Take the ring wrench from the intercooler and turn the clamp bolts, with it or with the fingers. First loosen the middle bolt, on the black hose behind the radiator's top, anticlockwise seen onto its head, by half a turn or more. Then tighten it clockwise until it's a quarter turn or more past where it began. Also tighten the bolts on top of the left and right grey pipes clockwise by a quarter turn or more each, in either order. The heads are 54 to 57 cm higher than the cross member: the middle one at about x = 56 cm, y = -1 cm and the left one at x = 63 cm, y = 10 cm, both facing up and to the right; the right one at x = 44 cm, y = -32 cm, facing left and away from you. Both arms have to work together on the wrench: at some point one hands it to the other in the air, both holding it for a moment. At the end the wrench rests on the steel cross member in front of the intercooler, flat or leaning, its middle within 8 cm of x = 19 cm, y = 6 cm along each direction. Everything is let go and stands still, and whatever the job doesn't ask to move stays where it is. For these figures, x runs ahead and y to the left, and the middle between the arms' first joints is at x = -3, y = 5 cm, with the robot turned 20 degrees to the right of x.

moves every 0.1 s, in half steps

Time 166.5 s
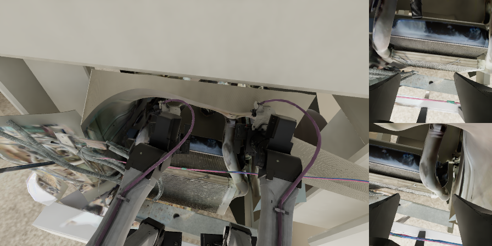C546 R555626346502552586600500498087 L485629350506554584600501492087

R496508500498496498500 L500506502502504502500
R492514497496492496500 L500512504504506502500
R482534495493484489491 L499522510508514507488
R470548492491474483491 L495526512511522511488
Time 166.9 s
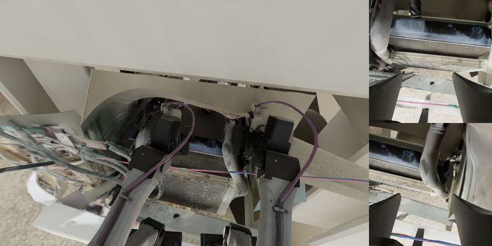C546 R554630346500555584600498502081 L485633351507554584599502490079

R465560490491466479488 L493534512513528515482
R463562489492462475492 L497538512515534517488
R461562491492458473488 L499540512515536517483
R461562491492456473492 L501540512515538519489
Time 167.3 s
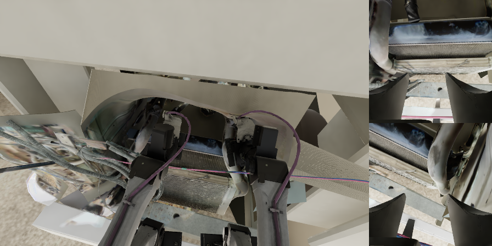C546 R547643344490563577597489521066 L483642354514549586597510478057

R463562491492456471488 L503540514515538519485
R461560491494456472492 L505538516515540519490
R462560493494458472488 L505534520515538517486
R466562494494460472492 L504530524515540517491
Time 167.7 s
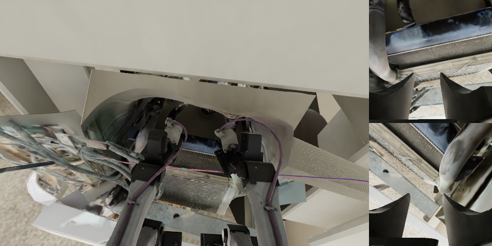C546 R540655341481570569587480545051 L482650358524545586591520465039

R470564494492460471488 L504528532515540517489
R470566492492460471492 L503532538515540519493
R470568496492460473489 L503532544513538517491
R470570498490462473493 L503528548513538517495
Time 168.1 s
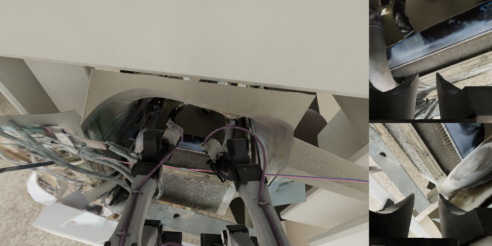C546 R534667339476577559572474564037 L480655366533542585583529453027

R470570500490462473491 L500520558513538517495
R470570502490460471494 L500516564513538517500
R472570506490460471492 L497508574515536515500
R471570510490460473495 L496486584521536514500
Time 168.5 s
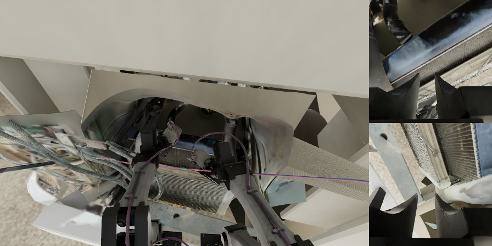C546 R528679339475585547552471580026 L478664376543544579573535441024

R473572512490462473495 L494472590525536514500
R471572514490460473500 L494472590527536514500
R471572518490460473500 L492474592525536514495
R472572522490460473500 L492476592525536516495
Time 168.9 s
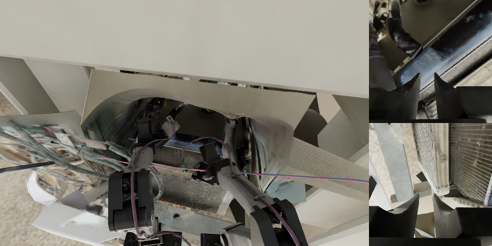C546 R522692342477591534530473591023 L476666390551542575562543434021

R472572524490460473500 L492476592525534516495
R472568530490458473500 L492478590525534514500
R469562538492458475500 L492482580521530512500
R462552552496458478500 L495484572519526509500
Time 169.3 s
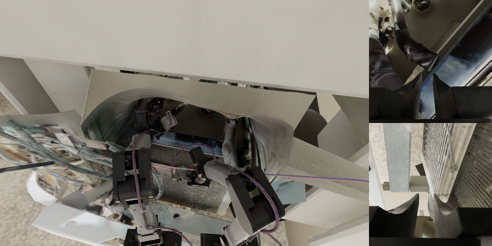C546 R519707343485597519507482598023 L474667403559541570549551429018

R460550557497456480500 L500484562518520507500
R460552557497456480500 L502484558516514505500
R464554556497460482500 L502486552512510503500
R468554558499464484500 L506488551510508501500
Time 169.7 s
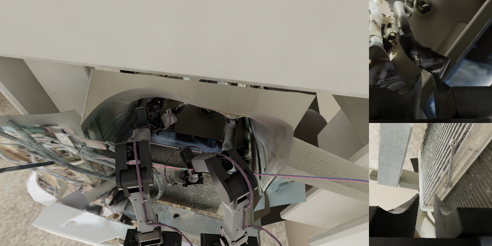C546 R514717347492599510487489599023 L474668410561540568545554429018

R477530548503476490500 L507484537508506501500
R485526549506484494500 L508486535508506501500
R486524551508488499500 L507484537508506501500
R489530549506490498500 L509486537508506499500
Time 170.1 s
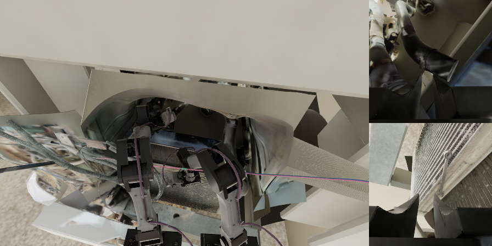C546 R512725353495600508476491597023 L473670415561540569544555429018

R494518536504492498500 L510486527506506498500
R496512536504496500500 L513484519506506498500
R497510540506498500500 L513478517508506501500
R497512542506500500500 L513478515508506501500
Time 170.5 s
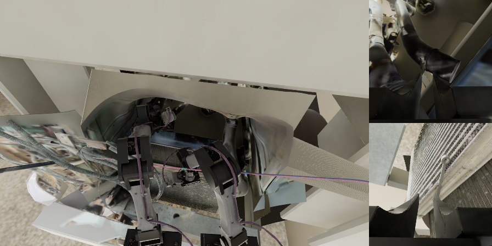C546 R512728355496600507473492596023 L473670417561540569544555429018

R497512536 L513478515508506501500
R497510536506500502500 L513480515508506499500
R497510536506500502500 L513480515506506498500
R500510534 L513480513506506500500
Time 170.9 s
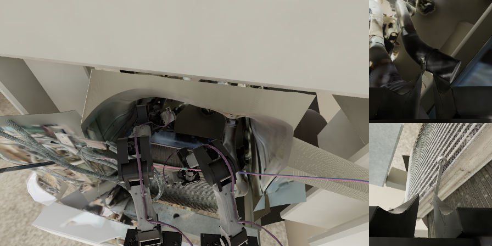C546 R512731357496600507474492596023 L473670417561540569544555429018

R498508532 L513480515508506501500
R496502528 L513480513506506500500
R496500526506500500500 L513480513506506498500
R496498526506500500500 L513480513506506498500
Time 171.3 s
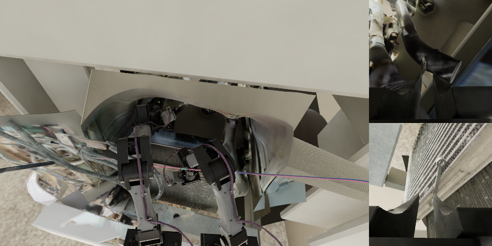C546 R512732358496600507474492596023 L473670417561540569544555429018

R496498526506500500500 L513480513506506498500
R494498524506500502500 L513482513508506501500
R494496524 L513480513508506501500
R496498524 L513482513506506500500
R496498522 L513482513506506498500
R496498522 L513480513508506499500
R496498522 L513480513506506500500
R496498522 L513482513506506500500
R496498522 L513482513508506501500
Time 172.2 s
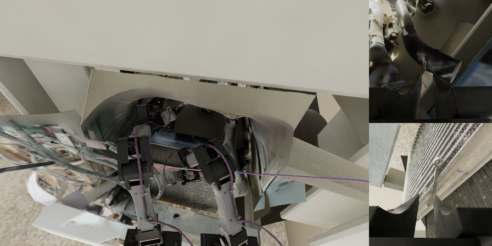C546 R512732359496600508473491596023 L473670417561540569544555429018

R497496518 L513482513508506499500
R499498510 L513482513506506498500
R500500506 L513484511506506498500
R500500504 L513484511506506500500
L513484511506506500500
L513484511506506498500
L513484511506506498500
L513484511506506498500
L513484511506506500500
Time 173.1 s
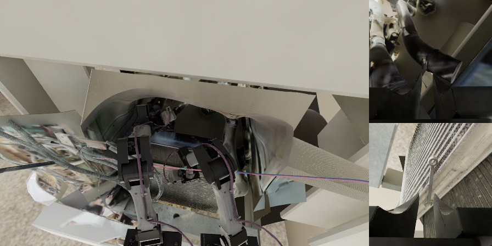C546 R512731360495599509474490596023 L473670417561539569544555429018

L513484511506506500500
L513484511506506498500
L513484511506506498500
L513484511506506498500
R504506504500500494500 L513484513506506498500
R510510507501500490500 L515482513506506498500
R519522511500500478500 L515482513506506500500
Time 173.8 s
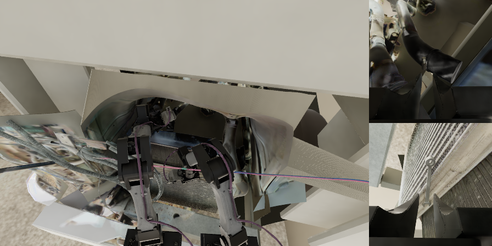C546 R512733362498599510474490596023 L473670417561539569544555429018

R525526512498500472500 L515484513506506500500
R524522508498500474500 L515482513506506498500
R520518503499500480495 L513482513506506498500
R512516503501500486495 L513482513506506500500
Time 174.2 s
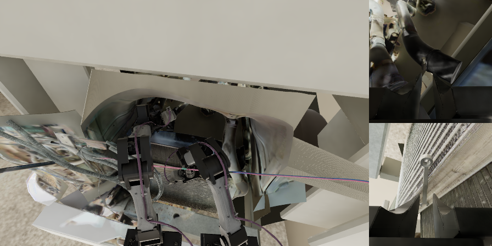C546 R516737364508599509473493596021 L473670417561539569544555429017

R508516499499498488500 L513482513506506500500
R506512496499498492500 L513482513506506498500
R502512498 L513482513506506498500
R498512498 L513482513506506498500
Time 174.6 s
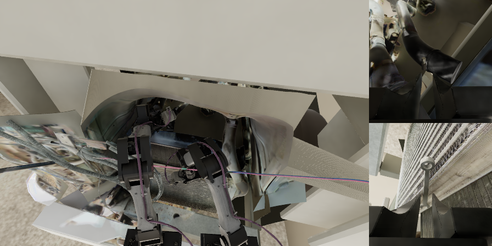C546 R517739365513599509473495596019 L473670417561539569544555429017

R498516498 L513482513506506498500
R498516496 L513484513506506500500
R499516492 L513482513506506500500
R499516488 L513482513506506498500
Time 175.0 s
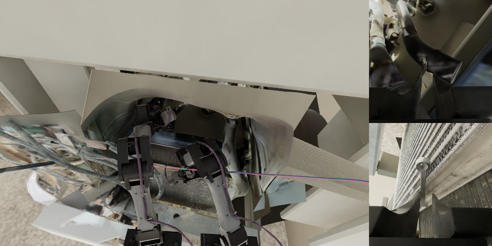C546 R518740366514598511473493596019 L473670417561539569544555429017

R497516486 L513482513506506498500
R497516486 L513482513506506498500
R497516484496498500481 L513484513506506500500
R497516484496498500481 L513482513506506500500
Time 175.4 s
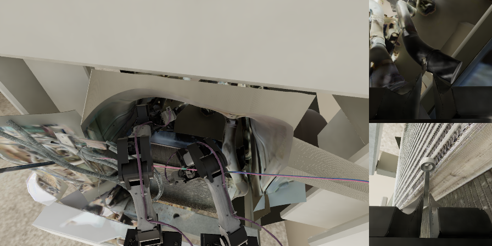C546 R518740367514598512473492596008 L473670417561539569544555429017

R497516482494498500492 L513482513506506498500
R497516480492498499493 L513482513506506498500
R497516480494498500493 L515482513506506498500
R497516480494498502493 L513482513506506498500
R497516480492498501493 L513484513506506500500
R498516478492498499493 L513482513506506500500
R497516480492498501493 L513482513506506498500
R497516480492498501493 L513482513506506498500
R497516480492498501493 L513482513506506498500
R496516478492498501493 L513482513506506498500
R495516480492498501493 L513482513506506500500
R495516480492498501493 L513484513506506500500
R497516480492498501493 L513482513506506500500
R496516478492498501493 L513482513506506498500
R496516478492498501493 L513482513506504498500
R495516480492498501493 L513482513506506498500
R497516480492498501493 L513484513506506498500
R498516478492498501493 L513482513506506500500
R496516478492498501514 L513482513506506500500
R496516478492498501500 L513482513506506498500
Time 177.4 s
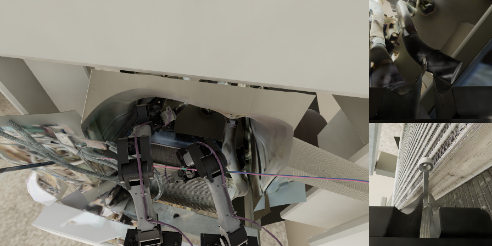C546 R518740367514598513473491596015 L473670417561539569544555429017

R496516478492498501500 L513484513506506498500
R498516476492498501492 L513484513506506498500
R498516476492498501491 L513482513506506500500
R498516476492500501494 L513484513506506500500
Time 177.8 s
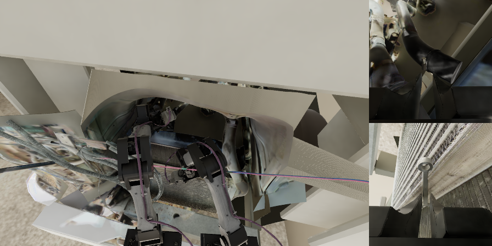C546 R518740367515598513473491596012 L473670417561539569544555429017

R498516478492500501500 L513482513506506498500
R498516478492500501500 L513482513506504498500
R498516478492500501500 L513484513506506498500
R499518482492500501500 L513484513506506500500
R501520488492500501500 L513484513506506500500
R501522490492500501500 L513482513506506498500
R499520490494498502500 L513482513506506498500
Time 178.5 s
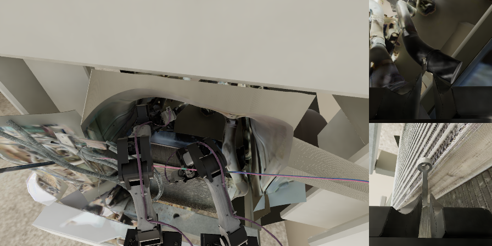C546 R518740368515598512473492596012 L473670417561539569544555429017

R497520488494498504500 L513482513506506498500
R497520486494498504500 L513482513506506500500
R497520486494498504500 L513482513506506498500
R497520486494498504500 L513486509506504500500
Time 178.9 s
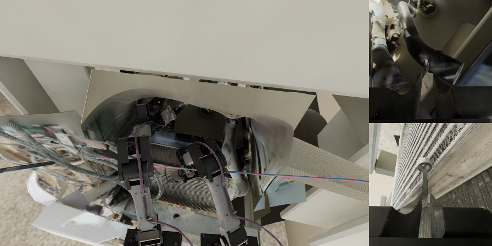C546 R518740368515598512473492596012 L473669418561539569544556430017

R497520486494498504500 L514490507504504500500
R497520486494498504500 L512490507
R497520486494498504500 L510490507
R497520486494498504500 L508490507
R497520486494498504500 L508490507
R497520486494498504500 L508490507
R497520486494498504500 L508490507
R497520486494498504500 L508490507
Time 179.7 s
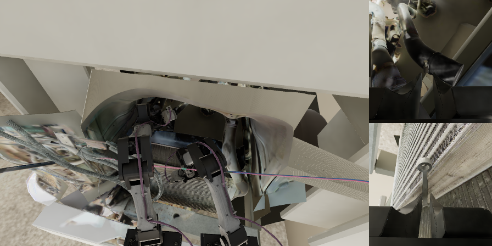C546 R518740368515598512473492596012 L474669418562539569543556430017

R497520486494498504500 L508492507
R497520486494498504500 L504496504
R497520486494498504500 L502498502
R497520486494498504500
R497520486494498504500
R497520486494498504500
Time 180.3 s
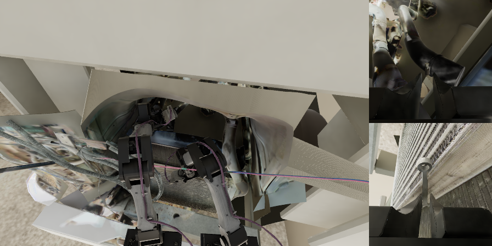C546 R518740368515598512473492596012 L475668418562538569543557430017

R497518488494498504488 L502500506
R499514490494498504488 L503502512
R497514490494498504493 L507506513
R497514490494498504493 L511508511
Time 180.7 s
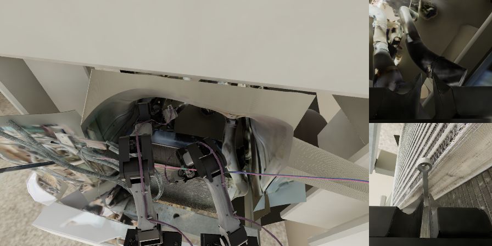C546 R518740368516598512472492596008 L475668420563538568542557430017

R497514492494498504493 L513508511
R497514492494498504493 L511508511
R497508490494498504493 L509508513
R497502490494498504493 L507510513
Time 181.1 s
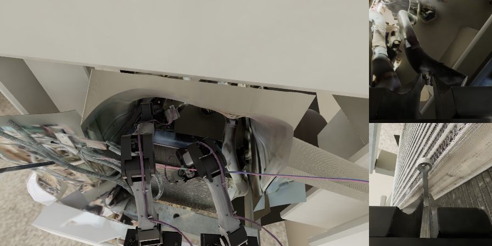C546 R518740368516598512472492596008 L478669422564537567541558429017

R497490490494498504493 L503508512
R497482490494498504493 L499508508496494500500
R495474492496500506493 L495504508496494500500
R492474497 L494504506498494498500
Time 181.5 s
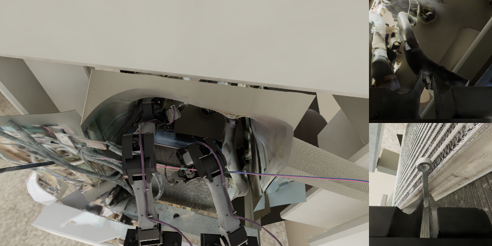C546 R518740366516598509472496596008 L479670423564537567540558429017

R492468501502500506493 L494504504496494498500
R492462505504500506493 L494508500496494500500
R492458505504500506493 L494510500494494500500
R491452507506500506493 L494510500494494500500
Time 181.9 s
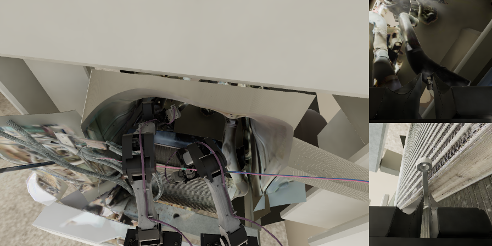C546 R518739365515599507472498596008 L479669423564536567540559430017

R493448512508500505493 L494510500494494500500
R493452512508500505493 L494510500494494500500
R495460510506500502493 L494510500494494500500
R497466508506500502493 L494508500496494500500
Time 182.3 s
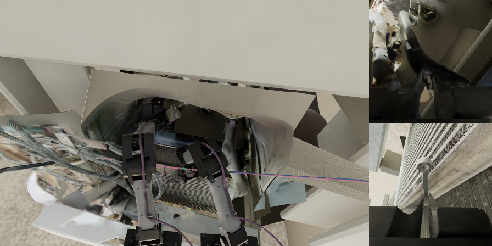C546 R518737365515599507472498596008 L479670423564537568541558430017

R497466510508500503493 L496506500
R495466512508500503493 L498504498
R497466510506500502493
R497466510506500502493
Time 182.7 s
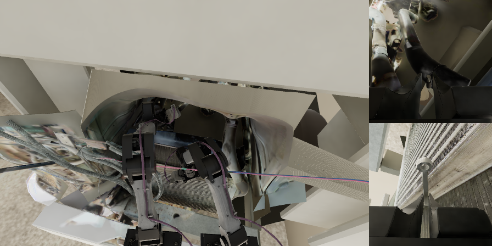C546 R518737365515599507472498596008 L478670424563537568542557430017

R495466512508500503493
R495466512508502503493
R497466512508502503493
R497466512508500503493
R497466512508500503493 L500504498
R497466512508500503493 L500504498
R497466510506500502493 L500504496
R497466510506502502493 L500504496
R497466512508502503493 L500504496
R495466512508500503493 L500504496
R497466512508500503493 L500504496
R497466512508500503493 L500504496498500500483
R497466512508500503493 L500502498498500500483
R497466510508500503493 L500498500500500500494
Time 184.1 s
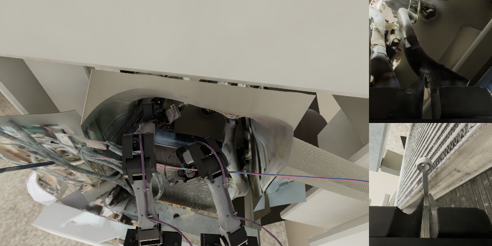C546 R518737365515599506472498596008 L478670423563538568543557430008

R497466510508502503493 L500498500500500500494
R497466510506502502493 L500498500500500500494
R497466510506500502493
R497466512508500503493
R495466514508500503493
R497466512508500503493
R497466512508502503493
R497466512508500503493
R497466512508500503493
R497466510508500503493
R497466510508502503493
R497466510508502503493
R497466510508500503493
R497466510508500503493
R497466510506500502493
R497466510506500502493
R497466512508500503493
R497466514508502503493
R497466512508502503493
R497466512508500503493 L500496498504494502494
R497466512508500503493 L500492496506488506494
R497466512508500503493 L500492494509474511494
R497466510508500501493 L500490494513464517494
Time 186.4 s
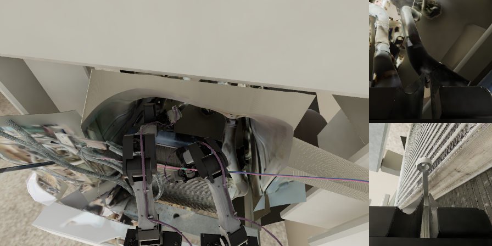C546 R518737365515599506472498596008 L478671423557537574545561435008

R497466510508502501493 L498492494513456517494
R497466510508500501493 L498492494511452517494
R499466510508500503493 L496492496509452517494
R499466510508502503493 L496492496509450515494
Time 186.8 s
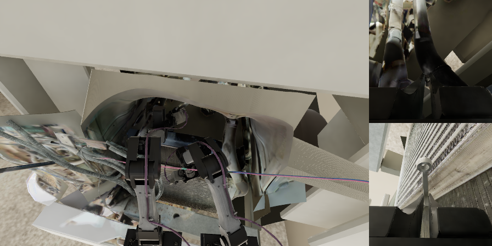C546 R518737365515599506472498596008 L479671424535536586551570450008

R497466510506500502493 L496498496507450513494
R497466510508500501493 L494506496505452512494
R497466512508500503493 L494506494503464508494
R497466512508500503493 L494506498506462506494
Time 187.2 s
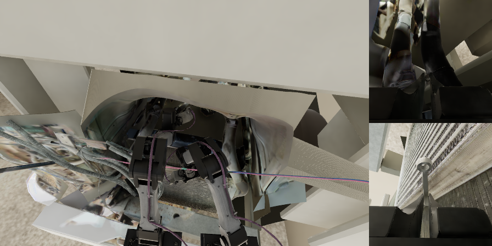C546 R518737365515599506472498596008 L479671424514535593556575463008

R497466510508500501493 L496506500508458507494
R497466510508500501493 L496504502512452507494
R497466510508500501493 L496500504512448505494
R499466510508502503493 L494500504512448503494
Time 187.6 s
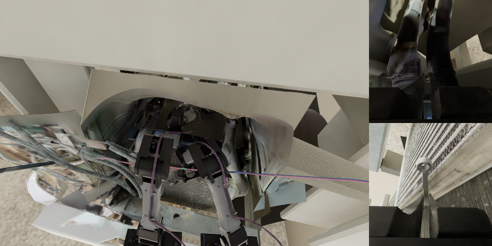C546 R517737365514599507472498596008 L478671424491530595559578480008

R499466510506502502493 L494500504514446503494
R499472508 L496500504510462501494
R500478506 L496500502506476500494
R500480506 L498500502504488500494
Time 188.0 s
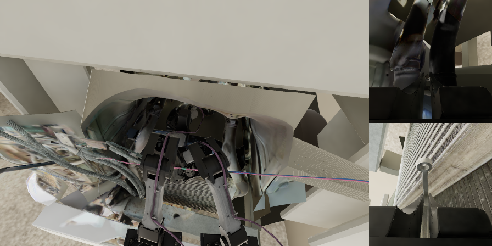C546 R517735366514599508472497596008 L478671425476527593560579493008

R499480508 L498500502504492500494
R499480508 L498500502504492500494
R499480508 L498500502502494500494
R499480508 L498500502502494500494
R499480508 L498500502502494500494
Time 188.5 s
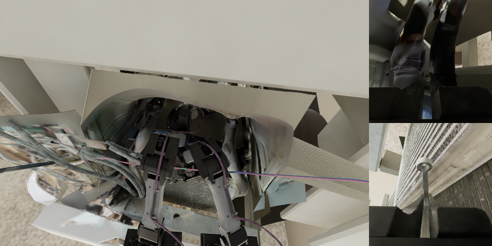C546 R517735366514599508472496596008 L478671425475526593560579494008

R499480508 L498500502502494500494
R500486506 L498500502502494500494
R502494502 L498500502502494500494
L498500502502494500494
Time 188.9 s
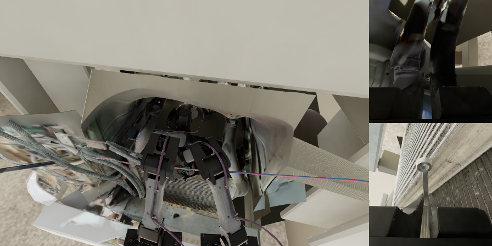C546 R517733367513599510472495596008 L478671425474526593561579495008

hold
hold
hold
hold
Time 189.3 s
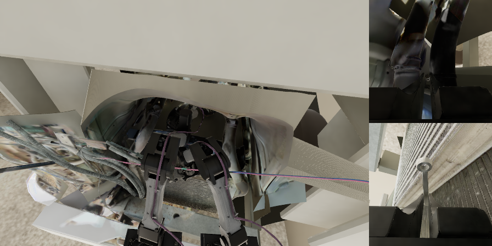C546 R517733367513599509472495596008 L478671425473526593561579496008

R510498499508500501493
R518498499514498503493
R534498494522498506493
R547498493526496506493
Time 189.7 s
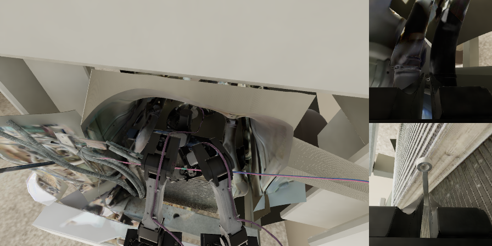C546 R520732367509598520474483595008 L478671425473526593561579496008

R553498490526494506493
R549500487524492504493
R537502489516492501493
R527504488512492501493 L498500502502498500494
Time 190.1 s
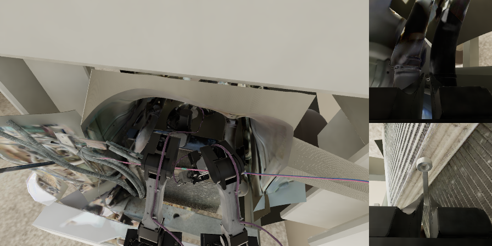C546 R527732366505594534475468591008 L478671425472525593561579496008

R521502493512492501493 L498500502504494500494
R521502493512492501493 L498500502504494500494
R519502493510492501493 L498500504502494500494
R517504493508492503493 L498500504502494500494
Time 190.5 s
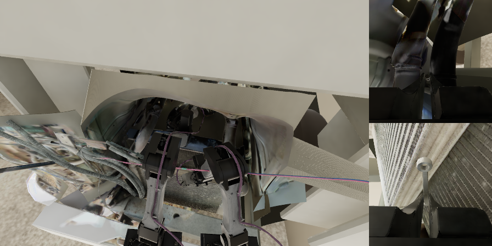C546 R531731366503591542475460588008 L478671425469523592561580500008

R509504493506494502493 L498500504
R500504494502494500493 L498500504506484500494
R496504496500494500493 L496500504510472499494
R496502498 L494500504512464497494
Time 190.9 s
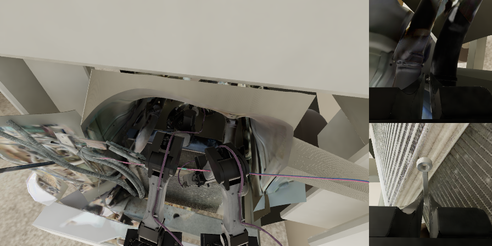C546 R532731366503590543475459588008 L478671425459520589559580510008

R494502498 L494500504512460495494
R496504498 L494498504517462493494
R496504498 L494498502521462491494
R496504498 L494498502525464492494
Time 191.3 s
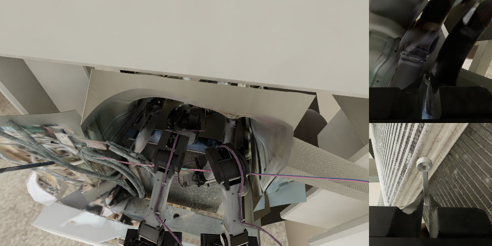C546 R532731366503590543475459587008 L477670425440513579556577531008

R496504498 L494496502525464490494
R496504498 L494498502525468492493
R496504498 L494496502527470492493
R496504496 L494496500528472494494
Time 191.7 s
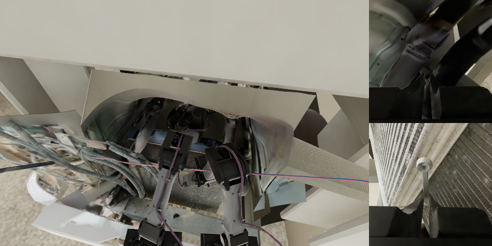C546 R532731366502590544474458587008 L477670425426503567551567554008

R498504496 L494496500528472496493
R498504496 L494498502520478499494
L496498502510484503494
L498498504500494504494
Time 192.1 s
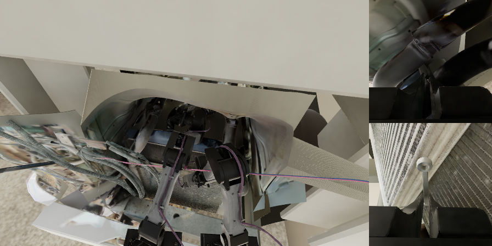C546 R532731365502590544473459587008 L477670425417496555545555571008

L498498504494500506494
L498498504494502506494
L498498504494502506494
L498498504494502506494
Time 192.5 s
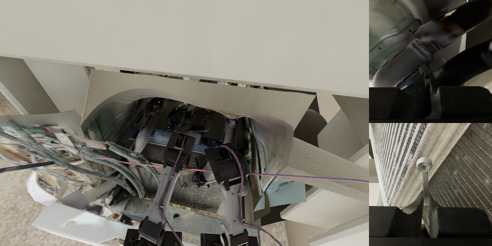C546 R532731365502590544473458587008 L477670425416496555544554571008

L498498504494502506494
L498498504494504506494
L500498506494504506494
L498498504494504506494
L498498504494502506494
L498498504494502506494
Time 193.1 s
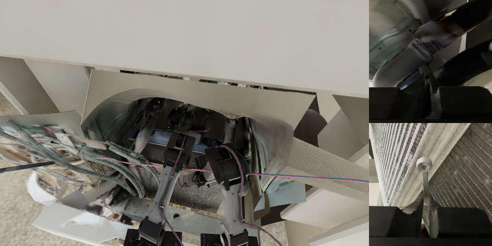C546 R532731365502590544473458587008 L477670425416496555544554572008

L498498504492502505494
L498498504492504505494
L498498504494504506494
L498498504494504506494
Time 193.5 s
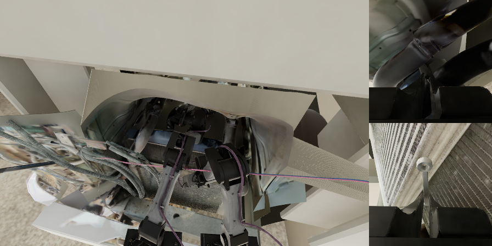C546 R532731365502590544473458587008 L477670425416496555544554572008

L498498504494504506514
L498498504494504506509
L498500504494504506507
L498500504494504504500
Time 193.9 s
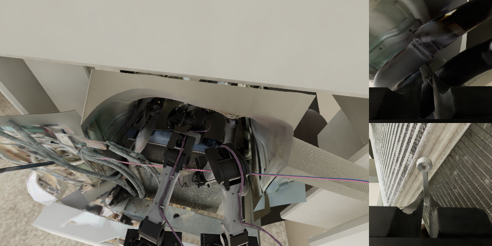C546 R532731365502590544473458587008 L476670424416496555544555571017

L498500504494504504500
L498498504496504504500
L504492500496506504500
L510490495492510503500
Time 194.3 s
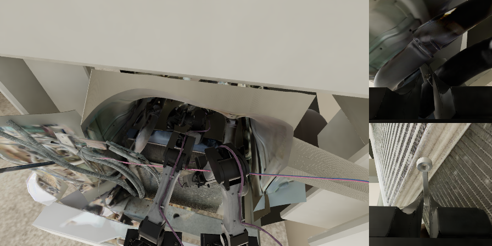C546 R532731365502590544473458587008 L477670424416496555543557570017

L515486491488514503500
L519478485486520503500
L517468485486528499500
L515460487486532497500
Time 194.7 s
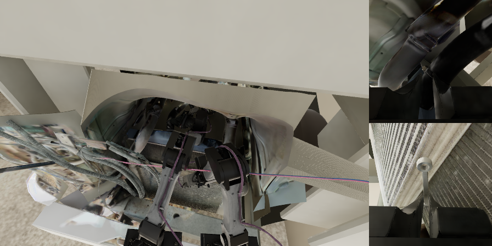C546 R532732365502590544473458587008 L478672422421502561545569557017

L509460489484536497500
L502466494484538497500
L500468500482544499500
L498468504480548501500
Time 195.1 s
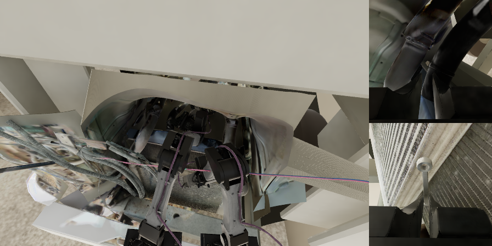C546 R532732365502590543473459587008 L479672420429508570551575542017

L498470504480550501500
L492470501480552503500
L490470501482554505500
L492472499482556505500
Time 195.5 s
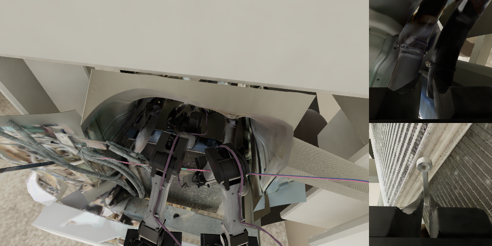C546 R532732365502590543473459587008 L479671419449518584559579519017

L496474500484556505500
L498476498484558505500
L500478494484560503500
L501478492486560501500
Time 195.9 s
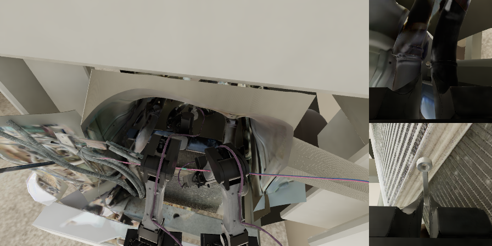C546 R532732365502590543473459587008 L477671419470526592560580498017

L503476492488560499500
L505478492488562497500
L507480490488562495500
L509480489490564493500
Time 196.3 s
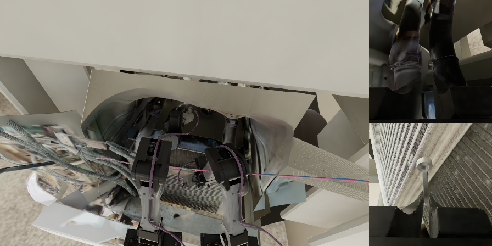C546 R532732365502590543473459587008 L475670420493533594560577477017

L513472487495564490500
L515468487497564488500
L515474487497564486500
L517476489497564486500
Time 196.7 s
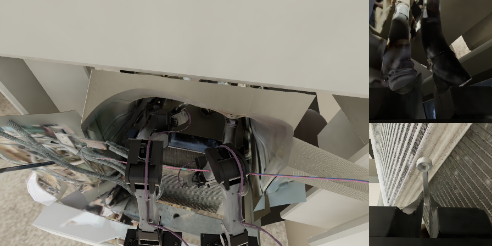C546 R532732365502590543473459587008 L473671420515538591558571460017

L521474493497562484500
L524472502499558482500
L530480506499554482500
L530500506495550484500
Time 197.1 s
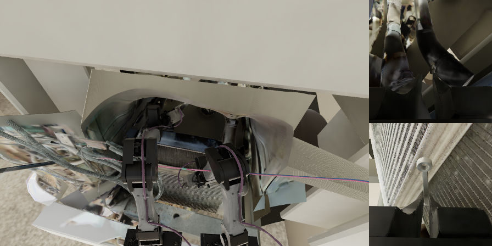C546 R532732365502590543473459587008 L474670421541539582552564443017

L526506500497538488500
L522498500499536488500
L520492499497536486500
L518492499499532488500
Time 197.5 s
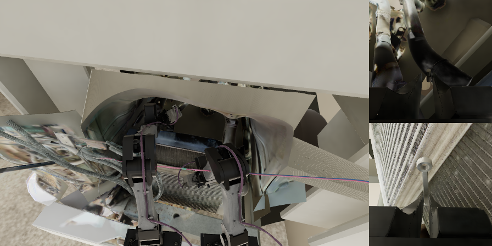C546 R532732365502590543473459587008 L476671423554539575548559435017

L516496495499528488500
L515496493499526490500
L517496493499522492500
L517494493502518494500
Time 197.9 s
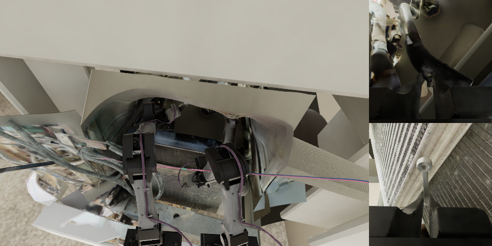C546 R532732365502590543473459587008 L477671424560539570545556431017

L513494491502514496500
L511494491502512496500
L511494491502512496500
L511496491502512496500
L509494491502512496500
L509496491502512496500
L511494491502512496500
L511496491500512496500
L511496491500512496500
L509494491502510496500
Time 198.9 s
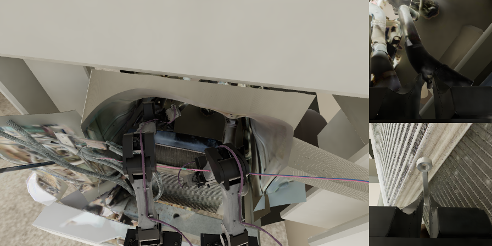C546 R532732365502590543473459587008 L478671425561538570544557430017

L509496489502510496500
L507496488500510496500
L507496488500510496500
L507496488502510496500
L507496488502510496500
L507496488500510496500
L509496489500510498500
L509496489502510498500
L507496490502510498500
L505496490502508496500
L505496490502508496500
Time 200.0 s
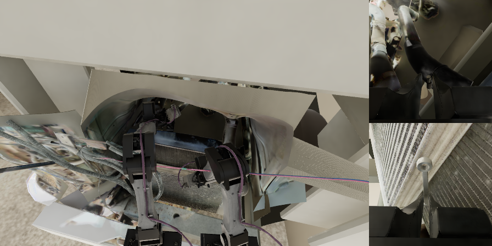C546 R532732365502590543473459587008 L478671425561538569544557430017

L505496490500508496500
L507498488500510498500
L507498488500510498500
L507496488500510498500
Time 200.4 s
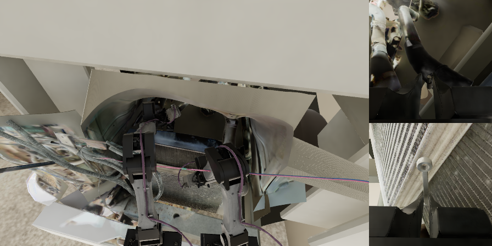C546 R532732365502590543473459587008 L478671425561538569544556430017

L505496490500508496500
L505494490502508496500
L505494490502508496500
L507496490502510496500
L507496490502510496500
L507496490500510496500
L507496490500510498500
L507496490502508498500
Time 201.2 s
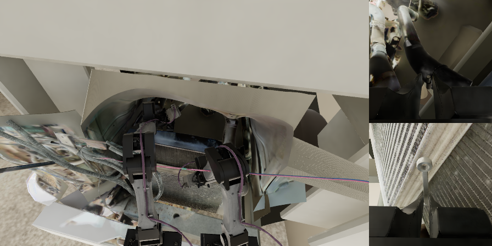C546 R532732365502590543473459587008 L478671424561538569544556430017

L507494490502508498500
L505494490502508496500
L507484484504514496500
L510474477506518494500
L512474479506518494500
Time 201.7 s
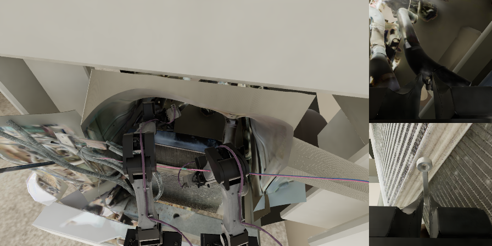C546 R532732365502590543473459587008 L479671424563537568543556429017

L507476480504514496500
L503478482504512496484
L499476484506510498484
L501478484504510496494
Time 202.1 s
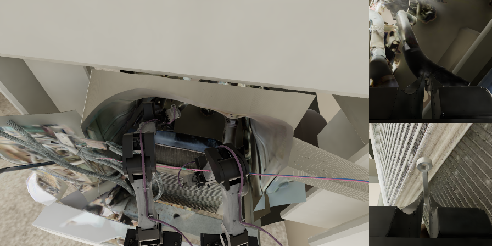C546 R532732365502590543473459587008 L479671424564537567542556429008

L501478484504510496494
L501478484504510496494
L503476482506504500494
L505476480510496503494
L507478480513482509494
L503482480513470513494
L501482480511462515494
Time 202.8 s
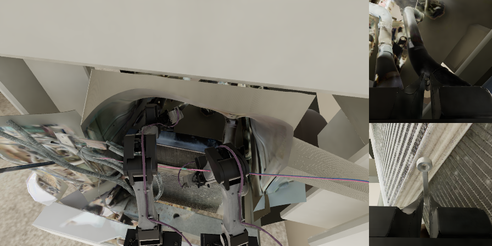C546 R532732365502590543473459587008 L479671424555535576545564437008

L501482482511458515494
L499482482509456515494
L499482480509454515494
L499490480507454513494
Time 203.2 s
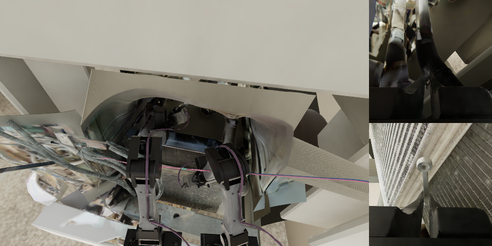C546 R532732365502590543473459587008 L479671425532534588552571453007

L499498480505452512494
L499498482505452508495
L499498484505452508494
L501496486508452507495
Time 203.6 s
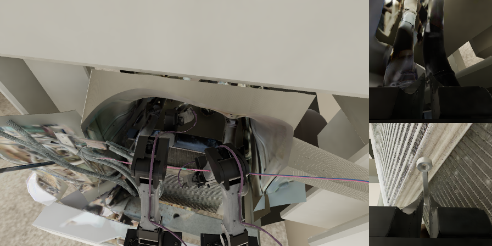C546 R532732365502590543473459587008 L479671425508531595557576470007

L501492486510452505495
L501492486510452503494
L501492486510450503495
L503492486512450501495
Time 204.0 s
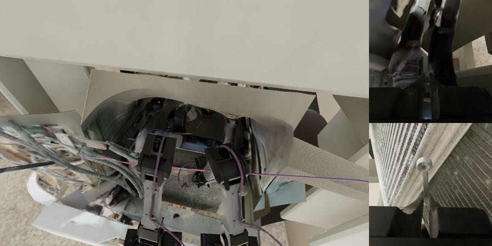C546 R532732365502590543473459587008 L478671425484526595560579489007

L503492486514450499495
L503492486514450497494
L503494486514450497495
L503492486518452495495
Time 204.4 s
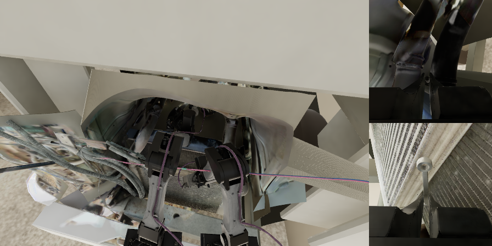C546 R532732365502590543473459587008 L478670425460518590561579511007

L503490486521454493494
L503490486523456492494
L503492484525456492494
L505492484527458492495
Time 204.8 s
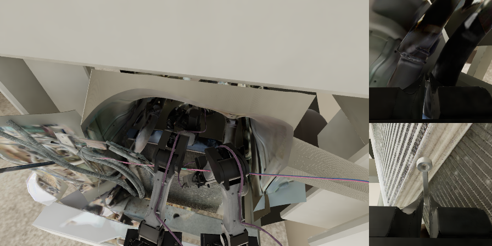C546 R532732365502590543473459587008 L477670425443510581558575532007

L505492484529458492495
L505492484529462492494
L505492484528464494495
L503494486522470498495
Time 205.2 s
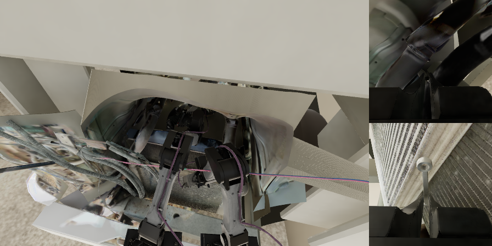C546 R532732365502590543473459587008 L477670425425498566552561560007

L499494490512478501494
L501496490502486502494
L503496490496492504494
L503496492494496504494
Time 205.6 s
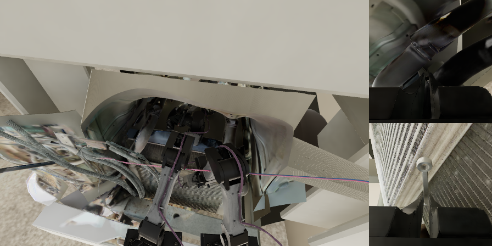C546 R532732365502590543473459587008 L476669425421495561548557567007

L503496492494498504494
L503496492494498504494
L503496492494498504494
L503496492494498504494
L503496492494498504494
L503496492496498504494
L503496492496498504494
L503496492496498504494
L503496492
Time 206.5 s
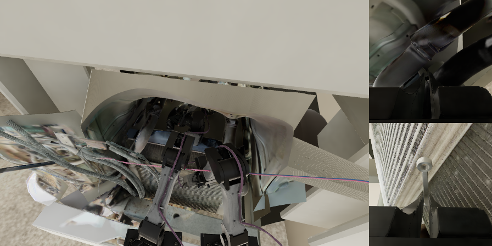C546 R532732365502590543473459587008 L476669425421495562548558566007

L503496492
L503496492
L503496492
L503496492
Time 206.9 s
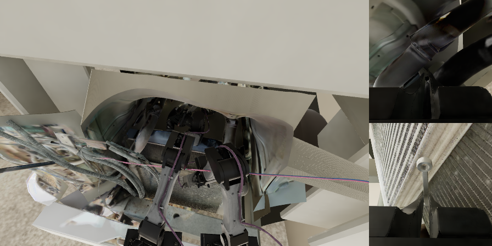C546 R532732365502590543473459587008 L477669425421495562547559566007

L501496492
L501492492498498500509
L503488492
L503486492492506499500
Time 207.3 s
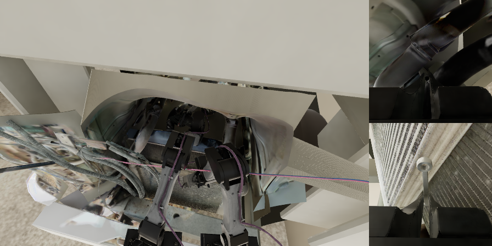C546 R532732365502590543473459587008 L477670425422495562547561564007

L503484490488510501500
L499484492484520499500
L496484494482526497500
L494482498484530495500
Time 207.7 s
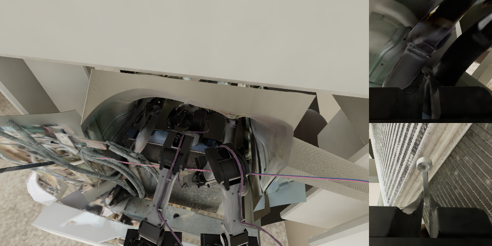C546 R532732365502590543473459587008 L477671424428503569549573547007

L492482499486532493500
L492480501486538495500
L493478508486544493500
L499478516486550493500
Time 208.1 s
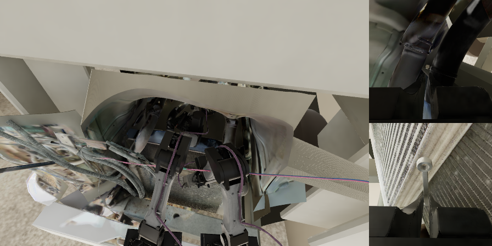C546 R532732365502590543473459587008 L478671421438512578553580530006

L497480518484552493500
L495484516486554493500
L499484514488556493500
L501486512488558493500
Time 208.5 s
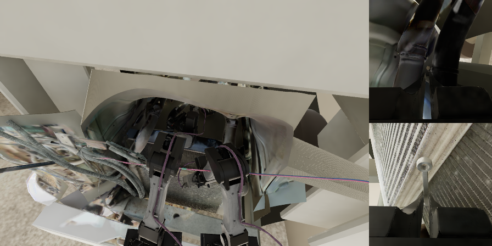C546 R532732365502590543473459587008 L477671421456520588556582510006

L505488510486560493500
L509492511491552491500
L515494513493544489500
L515496511497534490500
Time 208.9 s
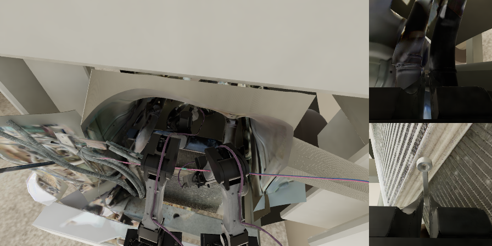C546 R532732365502590543473459587008 L478671423474525593556583494006

L510494505499524490500
L508496503499520488500
L508496503499516488500
L506496502501516486500
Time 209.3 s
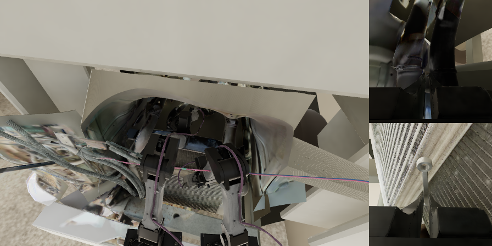C546 R532732365502590543473459587008 L478671423476526594555583491006

L506496502501516486500
L508496503501516486500
L506496502499516486500
L506496502499516488500
L506496502501516486500
L506496502501514486500
L506496502501514486500
L506496502501514486500
L506496502501514486500
L506496502501514486500
L506496502501514486500
L506496502501512488500
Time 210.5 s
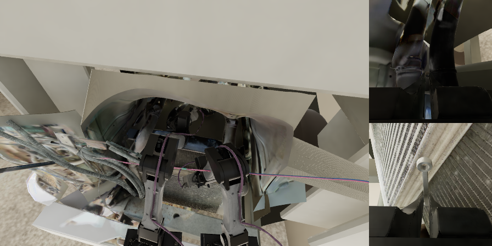C546 R532732365502590543473459587008 L478671423479526594556582490006

L508498503501510490500
L508498503501508492500
L506498502500506494500
L506498502500506494500
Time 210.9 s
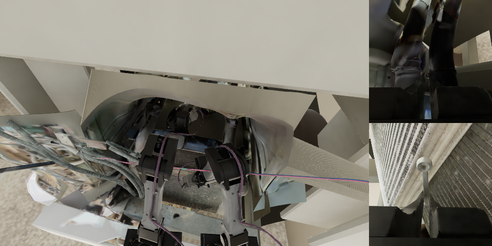C546 R532732365502590543473459587008 L478671423481526594558581489006

L506498502500506494500
L506498502500506494500
L506498502500508496514
L508498503498510496511
L504498500496518496505
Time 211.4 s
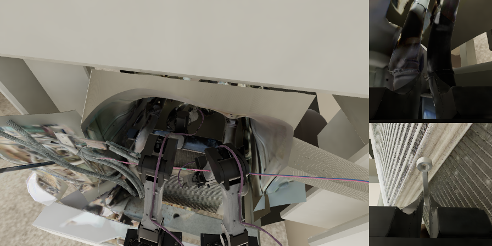C546 R532732365502590543473459587008 L479671423484527595558580487018

L500496498494524496500
L500494498492530495500
L504492500492534495500
L510490501496532498500
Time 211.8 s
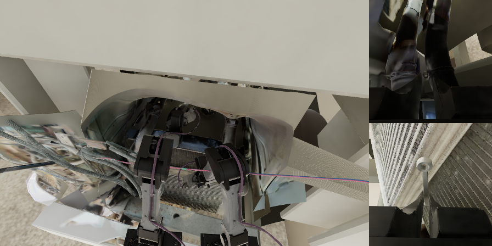C546 R532732365502590543473459587008 L478671423496532595559577476017

L512492499496530498500
L512496497498522500500
L510494499498514500500
L506494498500508502500
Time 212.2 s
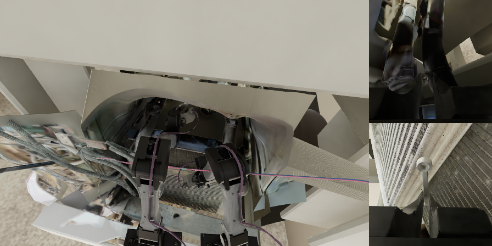C546 R532732365502590543473459587008 L479671423505533594558576470017

L502492500
L502492498
L502492498
L502492498
L502492498
L502492498
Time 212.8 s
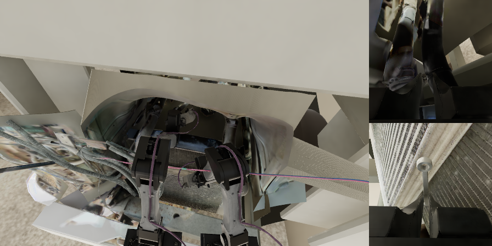C546 R532732365502590543473459587008 L480671423506533594557576470017

L500494500
hold
hold
L496500500
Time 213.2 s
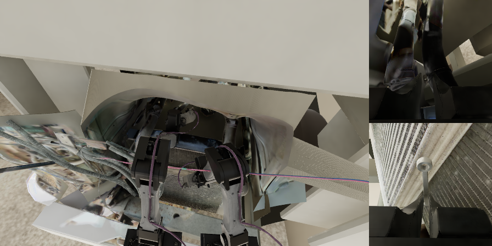C546 R532732365502590543473459587008 L480670423507533594556576469017

L496500500
L496500500
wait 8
L496506506
L493510510498500500500
L495510510
L497512514
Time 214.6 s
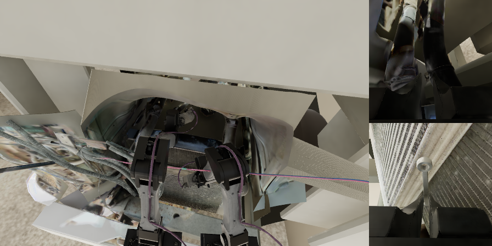C546 R532732365502590543473459587008 L478671423506533594557576469017

L501514518
L501514518
L501508514
L503502510
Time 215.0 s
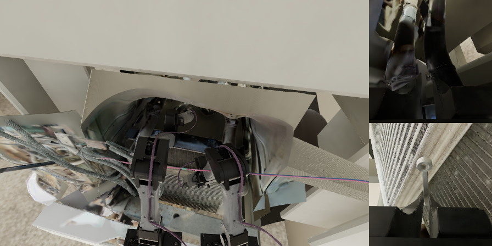C546 R532732365502590543473459587008 L478671423506534594556576469017

L505502510
L505502510
L505500510
L505502510
L505502510
L505502510
L505502510
L505502510
L505500510
L503502510
L503504508
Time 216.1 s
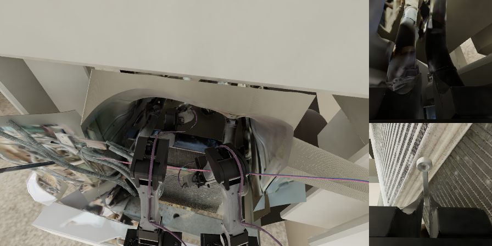C546 R532732365502590543473459587008 L478670424507533594556576469017

L502510506
L502510506
L502510504
L502510506
L503512508
L505514512
L505514510
L505514510
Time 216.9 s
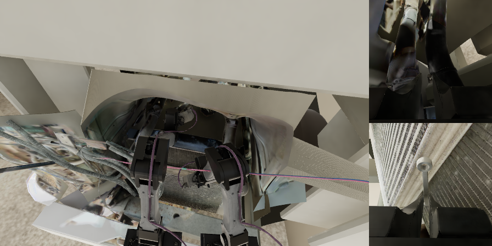C546 R532732365502590543473459587008 L478670424507533594556576469017

L503514508500500498484
L503514508500500498484
L499508508502498500494
L499508508502496500494
L497508508502496500494
L499506508504490500494
L503506508506482500494
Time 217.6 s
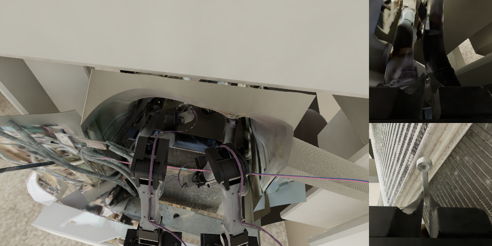C546 R532732365502590543473459587008 L479671424508534594557576468008

L503506508510470503494
L499504508512456503494
L497504508514450503494
L497502508514448503494
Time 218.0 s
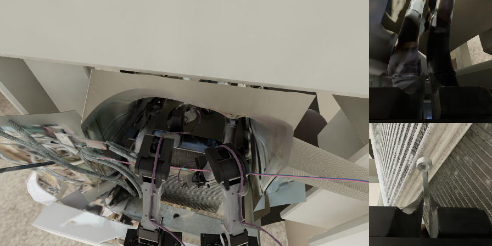C546 R532732365502590543473459587008 L479671424491529595559579482008

L498502506514448501494
L498500504516448499494
L498500504518448497494
L498500502518448495494
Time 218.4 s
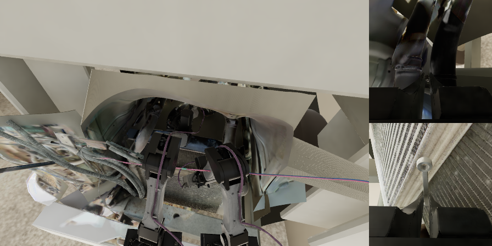C546 R532732365502590543473459587008 L478670425467523592560580501008

L498500500518450495494
L498500500519450493494
L498498500523452492494
L500496498527454490494
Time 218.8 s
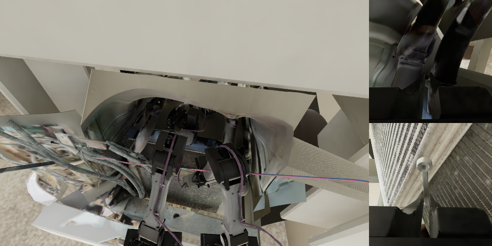C546 R532732365502590543473459587008 L478670425449517585559579519008

L498498498529454490494
L500498498531456490494
L496498498527464492494
L492500499521470493494
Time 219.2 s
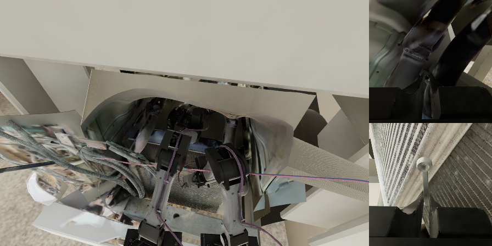C546 R532732365502590543473459587008 L477670425434509574555573540008

L496502500514480495494
L502502500510488497494
L502502500506494496494
L502502500506494498494
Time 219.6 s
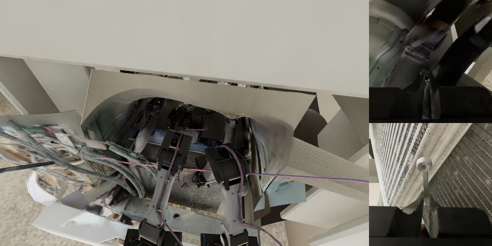C546 R532732365502590543473459587008 L477670425430507571553571546007

L502502500506494498494
L502502500506494498494
L502502500506494498494
L502502500506494498494
L502502500504494498494
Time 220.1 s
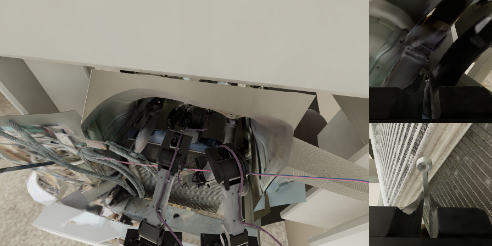C546 R532732365502590543473459587008 L477670425430507571553571546007

L502502500504494498494
L504502500506494498494
L502502500506494498494
L502502500504494498494
L502502500504496498494
L504502500504496498494
L502496498506496498514
L498490496506496498510
L505490488502498498507
L509490483496502500500
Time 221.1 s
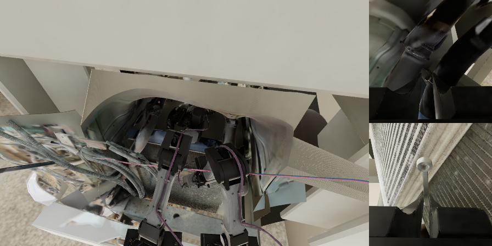C546 R532732365502590543473459587008 L477670425430507571553571546017

L512490479492512501500
L514484477490520501500
L512478477486528503500
L509480481482536505500
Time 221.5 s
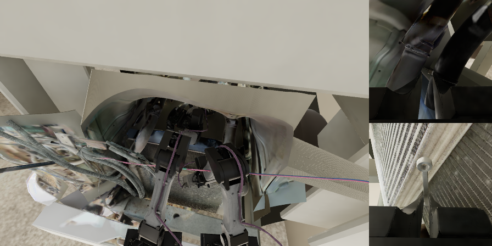C546 R532732365502590543473459587008 L477670422436512576555576535017

L505484486482540505500
L503488492481544507500
L496494494481544507500
L498498494481546507500
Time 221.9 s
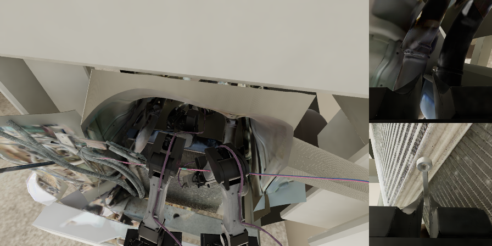C546 R532732365502590543473459587008 L476668420452518586559579515017

L504498494484550505500
L506496494484552503500
L508496495486552501500
L510496495488552499500
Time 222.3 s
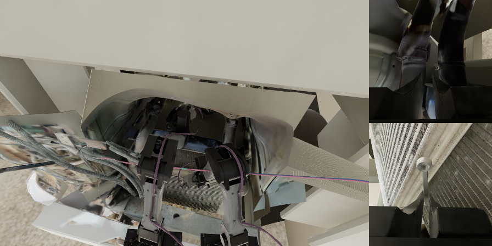C546 R532732365502590543473459587008 L475668420473526593560580495017

L513498493488554497500
L513500493488554497500
L515500493490554493500
L517500493491556491500
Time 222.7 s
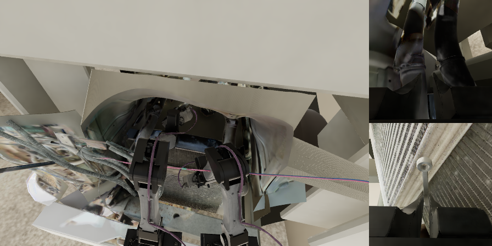C546 R532732365502590543473459587008 L473668420497532595558577475017

L522508500491554491500
L526514506493550491500
L530510508497538492500
L529506512497534492500
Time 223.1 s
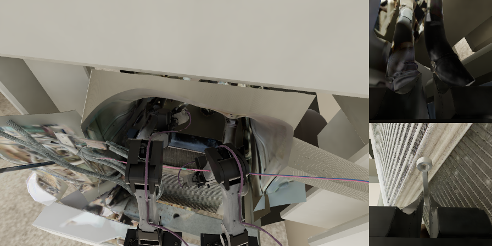C546 R532732365502590543473459587008 L474669420518536591555573460017

L525508516497532492500
L519510519497532492500
L515520517495530492500
L517526513493528491500
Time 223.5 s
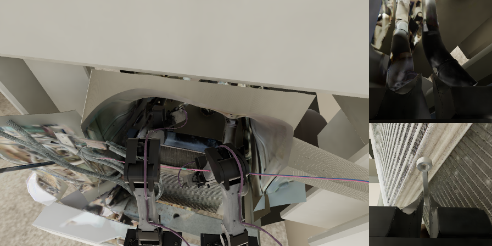C546 R532732365502590543473459587008 L475668423531536588553570452017

L521520512496520494500
L521514510498512496500
L518514507498506498500
L514514507
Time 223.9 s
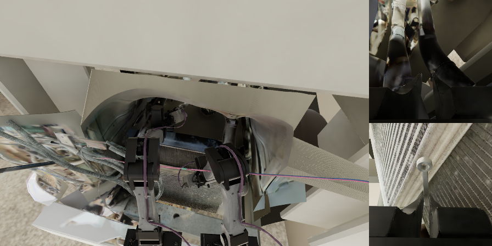C546 R532732365502590543473459587008 L476669423536536586552569449017

L514514507
L514514507
L514514507
L512514507
L507514509
L507514509
L507514509
L507514509
L508514507
L508514507
L507514509
L507514509
L508514507
L507514509
L508504497500504500500
L509494485
L509492487502504500500
L509490491504502502500
L508502497
L508510501500500500500
L510516505
L509520509
L509522509498500500500
L511524513
L513524515
L511524515
L511524515
L511520511
L510514507
L510514507
L510514507
L510514507
L510514507
L510514507
L510514507
L510514507
L510514507
L510514507
L510514507
L510514507
L510514507
L510514507
L510514507
L510514507
L510516507
L510514507
L510514507
L510514507
L510514507
L510514507
L510514507
L510514507
L510514507
L510514507
L510514507
L510514507
L510514507
L510514507
L510514507
L510514507
L510514507
L510514507
L510514507
L510516507
L500500494500502500500
L489484479
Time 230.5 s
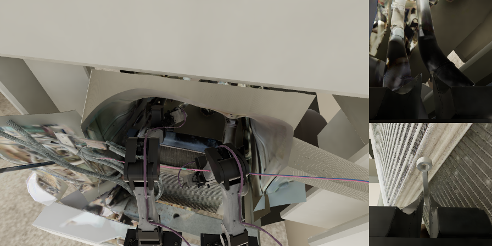C546 R532732365502590543473459587008 L477669423537536585552568448017

L492484475502502500500
L496480474506502500500
L496478476506500500500
L495480480
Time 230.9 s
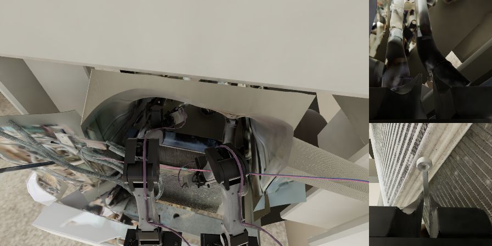C546 R532732365502590543473459587008 L477668421539536585551568448017

L497492490
L500502496502498502500
L502510498
L504516500498498504500
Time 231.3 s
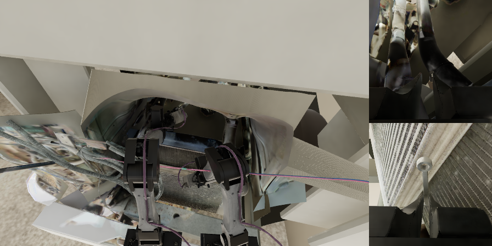C546 R532732365502590543473459587008 L477667422539535585551569449017

L502520502
L502522506
L503522508496496500500
L503514508
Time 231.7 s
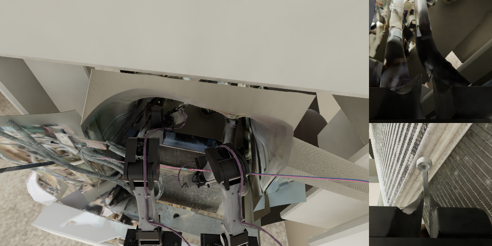C546 R532732365502590543473459587008 L477670422539536585551568448017

L504506506
L500500500
L498498494
L498498494
L498500494
L498500494
L498500494
L498500494
L498500494
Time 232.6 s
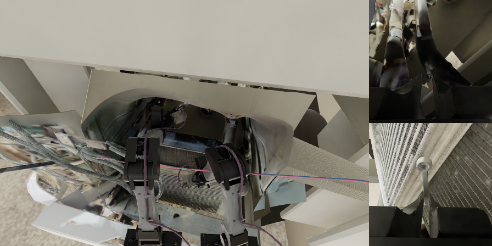C546 R532732365502590543473459587008 L477670423538536585551568448017

L498500494
L500500494
L500500494
L503500492
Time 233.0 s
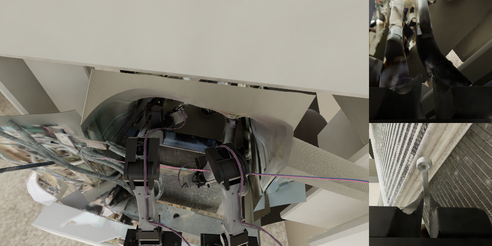C546 R532732365502590543473459587008 L477670423537536585552568448017

L504496494
L504494494
L504494496
L504494496
L506496502498508498500
L504500506496514498500
L505500508498514498500
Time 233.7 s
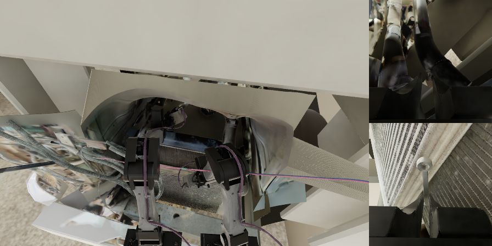C546 R532732365502590543473459587008 L477671422538538584552567447017

L515500509500514496500
L517502513500510498500
L519504515500506498500
L513506517
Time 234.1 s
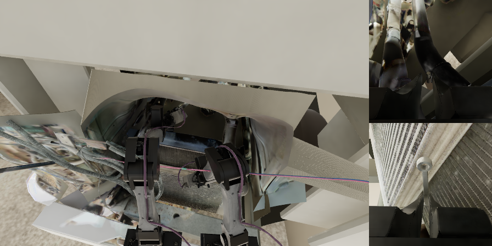C546 R532732365502590543473459587008 L478670423540538584551567446017

L511510515
L511510513
L505506510
L501504510502504500500
L501504510
L501504508
L501504508
L501504508
L501504510
L501504510
L503504508
L503504508
L501504508
L501504508
L501504508
L501504508
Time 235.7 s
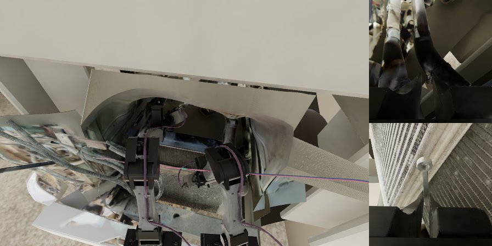C546 R532732365502590543473459587008 L478670423540538584551567446017

L501504508
L503504508
L502502506
L502498504
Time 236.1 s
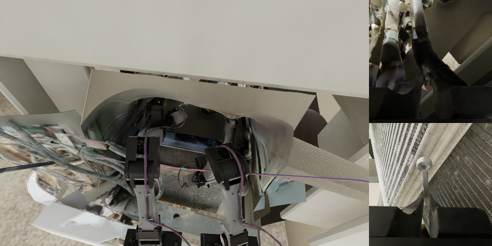C546 R532732365502590543473459587008 L478671423541538583551566445017

L502496504
L500496504
L500496504
L500498504
L500498504
L500498504
L500498504
L500498504
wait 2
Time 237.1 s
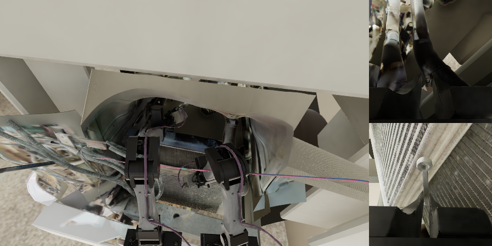C546 R532732365502590543473459587008 L479671424542537583550567445017

hold
hold
L500502498500500500484
L500508496500500500484
L500502496502492502494
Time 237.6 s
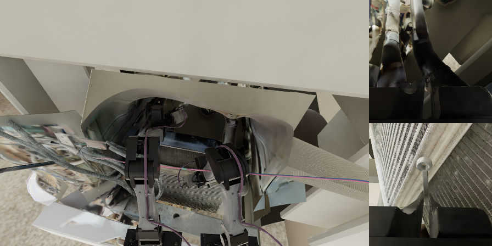C546 R532732365502590543473459587008 L479671424542537583550567445007

L500498494504484504494
L498494496507470509494
L500490496511458513494
L498498496509448515494
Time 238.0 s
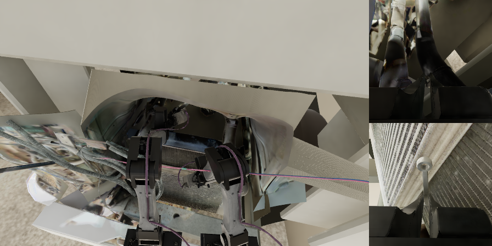C546 R532732365502590543473459587008 L479671424531535588553571453007

L496504498507444515494
L496504498507444511494
L496504500509444509494
L496502500512444507494
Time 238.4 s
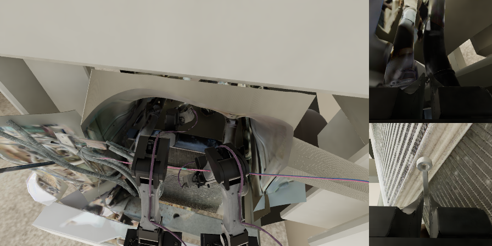C546 R532732365502590543473459587008 L479671425504532595557577471007

L496498500514444505494
L496498500512444503494
L496498498512444501495
L496498498514446497494
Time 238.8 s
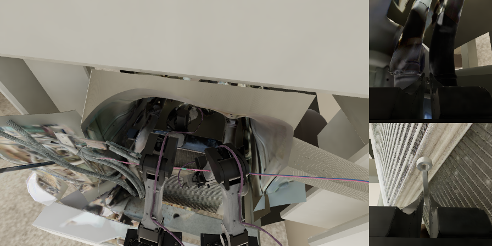C546 R532732365502590543473459587008 L478671425478526594559580492007

L496496496516448495494
L496498496519448493494
L496498494519448491494
L496498494523450490494
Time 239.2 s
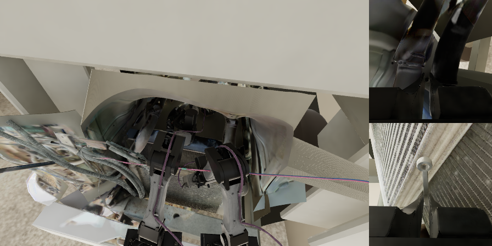C546 R532732365502590543473459587008 L478670426454518587558580514007

L499496492525452488494
L499496492527454488494
L501496492529454488494
L501496490531456488494
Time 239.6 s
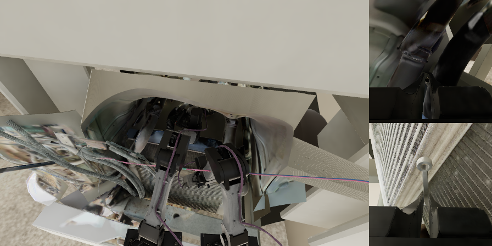C546 R532732365502590543473459587008 L477670426435509575554575538007

L501496490533460488494
L499498492529468490494
L496500494521476493494
L498502494512486497494
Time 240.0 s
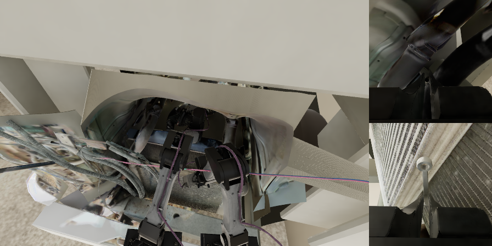C546 R532732365502590543473459587008 L476670426424501565550566557007

L500502496504492498494
L500502496
L500502496
L500502496
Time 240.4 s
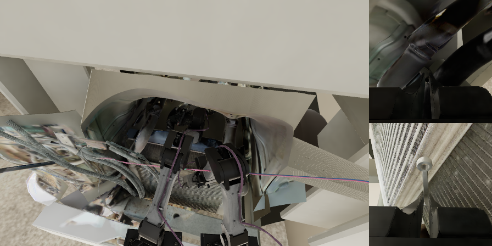C546 R532732365502590543473459587008 L476669426423500564549564559007

L500502496
L500502496
L500502496
L500502496
hold
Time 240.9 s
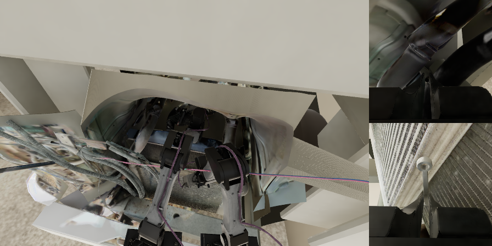C546 R532732365502590543473459587008 L476669426423500563549564559007

hold
hold
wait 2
L502498496494504502494
L502496496490510501494
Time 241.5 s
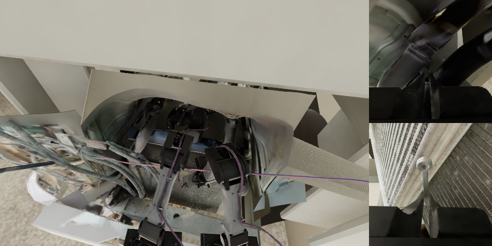C546 R532732365502590543473459587008 L476670426423501563549565559007

L500496496480522503494
L498494496474532504494
L496496494474538506494
L494496494474540506494
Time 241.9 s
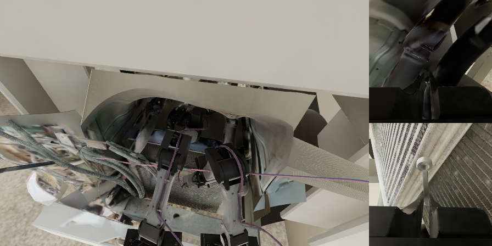C546 R532732365502590543473459587008 L477670426431507572554571545007

L494496494473544508494
L497496492471546510495
L501496492475548512495
L501494492477550510495
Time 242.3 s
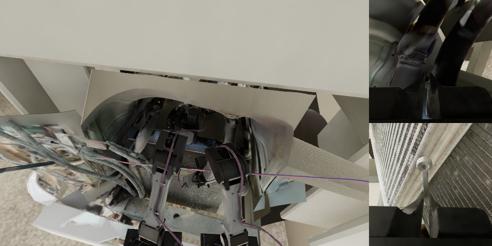C546 R532732365502590543473459587008 L477670426449517585560577521007

L499496490479550511495
L499496488479552509495
L499496488481554507495
L497496488484554505495
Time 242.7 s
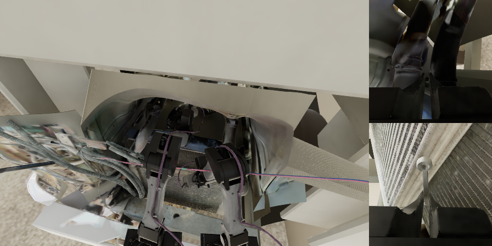C546 R532732365502590543473459587008 L478671426471524593561579499007

L497496488484554503495
L497496486486554501495
L495496486486556499495
L495496486488556497495
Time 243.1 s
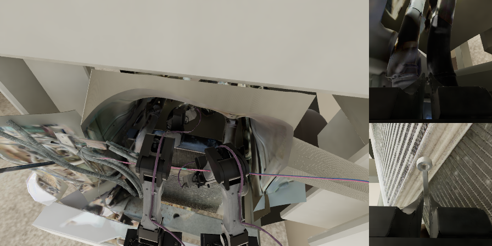C546 R532732365502590543473459587008 L479671425494532595559578478007

L495494484490556493495
L493494483493556491495
L493490485493554489494
L493486487495554488494
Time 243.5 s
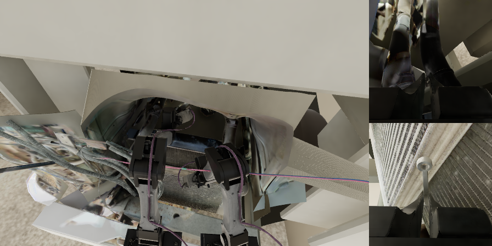C546 R532732365502590543473459587008 L479671425520536591555572459007

L493488487495552486495
L493492489493552483495
L493496489491550481494
L493500491489550479495
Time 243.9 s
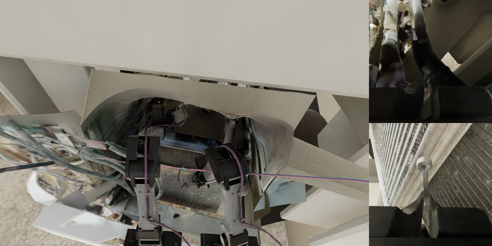C546 R532732365502590543473459587008 L479671424544540580550564441007

L494498494493542481494
L498496494497536484494
L496498496501524490494
L496498496502516494494
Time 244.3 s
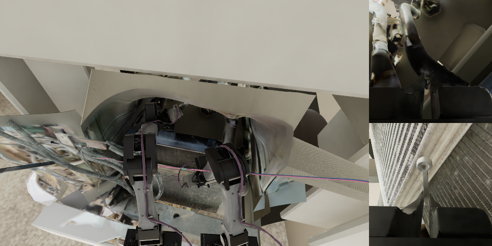C546 R532732365502590543473459587008 L479671424558539572546557432007

L496498498504510498494
L496498498504508498494
L494498498504508498494
L496498498504508498494
L496498498504508498494
L496498498504508498494
L496498498504508498494
L496498498504508500494
L496498498504506500494
L494498498504506498494
L494498498504506498494
L494500498504506498494
L496498498504506500494
L494500498504506500514
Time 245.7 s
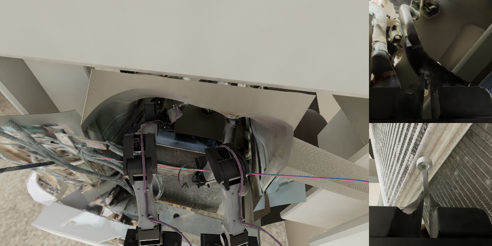C546 R532732365502590543473459587008 L479671424559539571545557432008

L494498498504506500510
L494498498504506498507
L494496498504506498500
L494494498504506498500
L494494498504506500500
L493486491508502503500
L491478485510498505500
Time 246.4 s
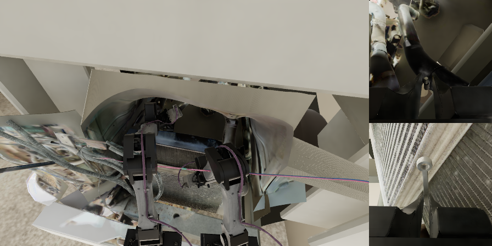C546 R532732365502590543473459587008 L479671424559538571545557432017

L489476479512488507500
L490476469513482511500
L488468467515470513500
L490470469515462515500
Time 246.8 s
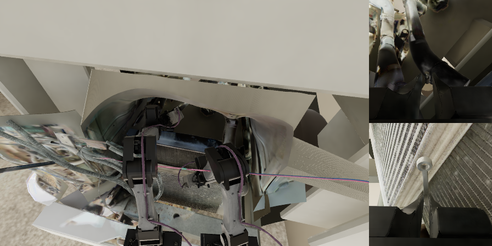C546 R532732365502590543473459587008 L478670422549537579548564440017

L496474476513458515500
L497480480511454515500
L491482483511452515500
L487480485511450513500
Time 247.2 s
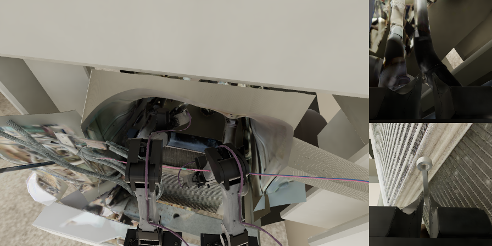C546 R532732365502590543473459587008 L480670421530536588553571453017

L483486485511448513500
L481492487509446511500
L481498487509446509500
L481504489510446507500
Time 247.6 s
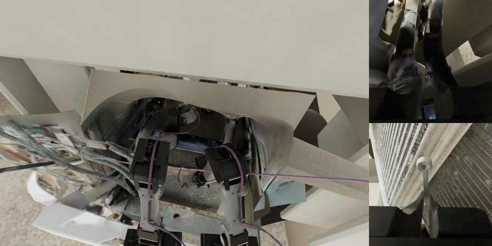C546 R532732365502590543473459587008 L482668421506531595558577471017

L480510493510444507500
L482510495510444505500
L482496499514446503500
L482484499518446499500
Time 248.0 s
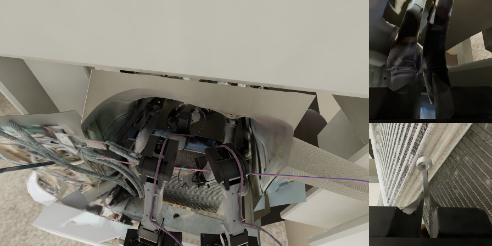C546 R532732365502590543473459587008 L482671421481527594560579489017

L480484503520446497500
L482490505520446497500
L482496501516454497500
L480498497512462497500
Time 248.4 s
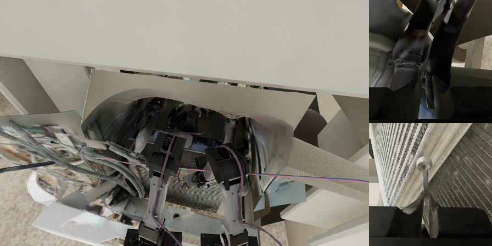C546 R532732365502590543473459587008 L481671423460520589560579509017

L480494497508474499500
L480492499504486500500
L488496497502494500500
L492498497
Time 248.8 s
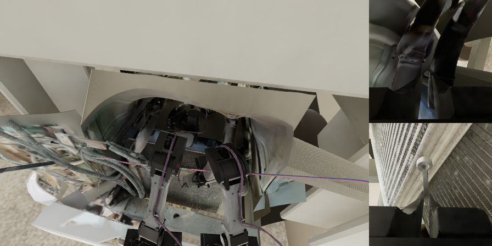C546 R532732365502590543473459587008 L479670423453518587559579516017

L492498497
L492498497
L492498497
L492500497
L494498498
L494500498
L494500498
L494500498
L494500498
L494500498
L494500498
L496500498
hold
L496500502500496500500
L494500506502492500500
L493500508502488498500
L493502512502488498500
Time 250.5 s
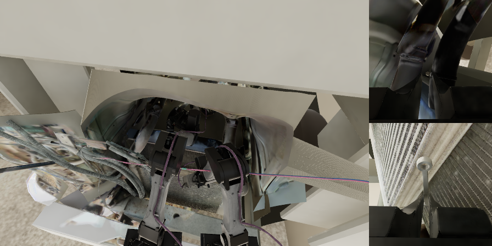C546 R532732365502590543473459587008 L478670423450517585559579519017

L495502512504490498500
L497500510504492498500
L497500508
L499498508
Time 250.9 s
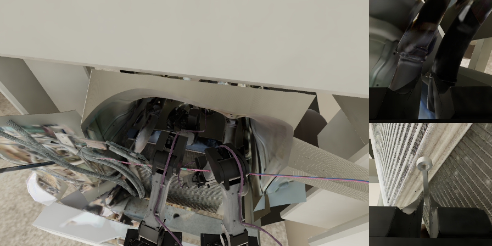C546 R532732365502590543473459587008 L478670424447517583558578522017

L499498508502498500484
L501498508502500500484
L500496506502498500495
L500498506500498500494
L500496506500498500494
L498494506500506502494
L496492506498512504494
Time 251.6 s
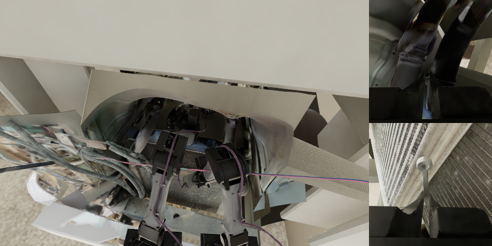C546 R532732365502590543473459587008 L478670424447516583559578522007

L496492504492526505494
L494490502487538507494
L496492502481548507494
L496494500481550507494
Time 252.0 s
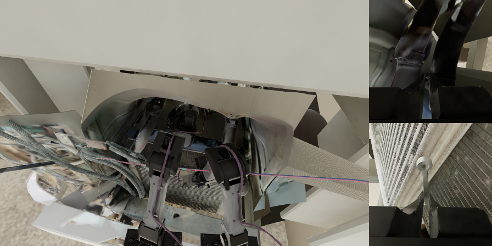C546 R532732365502590543473459587008 L478670424460520589561579509007

L496494500481550507494
L496494500484552505494
L496496500486552503494
L498496498486552501494
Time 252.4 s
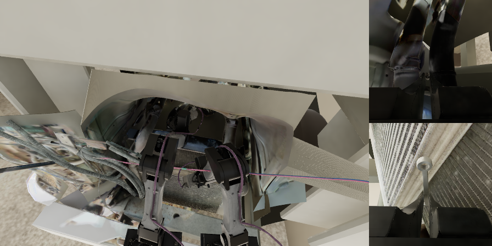C546 R532732365502590543473459587008 L478670424481527594561579490007

L498496498486552499494
L498496496488554499494
L498496496490554495494
L498496496492554495494
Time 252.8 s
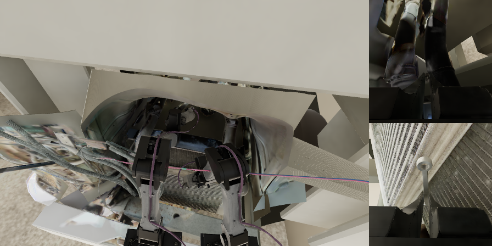C546 R532732365502590543473459587008 L478670423504534594559575470007

L500492496492554493494
L500488498495554492494
L500492498495554488494
L500496500493552485494
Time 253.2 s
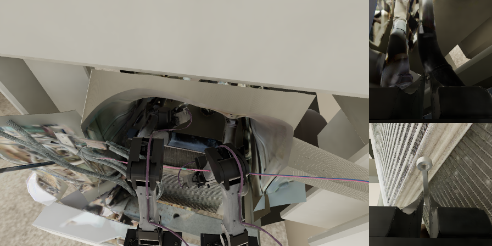C546 R532732365502590543473459587008 L478670423529537588554570453007

L502498502495544488494
L506500502495536490494
L506502504498524494494
L506502504500516496494
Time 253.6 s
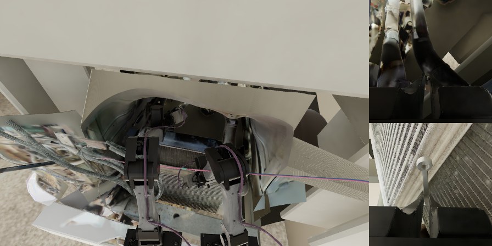C546 R532732365502590543473459587008 L478670423541538583551566444007

L504502504500512498494
L504502504500510498494
L504502504500510498494
L504502504500510498494
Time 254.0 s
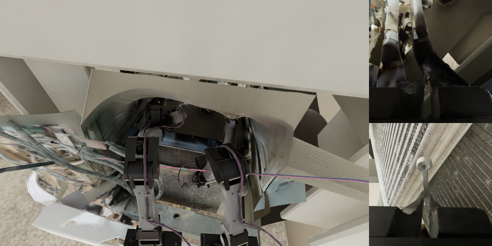C546 R532732365502590543473459587008 L478670423543538582550566444007

L504502504500508498494
L504502504500508498494
L504502504500508500494
L504502504500508500494
L504502504500508498494
L504502504500508498494
L504502504500508500494
L504502504500508500494
L504502504500508498494
L504502506500508498514
L504502506500508500510
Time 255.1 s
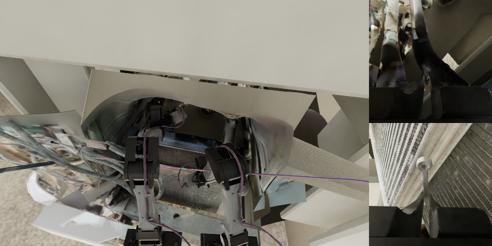C546 R532732365502590543473459587008 L478671423543538582550565443013

L502494500504504500507
L498478494506498502500
L497474488510488505500
L498474478509480509500
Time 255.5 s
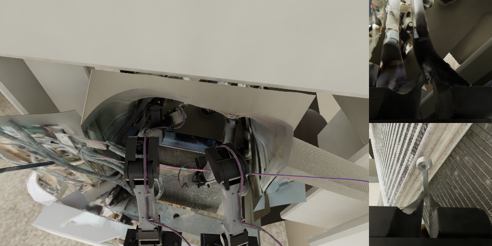C546 R532732365502590543473459587008 L478671423541537584551567446017

L498472474509470511500
L500470476511462513500
L501480484511456513500
L499492488507454513500
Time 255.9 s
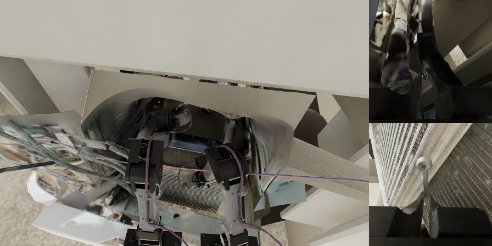C546 R532732365502590543473459587008 L479670420523535591554573458017

L495492492507450511500
L490492495509448509500
L490496497512448507500
L490504499510448507500
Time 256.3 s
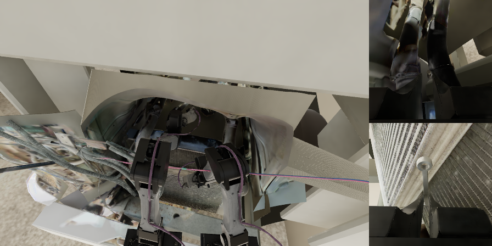C546 R532732365502590543473459587008 L480668420500530596559578476017

L490510499508446505500
L494500504512446503500
L494486504518446499500
L494484504518448497500
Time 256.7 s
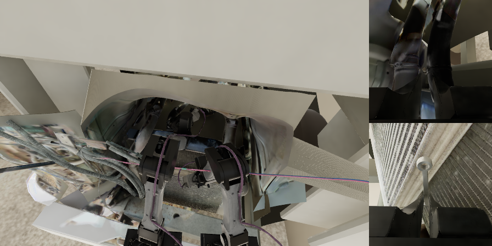C546 R532732365502590543473459587008 L480670421478526594560580492017

L494488502518448497500
L496490500518448495500
L494494504516454495500
L491496507514460495500
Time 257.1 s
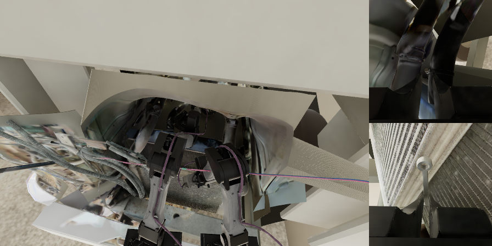C546 R532732365502590543473459587008 L480670422456518588560579514017

L487496511514466495500
L489498511514472497500
L495500510510480497500
L497500508508484497500
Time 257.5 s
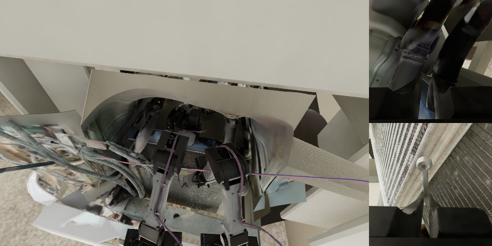C546 R532732365502590543473459587008 L477670424442513580558576529017

L499496510508486497500
L499498510506492498500
L495502508500496502500
L498502506
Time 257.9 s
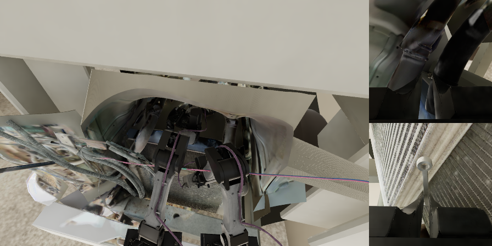C546 R532732365502590543473459587008 L477670424439512578557575533017

L500500506
L502500506
L502500506
L502500506
L502500506
L502500504
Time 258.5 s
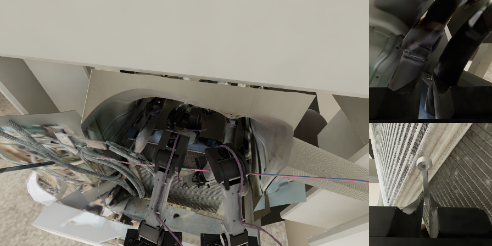C546 R532732365502590543473459587008 L477669425439512578557575534017

hold
hold
hold
L500504502500500500484
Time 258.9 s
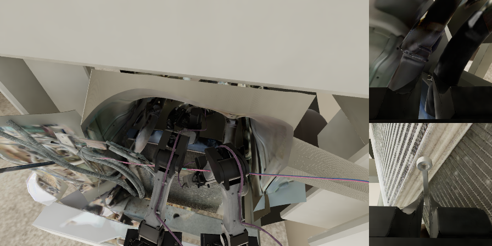C546 R532732365502590543473459587008 L477670425439512579557575533012

L502504502500500500484
L498498500496504502494
L494496498492510503494
L494496498486524505494
L494494496479536507494
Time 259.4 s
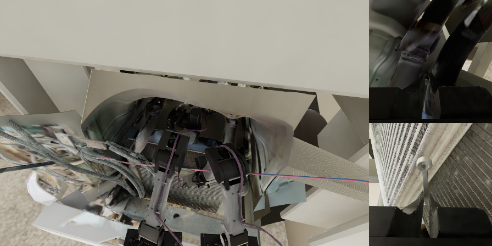C546 R532732365502590543473459587008 L478670425441513580557576531008

L496494494479546507494
L496494494481548507494
L496496494482550505494
L496498494482550505494
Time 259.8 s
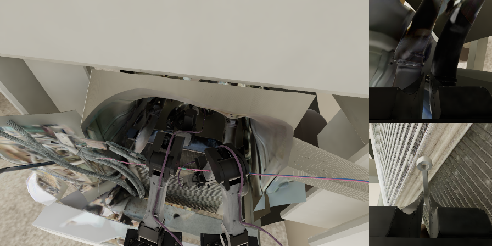C546 R532732365502590543473459587008 L478670425461521590560580507007

L496496494484552503494
L497496492486552501494
L497496492486552499494
L497498490486554497494
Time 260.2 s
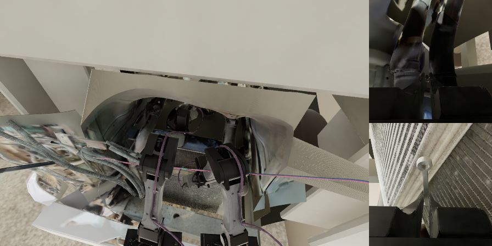C546 R532732365502590543473459587008 L479671425483528594559580487007

L497496490488554495494
L497496490490554493494
L497496490491554491494
L497496488493554489494
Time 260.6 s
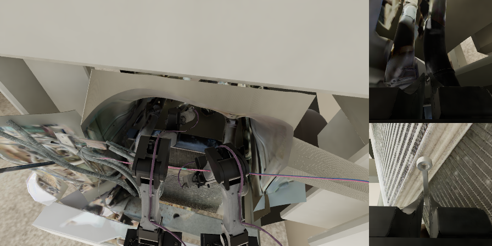C546 R532732365502590543473459587008 L479671424504534594557576470007

L499492490495554488494
L499488490495552486494
L497492492495550484494
L498494494493550481494
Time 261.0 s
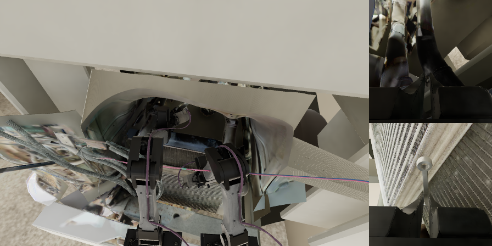C546 R532732365502590543473459587008 L479671424532538587552570451007

L498498494491548481494
L498502494489548479494
L498500496491540481494
L502498498495532484494
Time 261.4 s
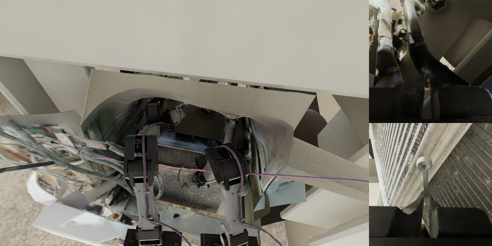C546 R532732365502590543473459587008 L479670424553539575546561436007

L502498498499520488494
L500500498501512492494
L500500498500508496494
L500500500500506496494
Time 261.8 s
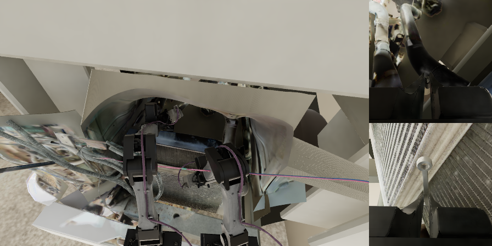C546 R532732365502590543473459587008 L479670423557539572545560433007

L500500500500506496494
L500500500500504496494
L500500500502504496494
L500500500502504496514
L500500498502504496510
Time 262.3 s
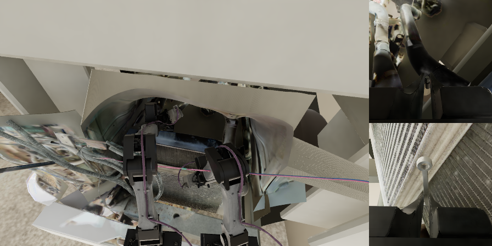C546 R532732365502590543473459587008 L479671424557539572544559433013

L500500498500504496507
L500496496
L500494498
L500494496
L497486492504500498500
L495478486506494500500
L493474479510486505500
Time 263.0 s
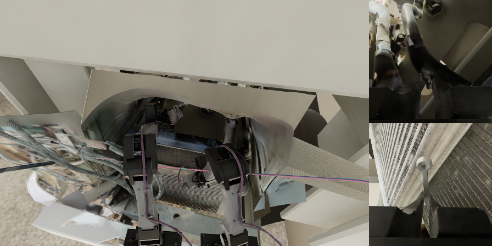C546 R532732365502590543473459587008 L478671424556538574545561435017

L494474470510478507500
L492470467511468509500
L496472470511460511500
L502476474511454511500
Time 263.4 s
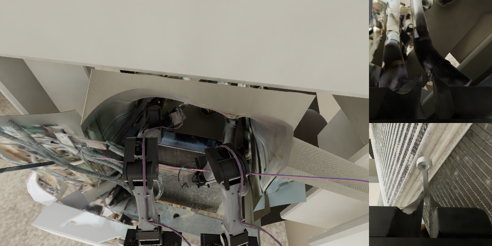C546 R532732365502590543473459587008 L477670422542537583549568446017

L504478478511452511500
L499486482509450509500
L493494483507448509500
L489492485508446507500
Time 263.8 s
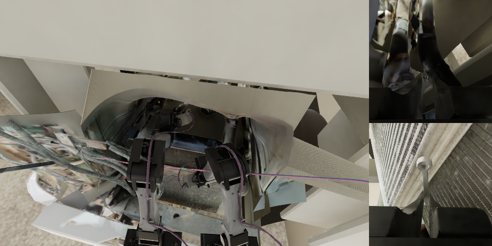C546 R532732365502590543473459587008 L480670421520535592553575460017

L491492489510444505500
L491496489510444503500
L491502491512444501500
L488504493512444499500
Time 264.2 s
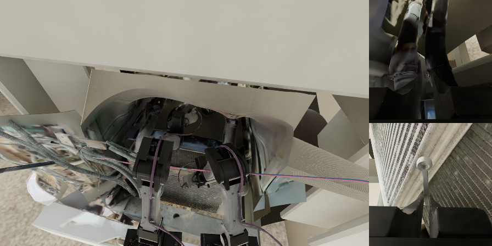C546 R532732365502590543473459587008 L481670421495530595557579478017

L488494495514444497500
L490486495518444495500
L492484495521444493500
L490490499519450491500
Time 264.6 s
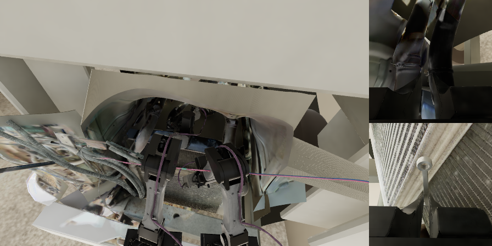C546 R532732365502590543473459587008 L481670422473524593558581496017

L488494503519454491500
L485494507517462491500
L487496507517466491500
L494494504513474491500
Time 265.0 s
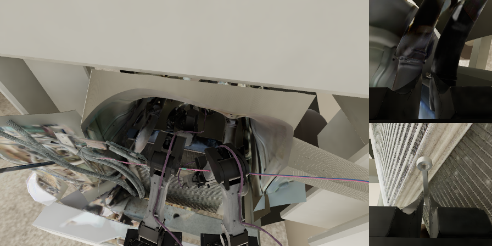C546 R532732365502590543473459587008 L478670424453518586558580514017

L498496502513480493500
L500496502511484493500
L500498502508490495500
L500498502506494494500
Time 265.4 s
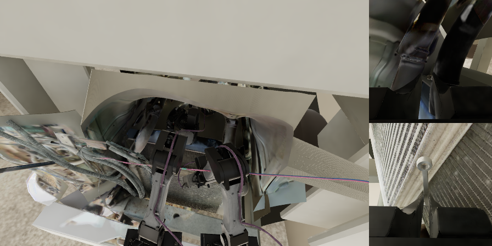C546 R532732365502590543473459587008 L477670425447516583557579521017

L502498502504498496500
L504496502504498494500
L504498500504500494500
L504498500504500496500
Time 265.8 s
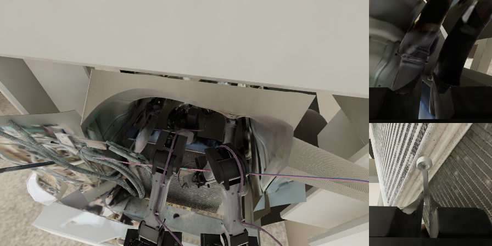C546 R532732365502590543473459587008 L476670425446516582557579522017

hold
hold
L504502500504500496484
L504502500504500496484
L498492498502506498495
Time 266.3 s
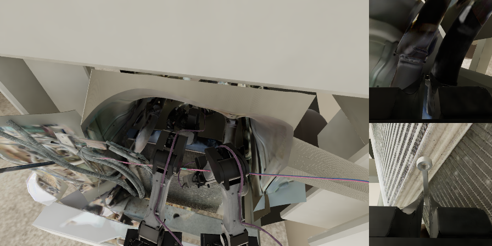C546 R532732365502590543473459587008 L477671425446516583557579522007

L496488498498514498494
L496486496494528500494
L500484494490542501494
L500486494486552503494
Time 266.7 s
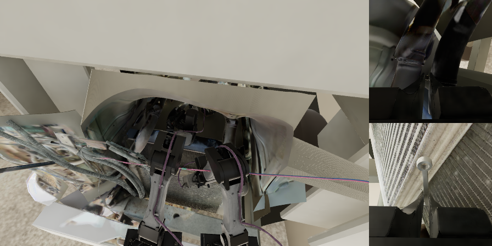C546 R532732365502590543473459587008 L477671425456519588560579512007

L502488494484554503494
L503488492484556503494
L503490492486556501494
L501490490488558499494
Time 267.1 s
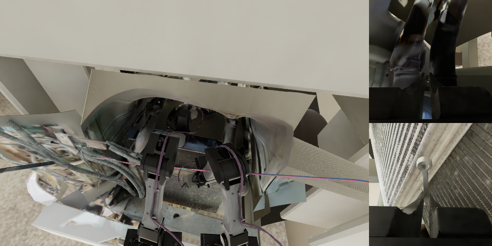C546 R532732365502590543473459587008 L478671425479527594560579491007

L501490490488558499494
L501488488488558495494
L501488488490558493494
L501484490493558489494
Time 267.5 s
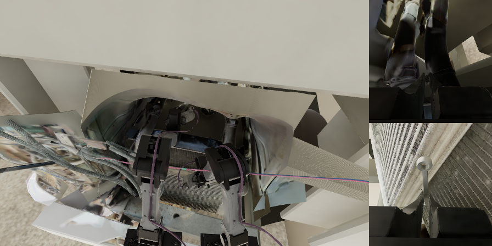C546 R532732365502590543473459587008 L478671425504534594557576470007

L501480490495558488494
L501484492495556486494
L501486492495556484495
L501490492495546484495
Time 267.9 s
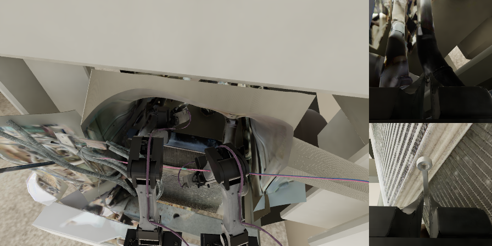C546 R532732365502590543473459587008 L478671424531537587552570452007

L500496494495538486495
L498496494497526490495
L498496496500516494495
L498496496500510496514
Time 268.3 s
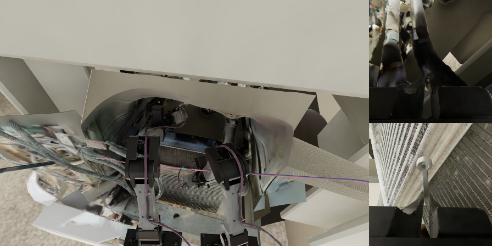C546 R532732365502590543473459587008 L479671424541538583549567445008

L498496496500508496510
L498496496500506496507
L500496496500506496500
L502496496500506498500
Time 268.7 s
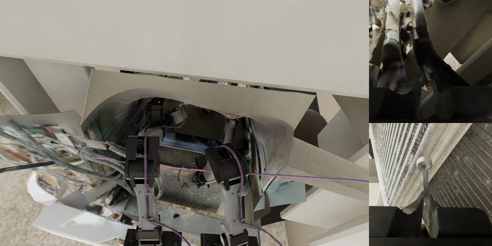C546 R532732365502590543473459587008 L478671424542537583550567445017

L502496496500506498500
L499488490502500498500
L495478484506496500500
L496476478508484505500
L498474468510476507500
L494474466509462509500
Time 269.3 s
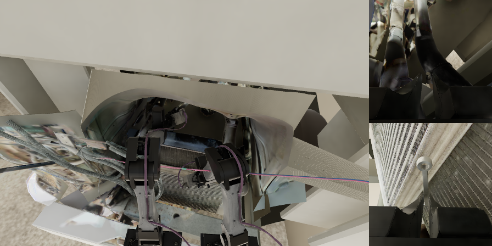C546 R532732365502590543473459587008 L477671423535536587551571450016

L496474468509454509500
L498482476507450509500
L495490482507446509500
L489490487512444507500
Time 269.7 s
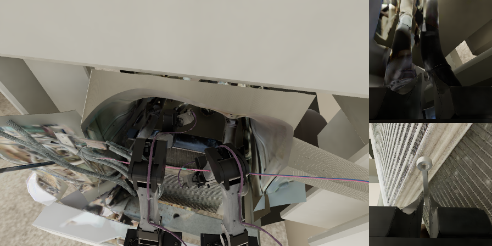C546 R532732365502590543473459587008 L480669422513533594555576466017

L487496489512442505500
L487508489510442503500
L487514491508442501500
L488500497514442497500
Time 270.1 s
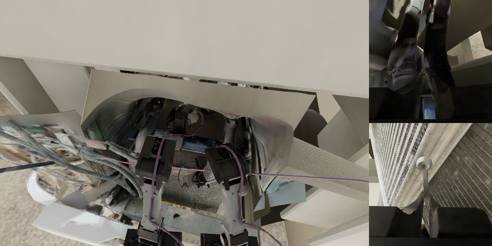C546 R532732365502590543473459587008 L480671421486529595557580484017

L488484499520442495500
L490482497521442493500
L490490493521442491500
L488494497519448491500
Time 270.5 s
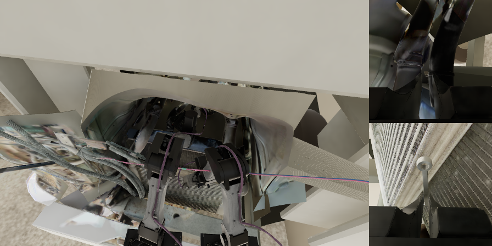C546 R532732365502590543473459587008 L480670423462520590559581507017

L484498499517452491500
L486494497513466493500
L488494497513474493500
L494494502515478493500
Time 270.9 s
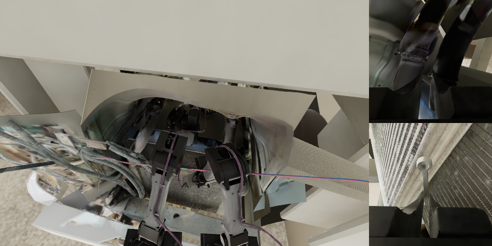C546 R532732365502590543473459587008 L478670424446516583557579522016

L498498506515482493500
L498500506514484495500
L498498506512486495500
L500498502508490495500
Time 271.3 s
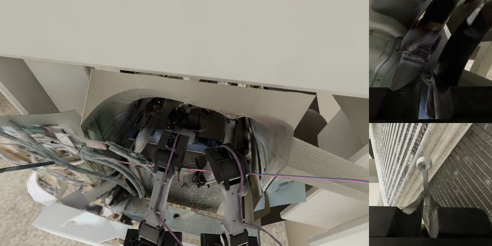C546 R532732365502590543473459587008 L476670425440512579556577531017

L502498498504494496500
L504496498504498496500
L506498498
L506500500
L506500500
L506500498
L506500498
L506500500
L506500498
L506500498
L506500498
L506500498
L506500498
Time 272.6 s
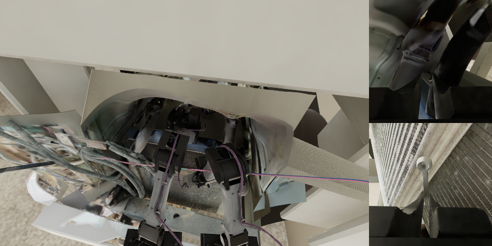C546 R532732365502590543473459587008 L476670425438512578556576533016

L506500500
L506500500
L504500500
hold
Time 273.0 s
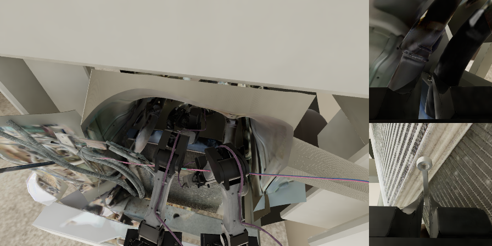C546 R532732365502590543473459587008 L476670425438511578556576533016

hold
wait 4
L504500500500500500484
L504500500500500500484
L496494498496504502494
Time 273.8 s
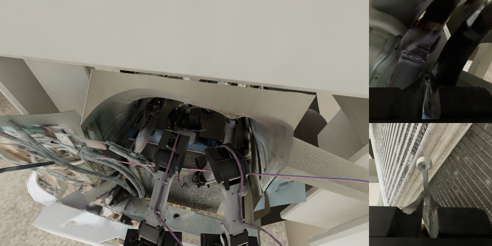C546 R532732365502590543473459587008 L477670425439512578557575533007

L494492498492512503494
L494490496484526505494
L492490493477538508494
L497492492477548508494
L501492492477552510494
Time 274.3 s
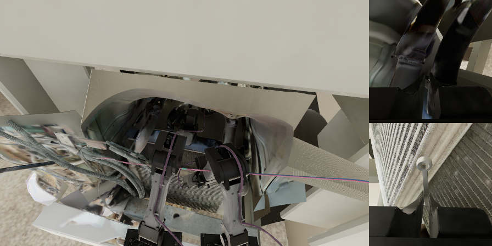C546 R532732365502590543473459587008 L477671425450517585560577520007

L501492492479554509494
L501494492479554509494
L501494490482556505494
L501494490484556503494
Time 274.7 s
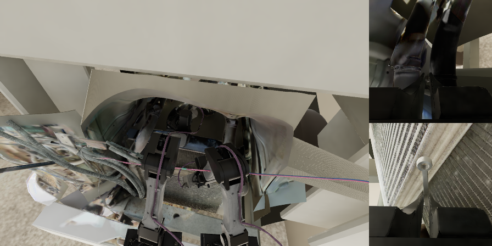C546 R532732365502590543473459587008 L478671425475525594561579495007

L501494488484558501494
L499494488484558499494
L499494488486558497494
L499492486488558493494
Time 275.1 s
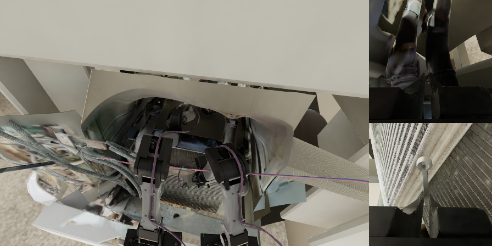C546 R532732365502590543473459587008 L478671425500533594558577473007

L501488488493558491494
L501484488495558488494
L499488490495558486494
L499492490493558485494
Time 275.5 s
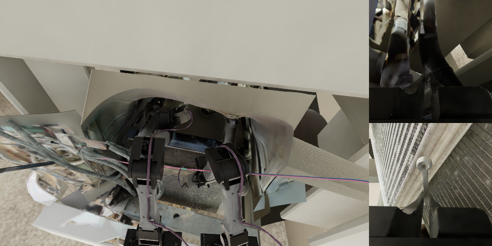C546 R532732365502590543473459587008 L478671424526537589554571455007

L499494492489556483494
L499498492489554481494
L499498492491546481495
L499498492493540483494
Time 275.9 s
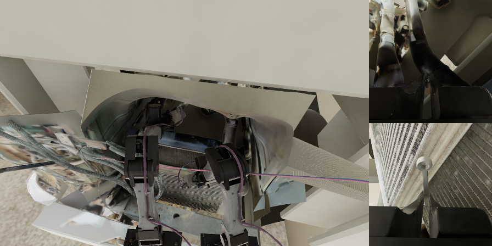C546 R532732365502590543473459587008 L479671424549539578548562438007

L498498494497528490494
L498498494500518494494
L496498494502512496514
L496498494500510496510
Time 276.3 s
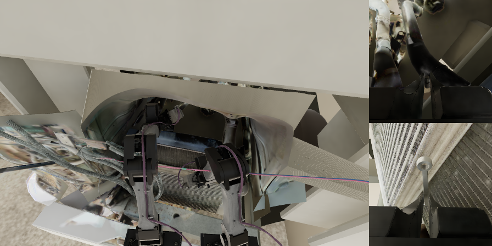C546 R532732365502590543473459587008 L479671424554539575546560435009

L496500496500510496507
L492498497502506498500
L490498497
L490496497
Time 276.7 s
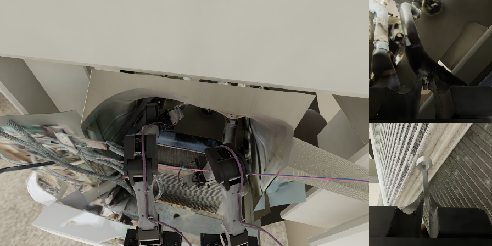C546 R532732365502590543473459587008 L479671423556539573546559434017

L487488491504500502500
L483480487506496504500
L481476481510486507500
L482472473513478511500
L482470469513466513500
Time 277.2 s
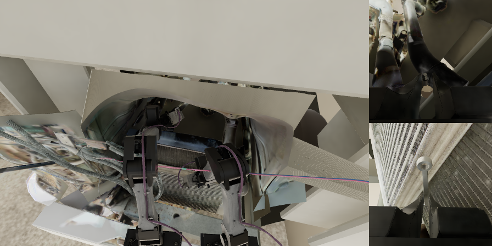C546 R532732365502590543473459587008 L478671422550537578548564440017

L484472473513458515500
L489478479511454515500
L489482483509450515500
L485488487507448515500
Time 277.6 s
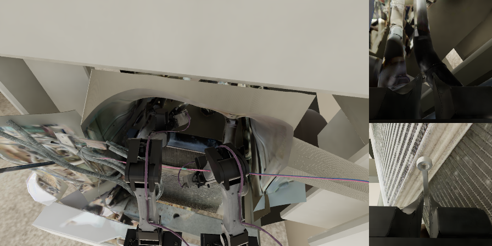C546 R532732365502590543473459587008 L480671421531536588552571453017

L481492489507446515500
L477490490509444513500
L474494492509442511500
L474502492509442509500
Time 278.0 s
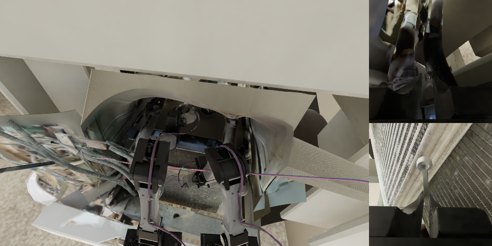C546 R532732365502590543473459587008 L481668421506531595557577471017

L476508494508442507500
L476508496508442505500
L478494500512442503500
L478484500518442501500
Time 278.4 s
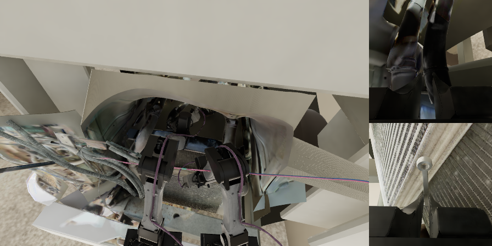C546 R532732365502590543473459587008 L482671421481527594559580489017

L478486498518442499500
L476492500516448497500
L474496504514452497500
L476494502510466499500
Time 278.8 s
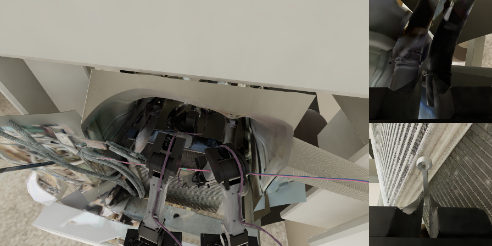C546 R532732365502590543473459587008 L480671423459520589560580509017

L478492504510472499500
L481494507508474497500
L485494509508476497500
L487498507508480497500
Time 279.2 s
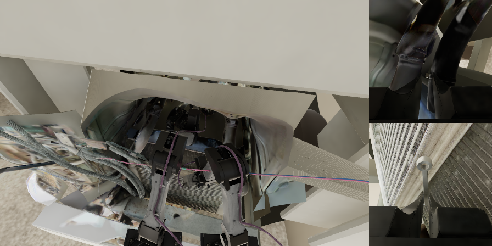C546 R532732365502590543473459587008 L478670424449517584559578520017

L488498505508482499500
L492498503506488498500
L494496502504492500500
L496492500
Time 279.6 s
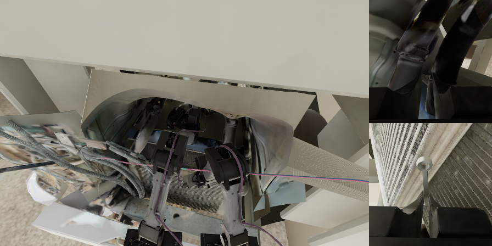C546 R532732365502590543473459587008 L477671425444515582558578525017

L498492502
L500494502
L500494502
L500496502
L500496502
L500496502
L500496502
L500496502
L500496502
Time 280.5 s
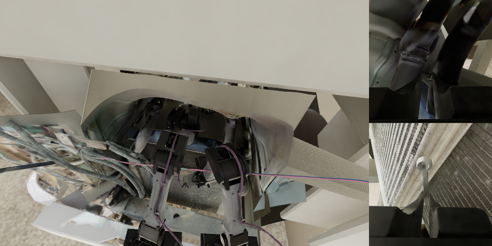C546 R532732365502590543473459587008 L477670425443515581558577526017

hold
hold
hold
hold
L500502502500500500484
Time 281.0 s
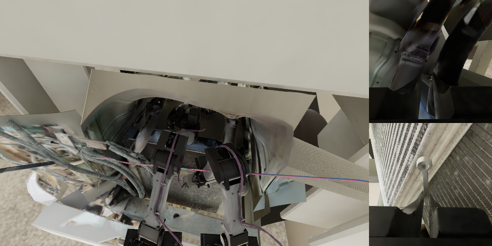C546 R532732365502590543473459587008 L477670425444514581558577526012

L500502502500500500484
L496494500498506502495
L494492500494512502494
L492490497490526505494
L494488496486540505494
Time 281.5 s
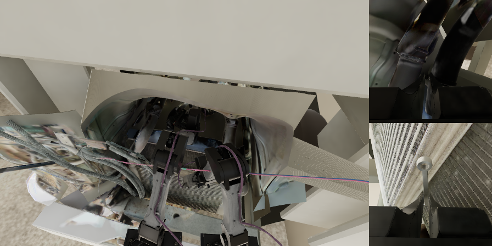C546 R532732365502590543473459587008 L477671425447515583559578523007

L498490496481552507494
L498492494479554507494
L500492494481556507494
L500492494482556505494
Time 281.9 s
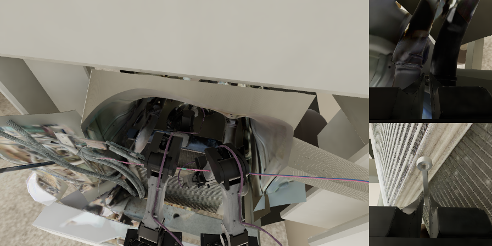C546 R532732365502590543473459587008 L478671425467522592561579502007

L501492492484558503494
L501492492484558501494
L501492492486560499494
L501492490486560497494
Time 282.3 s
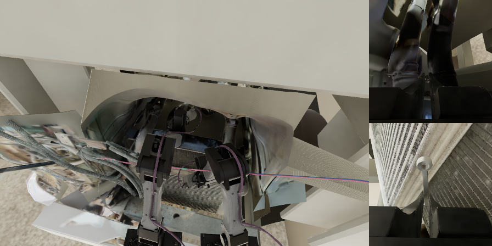C546 R532732365502590543473459587008 L478671425491530595559578481007

L501492490488560493494
L501492488491560491495
L501488490495560488495
L501482490497558486495
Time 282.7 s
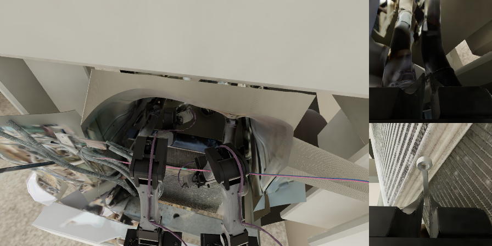C546 R532732365502590543473459587008 L479671424517536592556573461007

L499486492495558484495
L499490492493556483494
L498494494491554481494
L496498494489552481494
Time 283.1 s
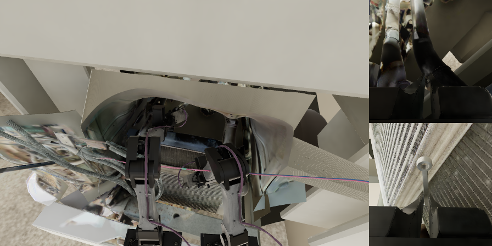C546 R532732365502590543473459587008 L479671424542539582550565443007

L496496494489550479494
L496496494492550477495
L498496494493542479494
L500496494495534482494
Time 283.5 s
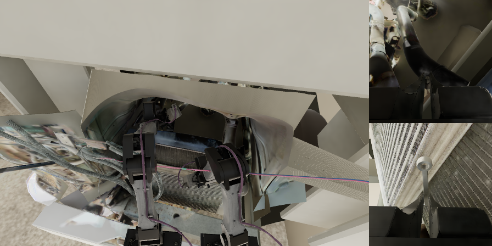C546 R532732365502590543473459587008 L479671424562539568543555428007

L500498496499522490494
L500498496500516494494
L500498496502510496494
L500498496504508496494
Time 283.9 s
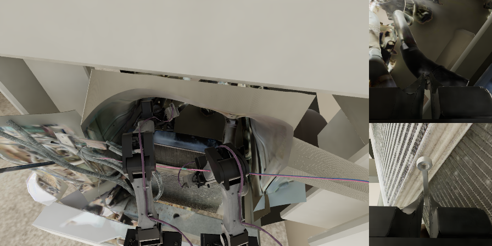C546 R532732365502590543473459587008 L479671424566538564542552426007

L498500496502508496494
L498500496502508496494
L500498496504508496494
L500498496502508496494
L498500496502508496494
L500498496502508496494
L500498496504508496494
L500498496502508496494
L500500496502508496494
L498498496502508496494
L498498496502508496494
R500496500 L498498496502508498514
R502492500498500500493 L500498498502508498509
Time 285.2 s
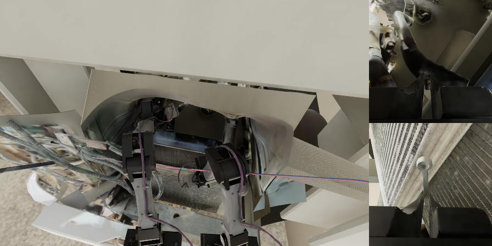C546 R532732365502590543473459587008 L479671424567538564541553426013

R504482498494502500493 L493496491502506498507
R504468500492504501493 L487490483502506496500
R501448514496506504493 L478484468502506496500
R500438526500508506493 L469476456500506496500
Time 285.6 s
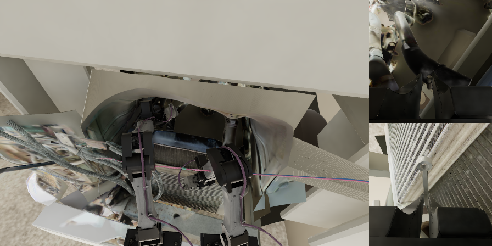C546 R533731360504594534472469591008 L478671424567538564541554426016

R500438526500510506493 L481470429500504496500
R503444520498512506493 L494460407
R499456520502510506493 L499462424
R498458522504510506493 L503460426506496498500
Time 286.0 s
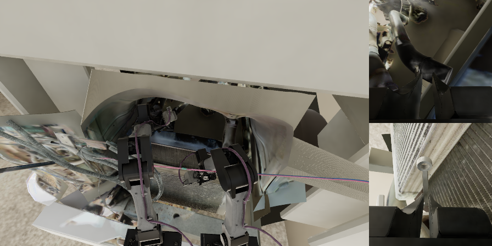C546 R534724361506596528475474593008 L477668414568538563541552425016

R501458516500508506493 L504468416506490498500
R501458516500508506493 L504476410502486498500
R500454522502510506493 L502478408502478498500
R501454520502510506493 L503484404500472498500
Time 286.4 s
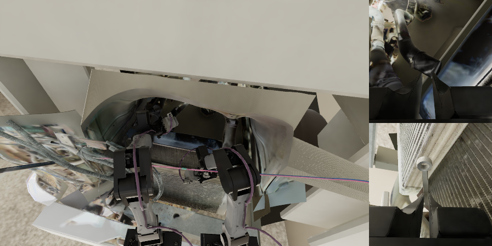C546 R535720360506597523477479595008 L477666402561536570546556431016

R501454518500510506493 L505494400496468498500
R501454518500510506493 L501496402496466496500
R501454518502510506493 L497500404498464496500
R501454518502510506493 L495504405498464496500
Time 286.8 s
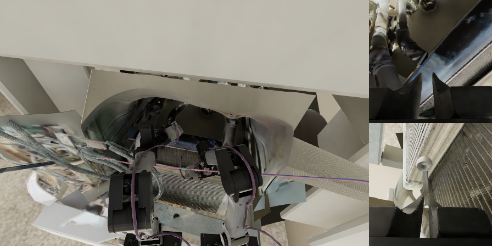C546 R536716359507598517480485597008 L478665387549535579556557440016

R501454516500510506493 L495506405498464498500
R501454516500510506493 L493506405498462498500
R501454516502508506493 L490506407498462498500
R501454516502508504493 L489512405496460498500
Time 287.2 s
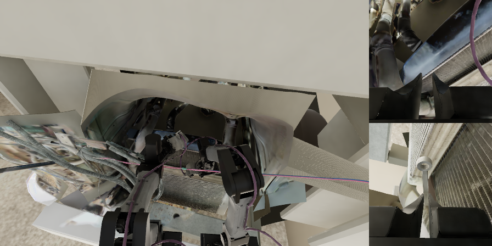C546 R537711359507599511483490598008 L480663373536534587564558450016

R501454516500510504493 L487518405498460498500
R499458516502510504493 L484520413498462500500
R501458516500510506493 L488526415500464502500
R501458510498510506493 L494532415502466506500
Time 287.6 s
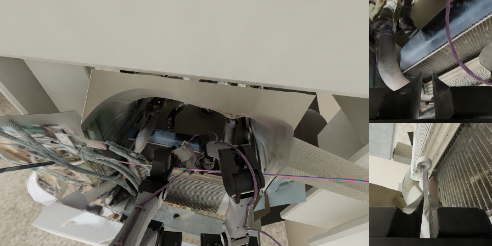C546 R538707358508599506485495599008 L483663359525533591569559459016

R499462514500510506493 L491534431502470506500
R497464514500510504493 L494538439503474512500
R497464510498510504493 L504548440505478518500
R499472510500510504493 L499546452503482516500
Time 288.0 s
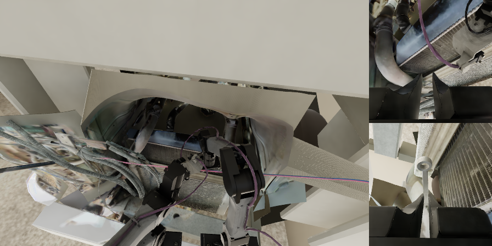C546 R538702359508600503487498599008 L489667349519532593567565464016

R499476510498510504493 L501548462507486521500
R500476506496510504493 L514546467510494525500
R497480508496510504493 L514548471506498524500
R497484508494510504493 L514558477506500534505
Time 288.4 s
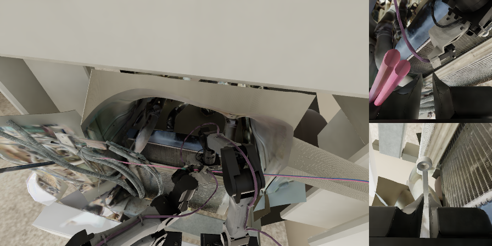C546 R537699358507600499490501599008 L496671345518527595561572468017

R500484506492510501493 L523556482511506539505
R500486506492510501493 L531560486513512547500
R500486506492512501493 L523564490510514555500
R498488506492512499493 L516558497512516557500
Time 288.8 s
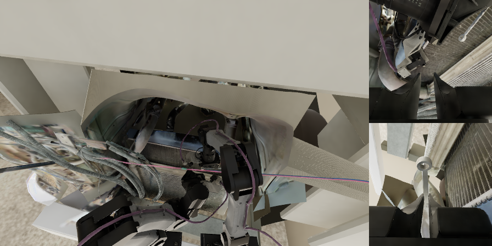C546 R536697357506600493492508599008 L506678345522522595546583470021

R498490506490512499493 L518550503512520557500
R496490506490512499493 L518550507512522559500
R494492504490512499493 L519548509512524561500
R494496504494510502493 L510538503505520546500
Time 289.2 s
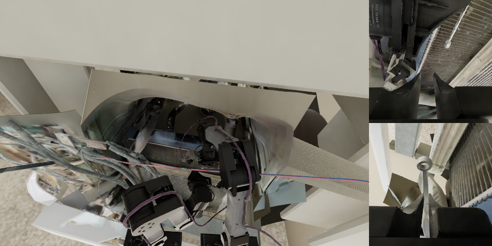C546 R536695357507599487496513599008 L511684347525520595523594474021

R492498503496508502493 L512532505505522544500
R492498501494508502493 L517518509508522535500
R490498501492508501493 L519526509505522536500
R492500503494506502493 L511516509504516526500
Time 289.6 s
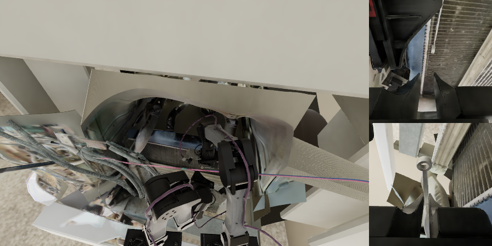C546 R536694357507598484499517599008 L514688348530522593505597476021

R492500505496506504493 L513508511505514520500
R492498503496506504493 L511506511505512516500
R492498503496506504493 L511508511505512518500
R492500501496506502493 L509510511503512518500
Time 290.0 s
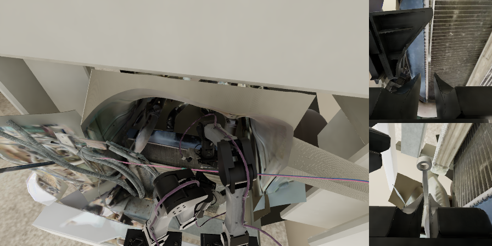C546 R536694357506598482499518598008 L517689350533522592496598478021

R492500501496506502493 L509508511503510516500
R492500501496506502493 L509506511505510516500
R492500503496506502493 L505506508503510512500
R492502503498506502493 L500504506501506510500
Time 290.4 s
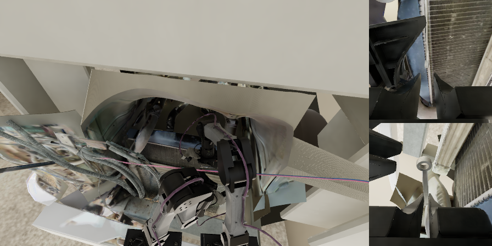C546 R535693357506598480501520598008 L519690351535522591490598480021

R494502504 L496502504500504506500
R494502504 L496500502
R494502504 L496500502
R494502504 L496500502
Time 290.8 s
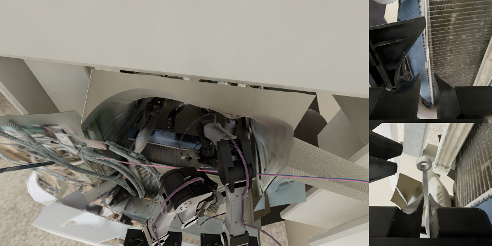C546 R535693357506598480501520598008 L519690351535522591489598481021

R494502504 L494500502
R496502502 L494502502
L494502502
L494502502
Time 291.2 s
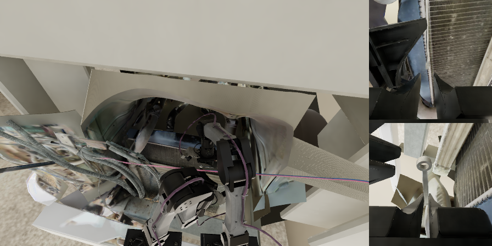C546 R535694357505598480502520598008 L519690351535522591489598481021

L494502502
L494502502
L494502502
L494502500
L496500498
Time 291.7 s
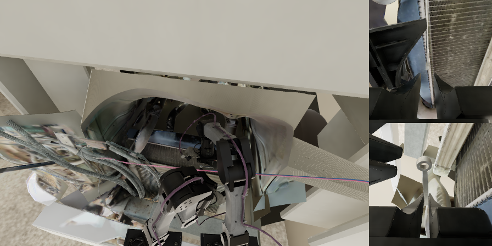C546 R535694357505598480503520598008 L519690352535522591488597481021

L494500498
L494498498
L494498498
L494498498
L496498504
L497500510
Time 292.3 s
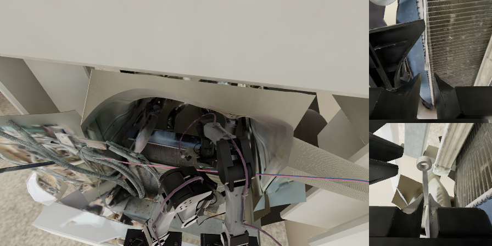C546 R535694357505598480503520598008 L519690352535523591487597480021

L499502518
L504502522
L508504523
L507504515
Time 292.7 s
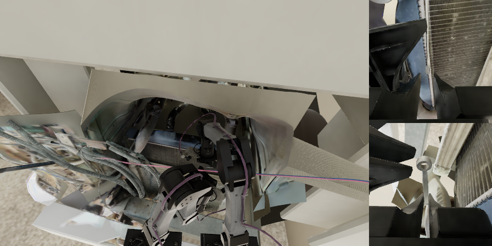C546 R535694357505598480503520598008 L519690355535522591488597481021

L505506512
L505506514
L505506518
L507504519
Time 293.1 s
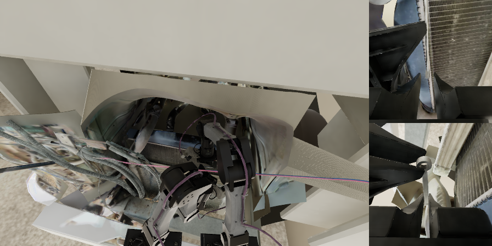C546 R535694357505598480503520598008 L520691358535523591488597480021

L505506512
L504504506
L502504502
L502502502500502500480
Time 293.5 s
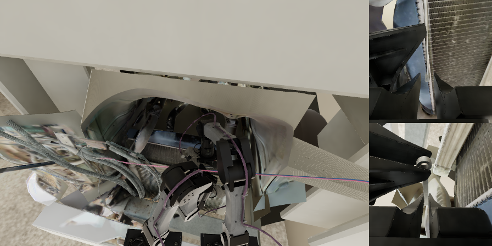C546 R535694357505598480503520598008 L520691359536523591488597480014

L500502502500502500480
L500502502500500500493
L500502502500500500495
L500502502500500500495
L500502502500500500495
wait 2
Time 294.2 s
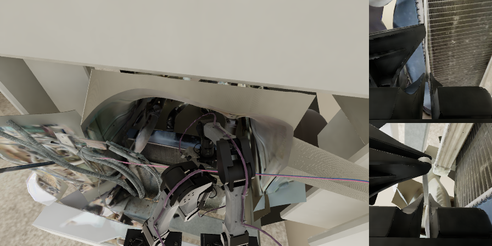C546 R535694357505598480503520598008 L520692359536523591488597480007

hold
hold
hold
hold
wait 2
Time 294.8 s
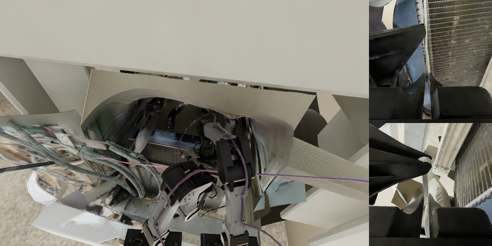C546 R535694357505598480503520598007 L520692359536523591488597481007

R500500498498498500514
R500500498498498500505
hold
L502496498
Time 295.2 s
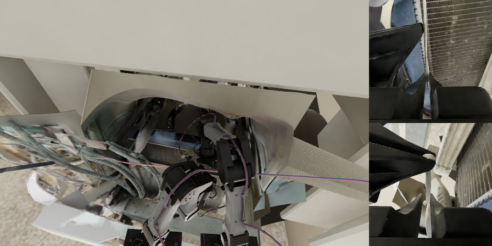C546 R535694357505598479503521598012 L520692359536523590487597480006

L502496498
L502496498
L502496498
R500498504502500500507 L502496498
R500496504502500500507 L502496498
R500494502 L496500500
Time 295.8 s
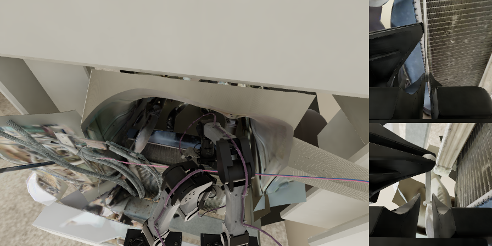C546 R535694357505598479503521598019 L520692359536523590487597480006

R500492504 L490506499498500500496
R500492502504504500500 L478520494494502500496
R500492502506506500500 L465536490488502501496
R500492500510512499500 L452558471478502504496
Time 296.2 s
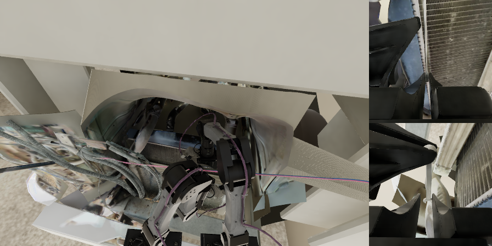C546 R535693357505598479503521598019 L518693359536523590488597480006

R500492498516518497500 L451570452468504504496
R502490496516520497500 L459562453468504500496
R505486488518526495500 L459566455464504497496
R507484488522530496500 L461566459462504495496
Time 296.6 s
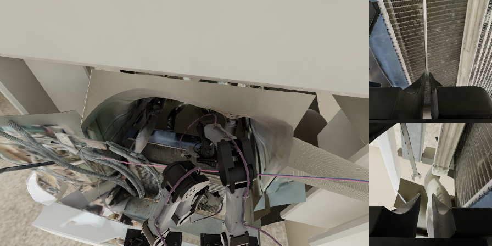C546 R534694358504599486512513598019 L510705352536541584482591463006

R507484486519526493500 L470554466468502496496
R509484487519528493500 L474558466466504496496
R509486489523530492500 L472568466460504495496
R509488487519526493500 L472558470466504498496
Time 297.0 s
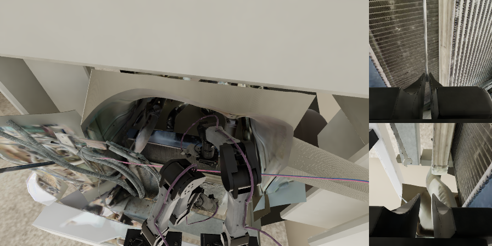C546 R535694358504600495524504597019 L506714349536555576482584448006

R509484487519526493500 L474566466466504498496
R509486489521528493500 L474578464464506497496
R507488486519526493500 L474574466466504500496
R507486486519526491500 L478570468468506498496
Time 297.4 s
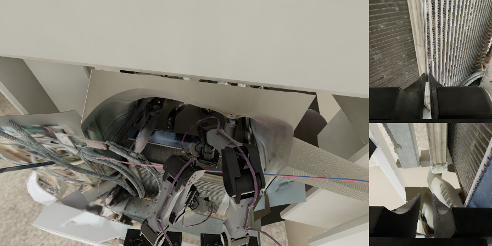C546 R535693358505600502533496594019 L501724346535566566480575436006

R509488489521528491500 L482572473470506496496
R509488489521528493500 L480574475472506496496
R511486487521528493500 L484574475476508496496
R511486487521528493500 L484576477478508498496
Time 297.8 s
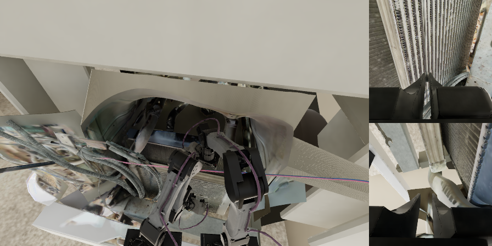C546 R535693357508599511545486588019 L497737343536575556481565426006

R511488489521528493500 L482584475476508500496
R511488489521526491500 L480582475478508498496
R511488489521526491500 L482580477480510499496
R511486489521526491500 L480582475480510499496
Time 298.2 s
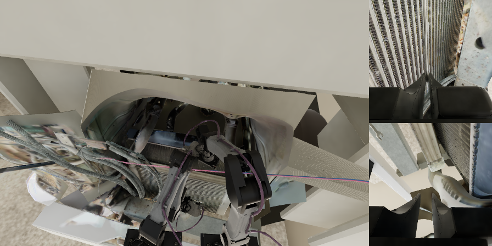C546 R535692357512597519553478582019 L493751342536580548481556420006

R511486491517522493500 L489556479486510497496
R511486491517522493500 L488556475484510499496
R511486493519522493500 L486564477484510499496
R511486491521522493500 L480580473480508499496
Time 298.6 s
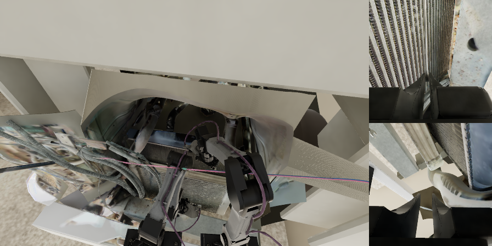C546 R536692357516596524559471575019 L490762341536583542479551416006

R511486491518518495500 L484560471482508499496
R513484491519518493500 L488556471484508497496
R513484493519520493500 L488564475484508497496
R512484495521522491500 L480580469480508499496
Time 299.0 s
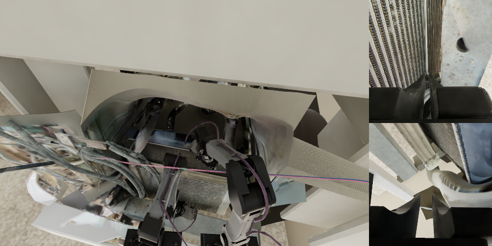C546 R536691357519594529563466570019 L487772340536586536479545413006

R513486493519518493500 L486556471484508499496
R513482493521518493500 L492554477488508497496
R514478495523520492500 L496564478488508495496
R514478497523518492500 L492566471486506497496
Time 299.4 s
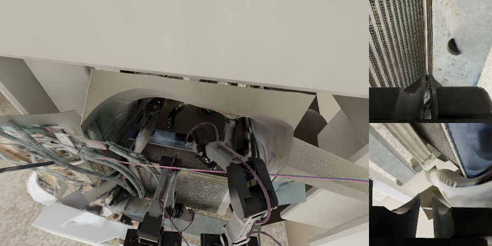C546 R536689358523591535567459562019 L484785338536589529477539411006

R516474497525520490500 L496568470488506497496
R518470499527520488500 L502574476492506495496
R516474497523516490500 L502554476494504496496
R518466501523512488500 L500548472492502495496
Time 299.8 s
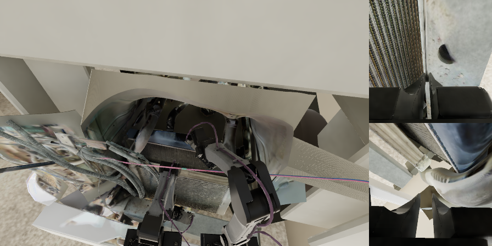C546 R537686359529586542568451554019 L483796338536589528476538411006

R520460503525510486500 L502550476492502495496
R521444514527502480500 L502552478492502495496
R525432518528496476500 L502548472492502497496
R528424524526488472500 L502528474492502497496
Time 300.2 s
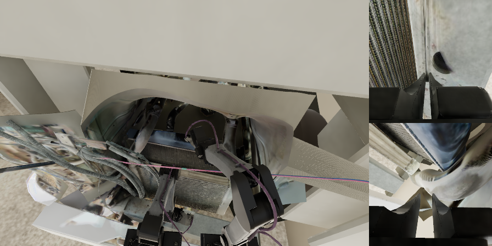C546 R538680363534578552564440548019 L483804338536589528476538411006

R530416528526482468500 L502514474492502497496
R530418530522482465500 L500506474492502497496
R530424530517484463500 L500504474494502498496
R530436534511488463500 L500504472494502498514
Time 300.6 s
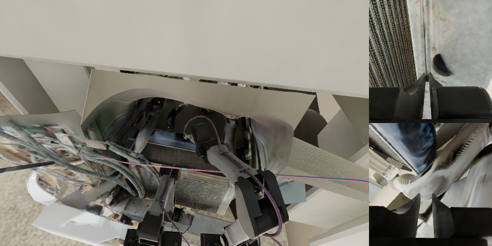C546 R541670369537568563549428548019 L484804338537589528476538411007

R529438544509492463500 L500502472492502497507
R526444554507496462500 L500498474492502497515
R528456558503502462500 L500494476494502498508
R532470558497508462500 L500484476494502498510
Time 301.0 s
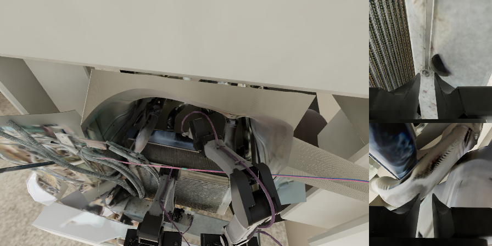C546 R542665378544561566534421551019 L483805338537589527476537410023

R534474561497512462500 L500476476494502498500
R534476562495514462500 L501456482
R536478561495516462500 L504440498
R536480559493516459500 L509418513
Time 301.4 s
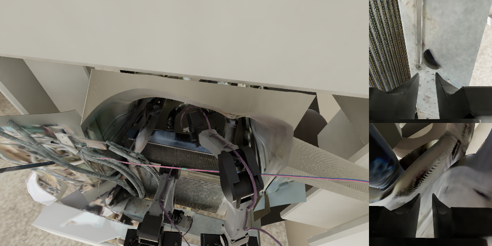C546 R544666390556556561521419555019 L483799333536590524476534409026

R536480557493518459500 L515408515
R533480550493518461500 L517402509
R533478546496516466500 L518402505
R530476536498514470500 L518416503
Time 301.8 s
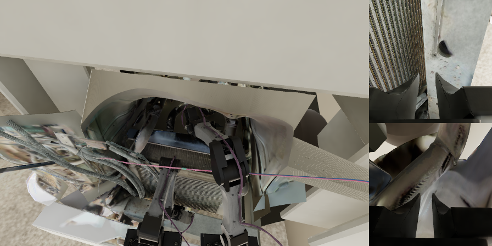C546 R546667399567550555512420559019 L484787336537589525475536410026

R530474536498514470500 L518416503500498498500
R527478538496516470500 L516412501500494498500
R526480534496516472500 L514416497500492498500
R526484534496516470500 L512416501504488496500
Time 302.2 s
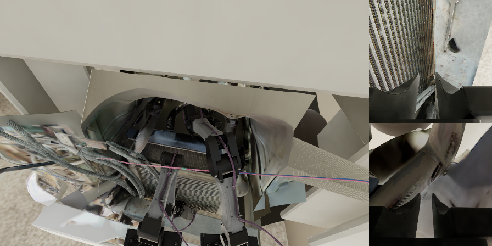C546 R548667407575544550504422563019 L487772338538588528477538411026

R526480536496514470500 L510414501504484496500
R526480534498514470500 L510418501504484496500
R528480532496514470500 L509414509508480497500
R528482534494514470500 L509410509512476495500
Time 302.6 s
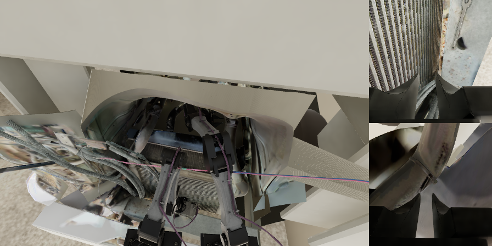C546 R550667415581536546497424565019 L489759340537586535484543411026

R524482532494514470500 L508416507510476495500
R521482515496512476500 L506416504510474495494
R516482501497510484500 L504414506510472495494
R515478493501508488500 L502416504510472495500
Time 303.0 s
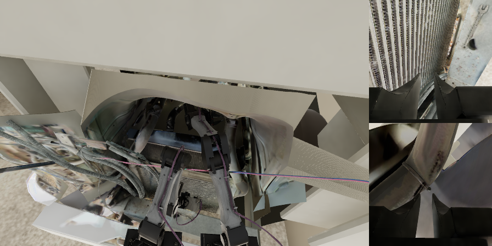C546 R551667419585531543492428569019 L491745342536581546494551414021

R512478495507508492500 L502416504510470495500
R513482493507508492500 L500420502510470495500
R513482493507508492500 L500422504510472495500
R513484493505508492500 L494448502508478497500
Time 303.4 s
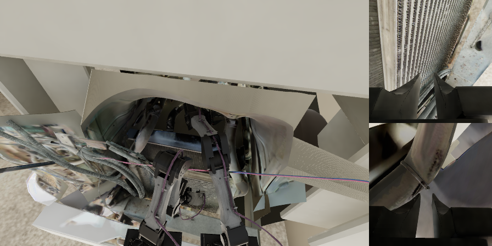C546 R551667419585531542492428569019 L492733344532577554505556417021

R513484493505508492500 L494454502508480497495
R512484495506508494500 L492464493504484498495
R512486495504508494500 L494460494506484498500
R513488493504508494500 L496464496506486498500
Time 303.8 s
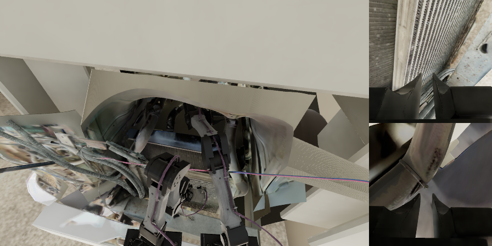C546 R551666419585531542492428569019 L493726345530575559511559420017

R513490493506508494500 L495472492504488498500
R513490493506508494500 L493476491502490498500
R513490493506508494500 L493480491502490498500
R513490493506508494500 L495480492502492500500
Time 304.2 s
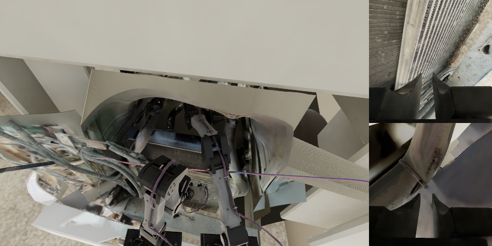C546 R551666419585531542492428569019 L493723346528574562515560422017

R513490493506508494500 L495482490502492500500
R513490493506508494500 L496482494504492498500
R510492495506506494500 L496488494504494498500
R506494496504504496500 L495496490
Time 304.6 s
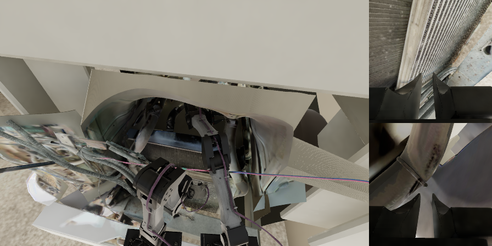C546 R553665419587528541492427567019 L493721346527572564517562423017

R502498496 L495498488
L495498488
L493498489
L495498490
L495498490
L495498490
R500504498 L495498490
R500504498 L495498490
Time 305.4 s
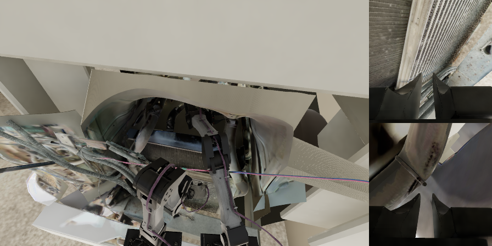C546 R553664418587527540492426567019 L493721346526572564517562423017

R500504498 L495498490
R500504498 L496498494
R500504498 L498498496
R500504498
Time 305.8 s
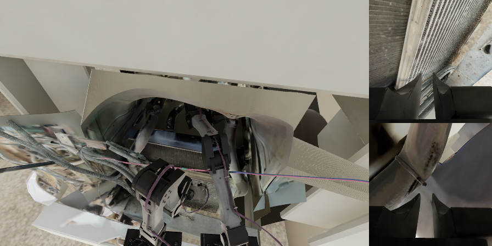C546 R553664418587527540492426567019 L493720345526572564517562423017

R500504498
R500504498 L498502496
L498502496
L498502496
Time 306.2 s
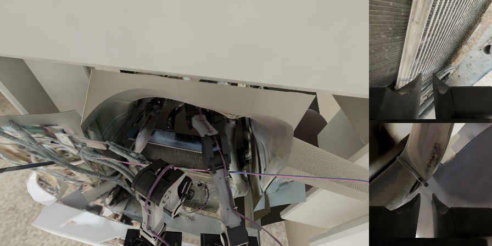C546 R553665418587527540492427568019 L493720345526572564518562423017

hold
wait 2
R502498502498500500495 L491486509502498500500
R504498502496498500495 L485470521504494500500
R506500504492498499500 L477448541512492501500
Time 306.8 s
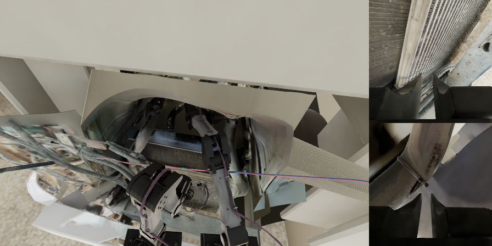C546 R553665418588527540491427568014 L491718345525573564518561423017

R508500505488496499500 L472432558518490499500
R508502505486496499500 L475430566520492499500
R510502507484494501500 L477426569520494501500
R507504509482494501500 L475426568518494501500
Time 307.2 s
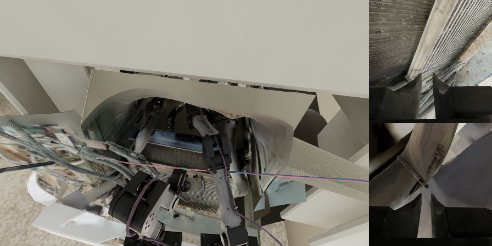C546 R554665418588528539490430571014 L486711351520569570523566429017

R507504509482494501500 L475426566518496501500
R507504511484494501500 L477422569520496501500
R507502513486494503500 L477422567518496501500
R507502513486494503500 L478426563518498501500
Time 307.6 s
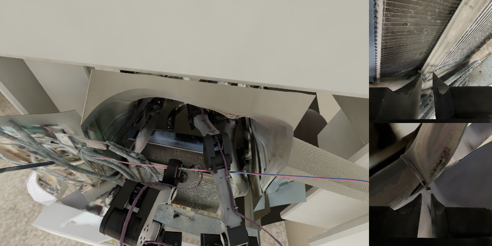C546 R556666418588530538488437577014 L481701359515563576527571435017

R505502514488494503500 L475422564518496499500
R503506514488492503500 L473420564518496501500
R503508514488492503500 L475422564518496501500
R503508514488494503500 L475420568520498501500
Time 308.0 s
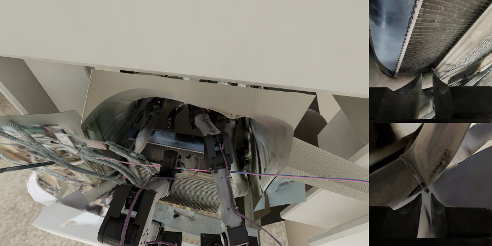C546 R557666419587532538487442580014 L476690368510556582530577443017

R503508512488494503500 L471422568518498501500
R503508512490494503500 L473430564516498503500
R503506512490494503500 L473434568514498503500
R503506512490494501500 L471440572512498505500
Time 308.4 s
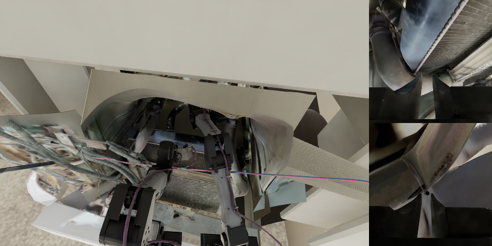C546 R558667419586534537486446583014 L472679377507549587532581452017

R501506510492496501500 L471452566510500505500
R501506510492496501500 L471456568508500505500
R499506510494496504500 L469458574508500505500
R501506512496496504500 L473460570508502505500
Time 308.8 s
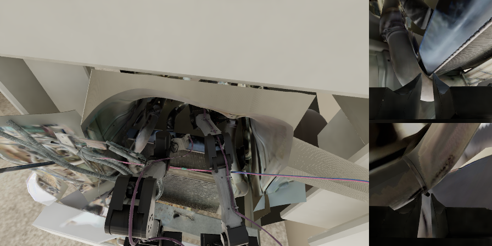C546 R558667419586535537485448584014 L467672387503545589533584457017

R499504512498496504500 L471462572508502507500
R499502510 L470462578508502507500
R499502510 L471466574508502507500
R499502510 L469466574508502507500
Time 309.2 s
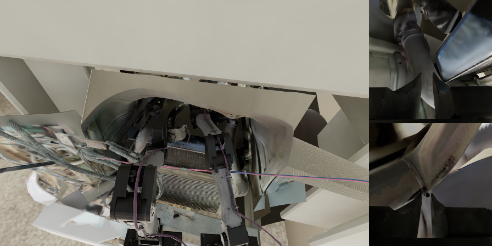C546 R558667419586535537485449585014 L463666397501541591532586461017

R499502510 L467466578508502507500
R499502510 L469470572506502504500
R499502510 L463472572506500502500
R499502510 L459474575506498500500
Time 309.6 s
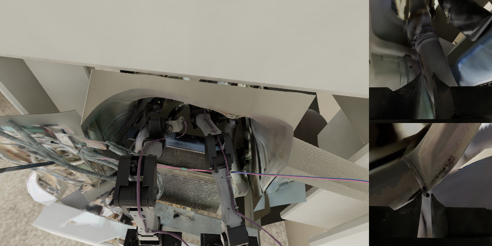C546 R558667419586535537484449585014 L459661407499537593532588465017

R499502510 L463480564
R499502510 L462490555500496494500
R499502510 L460496551499496488500
R497502508 L461496547501496486500
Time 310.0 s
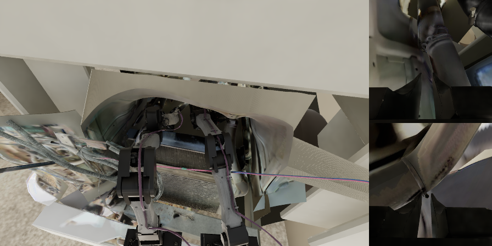C546 R558667420586536537484449585014 L453659415496536593535588467017

R498502506 L469504544501496488500
R498502504 L479508543501500490500
L485512541499500492500
L484510531498500494500
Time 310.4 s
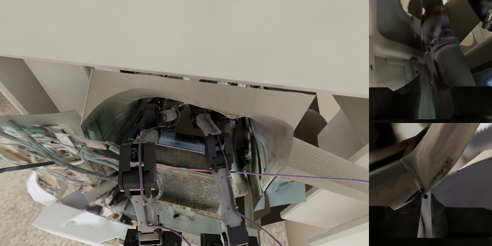C546 R558667420585536538484449584014 L452659419496536593539586468017

L486508529
L486506531
L486510533
L486512531
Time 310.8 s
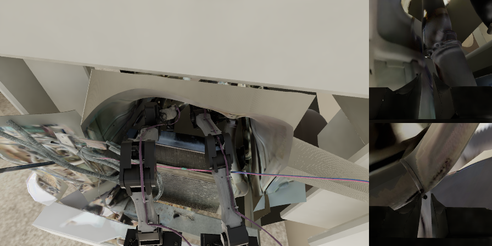C546 R558668421585536538484449584014 L451660422496536593539586468017

L486512531
L486510525
L486508521
L487506517
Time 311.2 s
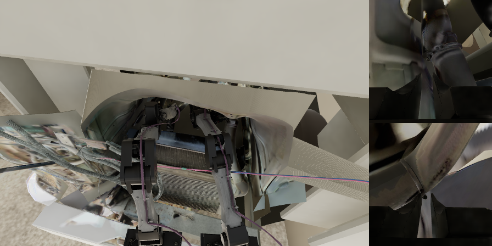C546 R558668421585536538484449584014 L451660424496536593539586468017

L487506515
L487508515
L487508515
L487508515
L487508515
L487508515
L489508511
L493504508
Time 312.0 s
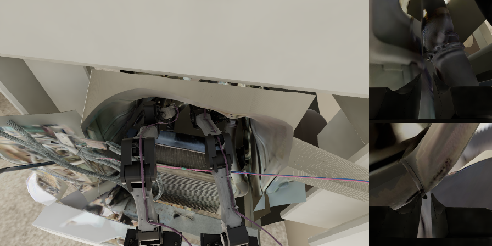C546 R558668420585536538484449584014 L450661425496537593540586468017

L500500504
hold
hold
hold
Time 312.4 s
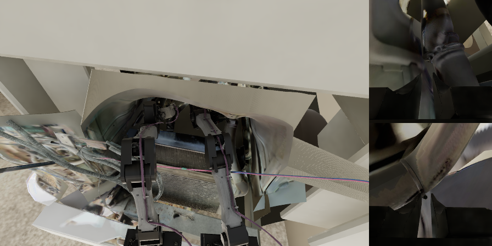C546 R558668420585536538484449584014 L450661425497537593540586468017

R502496496500500498486
R505490492502502498485
R504486494510504497493
R505482492518506497493
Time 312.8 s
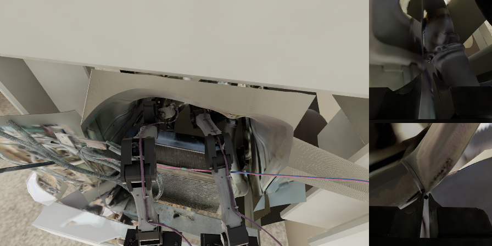C546 R558668420586535538485447584007 L450661425497537593540586468017

R504482494530510500493
R504482494538510503493
R504480494546510507493
R505480492546510507493
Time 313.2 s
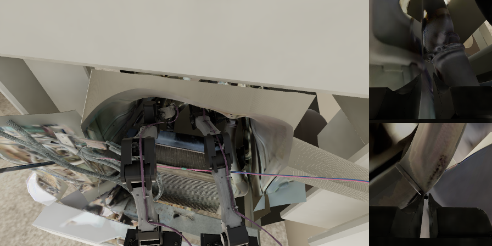C546 R558667421588527539488433573007 L450661426497537593540586468017

R505480492545506509493
R505480492547504509493
R505480490545502509493
R505480490542500507493
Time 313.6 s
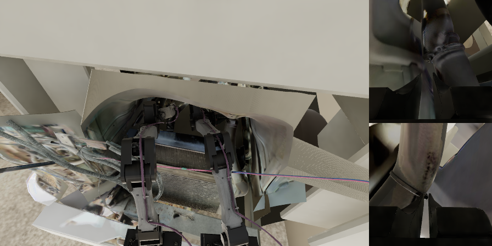C546 R558667422589518542492415553007 L450661426497537593540586468017

R505482490540500507493
R505482488538498505493
R505482488537498509493
R505482488535498508493
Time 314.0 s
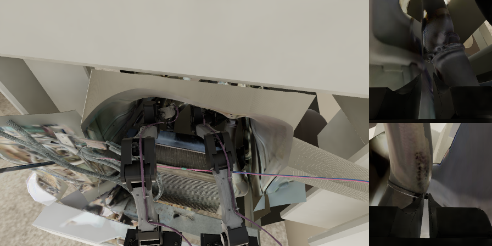C546 R558666422588510546495405532007 L450661426497537593540586468017

R505484488539498513493
R503484490543496515494
R503484490545494515493
R503482492547494515494
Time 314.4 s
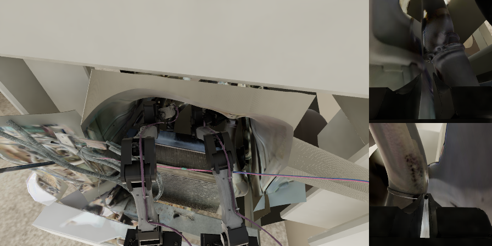C546 R558665422587505549499401511007 L450661426497537593540586468017

R503484490547492515494
R503484490547492517493
R503490492535492514493
R502498494527494512493
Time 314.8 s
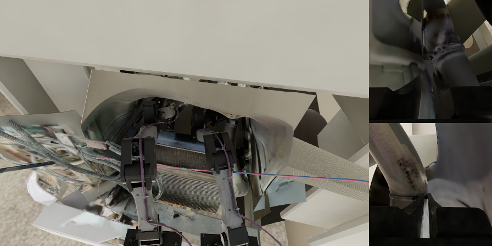C546 R558665422585500552505400492007 L450661426497537593540586468017

R502502496521494510493
R504502496516496507493
R504502494512496507493
R504502494508496505493
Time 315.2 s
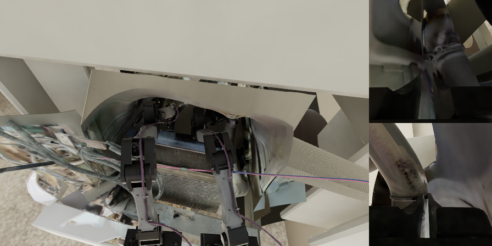C546 R558665422585499552506401487007 L450661426497537593540586468017

R504502494508496505493
R504502494508498505493
R504504494506498504493
R504502494506498504493
R504502494506498504493
R504502494506498504493
R504502494506498504494
R504502494506498504493
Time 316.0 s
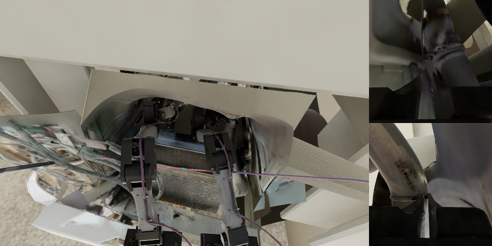C546 R558664422585499553507401486007 L450661426497537593540586468017

R504502494506498504493
R504504496
R504504496
R504504496
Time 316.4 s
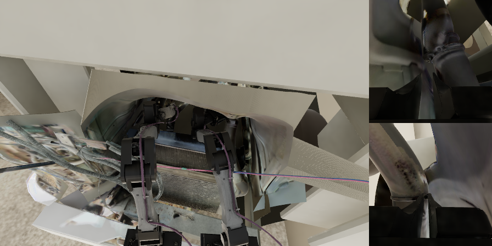C546 R558664422584499553508402484007 L450661426497537593540586468017

R504504496
R504504496500500500514
R504504496500500500507
R504502496
R502494498
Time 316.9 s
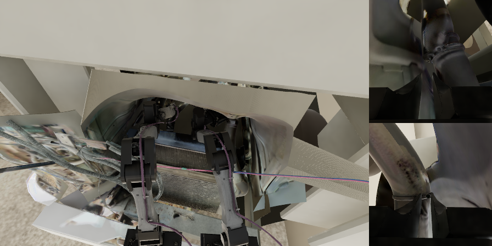C546 R558665421584499554509402484015 L450661426497537593540586468017

R502496498
R502496498
R502496498
R502492498492504497500
R502490498482506495500
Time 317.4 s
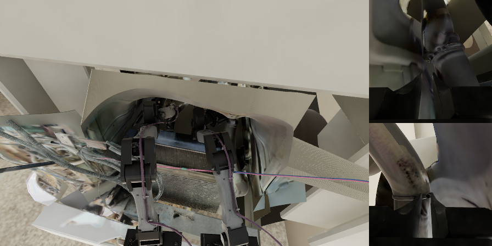C546 R558665421584500554508401487014 L450661426497537593540586468017

R500488500476506492500
R496486500478506492500
R494486500478506492500
R492484501478506492500
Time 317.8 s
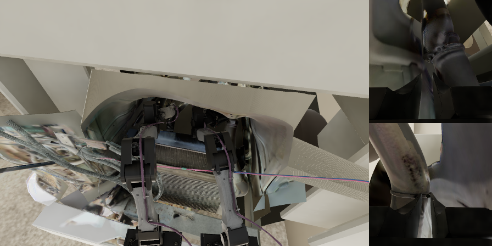C546 R558666421586504552504400502014 L450661426497537593540586468017

R492488501476506492500
R490492503477504490500
R488496503477504490500
R488500505473504490500
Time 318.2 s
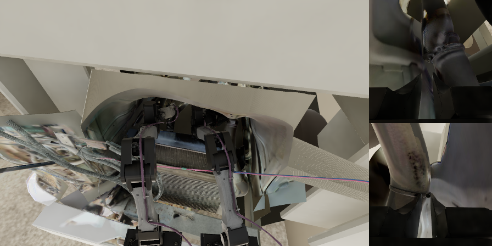C546 R558666421587508549500401517014 L450661426497537593540586468017

R492502505473504490500
R494504506477504490500
R496506506475502490500
R495510508473502490500
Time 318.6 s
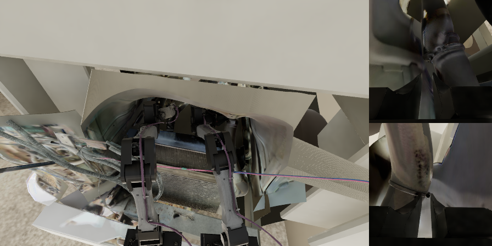C546 R559666421587512548496405531014 L450661426497537593540586468017

R497512508472502492500
R501512510472502494500
R501512510482502495500
R499510510
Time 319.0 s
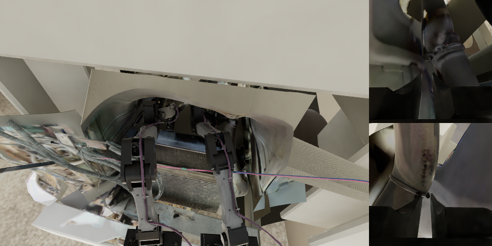C546 R559667421588516545494410544014 L450661426497537593540586468017

R499502508500500500500
R500494506502500500500
R500494506
R500496506
R500496506
R500496506
R500496506
R500496506
R500496506
R500496506
R500496506
R498498504
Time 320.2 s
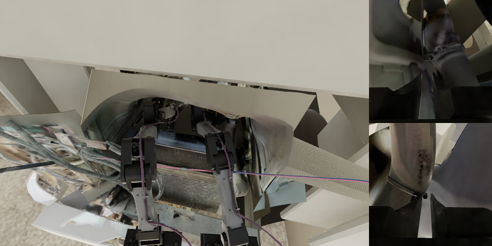C546 R559666421588516546494409542014 L450661426497537593540586468017

R498502502
R498504502
R498506502
R498506502
R498506502
R498504502
R498504502
R498504502
R498504500
R498508500498500498486
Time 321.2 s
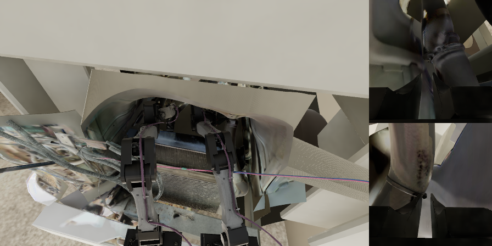C546 R559666421588516545495409542011 L450661426497537593540586468017

R500512498498500498486
R498502498504498500493
R498494496510498501492
R498490496520498503492
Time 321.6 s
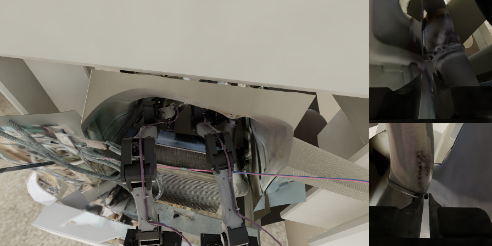C546 R559666421588513545496406535008 L450661426497537593540586468017

R498484496528498506492
R498484498534496508492
R498484498535494510492
R498484498535492510492
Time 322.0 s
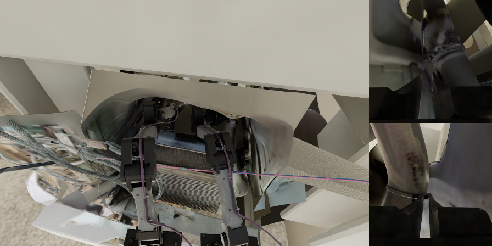C546 R559665422588507547499401516008 L450661426497537593540586468017

R498484498535492510492
R498484498535490510492
R498484498537490513492
R498484498537488513492
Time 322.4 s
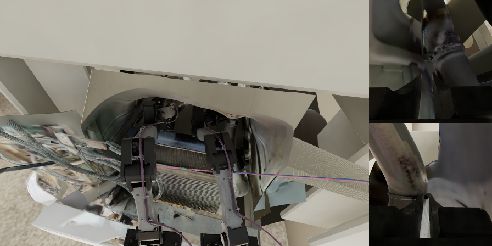C546 R559665422587502549503400499009 L450661426497537593540586468017

R496482496539486513492
R498490498529488510492
R498498498520492507492
R498502500514494505492
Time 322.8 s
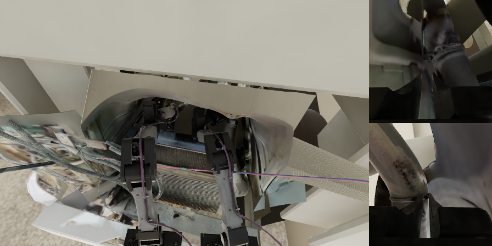C546 R559664421585498552508402482009 L450661426497537593540586468017

R498502500510494505492
R498502500506494504492
R498502500504496502492
R498502500504496502492
R498502500504494502492
R498502500504496502492
R498502500504496502514
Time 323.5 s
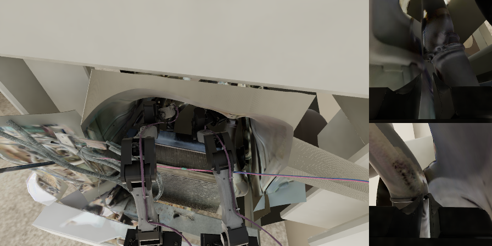C546 R559664421585497552509402480009 L450661426497537593540586468017

R498502500504496502500
R498502500504496502500
R498500498502496500491
R498500496500496500490
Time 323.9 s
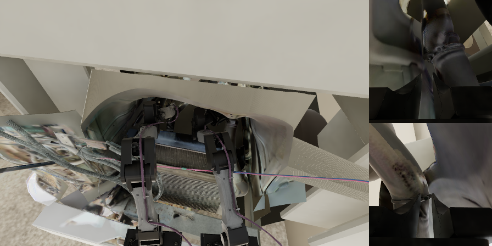C546 R559664422584497554511403477015 L450661426497537593540586468017

R500502496496498500494
R500502496
R500500496
R500500496
R498498494486502497500
R498494494476504494500
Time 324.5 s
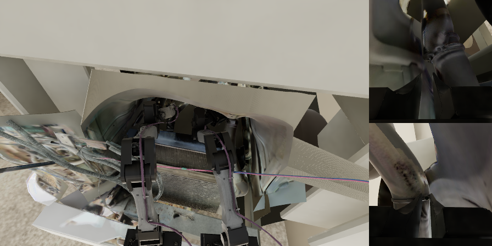C546 R559665422584499554510402482012 L450661426497537593540586468017

R498498494472506492500
R498500496472508492500
R498502498473508490500
R496502498473508490500
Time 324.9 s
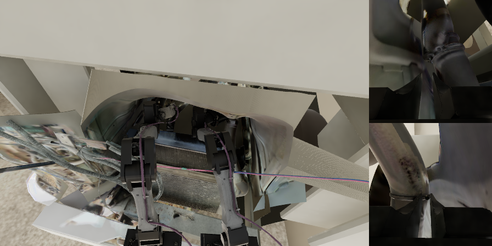C546 R559665422585504552505400498012 L450661426497537593540586468017

R496506498471506490500
R496508498471506490500
R498508500471506490500
R498510500471506490500
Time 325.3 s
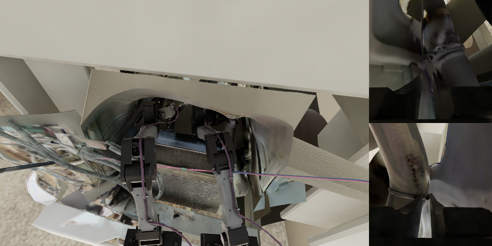C546 R559666422586508550501401515012 L450661426497537593540586468017

R498510500475506490500
R498510500479504490500
R498508500484504493500
R498508500488504493500
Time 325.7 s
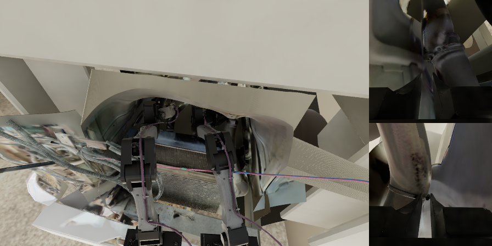C546 R559666422587510549498403523012 L450661426497537593540586468017

R498512500492504495487
R498514498494504496487
R498520498502502498493
R498522498510502501493
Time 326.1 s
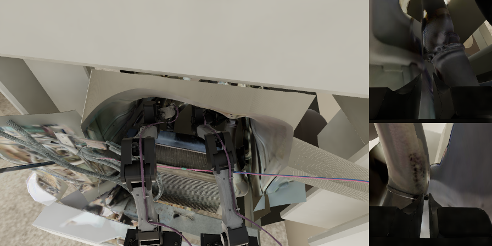C546 R559666422587509548498402521008 L450661426497537593540586468017

R498518498516500503493
R498514498518498505493
R498512498520498505493
R498508498522496508493
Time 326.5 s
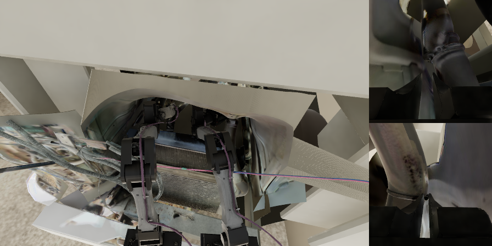C546 R559665422587505550501400509008 L450661426497537593540586468017

R498506498524496508493
R498504496524496508493
R498502496524496508493
R498500496524496508493
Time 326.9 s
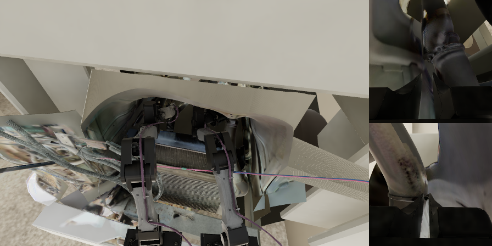C546 R559665422586501551504400496008 L450661426497537593540586468017

R498500496523496510492
R498500496523496510492
R498500496518496507492
R498502496512496505492
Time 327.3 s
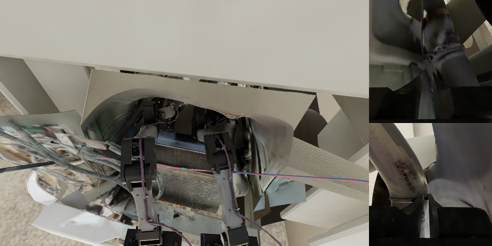C546 R559664422585499552507401487008 L450661426497537593540586468017

R498502496506498502514
R498502496504498502505
R498502496
R498498496502498502495
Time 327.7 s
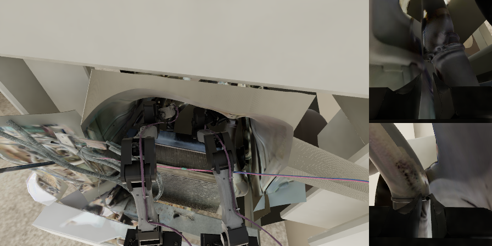C546 R559665422585499553508402484013 L450661426497537593540586468017

R498498496
R498498496
R498498496
R494496494
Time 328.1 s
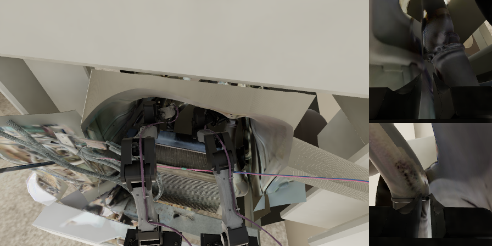C546 R559665422585499553509402484013 L450661426497537593540586468017

R489494489
R483496487496502498500
R477496484494502498500
R479496483492504497500
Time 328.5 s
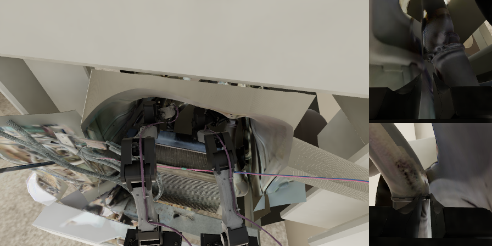C546 R559665422584499554509402485012 L450661426497537593540586468017

R475494480492504497500
R473492480494504498500
R471492480494504498500
R471488480492504497500
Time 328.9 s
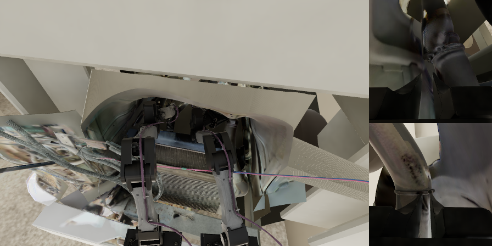C546 R556667420584501554508401489012 L450661426497537593540586468017

R479482485
R487476485
R491472487
R491472489
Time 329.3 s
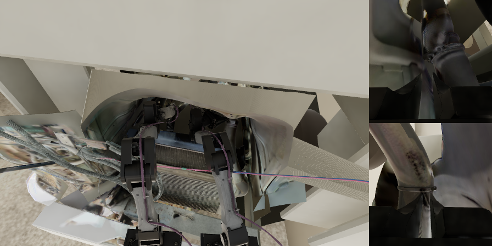C546 R555667419585502553507401492012 L450661426497537593540586468017

R491472489
R491472489
R491472491
R491472491
R491472491
R491472491
R491472491
R493474491
R494482494
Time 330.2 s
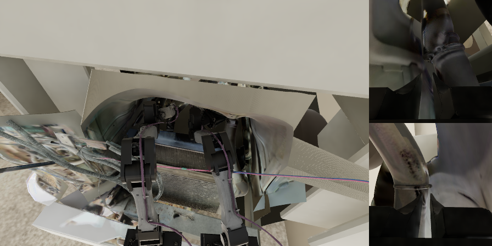C546 R554664418585501552508401490012 L450661426497537593540586468017

R498492498
hold
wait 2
L502500502502500500495
L506500506502498500495
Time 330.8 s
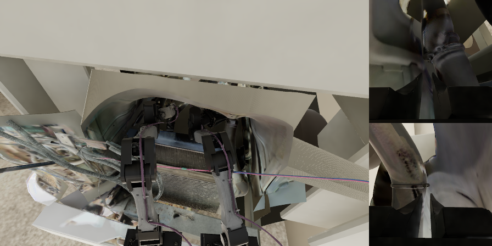C546 R554664418585501552507401490012 L450661426497537593540586468013

L509500511504496500500
L511500513504494500500
L511498517504492500500
L517494519506492498500
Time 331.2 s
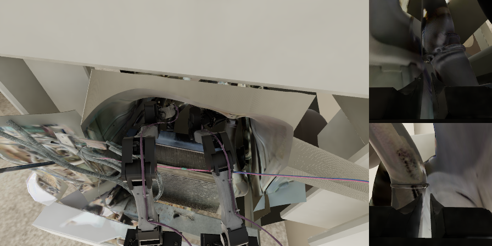C546 R554664418585501552507401490012 L450662427495536593541586469012

L517492519508492499500
L515494519506492498500
L511496519504494498500
L509496519504496498500
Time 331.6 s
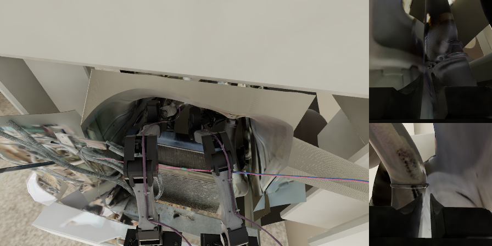C546 R554664418585501552507401490012 L451662430493534594542586472012

L507498519
L505498518504498496500
L503496516
L499496516
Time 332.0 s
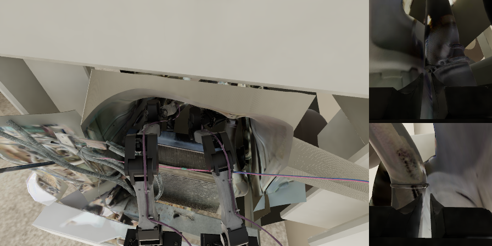C546 R554664418585501552507401490012 L450662432492533594543586473012

L497494514
L495496512502500496500
L499498510
L499498508
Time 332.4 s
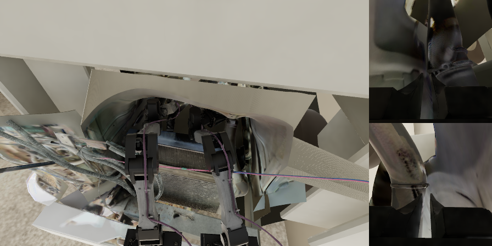C546 R554664418585501552507401490012 L450661433492532594543586474012

L500500506
L500502504
L500502504
L500502504
L500502504
L500502504
L500502504
L500504502
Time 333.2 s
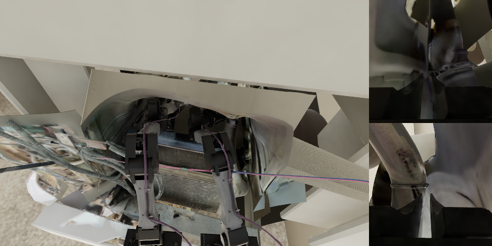C546 R554664418585501552507401490012 L451661434493532594544586474012

hold
hold
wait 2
L498502500498500500504
L498504500
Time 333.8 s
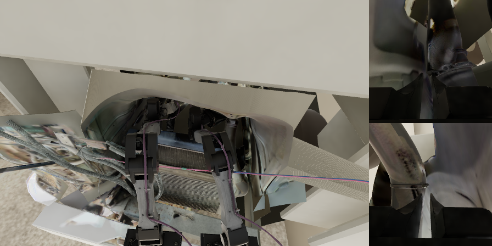C546 R554663418585501552507401490012 L450662434493533594544586474014

L500504502
L500504502
hold
L498500502
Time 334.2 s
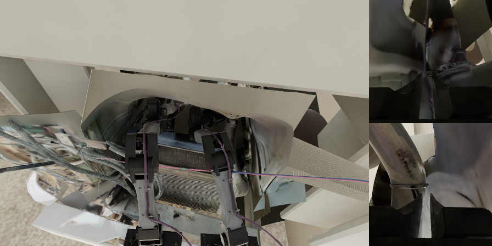C546 R554663418585501552507401490012 L450662434493533594544585473015

L498502504
L496502504
L496504504
L496504504
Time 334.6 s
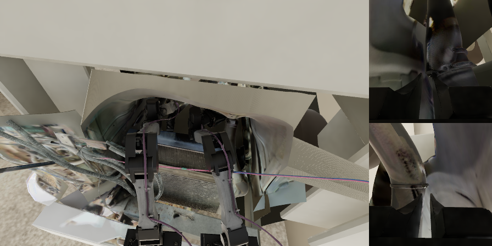C546 R554663418585501552507401490012 L450663434493533594545585473015

L498506506500498500500
L498504506
L498506504
L498506502
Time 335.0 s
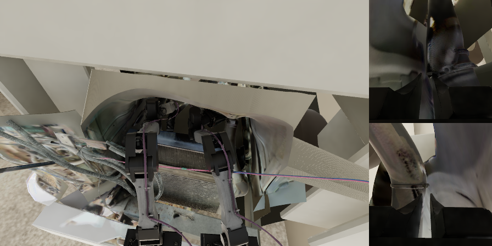C546 R554664418585501552507401490012 L449663435493533594545585474015

L498506502
L498506502
L500506502
L500506502
L500506502
L498506502
L500506502
L500506502
L500506502
L500506502
L498506502
L498506502
L500506502
L500506502
L500506502
L500506502
L498506502
L500506502
L500508502
L498510504
L498512504
L500512504
L498514504498500502500
L498514504
L498514506
L500514506
L500514504
L500514504
L498514504
L498514504
L500514504
L500514504
L500514504
L498514504
L498514504
L500514504
L500514504
L500514504
L498514504
L498514504
L500516506
L500520506
L499522508496500502500
L499524508
L499524508
L499524508
L499524508496500502485
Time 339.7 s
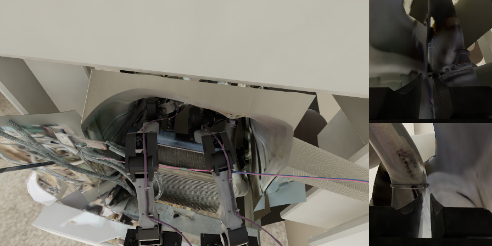C546 R554664418585501552507401490012 L449663435492534594546585473011

L499524508496500502485
L495518510498500502495
L490510501
L490510499
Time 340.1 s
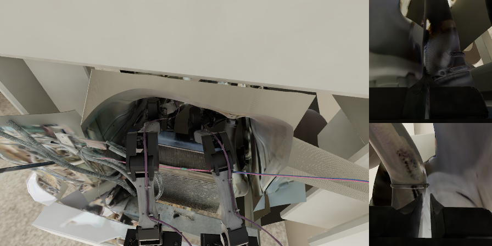C546 R554664418585501552507401490012 L450664436493535594546584472000

L490512499
L490512499
L490512499
L490512499
L490512499
L490512499
L490512499
L490512499
L490512499
L490512499
L490512499
L490512499
L490512499
L490512499
L490512499
L490512499
L490512499500498504514
L490512499500498504508
L490514497498500504506
L494520494494500502500
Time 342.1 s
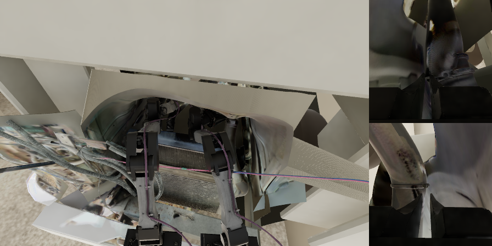C546 R554664418585501552507401490012 L450663436493532594546585474008

L494518494494500504500
L492518493494500504500
L492518493
L494516494494500502506
L492518493494500502506
L495518492494500502500
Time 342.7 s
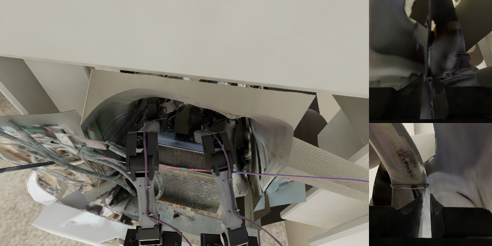C546 R554664418585501552507401490012 L450663437493532594546585475013

L497522492494500502500
L497522492494500502500
L495522492494500502500
L495522492494500502500
L497522492494500502500
L497522492494500502500
L497522492494500502500
L497522492494500504500
L497522492494500504500
L497522492494500502500
L497522492494500502500
L497522492494500502500
L497522492494500502500
L497522492494500502500
L497522492494500502500
L497522492494500502500
L497520492494500502500
L497520492494500502500
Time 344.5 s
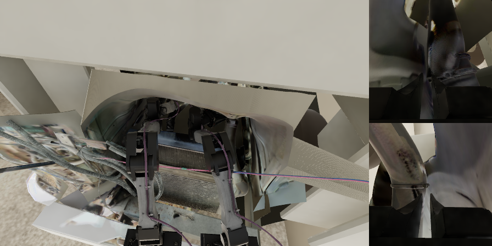C546 R554664418585501552507401490012 L450663437493532594544586474013

L497520492
L497520492
L497520492
L497520492494498498500
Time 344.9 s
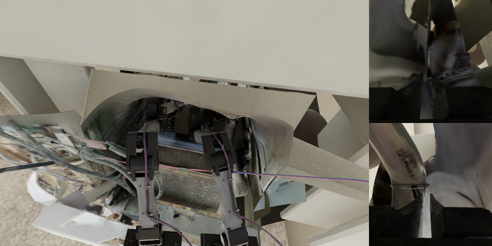C546 R554664418585501552507401490012 L450663437493532594544586474013

L497520492494498498500
L497518492494498498500
L497518492494498498500
L497518492494498498500
L497518492
L497502490498500500496
L499484488504502502500
L497478484504504502500
L495470482506504502500
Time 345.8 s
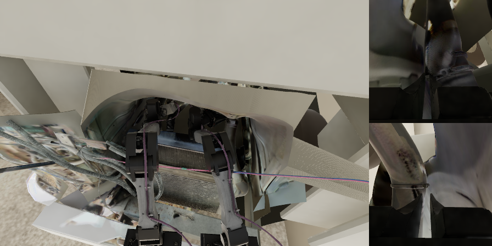C546 R554664418585501552507401490012 L450664435495532595542586473006

L493468483506506502500
L493464485506508500500
L501458490508514501500
L515452491510522499500
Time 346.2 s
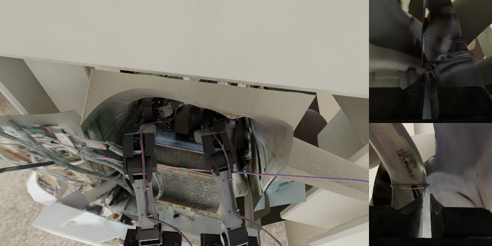C546 R554664418585501552507401490012 L446665432496534594542586471006

L517454489508532499500
L515458487508540497500
L517456483508546495500
L525450482513550493500
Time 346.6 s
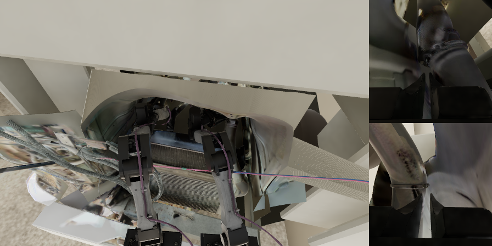C546 R554664418585501552507401490012 L446666430512535593541584463006

L527446484514546495500
L519446485514538497500
L510454497512524501500
L502462504510514505500
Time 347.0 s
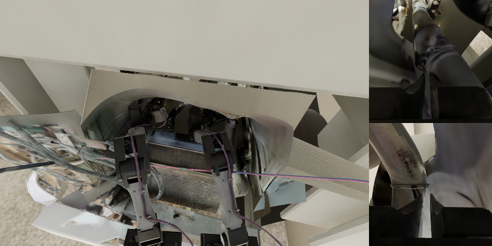C546 R554664418585501552507401490012 L448666428530532590539582458006

L497464508510506507500
L495464514510504507500
L493466520510502505500
L492468526510502505500
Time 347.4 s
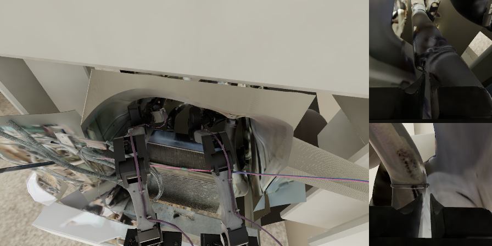C546 R554664418585501552507401490012 L449666428532532589538582457006

L492468530510500505500
L490468531510500505500
L490470531510498505500
L490470527510498507500
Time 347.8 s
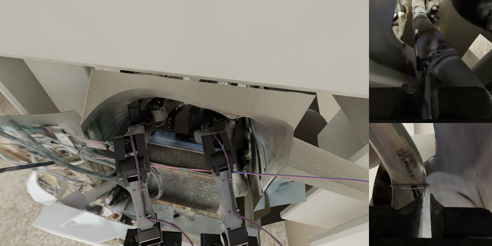C546 R554664418585501552507401490012 L449665430534532589538582456006

L488472521510498507500
L489472519510496507500
L489472519510496507500
L489472519510496507500
L489472519510496507500
L489472519510496507500
L489472519510496507500
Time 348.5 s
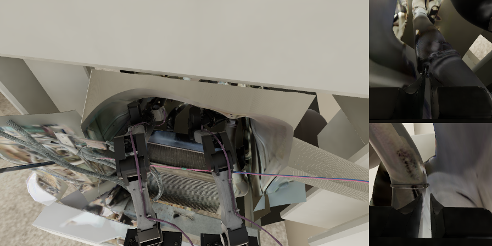C546 R554664418585501552507401490012 L449665431534532589538582457006

L489474517510496507500
L489476513508496507500
L493480508506498504500
L494480506506498504500
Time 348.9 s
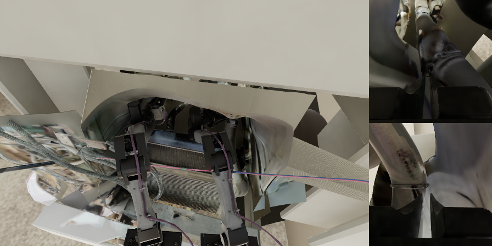C546 R554664418585501552507401490012 L449664432533531589538583458006

L494482506506498504500
L494482506506498504500
L494482506506498504500
L494482506506498504500
L494482506506498504500
L494482506506498504500
L498484504
L510476503506504500500
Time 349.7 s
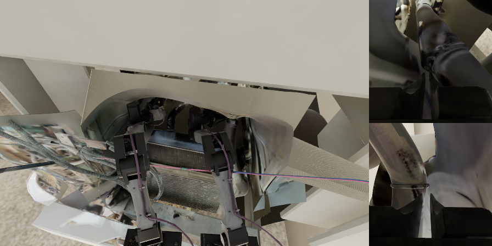C546 R554664418585501552507401490012 L445665432528532591537584459006

L518474501506506498500
L520474501506508498500
L520474501504508498500
L520476501504508496500
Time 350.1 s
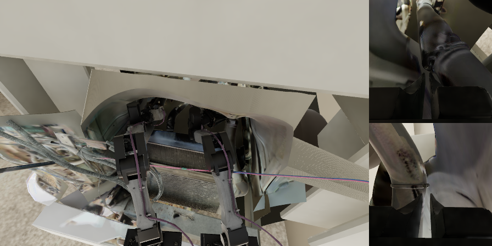C546 R554664418585501552507401490012 L445665432528532591536584460006

L518474501506506496500
L516476501506506496500
L516476501506506496500
L516480499504506496500
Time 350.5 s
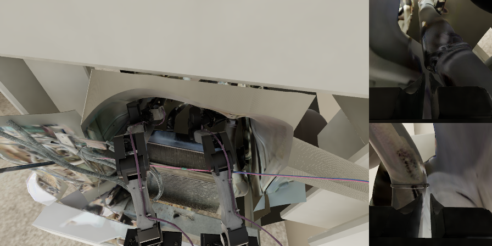C546 R554664418585501552507401490012 L445664433528531591536585461006

L516482499504506496500
L516482499504506496500
L516482499502506496500
L516484497502506496500
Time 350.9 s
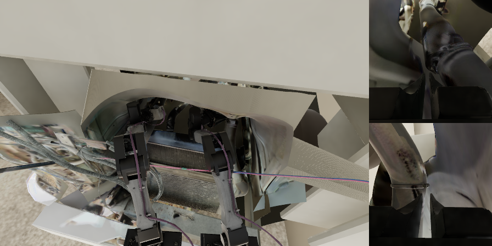C546 R554664418585501552507401490012 L445664433528530591536585461006

L516484499502506496500
L516484499502506496500
L516484499502506496500
L516484499502506496500
L516482497502506496500
L516482499502506496500
L516484499502506496500
L516482499502506496500
L514482499502506496500
L516482499502506496500
L516482499502506496500
L516484499502506496500
L516484499502506496500
L516482499502506496500
L516484499502506496500
L518478499504508496500
L520472501506510496500
L524468502506512496500
L526468502506512494500
L526468502506512494500
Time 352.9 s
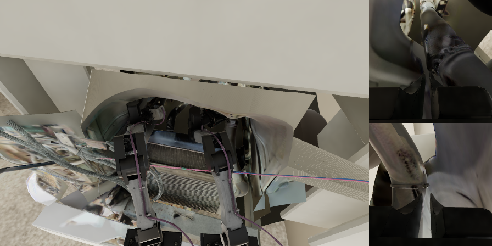C546 R554664418585501552507401490012 L446663433530529591535585461006

L524470500506512494500
L522470502506512496500
L520472501506510496500
L518472501506508496500
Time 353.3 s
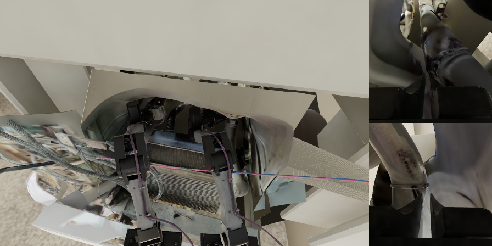C546 R554664418585501552507401490012 L447663433532529590535585461006

L516472501506508496500
L516472501506508496500
L516472501504506496500
L516472501504506496500
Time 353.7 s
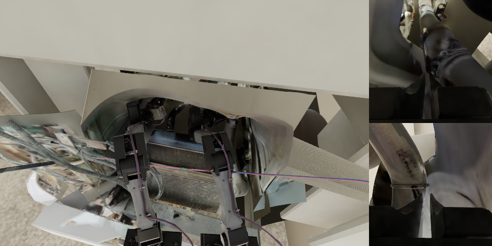C546 R554664418585501552507401490012 L447663433532529590535585461006

L514472501506506496500
L514472501506506496500
L514472501504506496500
L514472501504506496500
L514472501506506496500
L514472501506506496500
L514472501504506496500
L514472501504506496500
L514472501506506496500
L514472501506506496500
L514472501504506496494
L514474503504506496494
L514474503506506496500
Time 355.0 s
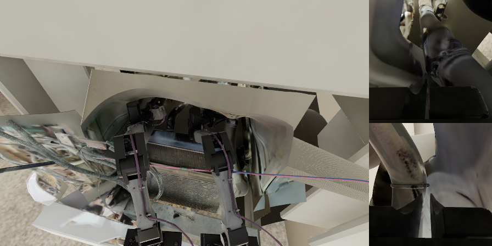C546 R554664418585501552507401490012 L447663433532529590535585461000

L514474505506506496500
L514474503504506496500
L514474503504506496500
L514474505506506496500
L514474505506506496500
L514474503504506496500
L514474503504506496500
L514474505506506496500
L514474505506506496500
L514474503504506496500
L514474503504506496500
L514474503506506496500
L514474503506506496500
L514474503504506496500
L514474503504506496500
L514474503506506496500
L514474503506506496500
L514474503504506496500
L516476505504506496500
L516476505504508496500
L516478505504508496500
L518478505504508496500
L516478505504508496500
L516478505504508496500
L516476505504508496500
L516476505504508496500
L516476505504508496500
L516476505504508496500
L516476505504508496500
L516476505504508496500
L516476505504508496500
L516476505504508496500
L516476505504508496500
L516476505504508496500
L516476505504508496500
L516476505504508496500
L516476505504508496500
L516476505504508496500
L516476505504508496500
L517482509504506498500
L517488513506506500500
L517490513504506500500
L515494515504504500500
L515498519
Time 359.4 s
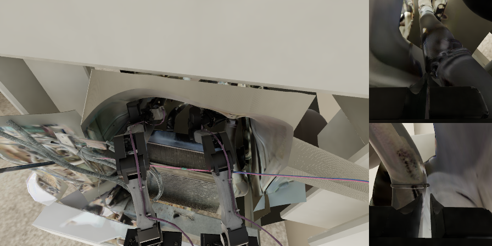C546 R554664418585501552507401490012 L447663434532529590535585461000

L515502519504502502500
L515506521
L517512519502502502500
L521510512
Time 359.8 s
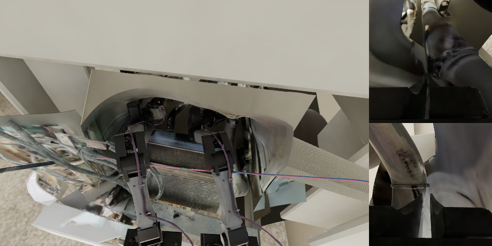C546 R554664418585501552507401490012 L445664436530527591534586463000

L524508506
L526506504
L528506502
L528506502
L528504502
L528506502
L526504502
L528506502
L528506502
L528506502
L528506502
L528506502
L526506502
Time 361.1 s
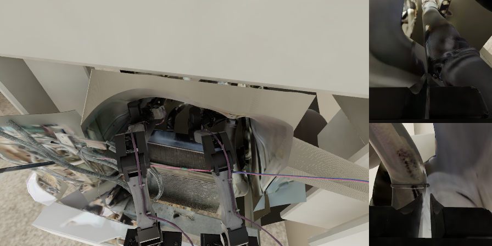C546 R554664418585501552507401490012 L446664437529527592533587464000

L522506502
L516508499
L516508499
L516508499
L516508499
L514508499
L516508499
L514508499
L514508499
L514508499
L514508499
L514508499
L512508499
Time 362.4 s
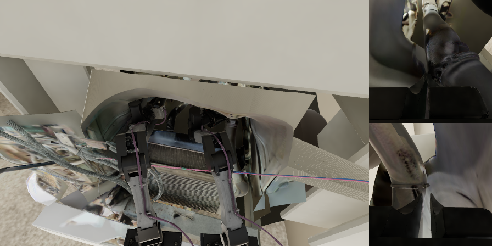C546 R554664418585501552507401490012 L447664437529527592533587464000

L510508497
L508508497
L508510497
L506508496
L506510496
L506510496
L508508497
L508510497
L508510497
L506510496
L507498492498502498500
L505486488500500498500
L509484487
L513480483
L513478481500496498500
L514478477500494498500
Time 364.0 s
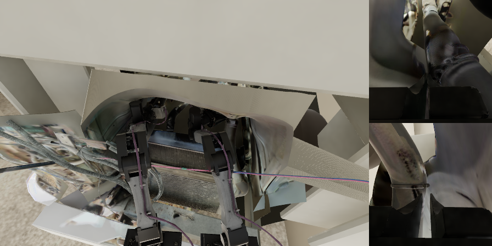C546 R554664418585501552507401490012 L448663437529527592533588464000

L508476472500490498500
L502476472500486498500
L498478472498478496500
L494478470498470496500
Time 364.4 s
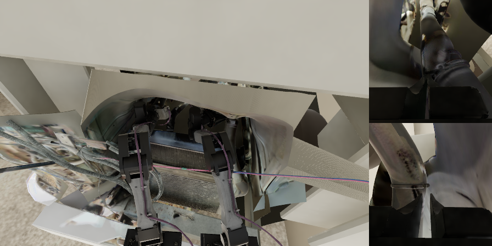C546 R554664418585501552507401490012 L451664435526528592534587464000

L482466471500458498500
L480466471500454496500
L478470470500448496500
L474476468498446494500
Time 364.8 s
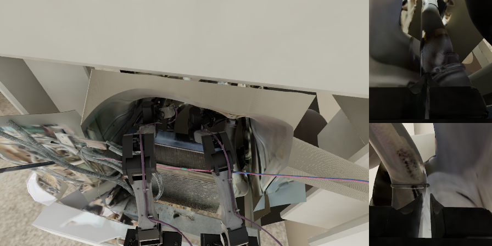C546 R554664418585501552507401490012 L453663433510530595540586468000

L472478468498448494500
L470482466500452494500
L468486474500462494500
L467490482500472496500
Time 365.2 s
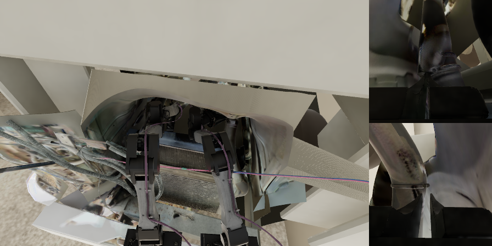C546 R554664418585501552507401490012 L455664432495532595546585474000

L463488489502480498500
L464488496502482498500
L464482503504486500500
L461482507504486500500
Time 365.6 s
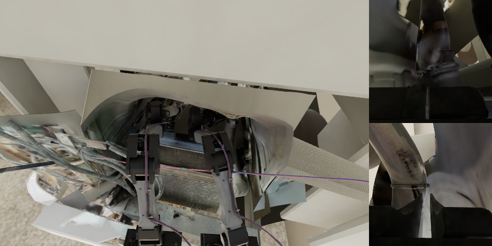C546 R554664418585501552507401490012 L454665431493534594547584473000

L461480511506488500500
L461482513508488501500
L463486511506488500500
L465488510506490500500
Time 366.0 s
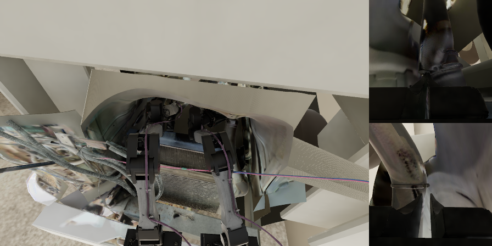C546 R554664418585501552507401490012 L453664432491533594547584474000

L467488510506492500500
L468492504504492500500
L470492500502492500500
L470492500502492500500
L470492500504492500500
L468492500502492500500
L468492500502492500500
L468492500502492500500
L468492498502492500500
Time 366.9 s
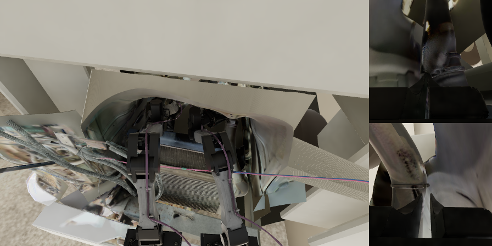C546 R554664418585501552507401490012 L453664433491532594547585476000

L468492498502492500500
L470492498502492500500
L470492498502492500500
L468492498502492500500
L468488500504492500500
L468484500506492500500
L470482500508492499500
L470480500508492499500
L470482500506492498500
L468482498506492500500
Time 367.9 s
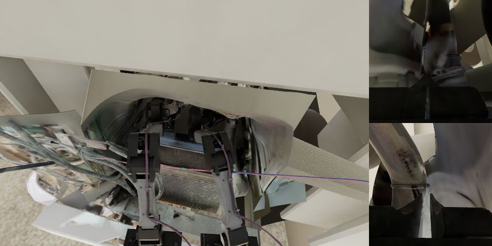C546 R554664418585501552507401490012 L453663434491531594547585476000

L468480498506492500500
L470480498506492500500
L470480498506492498500
L468480498506492500500
L468480498506492500500
L470480498506492498500
L468482498506492500500
L468480498506492500500
L468480498506492500500
L470480498506492500500
L470480498506492498500
L468480498506492500500
L468480498506492500500
L470480498506492500500
L470480498506492500500
L462482497506492500500
L456480497506490500500
L452480497506490500500
L448480496506488500500
L448480496506488500500
L444480494506488500500
L442480494506488500500
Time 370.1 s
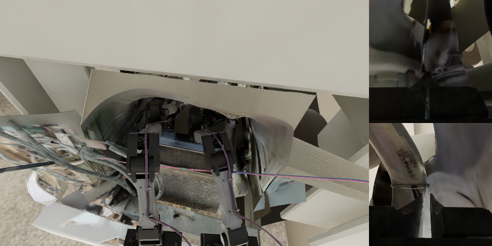C546 R554664418585501552507401490012 L452664434490532594547585477000

L442480494506488500500
L444478494506488500500
L446478494506488500500
L450478495508488501500
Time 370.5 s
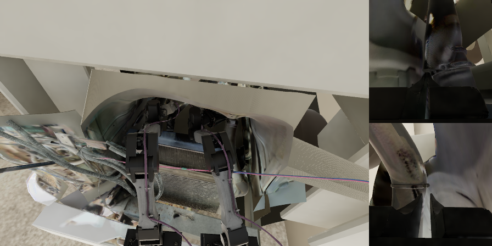C546 R554664418585501552507401490012 L449664433489532594548585477000

L452478495508488501500
L454478495506488500500
L454480493506488500500
L456478493506490500500
L454478493506488500500
L456478493506488500500
L456478493506490500500
L456478493506490500500
L456480493506490500500
L456478493506490500500
L456478493506490500500
L458478493506490500500
L458478493506490500500
L458478493506490500500
L458478493506490500500
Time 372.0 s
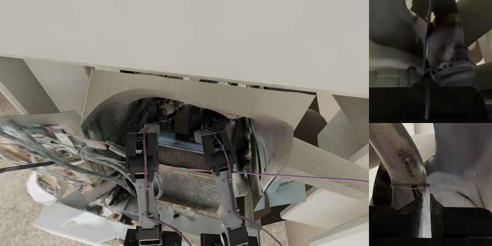C546 R554664418585501552507401490012 L448664433488531594548585478000

L458478493506490500500
L464480494506490500500
L478480496506494500500
L490484497
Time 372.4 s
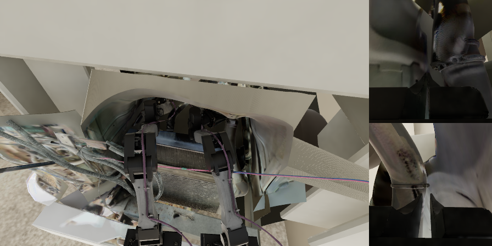C546 R554664418585501552507401490012 L444663433486530594548585480000

L494486498
L494486496
L494486496
L494486496
L494486496
L494488496
L494488496
L494488496
L494488496
L494488496
L494488496
L496488496
L496488496
L496488496
L496490496
L496490496
L498490496
L498490496
L498490496
L498490496
L498490496
L498490496
L498490496
L498490496
L506492498
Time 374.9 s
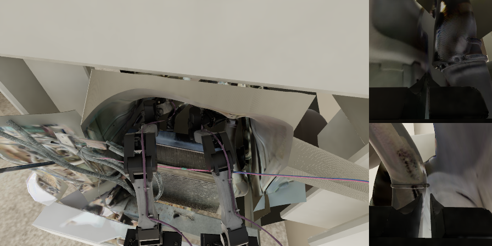C546 R554664418585501552507401490012 L443663433485529594549585481000

L512492499500502500500
L520496501
L526498502
L522500502
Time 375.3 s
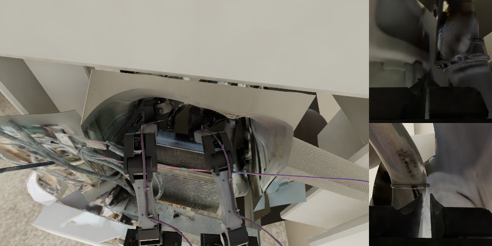C546 R554664418585501552507401490012 L443662433484529594549585482000

L526502502498506500500
L534502502498508500500
L536502504498508500500
L536502503498508500500
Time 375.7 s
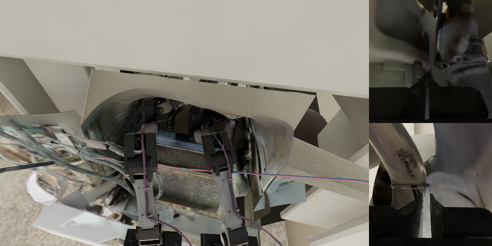C546 R554664418585501552507401490012 L444662433484529594549585482000

L534502502498508500500
L530502502498506500500
L528502502498506500500
L526502502498506500500
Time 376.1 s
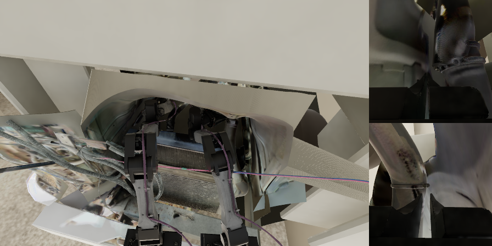C546 R554664418585501552507401490012 L445662433485529595549585482000

L524502502498506500500
L524502502498506500500
L524502502498506500500
L524502502498506500500
L524502502498506500500
L522500502
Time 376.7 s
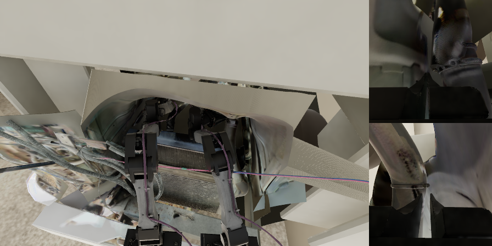C546 R554664418585501552507401490012 L446662433486530594548585481000

L514500501
L506498500
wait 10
L504502502
L504504502
L504506502
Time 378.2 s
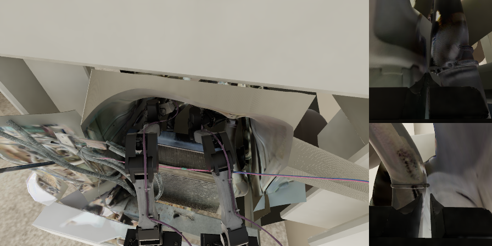C546 R554664418585501552507401490012 L447662433487530595548585480000

L504508504498502500500
L502510504
L502510504
L502510504
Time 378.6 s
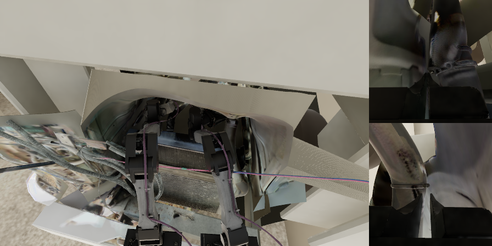C546 R554664418585501552507401490012 L448662433487530595548585479000

L502510504
L500510504
L500510504
L500510504
L500510504
L500510504
L500510504
L500510504
L500510504
L500510504
L500510504
L500510504
L500510504
L500510504
L500506502
hold
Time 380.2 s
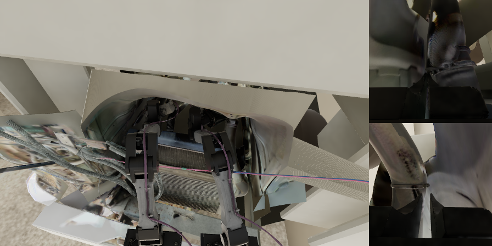C546 R554664418585501552507401490012 L448663433488531594548585479000

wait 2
L500502506
L499502508502502500500
L499500508
L498496506
L495496512504502500500
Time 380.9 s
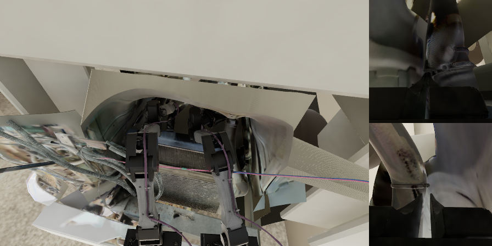C546 R554664418585501552507401490012 L448664434488530595548585479000

L495496518506504500500
L495496518506504500500
L492496524508504501500
L494498530512506501500
L494498530512506501500
L498498530510508501500
L498498530508510501500
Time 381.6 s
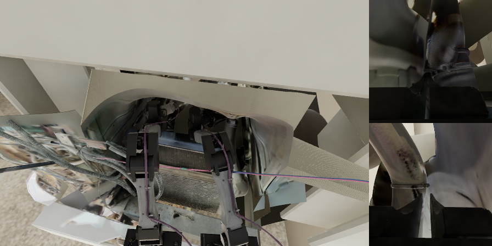C546 R554664418585501552507401490012 L448664434486529595548585480000

L496498534510512501500
L496498536512512501500
L495498540514512501500
L493500544514514501500
L493498544512514501500
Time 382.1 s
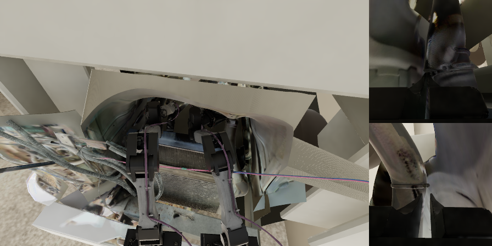C546 R554664418585501552507401490012 L448664434486527595548586482000

L493498544510514501500
L493498544510514501500
L493500544510514501500
L493498544510514501500
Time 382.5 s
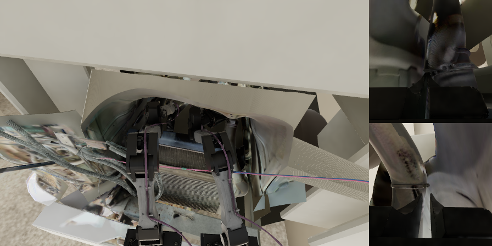C546 R554664418585501552507401490012 L448664434486527595548586483000

L493498544508514501500
L493498544508514501500
L493498544510514501500
L493498544510514501500
L493498544508514501500
L493498544508514501500
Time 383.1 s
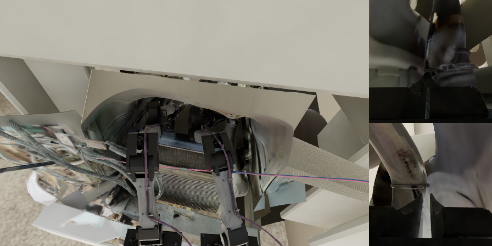C546 R554664418585501552507401490012 L448664434486526595548586483000

L493498544508514501500
L493498544508514501500
L500500500500500500500
hold
L501498492
L497498492
L499492488500504500500
L503486484496506502500
L502482478496510502500
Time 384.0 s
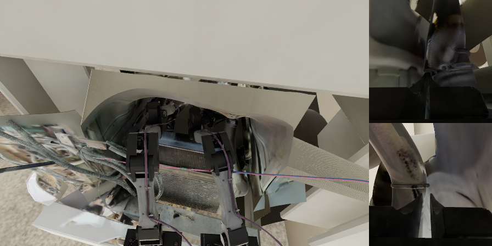C546 R554664418585501552507401490012 L449664434487527595547586482000

L502480476494512500500
L498474474498516500500
L496474476498518500500
L488476475498522500500
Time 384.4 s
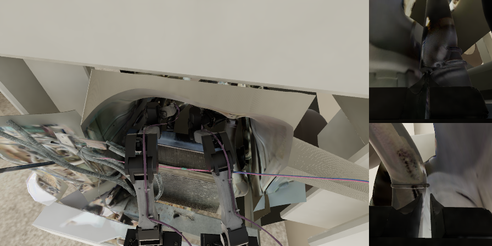C546 R554664418585501552507401490012 L450665432496530595546585475000

L486472477500526500500
L488468477502532500500
L492464475504538500500
L493468479504540500500
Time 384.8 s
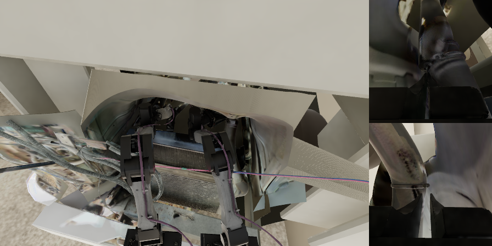C546 R554664418585501552507401490012 L449665431510531594543584467000

L495474484504538498500
L497474486502536498500
L499470488502534496500
L496464496506526498500
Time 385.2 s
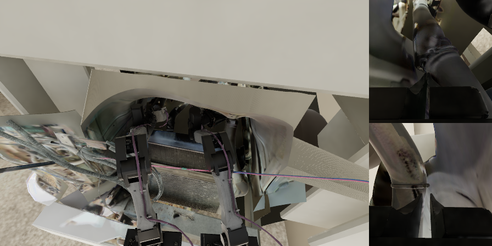C546 R554664418585501552507401490012 L448666429527533591539582459000

L494460502508518499500
L494470504506510500500
L492480505504506502500
L487484507
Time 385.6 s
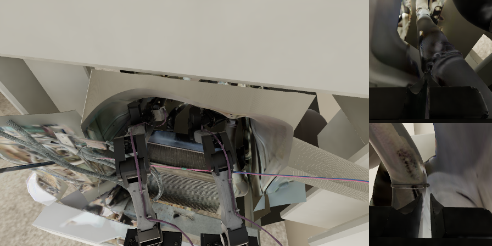C546 R554664418585501552507401490012 L450662430533530589536583459000

L487486509504500502500
L487492509
L489498509
L489494507
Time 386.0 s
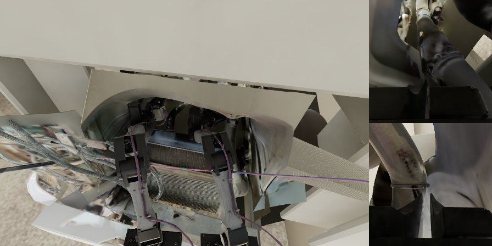C546 R554664418585501552507401490012 L450663430533530589536583458000

L490490505
L488486505
L488486505
L488488505
L488488505
L488488505
L488488505
L488488505
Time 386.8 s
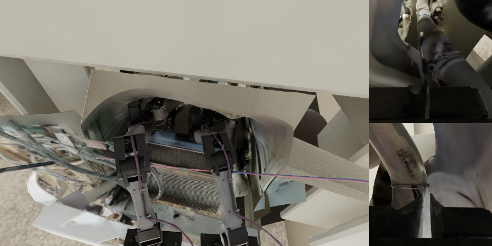C546 R554664418585501552507401490012 L450663431533530589536584459000

L490490503
L492494501
L492498499
L492500499
L492500499
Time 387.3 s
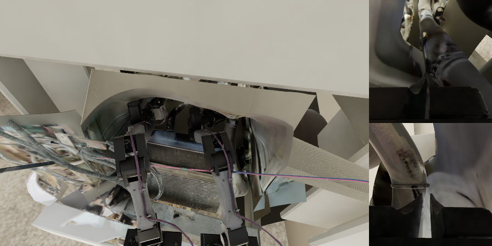C546 R554664418585501552507401490012 L449661431533529590536584460000

L494500500
hold
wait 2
L496506500
L496510500496498502500
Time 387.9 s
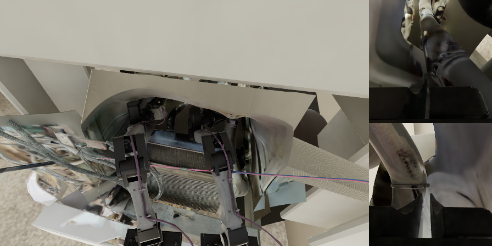C546 R554664418585501552507401490012 L449661431533529590536584460000

L496514502494500504500
L496516502494500504500
L496514502496498504500
L496512500496498504500
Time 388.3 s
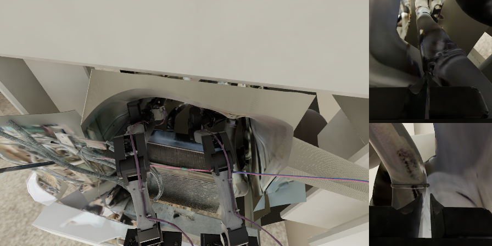C546 R554664418585501552507401490012 L448663431533532589534584458000

L496510500496498504500
L494510500496498504500
L496508500
L496506500
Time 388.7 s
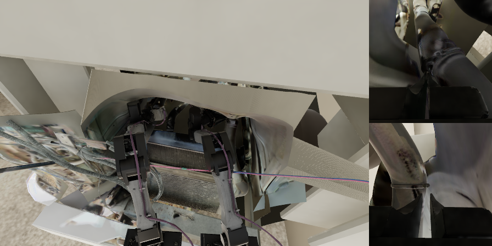C546 R554664418585501552507401490012 L448664431533533589533584457000

L496506500
L496506500
L496506500
L496504500
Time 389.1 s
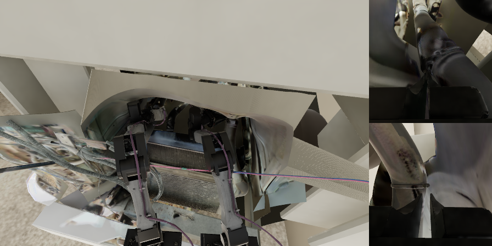C546 R554664418585501552507401490012 L448664431532533589533584456000

hold
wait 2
L506502502
L512502505
L516504507500504500500
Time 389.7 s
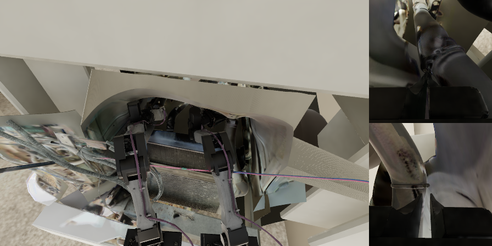C546 R554664418585501552507401490012 L447665432531534589533584456000

L520504507
L518502505
L518498503
L518498503
L518498501
L518498501
L518498501
L518498501
L518498501
L518498501
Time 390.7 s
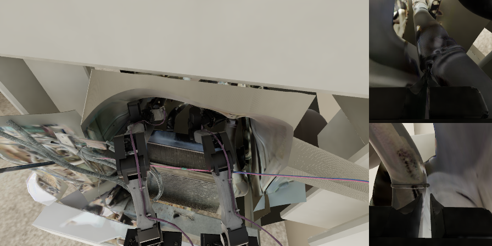C546 R554664418585501552507401490012 L447665432531534589533584456000

L518498501
L514498501
L510500501
L508500501
L508500501
L508500501
L508500501
L508500501
L508500501
L508500501
L508500501
L506500500
L506500500
L506502504500500500500
L503502510502500502500
L503502514504498504500
L501502520506498506500
L500504524505496508500
L500504528507496511500
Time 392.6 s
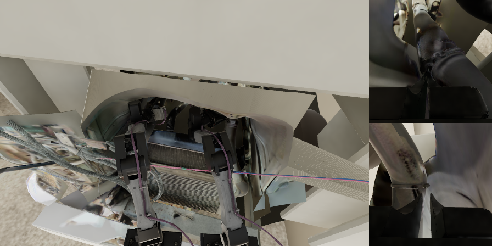C546 R554664418585501552507401490012 L448665433531534589533584456000

L500504528507496509500
L500504526507496509500
L502504526507498509514
L502504524507498509506
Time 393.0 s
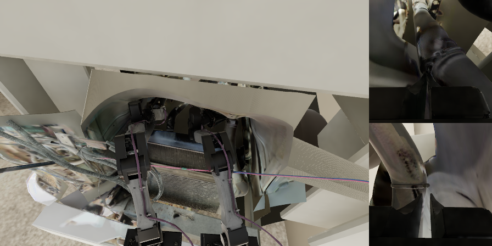C546 R554664418585501552507401490012 L447665433530534589532584457005

L502504526507498509505
L507504519504500506500
L507504519504500504500
L507504519504500504500
L507504519504500504500
L507504519504500506500
L507504519504500506500
L507504519504500504500
L507504519504500504500
L507504519504500504500
L507504519504500504500
L507504519504500504500
L507504519504500506500
L507504519504500506500
L507504519504500504500
L507504519504500504500
L507504519504500504500
L507504519504500506500
L507504519504500504500
L507504519504500504500
L507504519504500504500
L507504519504500504500
L507504519504500504500
L507504519504500506500
L505502512504500504500
L504500504502500502500
L504496500
L502492494502500500500
L501488488502502498500
L499484482
L500482478504502496500
L498480474504502496500
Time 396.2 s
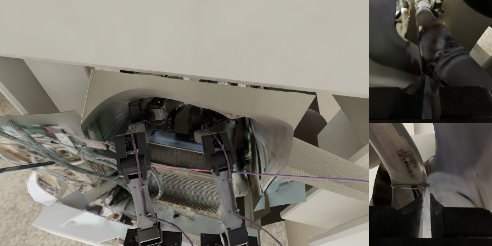C546 R554664418585501552507401490012 L447665434529533590532585459008

L492478469503502492500
L488474465503500490500
L490478473503502490495
L491482481502500494500
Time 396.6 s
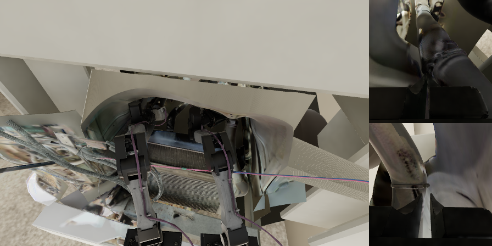C546 R554664418585501552507401490012 L448664432531532590533585459000

L493484489
L500500500500500500500
L500500500
hold
L496500500
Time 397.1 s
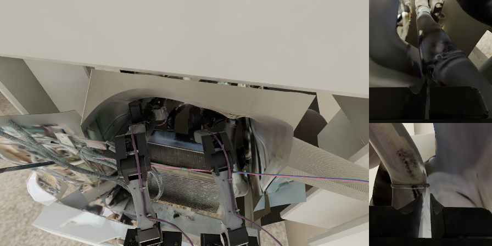C546 R554664418585501552507401490012 L449664433531531590533585459000

L494500498
L494500498
L490496495
L483492491500498498500
L479488486500496496500
L473484482500496496500
L471484482500496496500
L473482480500496494500
L477484484500496494500
L481486489
L482488493
L486490497502496496500
L486490499
L484490501
L486490503
L486490503
L486492503
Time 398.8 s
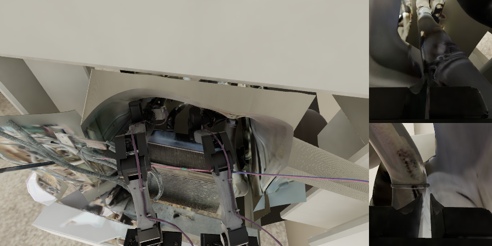C546 R554664418585501552507401490012 L449663433532531590533585459000

L484496501
L482498501
L484498499
L482498499
L482498499
L482498499
L484498499
L484498499
L484498499
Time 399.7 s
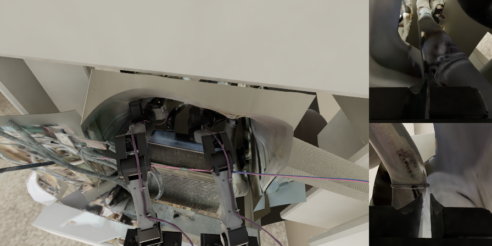C546 R554664418585501552507401490012 L449663433532531590534585459000

L484498499
L484498499
L484500499
L486500499
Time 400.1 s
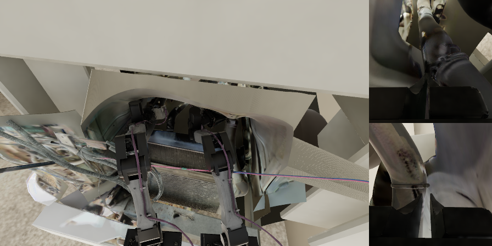C546 R554664418585501552507401490012 L449663433532530590534585459000

L490500499
L490500499
L492500499
L492500499
L492500499
L492500499
L492500499
L492500499
L492500499
L494500500
L494500500
L494500500
L494500500
L494500500
L490502499
L488502499
L488504499
L488504501
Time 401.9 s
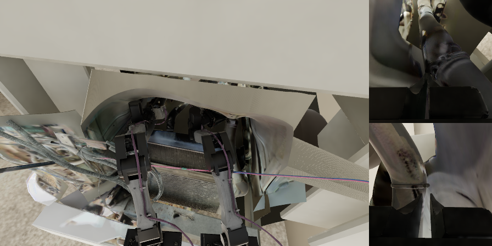C546 R554664418585501552507401490012 L449663433531530590534585460000

L488504501
L488502501
L488504501
L488504501
L488504501
L488504501
L488504501
L488502499
L488504499
L490504499
L490502499
L490502499
L490504499
L490504499
L490502499
L496506504
L501508508500500502500
L499508508
L503510512500502504500
L509514515
L511514517
L515516519500502504500
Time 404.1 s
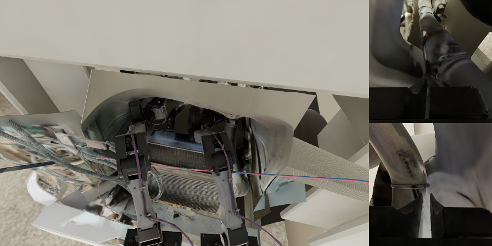C546 R554664418585501552507401490012 L449663434531530590533586460000

L521518521
L521520521
L521522515
L524516504
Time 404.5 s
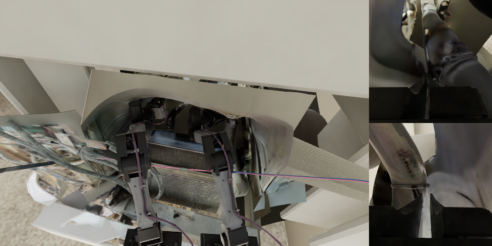C546 R554664418585501552507401490012 L447663436529528591532587463000

L526514502496504500500
L524514502496504500500
L524516502496504500500
L526514500496504500500
L526514500496504500500
L526514500496504500500
L526514500496504500500
L526516500494504500500
L524514500496504500500
L524514500496504500500
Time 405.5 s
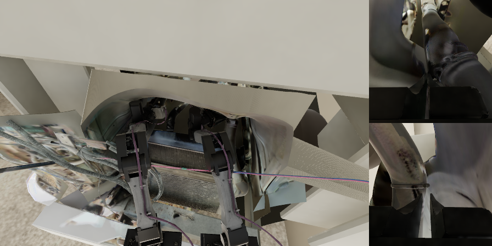C546 R554664418585501552507401490012 L447663436529528592532587463000

L524514500496506498500
L522514500496506498500
L524514500496506498500
L524514500496506498500
L524514500496506498500
L514506499498504500500
L504498496500502500500
L498492494498500498500
L495484490
L495484486
L497482480496502496500
L500482476496502496500
L498478472496502496500
L494480466494502496500
L489482459494502496500
L493486459492502493500
L497492460492502493500
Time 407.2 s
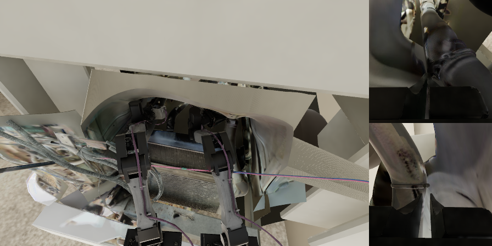C546 R554664418585501552507401490012 L447663435528530591531587462000

L500496468493504491500
L504498474493504491500
L508500478495504492500
L509502481495504492500
L511504481493504491500
L511506481493504491500
L511504481493504491500
L511504481493504491500
L511504481493504491500
L511504481492504493500
L511502481493504491500
L511502483494504494500
L511502483494504494500
L511502483494504494500
L511502483494504494500
L511504483494504494500
L511504483494504494500
L511504483492504493500
L511502483494504494500
L511502483494504494500
L509496487496504494500
L507490490500504496500
L507484492502504498500
L505480492504504498500
L505482492
L507482492
L505480486
L503480482502504496500
L504478476502504494500
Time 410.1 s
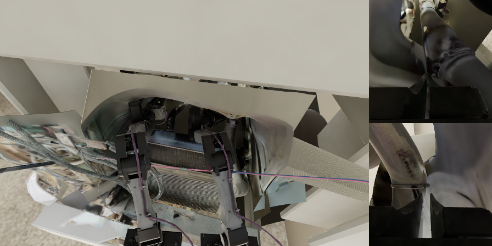C546 R554664418585501552507401490012 L447663434528530591531587462000

L504476470502504494500
L502476472500504494500
L502472478
L501472482502502498500
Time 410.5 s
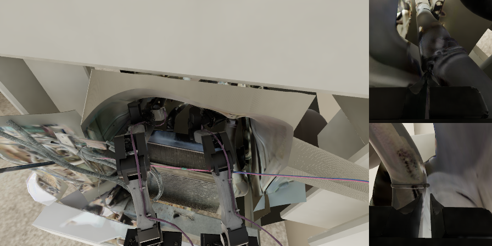C546 R554664418585501552507401490012 L447665432530531590533585459000

L503476484502502500500
L505480486500502500500
L507486488
L507486490500502500500
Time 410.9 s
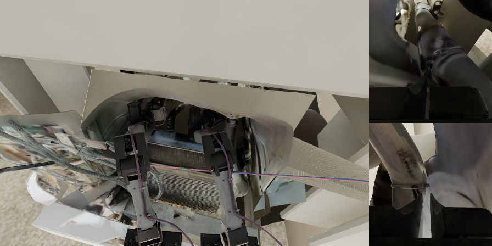C546 R554664418585501552507401490012 L447665432531532590533585458000

L509488493
L508490495
L506490494
L504490494
L504490494
L504490494
L504490494
L504490494
L504490494
L504490494
L504490496
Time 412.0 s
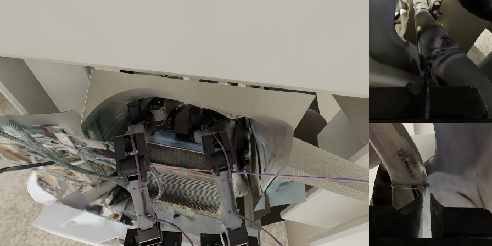C546 R554664418585501552507401490012 L447665432531533589533584457000

L504490496
L504490498
L504490498
L504492498
L504490498
L504490498
L504490498
L506490500
L510490503
L512490505
L513490509502502502500
L513490509
L513490509
L513490509
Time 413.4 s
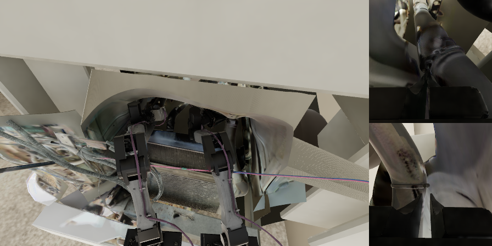C546 R554664418585501552507401490012 L448665431531533589533584457000

L513490509
L511490509
L512490507
L512490507
L512490507
L512490507
L512490507
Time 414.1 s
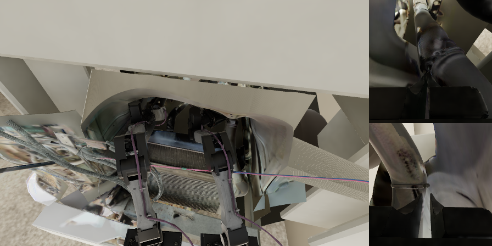C546 R554664418585501552507401490012 L448665432531533589533584457000

L508492507
L504494504
L494494504
L492494503
L492494503
L492494503
L492494503
L492494503
L492494503
L492494503
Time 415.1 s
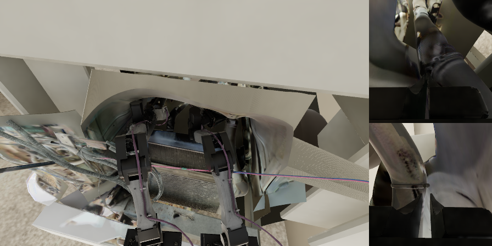C546 R554664418585501552507401490012 L450664432532533589532584457000

L492496503
L494498502
L494502500
L494502500
L494502500
L494502500
L494502500
L494502500
L494502500
L494502500
L496502500
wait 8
L498504500
L494504500
L490504499
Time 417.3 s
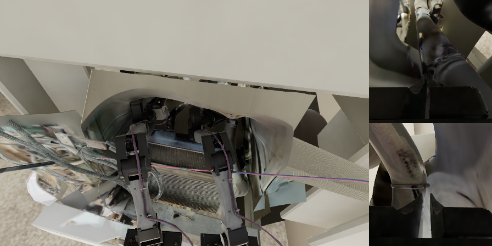C546 R554664418585501552507401490012 L450663432532533589532585458000

L484504499500498500500
L480506499
L480508501
L482512501498496500500
L482514501
L482514501
L480514501
L480514501
L480514501
L482514501
L480514501
L480514501
L482514501
L482514501
L480514501
L480514501
L480514501
L482514501
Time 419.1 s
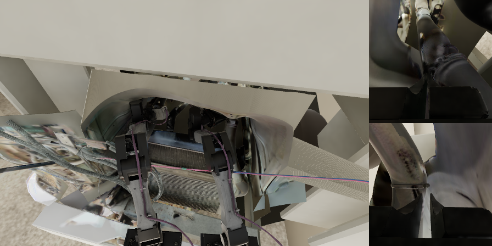C546 R554664418585501552507401490012 L450663433532532589532585458000

L480514501
L484514501
L490512501
L492510501
L492510501
L490510501
L490510501
L492510501
L492512501
L492510501
L492510501
L490510501
L490514501
L490516501496498500500
L490518501
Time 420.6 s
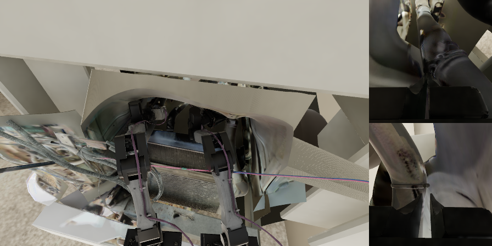C546 R554664418585501552507401490012 L448664433531532589533585458000

L490516501
L492516501
L494514502
L496514506
L497512510500498502500
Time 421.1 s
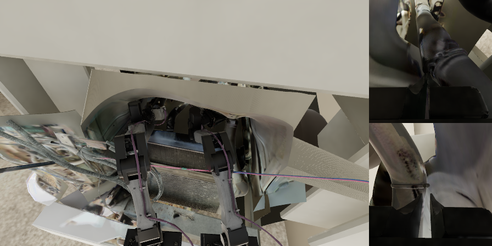C546 R554664418585501552507401490012 L448664433531532589533585458000

L497510516502498504500
L499508520504498506500
L499508518502498506500
L498508524503496508500
L498506530505496510500
L496506532507494511500
L496506530507496511500
L496506530505496510500
L496506530505496510500
L496506530505496510500
L496506530505496510500
L496506530505496510500
L496506530505496510500
L496506530507496511500
L496506530505496510500
L496506530505496510500
L496506530505496510500
L496506530505496510500
L496506530505496510500
L496506530505496510500
L496506530505496510500
L496506530505496510500
L496506530505496510500
L496506530507496511514
L496506530505496510506
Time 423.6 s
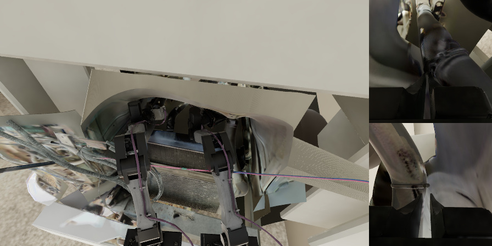C546 R554664418585501552507401490012 L448664433531531590532585459006

L498510530505496510500
L500500500500500500500
L500500500
hold
L506500502
L502496496
L503492492
L501496488498498502500
L503502486496496502500
L503502484496496502500
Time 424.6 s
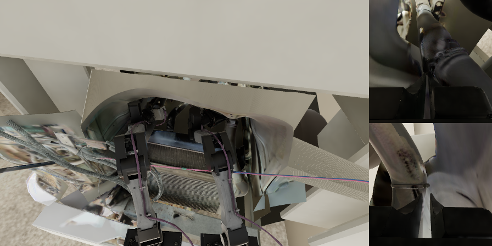C546 R554664418585501552507401490012 L448664433531532590532585459003

L503502484496496502505
L503498486496496502505
L503498490
L502498494498498500500
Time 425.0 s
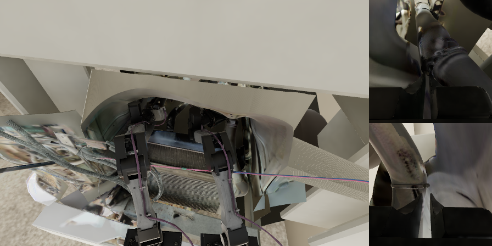C546 R554664418585501552507401490012 L447665433530532590532585458005

L502496494
L503498492
L505496492
L505496492
L504496494
L506496494
L506496494
L505496492
L505496492
L504496494
L506496494
L506496494
L504496494
L505500492
L507504490496500500500
L507504490496500500495
L507504490496500500495
L507504490
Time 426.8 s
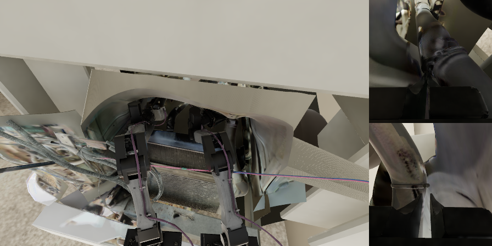C546 R554664418585501552507401490012 L447665433530532590532585459000

L507504490
L507504490
L507502490
L507504490
L508506499
L508508505498500502500
L508510507
L505512512500500502500
L507512517502498504500
L506514523502498506500
L506516526503498508500
L508514525504498506500
L508516525502498506500
L500500500500500500500
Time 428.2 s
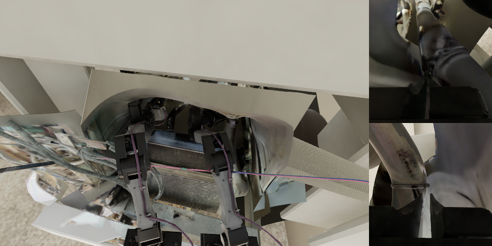C546 R554664418585501552507401490012 L447665433530532590532585459000

L500500500
hold
L504502502
L504500494
L505500488498500500500
L507502484
L507502480
L507502480496500500500
L507506482
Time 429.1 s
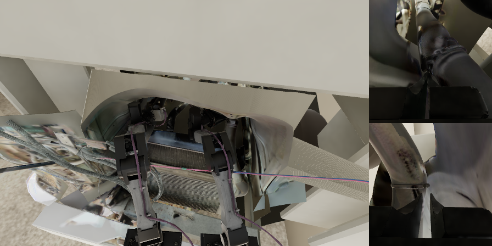C546 R554664418585501552507401490012 L447665432530532590532586459000

L507506484
L507506484
L507506486
L507506486
L505512490
L505516492494500498500
L504522496494500498500
L504522496494500498500
L504520500
L504518504
L504518504
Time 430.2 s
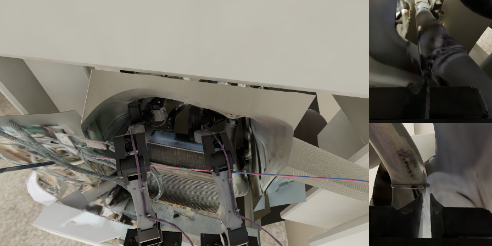C546 R554664418585501552507401490012 L447665432530532590531585459000

L504516506496500498500
L504516506
L502516506
L502516506
L504516506
L504516506
L504516506
L504516506
L504516506
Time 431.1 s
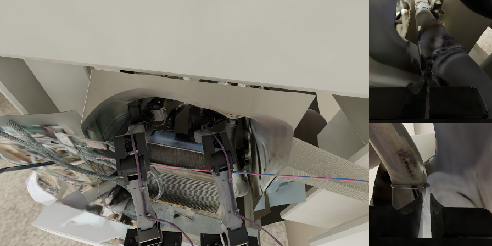C546 R554664418585501552507401490012 L447665432530532590531585459000

L502514504
L502514502
L502514500
L502514500
L502514500
L502514500
L502514498
L502514498
L502512498
L502514498
L502512498
L504498494498502500500
L509482493
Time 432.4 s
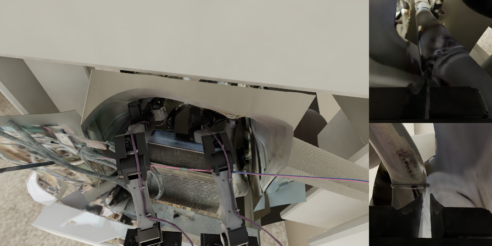C546 R554664418585501552507401490012 L447665433530533590532585458000

L509478491
L509474489
L509474489500504502500
L511474487
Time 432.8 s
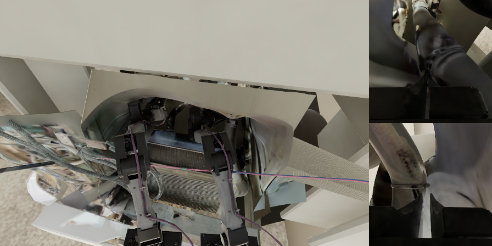C546 R554664418585501552507401490012 L447666433530535589532584456000

L511474489
L511474489
L511480491502504500500
L511486493
L511490493500504500500
L510492495
L512494495
L512494497500506500500
L512496499500506500500
L512498499500506500500
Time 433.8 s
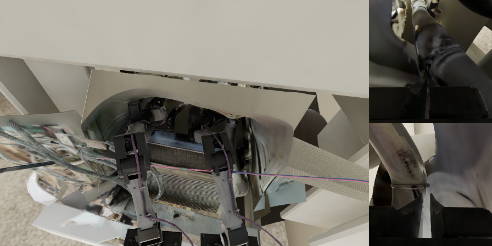C546 R554664418585501552507401490012 L447666432530536588532584456000

L512498499500506498500
L512496499500506498500
L512498499500506498500
L512498499500506498500
L512498499500506498500
L512498499500506498500
L512498499500506498500
L512496499500506498500
L510498501
L510498501
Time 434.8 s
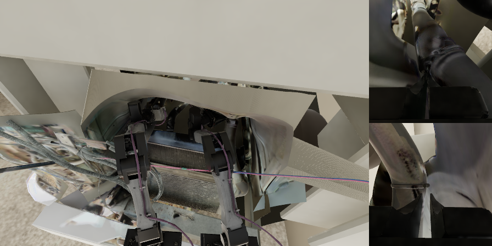C546 R554664418585501552507401490012 L447666432531535588531584455000

L508496501
L508498501
L508498501
L508498501
L508498501
L508498501
L508498501
L508498501
L508498501
L508500505500502500500
L507502511502502502500
L509504517504500504500
L509508521504500506500
L507508519504498506500
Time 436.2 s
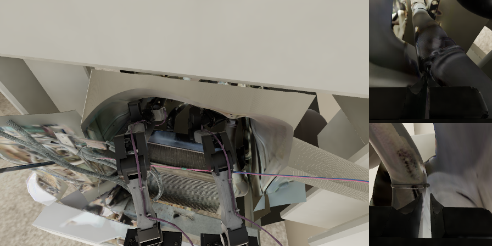C546 R554664418585501552507401490012 L447666433531535588530584456000

L500500500500500500500
L500500500
L502500500
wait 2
L502502502502500502500
L502500504
L502502504
L502502506
L503502508
L503502508502500504514
L503502508504500504505
L503502510504498504505
L500500500500500500500
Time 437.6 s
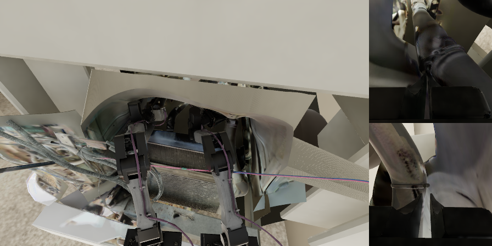C546 R554664418585501552507401490012 L447666433531535588529585456002

L500500500500500500505
L500500500500500500505
L500500500500500500505
L502500502
hold
L502500504502500502505
L502500506502500502505
L502502506502500502505
L502502506502500502505
L502502506502500502505
L501502508502500502505
L501502508502500502506
L501502508502500504506
L503502510502500504506
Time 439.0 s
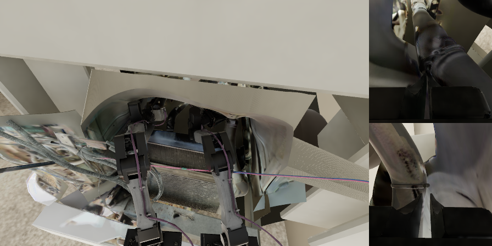C546 R554664418585501552507401490012 L447666433531535588529585456002

L503502510502500504506
L503502510504500504506
L503502510504500504506
L503502510502500504506
L503502510502500504506
L501502510504500504506
L503502510504500504506
L501504510502500504506
L503504510502500504506
L503502510504500504506
L503502510504500504506
L503502510502500504506
L503502510502500504506
L501502510504500504506
L503502510504500504506
L503502510502500504506
L504502504502500502506
L502500496500500502506
L505500490498500500505
L505498484498502498505
L505498484498502498505
L505498484498502498505
L505500486498502498506
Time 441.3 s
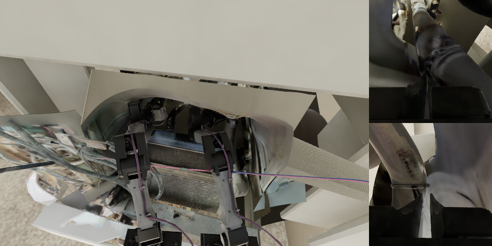C546 R554664418585501552507401490012 L447666433531535588529585456002

L505500486498502500505
L505504492498502500505
L506506498498500500505
L506508500498500500506
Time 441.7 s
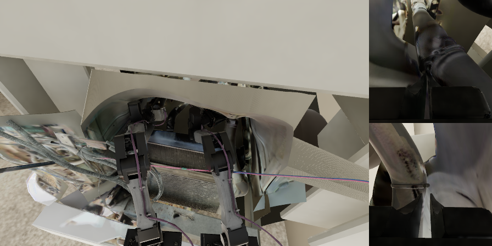C546 R554664418585501552507401490012 L447666433531535588529585456002

L506506502500500500506
L506506504500500502505
L506506506500500502506
L505506508502500502506
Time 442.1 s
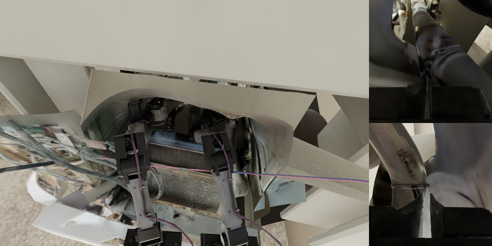C546 R554664418585501552507401490012 L447666433531535588529585456002

L507506511502500504506
L507506515504500504506
L507504517504500506506
L507504519506500506506
L507504519506500506506
L507504519504500506506
L507504519504500506506
L507504519506500506506
L507504519506500506506
L507504519504500506506
L507504519504500506506
L507504519506500506506
L507504519506500506506
L507504519504500506506
L507504519504500506506
L507504519506500506506
L507504519506500506506
L507504519504500506506
L507504519504500506506
L508502505502500504506
L509502493500502500506
L510502479496502498505
L510500465494502496505
L510500467494502496506
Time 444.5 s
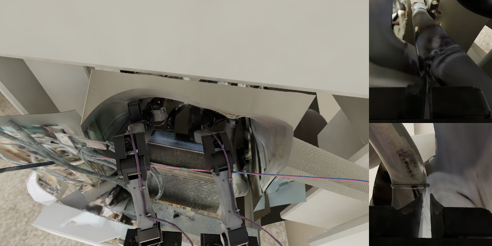C546 R554664418585501552507401490012 L448666432532536588529585455003

L510500471494502496505
L504502476
L504502478
L501510486
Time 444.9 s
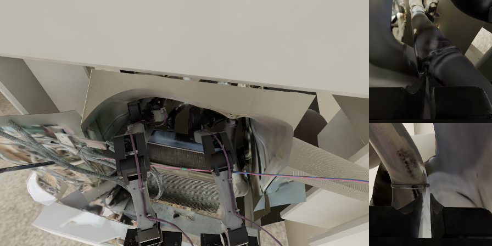C546 R554664418585501552507401490012 L448665431533536587529584454004

L498518494496496500500
L498522498
L496518502498496502500
L495518508
L495516508
L497516508500496504500
L497514508
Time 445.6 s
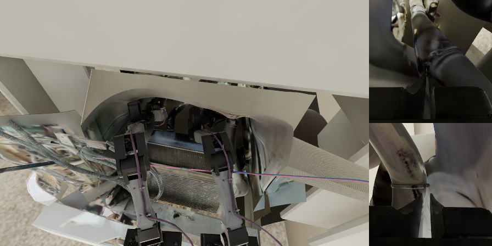C546 R554664418585501552507401490012 L448666432533535587529584455004

L499512510
L499512512502496504500
L499510514502496506500
L501508516504496506500
L501508518504496506500
L501506520504496506500
L501506520504496506500
L501506520504496506500
L501506520504496506500
L501506520504496506500
L501506520504496506500
L501506520504496506500
L501506520504496506500
L501506520504496506500
L501506520504496506500
L501506520504496506500
L501506520504496506500
L501506520504496506500
L501506520504496506500
L501506520504496506500
L501506520504496506500
L502504506502496504500
L502502494500498502500
L503500480496498500500
L504498468494498498500
L504498468494498498500
L504498470
L502500478
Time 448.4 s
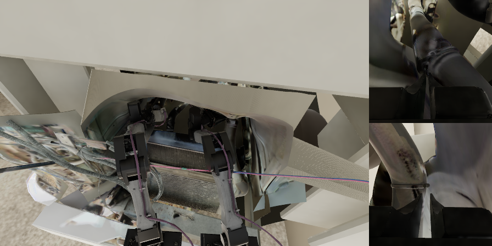C546 R554664418585501552507401490012 L449665431534536587529584454004

L500500478
L500500478
L500500478498498500505
L500500478498498500505
L499500480498498500505
L499500480
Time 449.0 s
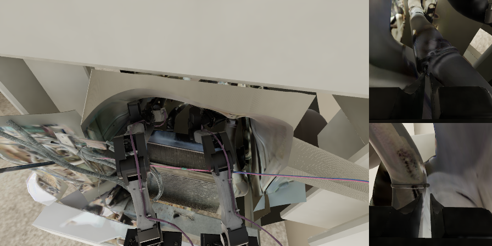C546 R554664418585501552507401490012 L449665430534536587529584453007

L499500480
L499500480
L499500480
L497508490
L496514502
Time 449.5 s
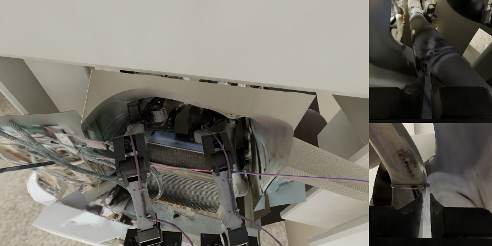C546 R554664418585501552507401490012 L449665429534536587529583453008

L495516508
L493514514500496502500
L493512518
L493512518
L495510520502496502500
L494508522
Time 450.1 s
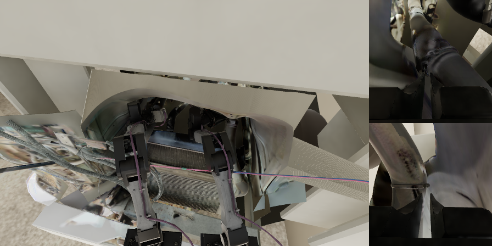C546 R554664418585501552507401490012 L449665430534536587529584453008

L496508522504496504500
L496506524504496504500
L498504524504498504500
L498504524506498506500
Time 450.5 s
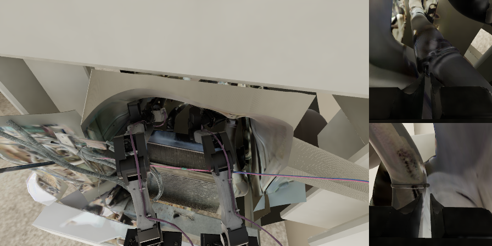C546 R554664418585501552507401490012 L449665431534535587529584454008

L500502524506498506500
L502502524506498506500
L502502522506498506500
L503502520504498506500
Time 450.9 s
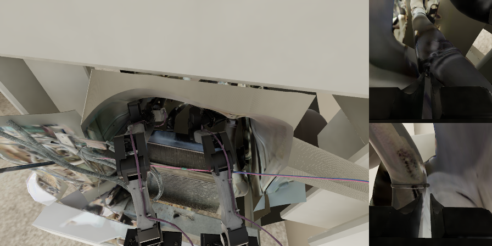C546 R554664418585501552507401490012 L449665432534534587529585455008

L501502520504498506500
L501502520504498506500
L501502518504498506500
L501502518504496506500
L501502518504496506500
L501502518504498506500
L501502518504498506500
L501502518504498506500
L501502518504498506500
L501502518504498506500
L501502516502496506500
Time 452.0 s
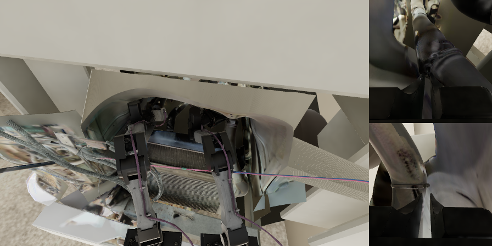C546 R554664418585501552507401490012 L449665432534534587529585455008

L501502516502496506500
L501502516504496506500
L501502516504496506500
L501504516502496506500
L501502516502496506500
L501502516504496506500
L501502516504498506500
L501504516502498506500
L501502516502496506500
L501502516504496506500
L501502516504496506500
L501502516504496506500
L501502516504496506500
L501504516504496506500
L501504516504496506500
L501504516504496506500
L501504516504496506500
L501504518504496506505
L499504518504496506505
L501504516502496506500
L501506516502496506500
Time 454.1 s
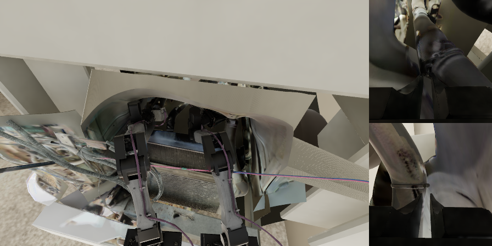C546 R554664418585501552507401490012 L449665432534534588528585456013

L501506516502498506500
L501506516502496506500
L501506516502496506500
L501506516502496506500
L501506516502496506500
L501506516502496506500
L501506516502496506500
L501506516502496506500
L501506516502496506500
L501506516502496506500
L501506516502496506500
L501506516502496506500
L501506516502496506500
L501506516502496506500
L501506516502496506500
L500500506502498504500
L500496494500498502500
L499492484
L500488474498498500500
L500488474498498500495
L499488480498498500495
L497486488
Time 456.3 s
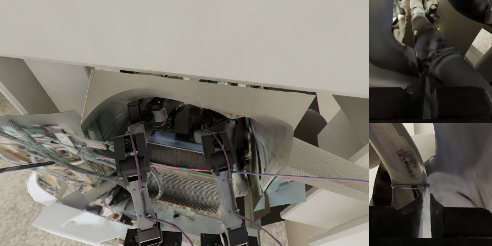C546 R554664418585501552507401490012 L449665430534535587529585455006

L497486488
L497486488
L497486488
L495486490502496500495
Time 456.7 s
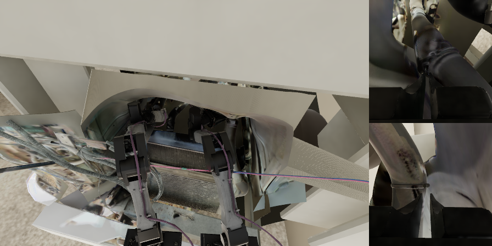C546 R554664418585501552507401490012 L449665430534535587529584455003

L493484491502496500495
L492488501
L491490509502494502500
L491490509504494502500
L489492515504496502500
L489494519504496502500
L490492521506496504500
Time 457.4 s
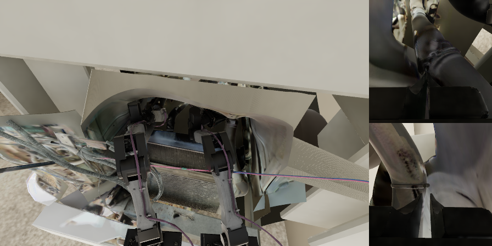C546 R554664418585501552507401490012 L449665431534535587529585455000

L491492517504496504500
L491492517506494504500
L493492518506494504500
L493492518506494506500
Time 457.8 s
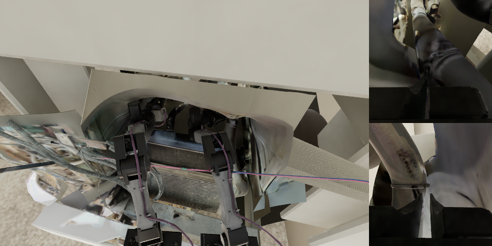C546 R554664418585501552507401490012 L449665432534534588528585456000

L493494520506494506500
L492494522506494506500
L492494522506494506500
L492494522506494506500
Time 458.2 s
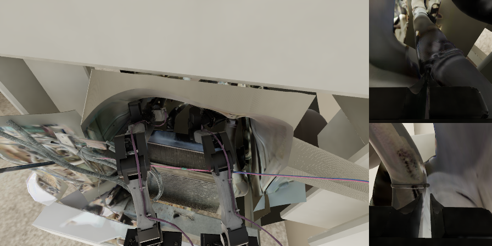C546 R554664418585501552507401490012 L449665432534534588528585456000

L494494524507494509500
L494494524507494509500
L494496522505494508500
L494496522505496508500
L494494522507496509500
L494494524507496509500
L494496522505494508500
L494496522505494508500
L494494524507496509500
L494494524507496509500
L494496522505496508500
L494496522505494508500
L494494524507494509500
L494494524507494509500
L494496522505496508500
L494496522505496508500
L495494514506496506500
L494494506504496504500
L492496497500496502500
L493494491
L493494489500498500500
L487494489500496500514
L483494489500494500506
L479494488
L481498489
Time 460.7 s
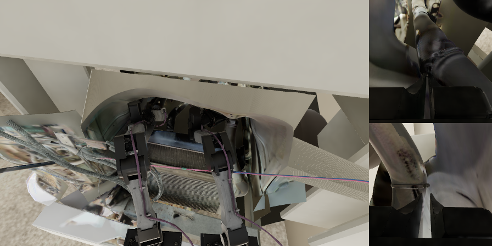C546 R554664418585501552507401490012 L449665432533534588528586456003

L485492491
L487492491
L487492491
L487492491
L487492491500496500505
L487492491500496500505
L487492491500496500505
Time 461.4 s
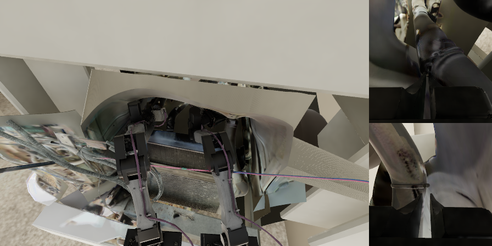C546 R554664418585501552507401490012 L448665432533534588528585456005

L487494491
L486490493
L488490493
L492490497
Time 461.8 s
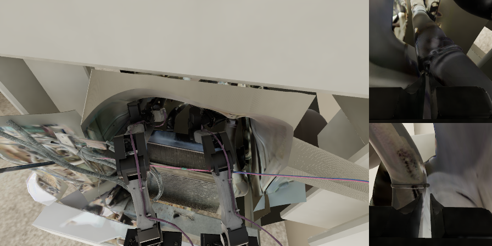C546 R554664418585501552507401490012 L448666432533535588528585456005

L494492502
L494492502
L494492502
L494492502
L494492502
L494492500
L494492502
L494492502
L494492500
L494492502
L494492502
L494492502
L494492502
L494492500
L492488503504498502495
L490486505506496502495
L491482507508496503500
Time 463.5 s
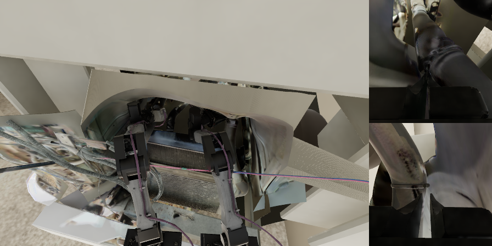C546 R554664418585501552507401490012 L448665432533534588528585456000

L493480510510496505500
L497484508508496505500
L502490506504498504500
L506494504
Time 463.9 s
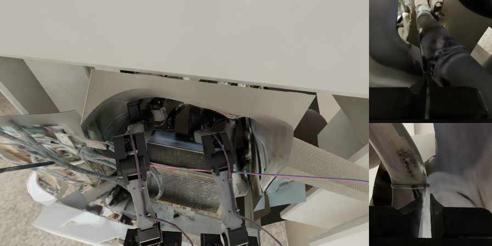C546 R554664418585501552507401490012 L447664432532532589528586458000

L508492505
L510494505
L514494505502500502500
L514494505
L512494505
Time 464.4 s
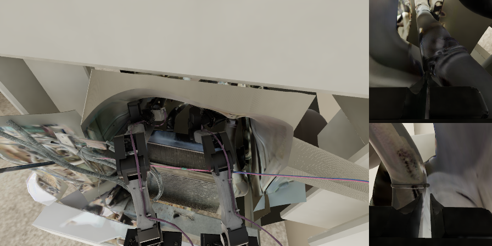C546 R554664418585501552507401490012 L447664433532532589528586458000

L512494505
L512494505
L512494505
L512494505
L512494505
L508494505
L502494504
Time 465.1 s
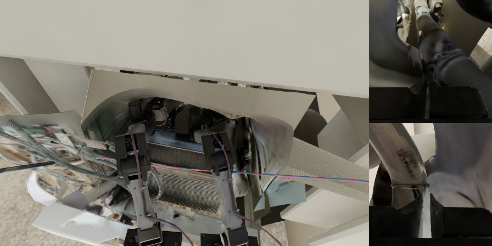C546 R554664418585501552507401490012 L449664433532533589528586458000

L500494502
L500494502
L500494502
L500494502
L500494502
L500494502
L502494502
L502494502
L502494502
L502496506
L501496510
L501498512504500504500
L501496516504500504500
L501498518506498504500
L501498520506498506500
L500500522506498506500
L498500526507498509500
L498500528507498509500
L498502530507496509500
L498500530507496509500
L498500530507496509500
L498500530507496509500
L498500530507496509500
L498500530507496509500
L498500530507496509500
L498502530507496509500
L498500530507496509500
L498502530507496511500
L498500530507496511500
L498502530507496509500
L498500530507496511500
L498500530507496511500
L498500530507496511500
L498500530507496511500
L498500530507496511514
L498500530507496511505
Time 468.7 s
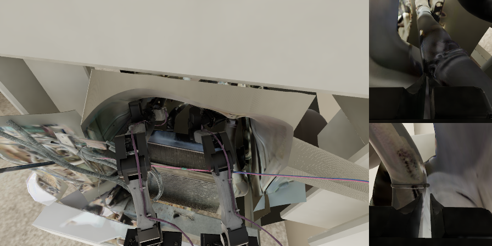C546 R554664418585501552507401490012 L448663433531532590528587459006

L500502528507498509500
L504506526505500508500
L504500526509502509505
L504502524507502509505
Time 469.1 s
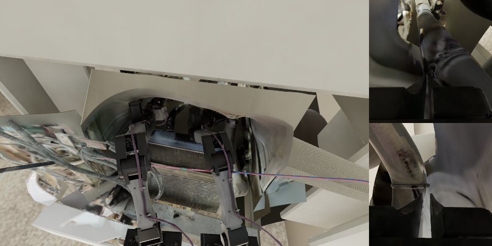C546 R554664418585501552507401490012 L448664433530533590529587459003

L504502524507502509505
L504504524507502509500
L504504524507502509500
L506506523505502508500
L506506524505502508500
L506506524507502509500
L506504524507502509500
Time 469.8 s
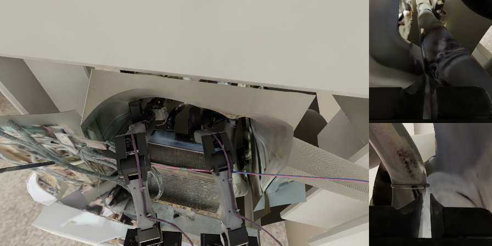C546 R554664418585501552507401490012 L448663433529532590528587460006

L506506524505502508500
L508510523503504508505
L511510521504504506505
L511510521504504504500
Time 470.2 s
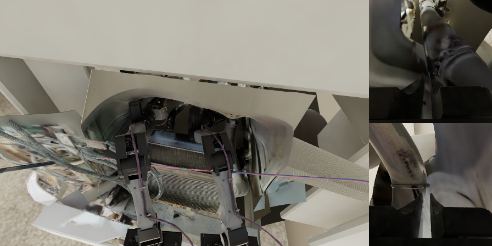C546 R554664418585501552507401490012 L447663434527531591526589462009

L513510521
L513512519
L515512519
L515512519
L513512519
L513512519
L513512519
L513512519
L513512519
L515512519
L513512519
L513512519
L513512519
L515512519
L516514523502506502500
L520516525504506504500
L524516530504506504500
L528520532504508504500
L532522530502508504500
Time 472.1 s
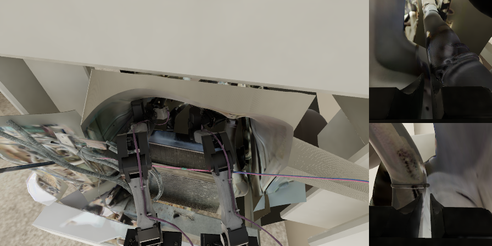C546 R554664418585501552507401490012 L450662437528529592524590464010

L521528519498506502500
L507530517498504504500
L501526516
L499526512
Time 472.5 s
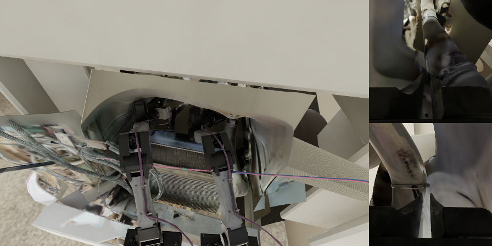C546 R554664418585501552507401490012 L452663438529529591523590464010

L499526512
L497526510
L497526510
L497526510
L497526510
L497526510
L498524506
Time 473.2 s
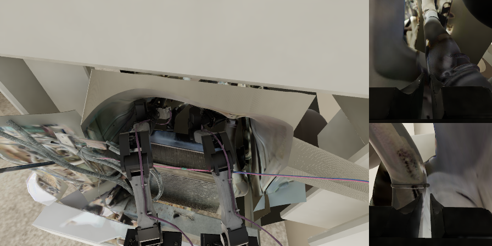C546 R554664418585501552507401490012 L452663439529528591522591465010

L500524502
L500524500
L500524498
L500524498
L500524498
L500522498
L500524498
L500522498
L500522498
L500522498
L500522498
L500510498498500498500
L498498498502500500500
L498486498506500500500
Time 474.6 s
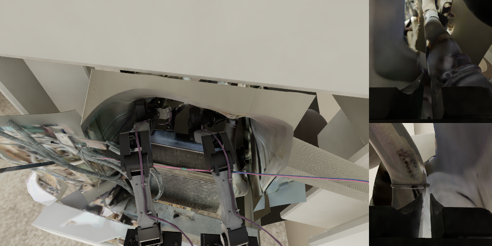C546 R554664418585501552507401490012 L452663440529528592521592466010

L498474498508500503500
L494472496508500503500
L493466491508498503500
L491472487506498500500
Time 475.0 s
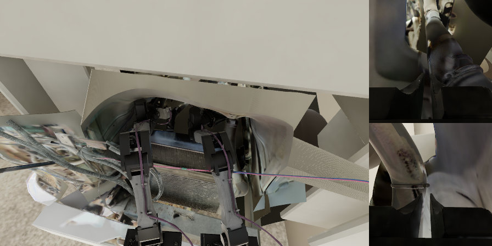C546 R554664418585501552507401490012 L452662440529527592520592467010

L489478483504498500500
L484478477502498498500
L480478473500498496500
L480478467498498494500
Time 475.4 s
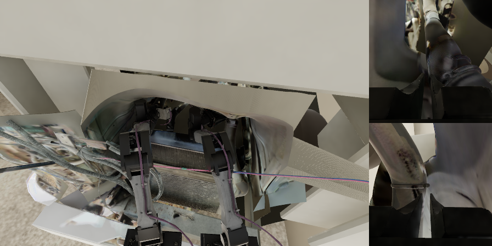C546 R554664418585501552507401490012 L452662439530527592521592466010

L472476464497496492500
L469478460495496490500
L467478458495496490500
L467480460493496489500
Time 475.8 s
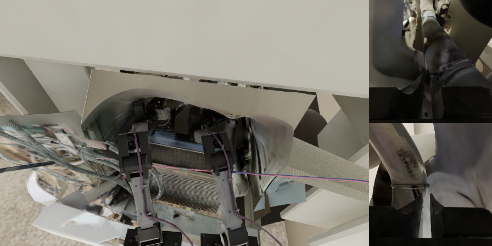C546 R554664418585501552507401490012 L451663436531529590523590463010

L467482462493496489500
L468482464495496490500
L468486464495496490500
L470492468493494491500
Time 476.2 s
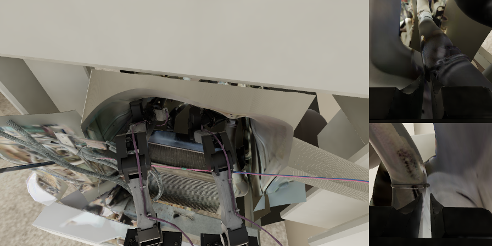C546 R554664418585501552507401490012 L450663434534531589525588460010

L470498472492492493500
L472498476492492495500
L473500478492492495491
L473498478494492494491
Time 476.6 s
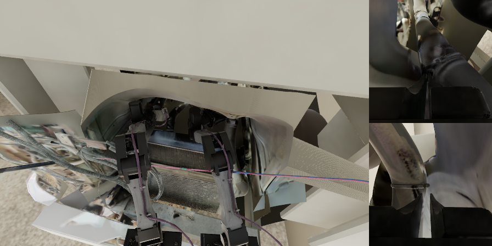C546 R554664418585501552507401490012 L450664433535532588526587458001

L475498482496492496500
L479502485494492494500
L477502484494492496500
L477500484494492496500
L477500484494492496500
L477500484494492496500
L477500484496492496500
L477498484496492496500
L477500484496492496500
L477500484494492496500
L477500484494492496500
L477498484496492496500
L479498486496492496500
L479498486496492496500
L479498485496492496500
L479498485496492496500
L479500485496492496500
L487490481496494496500
L496482478498496496500
L496480472498496494500
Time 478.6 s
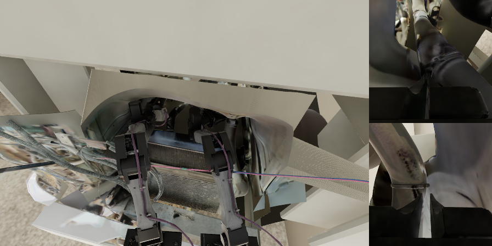C546 R554664418585501552507401490012 L450664432535533588527586457000

L498480470498496494500
L494478472498496496500
L488478475500494496500
L485476479502494496500
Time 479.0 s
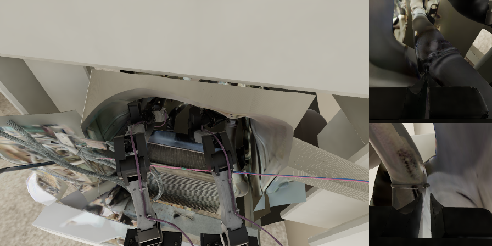C546 R554664418585501552507401490012 L449665430534535587529585455000

L483476481502494498500
L487476483
L491472485
L493476491
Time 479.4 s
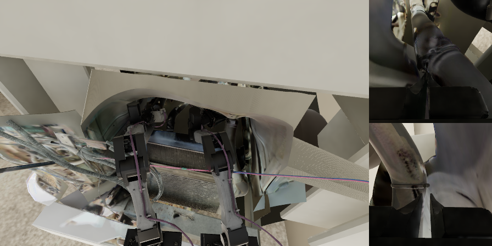C546 R554664418585501552507401490012 L448665430533535588529584455000

L492478495
L494480500504500500500
L494484502
L494486506
L493488508
L493490510
L493490508
L494490506
L494490506
L496490506
L494490506
L496490506
L496490506
L496490504
L496490504
L496490504
L496490504
L496490504
L496490504
L496490504
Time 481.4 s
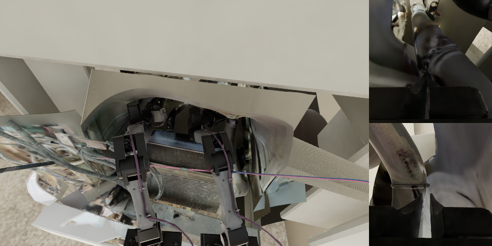C546 R554664418585501552507401490012 L448665431533535588529584455000

L496490504
L498490502
L498490502
L500490502
L500490502
L504486504
L508482507504502500500
L509482509
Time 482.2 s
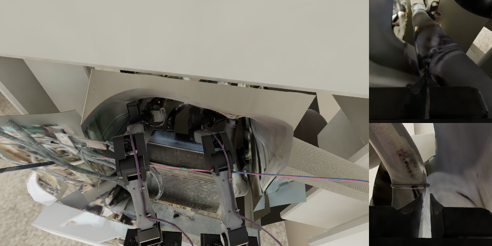C546 R554664418585501552507401490012 L447665431533535588529585456000

L513484511
L515488511504504500500
L513490509
L514488507
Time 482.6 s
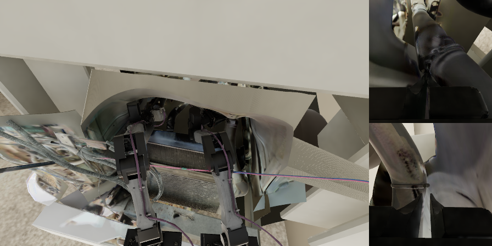C546 R554664418585501552507401490012 L447666432533534588530585456000

L514486505
L514484505
L514484505
L514484505
L514484505
L514486503
L514486503
L514488503
L514488503
L514488503
L512488503
L510490503
L510490503
L510490503
L510490503
L510490503
L508490503
L508490503
L508490503
L508490503
L508490503
L508492505
L508494505
L508496507
L507498509502500502500
L507500511
L507500511
L507500511502500504514
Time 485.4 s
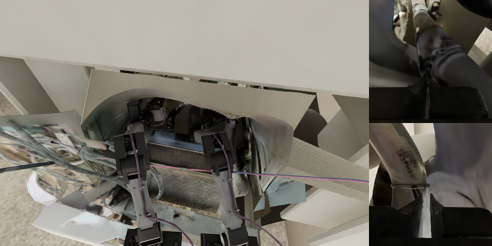C546 R554664418585501552507401490012 L447665433533534588530585456001

L507502513502500504505
L507500513
L511504509
L514502507500504500505
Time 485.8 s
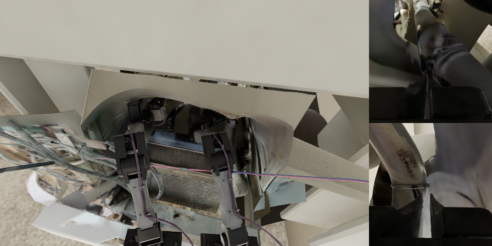C546 R554664418585501552507401490012 L446665433530534589529586458002

L516504507500504500505
L516504507502504500505
L516504507500506500505
L516506507500506500505
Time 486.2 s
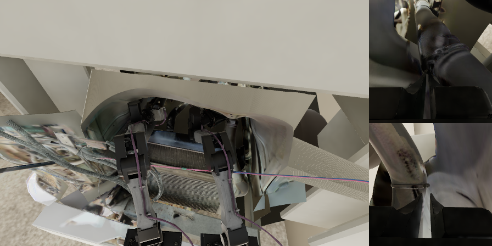C546 R554664418585501552507401490012 L446665434529534589529586458004

L516504507500506500500
L518504505500508500500
L518504505500508500500
L518504505500508500500
L518504505500508500500
L518504505500508500500
L518504505500508500500
L518504503500508498500
L516502503500508498500
L518504503500508498500
L518504503500508498500
L518504503500508498500
L516504503500508498500
L516504503500508498500
L510494497502506500500
L503486490502502500500
L499480482
L496472476504500500500
L494472470
L493470463502500498500
L493472461502502496500
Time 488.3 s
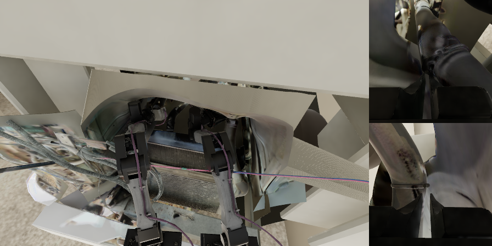C546 R554664418585501552507401490012 L447665433530534589528586458006

L493474463
L486480465500498496500
L480484467498496496500
L476490472498494498500
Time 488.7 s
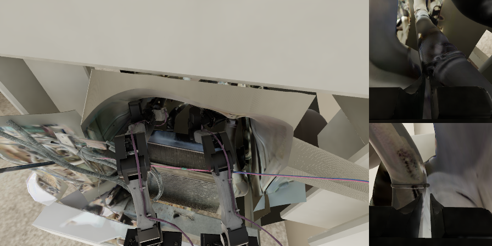C546 R554664418585501552507401490012 L450664433535532588528586457006

L472492474496492498500
L469494480496492498495
L467498484496490498495
L467498488498490500500
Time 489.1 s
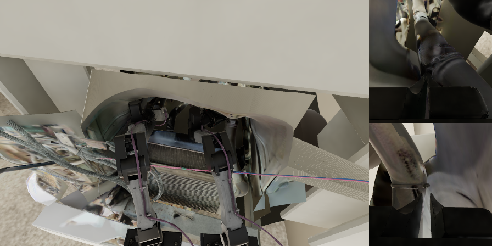C546 R554664418585501552507401490012 L450664432536533587528586456000

L465502492498490500500
L465502492498490500500
L465502492498490500500
L465502492498490500500
L465502490496490500500
L465502492498490500500
L466502492498490500500
L466502492498490500500
L466502492498490500500
L466502492498490500500
L466500492498490500500
L472502492498492500500
L472500492498492500500
L474502492498492500500
L474500492498492500500
L472500492498492500500
L472500492498492500500
L472500492498492500500
L474500492498492500500
L472500492498492500500
L474500492498492500500
L476500492500492502500
L476500494500494502500
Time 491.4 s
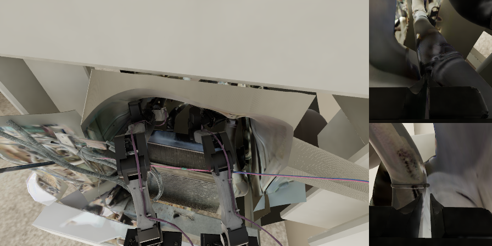C546 R554664418585501552507401490012 L450664432535533587529585456000

L476500492500494502500
L478500492500494502500
L476500492500494502500
L476500492500494502500
L478500492500494502500
L478500492500494502500
L476500492500494502500
L476492496502494502500
L476486498506494502500
L474480500510494503500
L474474502512494503500
L472474500512494503500
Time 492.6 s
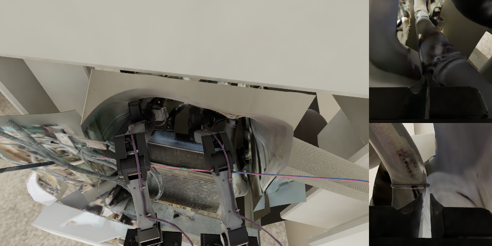C546 R554664418585501552507401490012 L450664433535532588529586458000

L470474498510494503500
L470478498508494503500
L470478498508492503500
L470480496506492502500
L470482496506492502500
L470486494504492502500
L472492492500492502500
L472492492500492502500
L473496490498494500500
L475502488496494500500
L477502488496494500500
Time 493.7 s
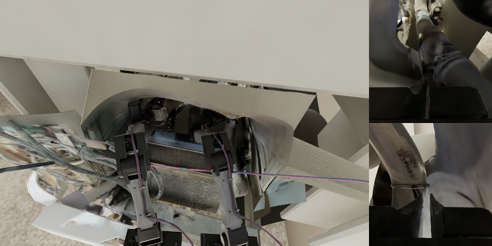C546 R554664418585501552507401490012 L450664433535532588529586458000

L477502488496494500500
L479502488496494500500
L479502488496494500500
L479502488496494500500
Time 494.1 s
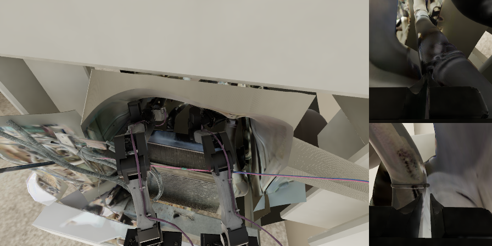C546 R554664418585501552507401490012 L449664433535532588529585457000

L479500490496494502500
L479500490498494502500
L478498492498492502500
L478498492500492502500
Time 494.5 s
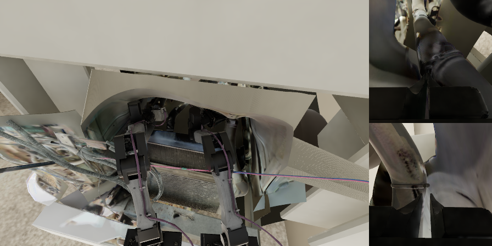C546 R554664418585501552507401490012 L449665432535533588529585456000

L478496492500494502500
L478498492500494502500
L478496492500494502500
L478496492500494502500
L478496492500494502500
L480496493500494502500
L478496492500494502500
L480496493
L482496493
L482496493
L482496493
L482496493
L482496493
L484496493
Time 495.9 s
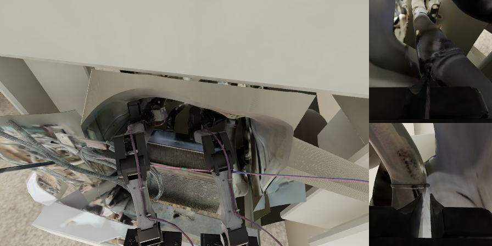C546 R554664418585501552507401490012 L448665432534534588530585456000

L488496493
L492494493
L498494496
L502492496
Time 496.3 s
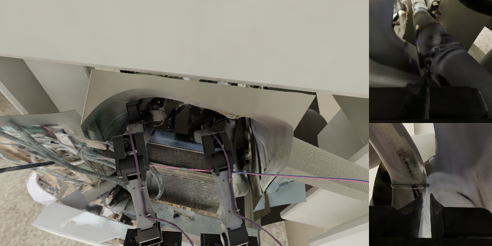C546 R554664418585501552507401490012 L446665432532534588530585456000

L504492496
L504492496
L504492496
L504492496
L504492496
L504492496
L506492498
L506494498
L506494500
L506494500
L508492505
L509490509
L511490511
L515490515504502502500
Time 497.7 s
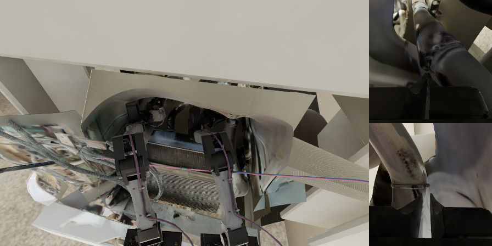C546 R554664418585501552507401490012 L446665431532534588530585456000

L517492515
L519494515502504500500
L519494513
L519492513
L519492513
L519492513
L519492513
L515492513
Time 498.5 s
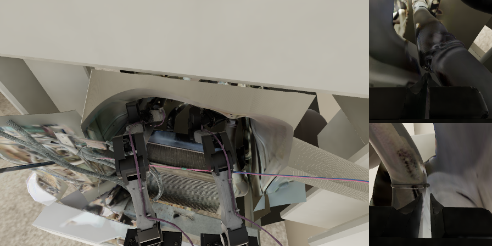C546 R554664418585501552507401490012 L446665431531535588530584456000

L513492513
L511492513
L509492513
L509492513
L509492513
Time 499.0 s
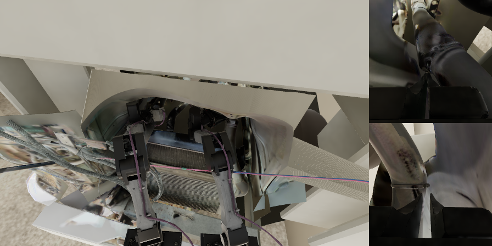C546 R554664418585501552507401490012 L447665431532535588530584455000

L509492513
L505492510
L502492506
L498492504
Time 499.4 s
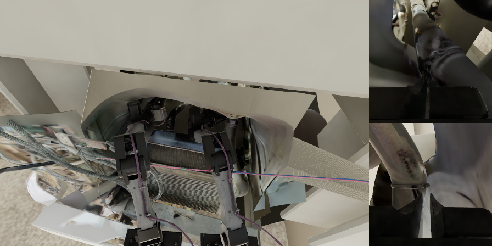C546 R554664418585501552507401490012 L448665432533535588530584456000

L498492504
L498492504
L498492504
L498492504
L498492504
L498492504
L498492502
L496492502
L496492502
L502496504
L506500506502502502500
L506500506
L509504509
L513508511
L511508509
L513510511
L517512511
L517512511500502502514
L517512513500504502506
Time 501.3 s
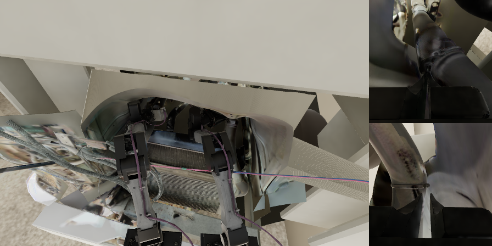C546 R554664418585501552507401490012 L448665433533535588530585456001

L500500500500500500505
L500500500500500500500
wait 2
L501494492
L501484484502500502500
L502478478
L504476470
L511472463504502500505
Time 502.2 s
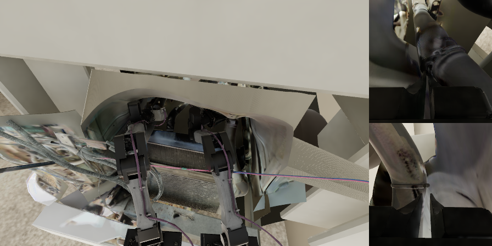C546 R554664418585501552507401490012 L447665433532534588529585457003

L517472455504502500505
L529476452502506500507
L538488450498510498506
L549502453494514496509
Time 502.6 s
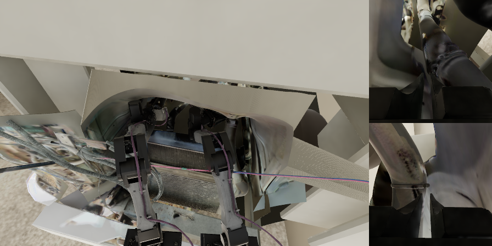C546 R554664418585501552507401490012 L451659430534531589528587459012

L557514454492516495506
L549530457490514495500
L547548457486514493505
L539562457482514493505
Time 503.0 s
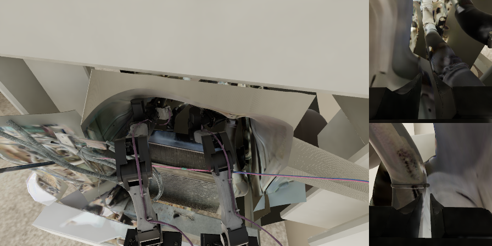C546 R554664418585501552507401490012 L457654429539527588526589461018

L537566456480512495500
L531562458482510495500
L529560458482510495500
L527560458480508495500
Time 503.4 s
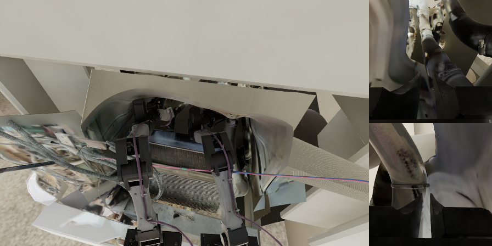C546 R554664418585501552507401490012 L461655428543528586525588459020

L529560460482508495500
L531560458480510495500
L531562458480510495500
L523560459482508495500
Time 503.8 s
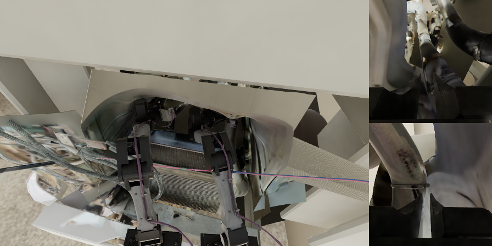C546 R554664418585501552507401490012 L464656427546528584524587458020

L517558461482506497500
L513560461482504497500
L511558461482502497500
L511558461482502497500
L511558463482502497500
L509558463482502497500
L509558463482502497500
L509558463482502497500
L509558463482502497500
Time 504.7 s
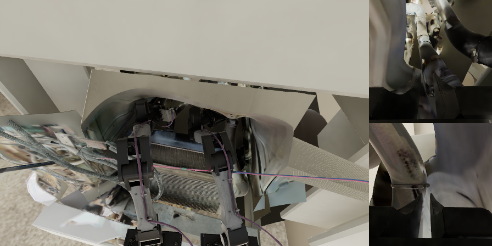C546 R554664418585501552507401490012 L464656427547529584524587457020

L509558463482502497500
L508552468486502497500
L506540476488502497500
L503526486492502499500
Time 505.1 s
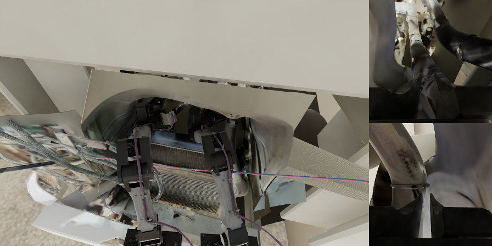C546 R554664418585501552507401490012 L465661424548532582525584452020

L503518490
L503516490
L503514492
L503514492
L503514492
L503514492
L503514492
L503514492
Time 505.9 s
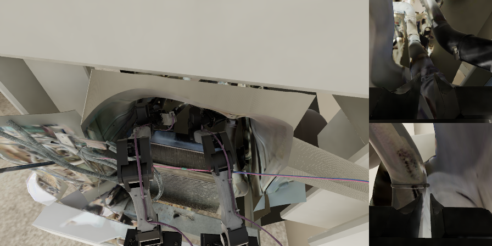C546 R554664418585501552507401490012 L465662423548533581525584451020

L500512494
L500506496
L500504496
L500504496
L500504496
L500504498
L500504498
L500504498
L500504498
L500504498
L500504498
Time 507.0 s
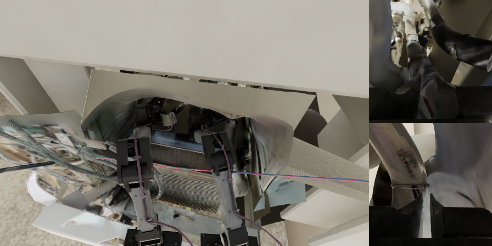C546 R554664418585501552507401490012 L466663423548534581525583451020

L500504498
hold
hold
hold
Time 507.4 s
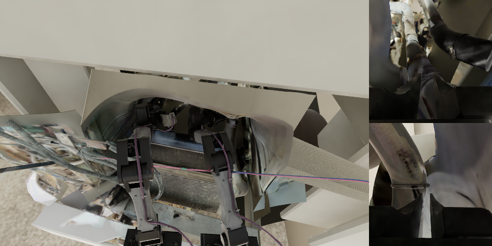C546 R554664418585501552507401490012 L466663422548534581524583450020

hold
hold
hold
hold
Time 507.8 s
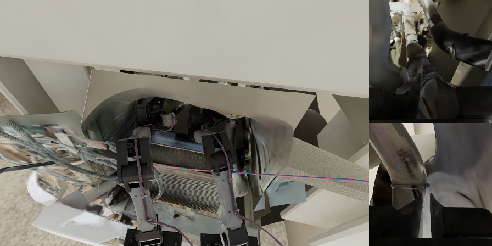C546 R554664418585501552507401490012 L466663422548534581524583450020

hold
hold
hold
hold
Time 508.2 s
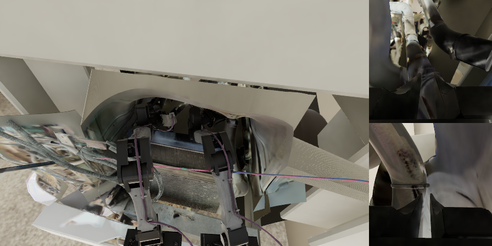C546 R554664418585501552507401490012 L466663422548534581524583450020

hold
hold
hold
hold
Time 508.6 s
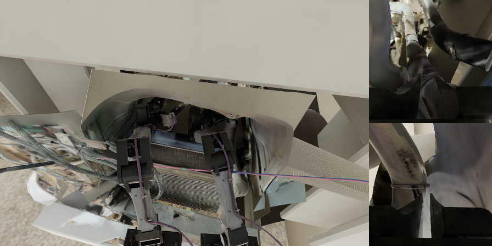C546 R554664418585501552507401490012 L466663422548534581524583450020

done
